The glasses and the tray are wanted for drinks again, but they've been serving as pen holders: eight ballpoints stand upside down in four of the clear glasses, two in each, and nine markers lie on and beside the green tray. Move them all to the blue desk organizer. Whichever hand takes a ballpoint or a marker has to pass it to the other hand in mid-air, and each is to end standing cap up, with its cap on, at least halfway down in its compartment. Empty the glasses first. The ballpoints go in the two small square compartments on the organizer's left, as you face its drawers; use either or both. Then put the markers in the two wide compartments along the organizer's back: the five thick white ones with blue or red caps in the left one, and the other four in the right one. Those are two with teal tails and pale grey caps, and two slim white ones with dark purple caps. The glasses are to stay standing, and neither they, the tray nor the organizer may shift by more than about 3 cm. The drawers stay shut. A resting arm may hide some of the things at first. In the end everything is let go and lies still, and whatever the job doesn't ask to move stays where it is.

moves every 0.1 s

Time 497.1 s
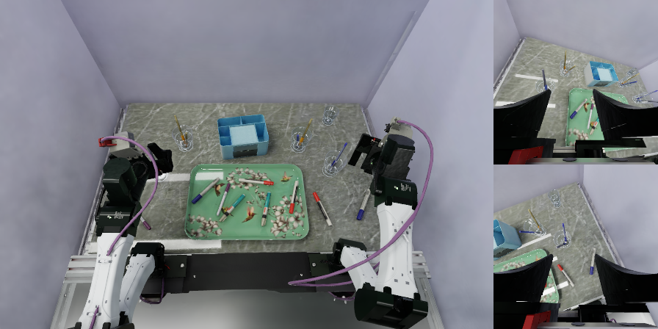C559 R600674366527550582594505466086 L434670365504521598595468503087

R496501505501499499460
R493502511501498498460
R479508525501494495461
R466511539502491493487
R453516551503487491492
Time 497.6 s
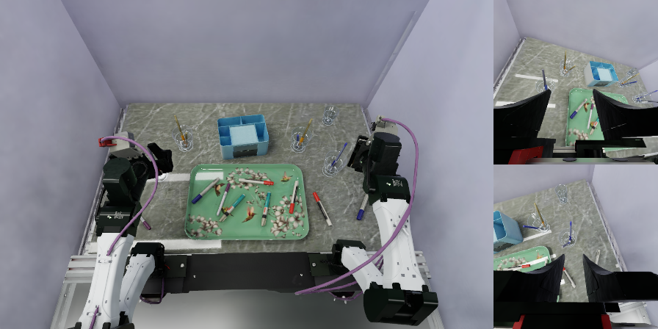C559 R591679371520552583597501476036 L434670365504521598595468503087

R449518557503486491500
R448518560504486490500
R447517562505486490500
R445513561506484489500
R444513562506483489500
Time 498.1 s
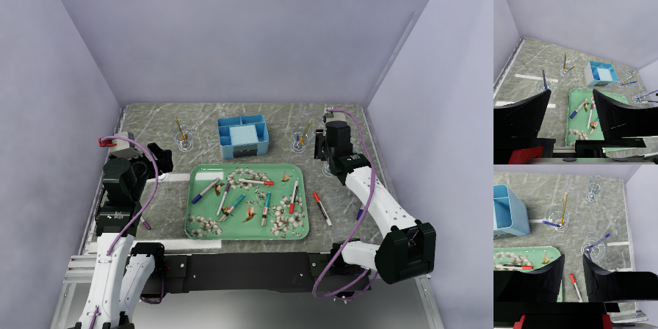C559 R569696390506558581599489500036 L434670365504521598595468503087

R447508559507484490500
R449499559509485492500
R460489547510488495500
R469484538509491496500
R480481524509495498500
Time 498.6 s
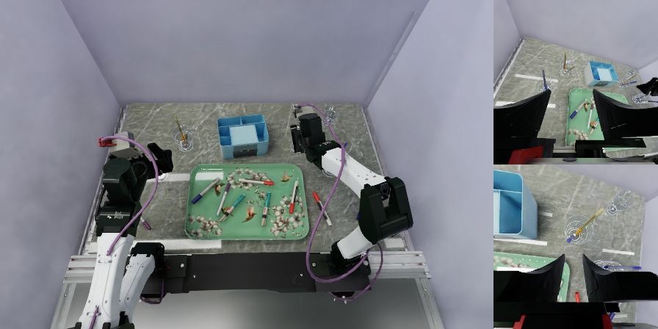C559 R556705404499560580597481516036 L434670365504521598595468503087

R485479517508496499500
R488480512508497500500
R490481511507498500500
R490482511507498500500
R490482510506498500500
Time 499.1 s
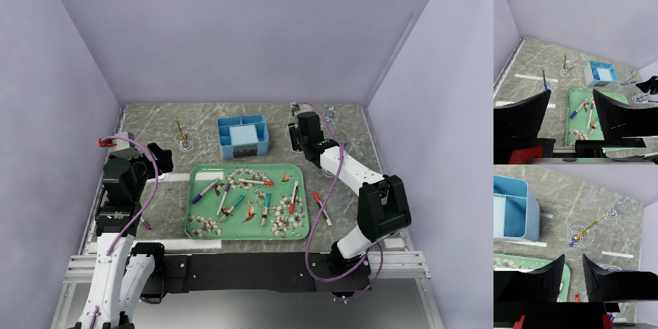C559 R554704406498558582596480517036 L434670365504521598595468503087

R492484509506499500500
R496489507504500500500
R500496503
R502501501
R502502500
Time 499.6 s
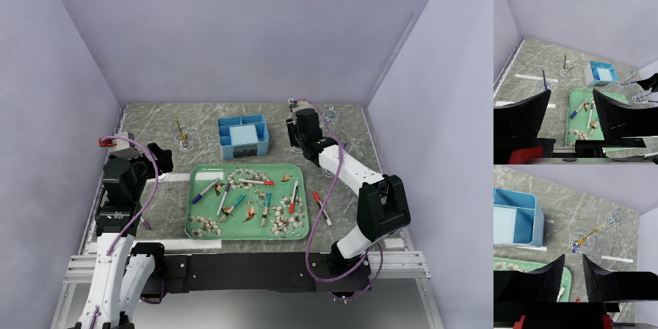C559 R552700408497554584596479517036 L434670365504521598595468503087

R501501499
hold
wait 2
R500503502501500501500
R500505505
R501514510502500500500
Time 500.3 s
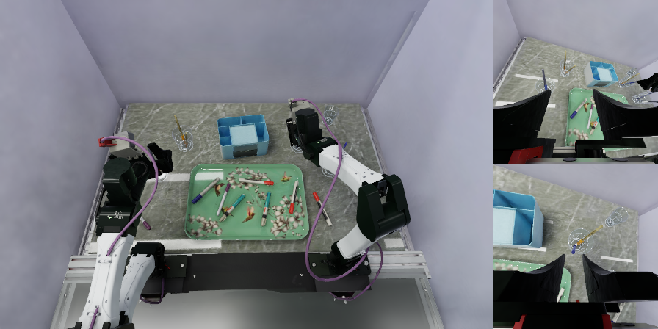C559 R552700409497553585596479516036 L434670365504521598595468503087

R503525514502500500500
R505532514
R508536511500500499500
R508530505
R508521503499500499500
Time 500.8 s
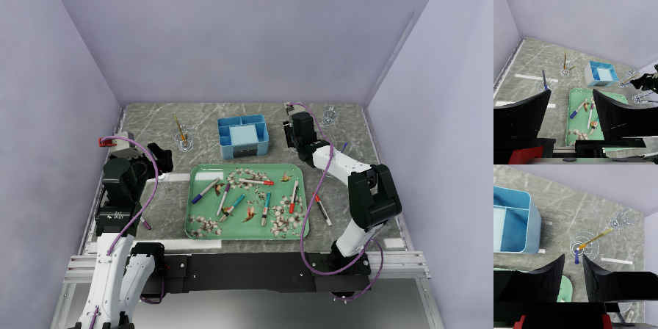C559 R551709414497552585596478517036 L434670365504521598595468503087

R507513500
R507510499
R507511497
R508512497
R508513496
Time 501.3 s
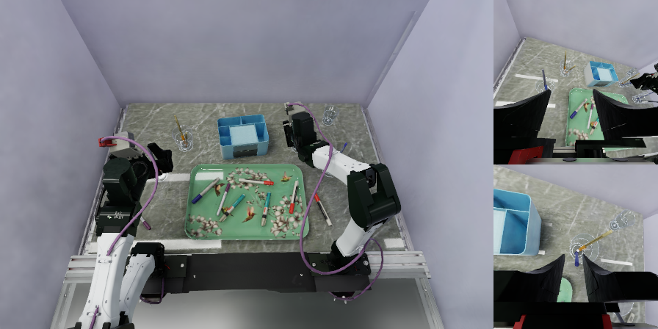C559 R551708414497550586596478516036 L434670365504521598595468503087

R508513496
R507512496
R503509497
R499504498
R497502499
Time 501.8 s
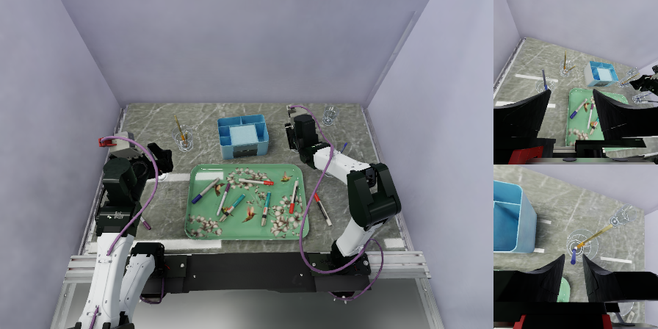C559 R553711413498552585596478516036 L434670365504521598595468503087

R498500500
hold
hold
hold
hold
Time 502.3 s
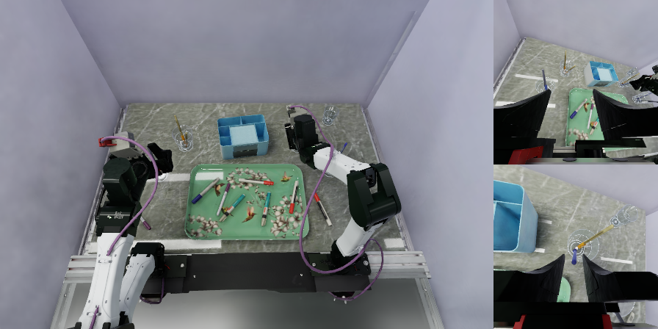C559 R553711413497552585596478517036 L434670365504521598595468503087

R500500500500500500464
R500500500500500500464
R500500500500500500477
R500501499499500500493
R500501499500500500493
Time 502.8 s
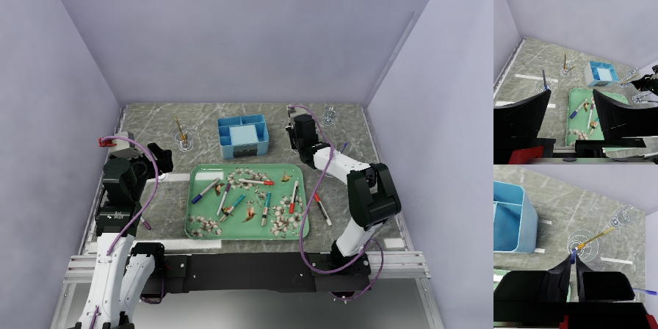C559 R553711414497552585596478517007 L434670365504521598595468503087

R500500499500500500493
R502497499498500500493 L505503502496500496495
R503493499497500499493 L509505504491501491495
R505477500497500499493 L520507512480502482500
R506462500496500499493 L530503519473503474500
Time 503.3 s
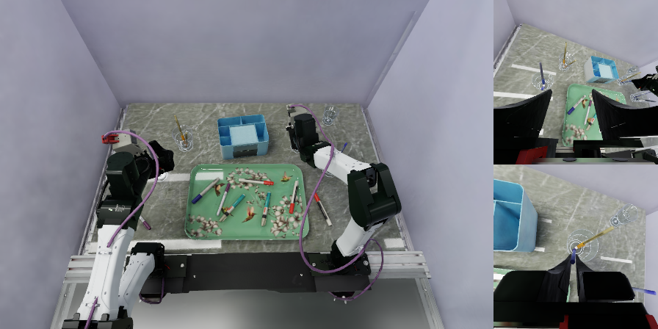C559 R553711414497554584596478517008 L436675368505533594592461509082

R504441502 L542496526467505466500
R502424502500500501493 L550497527462506461500
R491416496505499510493 L553498525458506458500
R483414488508498519493 L555496522457506456500
R465423475513496535493 L555493519456505455500
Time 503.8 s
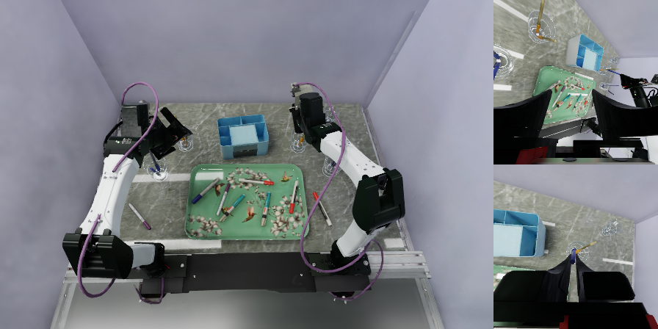C559 R551688416493551586597485518008 L452678384531566568569435532082

R450428468517495549493 L556489518456505455500
R438435459520494561493 L555488519455505455500
R428440454523491568493 L553487519455505455500
R423440453524490571493 L551486517457504458500
R426436454526490573493 L550484516460504460500
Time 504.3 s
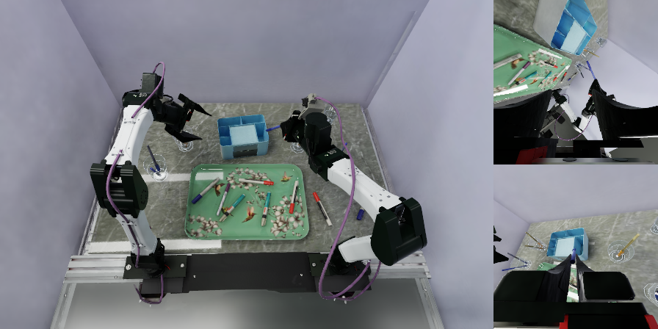C559 R532677400465522591588542524008 L469680399566569531538434565082

R434436458524491568493 L547482508469504468500
R445439461522493562493 L545480502477503474500
R465447473516497547493 L543479491486503483500
R479462484511499533493 L540476488493502488500
R493473493507501520493 L535478488498501491500
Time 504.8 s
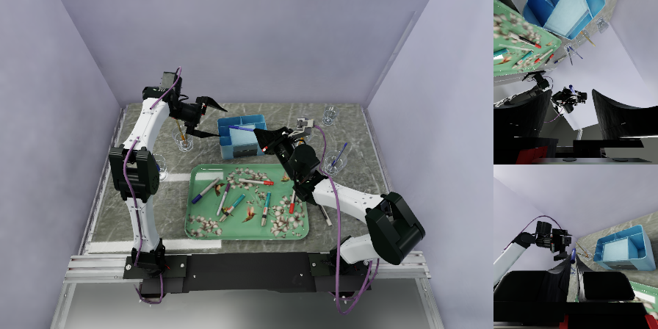C559 R512669389454485588553575540007 L484681401579559515526445579082

R500479496504502513493 L531481488500501493500
R500484496503501509493 L522482487500501494462
R499488496502500506493 L516478488501501495462
R498491496501500505493 L509477490502501495473
R498493496500500504493 L505478490502501496500
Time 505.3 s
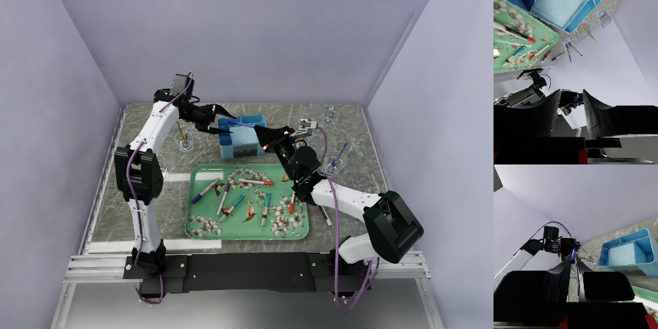C559 R513665389457480588548577541007 L491681400581558513525446580045

R498495496500500503493 L502481491502501496500
R499496497 L502481491502501497500
R501496499 L501482491502501497500
R501497499 L501481491502501497500
R501497499 L501482492502501497500
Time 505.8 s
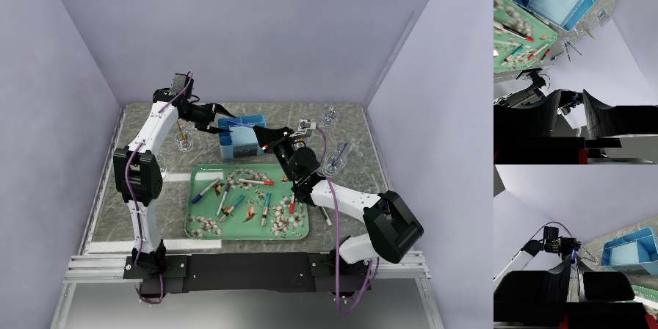C559 R512665388457479588547578541008 L491679399581557515525444579045

R501497499 L501487493501501497500
R501497499 L501495496
R501497499 L501502498
R501497499 L501505500
R500498499 L501504501
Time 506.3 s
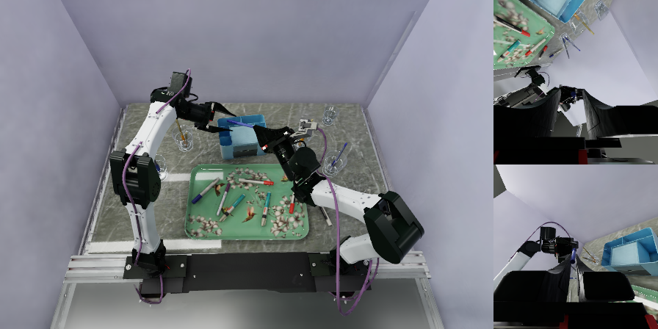C559 R512664388458479588547578541008 L492675397582555515524443579045

L500503502
L500503502
L500503502
L501503502
L500503502
L500503502
L500503502
L500503502499500500460
L500503502499500500460
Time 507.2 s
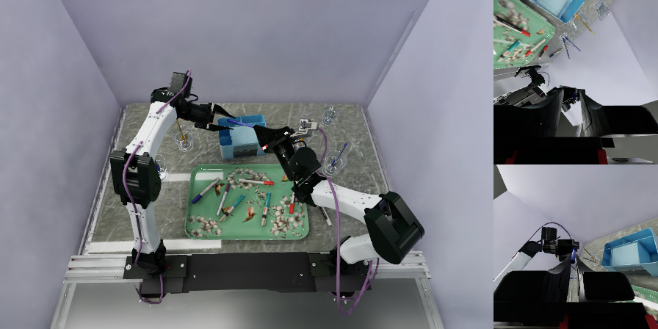C559 R512664388457479588546578541008 L492676398583555514524443579021

L500501501500500500468
L500500499500500501492
L500499499500500501492
L500499500500500501492
R501499501501500501523
R501499501501500501523
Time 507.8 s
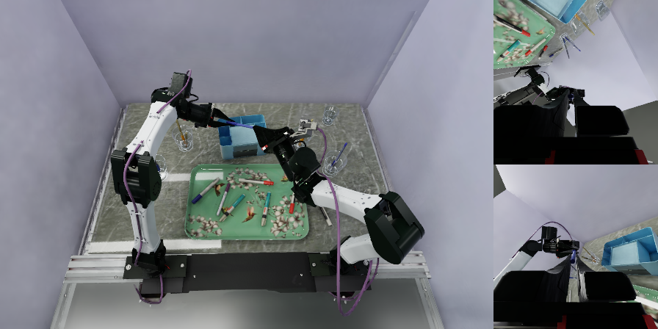C559 R512664388457479588546578542018 L492676398583555514524444580009

R500499501501500501521
hold
R500503502 L499498501
R500504502
R500505502
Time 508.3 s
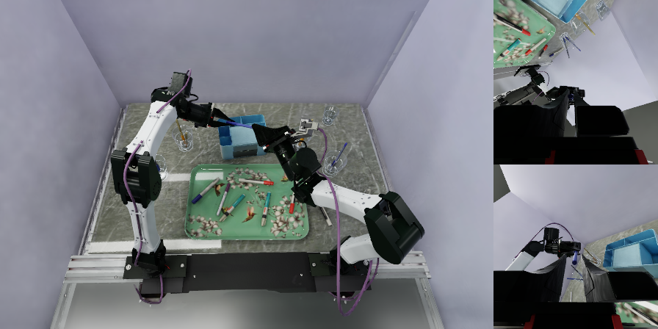C559 R512663388458477588545578543030 L492676397583555513524445580009

R505507497498500497500 L497503502502501502492
R509510493497500496500 L493506503503501503492
R526519486493501489506 L487507509511505509492
R542523480491502483506 L483509514518508514492
R560531479488503472505 L480506524531513523492
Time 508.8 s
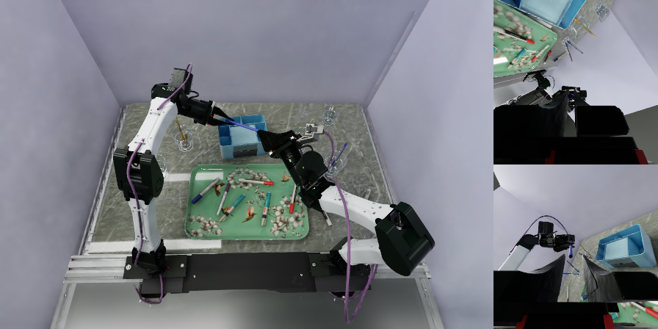C559 R520666384458484589551577538035 L490676400579559515533437571009

R570541483486505462500 L477505529541516529492
R572557488481506454500 L477502532548518534492
R571572489477506449500 L478501533551520537492
R571576490474506447500 L480498536554520538492
R573568489475505447500 L483496539555520539492
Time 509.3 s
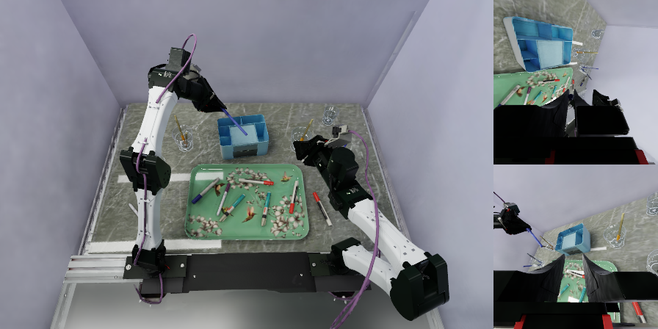C559 R550680382472517595586549516036 L483673413561569539568429518009

R574554489478505449500 L485495540556520539492
R576545489480505450500 L485486545559520538492
R571539490482504454500 L484480542557518535492
R567535492483505457500 L484470537555517531492
R551526494486504467500 L488466528545513522492
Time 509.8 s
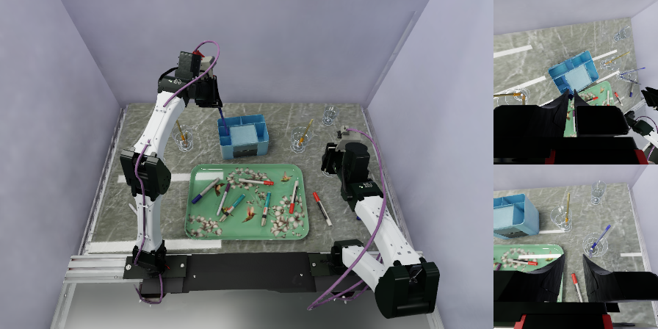C559 R577697380498546589600502502036 L480678424546565560589467467009

R538517495490503476500 L492467521535509515492
R523506496494502485500 L495472515524505508492
R515500497497501490500 L497478510516502504492
R510499498498501494500 L498482506511500502492
R508499498498501495500 L498483503509499500492
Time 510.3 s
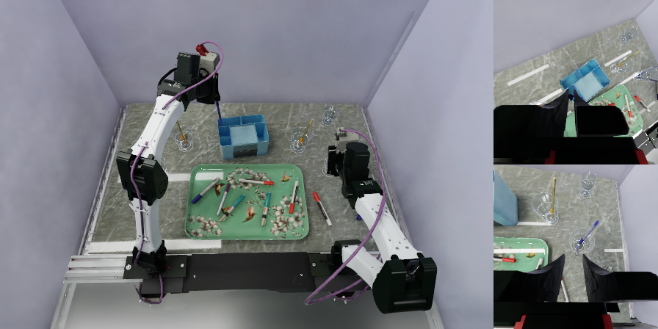C559 R582700379504550586599488502036 L478674428545557569588484455009

R507499498498501496500 L498484502507499500492
R507499498498501497500 L499484501506499499492
R506498499499501498500 L500484501505499499492
R504497500 L500489501504499499492
R501496501 L500495500
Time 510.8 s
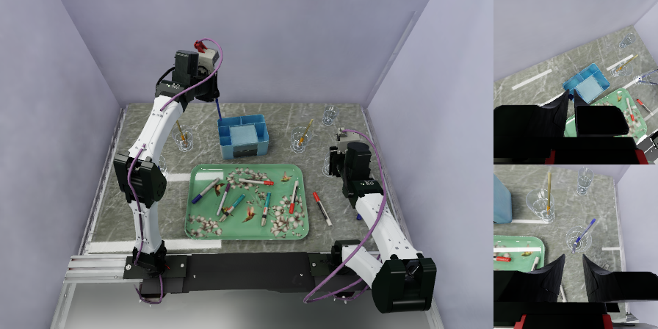C559 R584700379507552585599485501036 L478669428545552573588487455009

R500497501
R500498501 L500507500
L500508500
L500507500
L500505500
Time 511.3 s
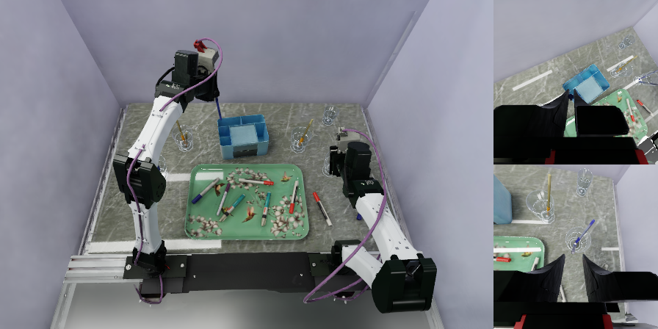C559 R584700379507551585599485501036 L478669428544552573589487455009

L500505500
L500505500
L500505500
L500504500
L500503500
L500503500
R499500502 L501507502500500500492
R499501503501500500500 L502511503501500499492
R500505506502500500500 L502525504
R501508509503500500500 L503531504503500499492
R503514512504500500500 L503530504505500498492
R503522512503500500500 L503522505508501497492
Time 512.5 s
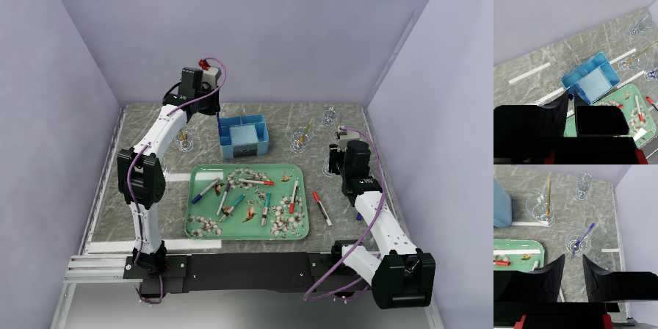C559 R585701382507550587599485500036 L477690427543559568589485457009

R503528509 L502515507511501496492
R502528508 L502513509511501496492
R500521506 L501514509511501496492
R500517504 L501515510509501497492
R499512502 L500511508508501497492
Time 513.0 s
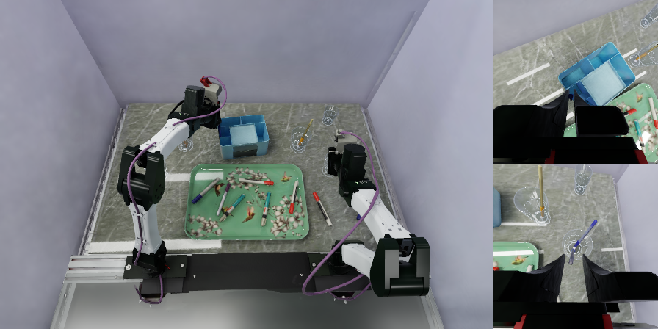C559 R586708384509550586599484499036 L477705427544557570589486456009

R499511500 L501507507506501498492
R498510499 L500501507505501498492
R497510498 L500497507504501499492
R497510497 L500496506503501499492
R497511497 L500498505
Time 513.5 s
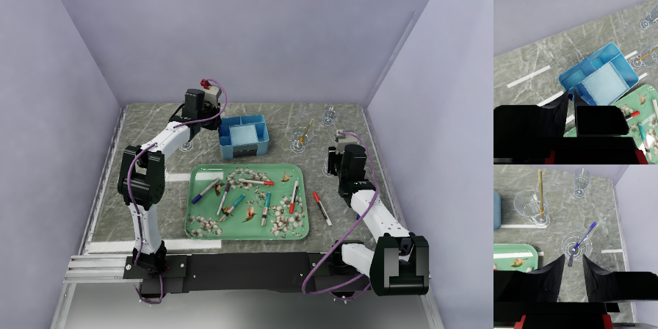C559 R586708385509548587599484498036 L477706427544555571589486456009

R498511496 L500498504
R498510497 L500498504
R498505498 L500498504
L500499503
L499500502
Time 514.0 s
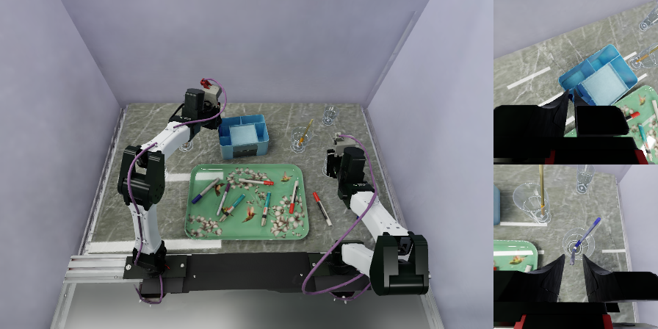C559 R586711384507549587599485500036 L478706428545553572588486455009

L499501502
L499501502
hold
hold
L501498500
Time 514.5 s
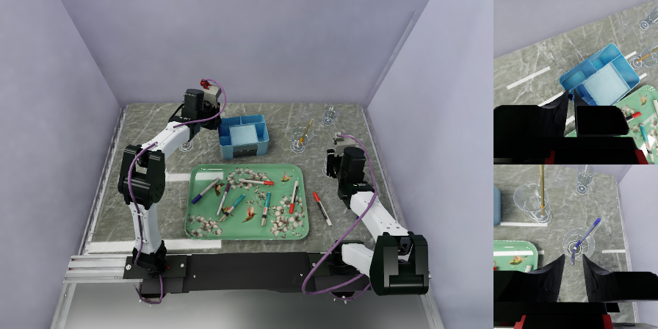C559 R586711384507549587599485500036 L477707428545554571588486455009

L501497500
L500497500
R500500500499501500464 L501497500501500500515
R500500500499501500464 L501497500501500500515
R501500500499501500477 L501497500501500500514
R501500500499501500493 L500497500
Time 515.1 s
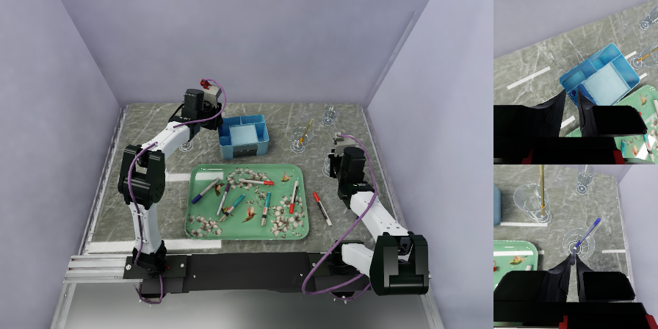C559 R586711384507549587599485500008 L477707428545554571588486455023

R501500500499501500493 L500497500
R501500500499500500493 L500497500
L500497500
R502497499 L499494497499500500500
R500494499497500500493 L497491493498499500500
R501479500496500500493 L497480485491497496540
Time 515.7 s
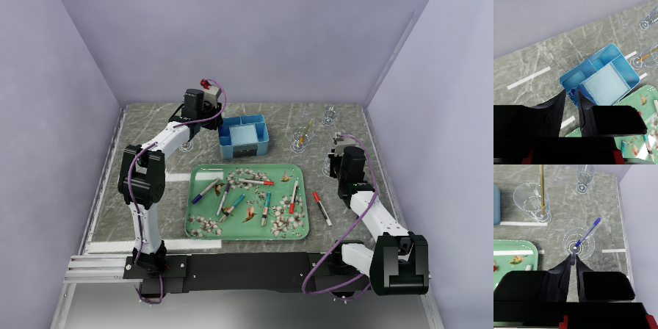C559 R586710384507550586599485501008 L477707428545554571588486455028

R502464500496500500493 L497469478485495493540
R502445502 L503458470473489484540
R501435500500500501493 L509453464463484476521
R488432500504498509493 L515459459452480469516
R477433499507496516493 L519472453442477465507
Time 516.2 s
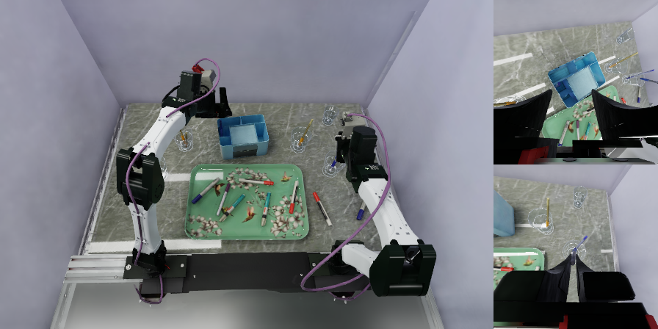C559 R586688387507549587599487500008 L481687423550560563586458472081

R453441500512492531493 L522488453434477463500
R434447502517488544493 L524502453429477463500
R416451503522484555493 L525505454427478463500
R404447505527482561493 L526496456428477462500
R401449503528481564493 L526486459433478463500
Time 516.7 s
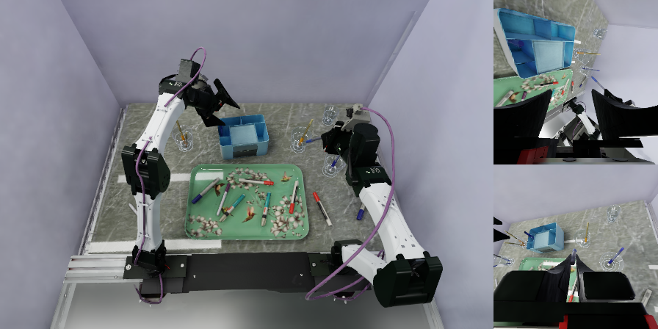C559 R564675388478528593593535511008 L490681412567566533558425533082

R403446501529481565493 L526479464437479464500
R414448500527483560493 L527483469448483470500
R425451500525485555493 L528490472456486477500
R450462500518490540493 L531489475472491485500
R470470498513495528493 L535483478485495490500
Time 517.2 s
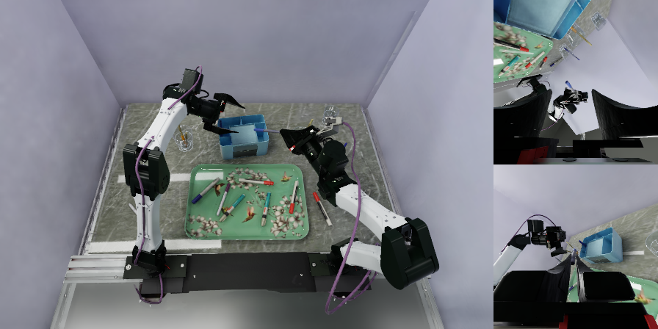C559 R533671390455493589556575534008 L499681405579558517527441576082

R489471496511498518493 L537482477493499493500
R496474495510500512493 L534486479495500495500
R498484495506500507493 L523493483494499497463
R497492495504500504493 L514498488494499499463
R497496495502499503493 L506500490494498500472
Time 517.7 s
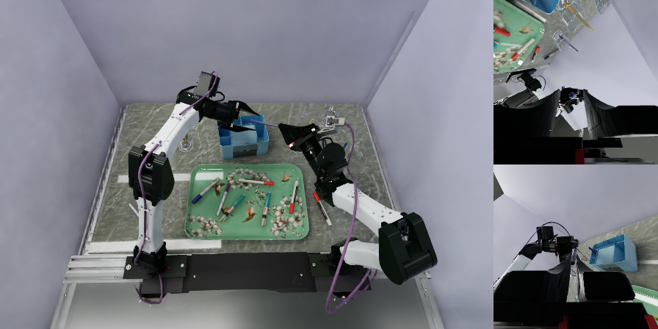C559 R532665390456482588548578540008 L511677400583554514525441577046

R497497495502499503493 L501499493495498501500
R497497496502499502493 L500500493495498501500
R498498497 L499500493496498501500
R499498499 L499500493496498501500
L499500493496499501500
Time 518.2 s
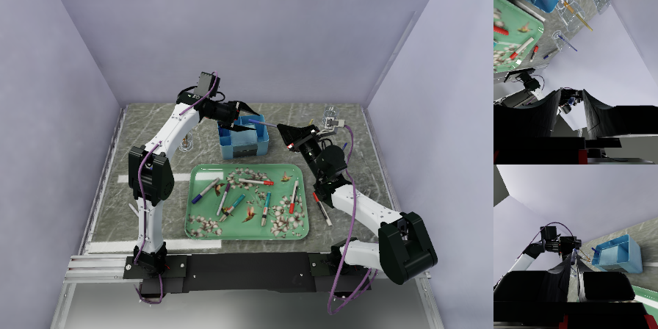C559 R531664389456479587546578542008 L511677400583554514524442578045

L499500494496499501500
L498500495497499501500
R500502500 L498501496497499501500
R500502501 L499502497
L499503498
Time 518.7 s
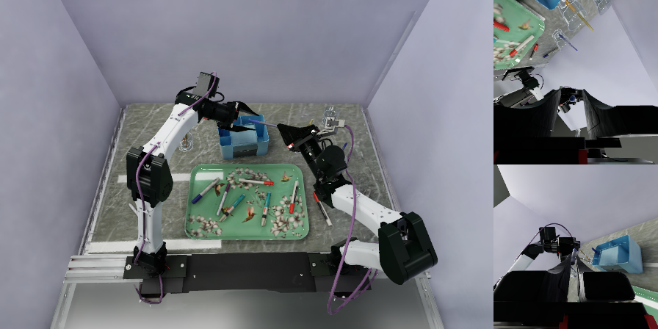C559 R531663389456479587546578542008 L510676399583555514523444579045

L500503499
L500503500
hold
hold
hold
L500500501501500500460
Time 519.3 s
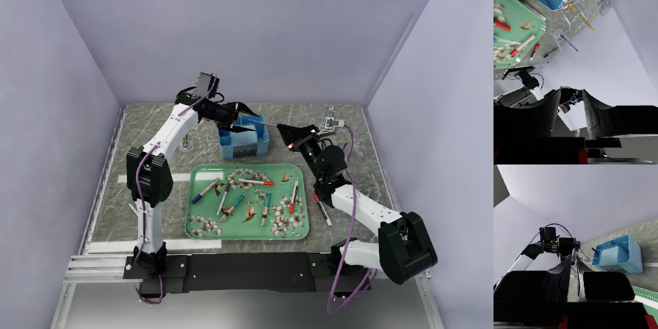C559 R531664389456479587546578542008 L510677398582555514524445580038

L500500501501500500460
L500500501500500500468
L500500500500501500492
L500500500500501500492
L500500499500501500492
R501500500500501500523
R501499500500501500523
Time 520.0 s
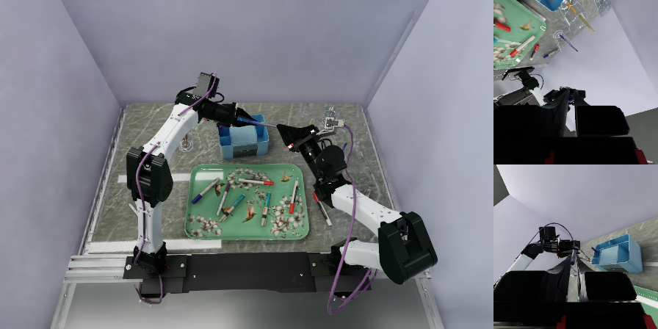C559 R531664389456480587546578542019 L510677399582555514523445580009

R501499500500501500520
hold
L501498501
L502498502
L502498502
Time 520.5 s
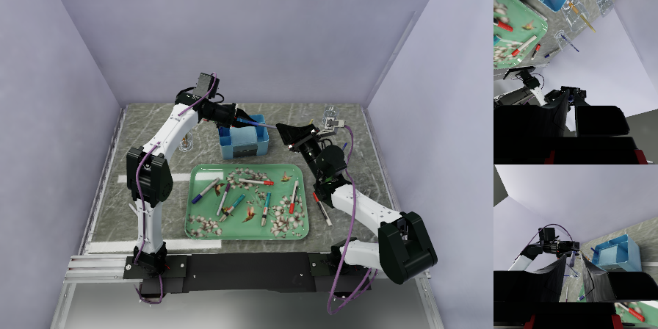C559 R531664389457480588546579541030 L510677398582556514524445580009

R503501495499498499500 L497500503502501501492
R507503491498498499500 L493503503503501503492
R518509490495498494507 L484508506508503511492
R529515491493498490507 L476514509513505518492
R539528507487498482505 L466513517523506530492
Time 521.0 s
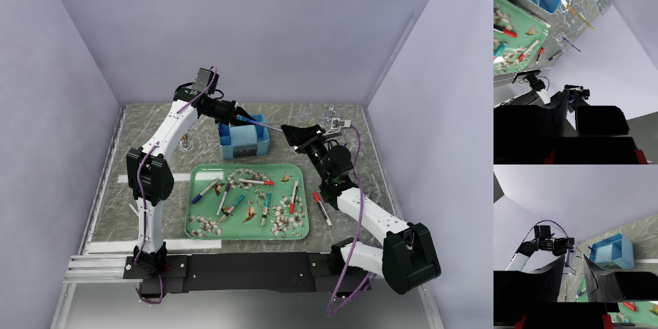C559 R537665388457485589550578538036 L508674399579560516532438572009

R541541521482498475500 L457515522530507539492
R539552536476498469500 L453513525537508545492
R536551544475497467500 L452513525539509549492
R536553547474497465500 L452512527541508551492
R538556546473497465500 L454509530543507552492
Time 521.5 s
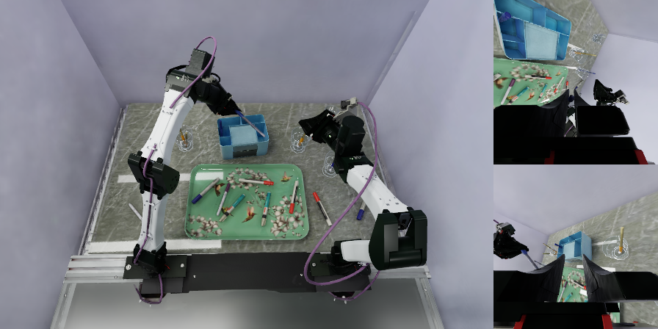C559 R555679405464523590576563515036 L494671408550575544568435534009

R541555545473498465500 L457506530543507552492
R544553544473498465500 L458492529546507550492
R542547541476499468500 L460477528547507545492
R543542538478501471500 L461469528546506540492
R534531527484501478500 L469472524537504529492
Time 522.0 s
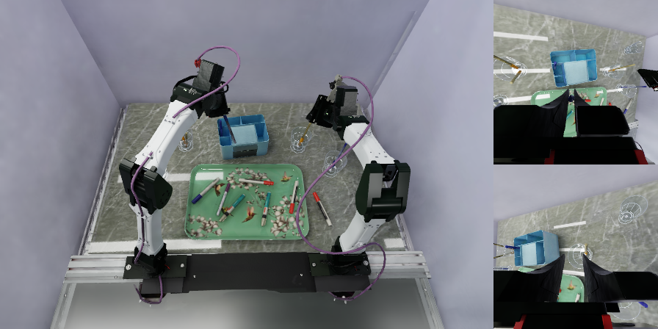C559 R567696425477558578594534502036 L483675412519570569597474500009

R526519520489501484500 L477481520527501521492
R518509508494501490500 L485488517517499512492
R513502503497501494500 L490492513511498507492
R510499501499501497500 L493492509508497504492
R509498502 L494494507506496502492
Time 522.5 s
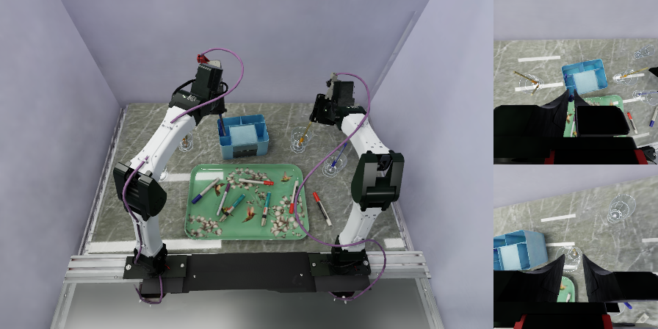C559 R570700428484566573597524500036 L480672415514561578599487493009

R508496504 L494495505505496502492
R507496504 L495496504505496501492
R506496504 L496496503504497501492
R504499503 L497495502503498500492
R502501502 L499493501
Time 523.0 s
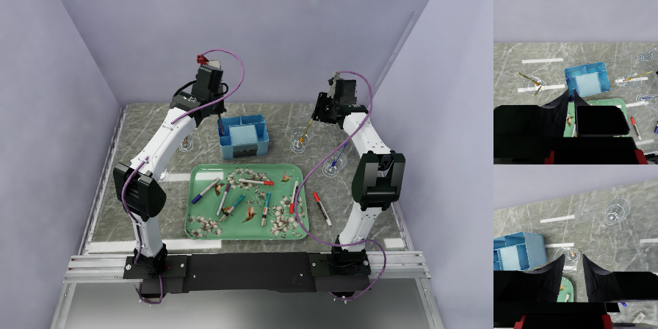C559 R572699429485566574597523499036 L478672416510558581599489495009

L499495500
L500497500
hold
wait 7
R499501500 L501505501500500499492
R498501501 L502509503502500499492
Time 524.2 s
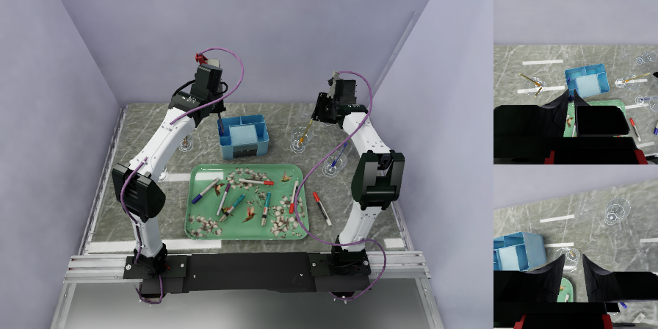C559 R572699429485566574597523499036 L478670417510557582599489495009

R496505502500500499500 L503524504
R493509504 L503538504
R492516506 L502544503
R490522507500500498500 L503540504504500498492
R487525507 L502536505506500497492
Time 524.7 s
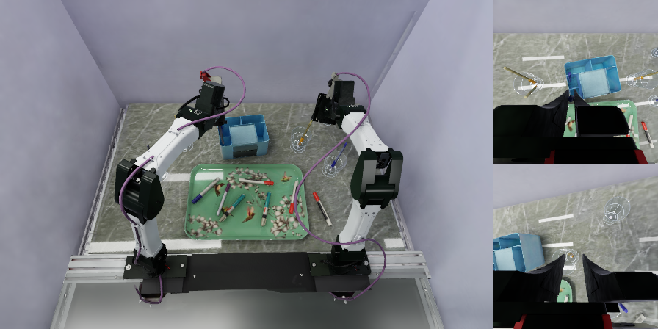C559 R573702430486567573598522498036 L478689416509561579600491496009

R485528506 L502533507507500496492
R485528503500499499500 L500532507507500496492
R487526502 L499532508506500497492
R490520500499499500500 L499526506504500497492
R491515500 L500520504503501498492
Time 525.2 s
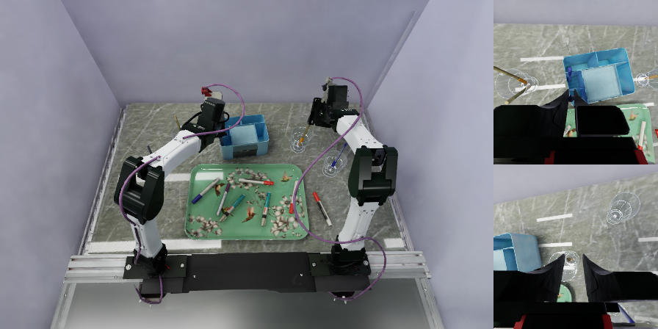C559 R571708431487567573598521499036 L478703416510559581599490496009

R491512499 L500514504
R491511499 L499512502
R491511498 L498511502
R491511498 L498512501
R491512498 L497513500
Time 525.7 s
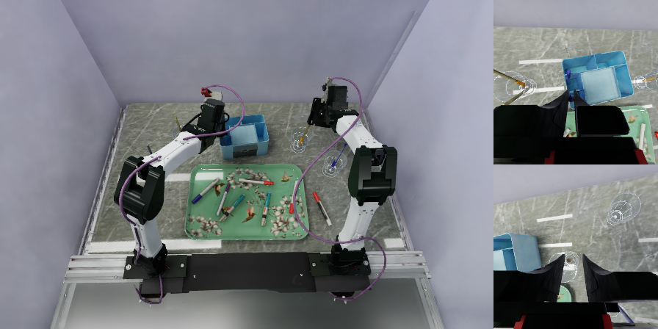C559 R570709431487567573598521499036 L478703417511556582599489495009

R492510498 L497513499
R494506499 L497512499
R498502500 L497508501
L498505502
L499504501
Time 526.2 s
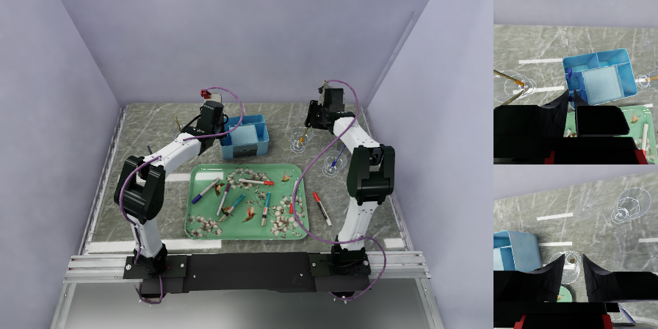C559 R568711431486567572598520500036 L477705417511557582599489495009

L500504500
L500503499
hold
hold
hold
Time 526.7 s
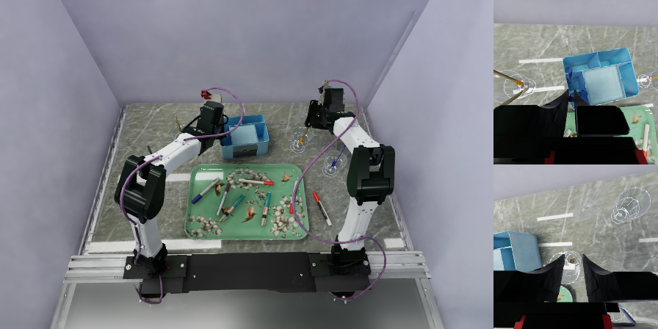C559 R568711431486567573598521500036 L477706417511557581599489495009

R501500499500501500464 L500500499500500500515
R501500499500500500464 L500500499500500500515
R501500499500500500477 L500500499500500500514
R501499499500500500494
R501500499500500500494
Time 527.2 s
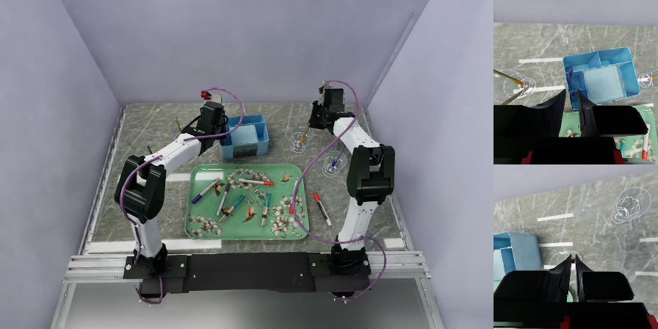C559 R568712431486567573598521499007 L477706417511557581599489495023

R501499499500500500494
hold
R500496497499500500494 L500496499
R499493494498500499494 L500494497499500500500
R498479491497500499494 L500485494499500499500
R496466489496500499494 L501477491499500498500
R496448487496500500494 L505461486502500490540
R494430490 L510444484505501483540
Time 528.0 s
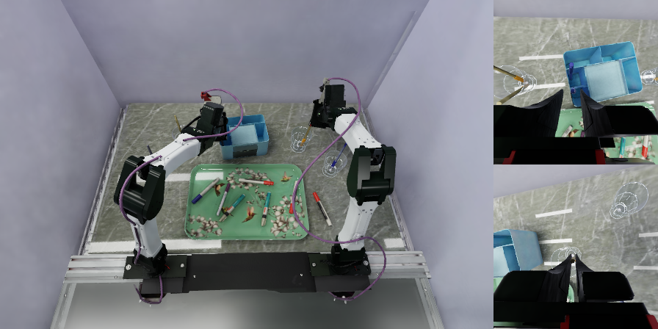C559 R569707429487571569598520498006 L477705414511559580599488495048

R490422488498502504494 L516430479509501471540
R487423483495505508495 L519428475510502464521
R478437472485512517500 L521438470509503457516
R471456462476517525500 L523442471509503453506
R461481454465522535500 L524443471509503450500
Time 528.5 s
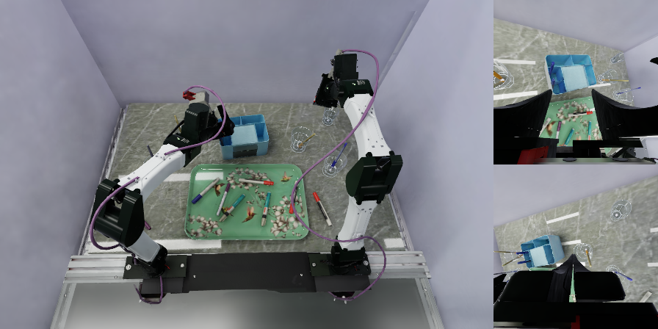C559 R565677427485570569593534486000 L483686404533542585587451490081

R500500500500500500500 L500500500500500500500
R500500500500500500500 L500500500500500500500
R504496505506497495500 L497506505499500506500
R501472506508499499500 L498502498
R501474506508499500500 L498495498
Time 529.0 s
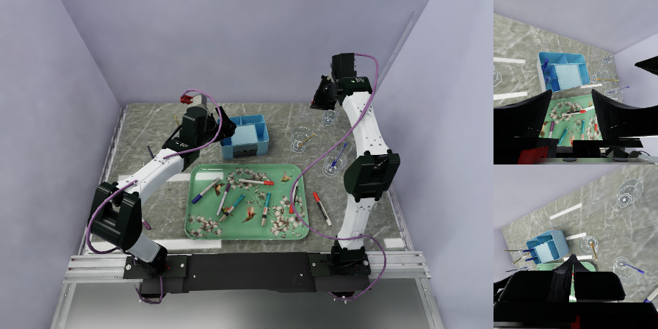C559 R563680426483575565591537481000 L484687404536540584584446490081

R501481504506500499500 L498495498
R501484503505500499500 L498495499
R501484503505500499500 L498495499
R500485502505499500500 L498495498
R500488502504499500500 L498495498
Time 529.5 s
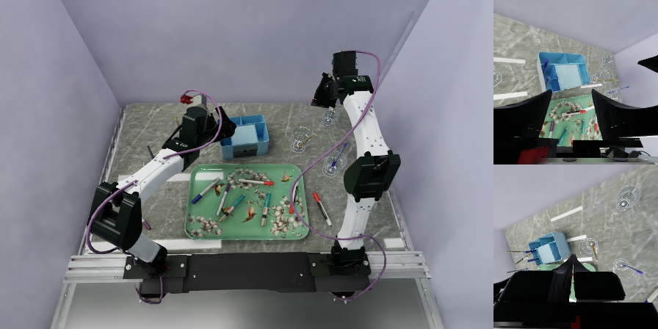C559 R563678426484573567591537482000 L484686404536540584584446489081

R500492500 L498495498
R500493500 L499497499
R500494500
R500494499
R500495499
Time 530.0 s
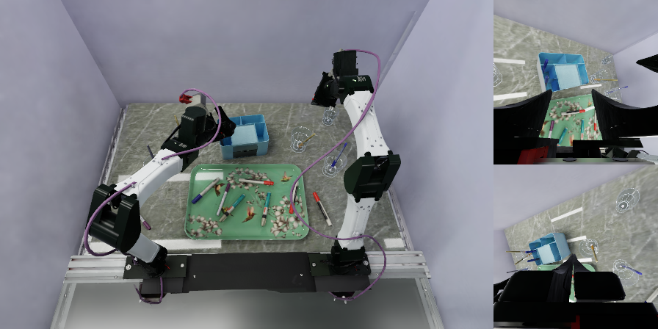C559 R563677427484572567591537483000 L484685403536539585584446489081

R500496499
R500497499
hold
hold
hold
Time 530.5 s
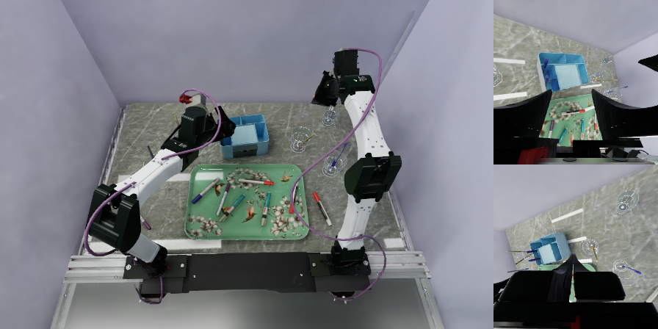C559 R563676426483571568591537483000 L484685403536539585584446489081

R500502500
R500502500
R503507499499504500536
R506512497499509500536
R513531486495518500530
R518548476492526501500
R520561469489531501500
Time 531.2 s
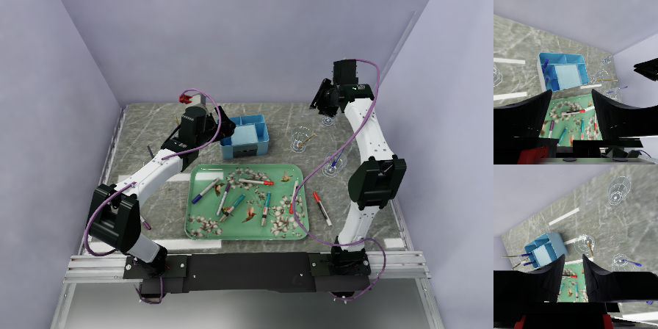C559 R567684420492575566588536470036 L484685403536539585584446489081

R519564468489532501500
R513552476492526500500
R508541482493519499500
R503524491497512499500
R501514496498508499500
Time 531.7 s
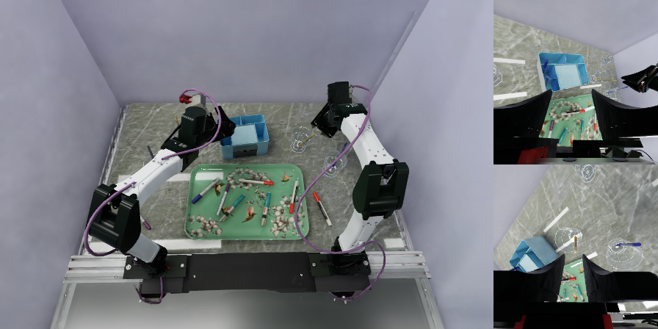C559 R572698412507580559579532447036 L484685403536539585584446489081

R499510496499505499500
R498510496498504499500
R498511495497503499500
R498512494497503499500
R498512494496502499500
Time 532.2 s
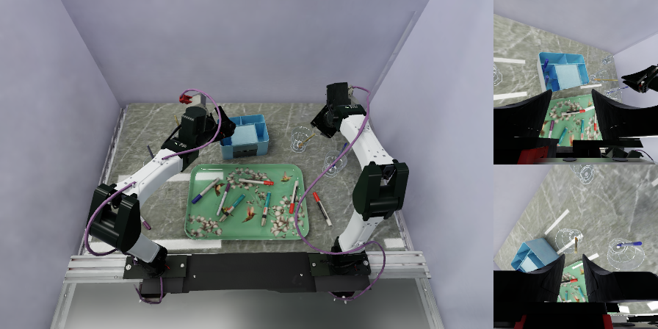C559 R571699412509580559578532445036 L484686403536539585584446490081

R499509495497502499500
R501504498
R501504498
R501504498
R500503498
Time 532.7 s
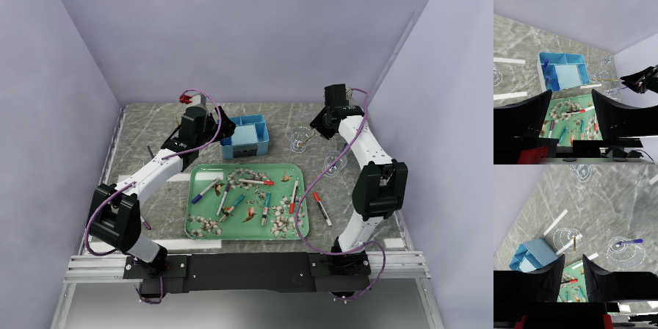C559 R571700411510581558577531444036 L484686403536539585584446490081

R500503498
R500502498
R500502499
R500502499
R500502499
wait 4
R499504503
R498507506501499501500
R495517510
R493526513
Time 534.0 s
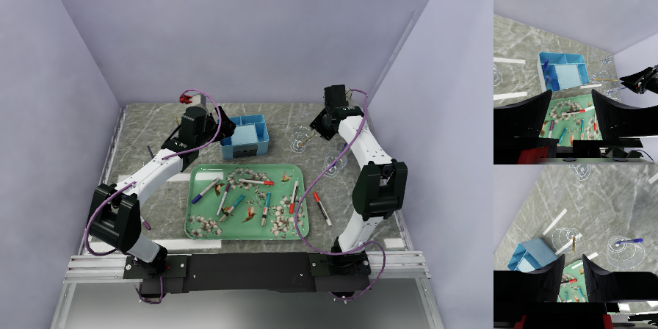C559 R571702411510581558577530444036 L484686403536539585584446490081

R492533514
R491534515
R492525513
R494515512503500501500
R496506511504500501500
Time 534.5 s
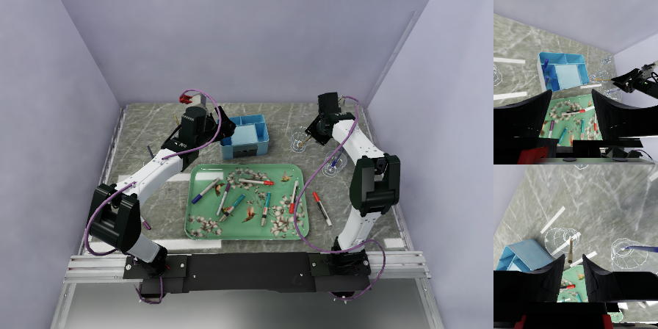C559 R570711412510582556578529444036 L484686403536539585584446490081

R497504509503500501500
R498504508
R498505506
R498505506
R498505506
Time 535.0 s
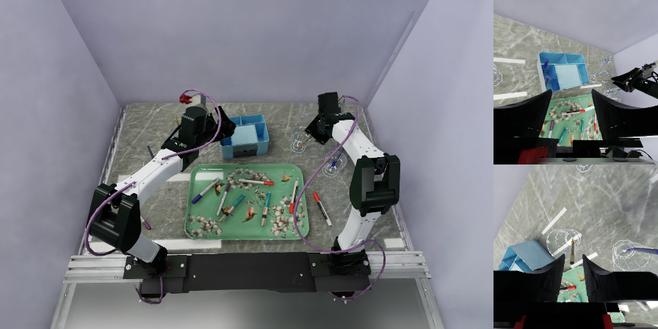C559 R569711414510581558578530445036 L484686403536539585584446490081

R498505505
R498504503
R498502501
R499500501
hold
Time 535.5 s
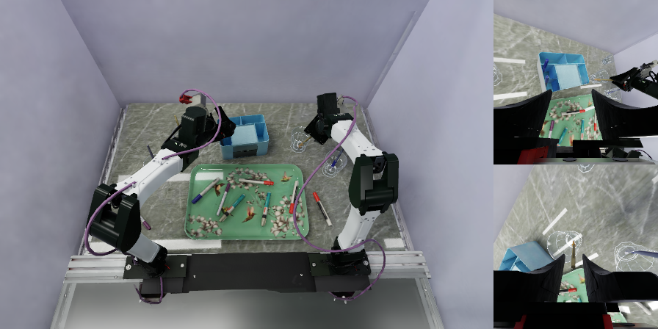C559 R569712415509581558577531445036 L484686403536539585584446490081

hold
hold
R500499499500500500464
R500500499500500500464
R500500499500500500477
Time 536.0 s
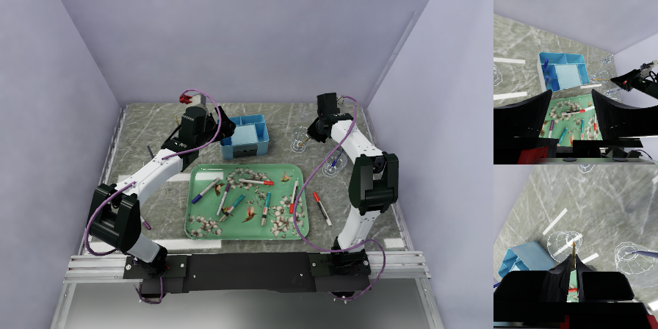C559 R569712415509581558577531445007 L484686403536539585584446490081

R500500499500500500494
R500500499500500500494
R500500499500500500494
R499496498499500500494 L501495499501500497500
R499492496497500500494 L503492498502500494500
R498477496497500500494 L506487495503501487500
R497462496496500500494 L508483492505501481500
R497444497497500500494 L509480485506502473500
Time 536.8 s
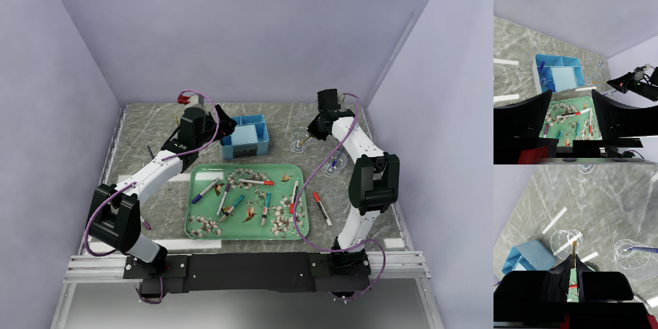C559 R568706415509581557577531444007 L485684403538534586578438490081

R497436495496500501494 L511473480507503466500
R493440487492501506494 L512465477509504460500
R488447480487502512494 L513459477511504456500
R474463470479504525494 L513459475511504455500
R464474463473506536494 L513460474511505455500
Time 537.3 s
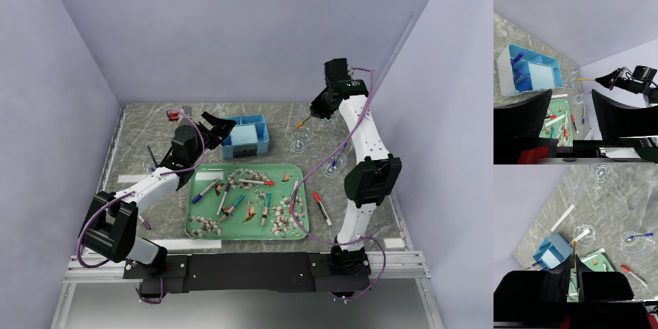C559 R563681417499583556572539443007 L487678398546508589545412485081

R456484458467508546494 L515462474510505458500
R453486455464509552494 L516464475510505461500
R453484456464510556494 L518472481508504468500
R451478458465510558494 L517484487505502475500
R450473461466510559494 L517494494502501484500
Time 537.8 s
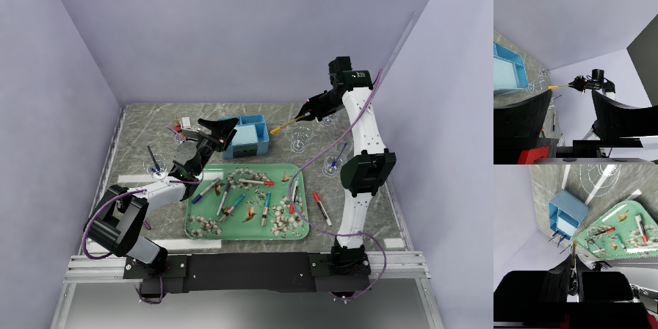C559 R547681406455586525539544419007 L494669393547481586508404475081

R450468462468510559494 L518498497500501490500
R456459465474510554494 L519500500500500495500
R461450470482509548494 L521498503
R473451479491507536494 L522493504
R481460485495504526494 L522490504
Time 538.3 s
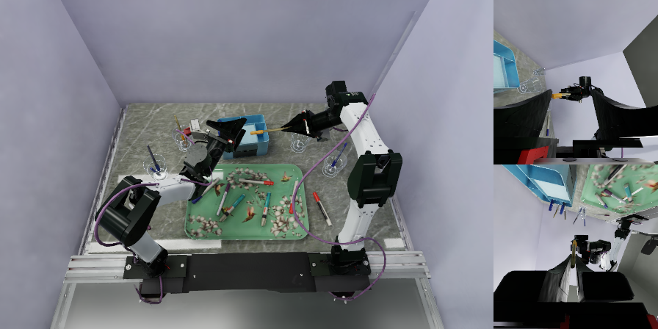C559 R534679395421560509507524403007 L501670394545480587503403476081

R488467491499501517494 L518492503
R492473493500499512494 L517494503501501499500
R495476493501499509494 L513496501501501500463
R496477492501498508494 L511496500501502500463
R496479492501498507494 L508497498501502500473
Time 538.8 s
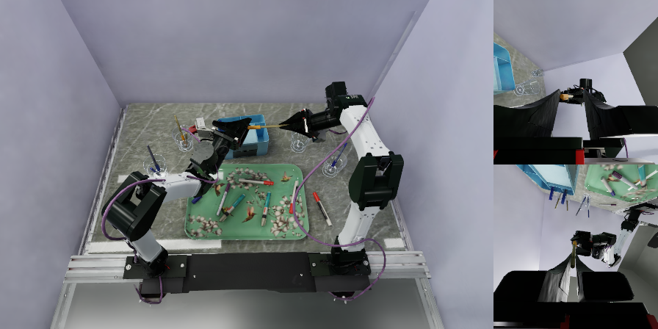C559 R532676395416553510504524403007 L504670396544480587503403476046

R498483492501499504494 L508493496502503500500
R498483492500499504494 L508493495502503500500
R498485493501499504494 L508494495
R499488494500499503494 L508495495
R499494497 L507496496
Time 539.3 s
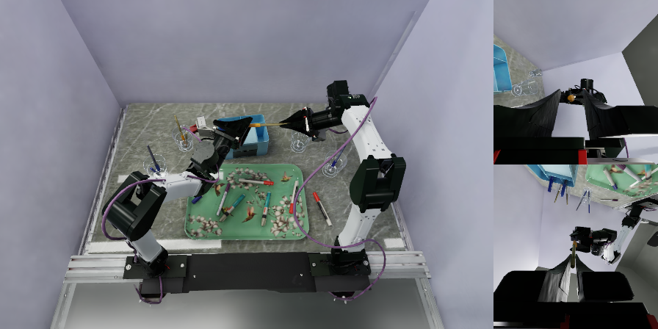C559 R532672393414550510504525403007 L505668396545478587502403475045

L505498497
L503499498
L501500499
R500501502
R500501502
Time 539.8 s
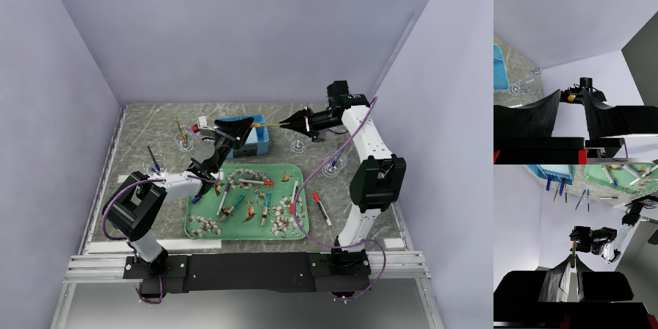C559 R532671392414550509504524403007 L506668395547478586501403474045

R500501502
R500502502
R500502502
R500503501
R500503501
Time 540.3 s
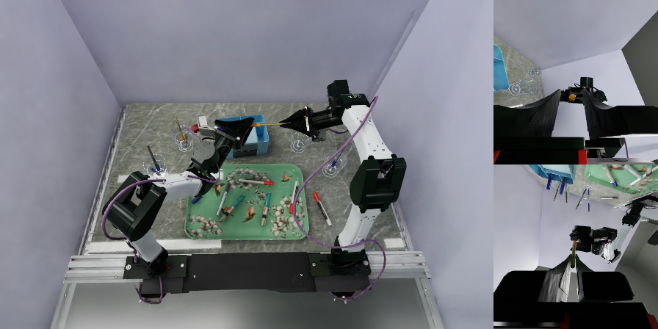C559 R532671393414549509504525403007 L506668395547478586502403474045

R500503501 L500500500500499500460
R500503501 L500500500499499500460
R500503501 L499501500499499500468
R500503501 L499501500499499500490
R500503501 L500501500499499500490
R500502501 L499501500499499500490
R500502501500500500524
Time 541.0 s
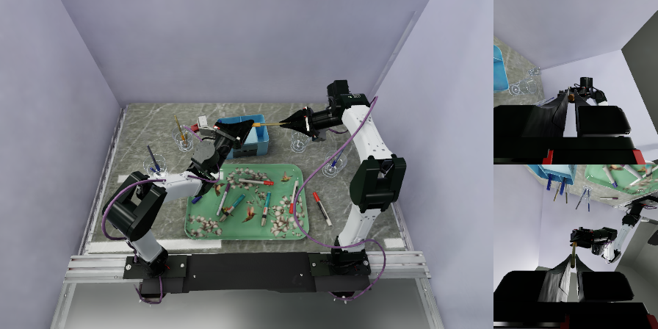C559 R532671393414550509504525403008 L506668395546478586502403474010

R500502501500500500524
R500502501500500500521
L499498500
L498497500
L498496500
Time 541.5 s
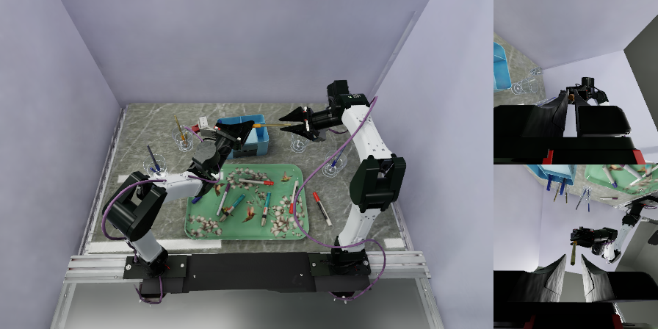C559 R532671393414550509504524403030 L506669395546480586503403476010

L499496499
R508502499501499499500 L497499499501501501490
R515504497501499498500 L495501499501501502490
R534508498508497491506 L490505503500501511490
R553511500515495486506 L486511506499502519490
R570518507527492474505 L477516515499501533490
R578530508535489464500 L472518521499501544490
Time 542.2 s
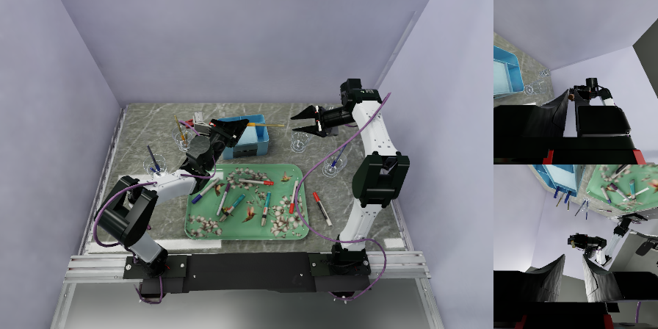C559 R545674396419557515511539409035 L501669398547487587519405475010

R578538507538485454500 L472516526500502553490
R578542507538482448500 L472517526500503559490
R580540509537480443500 L472522526498503562490
R586537513536479440500 L470528526497502564490
R590532514533478437500 L468530527496501564490
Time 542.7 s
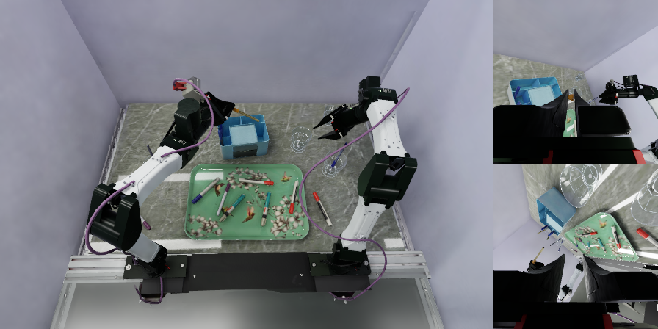C559 R568689399452583529555554436036 L489661410545510589571436471010

R593529513530479435500 L467535530495500564490
R590523511524481438500 L468539529493498559490
R586519511519484441500 L468538527493497552490
R569510510514489453500 L474532520494497539490
R555504507510493464500 L480524515495498527490
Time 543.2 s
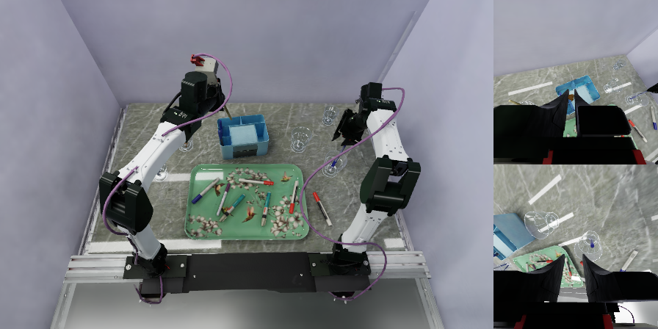C559 R590703401493591540590523464036 L482664419532533589595485471010

R540495505508497476500 L486520510496498517490
R531488503507500484500 L491516507497499510490
R524484502507501488500 L493515506497499506491
R521484500506502490500 L495514506497499504490
R519485499506503491500 L496513506497498503491
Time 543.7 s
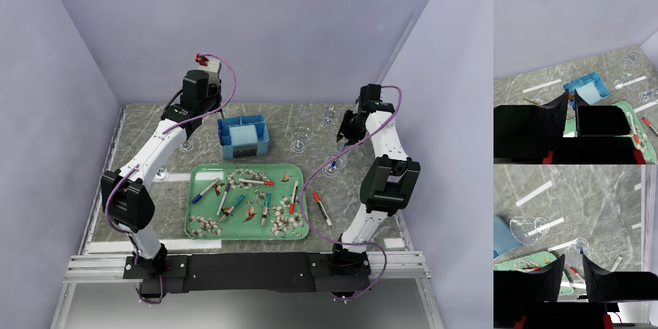C559 R595704403501590543594514468036 L480665419529537588596495471010

R519485498505503492500 L496512507497498502490
R515486499505503494500 L497511506498498501491
R511490500503502496500 L498508504
R506498501501501498500 L498503502
R502503500
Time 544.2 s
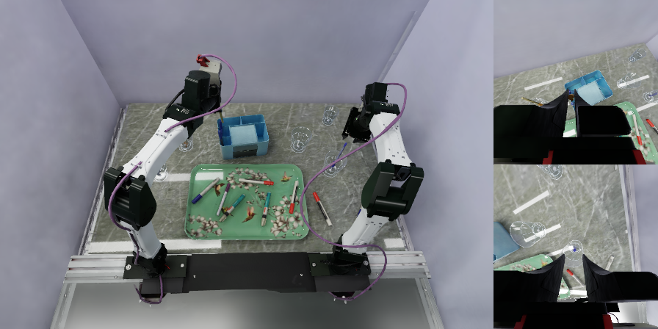C559 R599700402508588548594510467036 L479668421527539588596496473010

R499504500
R498504500
R498504500
R499504500
R499504500
R499504500
R498504500
R499504500
R499503500
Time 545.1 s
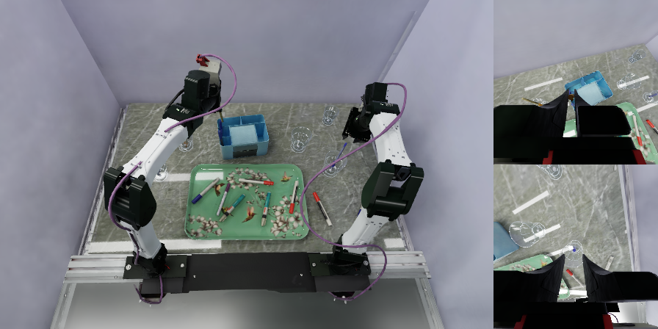C559 R599700402508588548594509467036 L479668421527539588596496473010

R499504500
R498503500 L500502499
R499503500 L500502499
R499502500
hold
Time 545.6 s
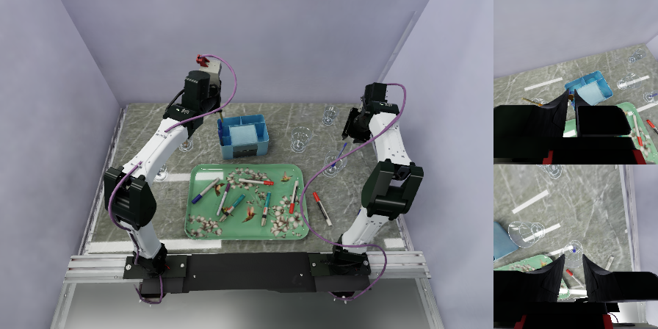C559 R599700403508588547594509467036 L479669421527539588596496473010

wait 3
R499502500 L501504501
R499504501 L501508502501501499491
R499509502501501500500 L501522502
R499513503 L502533503502501499491
R499518504 L501537502503500499491
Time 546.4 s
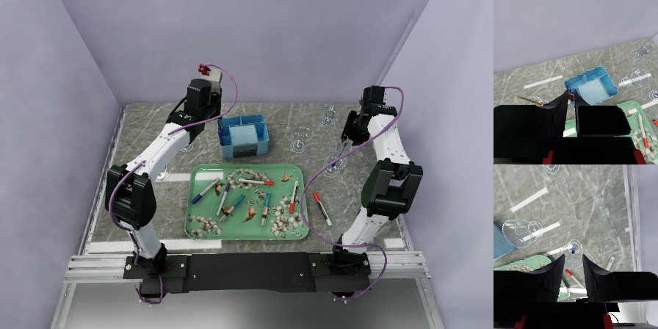C559 R599704401508589545594509467036 L478680421526542587596496473010

R500518506503501499500 L502533503505500498491
R499517507503501498500 L502529504506500497491
R499515507503501498500 L502528504507501497491
R498511507503500498500 L502529503506501497491
R498508506503500499500 L501533502505501498491
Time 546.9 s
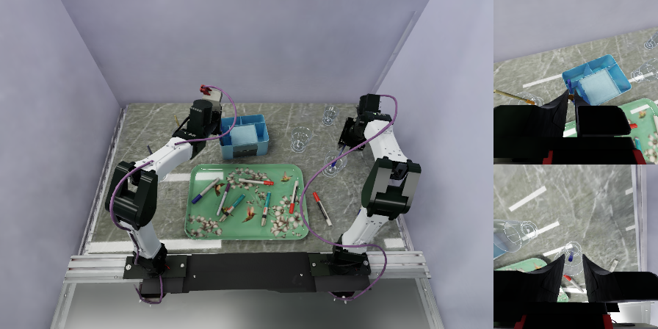C559 R599712401508589545594509467036 L477697419526541587596496473010

R498505506 L501527502503501499491
R498502505 L501523503501500499491
R498500505 L500523500
R498499505 L500521499496501501491
R498499504 L500521497495501502491
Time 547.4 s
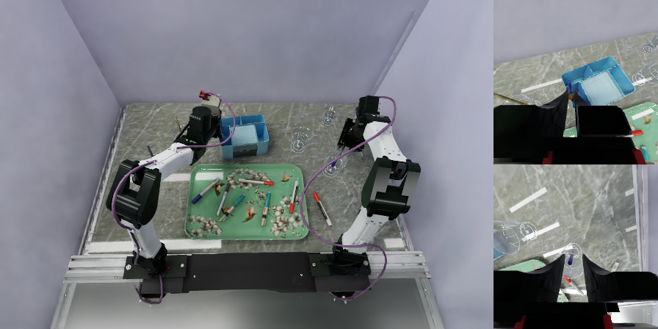C559 R599713402508589546594509467036 L477699420527535590596495473010

R498499503 L500520497495501502491
R497499503 L501520497495501502491
R497499503 L501520497495501502491
R497499502 L501519497495501502491
R498499501 L500519496494501502491
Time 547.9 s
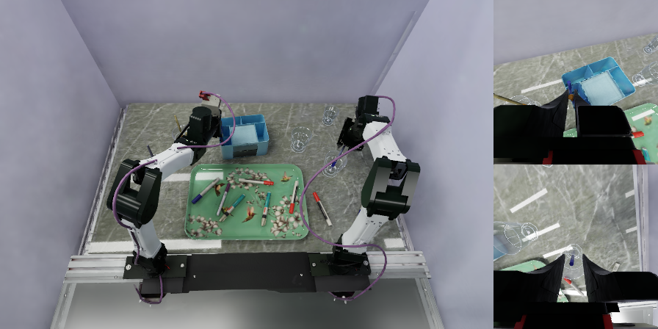C559 R598713402508588547594509467036 L477701420527536590596495473010

L500518495494501502491
L501506497
L500493499
L500493499
L500493499
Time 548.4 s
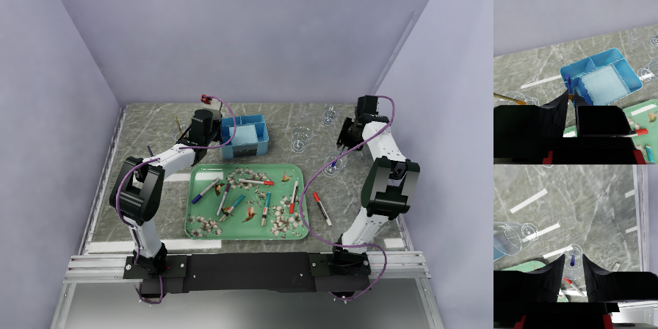C559 R598713402508588547594509467036 L477705420527540588596495473010

L501493499
L501493499
L501494499
L500494500
L501494501
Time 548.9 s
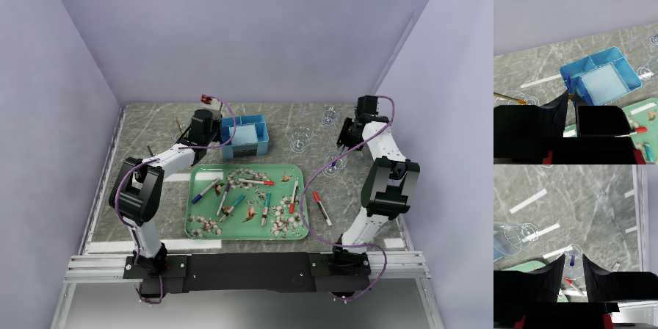C559 R598713402508588547594509467036 L477705419527541587596495472010

L500494501
L500494502
L500492503503499500490
L500492503503499500490
R500500500500500500464 L500492503503499500514
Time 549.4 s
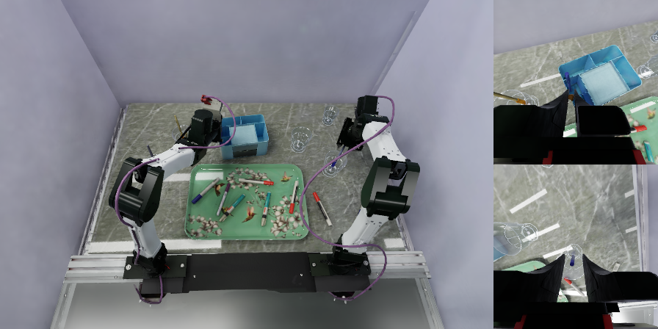C559 R598713402508588547594509467029 L478706418527542587596495472010

R500500500500500500464 L500492503503499500514
R500500500500500500477 L500492503503499500513
R500500500500500500494 L501492503503500499500
R500500500500500500494 L501491503503500499500
R500500500500500500494 L501492503503500499500
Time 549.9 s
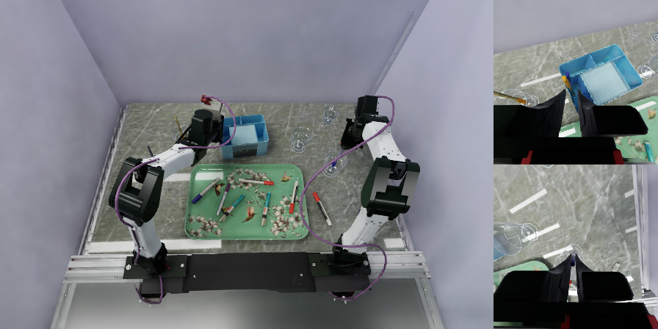C559 R598713402508588547594509467007 L477706418527542587596495472023

L501492503503500499500
R499495497499500500494 L501489501
R498491494498500500494 L500487499502500499500
R496477490497500500494 L501478493501500496500
R494462487496500500494 L502471489500500493500
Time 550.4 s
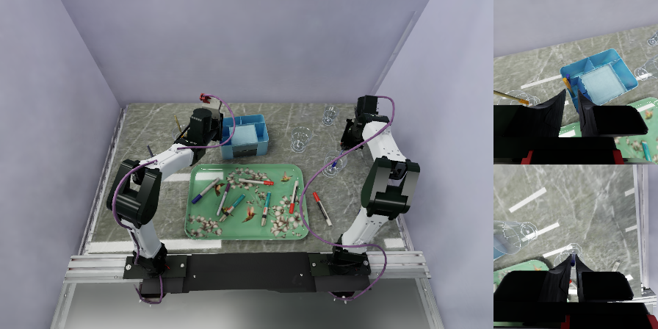C559 R598712401508589545594508467007 L477701418527539588596495472023

R493443488497501501494 L506464481499501483540
R494429490 L511460476497502473540
R487428490500504507494 L517462471496503460540
R479433487499507512494 L520472466493505451521
R456448485496513527494 L520484464491506445516
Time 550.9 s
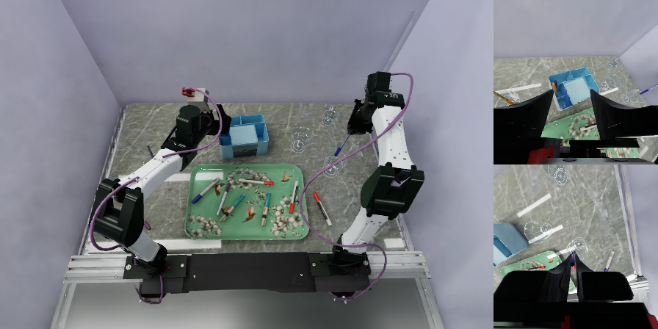C559 R595686402507587549592513463006 L481681410539522589588463471078

R436463485493517540494 L522486465491506441506
R417480484486522552494 L522481465492507439500
R407487484481525559494 L522473465494506438500
R403485485475528561494 L522468465496507439500
R402480486472529561494 L522468465497506440500
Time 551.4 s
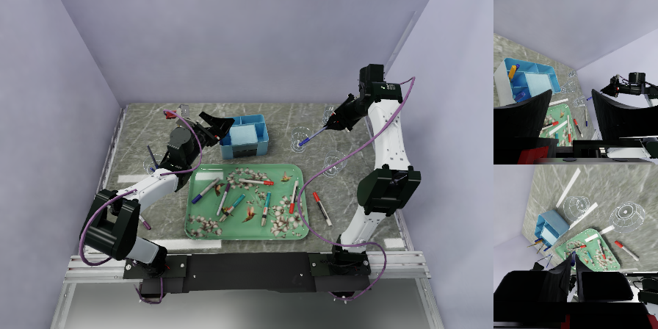C559 R569678399472587542560549437006 L487674398548496587544414472081

R404480486465528558494 L523476471496505449500
R406482485459527555494 L521483479496504458500
R417483487460522547494 L521493492496502471500
R427486488461518541494 L522507502494501482500
R450489493471512529494 L524517509493500492500
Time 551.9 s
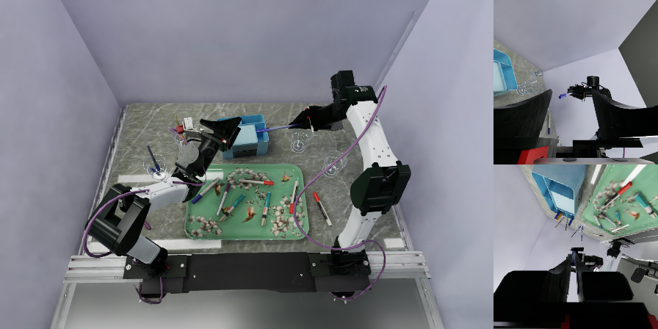C559 R538674393438576521514537408006 L497666391547477585505404471081

R467492497479508520494 L526515512494500496500
R483493499488504513494 L525507513497500498500
R490495499492502509494 L524506512497500498500
R493496499495500507494 L518510509497500499463
R494497498495499506494 L514513508496501500463
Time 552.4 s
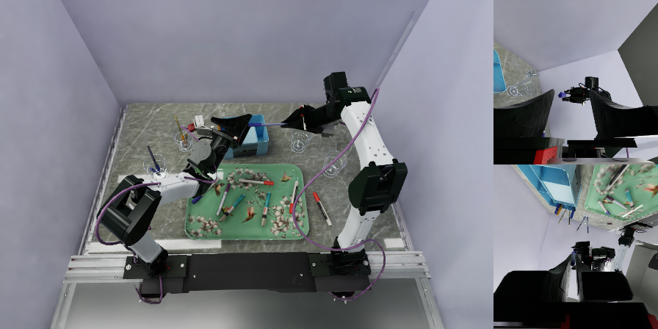C559 R534673394433572518504528404006 L504664394545475586501404472059

R494497497496499506494 L510515506496501501473
R494498498496499506494 L508514505496501501500
R495498498497499505494 L507514504496501501500
R496500498498499503494 L507516504496501501500
R498500498 L507517504496501501500
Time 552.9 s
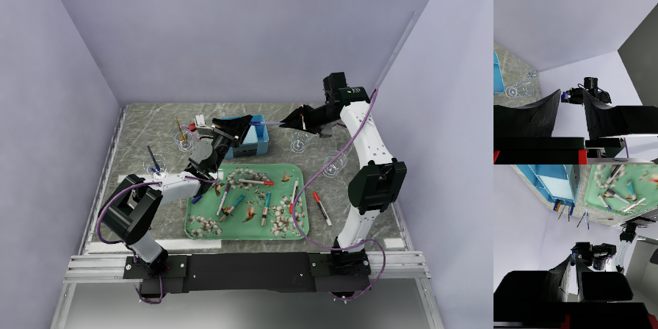C559 R532672393430569516503525403006 L505664394545475586501404472045

L507517504496502501500
L506515503496502501500
L504509501
L502502499
L502500499
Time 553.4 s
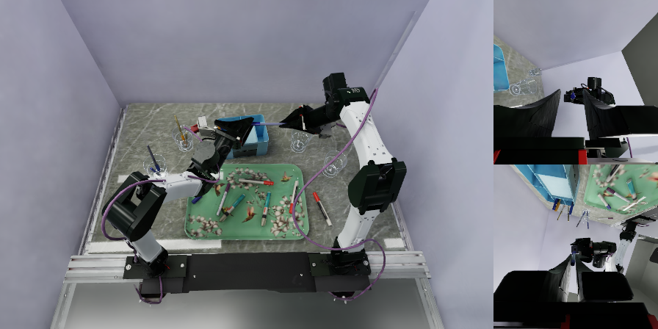C559 R532672393429569515503525403006 L506668395545478586501403475045

hold
hold
L501502499
L501502499
L501502499
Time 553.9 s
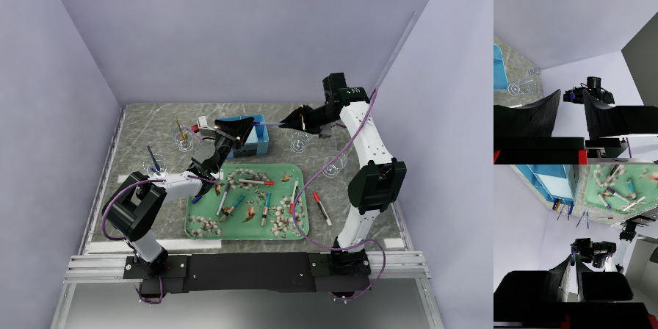C559 R532672393429569515503525403006 L506668395546478586501403475045

hold
hold
hold
hold
hold
L499500500501499500460
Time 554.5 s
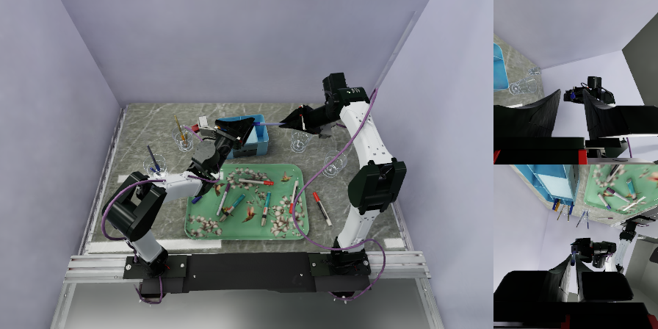C559 R532672393429569515503525403006 L506668395547479586501403475039

L499500500501499500460
L499500500500499500468
L499501501500499500492
L499501501500499500492
L499501501500499500492
R500499500500500501524
R500499500500500501524
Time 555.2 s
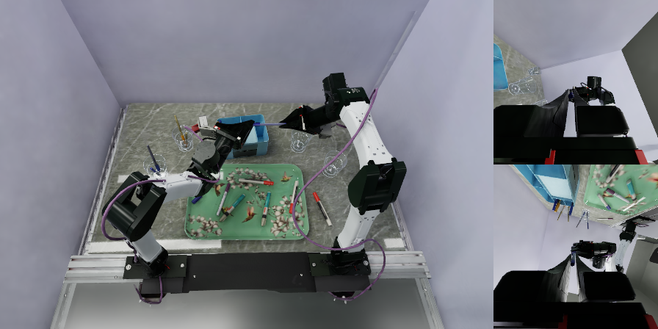C559 R532673393429569515503525403018 L506668395547478586501403475009

R500499500500500501521
hold
hold
hold
hold
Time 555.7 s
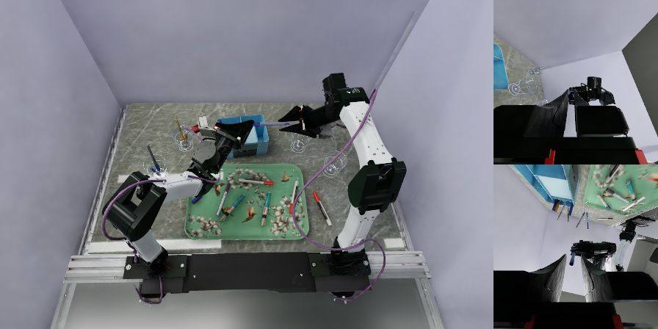C559 R532673393429569515503524403029 L506668395546479586501403475009

R503498499500499500500 L497503500500501503492
R506497498 L495506500500501506492
R513495497 L488511502499501517492
R519494497 L482517504499502528492
R523492498 L470515509499501544492
R526490500 L464510510501501555492
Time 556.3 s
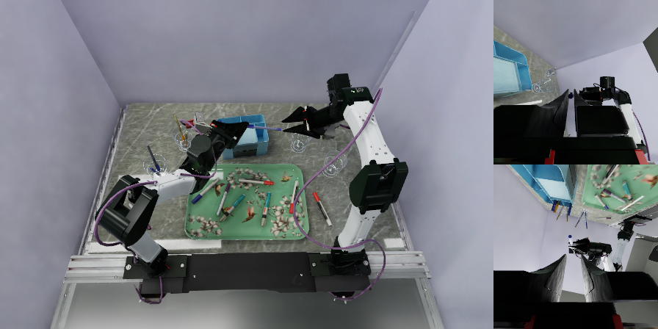C559 R536672392429569514503524403029 L500673398548493587526406477009

R522490500 L464504512502502563492
R517494500 L465503511502503568492
R511499501 L464511511500503571492
R507502502 L461517510498502572492
R505502503 L462518510498500567492
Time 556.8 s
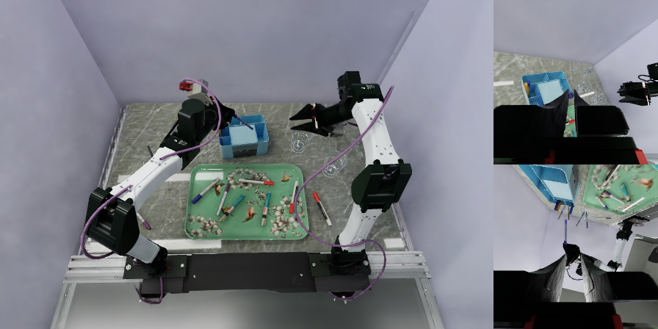C559 R541669392429569515504525403029 L490665406543520588581450471009

R504501503 L462519512498499562492
R504500503 L469521510497498547492
R504501503 L477516506497498534492
R504501503 L485510500497499521492
R503501503 L489502499499499512492
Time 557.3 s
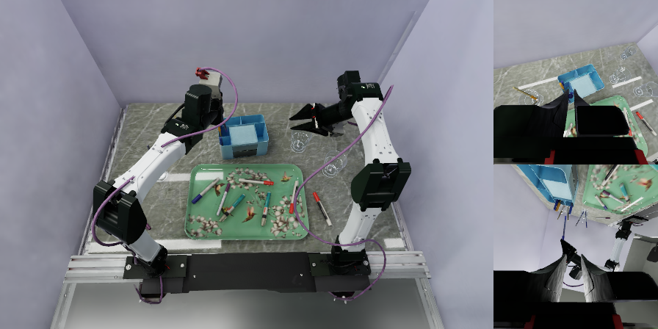C559 R541669392429569514505525403029 L481670410529538588596492472009

R502501502 L493498499500499506492
L495496499
L497495499
L497495499
L498495499
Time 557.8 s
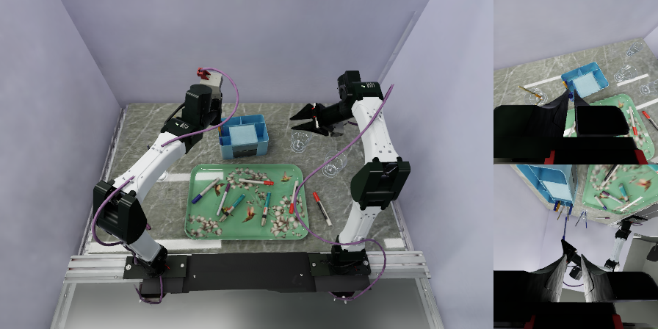C559 R541670393429569514505524403029 L480670410527540588596496473009

L499495499
L499496499
L500497499
L500497499
L500497499
L500497500
L500497500
L500497499
L500497499
L500498499
L500498499
L500498500
L500498499
L500498499
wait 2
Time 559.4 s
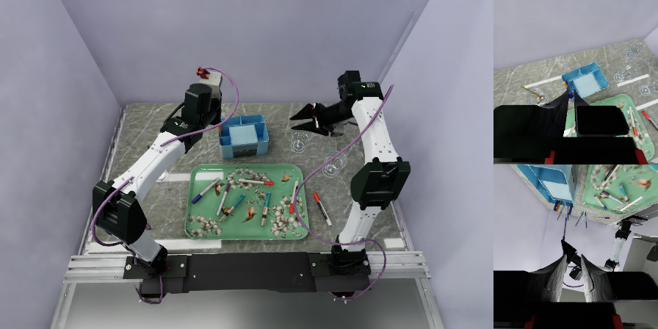C559 R541670393429569514505524403029 L480669409526539588596496473009

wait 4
L501505502
L502509503501500499492
L502523503
L503538504502500498492
L502553502
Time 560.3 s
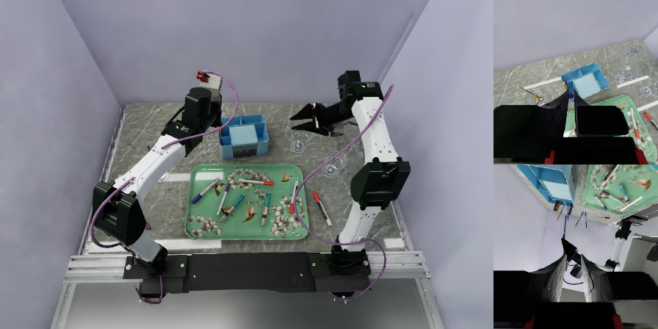C559 R541670393429569514505524403029 L480674409526538589596496473009

L502557503
L502552503
L502549503503500498492
L501552502
L500556500500500500492
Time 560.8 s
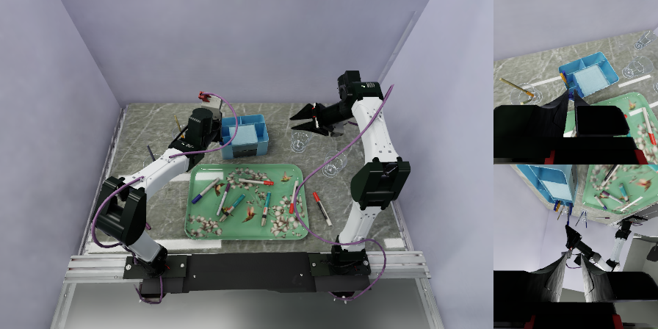C559 R541670393429569514505524403029 L479691408527537589596495473009

L500551500
L499547499497500501492
L499537498496500501492
L499530497496500502492
L499527497496500502492
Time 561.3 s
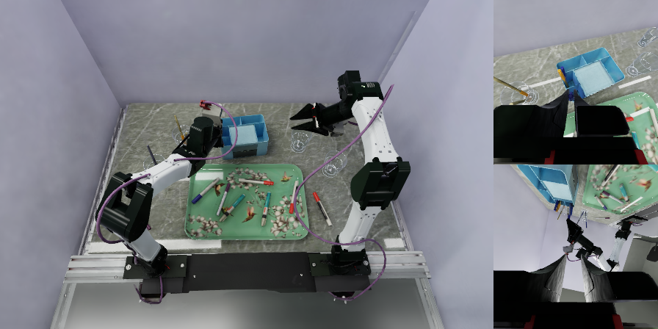C559 R541670393429569514505524403029 L479698409527535590596495473009

L499526497495500502492
L499526497495500502492
L499526497495500502492
L498526496495500502492
L497526495494500503492
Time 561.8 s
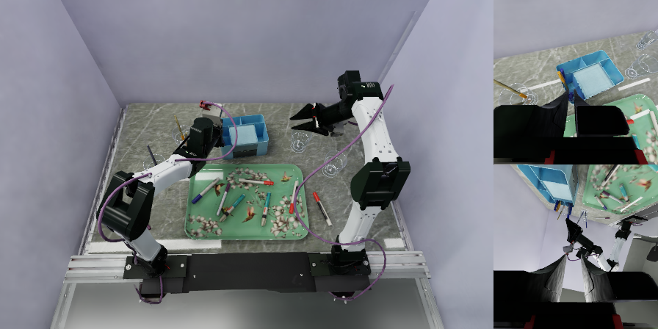C559 R541670393429569514505524403029 L480697410527532591596494473009

L497526493493500503492
L497526493492500504492
L496525492492500504492
L496525492491500504492
L496523492492501504492
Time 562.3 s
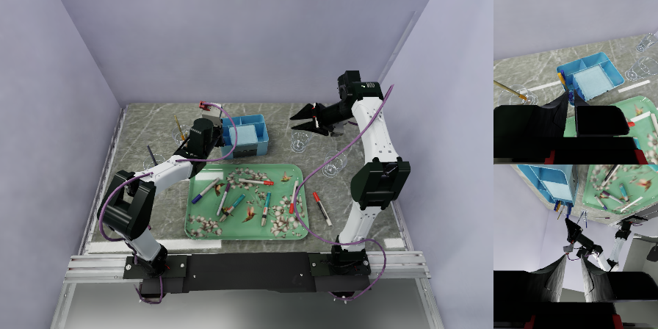C559 R541670393429569514505524403029 L480697410527530591596494473009

L496523492491501504492
L496523492491501504492
L496523491491501504492
L497523491491501504492
L497523491492501504492
L496523492492501504492
L496523492491500504492
L496523492491501504492
L496523492491501504492
L500500500500500500492
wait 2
L499502499
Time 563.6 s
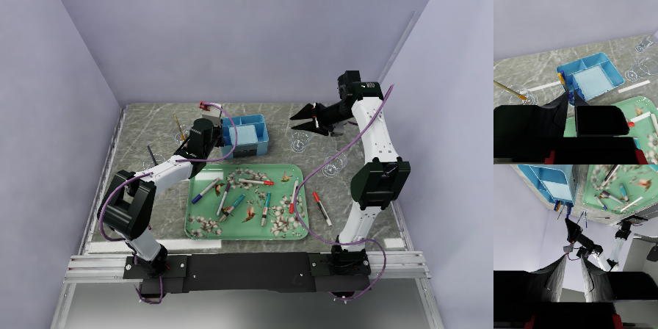C559 R541670393429569514505524403029 L480697410527530591596494473009

L499505499496500503492
L500508499494500504492
L502510502489500508492
L506511506484500512492
L509510509481500514492
L510509509480500516492
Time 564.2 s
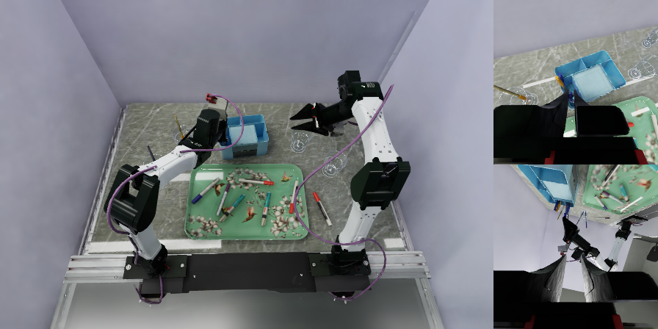C559 R541670393429569514505524403029 L483698414524541588597498474009

L508511507483500514492
L506512505487500512492
L501516501492501509492
L498519500495500506492
L495520499496500505492
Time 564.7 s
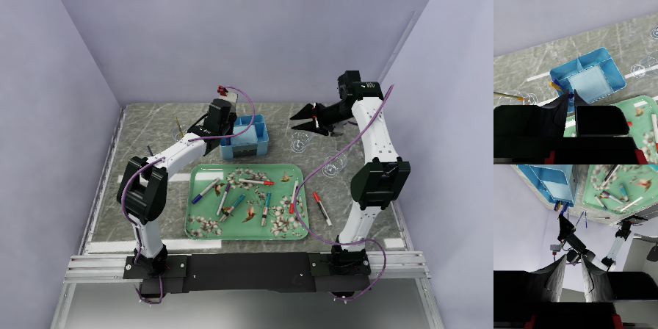C559 R541670393429569514505524403029 L487699417522550584596502473009

L495522497495500505492
L494523497495500505492
L494522497495500506492
L494522496495500505492
L494522496494500505492
L493522496494500505492
L494522496494500505492
L494522496494500505492
L494522496494500505492
L494522496494500505492
L494522496494500505492
L494522496494500505492
L494522496494500505492
L494522496494500505492
L500500500500500500492
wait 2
L498502500
L497499499
L497496498498500502492
L497484496497500502492
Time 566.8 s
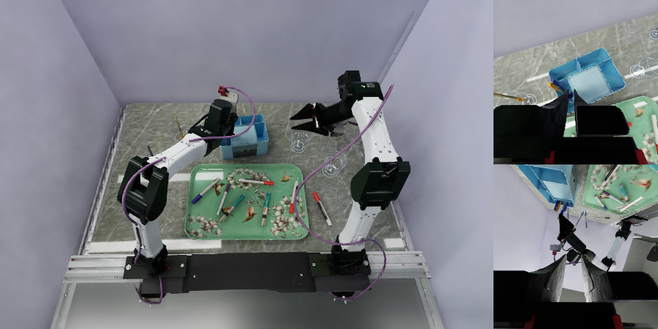C559 R541670393429569514505524403029 L488699417522550584596502473009

L497471496497500502492
L498453496
L500438499
L501422503503500495492
L502405508508501491492
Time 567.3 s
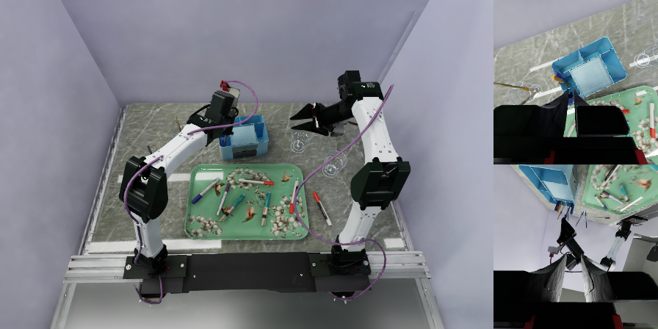C559 R541670393429569514505524403029 L486694414518563576596505473009

L495408507507500486492
L487417507506500482492
L480435508505498482492
L480444509507498483492
L490446508510499486492
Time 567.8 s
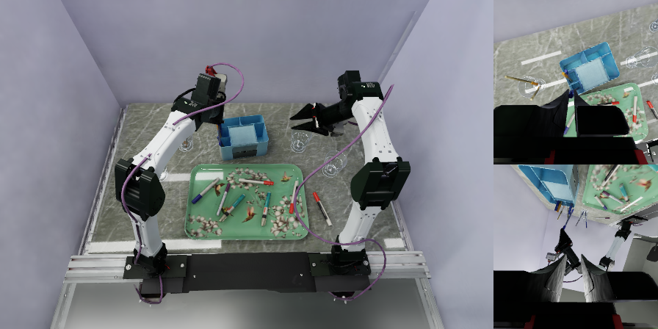C559 R541670393429569514505524403029 L478685414521568570597495476009

L501442509514501487492
L507439510516501489492
L508438511518501489492
L507437512518501490492
L507436513519501490492
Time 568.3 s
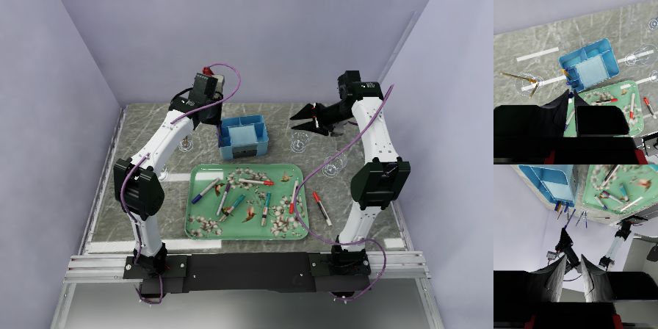C559 R541670393429569514505524403029 L478685413523569568597491476009

L506438513519500490492
L504446512517500492492
L502460510513500494492
L502478509508500496492
L501498507503500499492
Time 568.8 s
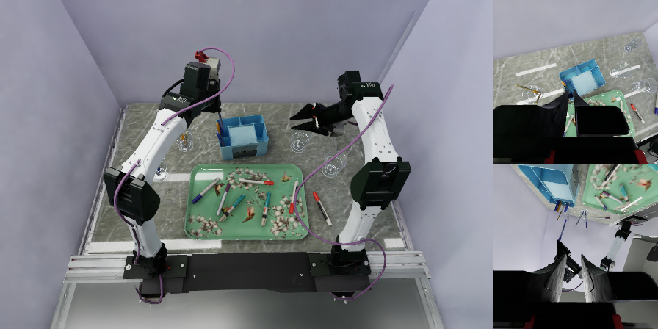C559 R541670393429569514505524403029 L479668415529554579596487474009

L501510504
L501512502
L500514501497500502492
L500514500497500502492
L500514500497500502492
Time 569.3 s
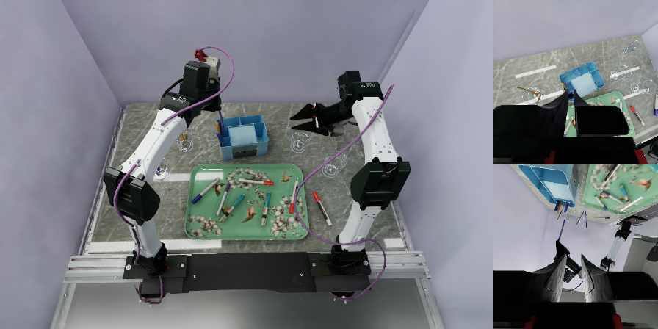C559 R541670393429569514505524403029 L479667416529553580596487474009

L500514500497500502492
L500512500497500501492
L500508501
L500504500
hold
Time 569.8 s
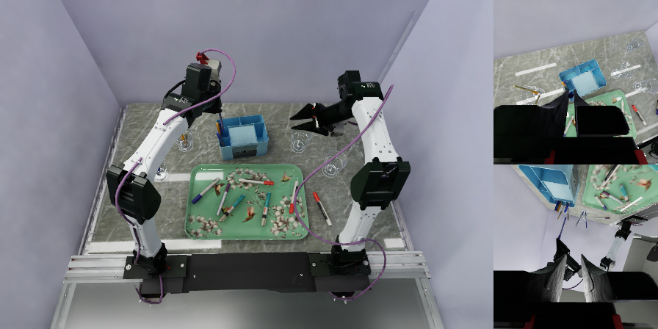C559 R541670393429569514505524403029 L480670416528555578596487474009

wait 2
L504499499500499505492
L508500499501499510492
L517507501502499514492
L524511502504500517492
L521520502505501513492
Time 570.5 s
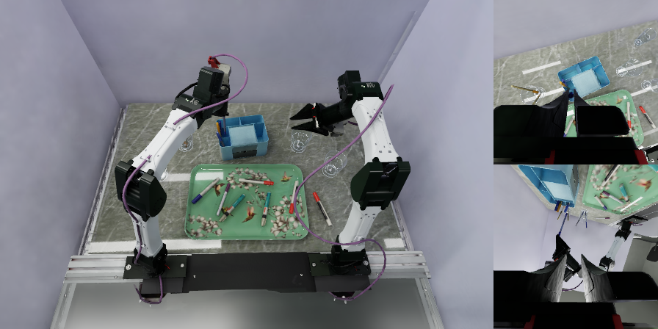C559 R541670393429569514505524403029 L485676416523559577596497473009

L512526504505500509492
L502530506505499505492
L496532507505498503492
L498528508507499501492
L499525509508499500492
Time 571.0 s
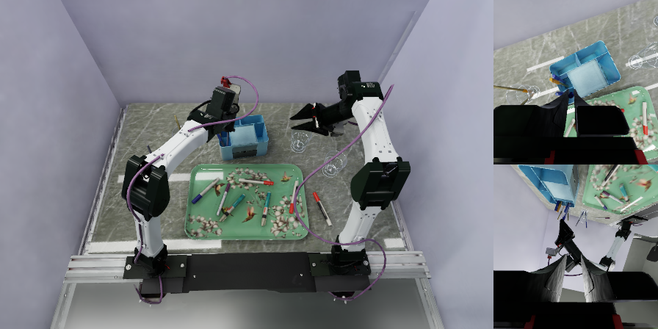C559 R541670393429569514505524403029 L487696415520563575596503472009

L500520509508499499492
L500517510508499499492
L500511509507499500492
L499508507506499501492
L499502507505499501492
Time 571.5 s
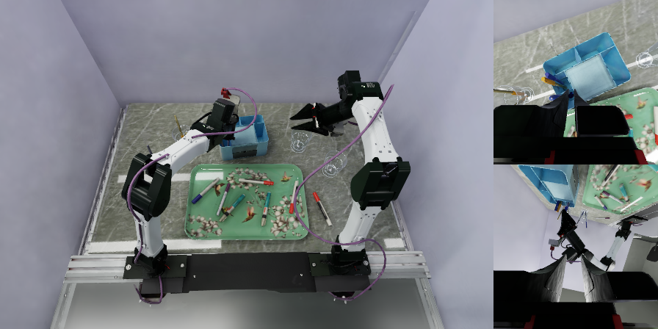C559 R541670393429569514505524403029 L488705415521561576596502472009

L499499506504499501492
L499498505503499502492
L498498504503499502492
L498499504502499502492
L498499503502499502492
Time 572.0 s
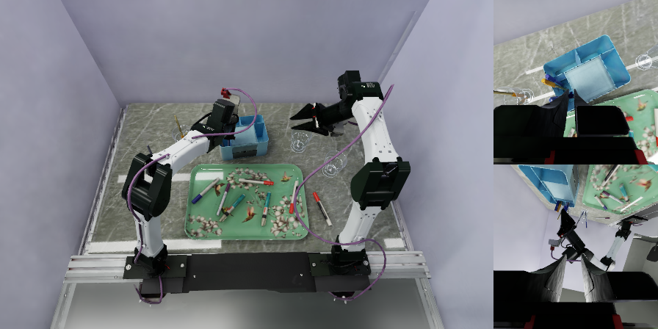C559 R541670393429569514505524403029 L488705416521559578596502472009

L498500503
L498500502
hold
hold
hold
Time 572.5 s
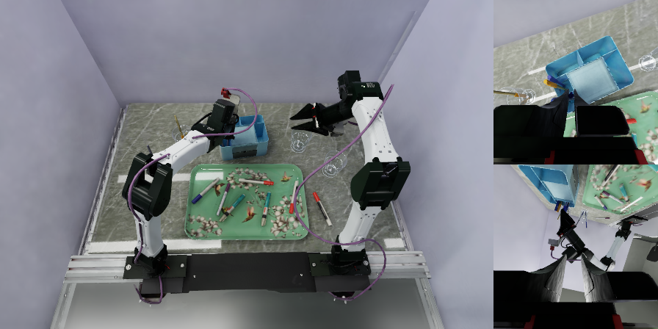C559 R541670393429569514505524403029 L487705417519559578596504473009

hold
hold
L501500499500500500515
L501500499500500500515
L501500499500500500514
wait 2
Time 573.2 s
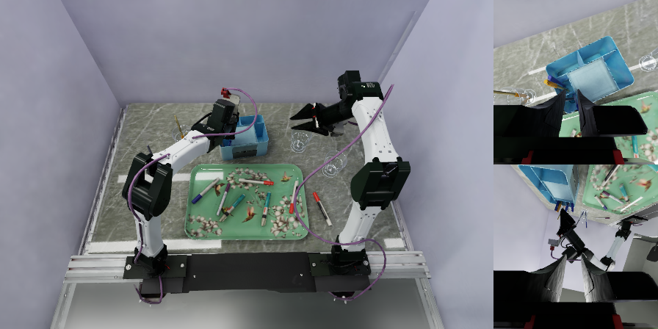C559 R541670393429569514505524403029 L487705417519559579596505473023

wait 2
L499496497
L498491495499500501500
L491480492500499501513
L484469489500499502513
L465464488503496503510
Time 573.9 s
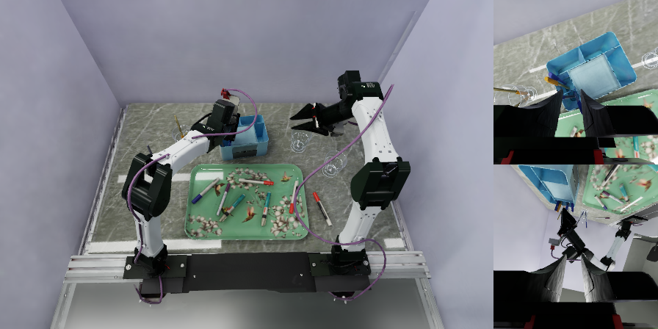C559 R541670393429569514505524403029 L485705415518561577596506473035

L450460488506495504500
L428469490508491506500
L414484491508489508500
L416496493507489509500
L424499494507491509500
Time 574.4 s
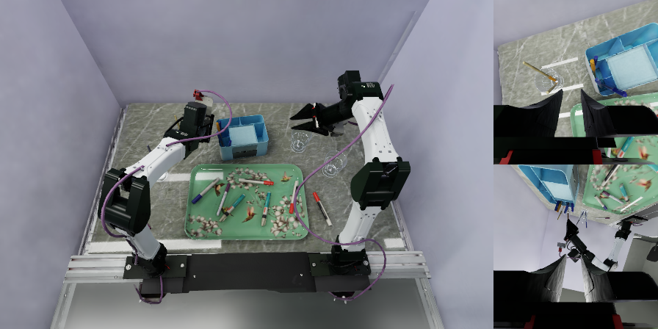C559 R541670393429569514505524403029 L458701410503558581598515485036

L446493497507494506500
L463488498507496504500
L482483501506499501500
L492483502505500500500
L496485501504500500500
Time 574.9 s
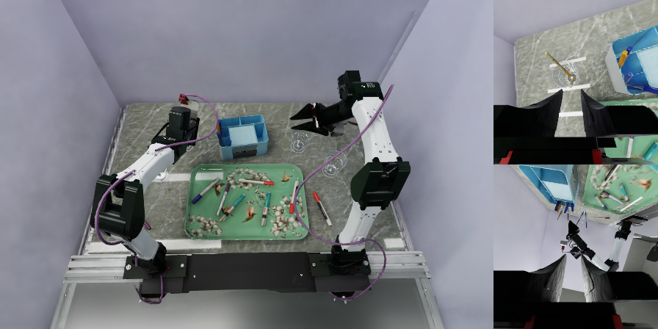C559 R541670393429569514505524403029 L447703409496556582597520491036

L497486501504500500500
L497486501504500499500
L497487500504500499500
L497488500503500499500
L498491500
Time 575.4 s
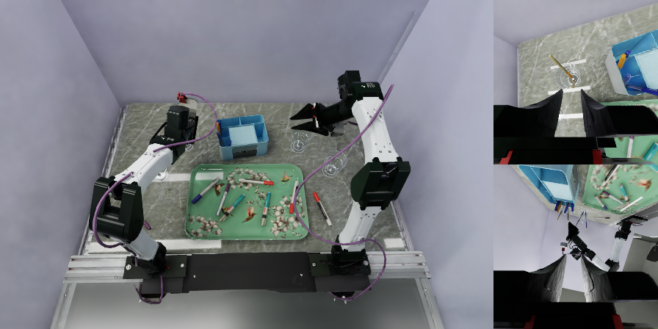C559 R541670393429569514505524403029 L446699409496554584598520491036

L500497500
hold
L501502500
L501502500
L501502500
L501502500
L501502500
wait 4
L501505504500501500500
L501508507501501499500
L500518512
L498526515502500500500
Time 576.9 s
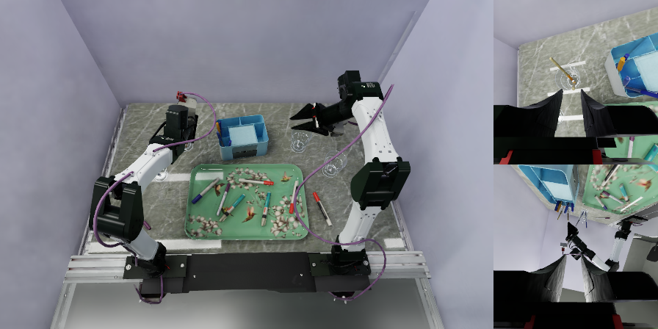C559 R541670393429569514505524403029 L446700411497552585598520491036

L496532515
L496534513500500502500
L497523510
L498514508
L498506504
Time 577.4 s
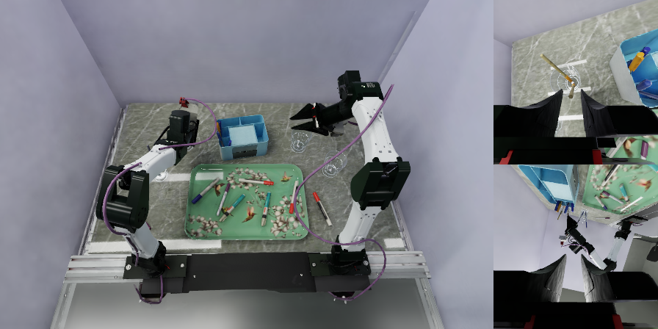C559 R541670393429569514505524403029 L445710414496553585597521491036

L498504503
L498505501
L499506500
L499507500
L499507500
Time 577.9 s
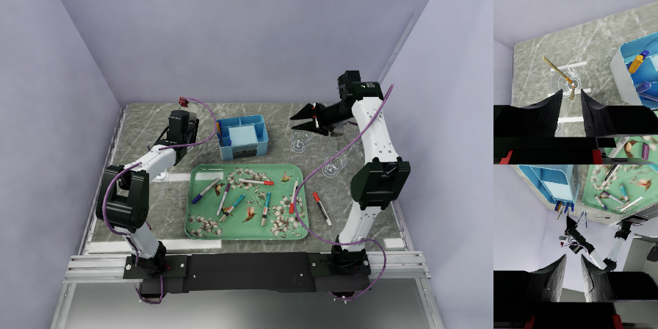C559 R541670393429569514505524403029 L445709415496552585597521491036

L499507500
L499506500
L499503500
hold
hold
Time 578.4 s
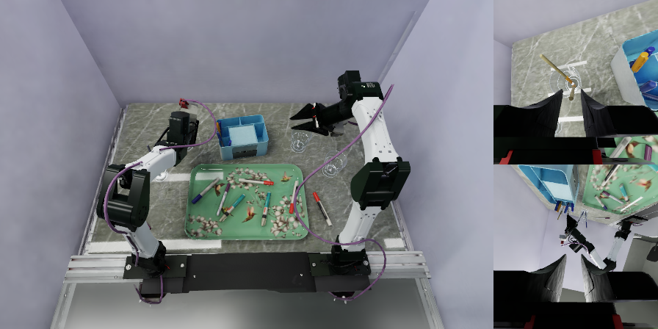C559 R541670393429569514505524403029 L444711415496552585597521491036

hold
hold
hold
L500499499499500500464
L500499499499500500464
L500499499499500500476
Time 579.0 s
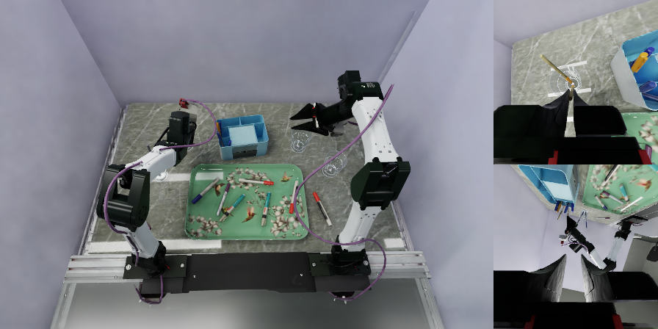C559 R541670393429569514505524403029 L445711415496552585597521491007

L500499499499500500494
L500499500499500500494
L500499500499500500494
R500500501501500500540 L499496500
R499500502501500500540 L498493499498500500494
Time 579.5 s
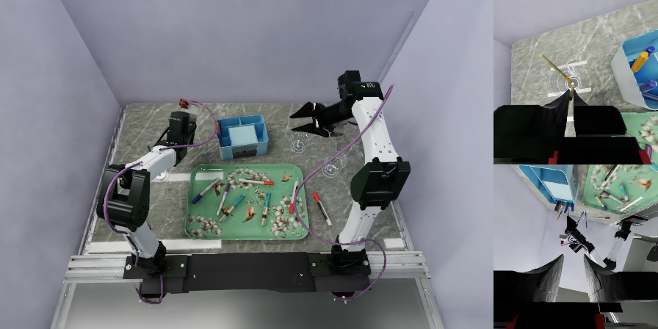C559 R541670393429569514505525403054 L444711415496553585597521491007

R495500505505500499540 L497480500497500500494
R490500508508500499515 L496467501497500501494
R482501513513500498510 L497449502
R472501513518499497500 L498435503
R458498514525498496500 L503425500504501495494
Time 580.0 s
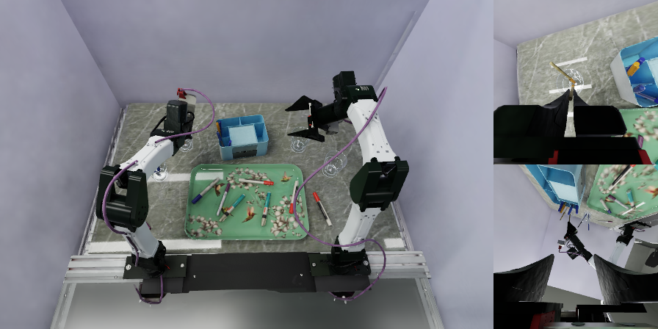C559 R537672396429568519506533406082 L444701416496556582597521490007

R451494517530498495500 L507419497507503491494
R448493521534498495500 L517425487513506481494
R448493525535499495500 L527430480518509471494
R451496524533500496500 L537440468523513460494
R454496522530501497500 L544448462527516452494
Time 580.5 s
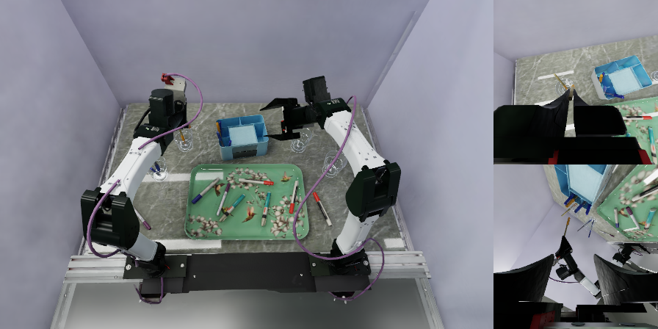C559 R517675399430564534515559421082 L449678410515541590599499484007

R459494518526501498500 L547453459529518448494
R463490515522502498500 L548449459532519445494
R469490511517503499500 L547444459533519445494
R472494507512503499500 L545439455535519445494
R475498505507503500500 L542443458532517451494
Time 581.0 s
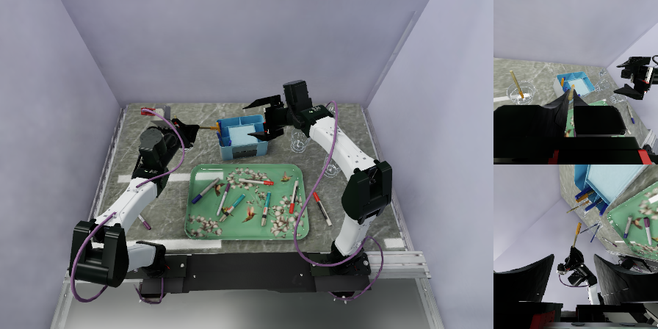C559 R504674400430557543518572433082 L463674395540500592580452464007

R476501504505503500500 L538448460529516456494
R476503504503503500500 L527457469522512468494
R476504505503503499500 L516470480515507478494
R478505505503503499500 L506477488510503486494
R480502506503503500500 L502482492507501491494
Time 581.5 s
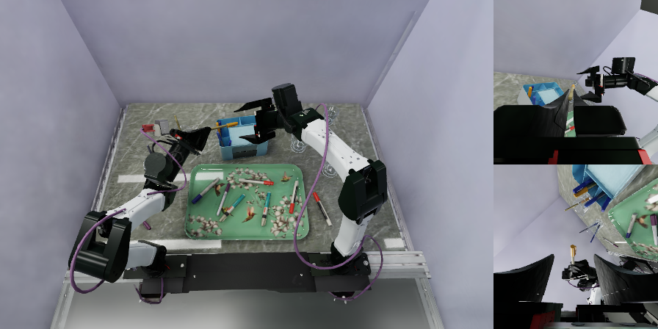C559 R497676398431558543519571432082 L472666387547470583559440446007

R484497507505502501462 L501489494504501494494
R487495508505502501462 L501494496502500495494
R490494509505502501473 L501496496501500496494
R491495509505502500500 L501497497501500497494
R491495508505502500500 L501498497
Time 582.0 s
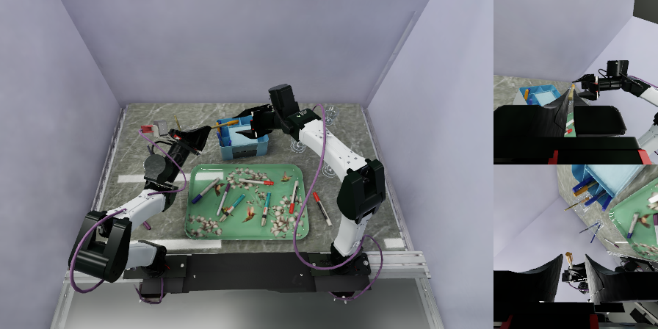C559 R495676398431558543518571432044 L472664387546467582556439444007

R491495507505502501500 L500498498
R491496507504502501500
R493496506504501501500
R496497505503501500500
R499497504
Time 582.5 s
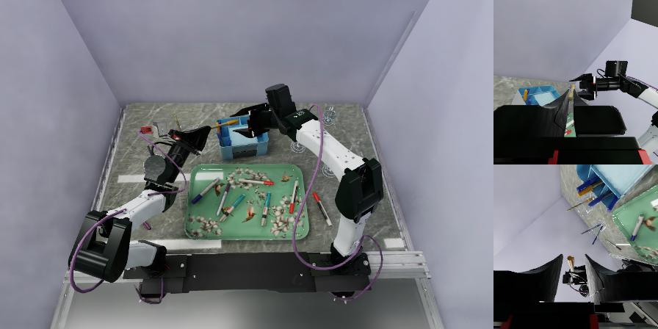C559 R493676400431557546517574435044 L472663386545466582556439444007

R500497502
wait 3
R500501499
hold
hold
R500501499
R500501498
R500501498
R500502499
R500501499499500500460
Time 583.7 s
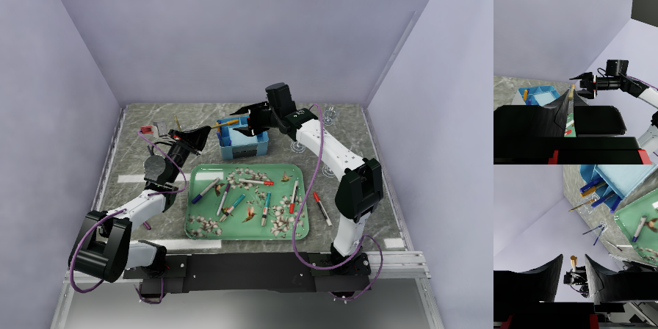C559 R493675400432556547517575436038 L472663386545466582556439444007

R500502499499500500460
R501502499499500500469
R501502499500500500488
R501502499500500500488
R501502499500500500488
L500500500500500500523
L500500500500500500523
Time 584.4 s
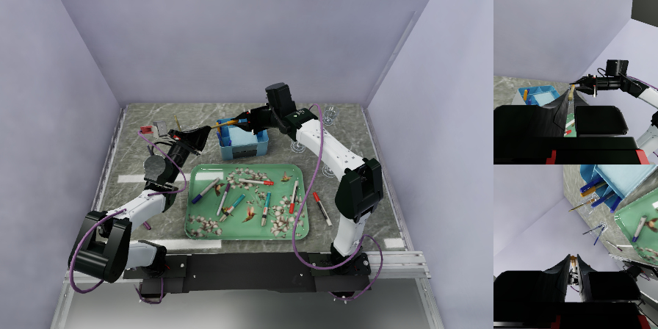C559 R493675400432556547517575435013 L472663386545466582556439444018

L500500500500500500521
L500501501
hold
R500498500
R500496500
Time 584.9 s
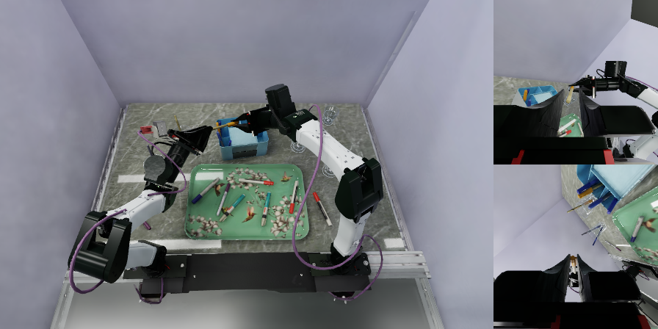C559 R493676400432557546517574435013 L472663386545466582556439444029

R502497502502499499490 L497504497498501501500
R504498503504498498490 L494507493497501501500
R505498510512495493490 L480516489492501506507
R506498517521492487490 L469522486487501510507
R502494527535487479490 L451533493479498518505
R498490537546484473490 L445545498472497524500
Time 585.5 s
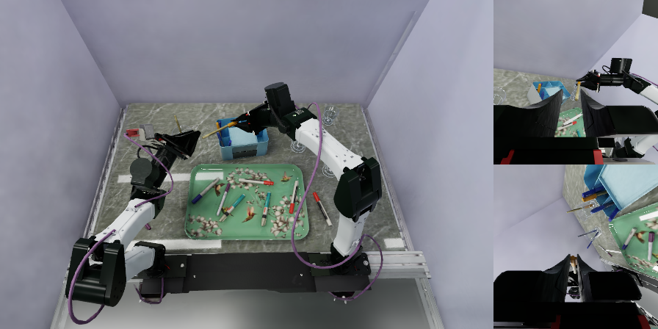C559 R493676402433555550531581451013 L460666383544477587564439452035

R493487542554482469490 L442558507465496530500
R490486542558481466490 L442560513462495532500
R485485539560479464490 L441557514461495533500
R482483538562478463490 L439559512460495534500
R482482538562479464490 L436558511460495534500
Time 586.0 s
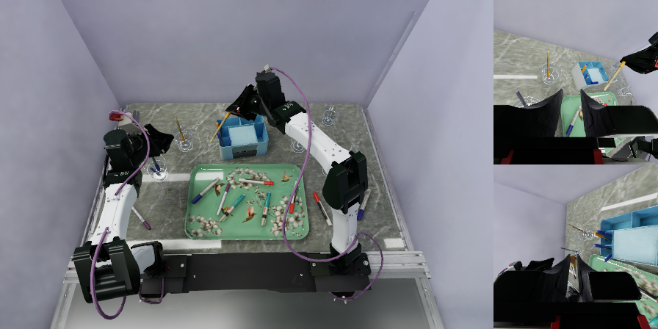C559 R488673414435542564565575516013 L435683390530529591588454485035

R484481538562479464490 L433556510461494534500
R486481537558482467490 L436548509465493532500
R486480534554483471490 L439541508469493530500
R489482527541488479490 L453527505478495522500
R491484520530491485490 L464515505485496516500
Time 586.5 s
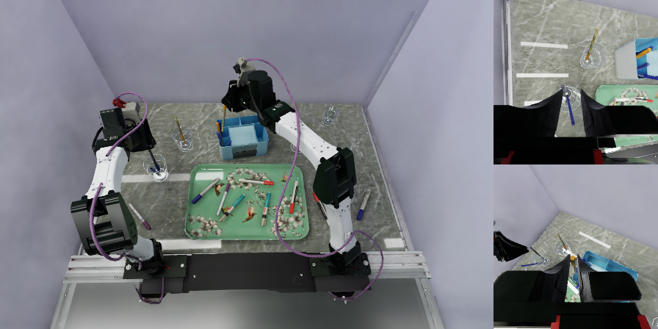C559 R483672424432527568573528563013 L415699395509568573598483504035

R493486513520495491490 L477504501492497510500
R495486508513497496490 L486497502497498506500
R495488506509498498490 L490494502499499504500
R495490505506498500490 L493493503
R496491504505498500490 L494492504
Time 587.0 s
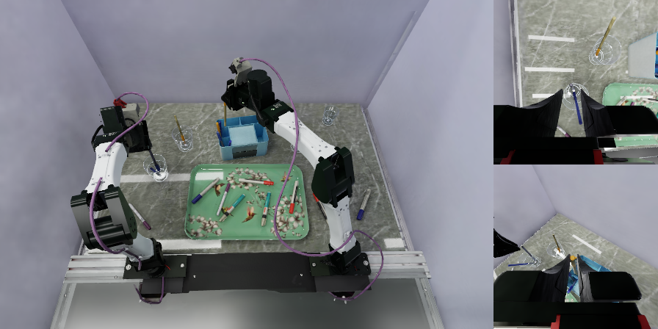C559 R483670426431524568572516567013 L412701395503573569599489507035

R495491504505499500490 L494492504
R496492503504499500490 L495493504
R497495502 L496497502
R498498500 L498500500
hold
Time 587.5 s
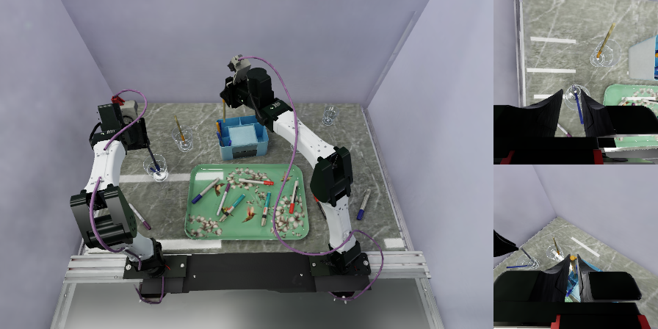C559 R482668427431521569572513568013 L410700396502572569599490507035

hold
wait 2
R499505501500500501490 L500500502501500500500
R499508501501500502490 L500501504502500500500
R499523502 L501506505
R499541501 L501512507504500500500
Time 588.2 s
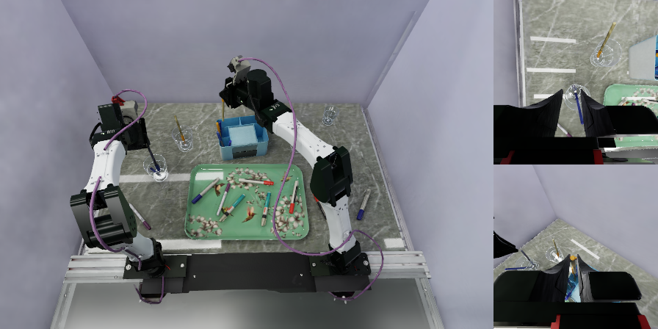C559 R481670428430519569572513569013 L410700396502572570599490507035

R500552499 L503519507504500499500
R501550499 L504527506503500499500
R501545501 L506531503
R501545502502499502490 L507530504
R502548503 L508525503
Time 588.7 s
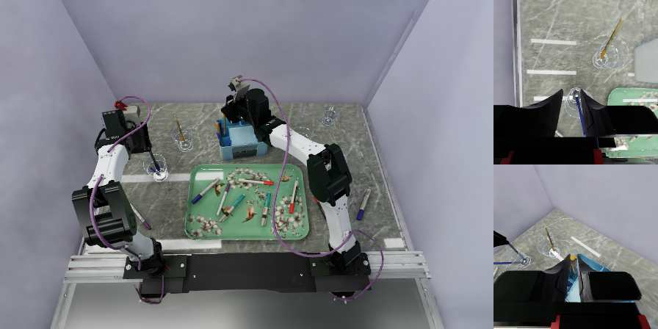C559 R481689427430520569571513569013 L410707397502570571599491507035

R504551503 L507520502
R506543503499500500490 L507515501
R507533503 L507513500
R508517503 L507512499
R509508503 L507511498499499497500
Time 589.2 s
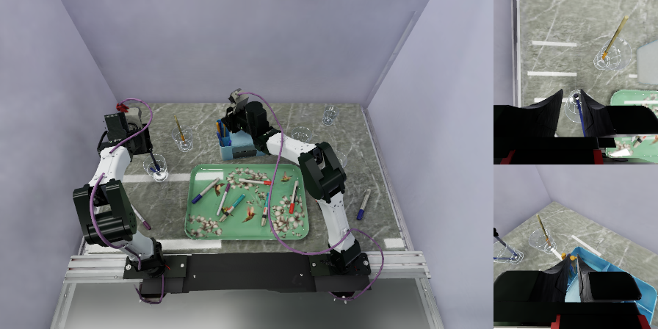C559 R480702428429520567570514570013 L410709398501569572599492506035

R509506502 L507511497499499497500
R510509502 L507511497499499497500
R510510501497502499490 L506510497
R510511501497502498490 L504506498
R509510501497502498490
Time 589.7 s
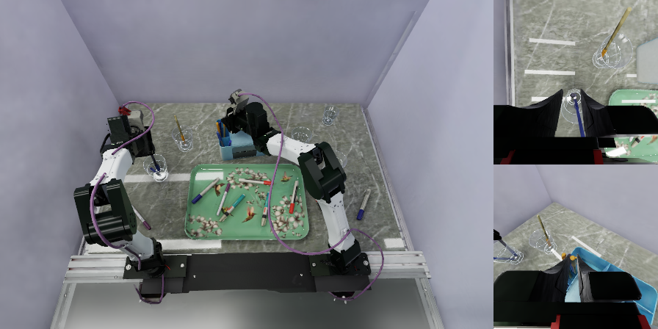C559 R480702427429520567570514570013 L411712397502570572599489508035

R507506501
R506503501
R504501501
R503499501
R501498500
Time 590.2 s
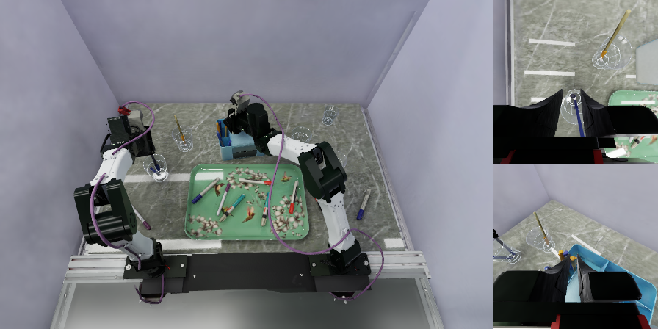C559 R482704428430521568571514569013 L411712398502569572599489508035

hold
R500497499
R500496500
R500496500
R500495500
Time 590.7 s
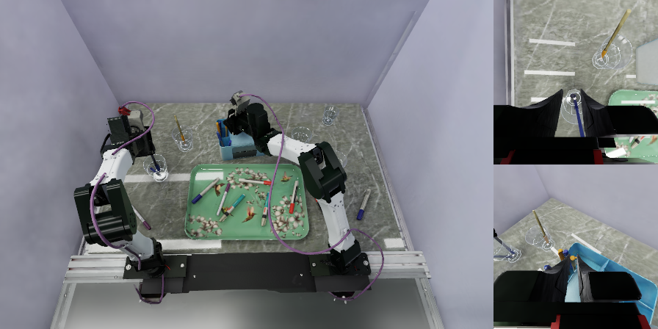C559 R482705427430522567571514569013 L411712398502569572599489508035

R499495500
R500495500
R500495501
R500495501501500501514 L500500500500501500465
R500495501501500501511 L500500500500501500465
R500495501501500501510 L500500500500501500477
R499495500 L500500499499500500494
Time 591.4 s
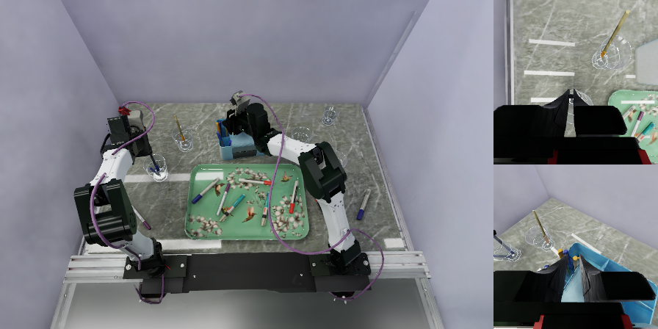C559 R482705427430522567571514569024 L412712398502569572599489508007

R499496500 L500500499499501500494
R499496500 L500500499499501500494
R501493500 L501497496
R502491498 L503493493497501500494
R505483495500500502500 L504480489496501500494
R508475490499500503500 L505466486496500499494
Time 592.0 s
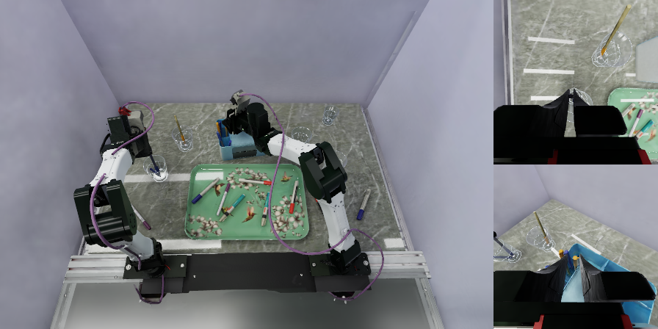C559 R482703427430521568571514569024 L412711396503572570599488508007

R514466482496501508540 L503447488
R519461476493502513540 L502430491501499500494
R523461469488504521540 L506426493499496496494
R524461465485504527521 L511431490495493492494
R524462460482505534516 L527449487486485481494
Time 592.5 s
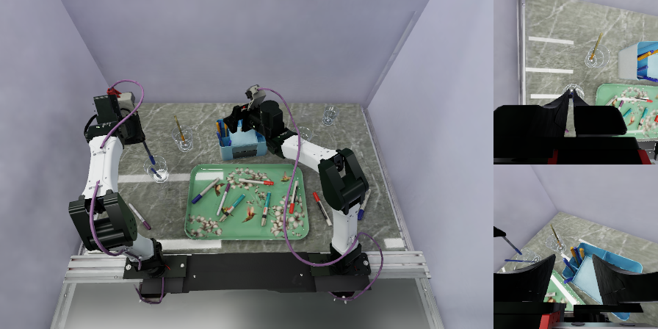C559 R491687418431514571571533563079 L414687395503571570598486510007

R524461459481506538506 L541467485478478471494
R524460458480506541500 L556487485469471461494
R525459459480507542500 L563498484463465455494
R526460461480508541500 L567498484461462451494
R528462463480509540500 L570492485462461450493
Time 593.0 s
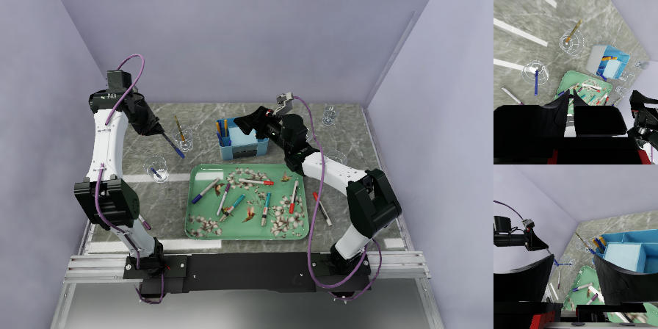C559 R502672400434500575551573545082 L434681394519585548577456547007

R523468469482508536500 L571487487463461449493
R518475474483508532500 L572483490464462448493
R506486485487506524500 L573481493464462448493
R495498490489504517500 L572480496464463449493
R482507498492501510500 L565485495466468454493
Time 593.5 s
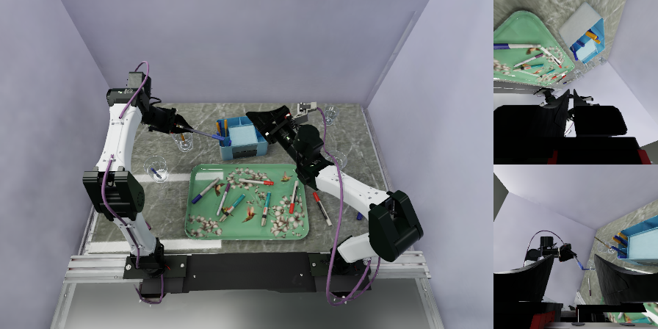C559 R508659392442490581527591530082 L459679391551581529521456587007

R476514503494501505500 L556486496470472459493
R473517507495500502500 L539482497481480471493
R470519511496500500500 L525477497490486480493
R472514511 L514478499497492487493
R474508510 L508483499498495491493
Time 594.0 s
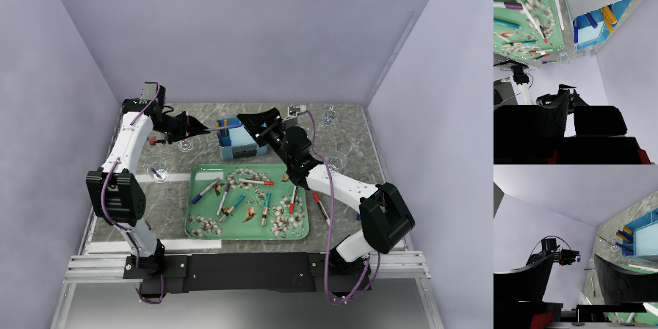C559 R501663393442493581525593526082 L471678390566571524492474596007

R479505507500500501463 L505488498499497494493
R482505506500500501463 L504489498499498495493
R486507505499500500473 L504490497499499496493
R488507504 L504490496499500496493
R489506504 L503491496500500497493
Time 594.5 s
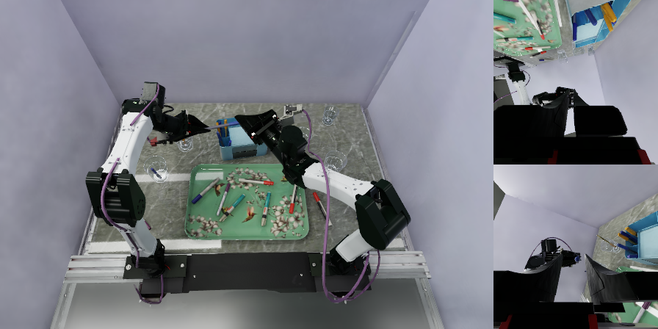C559 R499662393443492582524593527045 L471677391567570525489476596007

R489507503 L502492496
R489508503 L501495497
R489509503 L501498498
R490509502
R493506501 L500503501
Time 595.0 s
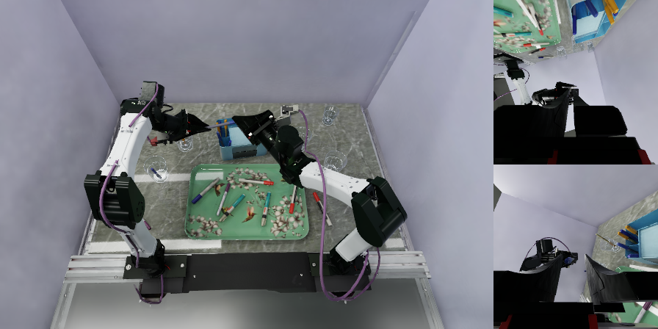C559 R496665394442493581525593525045 L472674390568568526489475596007

R498501501 L499503501
R500496500 L499503501
R501496501 L499503501
R501498500 L499503501
L499503501
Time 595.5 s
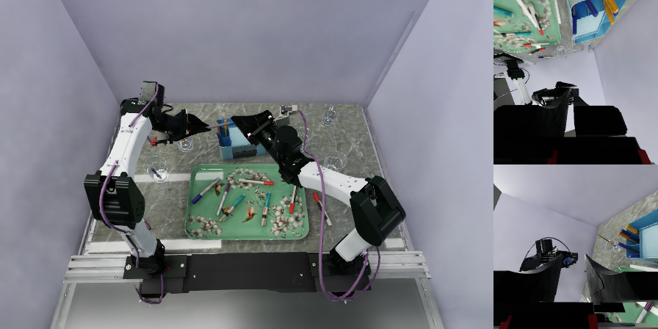C559 R496664394442493581525593526045 L472674390568568526489475596007

L499503501
L499503501
R501500500500500500460 L500503501
R501500500500500500460 L500503501
R501500500500500500468 L500503501
R501504500500500499491
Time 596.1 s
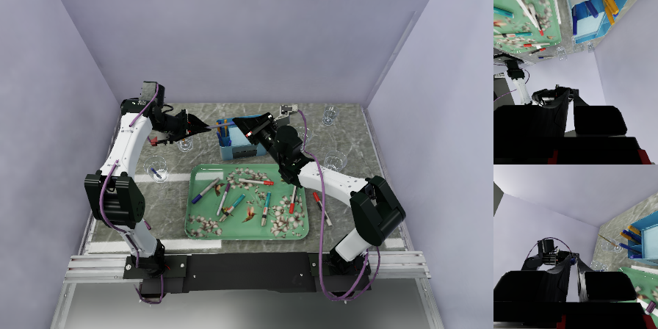C559 R495663394442492581523594526009 L472675390568568526489475596007

R501504500500500499492
R501504500500500499492
R501503500 L500501500500500500523
R501503500 L500501500500500500523
R501503500 L500501500500500500521
R501503500
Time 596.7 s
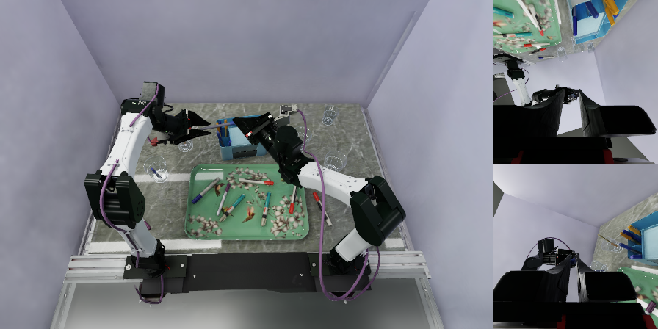C559 R496663394442492581523594526009 L472675390568568525489475596029

R501503500
R501503500
R501503500
R502504500500500498492 L492501497500501501500
R504505500500499496492 L485502495501503502500
R503506502501498489492 L470505499506508509507
R501508503502497482492 L456508506511513516507
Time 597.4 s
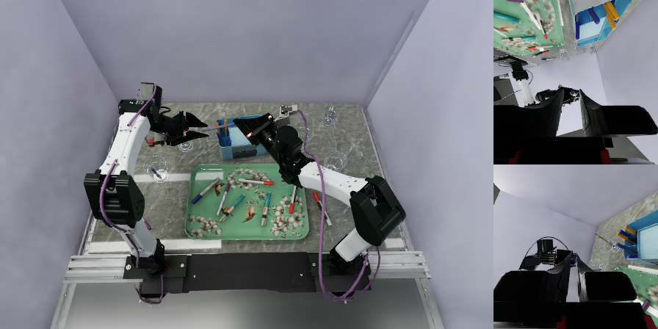C559 R496666394442494581528592527009 L468677389567570523493475596033

R496510506505495470492 L450513524520521527505
R490505508508492461492 L450519536529529538500
R482502511512490453492 L454524544534535546500
R478511513512489446492 L455528548536538551500
R476526513510489440492 L453526553538538553500
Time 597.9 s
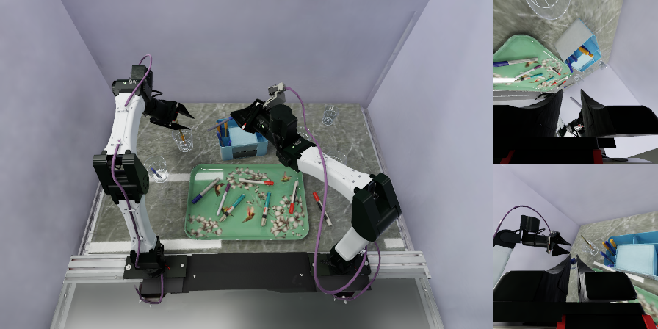C559 R493662401438508578562567542009 L452685405544585530537452579035

R476535511508489437492 L452524557540538555500
R475534505508488437492 L454520561541538555500
R477530504509489438492 L455514567544538555500
R483524504509492445492 L457512566541535552500
R488521505508494451492 L459514562538531549500
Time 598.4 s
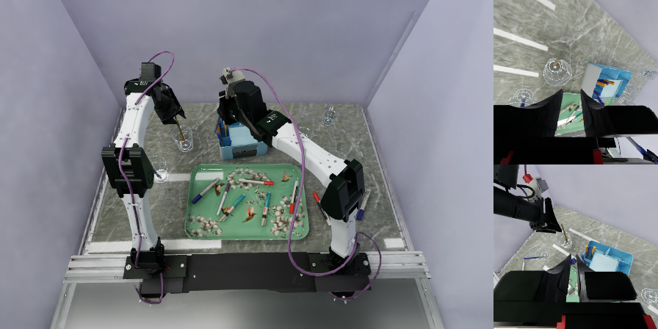C559 R479666407442535573580512558009 L439699422515585551588466532035

R493517502505496463492 L467504548530523538500
R496512500503498474492 L475494538525517528500
R502510496501499483492 L484478528520510518500
R504506494500500489492 L489473521517505512500
R503502494499501494492 L492472515513502508500
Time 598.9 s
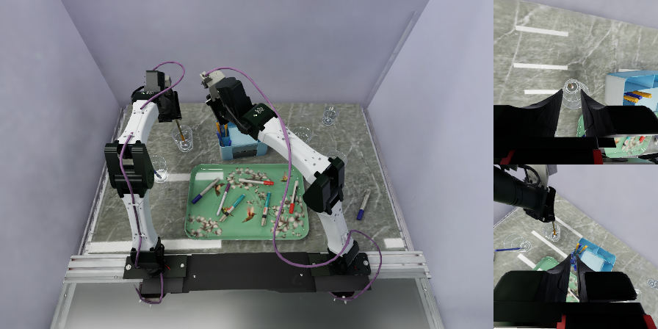C559 R478670408449546573578488562009 L433706430506579561598484510035

R500499494500501497492 L493473512511501506500
R498498495 L494473510510500505500
R498499495 L495473509510500504500
R497499495 L496474508509499504500
R498498496 L497477506508499502500
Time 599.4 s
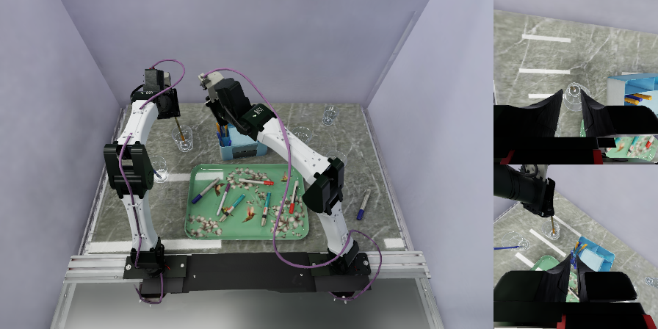C559 R478670407450547573578487561009 L432702432504575566599488508035

R499498498 L499485503505500501500
L500496502
R501502501 L500505500
R500502501 L500509499
R500502501 L500508499
R500502501 L500508499
L500508499
L500508499
L500508499
L500508499
L500508499
R499504502499500502492 L501509499
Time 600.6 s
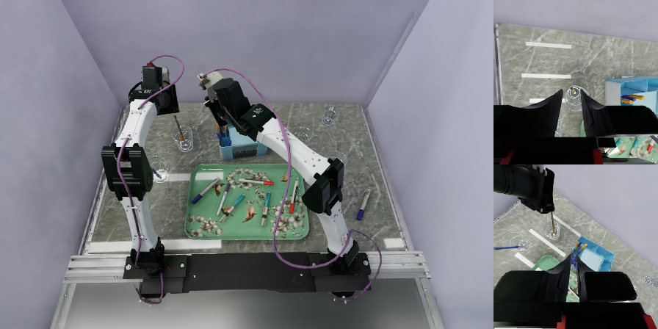C559 R477669407451547573578486561009 L431698433503572569599489508035

R497508503499500503492 L501511500
R497523504497499505492 L502514501
R497536504496499506492 L501517502500500500500
R499541504497499506492 L502521503
R499528502500499508492 L502523505503500501500
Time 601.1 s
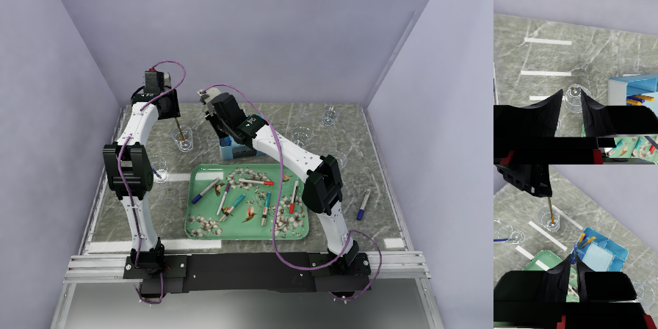C559 R477690406453556569577488563009 L431705432503575567599489508035

R499513504504500511492 L503520506504500501500
R498506504506500512492 L503517508505500501500
R497504502507500512492 L503509508505500501500
R496505501506499511492 L502504508505499501500
R497498500505499510492 L501501507504499501500
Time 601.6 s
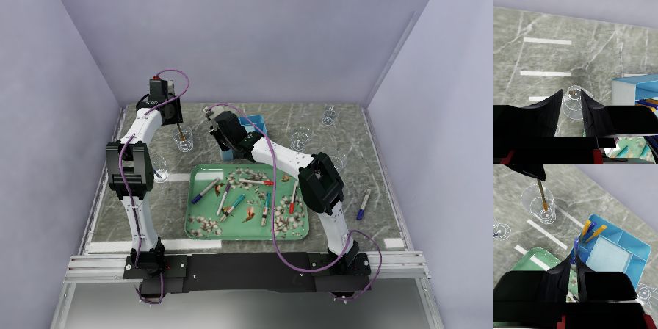C559 R478708406453556569578489562009 L432712432503574567599489507035

R498491500505499508492 L500501505503499500500
R497483500504499508492 L500500504
R498479500504499507492 L500500504
R498479499503499507492 L500500503
R499479499503499506492 L500500503
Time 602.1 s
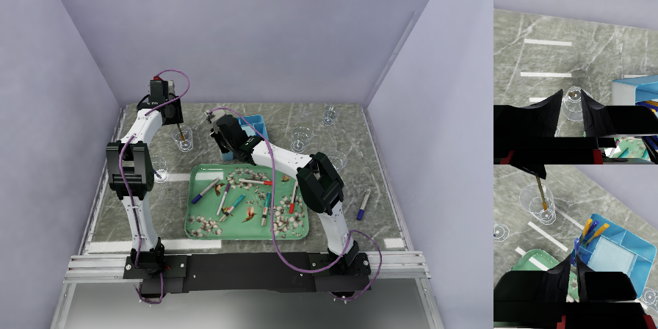C559 R478710407452553570578490561009 L433712433503573568599489507035

R499480499502499506492 L500500503
R499480498502499506492
R499480499502499505492
R500481500502499504492
R500486501502500503492
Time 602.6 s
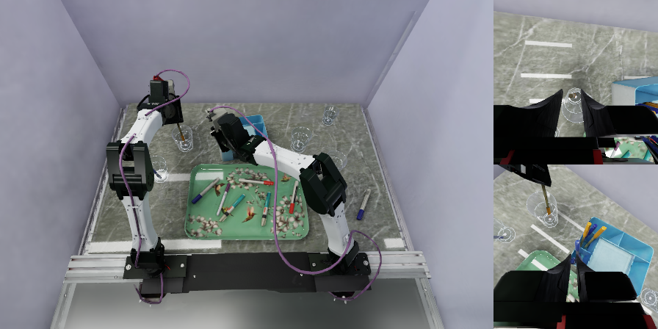C559 R477705406449550570578492562009 L432712433503572569599489507035

R500494501
R501502501
R502507501
R502507500
R501507500
R501507500
R501506500
R501506500
R500506500
R501506500
R501506500499500499515 L499500499500500501464
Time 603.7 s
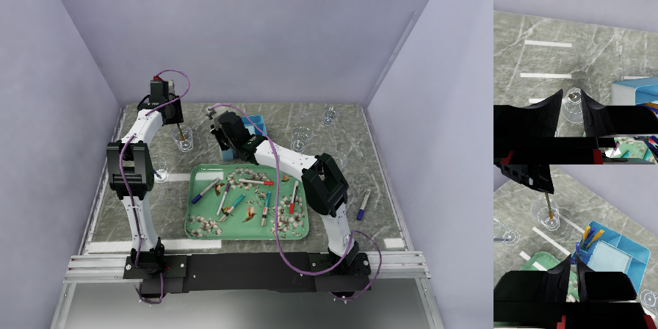C559 R477703406448548571578493562009 L433712433503572569599489508029

R501506500499500499515 L500500499500500501464
R500505500499500499514 L500500499500500500477
R500504499 L500500499500500500494
R500504500 L499500499500501500494
R500504500 L499500499500501500494
R500504500
R500501498 L500496497499500500494
R502499497 L501493494
R504489494498500501500 L502479490497500500494
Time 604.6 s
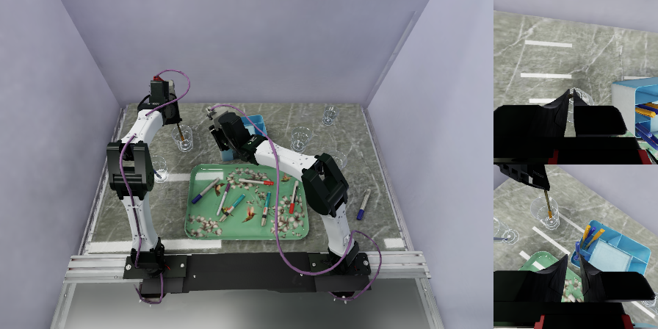C559 R477704406449549570578493562023 L433712433502572569599489508007

R506479492498500503500 L501466487496500500494
R510464488497501511540 L502447486496500500494
R513447485497503519540 L503429489
R520431482496505532540 L508420490500498494494
R525420483495507542521 L512423485499496489494
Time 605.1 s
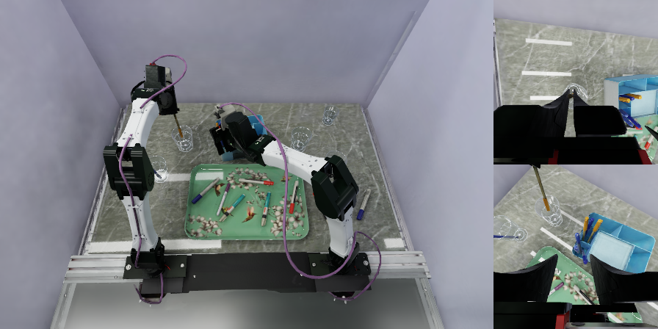C559 R483699401446549568581507559071 L433695432503573568599488509007

R528419484494508550516 L522441474492490475494
R528422485494509555506 L532460464486486463494
R527427483493508556500 L541482454477481452494
R526429482493508557500 L547490448472477445494
R527427482494508557500 L548486444469473443494
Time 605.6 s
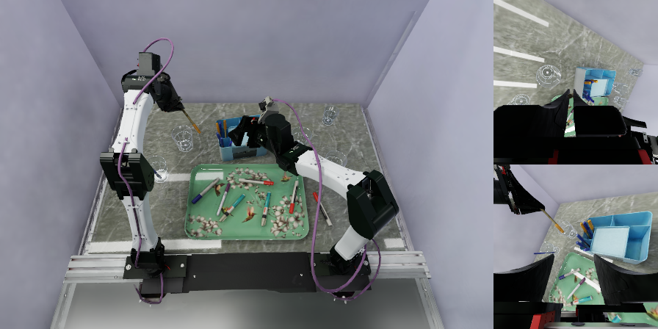C559 R498683396438526574571558539082 L446685422522579558582453532007

R529425481495508557500 L546479442467470443494
R526429483496507553500 L545470442465468445494
R523434485497506548500 L545465445464467447494
R512445489500505538500 L545467447461468450494
R505457493501504530500 L545470447457469452494
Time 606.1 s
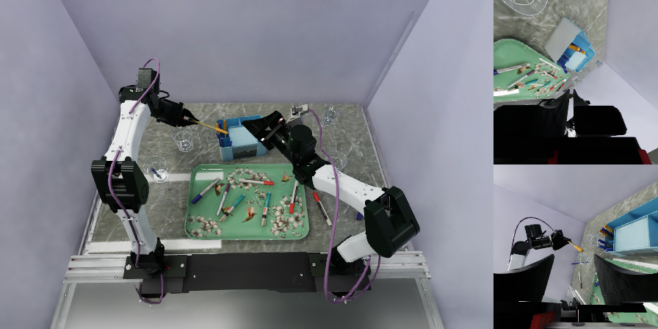C559 R506669392440502580536590525082 L460682403550578538527444579007

R495468498502503519500 L541473453460473459494
R486476501503502512500 L537475457463477464494
R478483502504501507500 L528476468474485474494
R473487504504501505500 L519478477483491482494
R475484505505501505500 L511480488491495488494
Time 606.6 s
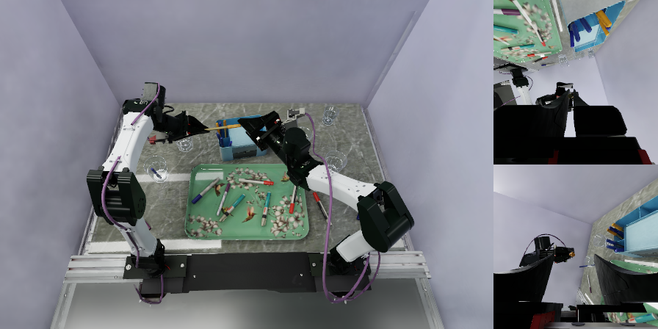C559 R501670393441499581528594521082 L470679392565572526492472596007

R479479505506501505500 L507484491495498491494
R485475504506501505463 L505486491497500493494
R489475503506501505463 L505485492499501494494
R492476501506501505473 L505485492500501495494
R493477500506501504500 L504485492500501495494
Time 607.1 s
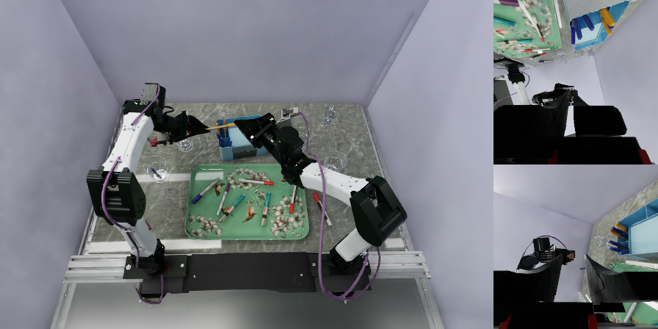C559 R498670394442498581528594522045 L471679392567570525489476596007

R493478499505501504500 L504486492500501496494
R494478499505500504500 L503489493500501497494
R494478498505500504500 L501494496
R495480499505500503500 L501497497
R495483499504500503500
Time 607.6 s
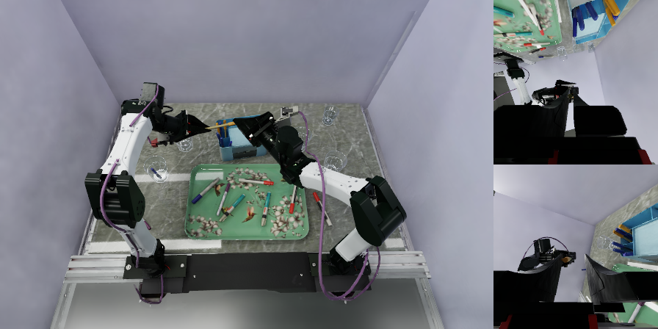C559 R497667394442496581526594524045 L472676390569568525489476597007

R497487499504500502500
R499493500
hold
L499500502
R500502500 L499500502
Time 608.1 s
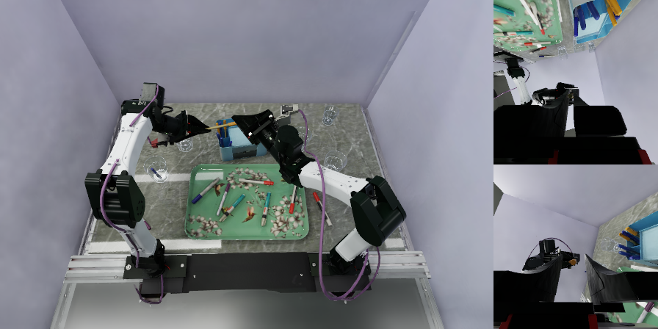C559 R496664394442492581524594526045 L472676389570568524489477597007

L499500502
L499500502
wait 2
R500501500500500500460
R500501500500500500460
R500501500499500500468
R500501500499500500488
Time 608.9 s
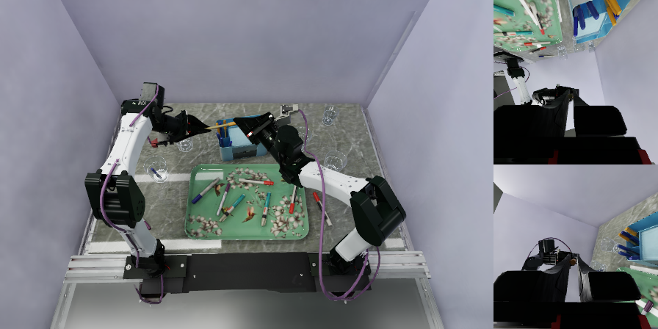C559 R496664394442492581524593527012 L472675389569568524489477597007

R500501500499500500488
R500501500499500500488
L500500501500500500523
L500501501500500500523
L500501501500500500521
L500502500
L500502500
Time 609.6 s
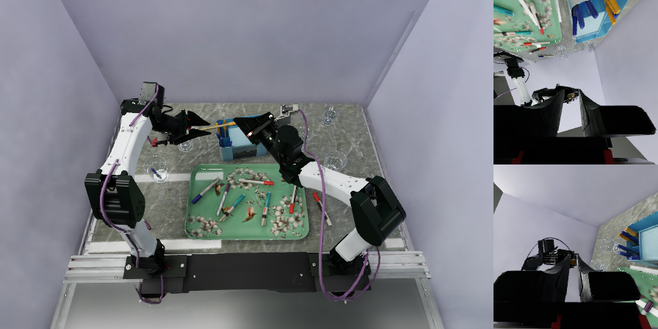C559 R496664394442492581524593527012 L472675390569568525489476596029

L500502500
L500502500
R501502499500500499490 L491503497500500502500
R503502500500499497490 L483504495499501503500
R503505504502499489490 L463510489499499513507
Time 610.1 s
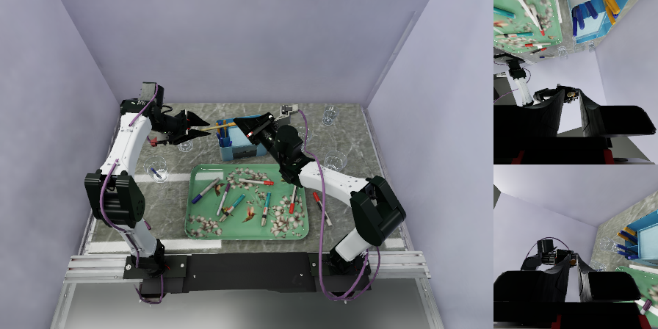C559 R496665394442494581526593525012 L470675389569569525490475596030

R504507508505498481490 L444515485498497522507
R501507516510498468490 L432525481499494538505
R497509522513496457490 L428531475500493549500
R491516529515496447490 L430533470500493558500
R488525531516495440490 L427534468501492562500
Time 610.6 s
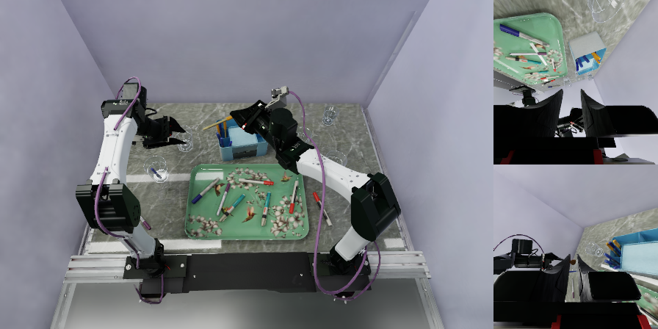C559 R493662401440504580556574538012 L448682385529590532495468595035

R487531531515495437490 L427541467498490564500
R488533531515495436490 L427544468497489564500
R487529525513495442490 L429541473498490561500
R488524520513496448490 L432535477501490558500
R494519514509497461490 L446526482501492545500
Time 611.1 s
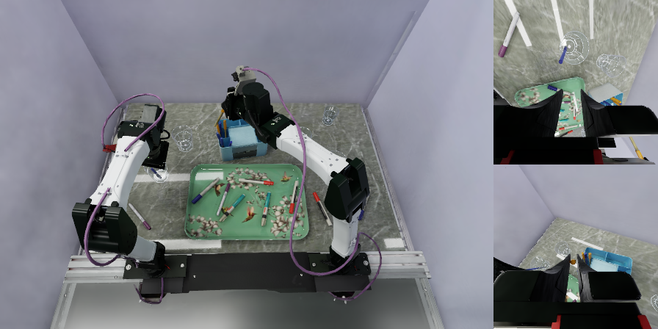C559 R484666413444525579583521552012 L429697371466589528512474596035

R498514511507499472490 L459518487502494534500
R504511506504500482490 L471507495502494521500
R506507504503501489490 L480503497502495514500
R505505502502501494490 L486500498502496509500
R503502502501500496490 L489502496501496507500
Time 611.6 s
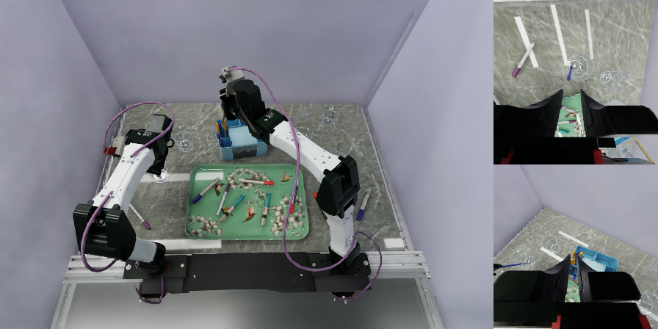C559 R483669415448531579584504554012 L423700370449581529515475596035

R502501501 L490503495500496506500
L491503494499497506500
L492503495499497505500
L494502496499498503500
L497501497
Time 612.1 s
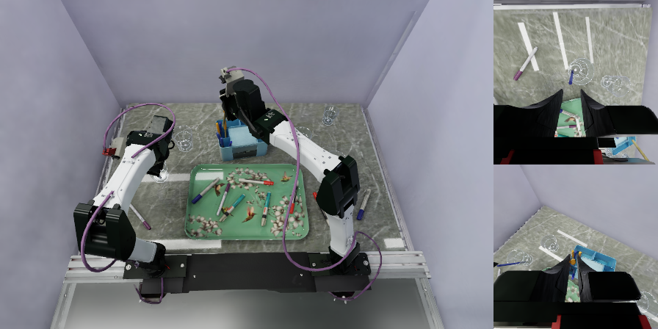C559 R484669415448532579584501554012 L421700370444578528513475596035

L498501497
L499500498
L500501498
L500501498
hold
hold
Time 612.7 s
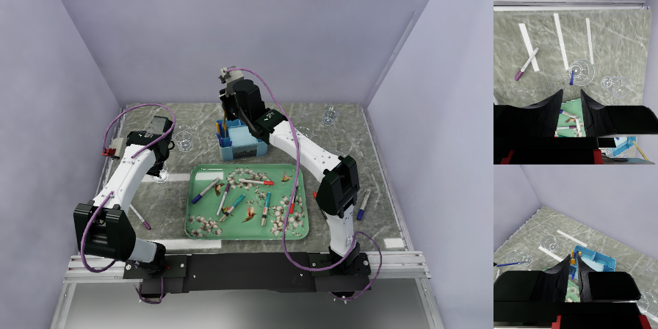C559 R484669415448532579584501554012 L420700369444578528513475596035

hold
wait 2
R499506501498500499490 L501501501
R499512502495500497490 L500502502
R496523507492500495490 L499505503500501499500
R494533510488500493490 L497509505
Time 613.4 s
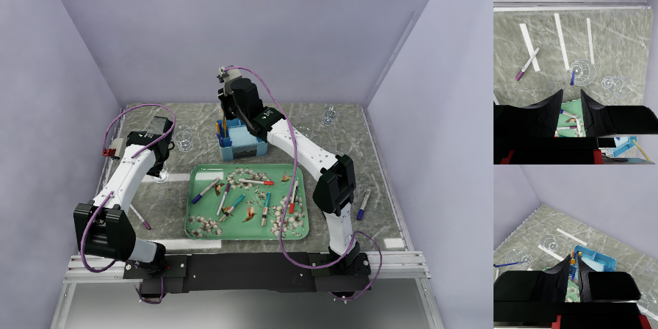C559 R482671416449535578584501554012 L420701369444578527513476596035

R493541511488500493490 L495514507
R495546511489500494490 L493517511501502498500
R499546506492500497490 L494519512502502497500
R500541504495501500490 L496521514502502497500
R502540502498501502490 L498519514502502497500
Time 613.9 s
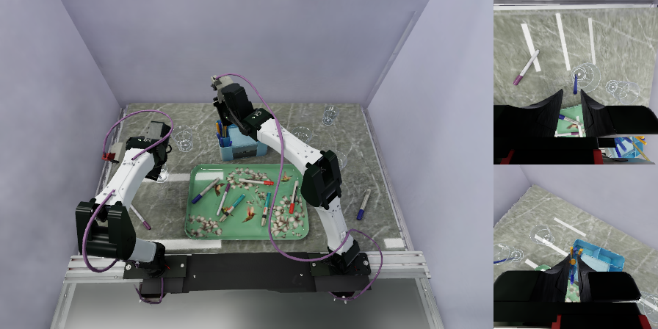C559 R480687419453547574584499554012 L417707369444578526513477596035

R502541502499501503490 L500518514501502498500
R502537501500501504490 L500515512
R502528501501501505490 L501514509
R501516502502501506490 L501510507
R502510501502501505490 L501507507
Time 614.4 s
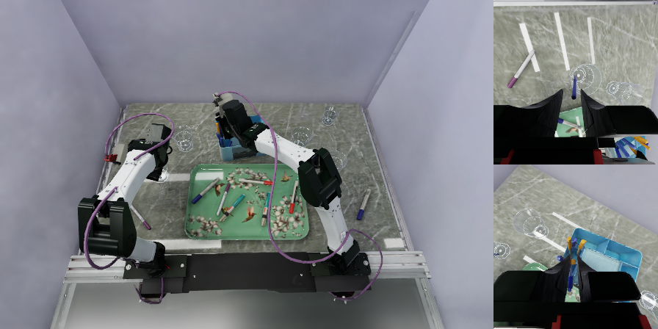C559 R481704418454550573584498554012 L417711371444578527513476596035

R502502501501501505490 L501505506
R502497501501500505490 L500505506
R502495501501500504490 L500505505
R502495500501500504490 L501505505
R503496500500500504490 L501505504
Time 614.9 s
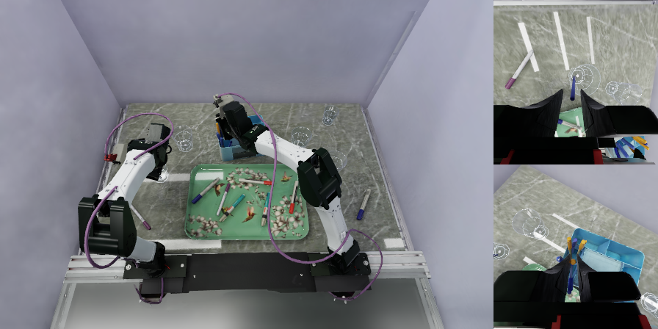C559 R481705418453549574584499554012 L417711372444579527513476596035

R503497499500500504490 L501504503
R503496499500500503490 L501502502
R501491500501500503490
R500487500501500503490
R500488500
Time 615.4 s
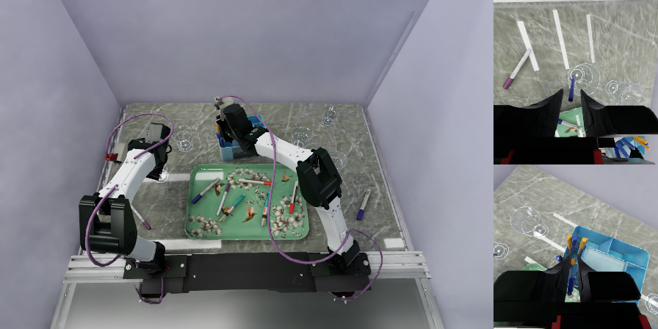C559 R481707418453549573584500554012 L417712372445579528514476596035

R501489500
R501491500
R501496500
hold
R500504500
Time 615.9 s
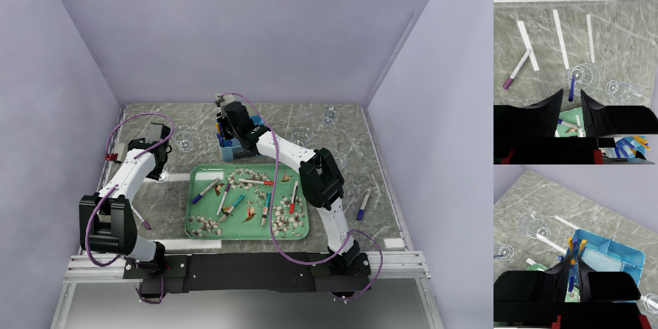C559 R481703418452547574584501554012 L417712372445579528514476596035

R500504500
R500504500
R500504500500500499514 L500500499500500500465
R500504500500500499512 L500500499500500500464
R500504500500500499511 L500500499500500500476
R500504500 L500500499500500500494
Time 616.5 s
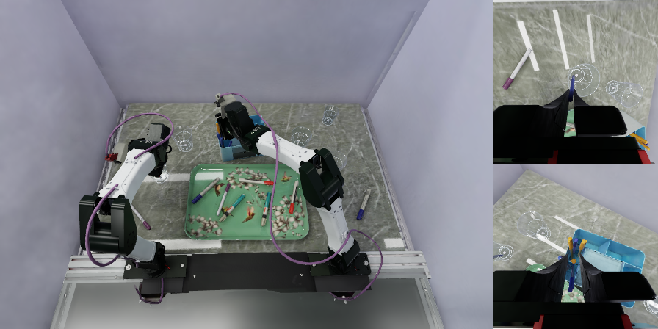C559 R481703418452547574584501554024 L417712372445579528514476596007

R500504500 L500500500500500500494
R500504500 L500500500500500500494
R502500499 L499495499499500500494
R503497498 L499491498498500500494
R504486495499501502500 L498477499497500500494
R505474491499501505500 L498462501497500500494
R510459485499502515540 L498445504
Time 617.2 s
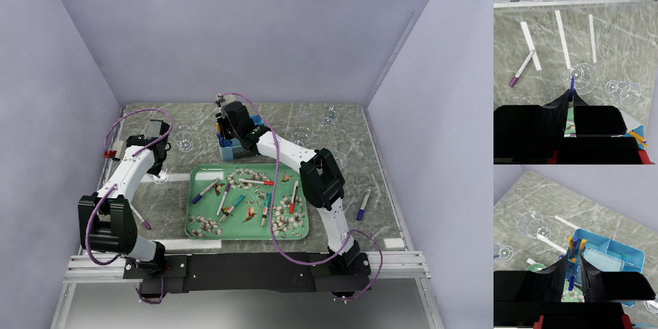C559 R481702417452547574584503554029 L417707372445580526514478597007

R513447479499503524540 L498436504498500499494
R518443475498505538540 L505438501497501495494
R519440477499507548521 L511442498496502490494
R521445476498508555515 L528455499495505477494
R521449476497508558506 L542464501495507467494
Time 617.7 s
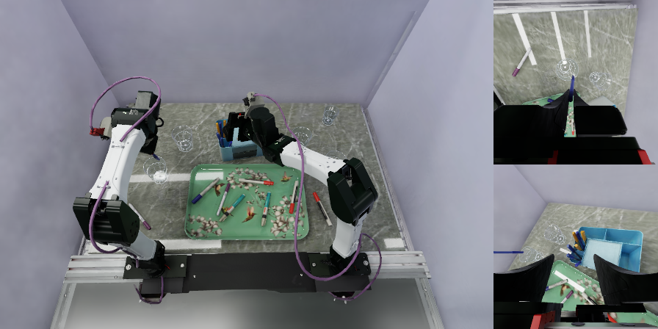C559 R493689407444529578581539543082 L421684378455584529512474596007

R521449474497508560500 L556475504495510455494
R522447474498507561500 L566481507495512448494
R524445473499508562500 L573482509496513443494
R527445474499508562500 L576478512498513441493
R527449475499509559500 L578473514500513440493
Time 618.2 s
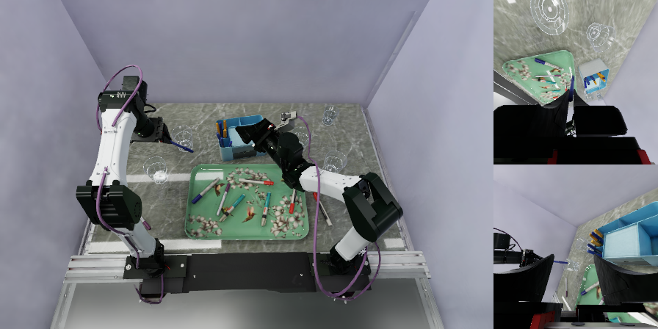C559 R503680396446499584544584530082 L441681382511596525505475597007

R529453478498510556500 L577468515502513439493
R519460483499509547500 L575464517503512439493
R508468486499507538500 L572463519504511439493
R493476494500504526500 L563470516502509445493
R485486501499502516500 L556473514500508451493
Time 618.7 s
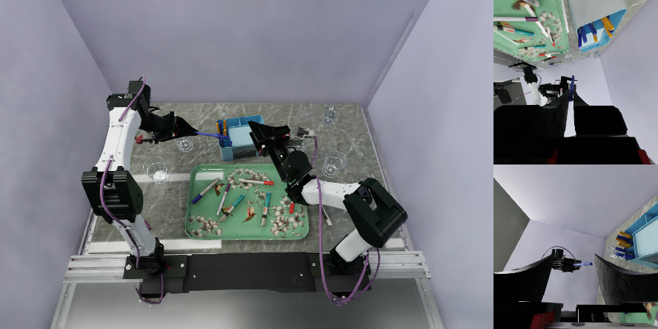C559 R508669390460477589504596527082 L463677387567571520498475597007

R478496508498502508500 L541476510501506464493
R471500512498501503500 L531477506502505473493
R470498512 L518479503502504482493
R472498510 L511482502502503487493
R478501508499500500463 L508483501501502490493
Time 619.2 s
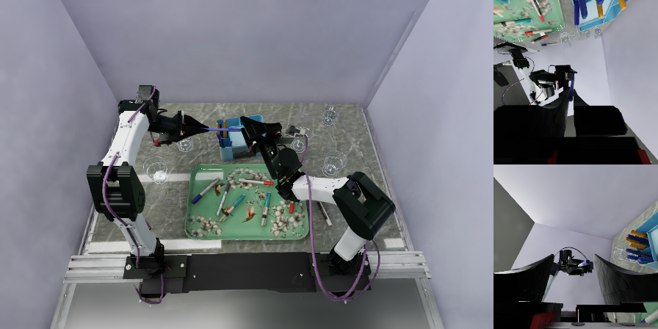C559 R501666393462475589499596527077 L471675389581556517496475597007

R481504506498500499463 L507485501501502492493
R485506504498500499473 L506487500500502492493
R485501502 L505490501500501494493
R486501502 L504490501501501495493
R487503502 L503491501501501496493
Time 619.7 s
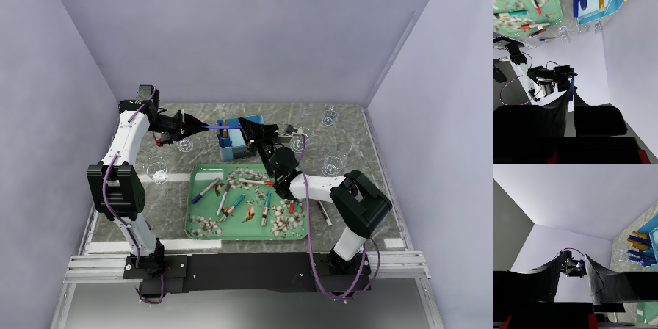C559 R500666394463475590499596526045 L472673389584552517495476597007

R487504502 L502493500501501497493
R487506502 L502494500
R489506501 L501495500
R494505501 L501496500
R498503501 L500497500
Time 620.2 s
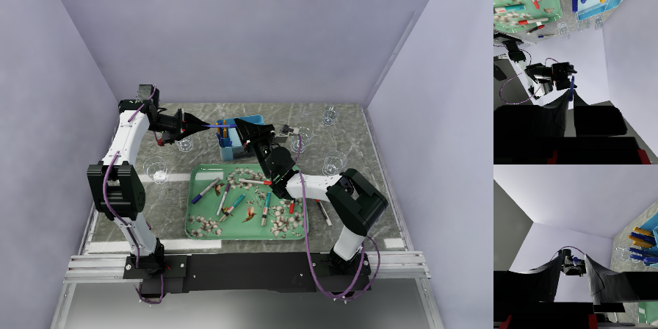C559 R497667394462476589499597526045 L472672389585549516495476597007

R500502502
R500502501
R500502501
R500502500
hold
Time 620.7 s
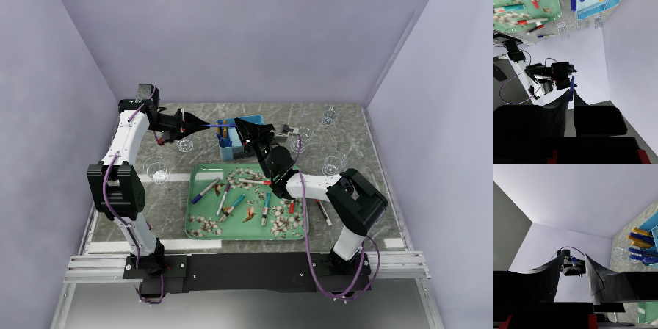C559 R497668394462476589499597525045 L472671390585549517495475597007

hold
hold
hold
R500500500500500500460
R500500500500500500460
R500500500500500500468
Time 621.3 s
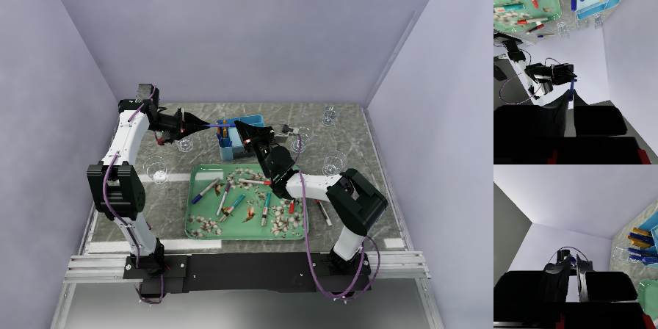C559 R497668394462477590499597525010 L472671390586549517495475597007

R500500500500499500491
R500500500500499500491
R500500500500500500491
L500501500500500501523
L500501500500500501523
L500501500500500501521
hold
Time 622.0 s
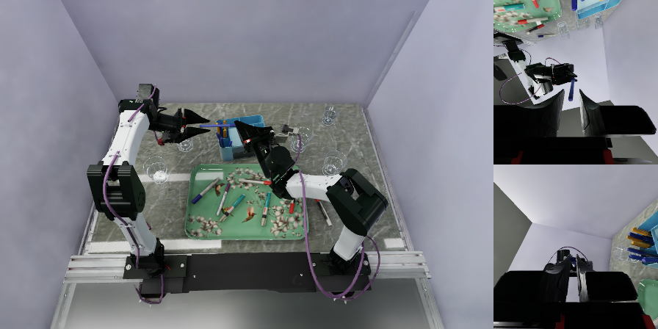C559 R497668394462477590499597525010 L472671389586549516496476597029

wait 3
R501502500500499497491 L497501499
R502504500501498495491 L494501498
R501508504502496483491 L487500497
R500510508504493471491 L482499497
R493511515508490455491 L477498498
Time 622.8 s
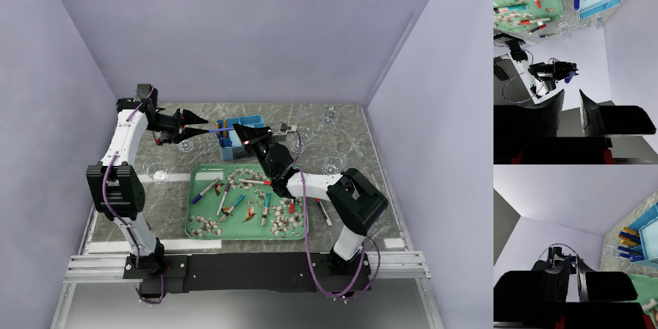C559 R496673396456484588514596524010 L470670388585550516497475597029

R489503520512487445491 L474500499
R483495519515483438491 L478502500
R481499517514482433491 L483503499
R481508516513481430491 L489502499
R483521518511482427491 L493502499
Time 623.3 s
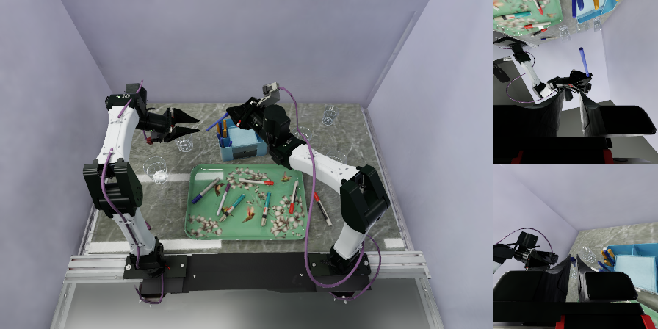C559 R489662407439502579563562546010 L464670388584551517497474596029

R485534520508485430491 L496501500
R487540519506487434491 L496501501
R489534511503489450491 L496501502
R490521504503491464491 L496501502
R498515498501494478491 L497501502
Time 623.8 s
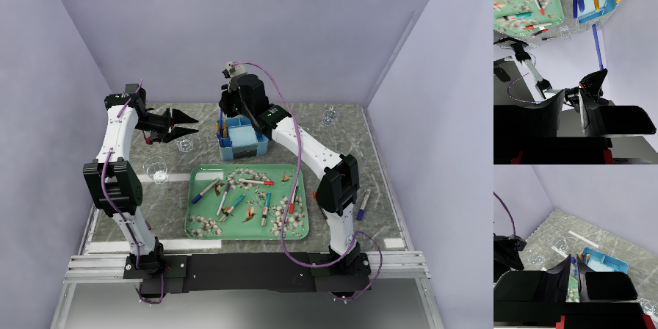C559 R481667415439532572578513561010 L463670389584551516497475597029

R503509498501497487491
R505506498501499493491
R503503500501500496491 L501498499
R502500501
R501499501
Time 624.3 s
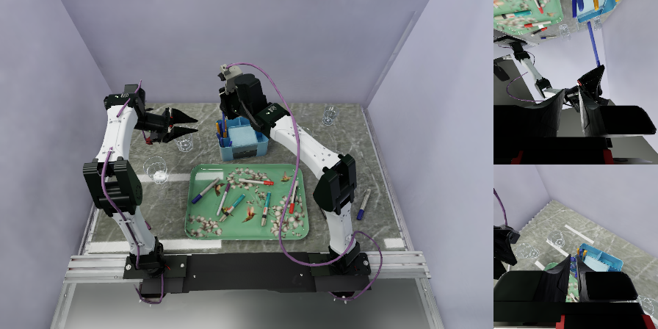C559 R482669414440537571578507563010 L463670389585550516497475597029

R501498501
R500498501
R500497501
R499498500
R499497500
R499498500
R499498500
R499498500
R499495499505500502491
R498493497509501503491
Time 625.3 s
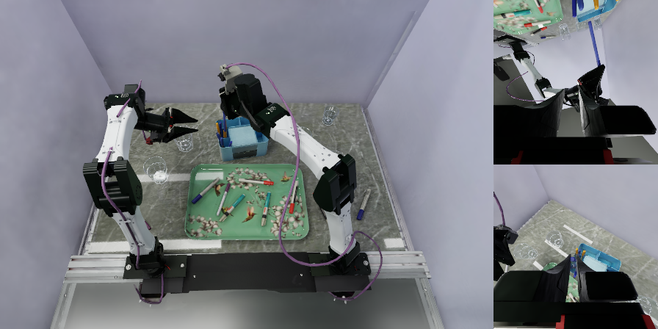C559 R482670414441537572578505562010 L463670389585549516497475597029

R499502493512501503491
R502509488514501503491
R504510489513500504491
R504508494512500506491
R503508500511501506491
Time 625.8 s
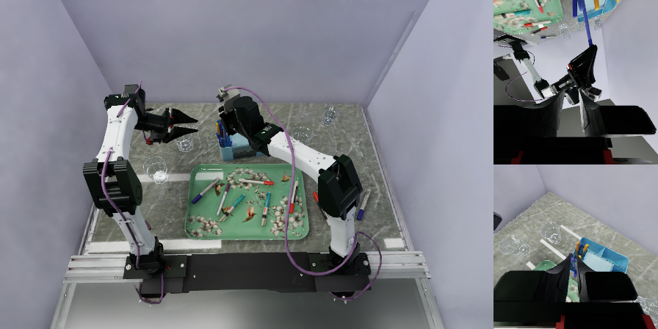C559 R481685410441534573578499563010 L463670389585550516497475597029

R503513502508501506491
R503517502507501505491
R502521502506500505491
R501527503505500504491
R501533503503500502491
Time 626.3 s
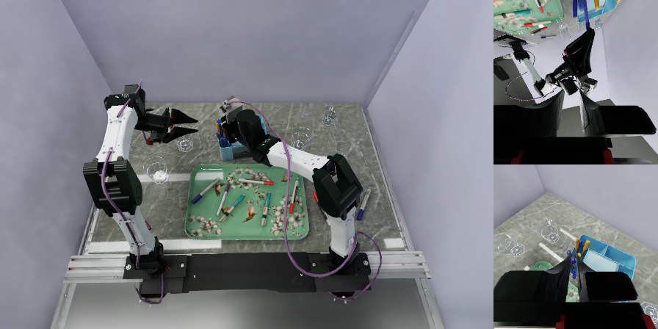C559 R482694410440529575578499563010 L463670389585550516496475597029

R501532503
R503531502500500500491
R503521501
R503512501
R504508500
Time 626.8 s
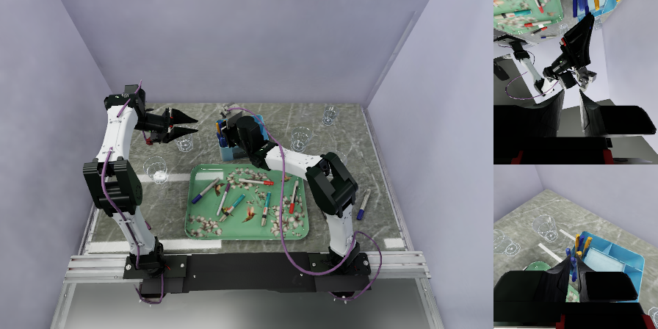C559 R481700411440528575578499563010 L463670389585550516496475597029

R504509500
R505510499
R504510499
R503507500
R502502501
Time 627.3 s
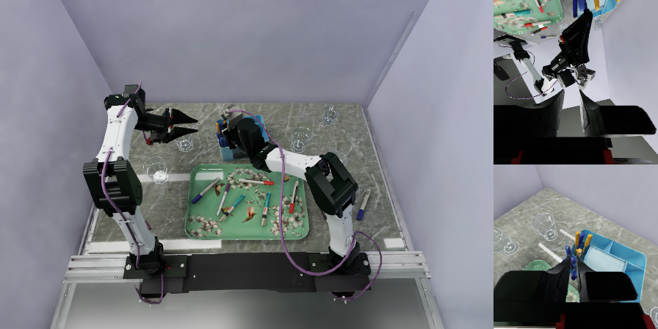C559 R482702410440528575578499563010 L463670389585550516496475597029

R502501502
R502501502
R501502501
hold
hold
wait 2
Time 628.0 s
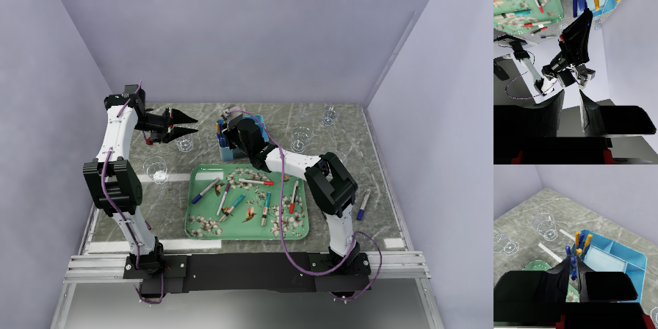C559 R482702410440528575578499563010 L463670389585550516496475597029

hold
hold
R500500500500500499514
R500500500500500500514
R500500500500500500513
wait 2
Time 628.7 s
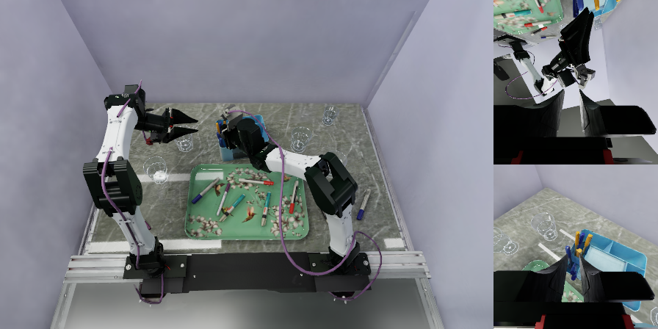C559 R482702410440528575578499563023 L463670389585550516496475597029

hold
hold
R501498499499500499500 L500505498505504503507
R502497498 L500511495510509506507
R504491495 L501524492520519513505
R506486493 L502536489529528519500
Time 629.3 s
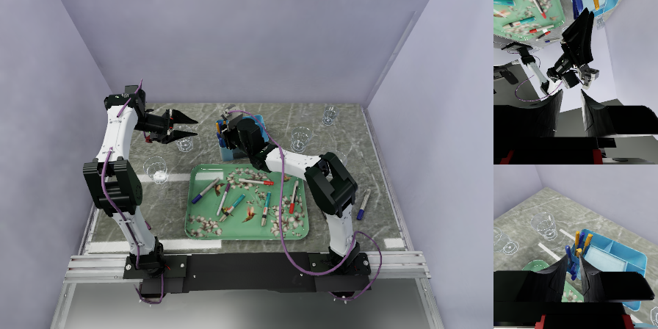C559 R482703410440529575578499563023 L463672387584552514505466594035

R513478488 L503549490537537525500
R519468485 L504557491542542529500
R528459480 L504559492546546531500
R534452480502499502500 L502559494548547532500
R541458479502499502500 L500562497549547533500
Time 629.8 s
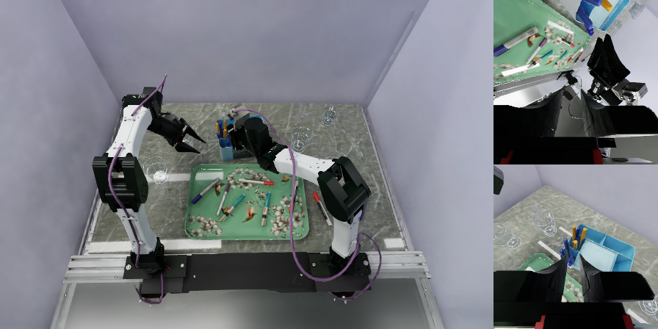C559 R490696406441530575578499562023 L466690381569572504558441557035

R544468479 L499561498550547533500
R540479481 L500553501552547532500
R534484482 L500546506555547531500
R523487485 L501544509555546531500
R517488487501498500500 L501544511555545531500
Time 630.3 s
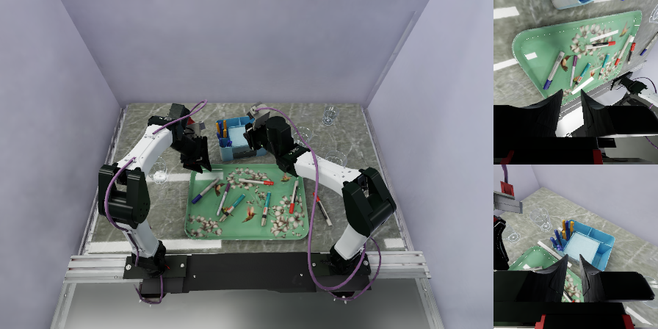C559 R504691402442529576579499561023 L468711372546588512588456484035

R509489490 L502541513551542528500
R506490492 L503536515547539525500
R503488493 L503525518537529519500
R502488494 L503516517528520514500
R502487494 L502504521521511508500
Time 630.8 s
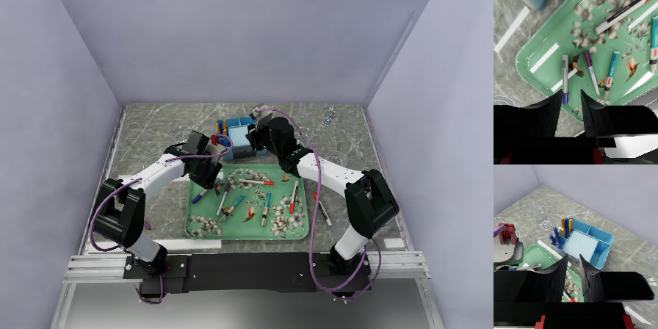C559 R505691401441530575579499562023 L469725366534590527578490438035

R502487494 L502498520515506504500
R502488495 L502495519512503502500
R502492496 L502495517509502502500
R501499498 L502496514508502502500
R501505499 L502497512507501502500
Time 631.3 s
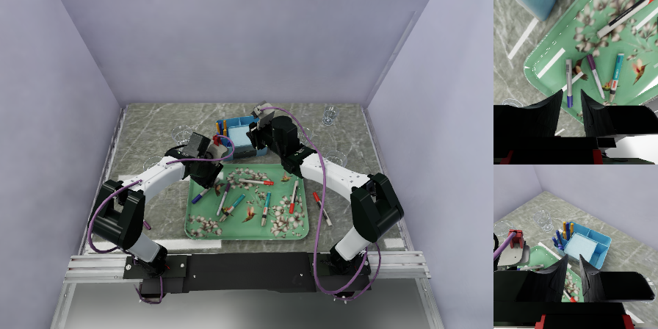C559 R506687400440527575578498562023 L469725369533589533576496435035

R500506500 L502497511506501501500
R500505500 L501498508504500501500
R499503501 L501499504
R499502501
R499502501
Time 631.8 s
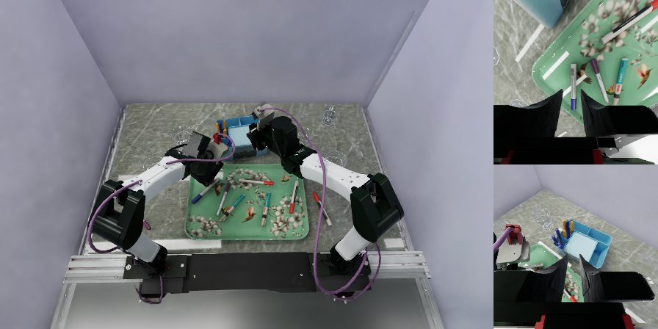C559 R506688400440528575578499562023 L469724372532587537576500435035

R499502501
R499502501
R500502501
L501504501500500499500
L503508503
L504519504501501499500
L504532504
L502541500
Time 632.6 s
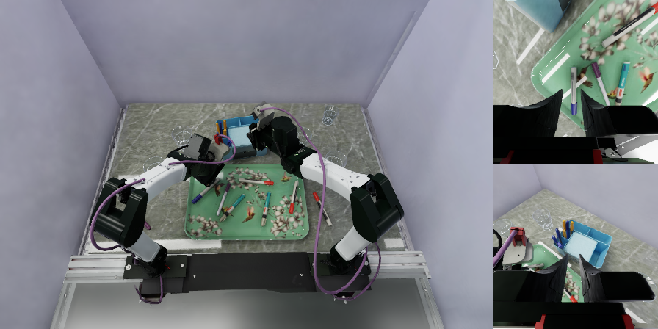C559 R506688400440528575578499562023 L470729373532586539576501435035

L501541499
L501528500499500500500
L502518501
L502509502
L501507499
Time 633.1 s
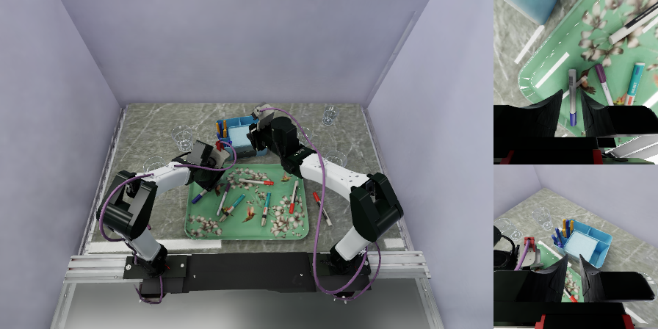C559 R506688400440529575578499562023 L470736373532587538575501434035

L500508497
L499508496
R499498500 L498508496
L498508496497500501500
L498507496497500501500
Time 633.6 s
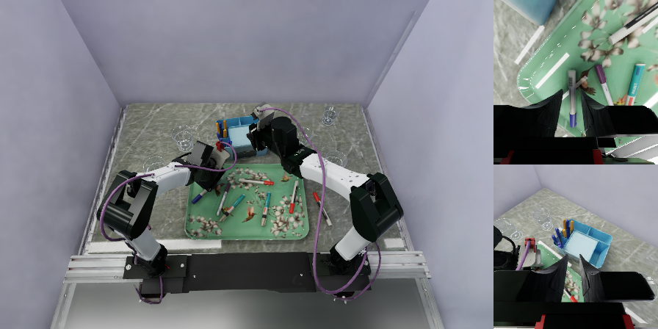C559 R506688400440529575578499562023 L470737373532587538575501434035

L498506497
L499503498
hold
hold
hold
L500500499499500499464
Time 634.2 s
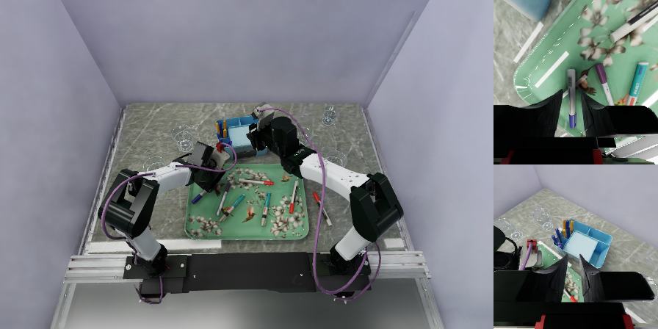C559 R506688400440528575578499562023 L470738372532587537575500434030

L500500499499500499464
L500500499499500499477
L501500498499501499488
L501500498499501500488
L501500499500500500488
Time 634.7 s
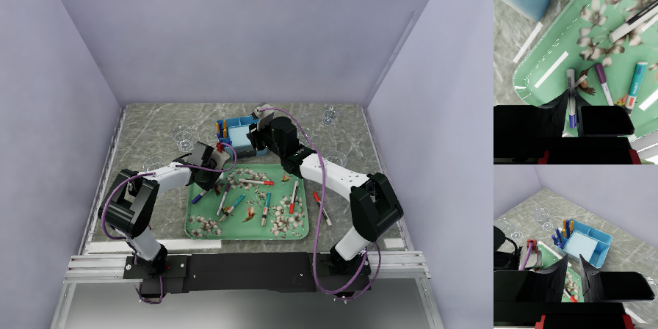C559 R506688400440528575578499562023 L470738372532587537575500434013

R500499500500500500540 L500496497499500500490
R500499500500500500540 L498491495498500501490
R500497500500501501540 L497477494496497499490
R500495501501502502521 L497462492494494498490
R499486498502505508516 L500444498491482492490
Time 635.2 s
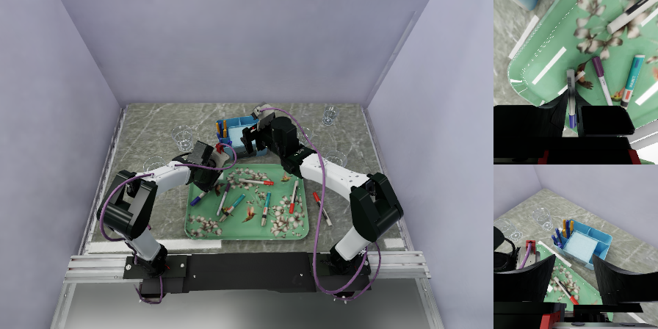C559 R506688400440528575578499562078 L470736369531590531576496435013

R499477494504509513506 L505430509491471486490
R499463486507514522500 L507427518487456479490
R498450477510518529500 L506433518482447475490
R499431470514521537500 L505438517477441473490
R502418468516524543500 L506441516475438471490
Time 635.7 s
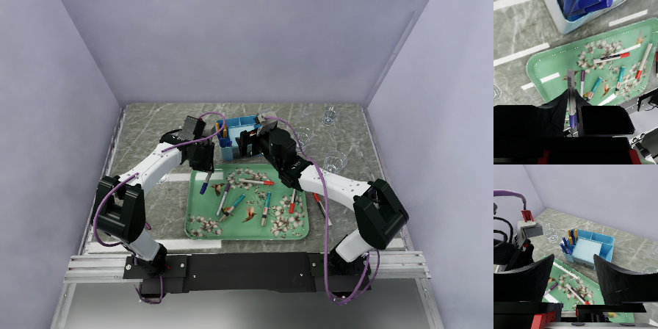C559 R503680393447510585585512551081 L472712377535587536594470482013

R505416467516526546500 L508442518474437470490
R508421467515526546500 L508445518473436470490
R507434471512524542500 L508446519472436470490
R508445476510521538500 L507445521473435470490
R505463487506517530500 L506445521474436470490
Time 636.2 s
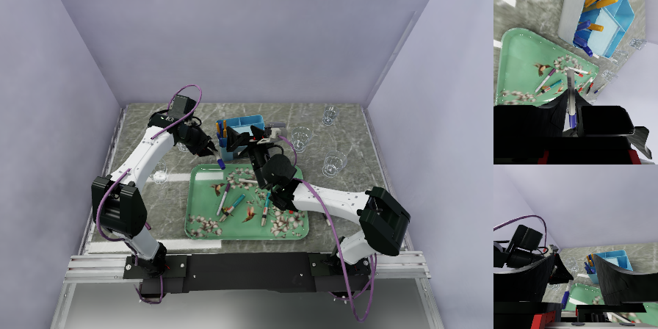C559 R499656381472474592582543537081 L475694384537585538564447556013

R499478497504513522500 L504444522474436470490
R493488506502508514500 L503450520478443473490
R490494511502505508500 L502455519481450477490
R488499514501502504500 L500468514487465484490
R487502516 L499477511492476489490
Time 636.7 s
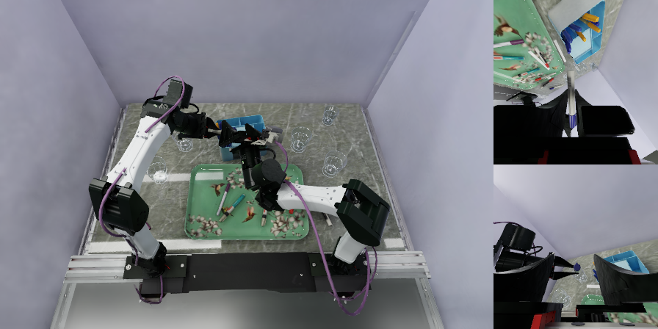C559 R495655383484469594578554532081 L478678391537583541507454588013

R488504516 L498486507496486495490
R490502515 L498490505498491497490
R493500513500500501470 L498489504500495499490
R494498509500500501470 L498489505502496499490
R495497506500499501478 L498489504502497500490
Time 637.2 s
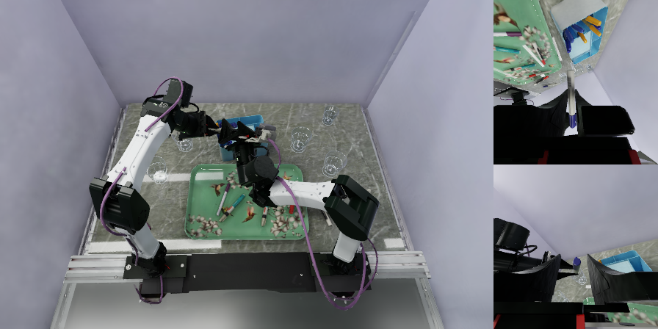C559 R493657387485469594579554530052 L478678391537584539499458591013

R496496504 L498489504503497500490
R497496503 L498490504503498500490
R497496503 L498494503
R497497503 L498497502
R497497503 L498498501
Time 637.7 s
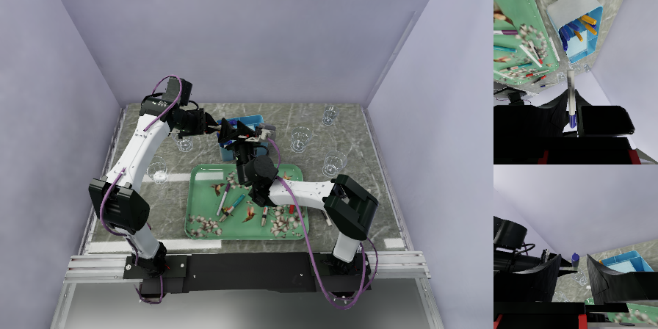C559 R492656387486468594578555530052 L478676392537583542497456590013

R497498503
R497501502
R496503501
R496504500
R497503500
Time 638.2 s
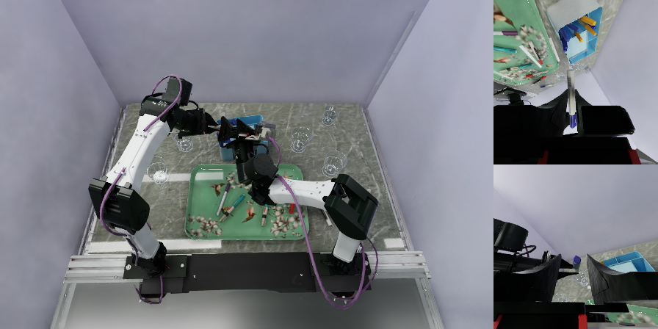C559 R492656388485469594578555531052 L477676392536583542497456590013

R498502500
hold
hold
hold
hold
R501499500500500500460
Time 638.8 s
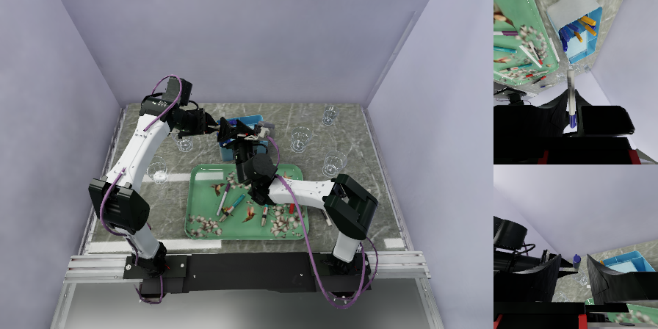C559 R491656388484469594578554531046 L477676392536583542497456590013

R501499500500501500460
R501499500500500500460
R500498498501500501485
R501498499501500501486
R500498499501500501486
R500498499
R501498499 L501499499500500500524
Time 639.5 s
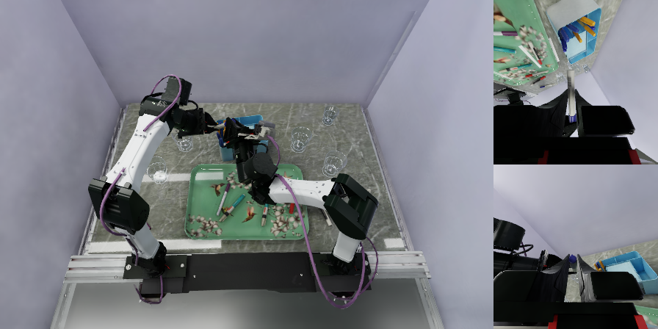C559 R492657389485469594578554530014 L477676392536583542496456590013

R501498499 L501499499500500500524
R501498499 L501499499500500500522
hold
hold
hold
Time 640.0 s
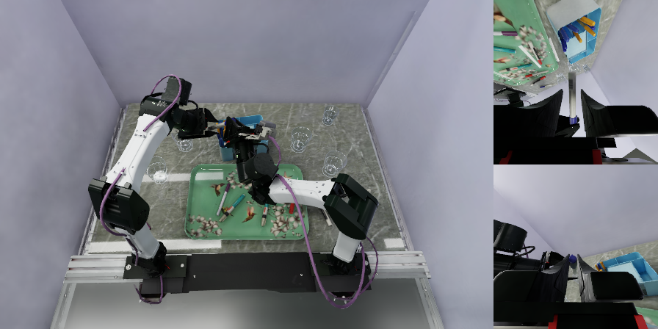C559 R492655388485468594577555531014 L477676392536583542496456590036

R499502499
R500502499499500498490 L494499498500501501500
R500501499499500497490 L488498497501502501500
R498503504498498493490 L481503491505509506500
R496504508497497489490 L474509486509516510500
R492507520495495482490 L479529475513529519500
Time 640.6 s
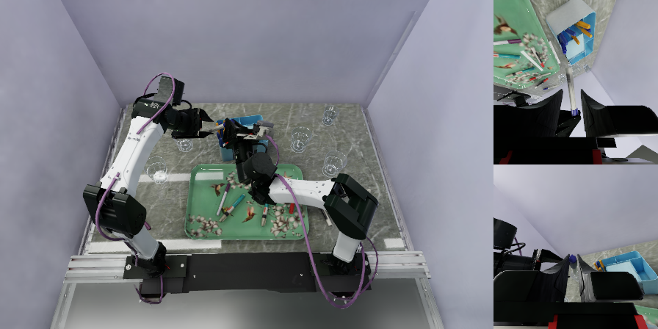C559 R490658389481471594580551532014 L472674390535582545504450587036

R490505531494494477490 L489547468517539526500
R486507545494493472490 L502561463521548532500
R481516553492492467490 L508567463525552536500
R474530557490491462490 L513567463527555537500
R472541558488491459490 L513565466529555537500
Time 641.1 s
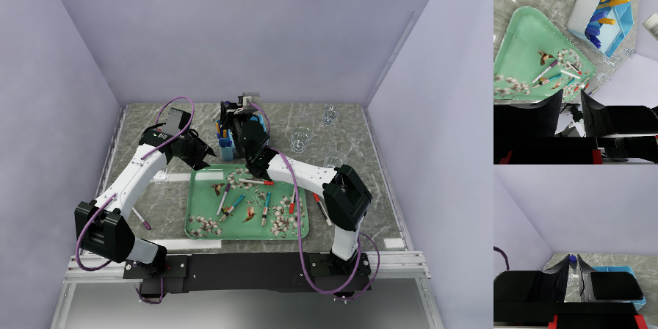C559 R485657407469482593590527535014 L474695371532584543565447555036

R474542556487491460490 L511565469530554537500
R478537554488491461490 L510565469530553537500
R483528547490493467490 L510561471528549534500
R488523540492494471490 L509556474526545531500
R494518528494497479490 L504543483520533523500
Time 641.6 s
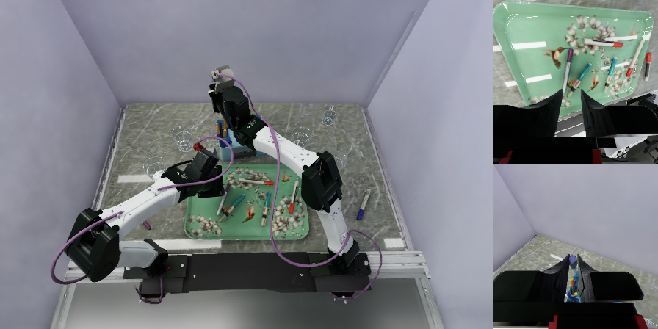C559 R475665428458504591591496542014 L480718353530583546595473488036

R499512520496498486490 L501533489514523517500
R503508511497500491490 L498519499510512511500
R505503506498501495490 L496512504507505507500
R507499504 L495510504504502505500
R507497504 L494511502502501504500
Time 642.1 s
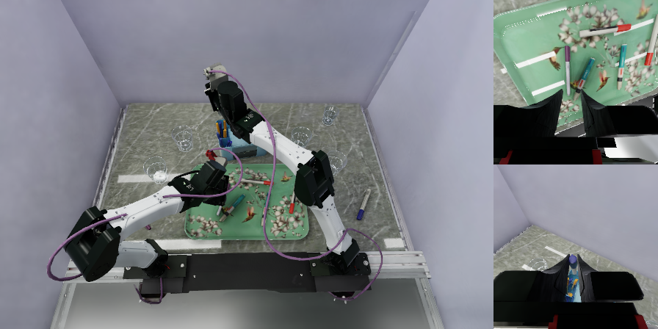C559 R474669430456512589589489545014 L481721352529581550595483472036

R507496505 L494512500501501504500
R507494505 L494512499501501504500
R506494505 L495511499500501503500
R504497503 L497507500
R503500503 L499504500
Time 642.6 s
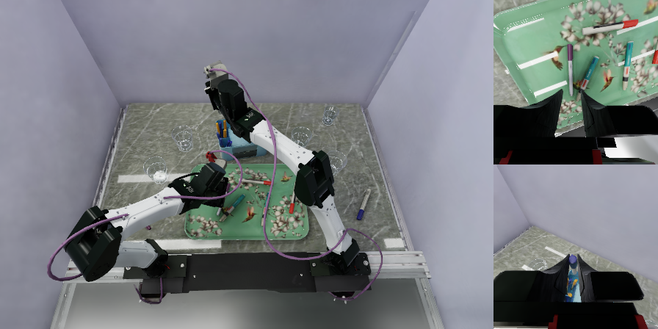C559 R474667430456512589589489545014 L479723352528581551595486471036

R503502502 L500502500
R502502501 L499503499
L499503499
L499502499
hold
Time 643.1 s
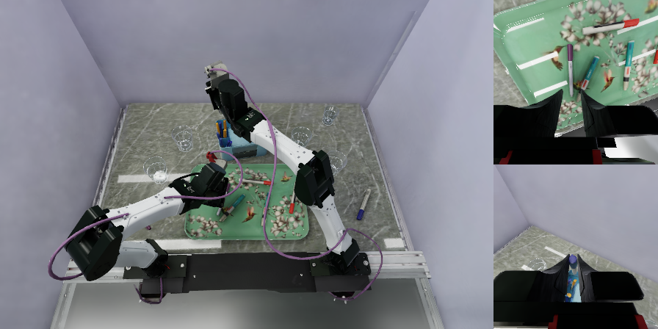C559 R474667431457512589589489544015 L479724352528582551595486471036

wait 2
R500508501497500499490 L501502500
R499516502494500497490 L502503501
R497527507490500496490 L503508502501499499500
R495536512487500494490 L504512503
R494540514487500496490 L504518504
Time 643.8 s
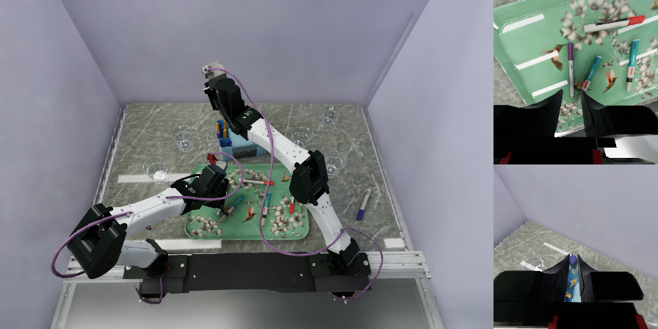C559 R473673434458518589589487544015 L479727352527582550595487471036

R494543512488499497490 L505520506
R494544506491499499490 L506521506
R493538502495498501490 L506519506502499498500
R492536500498498503490 L506514506502499497500
R492538501500498504490 L506510506502499497500
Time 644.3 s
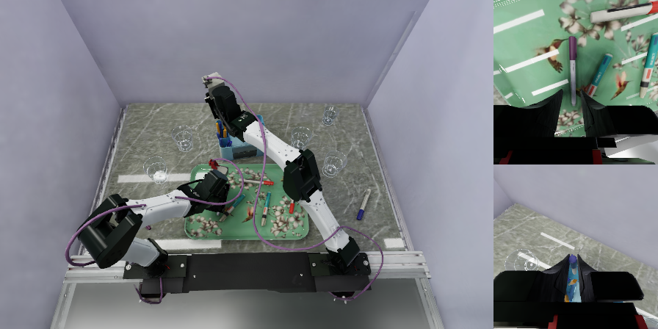C559 R474693437462531587589486544015 L479737352526583549595488471036

R492530501501498505490 L505505505502499497500
R490521502503498506490 L505502504
R490510502503498507490 L503501502
R491509502502498506490 L502501501
R493508501501498505490
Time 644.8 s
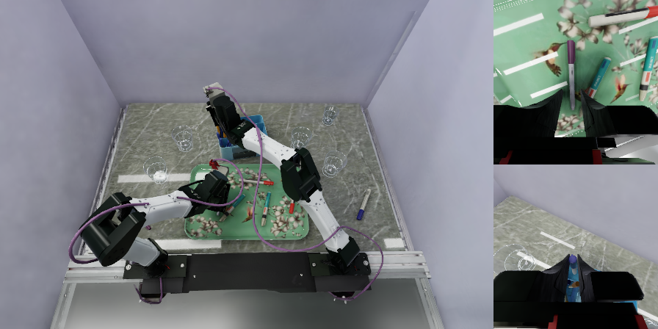C559 R473702438462530587589486544015 L480737353527582551595486471036

R493507500500498504490
R494506499500498503490
R494505498499498503490
R494504499499498503490 L500501499
R494504499499498503490 L499501499
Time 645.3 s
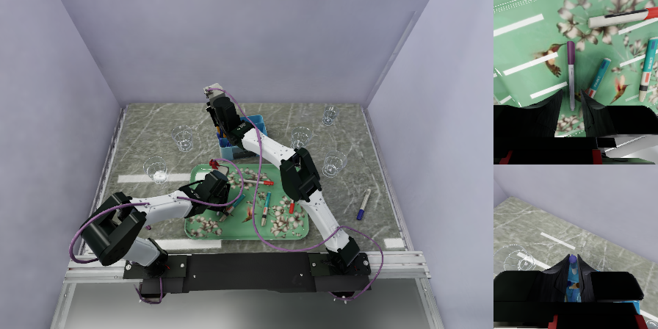C559 R473702438461529587589487544015 L480737353528581551595486471036

R495504499499498503490 L499501498
R496503499 L499501498
R498501499 L500501498
L499501498
L499501498
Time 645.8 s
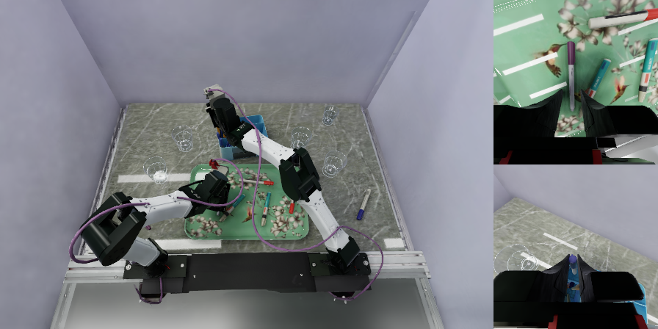C559 R472704437459529587589489545015 L480737354527581552595486472036

L499501498
L499501498
L499501498
R501499500501500500516 L499501498499501501464
R500499500501500500516 L499501498499501501464
R500498500501500500515 L500501498499501501476
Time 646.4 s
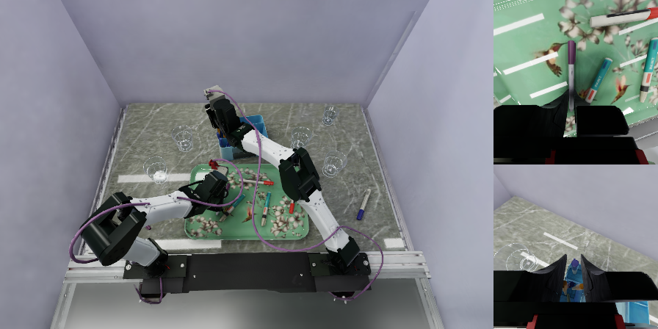C559 R472705437459529586589490545029 L480738353527581552595486472008

R500495500 L500500500499501501492
R500495500 L500500500499501501492
R500495500 L500500500499501501492
R501496500
R502492497 L499497498
R502488495499500500500 L498494497499500502492
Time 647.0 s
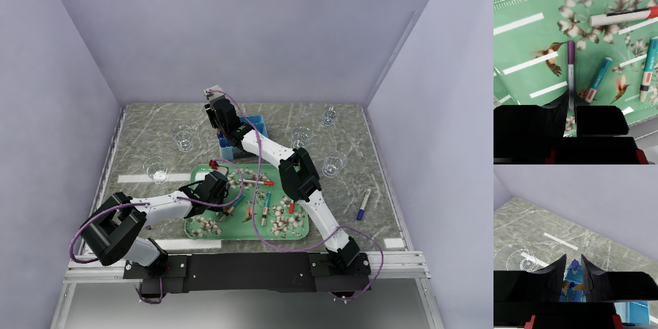C559 R472705437459529587589490545029 L480738353527582551595486472008

R507477485496499502540 L497484496498501502492
R512462477494499505540 L496473496
R525450463486498512540 L502456501502504498492
R534436455481498520515 L510440510507507493492
R544433447474498528510 L521428522512512487492
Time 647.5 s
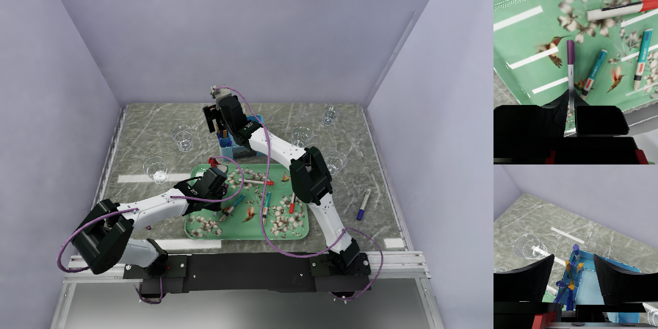C559 R478696427454537581588503548081 L479729351528584547594486469009

R553438445469498532500 L526424529516516484492
R557452443464497532500 L529424535518518482492
R555465439461496531500 L532424536519521481492
R551472435459494531500 L534421537521523479492
R548474432458493531500 L536418538522523477492
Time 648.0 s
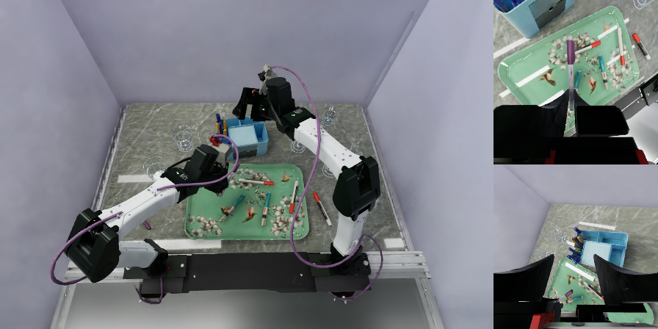C559 R503675412440543568578551536082 L487708361551570550583475450009

R544473435461493530500 L536419538523523477492
R539472438465494528500 L536420538523523478492
R523482448472495522500 L532427534522520481492
R509492457478496517500 L527432530521517483492
R490506467485496510500 L520445522518512486492
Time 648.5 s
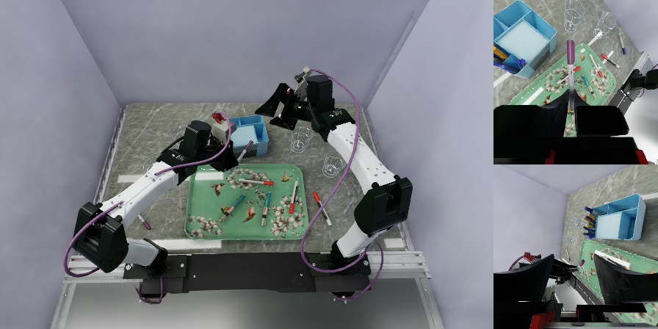C559 R517666398428542555559579517082 L496690371572552546566468432009

R478516474490496505500 L514456518516508489492
R474517480494497503500 L510464514513505492492
R471512482498497502500 L508468513512503493492
R478506487500499502465 L507469513512502493492
R485502491501500501465 L505470512512502494492
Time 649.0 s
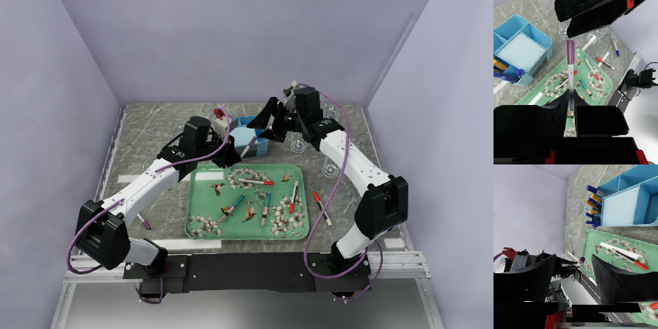C559 R510674391424544548556582512061 L498687372576548544562468428009

R492498495501501501475 L505471512512502494492
R495495496 L505471512512502494492
R496494496 L504473511511501494492
R497495495 L504478509509501496492
R497496494 L502486505506500497492
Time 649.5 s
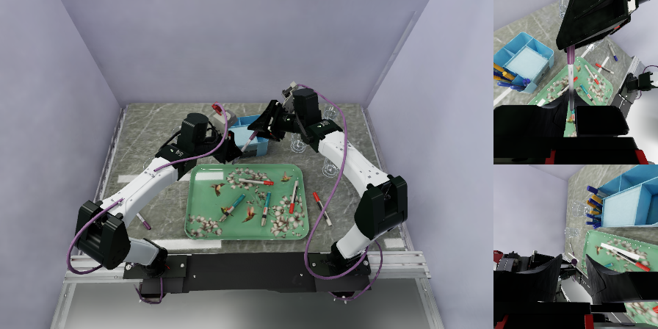C559 R509674392424544549555582512047 L499682375578541546559471425009

R496496494 L501492502503500499492
R497496494 L500497500
R498497496
hold
hold
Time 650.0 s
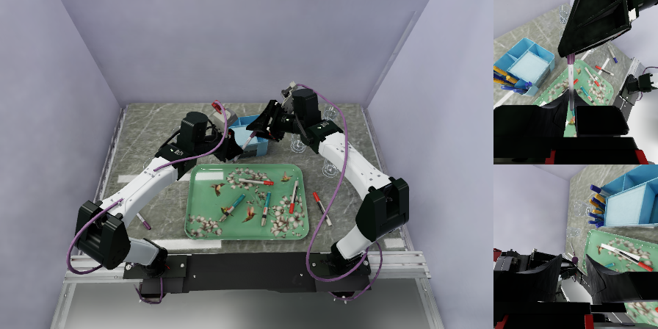C559 R508672390424543549555583513047 L500680376579540547559472424009

R501503500
R500502500
hold
L499501498
L499502499
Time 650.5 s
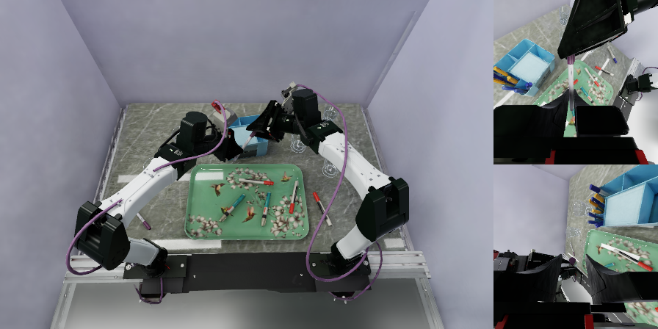C559 R508672390424543549555582513047 L500680376579539547559473424009

L499502499
L499503499
L500502500
hold
hold
hold
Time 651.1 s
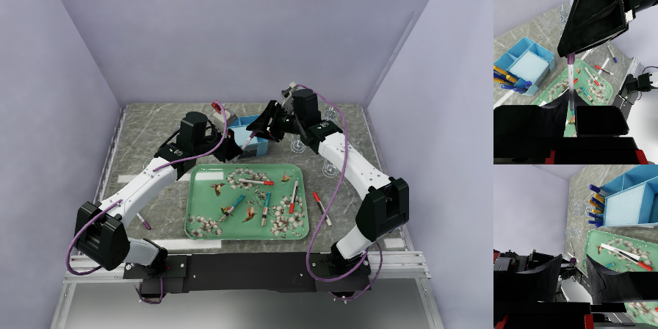C559 R508672390424543549555582513047 L499680375579540547559472424009

R500501500500500500460
R500501500500500500460
R500501500500500500465
R500500500500500500489
R500500500500500500490
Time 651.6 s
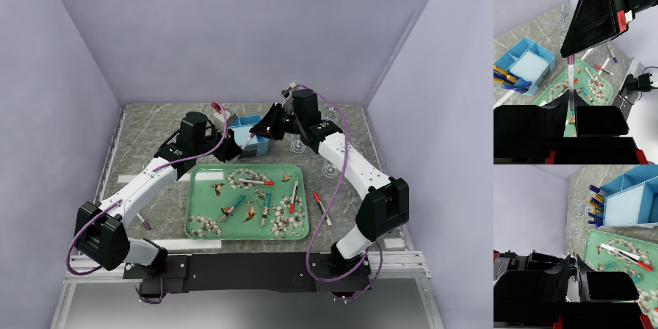C559 R508673390425543549555582512011 L499680376579540547559472424009

R500501500500500500490
L500501500500500500525
L500501500500500500525
L500501500500500500523
hold
hold
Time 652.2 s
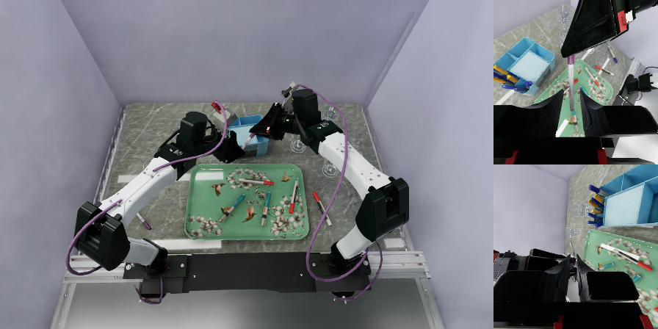C559 R508673390425543549555582512011 L499680376579540547559472424033

hold
hold
R502500503501499498490 L493501496
R504499507503499497490 L487501491499500501500
R504497522511498489490 L479511482497498507500
R504495537519497482490 L471524475494496512500
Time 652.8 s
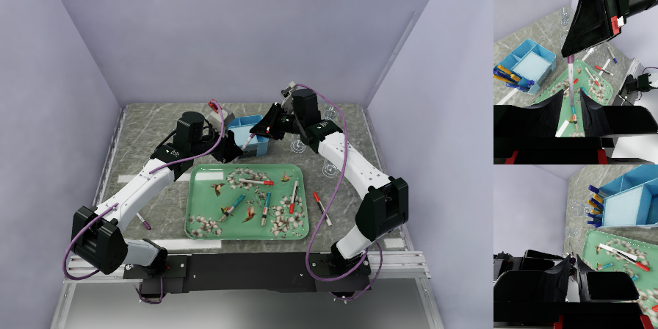C559 R508672392425544550558580516011 L497678374578540549560474425033

R499493561532495471490 L476553469490494522500
R495497574541494462490 L483579468486492530500
R490500580547493455490 L493599467483491536500
R485503580550493452490 L497609465482491539500
R486502573547493454490 L494607470483490539500
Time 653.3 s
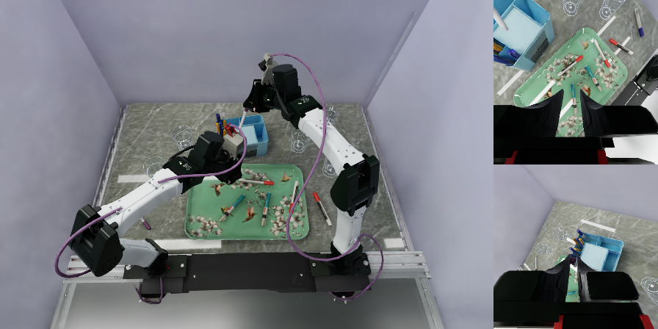C559 R501669418437541566577535552011 L497700362559567545570486430033

R489500570545494457490 L491600472484489537500
R494498555534497467490 L489576479488490529500
R497496541526498476490 L489556483491492522500
R500495524516499486490 L487533490494494513500
R502492513511500492490 L488519494496495508500
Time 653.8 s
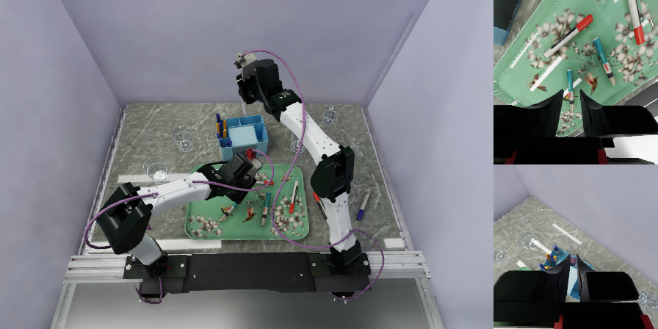C559 R497672434445538574578492562011 L498721355536585538575498434033

R501490509508500496490 L488512496497496505500
R500490507506500498490 L489511496497497505500
R499492506505500498490 L490511495497497505500
R499491506505501499490 L490511495497497505500
R499493506504501499490 L491511495497498504500
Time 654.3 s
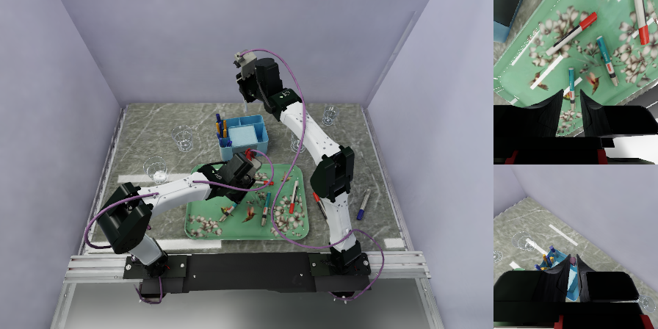C559 R498669435446535576578487562011 L497722355534586539576499435033

R499498504 L493510496497499503500
R499502503 L495508496498499503500
R499504501 L496506497
R499502500 L497504498
L499502499
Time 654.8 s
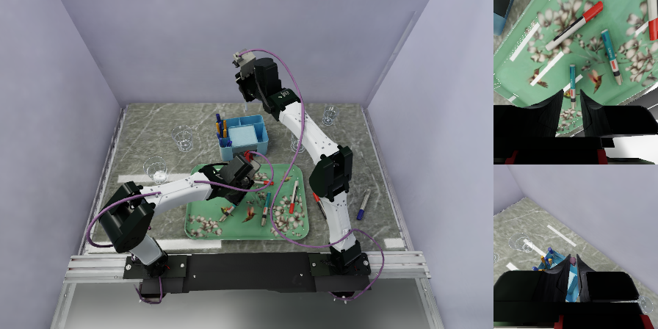C559 R497670436446535577578485561011 L495724354531587538577500436033

hold
hold
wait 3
R500503500501500501490 L501500502
R499507502502500502490 L502502502501500498500
R499522502 L503508503
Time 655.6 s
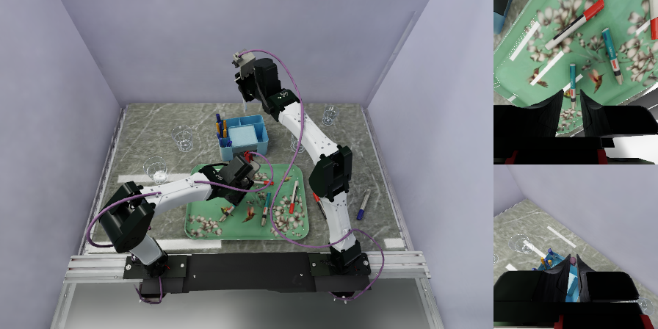C559 R497671437446534577578485561011 L495725354530588538577501437033

R500535501 L505513503
R501538498 L506518504
R501528497504500503490 L507521505502501497500
R500518497507500505490 L507522505502501497500
R500513497508500505490 L507521505502501497500
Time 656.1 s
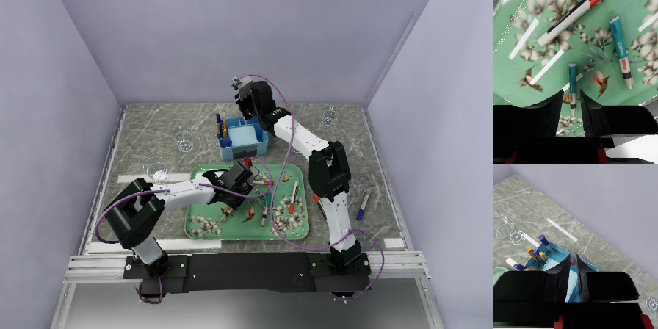C559 R497697436448541575577486562011 L494734353529589536577501437033

R499511495508500505490 L508515506502501497500
R498512494507500505490 L507510505502500497500
R498506494506500504490 L507504504502500497500
R499503495504500503490 L506502504502501497500
R500494497504500503490 L505500503
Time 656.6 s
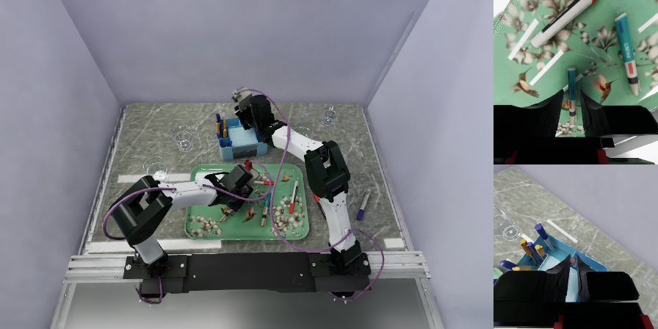C559 R496706435446537576577485562011 L495738354530588537577501437033

R502493498503500503490 L504500503
R503495497 L504499502
R504496496 L504499502
R504497496 L503499502
R504497495 L503499502
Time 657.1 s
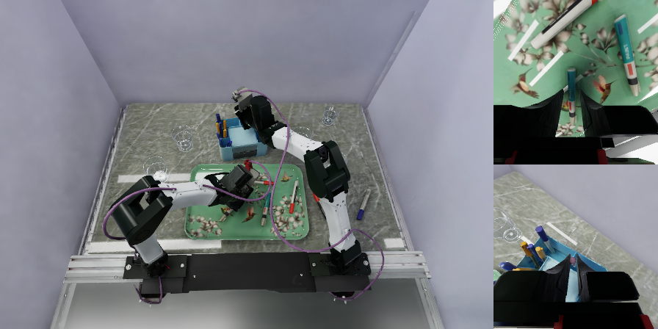C559 R496707435446536576577485562011 L495738354530588538577500437033

R503496496 L503499501
R502490498 L502500501
R501485500
R501486500
R501491500
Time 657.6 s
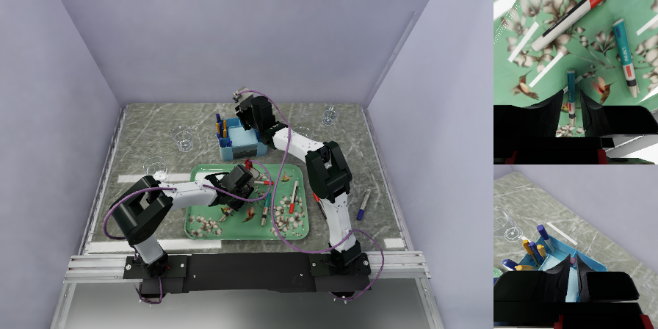C559 R496704434446534577577485562011 L496738354531587538577500437033

hold
R501506500
R501509500
R501508500
R501507501
R501507501
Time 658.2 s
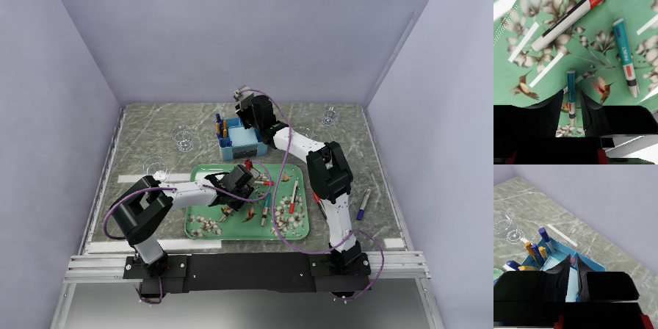C559 R496703434445533577578485561011 L496738354531587538577500436033

R501507501499501499516 L500500500500500500467
R501506500499501499516 L500500500500500500467
R501506500499500499515 L500500500500499500479
R501506500 L500500500500499500487
R501506500 L500500500500499500487
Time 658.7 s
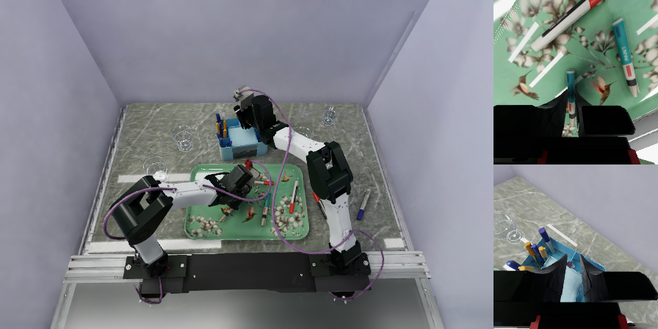C559 R496703434445533577578485561026 L496738354531587538577500436013

R501506500 L500500500500499500487
R501506500
R501505501 L498496498499499501490
R501504501 L496492497
R501503500 L495479496497497501490
R501502499498500499500 L493466495496495500490
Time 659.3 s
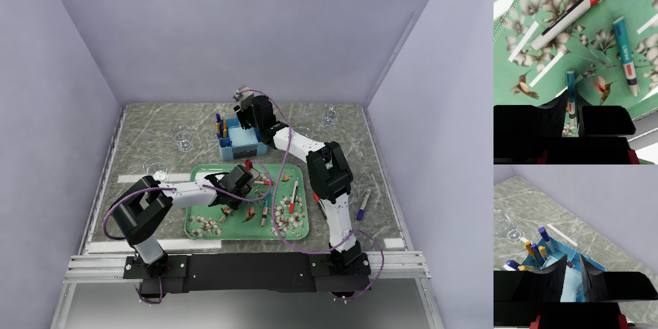C559 R496703434446533577578485561026 L495738354530588537577501436014

R503490493499501501500 L491450500494485496490
R505478488499502502500 L494436509494476489490
R508459472500505511540 L492432518493462482490
R510436458502508520540 L488436521490452478490
R510418440505512533540 L484442521486445476490
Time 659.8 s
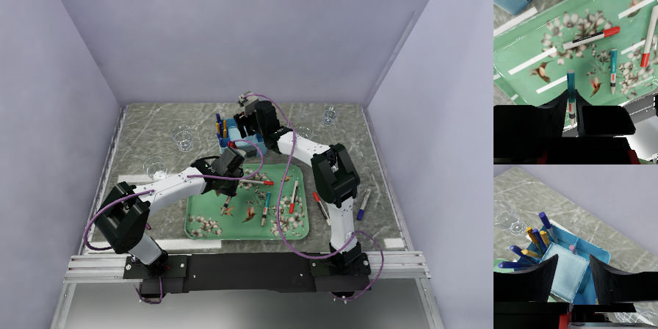C559 R501705425448538577581493558066 L491720359528587541594485468013

R504405431510516544518 L483445521484442474490
R500411424511517550513 L484444522484440473490
R500421422509518552500 L484443521485440472490
R504429424507520552500 L483442521486439472490
R510431425506521552500 L483442521486439472490
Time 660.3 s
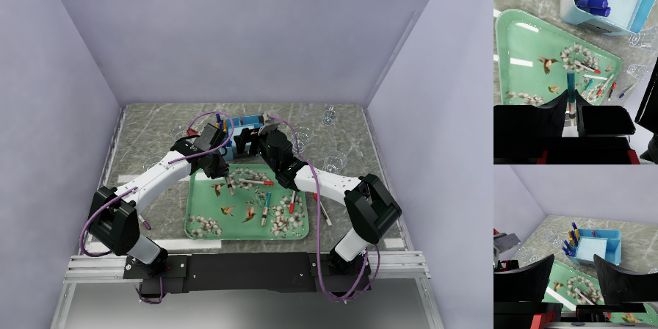C559 R502685394452510587585531543082 L484705370521587545582459540013

R512432426506521552500 L482442521486440472490
R515435428505521551500 L482442521486440473490
R510448445504517543500 L484449518488448476490
R505462461502514535500 L486457515489455480490
R498480489501510523500 L490473508491469486490
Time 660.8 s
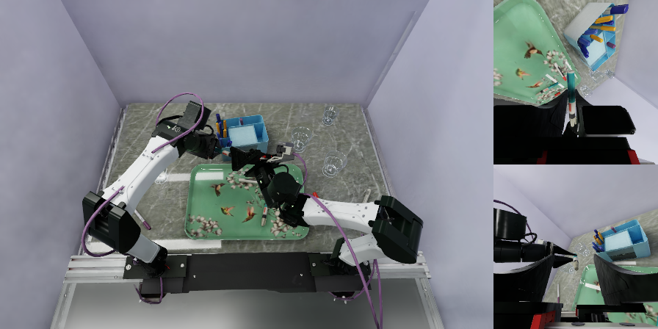C559 R501667369466485593567566535082 L478687379517586548528449581014

R491494506500507514500 L493483505493480491490
R484505517499504507500 L496489500496489495490
R480503520500502504500 L498489499498494497490
R485492517501502505467 L499489500500496498490
R489487513502501506467 L499488500501497498490
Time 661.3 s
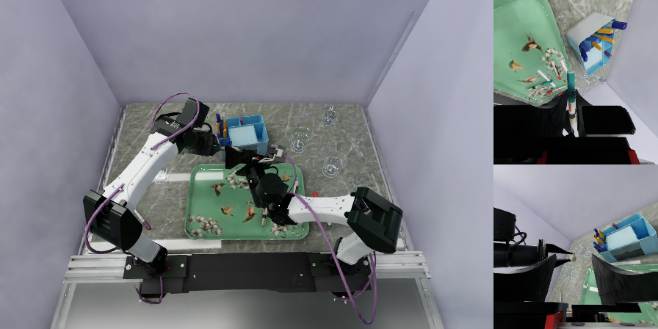C559 R496673373472487595566569529061 L477686380515588545516453587014

R493486507502500505476 L499489500
R495486504502500504500 L500489500
R496487503502500503500 L500489500
R496487502502500503500 L500491500
R496487502502500503500 L499495499
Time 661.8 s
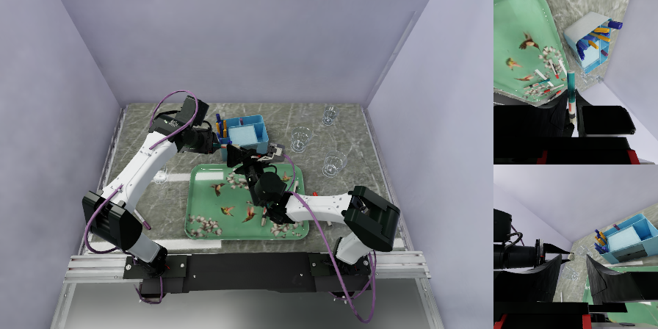C559 R495672374472486595565570530049 L477683380516587546514452586014

R496488502502500503500 L499499498
R497490502
R499494501
hold
hold
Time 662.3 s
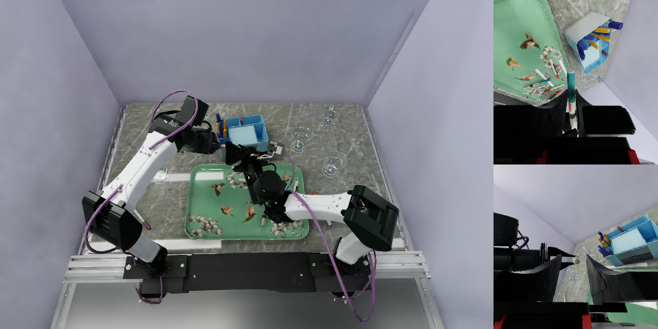C559 R494669375473483595563572531049 L477683380516587546514452587014

hold
R500500500500500499460
R500501500500500499460
R500500500500500500463
R499500499500499500487
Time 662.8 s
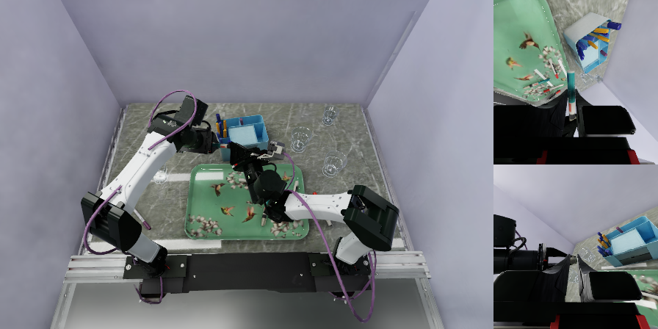C559 R494669375473483595563571530013 L477683380516587547513451586014

R499501500500499500488 L501502500
R499500500500499500488 L501502500
L501502500
L501502500
L501502500
L501502500
L501502500
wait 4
L500502500
L500502500
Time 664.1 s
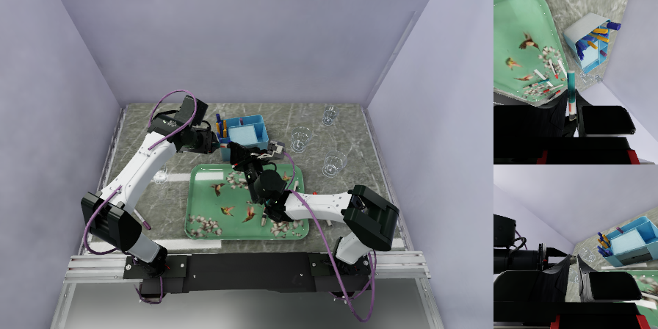C559 R494669375473483595563571531013 L477683380515587547513451586013

L500502500
L500502500
L500502500499501500524
L500502500499501500524
L500502499499501500522
R502501500
R503501501
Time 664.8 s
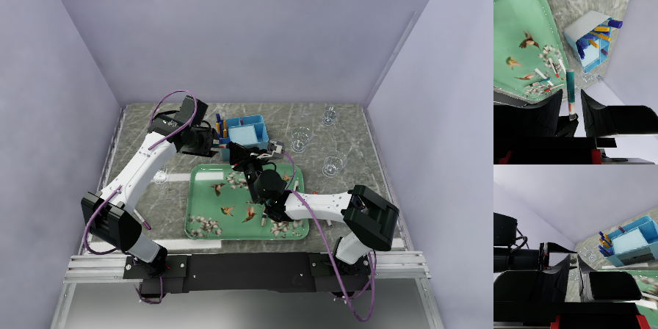C559 R494669375471483594563571532013 L477683380517587546514452586036

R503501501
R503501501
R504502500499501499490 L492499498499501501500
R505502499498501498490 L486497496499502502500
R508503506497500494490 L468498491498504506500
R512502512495498490490 L452500485498506509500
R518499526493496485490 L438510476497510515500
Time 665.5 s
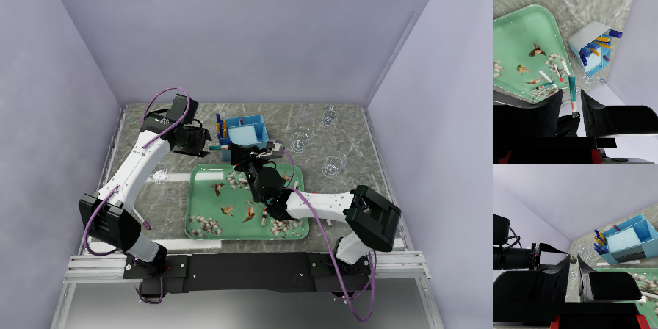C559 R496673378471489595568567529013 L468684379513589544518455587036

R521495539492495482490 L431520468496513520500
R519494549490493478490 L431531463495517524500
R517500554488491475490 L431538463494519527500
R515508555486490471490 L429541465494519529500
R514517557485489468490 L427540468495519530500
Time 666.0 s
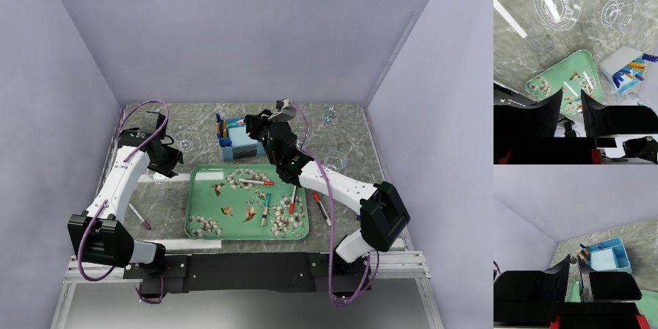C559 R507664401470504595580555523013 L442699365496595532542472586036

R513527557483489466490 L426537472496520530500
R514530556482489465490 L425536475497520531500
R516525555483489467490 L424535477497520531500
R518520554484490468490 L424535478498520532500
R518516548486491471490 L428532480498518530500
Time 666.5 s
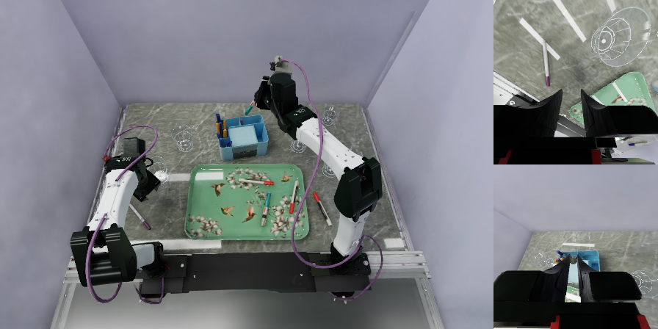C559 R514667429469530590593530522013 L416718350474593525564497577036

R516515542488493474490 L432529482498516528500
R511514529491494480490 L448519489499512522500
R507510520494495486490 L461511494500508517500
R503510507496496490490 L476500502502505512500
R501506501498497493490 L484495506503503508500
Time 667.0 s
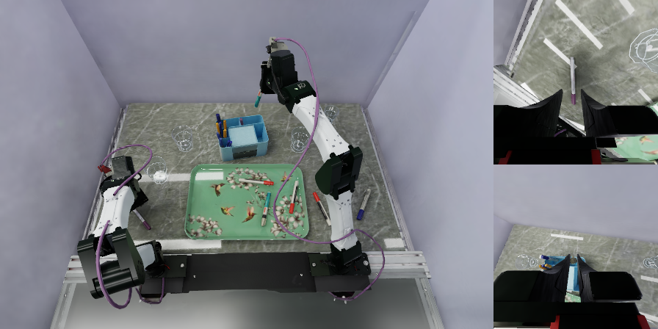C559 R518668441472542586596516524013 L402727343461589524572513568036

R501505498499498495490 L489493506504501506500
R501501500501498497490 L491493505503499505500
R500498502502499498490 L492494503503498504500
R500497502 L493494502502498504500
R499497502 L494495502502498503500
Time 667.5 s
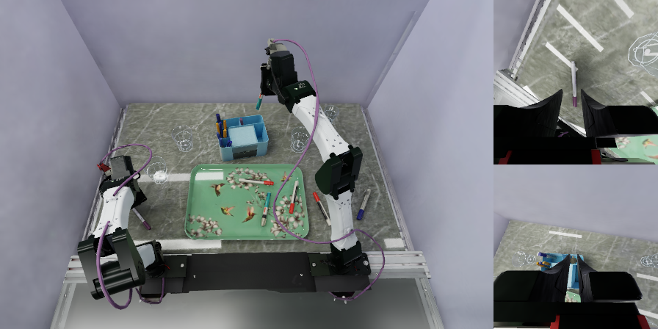C559 R518670440472545585596513525013 L401726344459587526573514567036

R500497502 L496496502502499503500
R499497502 L497497502
R499497502 L499498501
R499497502
R499497502
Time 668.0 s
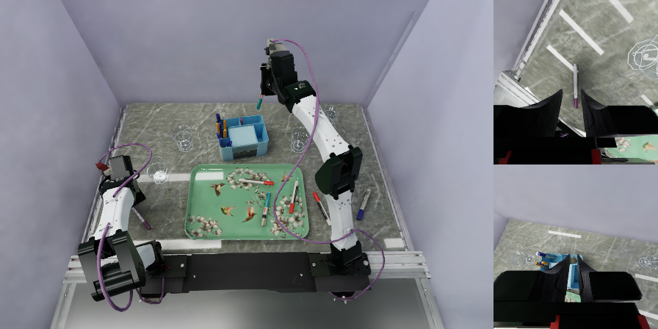C559 R518670440472544585596512525013 L400725345457586527572515568036

R499498502
R499498501
hold
hold
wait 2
R499504501501500501490 L500502501
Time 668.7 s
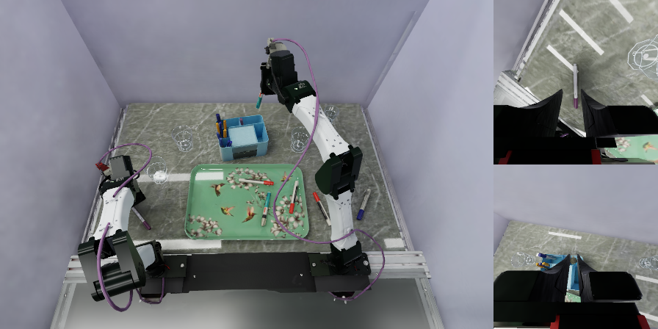C559 R518669441472543586596513525013 L400725345457586527572515568036

R498507503 L500504502
R498523503502500501490 L499510503501500500500
R499534501 L498515504
R500542499 L498524503
R501531498504500502490 L497527504
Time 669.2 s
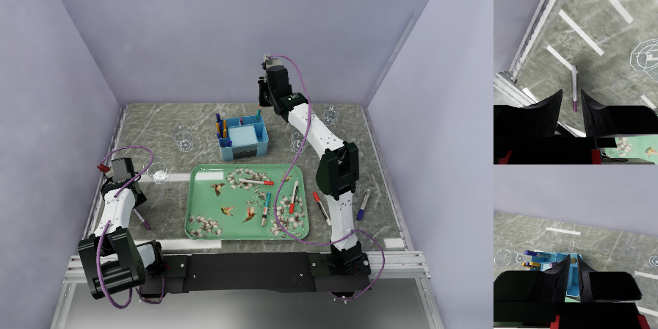C559 R517689441473549583596511525013 L399729345457586527572515568036

R501517498507500504490 L497527504
R502509497509500505490 L496525504
R503507497509500505490 L496520504
R504510496508500504490 L497516503501500500500
R504505497506500503490 L498511503
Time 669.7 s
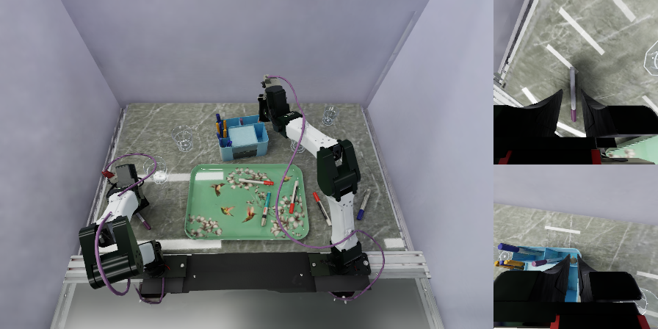C559 R518706440473548583596512525013 L399737345456586527572515568036

R505500496505500503490 L498507502
R503489498505500503490 L499505501
R503486498504500502490 L499505499
R502483497503500502490 L499504499
R503484497503500501490 L500505498
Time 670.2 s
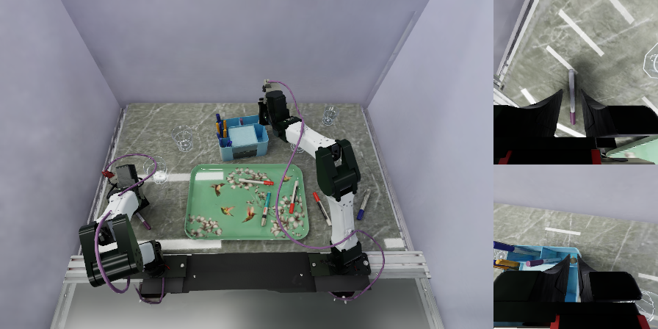C559 R518709440472546584596512525013 L399738345456585528571515568036

R503484496 L500504498
R504485496 L501503499
R503486496
R503487497
R501492499
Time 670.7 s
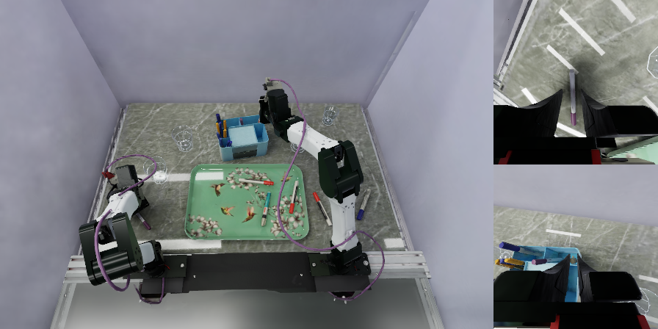C559 R519704439472543586596513525013 L398739345456586527572515568036

hold
R500506499
R500508499
R500507500
R500506500
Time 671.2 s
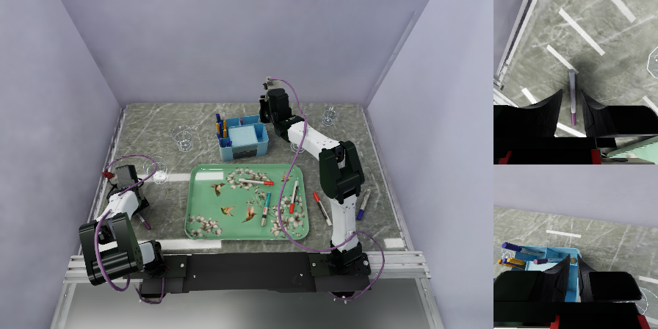C559 R519703439472543586596512526013 L398739345456586527572515568036

R500505500
R500505500
R500505500
R500505500
R500505500
R500505500499500500515 L500500500500499499463
R500505500499500500515 L500500500500499499463
R500504500499500500514 L500500500500499500476
R500504500 L499498500500499500492
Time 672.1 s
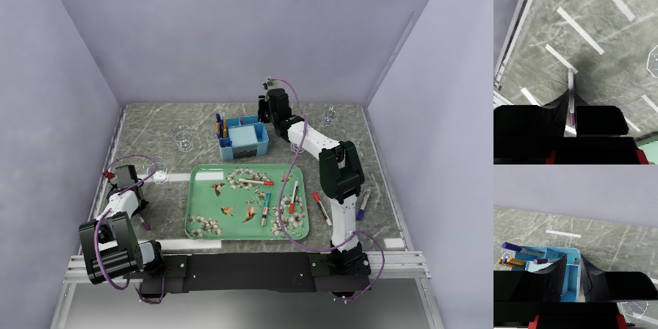C559 R519703439472543586596512526027 L399739345457586527572514568008

R500504500 L499498500500499500492
R500504500 L499498500500499500492
R500504500
R501500498 L501493496498499500492
R502497496 L503488493497499499492
R502484490500501501540 L509472494497497497492
R502471484501501503540 L514456499499495495492
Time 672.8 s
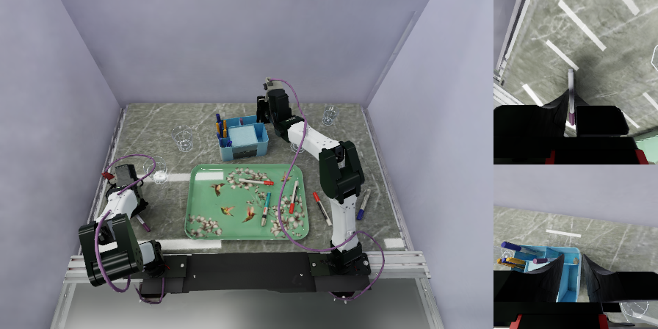C559 R519704438472544585596512526052 L400736343459588523571515569008

R498453471505503508540 L530445514503491489492
R495434460510504513517 L546444523505488483492
R487422447516505519512 L565453528504485475492
R476417442521506524500 L575460530502481470492
R471423438523507526500 L579464531501479467492
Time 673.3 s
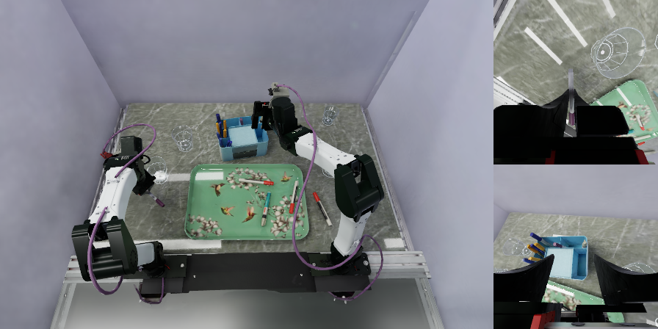C559 R517691421469534589594521525082 L417716357475593527563494578008

R472429439523508528500 L580463533502478466492
R477433440522510528500 L580461534503478465492
R482433441521511529500 L580458536503478465492
R484431440521511529500 L581457538503478465492
R486432439521510530500 L581456540503479465492
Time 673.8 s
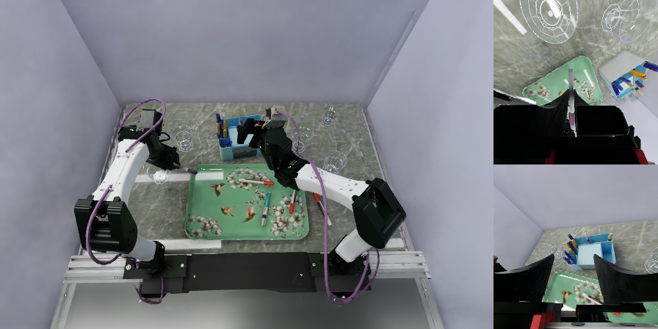C559 R505675396467506594588538529082 L445702374505595531536469588009

R486441446518509528500 L581455540503479465492
R487451455515508525500 L580454541504480465492
R489467475510507519500 L573457538504482468492
R490480490507506514500 L567459536505484471492
R489496505504505508500 L548468527504489479492
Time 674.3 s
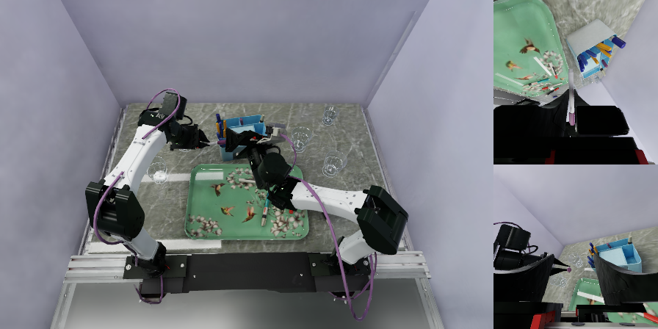C559 R498663383472484595578553532082 L470689388529588538504459591009

R484508514501503504500 L534475519504493485492
R482507515 L520482511504497491492
R484498514502501503500 L513486507504499494492
R489490511503501505465 L510488505504500496492
R493489509502501504465 L509488505504501497492
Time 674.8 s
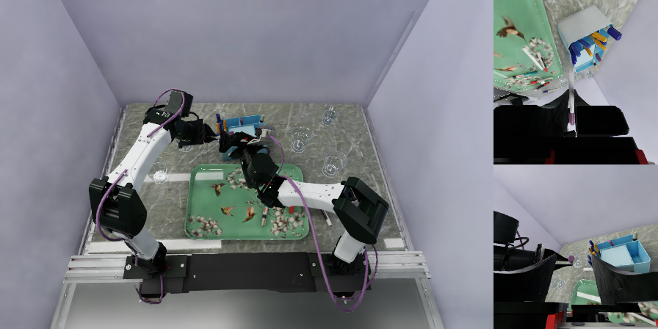C559 R492670387473485595579552531060 L475687390533585540496459591009

R496488506502501504475 L509489504504502497492
R497488504502501503500 L509489504504502497492
R497488503502501503500 L507490504504502497492
R497489502501501503500 L506493502503501498492
R498489502 L504496501
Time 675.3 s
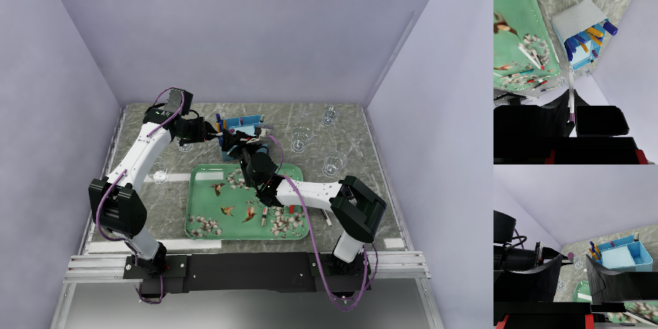C559 R492669388473484595579553531047 L477685392535583543495456590009

R498489502 L502498500
R499491502
R500497502
hold
R501503501
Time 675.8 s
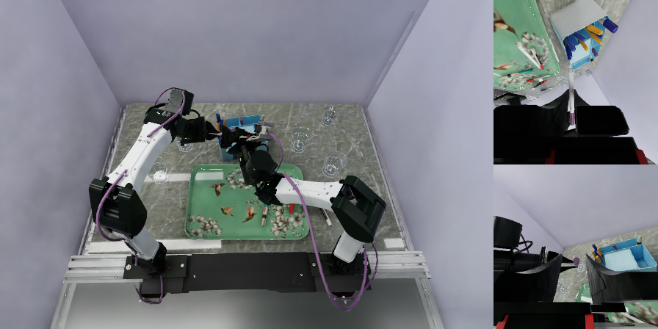C559 R491666388474482595578555531047 L477684392536583543496456589009

R500503500
R500502500
R500502500
hold
hold
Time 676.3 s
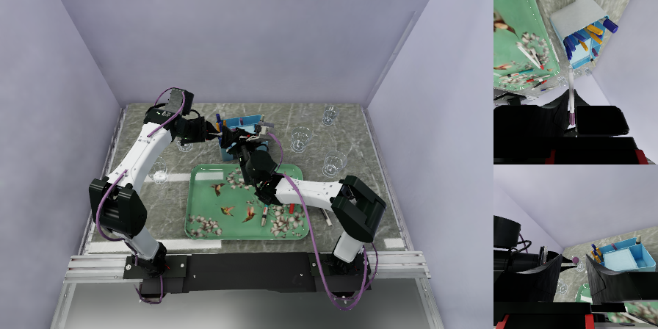C559 R491667388475483595578554531047 L477684392536583543496456589009

hold
hold
hold
hold
R500500500501500500460
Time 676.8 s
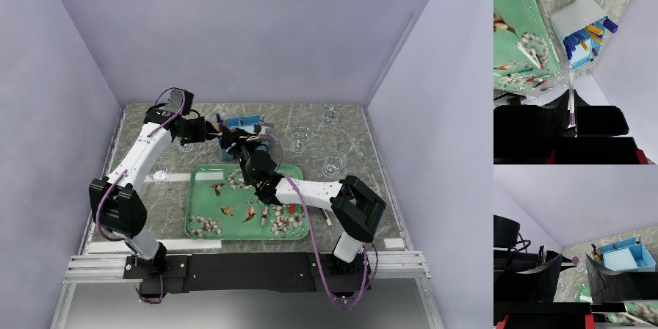C559 R491667388474483595578554531041 L477684392536583543496456589009

R500500500501500500460
R500499500501500500465
R499499499501499500490
R499499500501499500490
R499499499501499500490
L500500499500501500525
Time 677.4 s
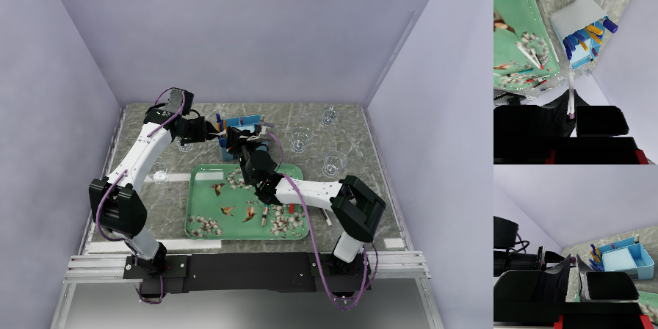C559 R492667389476484596579554529011 L477684392536583543495456589009

R498499499 L500500499500501500525
L500500499500501500523
hold
hold
hold
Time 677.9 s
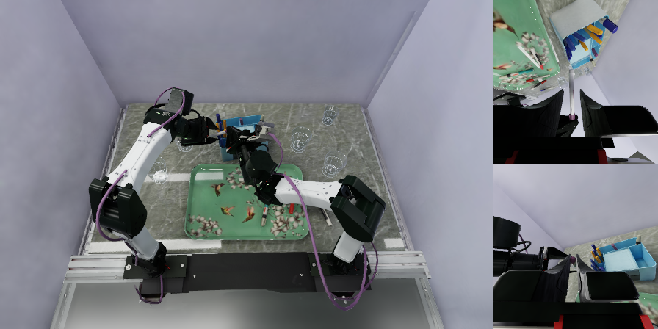C559 R491666389475483595578555531011 L477684392536583543495456589032

hold
R502502500499500497490 L498500498
R504503501498499495490 L495499497
R509505514494500487490 L489498496
R513506526491500480490 L483497495499501501500
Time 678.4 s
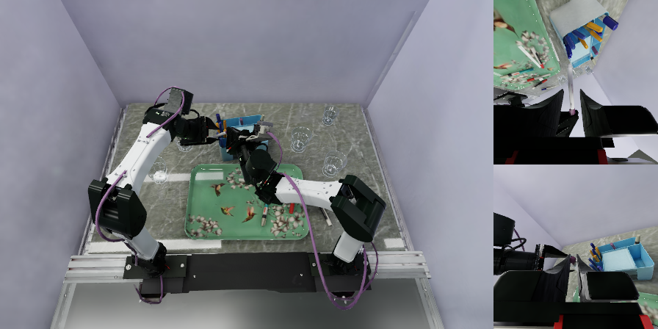C559 R492669390473486595581551530011 L477683391537582543497455589032

R520505549487502471490 L476498495
R523502563484503466490 L474500495
R523508573482503461490 L478500496
R521525576478503456490 L483499496
R518539571476502455490 L490500496499500500500
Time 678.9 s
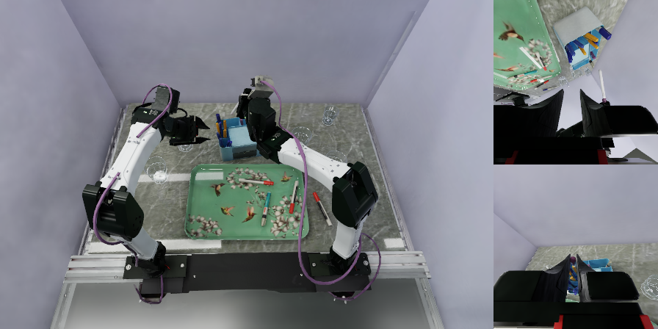C559 R500662420480505598595524518011 L469682391536583543497455589032

R518539564476502457490 L495500497
R514527545482502468490 L497500498
R512514530488502478490 L497501498
R508509509491501486490 L497503499
R505504499494500492490 L497503499
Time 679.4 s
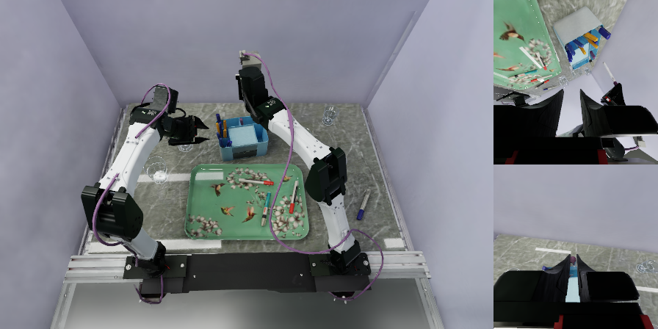C559 R503668439486525596599497515011 L469682390537582543497455589032

R506502495496501495490 L497503499
R506501496497501497490 L497503499
R505498497 L498503499
R505496497 L499502499
R503494498 L500502499
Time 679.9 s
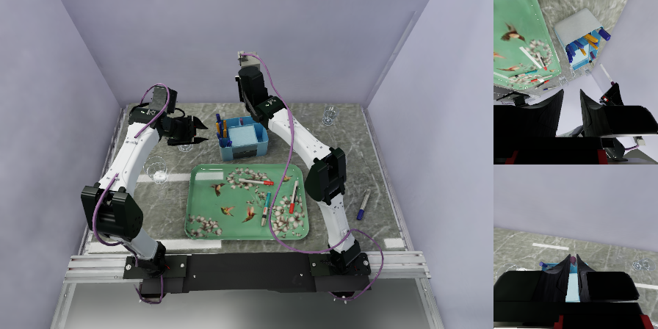C559 R504670438487529595599494516011 L468682390536583543496455589032

R503495499 L500502499
R503494500
R502496500 L500502500
R502497500
R502498500
R502498500
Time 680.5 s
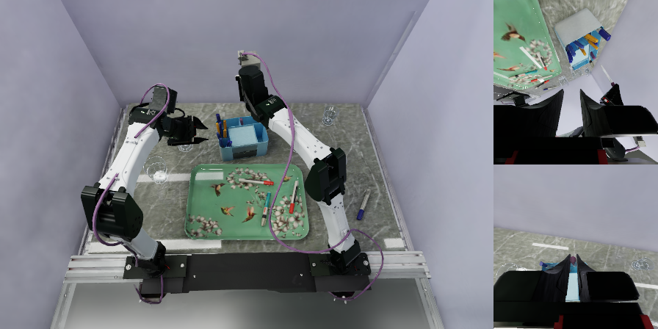C559 R504669438487529595599493516011 L468682390536583543496456589032

R502498500
R501498500
hold
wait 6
R500505501498500500490
R500512501495500499490
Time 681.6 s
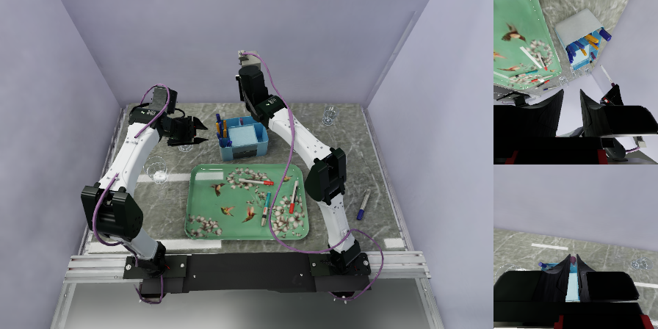C559 R504669438488529595599493515011 L468682390536583542496456590032

R499524506490500499490
R497537511486499498490
R494553516484499498490
R494567516483498497490
R494571510486498498490
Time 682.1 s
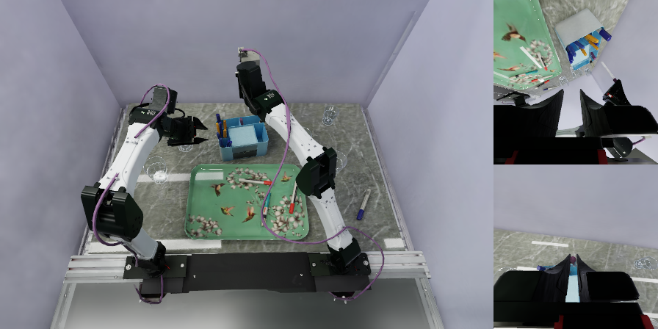C559 R504675443490536593599494513011 L468682390536583542496456590032

R492564504490497499490
R492558500494497501490
R491548500498497503490
R491532501502498505490
R491516501505498506490
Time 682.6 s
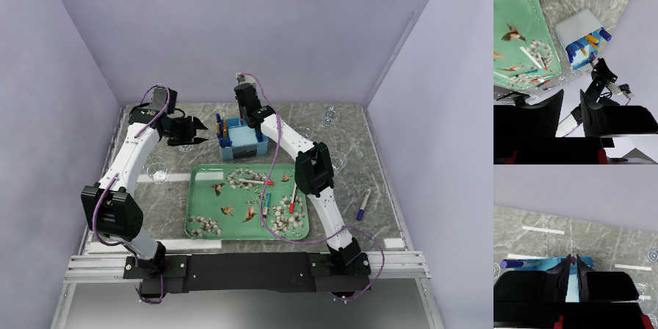C559 R505705443493549587598489514011 L468682390536583542496456590032

R491501502506498507490
R491495500505498506490
R492487500504498506490
R493485499504498506490
R493487497503498505490
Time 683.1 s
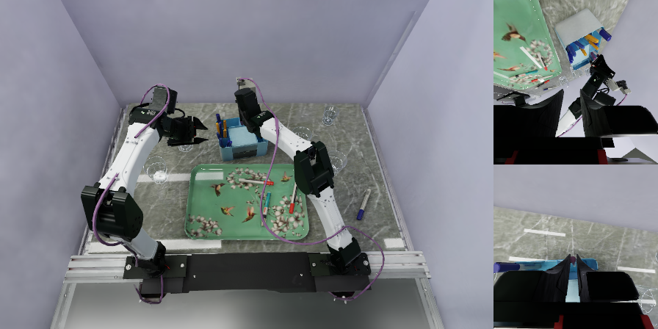C559 R505708444492546588599490514011 L468682390536583542496456590032

R494488496502498504490
R494488496502498504490
R494487496502498504490
R494487497501498504490
R495490497501498503490
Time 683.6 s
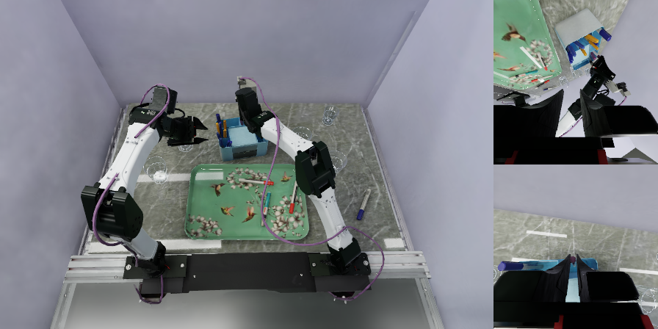C559 R504706444491545589599493514011 L468682390536583542496456590032

R495495498
R497500499
R498504499
R499505499
R499505499
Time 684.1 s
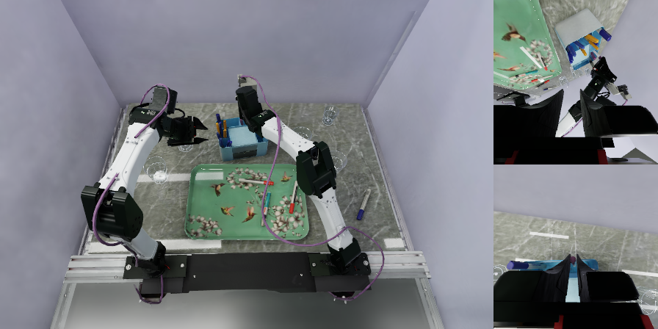C559 R503704444489543589599495515011 L468682390536583542496456590033

R499505499
R499505499
R499505499
R499505499
R500505499
R500505499
R500505499
R501504500
R501505500
R501504500499500499516
R501504500499500499516
R501504500499500499515
R501504500
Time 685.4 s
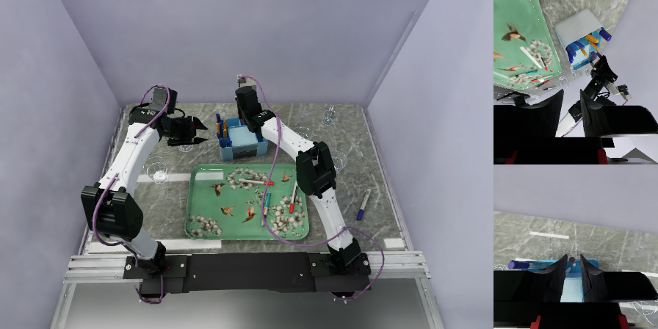C559 R503704443488543589599495515026 L468682390536583542496456590033

R501504500
R501504500
R500503500
R501499497 L498500498
R501494494499500498500 L495499496
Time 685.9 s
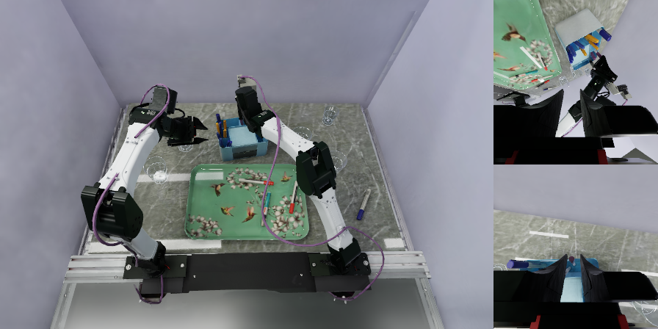C559 R503704443489544589599494515026 L468682390536583542496456590033

R501486483496495496510 L489498493
R500477471494490494510 L483495490500501500500
R500475451489478489508 L480492488
R500472434485468485500 L479489485
R500483420480458481500 L483489484
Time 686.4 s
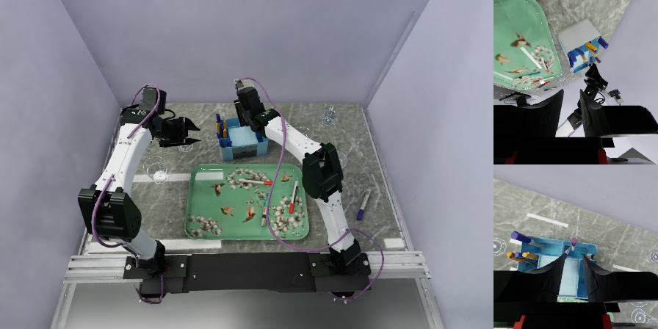C559 R504702431480557579593487533036 L461682389536583542495456590033

R500499411476451478500 L487491484
R500522407473448475500 L494493487
R502538404471447474500 L498495490500501500500
R503546406472448475500 L501495491
R505547408473449476500 L501495492
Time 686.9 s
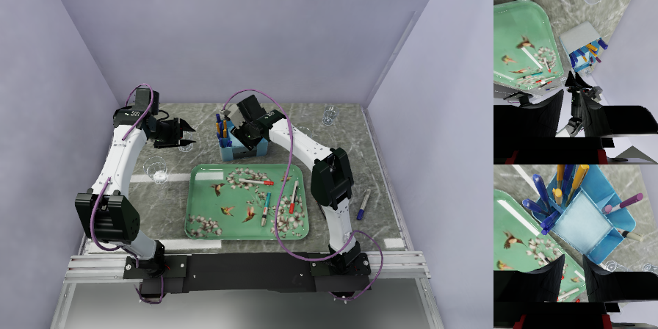C559 R505712401466585540556484582036 L458682387536583542496456590033

R505541417476454480500 L501494493
R505537426478458483500 L501494493
R504530444483468488500 L501495494
R504526458486477491500 L501497495
R505521474490486494500 L501500498
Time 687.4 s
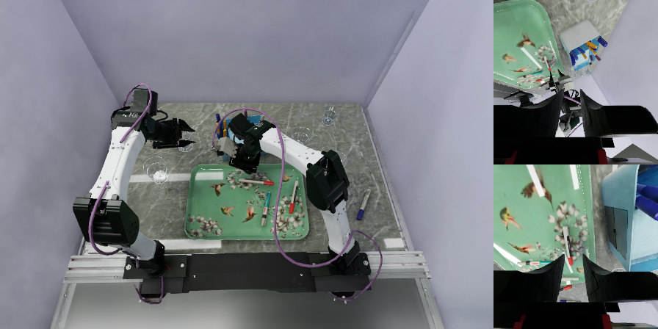C559 R505721380472596510516495598036 L458680386536583543496455589033

R504516483492492496500 L501502499
R504512488493495497500 L501502500
R503510489494497498500
R502509490494497498500
R502509490494497499500
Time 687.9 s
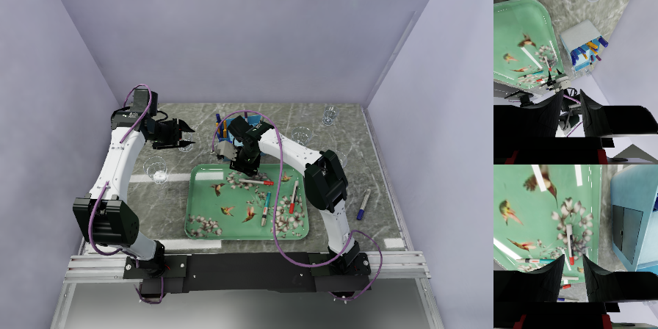C559 R506723378474596506513497599036 L458680385536583543496456590033

R501508491495498499500
R501505494496499499500
R501502496
R500501498
hold
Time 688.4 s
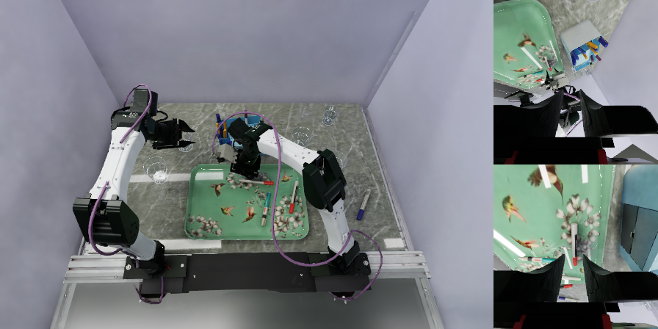C559 R506725376476597501511502599036 L458680385536583543496456590033

hold
R499499501
R499498501
R499498502
R499499502
R500499502
R499498502
R499498502
R498503503502500501500
R497507504
R496519505502500502500
R496531505
R498539502
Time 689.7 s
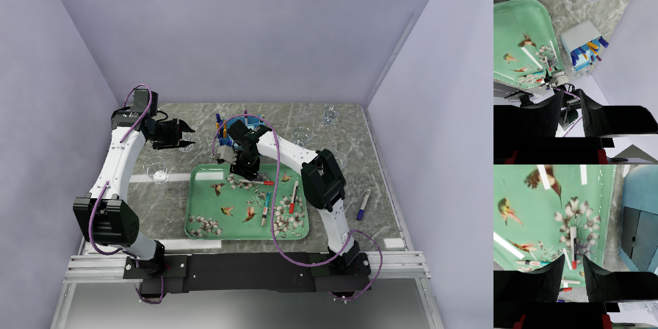C559 R506729376475597502511501599036 L458680385536583542496456590033

R498540501
R498528502501501501500
R497517503
R496508503
R498505502
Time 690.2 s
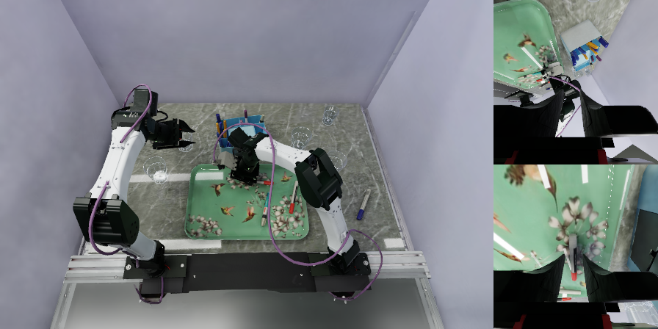C559 R506737377475597501511501599036 L458680385536583542496456590033

R500505500
R500504499
R501504499
R501504499
R500503499
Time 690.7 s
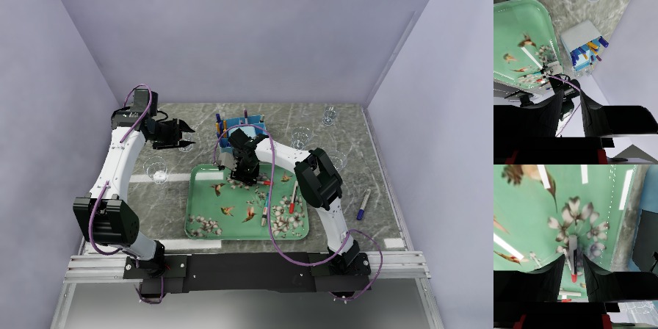C559 R506738376475597502511501599036 L458680385536583542496456590033

hold
hold
hold
R499500501500500500464
R499500500500500500464
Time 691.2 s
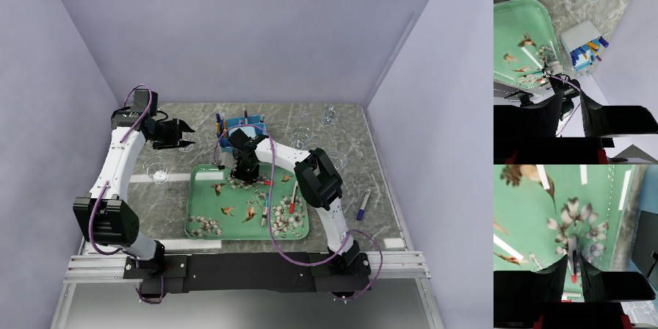C559 R505738377475597502512500599019 L458680385536583542496456590033

R500499499500500500477
R501500498499500499487
R501500498499500499487
R501500499499500499487
R502494497 L500499502503500503540
R504489495498501498490 L500497503506500505540
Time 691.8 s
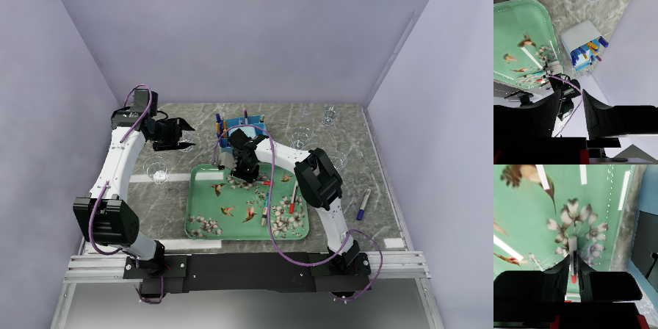C559 R505739377474597503511500599013 L458680386536583543496456590057

R504474493495504498490 L503493504513499511538
R504459492493508498490 L505489503519499517511
R501444497488520501490 L509479501528499524507
R499439501484532504490 L510469502535498528500
R502445504477546505490 L509465503539498530500
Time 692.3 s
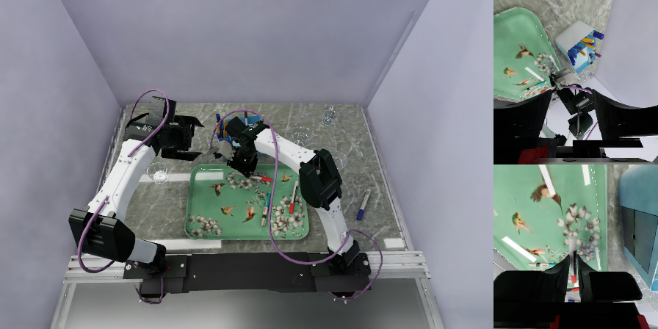C559 R502723377472596500527508596013 L466679383523578558512439578081

R508458505469557505490 L508464506541497531500
R513468508464564505490 L506464507542496532500
R513470508462567505490 L506463508543495532500
R508465508462567507490 L507459507543495531500
R503460509464567509490 L507454507544494530500
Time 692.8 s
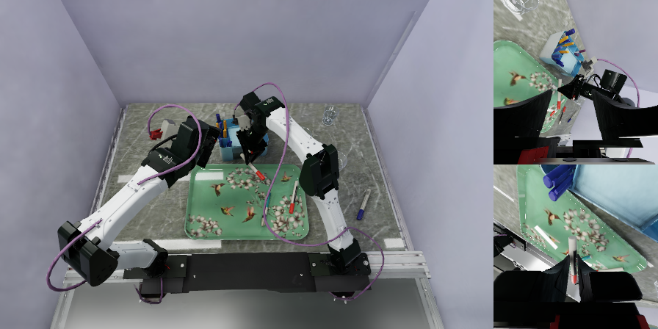C559 R504710384461592493581538544013 L477673380507552585544422544081

R501458511465567510490 L506452505544494529500
R501458513465567510490 L507451503544493528500
R501454517466567511490 L506455502540494524500
R502449519468568511490 L505457503537494520500
R504444519470568512490 L504465507530494514500
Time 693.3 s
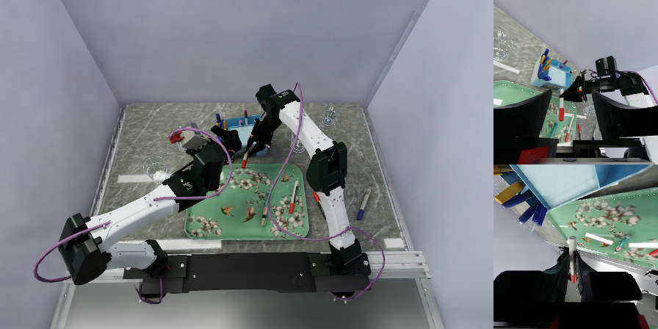C559 R504703388450586492580542457014 L486666378503513599571430507081

R505439521473568512490 L504474510523494510500
R505441520478560512490 L505485515515494506500
R505447520482553511490 L505494517509495502500
R505460516488537509490 L504498518506496500500
R505472512493525506490 L504501518504497499500
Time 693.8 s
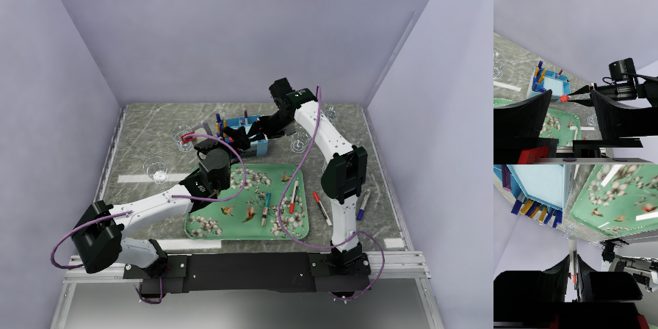C559 R505689392444583505534528410014 L491667384501500600577436499081

R506479510497514504490 L502500517503497499500
R507483508500508503490 L501499516503497498500
R507483506502505503490 L501494512503497498468
R507484506503504502490 L500490509503498497468
R507484505504503502490 L499487507503498497476
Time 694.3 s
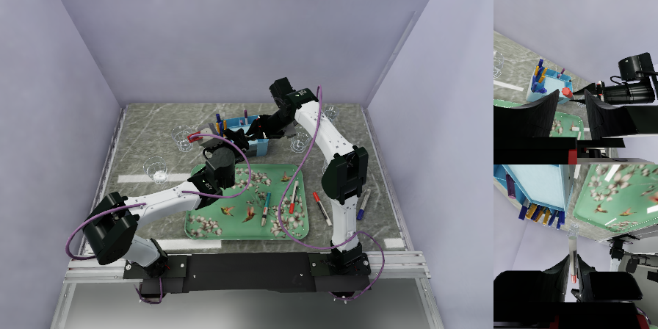C559 R505689393443582505527524407014 L493672387499501600578438501050

R506484504504502502490 L497484505504498497500
R505485503504501502490 L497483505504498497500
R503489502503501502490 L497483505504498497500
R500494501 L497485505503498497500
R498499501 L497486505503498498500
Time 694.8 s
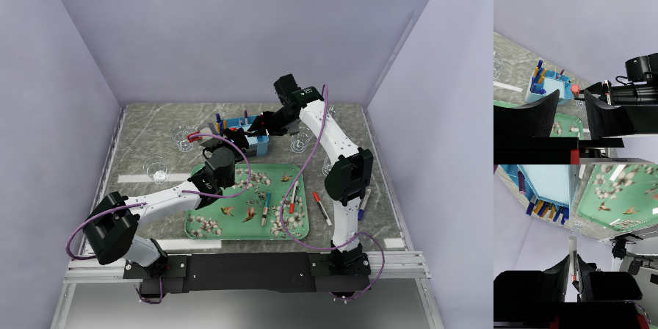C559 R507684394442581510524528407014 L492671388499500600578437501050

L498486504503498498500
R499502500 L499488503502499498500
R499502500 L499492501
R499502500 L499497500
R500502500
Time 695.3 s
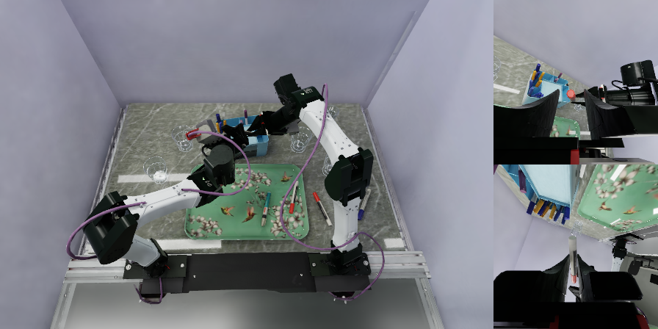C559 R506684394442581510524529407014 L492668389498498600577436500050

R500502500
R500502500
R500502500
R500503500
R500502500 L499501500500499500460
R500502500 L499501500500499500460
R500502500 L499500500500500500462
R500503500 L499501500500500500486
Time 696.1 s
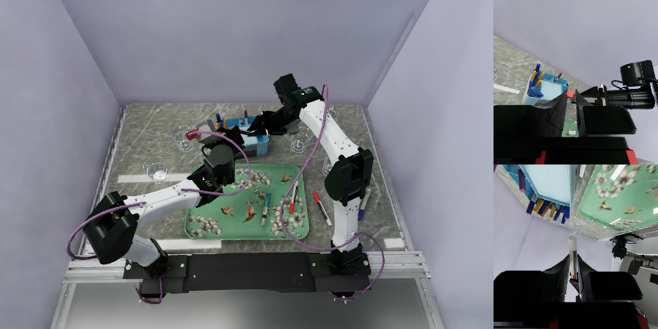C559 R506684394441580510524529407014 L492668389498498600576436500014

R500502500 L499501500500500500486
R500502500 L499501500500500500486
R500502500500500499524
R500502500500500499524
R500502500500500499522
R501502501
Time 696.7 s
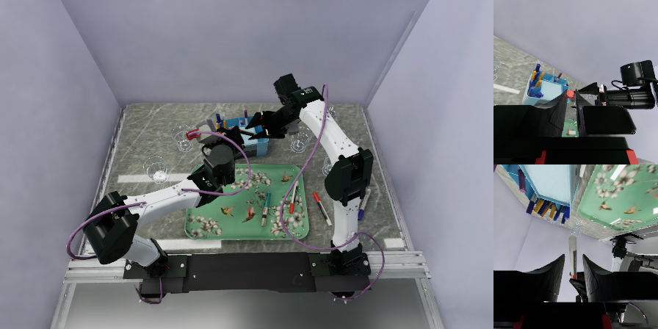C559 R506684394441580510524529407036 L492668389498498600576436500014

R501502501
R501502501
R501502501
R508502500500499498500 L499501499499500501490
R516503500501497497500 L498501498499501503490
R528508494504491491500 L497500505497502508490
R538512488507485486500 L497499513495503513490
R538523472513475475500 L499499530492506522490
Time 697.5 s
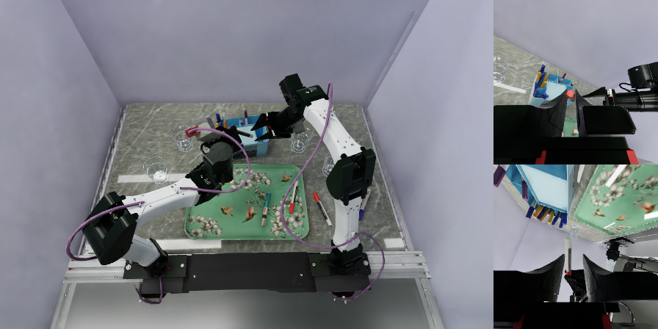C559 R513687393446584508532529410036 L489669391497501600581441503014

R534532457518467467500 L505496543490508529490
R528544445522461461500 L511503557487510536490
R521549436523457458500 L515516563484512542490
R516551440524457461500 L516523565481513545490
R515556451525459463500 L514523565481513545490
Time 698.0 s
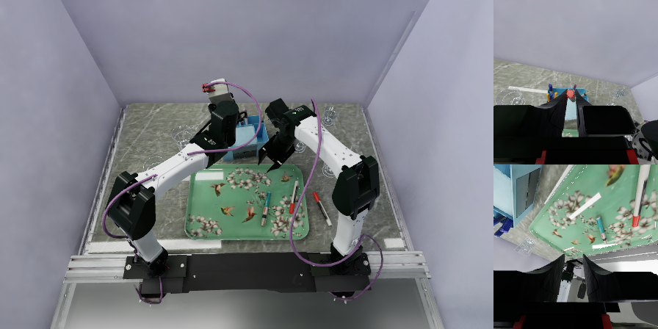C559 R520705370481598507578520441036 L490666416499514599597476504014

R516558462523465468500 L513517558484512539490
R516557469522469471500 L511513550486510534490
R512541481518477479500 L509510534490508525490
R509526489515483485500 L508506524493506518490
R506508501512490492500 L505506510495505511490
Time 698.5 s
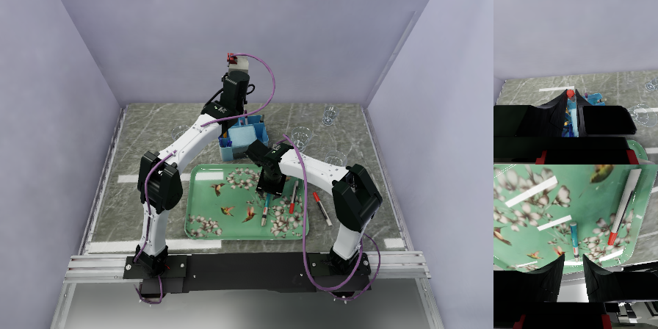C559 R524725355504598517596501472036 L492668434500526596600508498014

R506500505510494495500 L505502505497504506490
R506496505508496496500 L504502502498503503490
R506495503506497497500 L504500502
R506496501505497497500 L505499503
R506496500504497497500 L505499503
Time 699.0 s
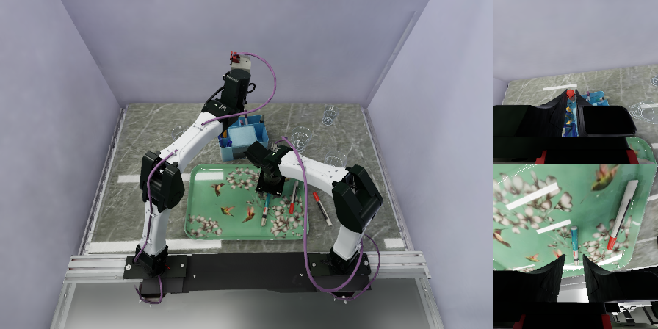C559 R524725356505598522597501475036 L493669434501529596599512496014

R505497499504498497500 L504499503
R503498499503498498500 L503500502
R502500499 L502500501
hold
hold
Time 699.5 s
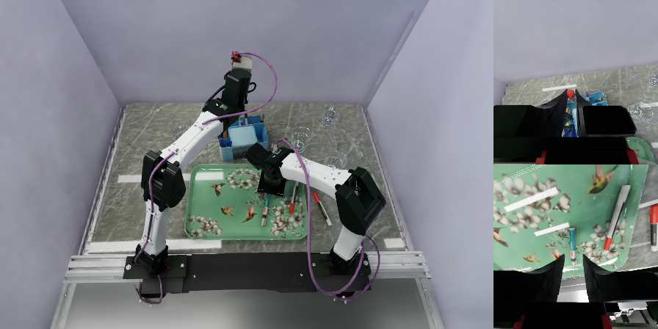C559 R525724356507597525597499477036 L493669434502529596599512494014

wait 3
R499503500 L500506501498500500490
R498504501 L500512502495500500490
R497510501 L500524508490500500490
R497515501 L500535512486500500490
R497523500 L500544514486499500490
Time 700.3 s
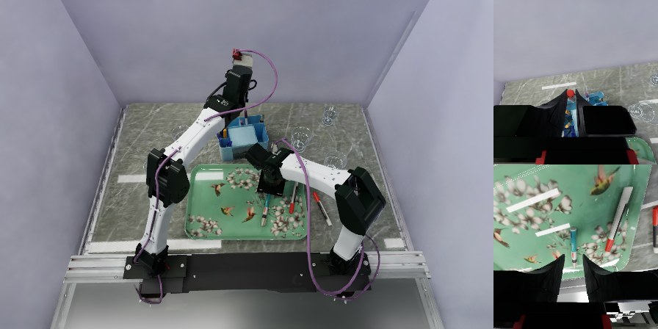C559 R525725357506596526597501477036 L494673438502534594599512493014

R496529500 L500550512487499499490
R496533499 L501550506490499499490
R496534499 L503543504495500497490
R497529498 L504541502498500497490
R497523499 L504546502500499497490
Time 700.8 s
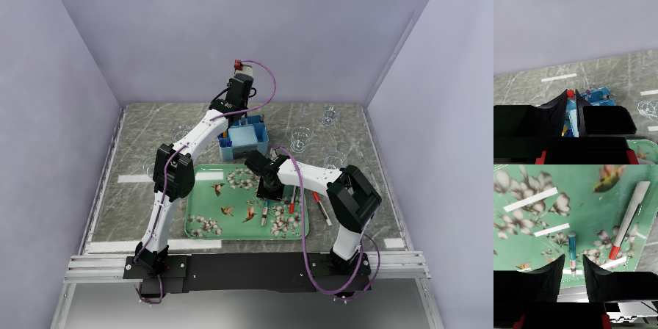C559 R525734356506596526597500478036 L494691441502545590599514491014

R497518500 L503543503501499497490
R497515499 L503537504502499496490
R498513499 L503528504502499496490
R499512498497501498500 L503524503501499497490
R500511498497501498500 L502519501
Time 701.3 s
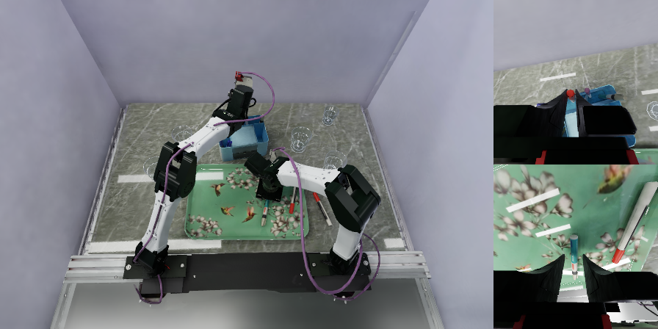C559 R524736356505596527598501478036 L495701441502544590599513491014

R501510497497501498500 L501515499
R500509498497501498500 L500512499
R500507498 L500512499
R499505499 L500511499
L500512499
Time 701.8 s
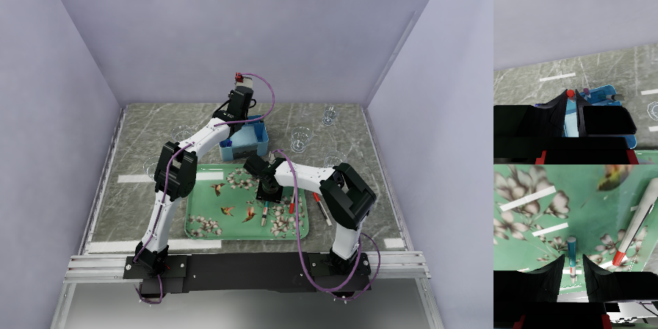C559 R525738356507597524598498478036 L495703441502544590599513491014

R498498500 L500510499
R498498500 L500507499
R498498500 L500503499
R498498500
R498498500
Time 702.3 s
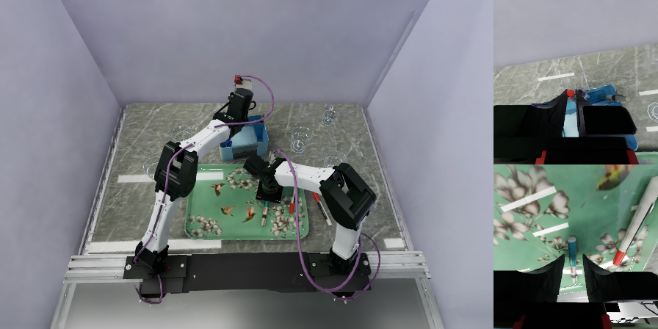C559 R525738356507597524597499477036 L495705441502544590599511492014

R499498500
hold
hold
hold
R500500499500500500464 L499500499500500501514
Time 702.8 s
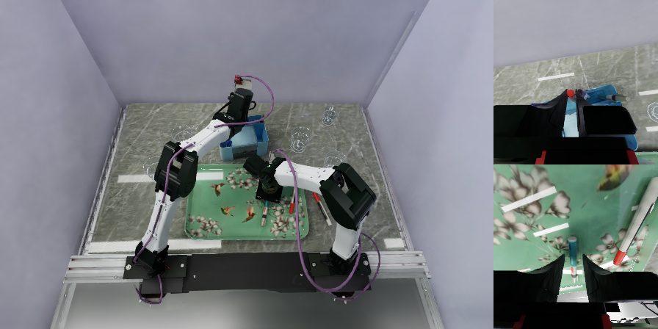C559 R525738356507597525597499477030 L495705441502544590599511492014

R500500500500500500464 L499500499500500501514
R500500500500500500476 L499500499500500501514
R500500500500500500487
R500500500500500500487 L500498500
R500500500500500500487 L500498500
L500498500
R501495498 L500492497
R503490497499500499490 L500487495500499500500
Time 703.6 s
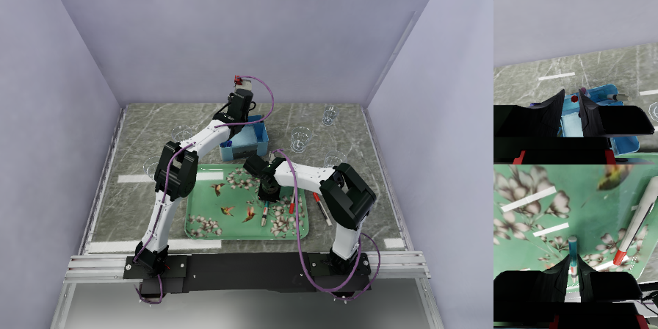C559 R525738356508597524597498477014 L494705441502545590599511493028

R503475498497502501490 L502469485503499495540
R502460500497504503490 L503451475505498490540
R500444510495513511490 L505433456512497480540
R501434519492522518490 L510414443519496470516
R504430532489534526490 L512409431525496462511
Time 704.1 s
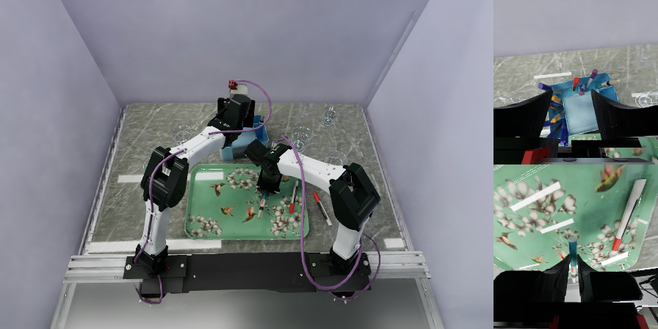C559 R522723360500598519594506466014 L494697427504540591600501496080

R506431540485543532490 L514408430528495456500
R505435541482547536490 L511416430528494454500
R502436541481548538490 L509424430527493453500
R499438542480548539490 L508430431525494454500
R498442544479547540490 L507434431524494455500
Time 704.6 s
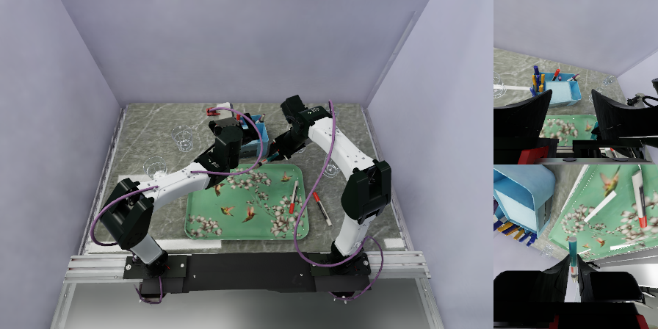C559 R526698382469594516550530419014 L499674397511508599590458493081

R497451539481541536490 L508445447520496462500
R498457535483536532490 L509458462516497469500
R498469523488525523490 L512478489510498480500
R498478515492516517490 L514497507506498488500
R498489509495508511490 L518508517503499494500
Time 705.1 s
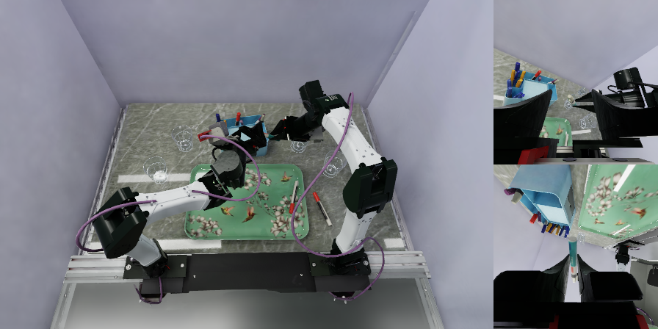C559 R526686392451585518509525404014 L505664386508489599575435487081

R499493507498504507490 L522514521
R500494506499502506490 L517504518501501497467
R500495506500502505490 L512491515502501496467
R501495506500501504490 L507484510503501495476
R501496505500501504490 L506484506503502496500
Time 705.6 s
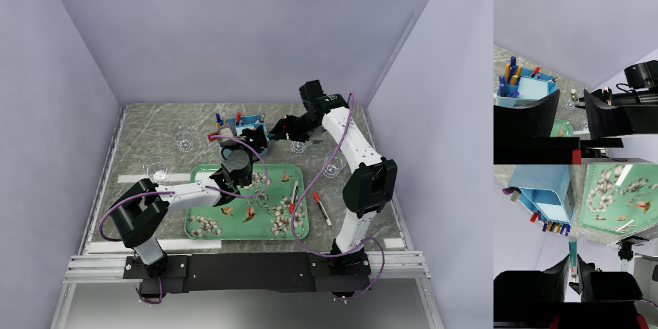C559 R525685392448584517506524403014 L508670391507490599576436489049

R501496505501501503490 L506488505502502497500
R501498503 L506491505502502498500
R499499502 L506491505501502498500
L506491505501502498500
L505492504
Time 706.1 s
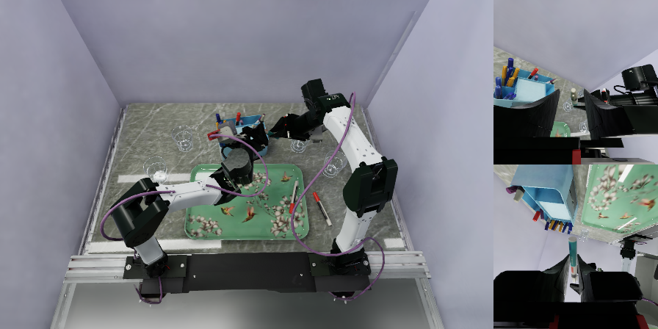C559 R526684393447583518504524403014 L509668392506489599574434488049

L505496502
L504501500
R501502499 L503504500
R501502499 L502504500
R501502499 L501503500
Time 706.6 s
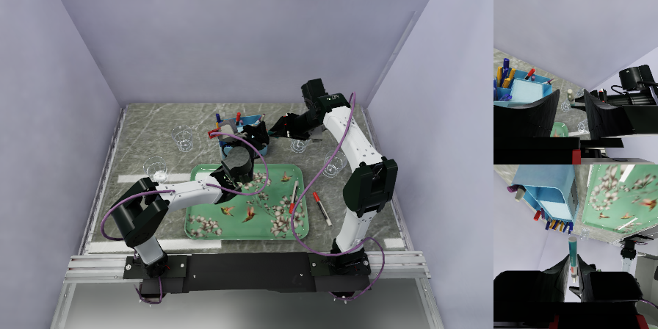C559 R526684394446582519504525403014 L510667392508488599574434486049

R501502498
R501502499
hold
hold
hold
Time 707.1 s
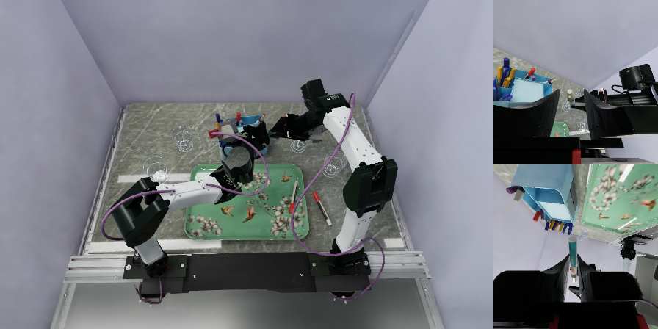C559 R526685393447582518504524403014 L510668392508489599574434486049

L499499500501500500460
L500499500501500500460
L499499500501500500463
L500499500501500500487
L500499500501500500487
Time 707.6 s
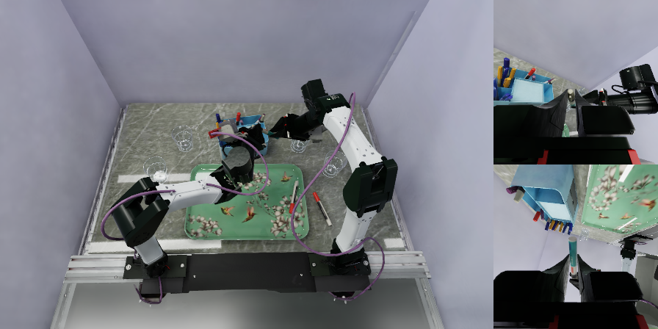C559 R526685393447582519504524403014 L510668392508489599574434486013

L500499500500500500487
hold
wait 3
R500499499500500500523
R500499499500500500523
R500500500500500500522
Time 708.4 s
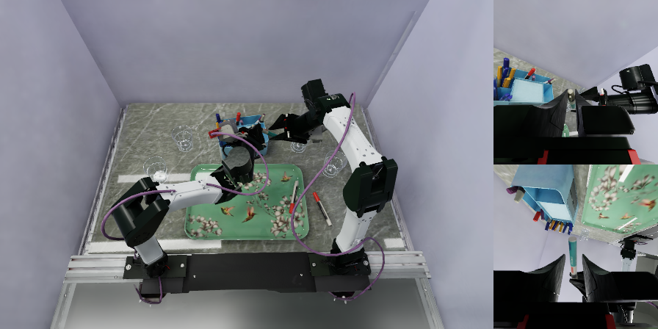C559 R526685393447582519504524403035 L510668392508489599574434486013

R501500500
R500500500
R500500499
hold
R507500498500499499500 L498499500
R514500496500497499500 L498498500500500502490
R526507491502490495500 L497497507499501507490
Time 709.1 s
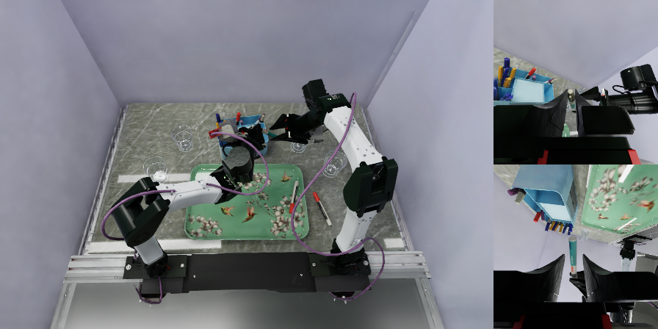C559 R528685394447583518505524403036 L510668392509490599575435487013

R536513486504483491500 L496497515498502512490
R538528477506470484500 L498496532497503521490
R536543470507459478500 L500497545496504527490
R532559465508450471500 L505504558494506534490
R530572463508445467500 L509518564491506540490
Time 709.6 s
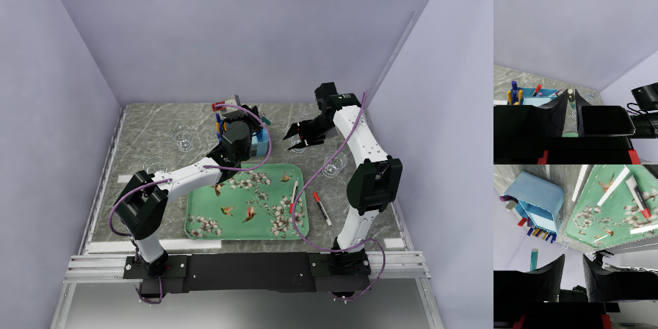C559 R541694387459590511541529413036 L508662409511493599587453487013

R529578462507443464500 L512527566489507544490
R527576463508442464500 L512529565489507544490
R523568469509445467500 L511524558490506539490
R523560475510450471500 L508519551492505534490
R519541484509462478500 L505514536494503525490
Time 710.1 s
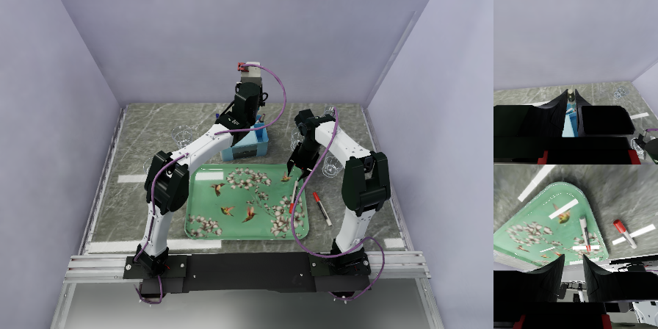C559 R549721371491599496590507457036 L511665435515507599599491485013

R514525491508472485500 L504510524496502517490
R508508501508483491500 L502509510497501511490
R505500504508489494500 L501506504498501506490
R503497504506493496500 L500505501499500503490
R502497502504495497500 L500503501
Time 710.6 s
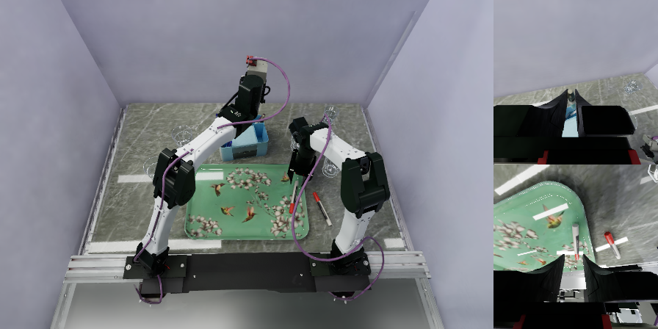C559 R551726369499600500596501472036 L511668438516513598599503483013

R501497501503496497500
R501497500503496497500 L500500502
R501497500503497498500 L500500502
R501498500502498499500 L500500502
hold
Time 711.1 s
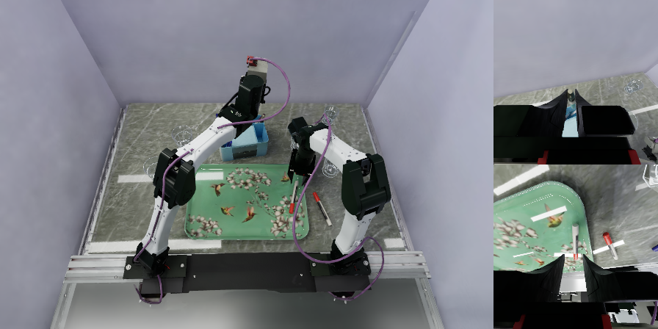C559 R551725370501600503597500475036 L512668438516513598599503483013

hold
L500497501
L500496501
L500496501
L500497500
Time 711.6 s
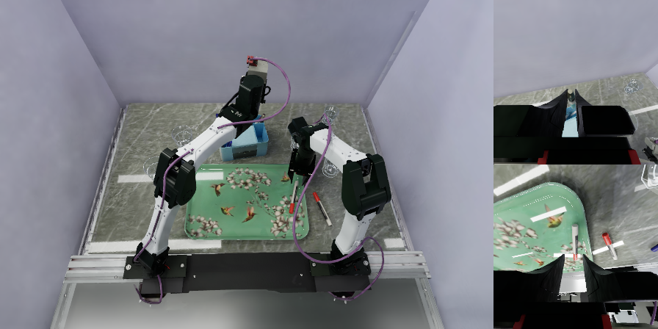C559 R552725370501600503597500476036 L512668439516513598599503483013

hold
hold
hold
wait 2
R499503500 L499507500498500502490
R499505501 L499513501496500503490
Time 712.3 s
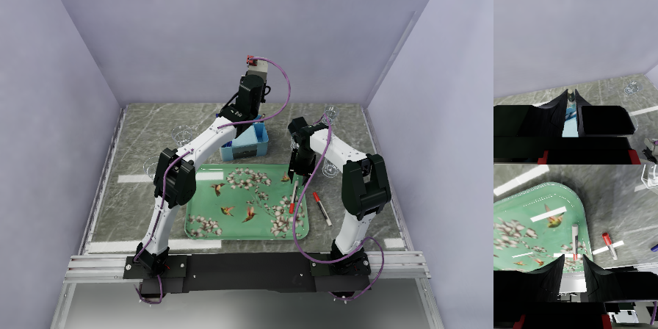C559 R552725370501600503597500476036 L512668439516512598599503484013

R499511501501500500500 L498524505493500506490
R499516500 L498536507490500508490
R499523499 L497545509489500509490
R498524500 L496550508490500508490
R498526501 L496549504493501506490
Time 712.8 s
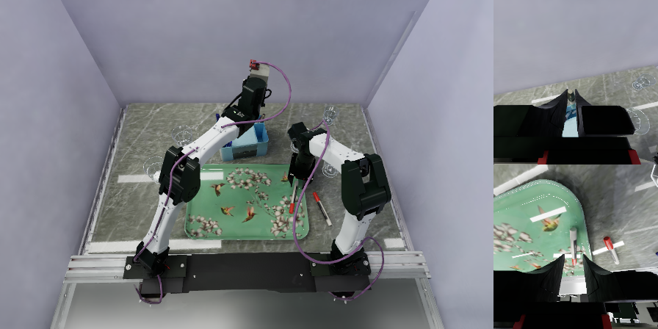C559 R552731368501600503597500476036 L511678442514520597598507484013

R497527501 L497546501496501503490
R497523500500501500500 L497549497497501502490
R497519501 L496550495
R497513501 L496544495
R497509501 L496540494500502500490
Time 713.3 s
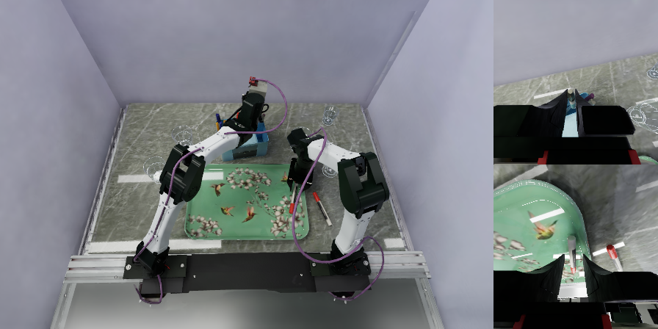C559 R552737367501600503597500476036 L510697441513525596598510484013

R498507500 L496528495500502500490
R498505500 L497521496
R498505499 L498513497
R498504499 L498509498
R498504499 L498509498
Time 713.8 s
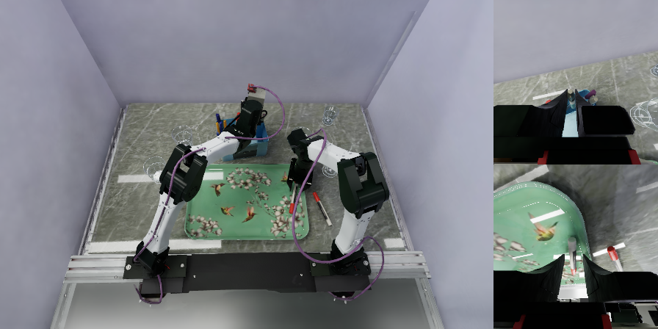C559 R552738368500600504597501476036 L509701440513523596598509484013

R498504499 L498510497497501501490
R498503499 L497512497497501502490
R499501500 L497512497497501502490
R499500500 L497512497497501502490
L498509497497501501490
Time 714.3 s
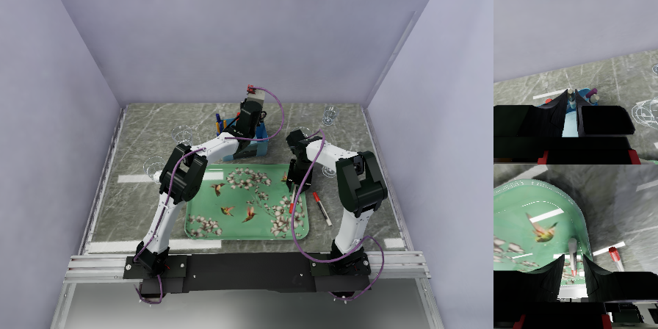C559 R552739367501600503597500475036 L509703440513524596598510484013

L500504498
L501501498
hold
hold
hold
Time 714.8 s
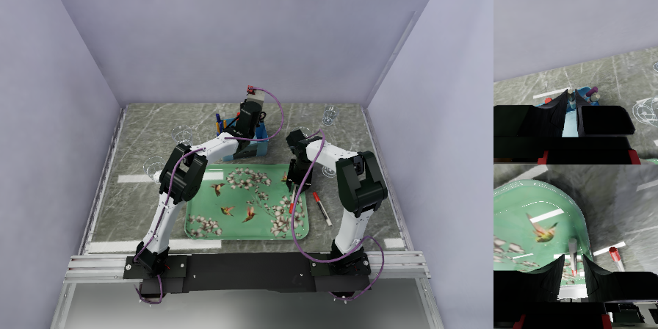C559 R552739367501600503597500475036 L508704440514526596598510483013

hold
hold
L500498500
L500497500
L500497500
R500499500499500500463 L501497500501500500515
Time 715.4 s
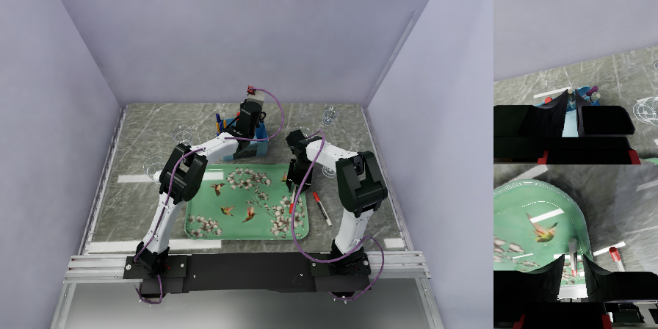C559 R552739367501600503597500475030 L508705439514526596598511483013

R500500500499500500464 L500497500501500500515
R500500500499500500477 L500497500501500500514
R500500500499500500487 L500497500
R500499500499500500487 L501497500
R500499500499500500487 L501497500
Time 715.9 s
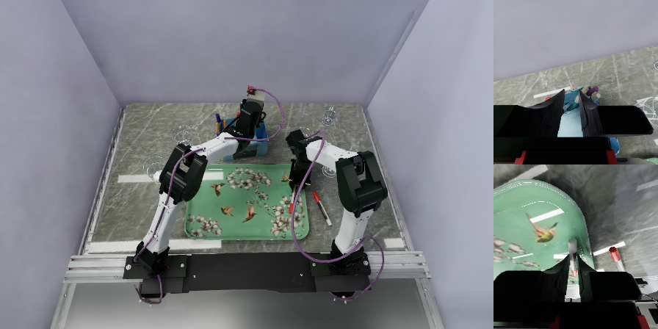C559 R552739367501600503597500475013 L508705439514526596598511483027

L501497500
R501494499 L500492497
R501490498498500499490 L500488494500500499500
R500475500498502501490 L499473483501501494540
R498461503498504503490 L500455473502502489540
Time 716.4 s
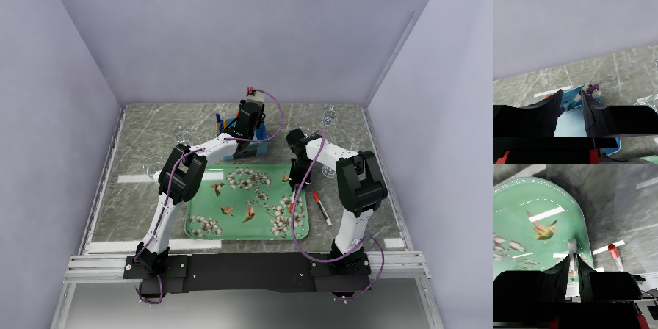C559 R552736367501600501597499475014 L507705437514528595598510483051

R490446510498513509490 L497440456503503477540
R483435515498522515490 L496429446505505466517
R473428523498535524490 L495433433504507457512
R468426527497545531490 L496438429505508451500
R464426530496550535490 L495444428504509448500
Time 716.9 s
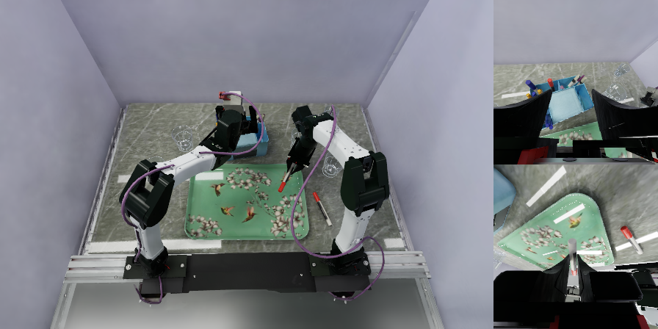C559 R544716378484599505583516447014 L500684414525517595595474480081

R460425532496553538490 L496448427504509447500
R458421534497553539490 L497450431503509449500
R459417536499553540490 L497451434503509451500
R463420535502546536490 L504461451503508460500
R468423533505540533490 L510473467502506469500
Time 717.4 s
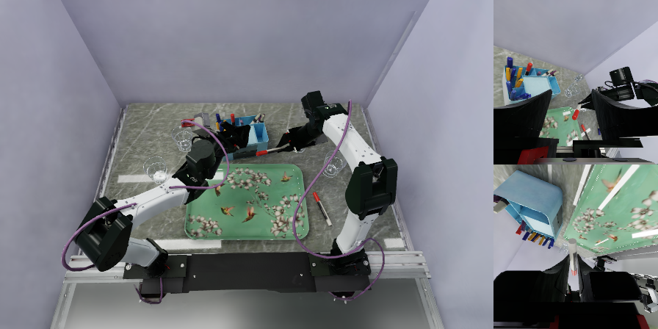C559 R533697389458589518528532410014 L497668388536494593566431470081

R476439524506527525490 L521491491501504481500
R481453515506516518490 L526507507499502491500
R487466508505508513490 L527515516499500496500
R491473504505503510490 L527516520
R492475502506501508490 L523502516500500497468
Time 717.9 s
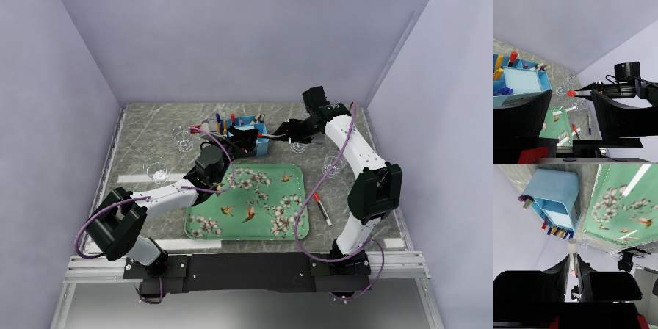C559 R529689394452583528505534406014 L505674389538494592559425471077

R493475502507500507490 L518490512502500496468
R493476501507499507490 L512486508503500496476
R494476501507499506490 L509488506502500497500
R494478500507498505490 L508493505
R496483499505499504490 L508494505
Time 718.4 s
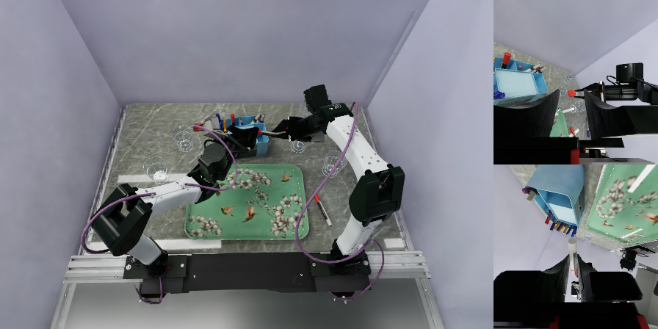C559 R528685394449580531504539408014 L506672391538492592558424469049

R497491500503499502490 L508495505
R498498500 L508495505
R500503501 L506496504
R500504501 L504499503
R501504501 L501500501
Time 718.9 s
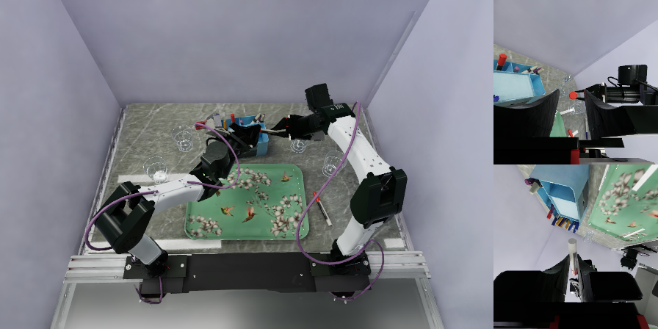C559 R527682394447578533503541409014 L508670392538491592557424469049

R501504501
R501504501
R501503501
R501503501
R501503501
R501503501
R500503501
R501503501
R501503500
R501503500
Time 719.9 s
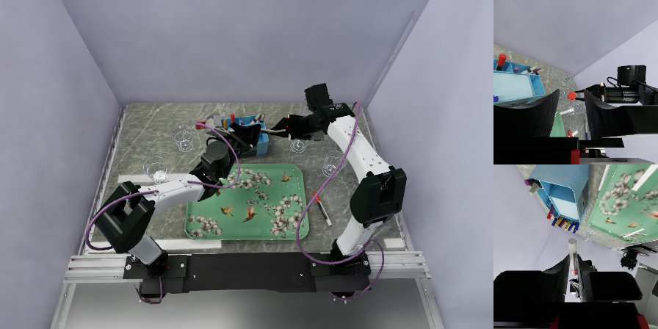C559 R527683394447578533503541409014 L508670392538491592556424469049

hold
hold
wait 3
L500500500500500500460
L500500500501500500460
L500500500501500500462
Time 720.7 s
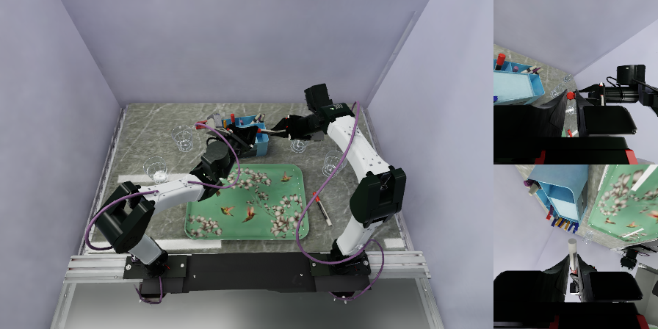C559 R527683394447579532504540408014 L509670392538491592556423469015

L499501501500500500485
L499501501500499500486
L499501501500499500486
R500500500500500500524
R500500500500500500524
R500500500500500500522
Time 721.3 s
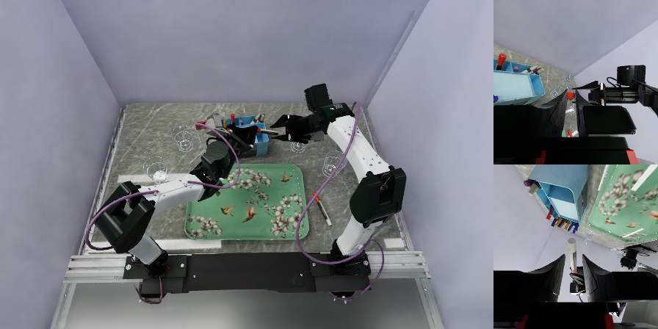C559 R527683394447579532504540408036 L508670392538491592556423469014

hold
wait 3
R508500497501498499500 L499500499500501501490
R515500495501496499500 L498501499
R532505486504488493500 L493502503498501507490
R546510477508480489500 L489504507497501511490
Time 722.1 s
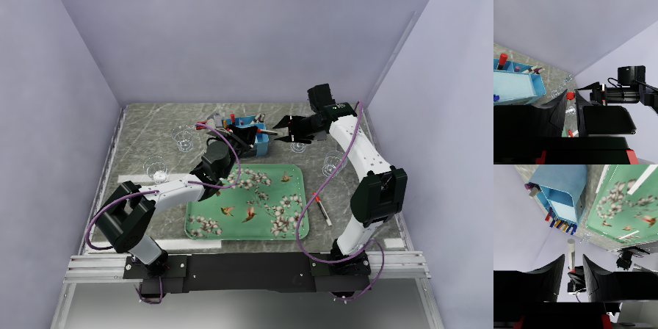C559 R531685394449580531509541409036 L508672392538493592558424470014

R554523462513467481500 L482504517494502520490
R554534449517456475500 L475497527494501525490
R550543437519447470500 L470490538493501531490
R549547435522442466500 L469492542492502537490
R552549437523440464500 L469501546489502541490
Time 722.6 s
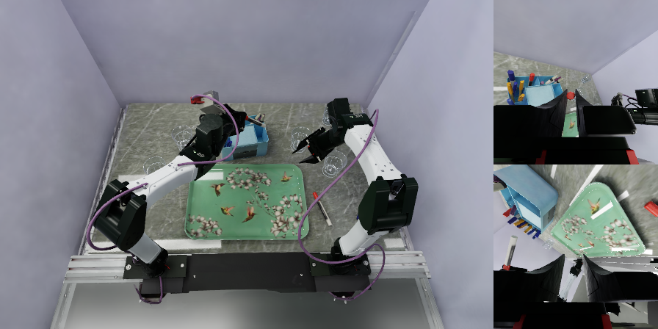C559 R550699377460589522562544435036 L498667407534508594578442477014

R555550440524440463500 L469516548485502545490
R556549445525440463500 L469527547483502546490
R557549450526441463500 L468528545482501545490
R554546455524445466500 L471520537485501539490
R550543460523449468500 L474513531488501533490
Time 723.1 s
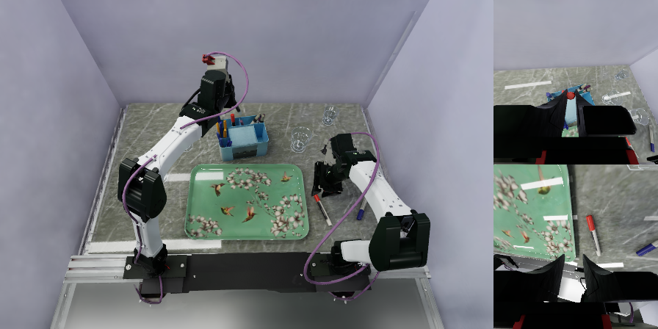C559 R568717352479595522598521502036 L489668429523533592597481483014

R539532473518462476500 L478508520491501524490
R528524482513473482500 L482504513494500516490
R518512496509484489500 L485503505495499510490
R511508502506492493500 L487501501497499506490
R507505503504496496500 L490500500498499504490
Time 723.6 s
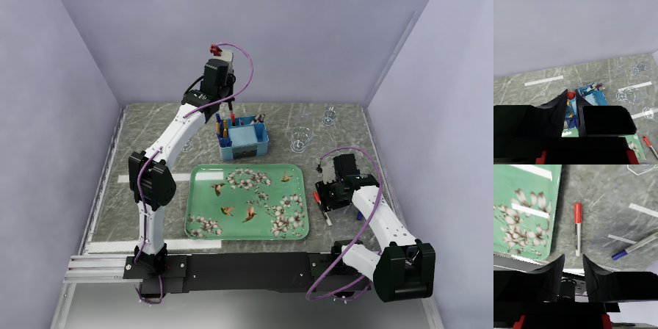C559 R575724345487595529595503532036 L487670433519542589598495481014

R505505503503498498500 L490499500499498503490
R505505501 L491497501
R504505500 L491496502
R503504499 L492496502
L494497502
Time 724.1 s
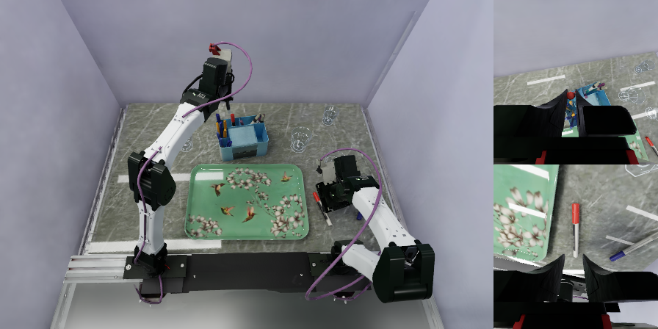C559 R576725345488595530594501533036 L485669433517543589598497483014

L497500501
hold
hold
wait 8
R500502500 L502503500502500502490
R500504501 L503507501504499504490
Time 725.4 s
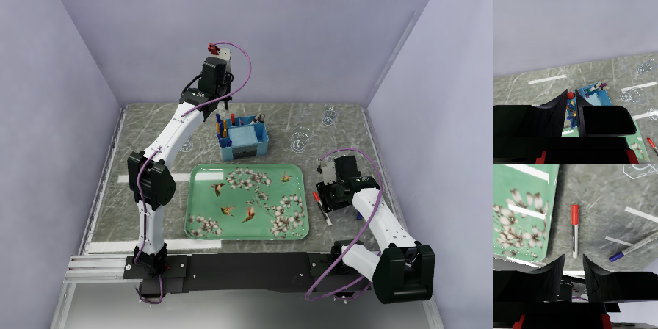C559 R576725345488594531594501533036 L484669434516543589599498484014

R500509502501501500500 L505522501505499508490
R500514504 L506537500505498511490
R501520504 L508545497504499510490
R501523505 L508540497505500506490
R501524506 L504535500506500502490
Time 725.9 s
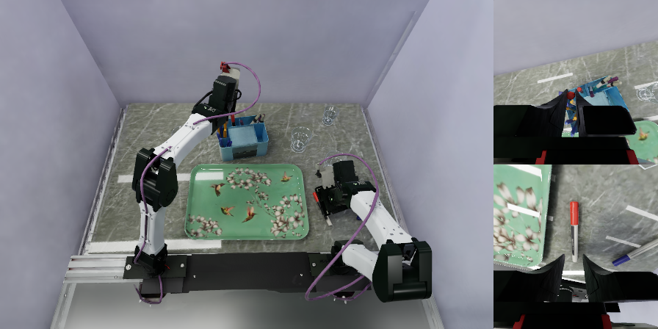C559 R577732344489595530595501532036 L486687433511545589598510483014

R501523506 L501534502506499500490
R501518506 L499535502505499499490
R500513506502500500500 L499537502505499499490
R500507506 L500533501503500499490
R499504505 L500531500501500500490
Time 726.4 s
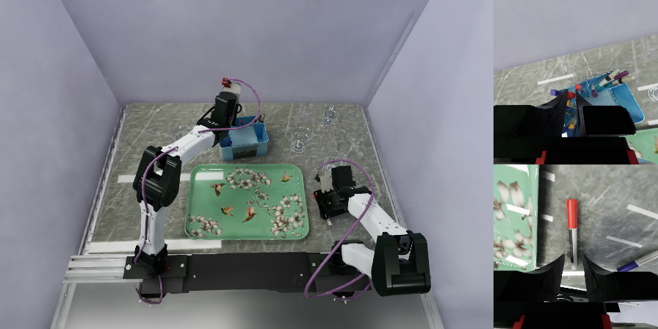C559 R577738344489594531595501532036 L486700433510543590598511484014

R500503504 L500521499
R500502502 L499512498
R500502502 L499508497
R499501501 L498508497
L498510496
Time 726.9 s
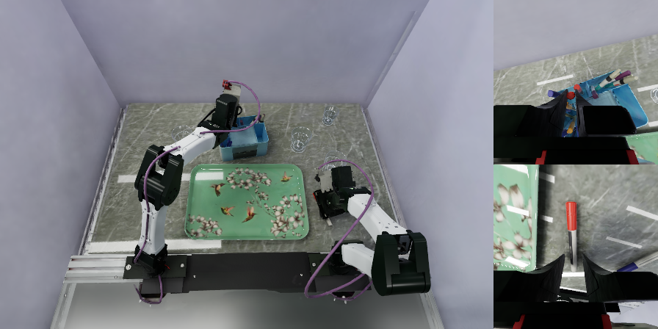C559 R577738344489594532595501532036 L487702434510541590598510484014

L498510496
L498509496
L499503498
hold
hold
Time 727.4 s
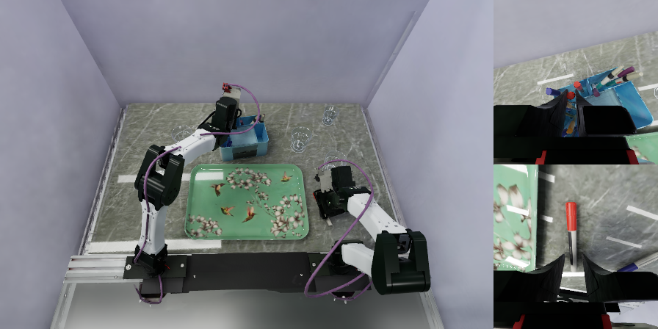C559 R577739344489594532595501532036 L486705433510542590598511484014

hold
R500500500500500500464 L500499499500500500514
R500500500500500500464 L500499499500500500514
R500500500500500500476 L500499499500500500514
R500500500500500500487
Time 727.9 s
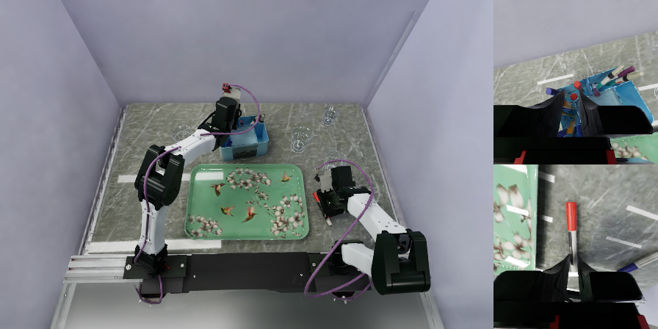C559 R577739344489594532595501532013 L486705433510542590598511484027

R500500500500500500487
R500500500500500500487
hold
R500495498498500500490 L499496497
R500491495497500500490 L499493494499500500500
R497474496497499501490 L501484486496501498540
R494458497498499503490 L502475479493501496540
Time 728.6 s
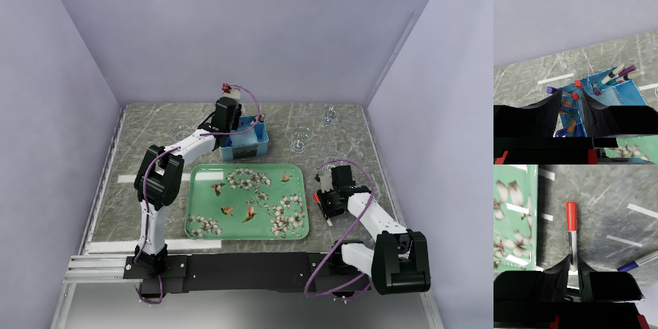C559 R577737344489595529595501532013 L485705431509544589598511484052

R480442509502495507490 L507463467487504487540
R467434518506491511490 L514451459482506478516
R449436523506485516490 L524443452476509467511
R436439525506481520490 L531439446471511460500
R430443527505479522490 L532443441467512456500
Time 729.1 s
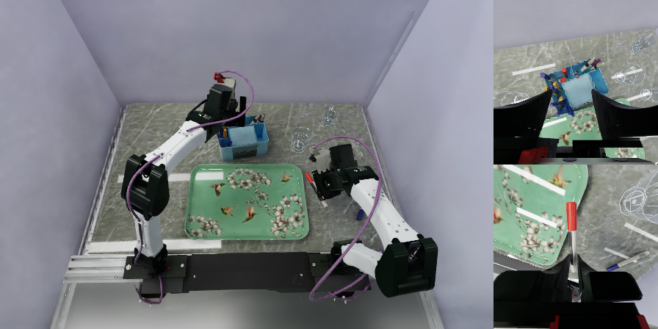C559 R566715355475589537589506545013 L491688418529555578596482477081

R428443527505479524490 L529450439463513455500
R427441528506479524490 L527454438461513455500
R426439528507478525490 L529452438462514455500
R426437528508478525490 L529454443467513460500
R426436528508478525490 L529455449473511464500
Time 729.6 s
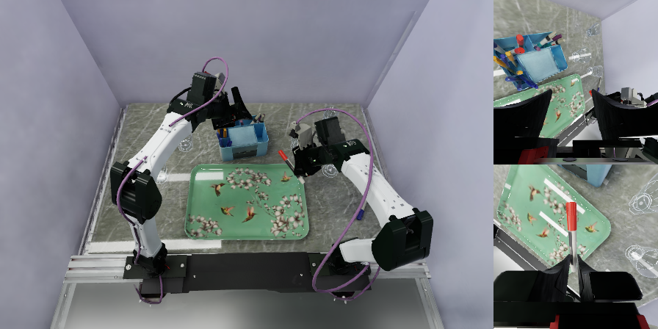C559 R543697368447578534572521566013 L500675402564557552572433485081

R433440526509479523490 L528465460482508473500
R439444523509481521490 L526477469488506480500
R454457514506485517490 L527493476492505488500
R466467507505489513490 L529503482495504492500
R477475500503492510490 L528505485496504494500
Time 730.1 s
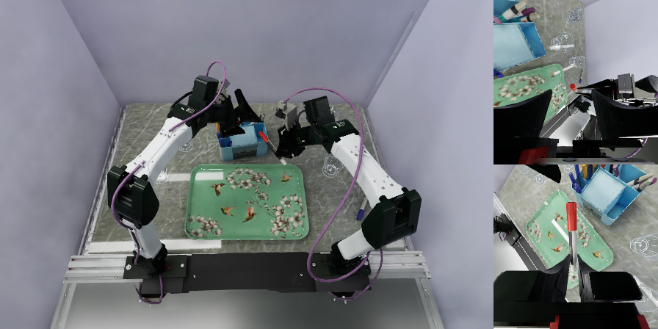C559 R528685377431566530559526577013 L508672393575551542560420491081

R482479497503494508490 L524506488498502495500
R484480497503494507490 L516502493499501496468
R485481497503495506490 L511500495499500497468
R485481498503495506490 L507495497499500497476
R485481497503495506490 L505494498
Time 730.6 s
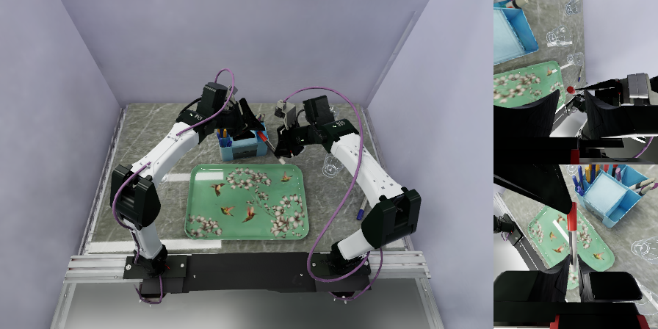C559 R526684377429564529556527578013 L513675391576551541558419492049

R487484498502496505490 L503495498
R492490498501497504490 L502495498
R497496499 L502496498
L502496498
L502496498
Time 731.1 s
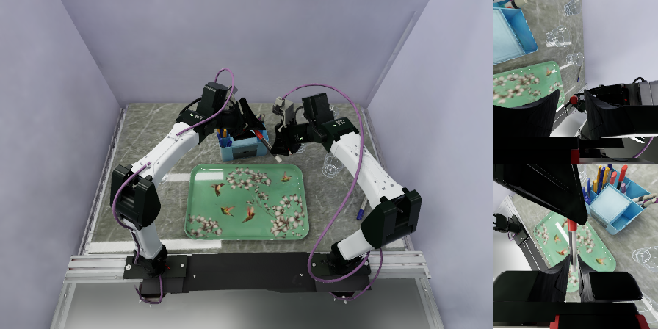C559 R523680376425560527552528581014 L513675391576550541557419492049

R502501501 L502496498
R502502501 L502497498
R502501501 L502497497
R502501501 L502497498
R501501501 L501497498
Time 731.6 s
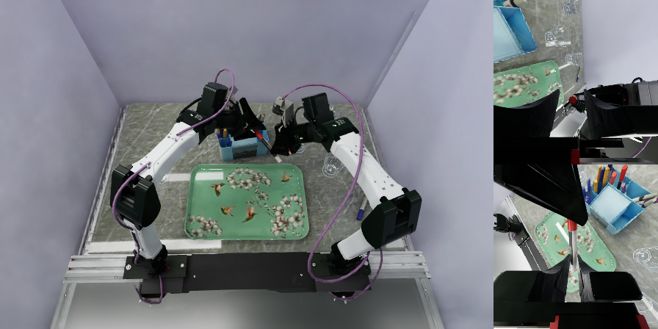C559 R523680376425560527552528581014 L514675390577550541557418493049

R501501501 L501497498
R501501501 L500498499
L500498500
hold
hold
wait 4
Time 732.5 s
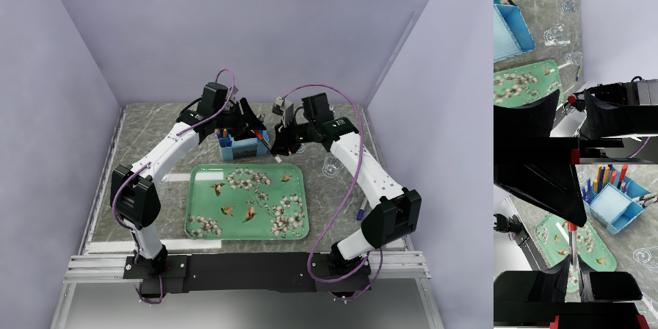C559 R523680376425560527552528581014 L514674390577550540556418493049

L500499500501500500460
L500499500501500500460
L500498500501500500462
L499499500501500500486
L499499500501500500487
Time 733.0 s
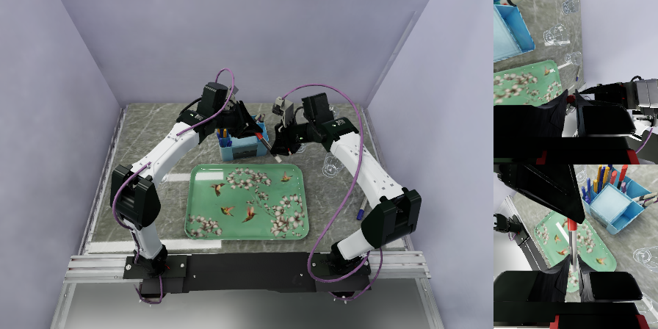C559 R523680376425560527552528581014 L514674390577549540556418493014

L499499500501500501487
R501501500500501500524
R501501500500501500524
R501501500500501500522
hold
L500502501
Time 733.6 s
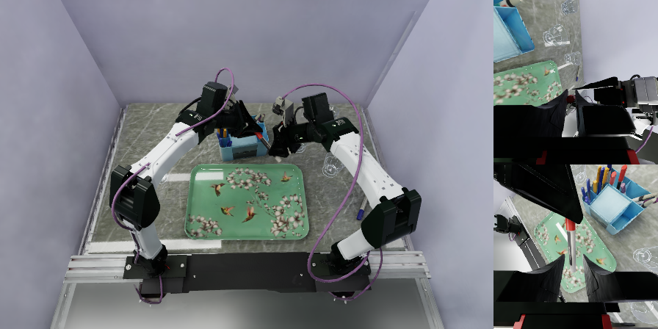C559 R523680376425560528552528580036 L514673390578549540556418491014

L500503501
R501501499 L500502501
R507499495499500499500 L499502502
R514497491 L498502502
R531498487498505497500 L494501507501500503490
R547499481497509495500 L491501512503500506490
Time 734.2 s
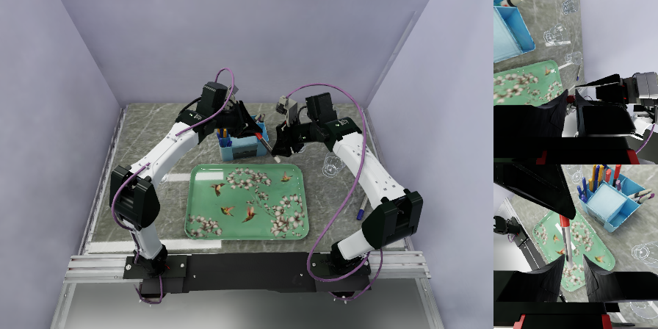C559 R528680377427561530556529578036 L514673390577549540557419490014

R563510478496518491500 L487499522509500511490
R572522479494525488500 L483504532512500516490
R577536481492530486500 L478513545516499522490
R578544483490534485500 L473520553519498527490
R579547485489536485500 L471522557522498531490
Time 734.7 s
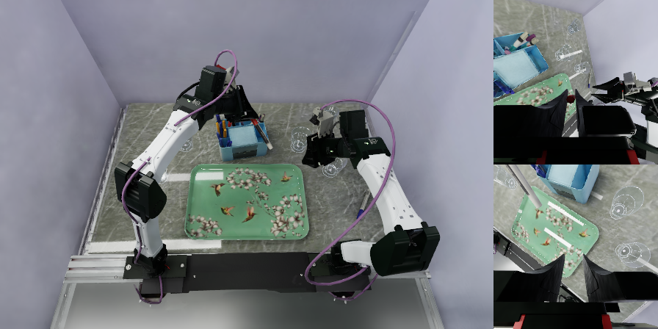C559 R556688371450571549582523552036 L509667401569551551570434472014

R578546486490537485500 L471520558525498533490
R579543488491538485500 L471516559526499534490
R580542489492538485500 L470514560527498535490
R581540491494538485500 L470514560526498533490
R581539492494538484500 L470515558525497532490
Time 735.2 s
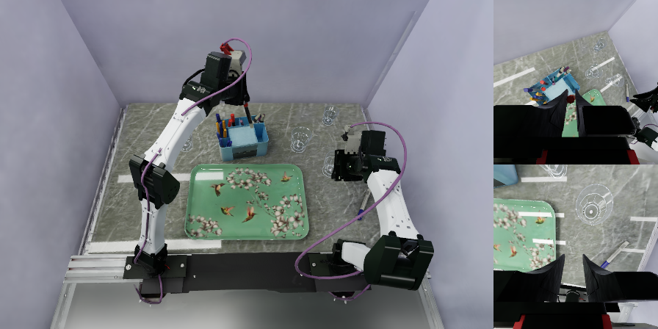C559 R586706366489584554599511504036 L503666420551551569586475455014

R581538492495538484500 L474516551521497528490
R582537493495538483500 L477513546519497524490
R577538492494535485500 L483509538515498517490
R572538491493533486500 L487506531511498512490
R553528493494525489500 L491504524508498506490
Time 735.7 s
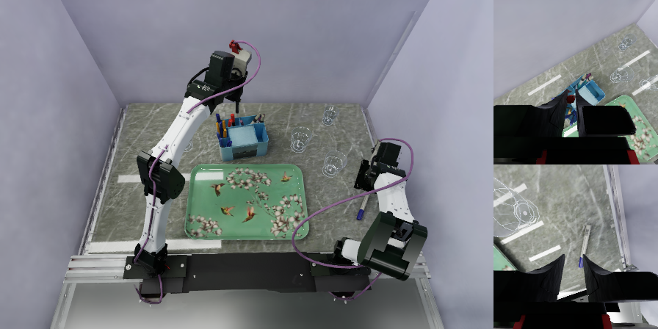C559 R613721361525587542592493461036 L497668430540549577587505452014

R537520495496517492500 L493505519505497503490
R521510498498510494500 L494508515502497501490
R511505498499505496500 L494511514
R506504497498503498500 L495512513
R504504496498502499500 L495511513
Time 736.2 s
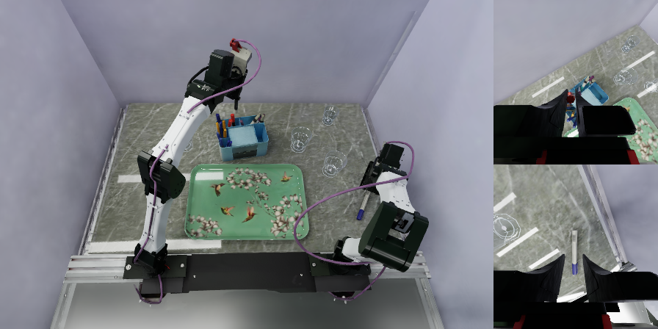C559 R619724362533586539587488452036 L497667432539547579588508452014

R503505496497502499500 L495511512
R503505496497502499500 L497509508
R502505496497502499500 L500503504
R501503497 L502497500
R500502498 L502496499
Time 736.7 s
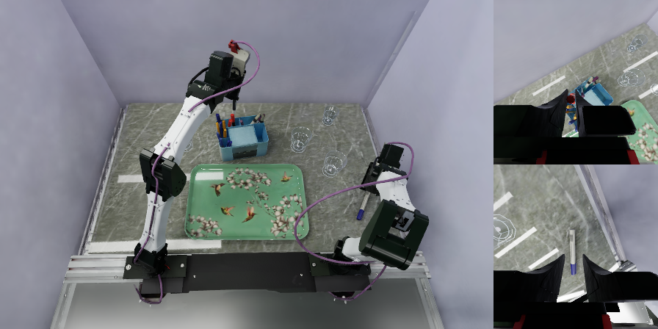C559 R620725361535586537586486451036 L495670435537548580589508454014

L502496498
L502497498
L501498498
L502498498
L501498498
L501498498
L501498498
L501498498
R500501500 L495498499499501499490
R500503501501499500500 L489498500498502498490
R501508502 L480504502497501497490
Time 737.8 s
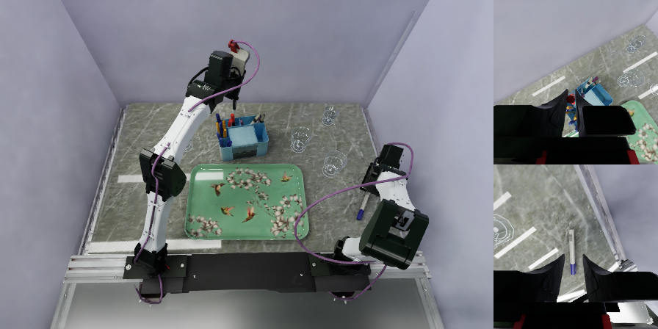C559 R620725360535586536585486450036 L495670435537548579588508454014

R502512503 L470510505497501496490
R503517506 L471524504497501497490
R504520507503499499500 L478532502498501497490
R504521507503498499500 L492533500501502497490
R504520507504498499500 L502532499503503497490
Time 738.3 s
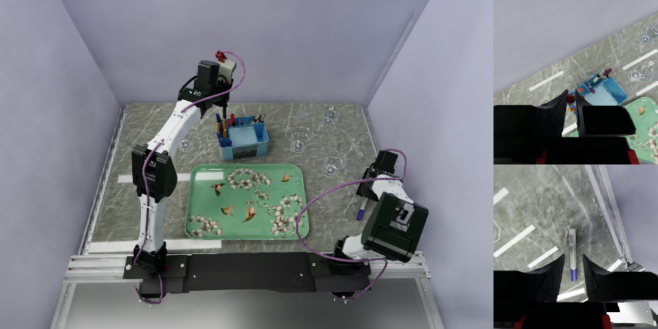C559 R620734359535588534586485450036 L485685437536553577590504456014

R504514508504498499500 L506530501504503497490
R503510508504498499500 L507529503504502497490
R502504508504498499500 L509527503504502497490
R502502508503498499500 L509528503503502497490
R501500506502498500500 L507526501501502498490
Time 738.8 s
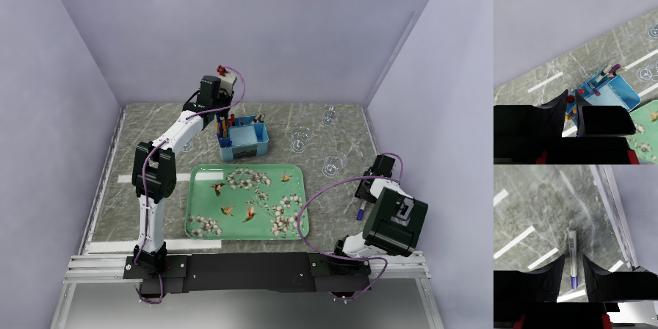C559 R621739359535587535585485450036 L486698438537551578589504456014

R501499505 L505525500
R501499504 L505521499
R500499504 L504520497497502500490
R500499504 L504519497497502500490
R500499504 L503519497497502500490
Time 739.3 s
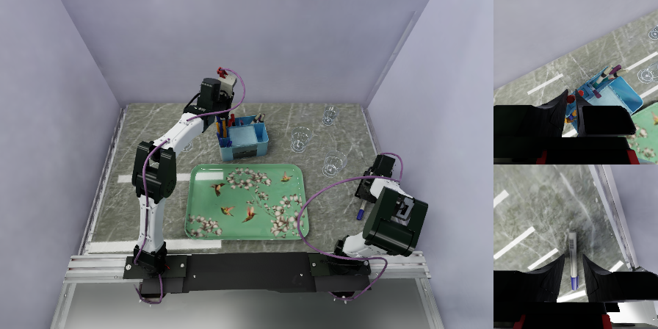C559 R621739360535587535585486450036 L486699439537549579589504456014

R500499504 L503518497497502500490
R500499503 L503519497497502500490
R500499503 L503517497497501500490
R500499502 L502515497497501501490
R500499502 L501510497497501501490
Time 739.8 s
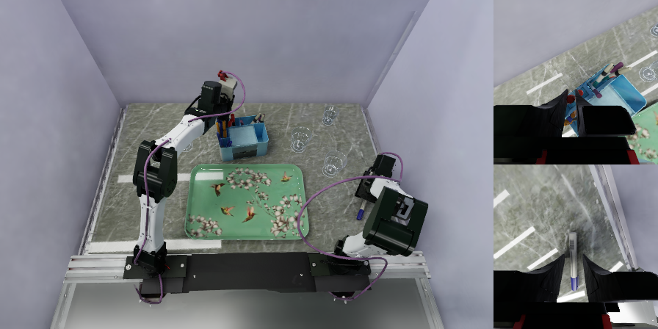C559 R621739360535587536586486451036 L487703438538550578589503455014

R500499502 L501504498
R500499502 L500501498
L500501498
L500501498
L500501498
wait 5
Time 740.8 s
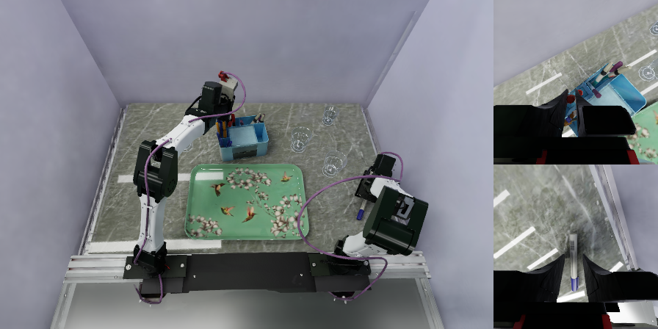C559 R621739360535587536586486451036 L487703438538550577589503454014

R500499500501500500464 L499500499499500500515
R501499500501500499464 L499501499499500500515
R501499500500500499477 L499501499499500500514
R500499500500500499488
R501499500500500499488
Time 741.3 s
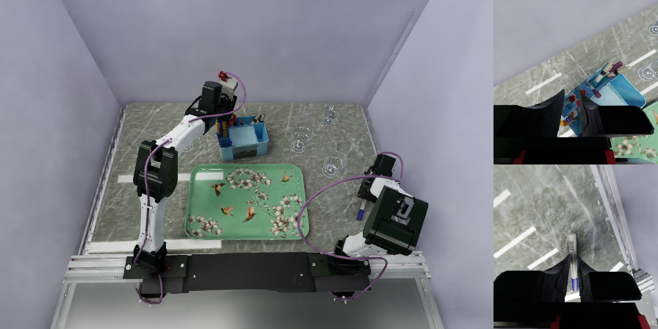C559 R621739360534587536586486451013 L487703438539550577589503454028

R501499500500500499488
hold
R499495496499501500490 L498498498
R497490493498501501490 L497495496
R491474492497503503490 L497484492499499499500
R486458493497505505490 L496474488500498498500
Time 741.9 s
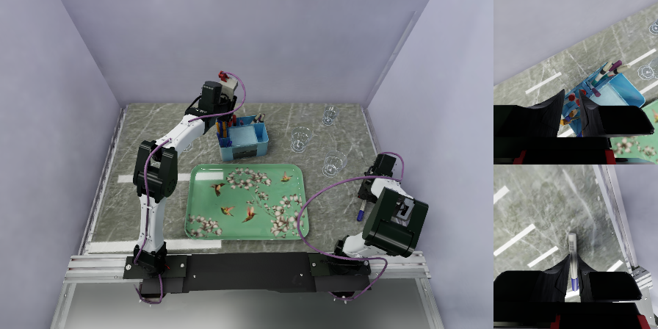C559 R620736359533588534586487451013 L487703437538552576589502454028

R471444502499509510490 L499459478503496493540
R455441506500513515490 L502444473507493488540
R434449509498517522490 L508433462512490481540
R423456508496520527490 L512424458517488476516
R416461509495522530490 L514425455519485472511
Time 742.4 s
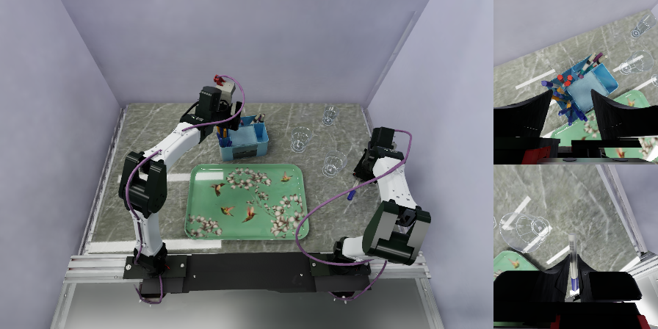C559 R605712369524590537581503441013 L489693420540549577591491459080

R415465511494524532490 L515427456521484469500
R414468511493524533490 L514431457521482468500
R414468513493525534490 L512433457520481467500
R413468515494525534490 L511432457520480467500
R412469517494525534490 L508431456520480466500
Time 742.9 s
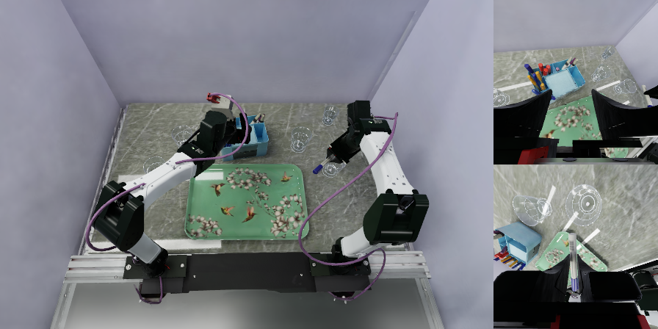C559 R575697380499593536560529425013 L498679398539527588590471469081

R411471519494525535490 L506434457519481466500
R411472521494525535490 L505438459517481467500
R411474523494525535490 L504449471515483471500
R411475524495524535490 L504459481513486475500
R419478523496521532490 L502475498510488481500
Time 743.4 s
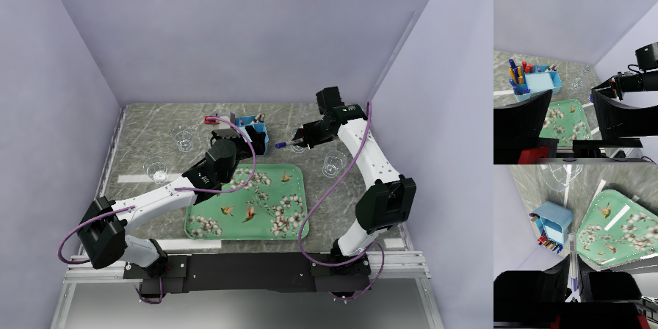C559 R543688390475590537526543413013 L507666382534506594584452472081

R427479523497519529490 L502486509507491486500
R448484517498513521490 L504494518506492489500
R464488512499509515490 L509501520505495492500
R479492506499505509490 L508497520505496492500
R486494503499503506490 L506490519506496491500
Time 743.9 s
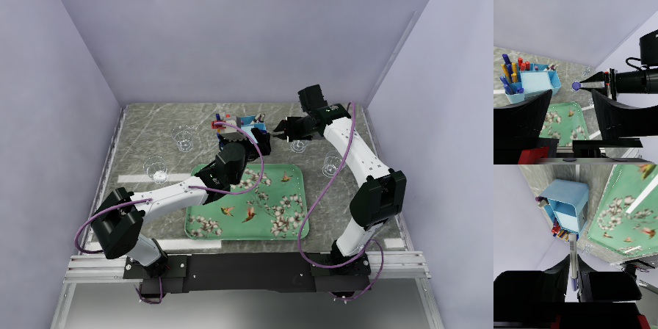C559 R529685395464584540505545411013 L511673386530506595584451476081

R488496501499501504490 L502481516507496490470
R489496499499500504490 L500475514507496489470
R489496499499499503490 L498472511507496490478
R489497498499499503490 L497471509507496490500
R490497498499499503490 L496472509507496490500
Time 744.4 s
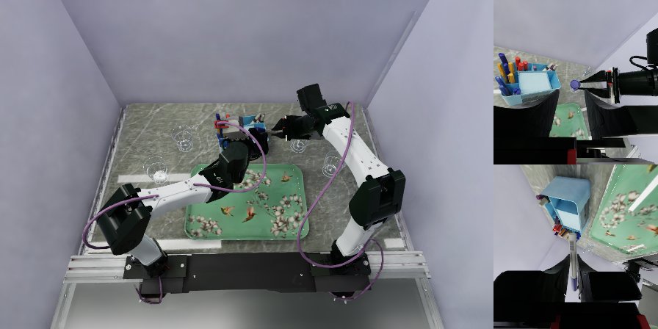C559 R527684395463584540504545411013 L512674387530505595584451477051

R494499498 L496474508507496491500
R498500499 L496475508507496491500
L496475508507496491500
L496477507506497492500
L497481505505497493500
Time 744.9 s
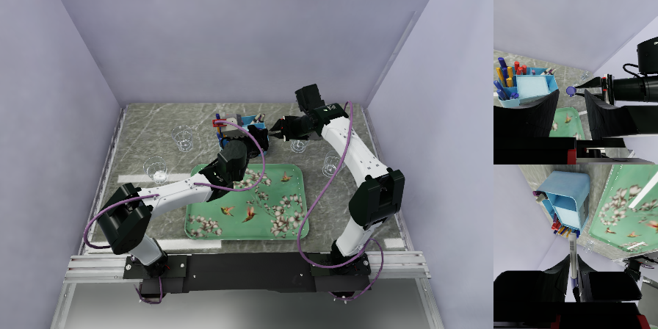C559 R526684395461583539503544410013 L512670389528500596582447476051

L498487503503498495500
L499494501
hold
L501502499
L501503499
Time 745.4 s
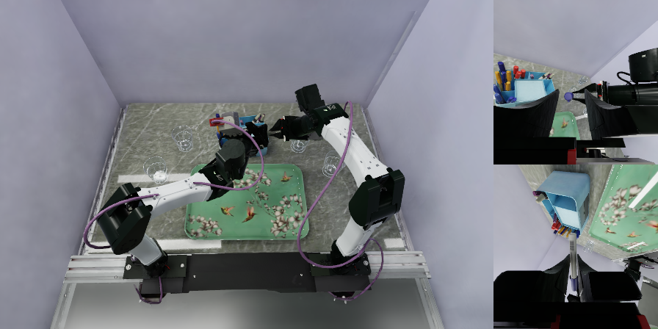C559 R526684395461583539503544410013 L512666390526496596580444476051

L501503499
L501503499
L501503499
L501503499
L501503499
L500503499
L500503499
L500503499499501501460
L500502500500501501460
L500502500500500501460
L501500499500501501485
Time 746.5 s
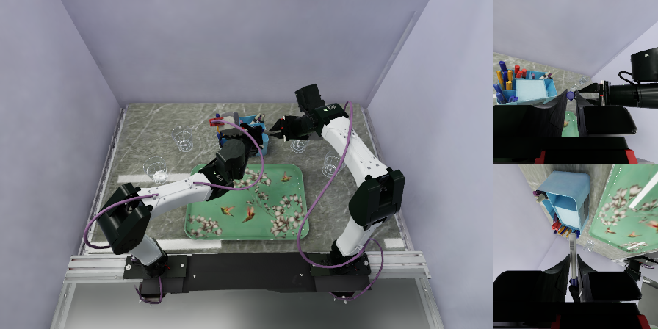C559 R526684395461583539503544410013 L511667390526497597580445477015

L501501499500501501486
L501500499500501501486
R501500500500500500524
R501500500500500500524
R500500500500500500522
hold
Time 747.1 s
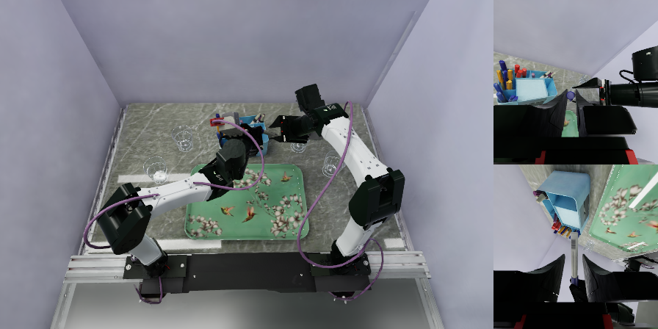C559 R526684395461583539503544410036 L511668390526498596581445477015

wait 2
L500498500
R503500499 L497499500499500502490
R506500498500499499500 L495501500498501504490
R512498497 L484502512494501511490
R517497496 L473500524490501516490
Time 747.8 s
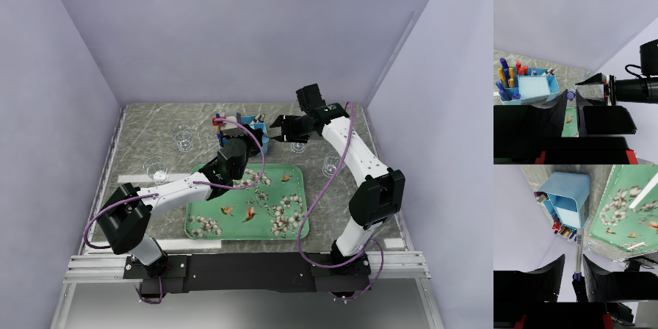C559 R527684395461583540503544410036 L511671391528504596584450478015

R522496495 L458497546486499523490
R523495492 L450498558482498529490
R518494489 L448507565478499534490
R514493487499497500500 L450526568473500538490
R508492486500497500500 L454540563471500538490
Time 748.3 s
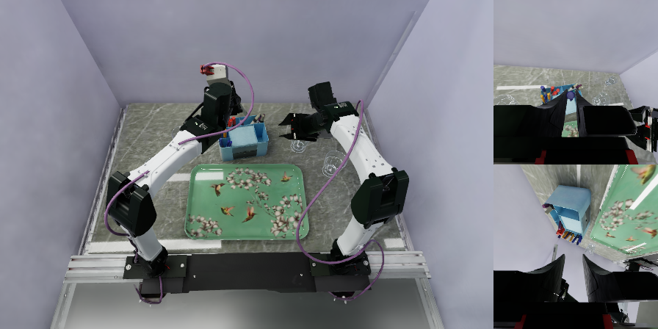C559 R535684397462583540501544410036 L491661419517525595596473490015

R504492487 L455540557472500536490
R502493487 L466529541479500527490
R501494487 L475515529486500519490
R501495488 L485511510491500511490
R501495488 L491506501494500507490
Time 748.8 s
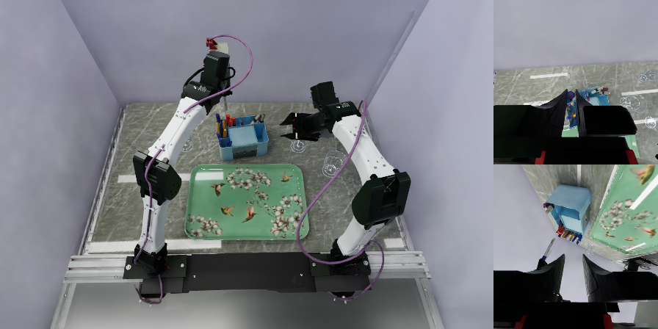C559 R536683397461583540502545411036 L482667435507546589600497494015

R501496489 L493507497496500504490
R501499492 L494504499498499502490
R500502495 L496502501
R500505499 L496501502
R500504500 L496501502
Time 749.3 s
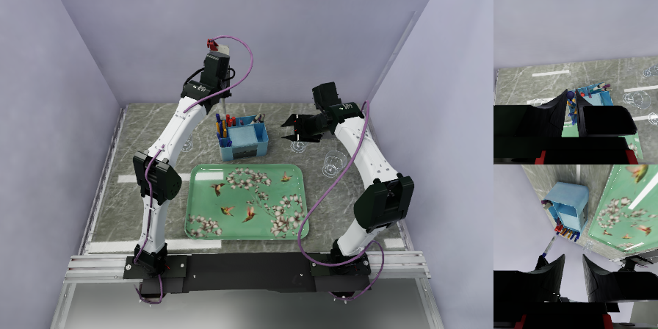C559 R536681394461583540503544411036 L481668434507548587600499493015

R500503501 L496501502
R499502502 L497501502
R500502502 L498501502
R500501502 L499501502
R500501502
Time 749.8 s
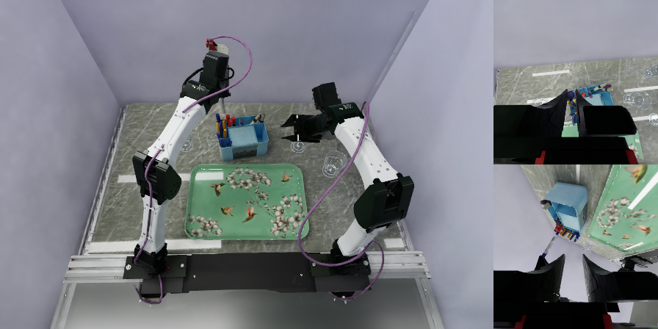C559 R536682394461583540504544410036 L480668434506548587600499493015

R500501502
R500501502
R499501502
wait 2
L500498500
L500498500
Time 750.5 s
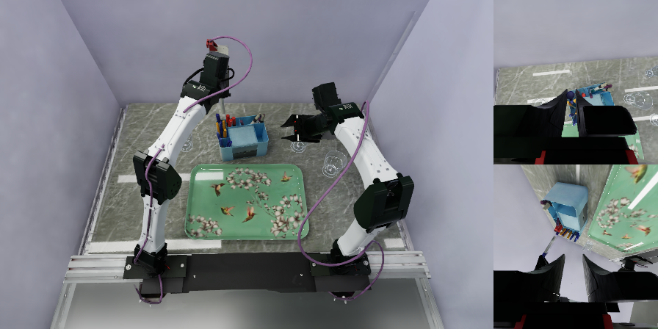C559 R536682394461583539504544410036 L480669435506549587600500494015

L500498500
hold
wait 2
R500498501
L500499498502500500490
L500499497504500500490
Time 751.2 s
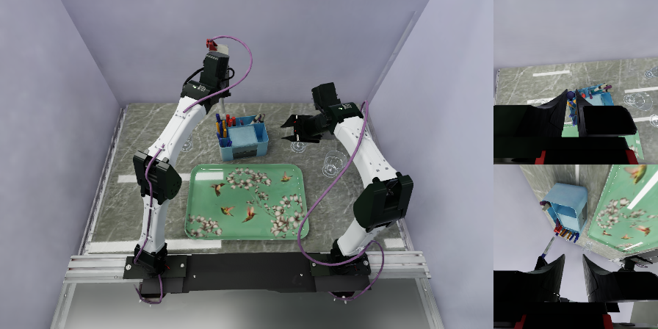C559 R536682394461583539504544410036 L480669435506548588600499494015

L499512496501500501490
L498518493498501502490
L500518498496501501490
L501520503495501500490
L502524505496501499490
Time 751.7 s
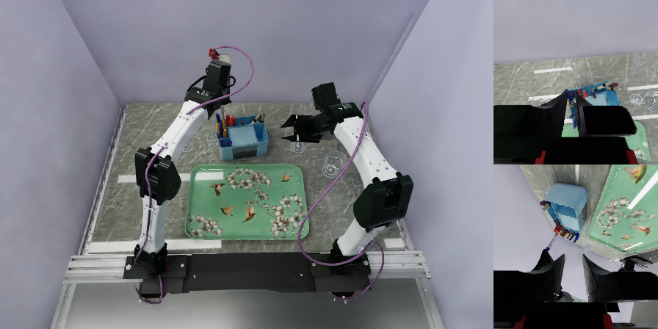C559 R536682394461583539504544410036 L480679435504552585600502495015

L502534507497501499490
L502544504497501499490
L503551500498502499490
L503549497
L503538496500502498490
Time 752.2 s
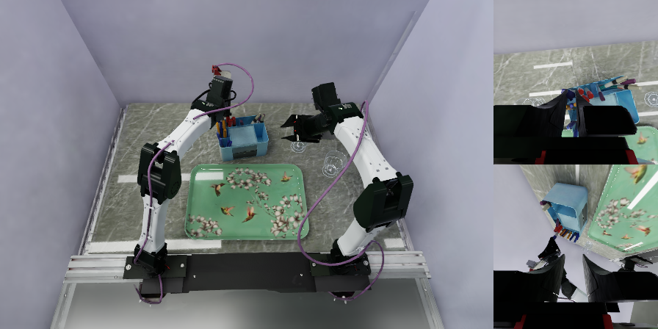C559 R536682394461583539504544410036 L479699436502557582600503495015

L502519496502501497490
L503505497503501497490
L503497498503502497490
L503493497502502497490
L503491496502502498490
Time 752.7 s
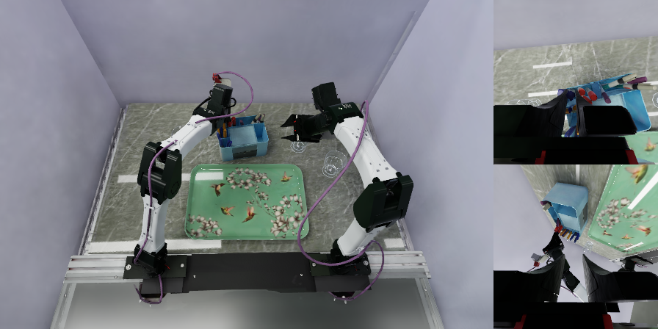C559 R536682394461583539504544410036 L479705436503556583600503495015

L502492495
L502493494
L501493494
L502492494
L502490496
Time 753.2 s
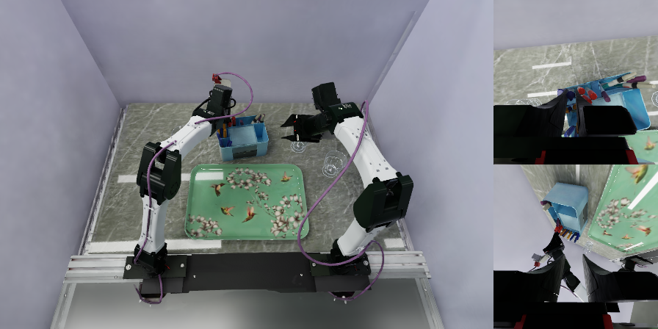C559 R536682394461583539504544410036 L479704435504556583600502494015

L501492497
L501497498
L501503499
L501507500
L501506500
L500506500
L500506500
L500506500
L500506500
L500506500
L500506500
L500506500498500500516
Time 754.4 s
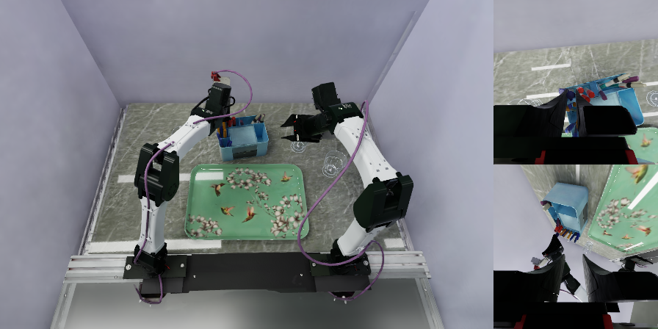C559 R536682394461583539504544410036 L480701435505554584600501494015

L500506500498500500516
L500506500498500500515
L500505500
L500505500
L500503500
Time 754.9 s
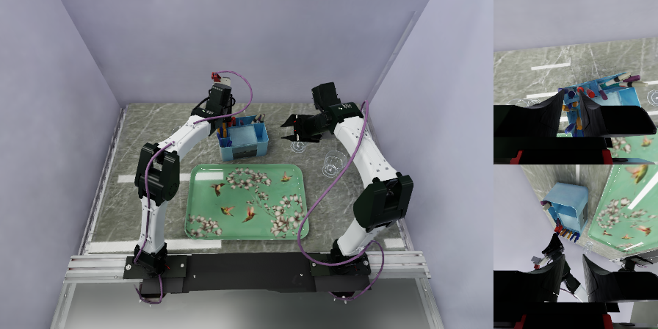C559 R536682394461583539504544410036 L480702435505555583600501493029

hold
L499497498
L499493495498499501500
L495480489
L491468484
L478454479500501500500
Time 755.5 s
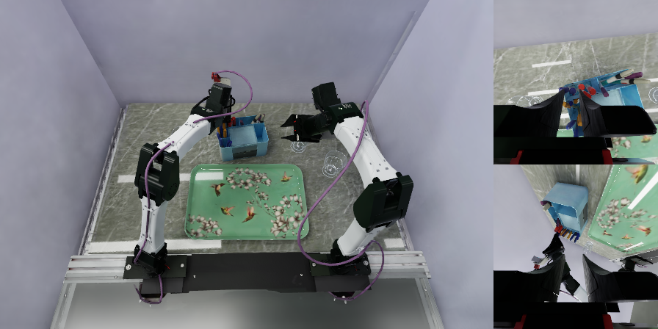C559 R536682394461583539504544410036 L479702432504559581600503493030

L466440473
L453431473505501498500
L444432473506500499500
L454450478505500500500
L468470482503501501500
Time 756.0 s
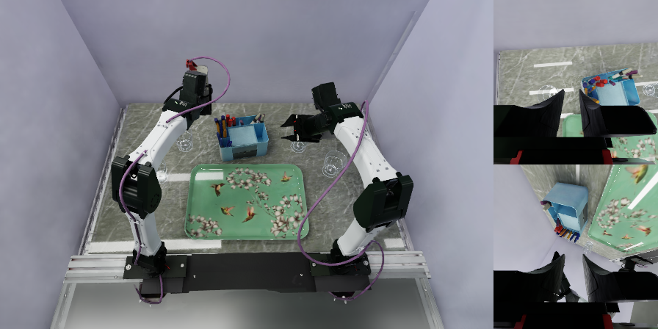C559 R536682394461583539504544410036 L462682425503556583600499497030

L485488487501503502500
L494497490500503502500
L496494493501503502500
L496489495502502501500
L496488495503501501500
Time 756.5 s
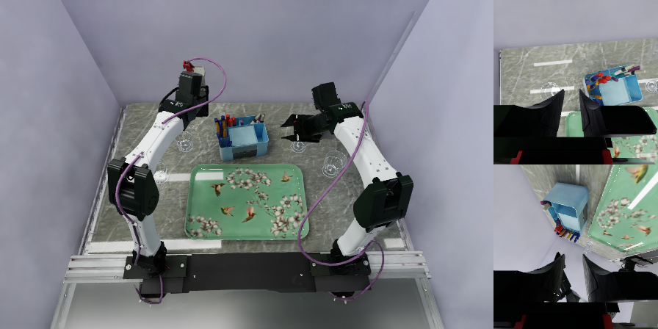C559 R536682394461583539504544410036 L461683424504558581600500495030

L495488496503501501500
L495487496503501501500
L496487498503500501500
L498490499
L500496500
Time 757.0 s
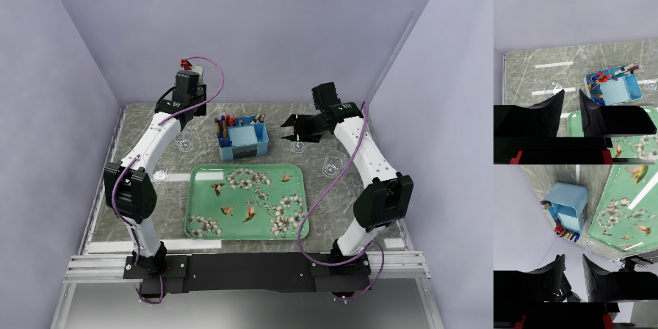C559 R536682394461583539504544410036 L460680422504556583600501494030

hold
L501502501
L501502501
L502502501
L502502501
L502502501
L501502501
L501502501
L500502501
L501502501
hold
hold
L500501501
L500501501
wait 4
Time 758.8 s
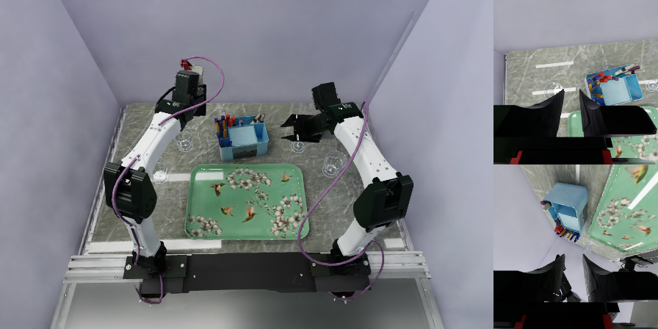C559 R536682394461583539504544410036 L459680422504556583600502494030

hold
hold
hold
hold
hold
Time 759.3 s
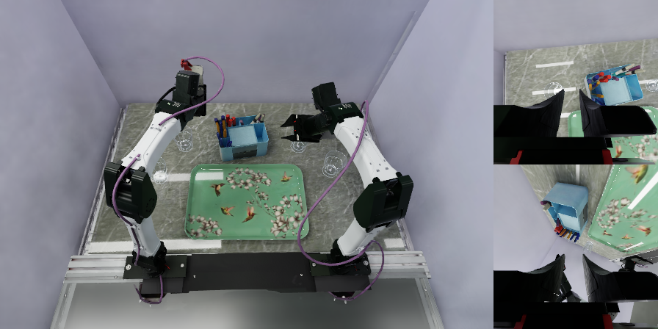C559 R536682394461583539504544410036 L459681422504556583600502494030

done
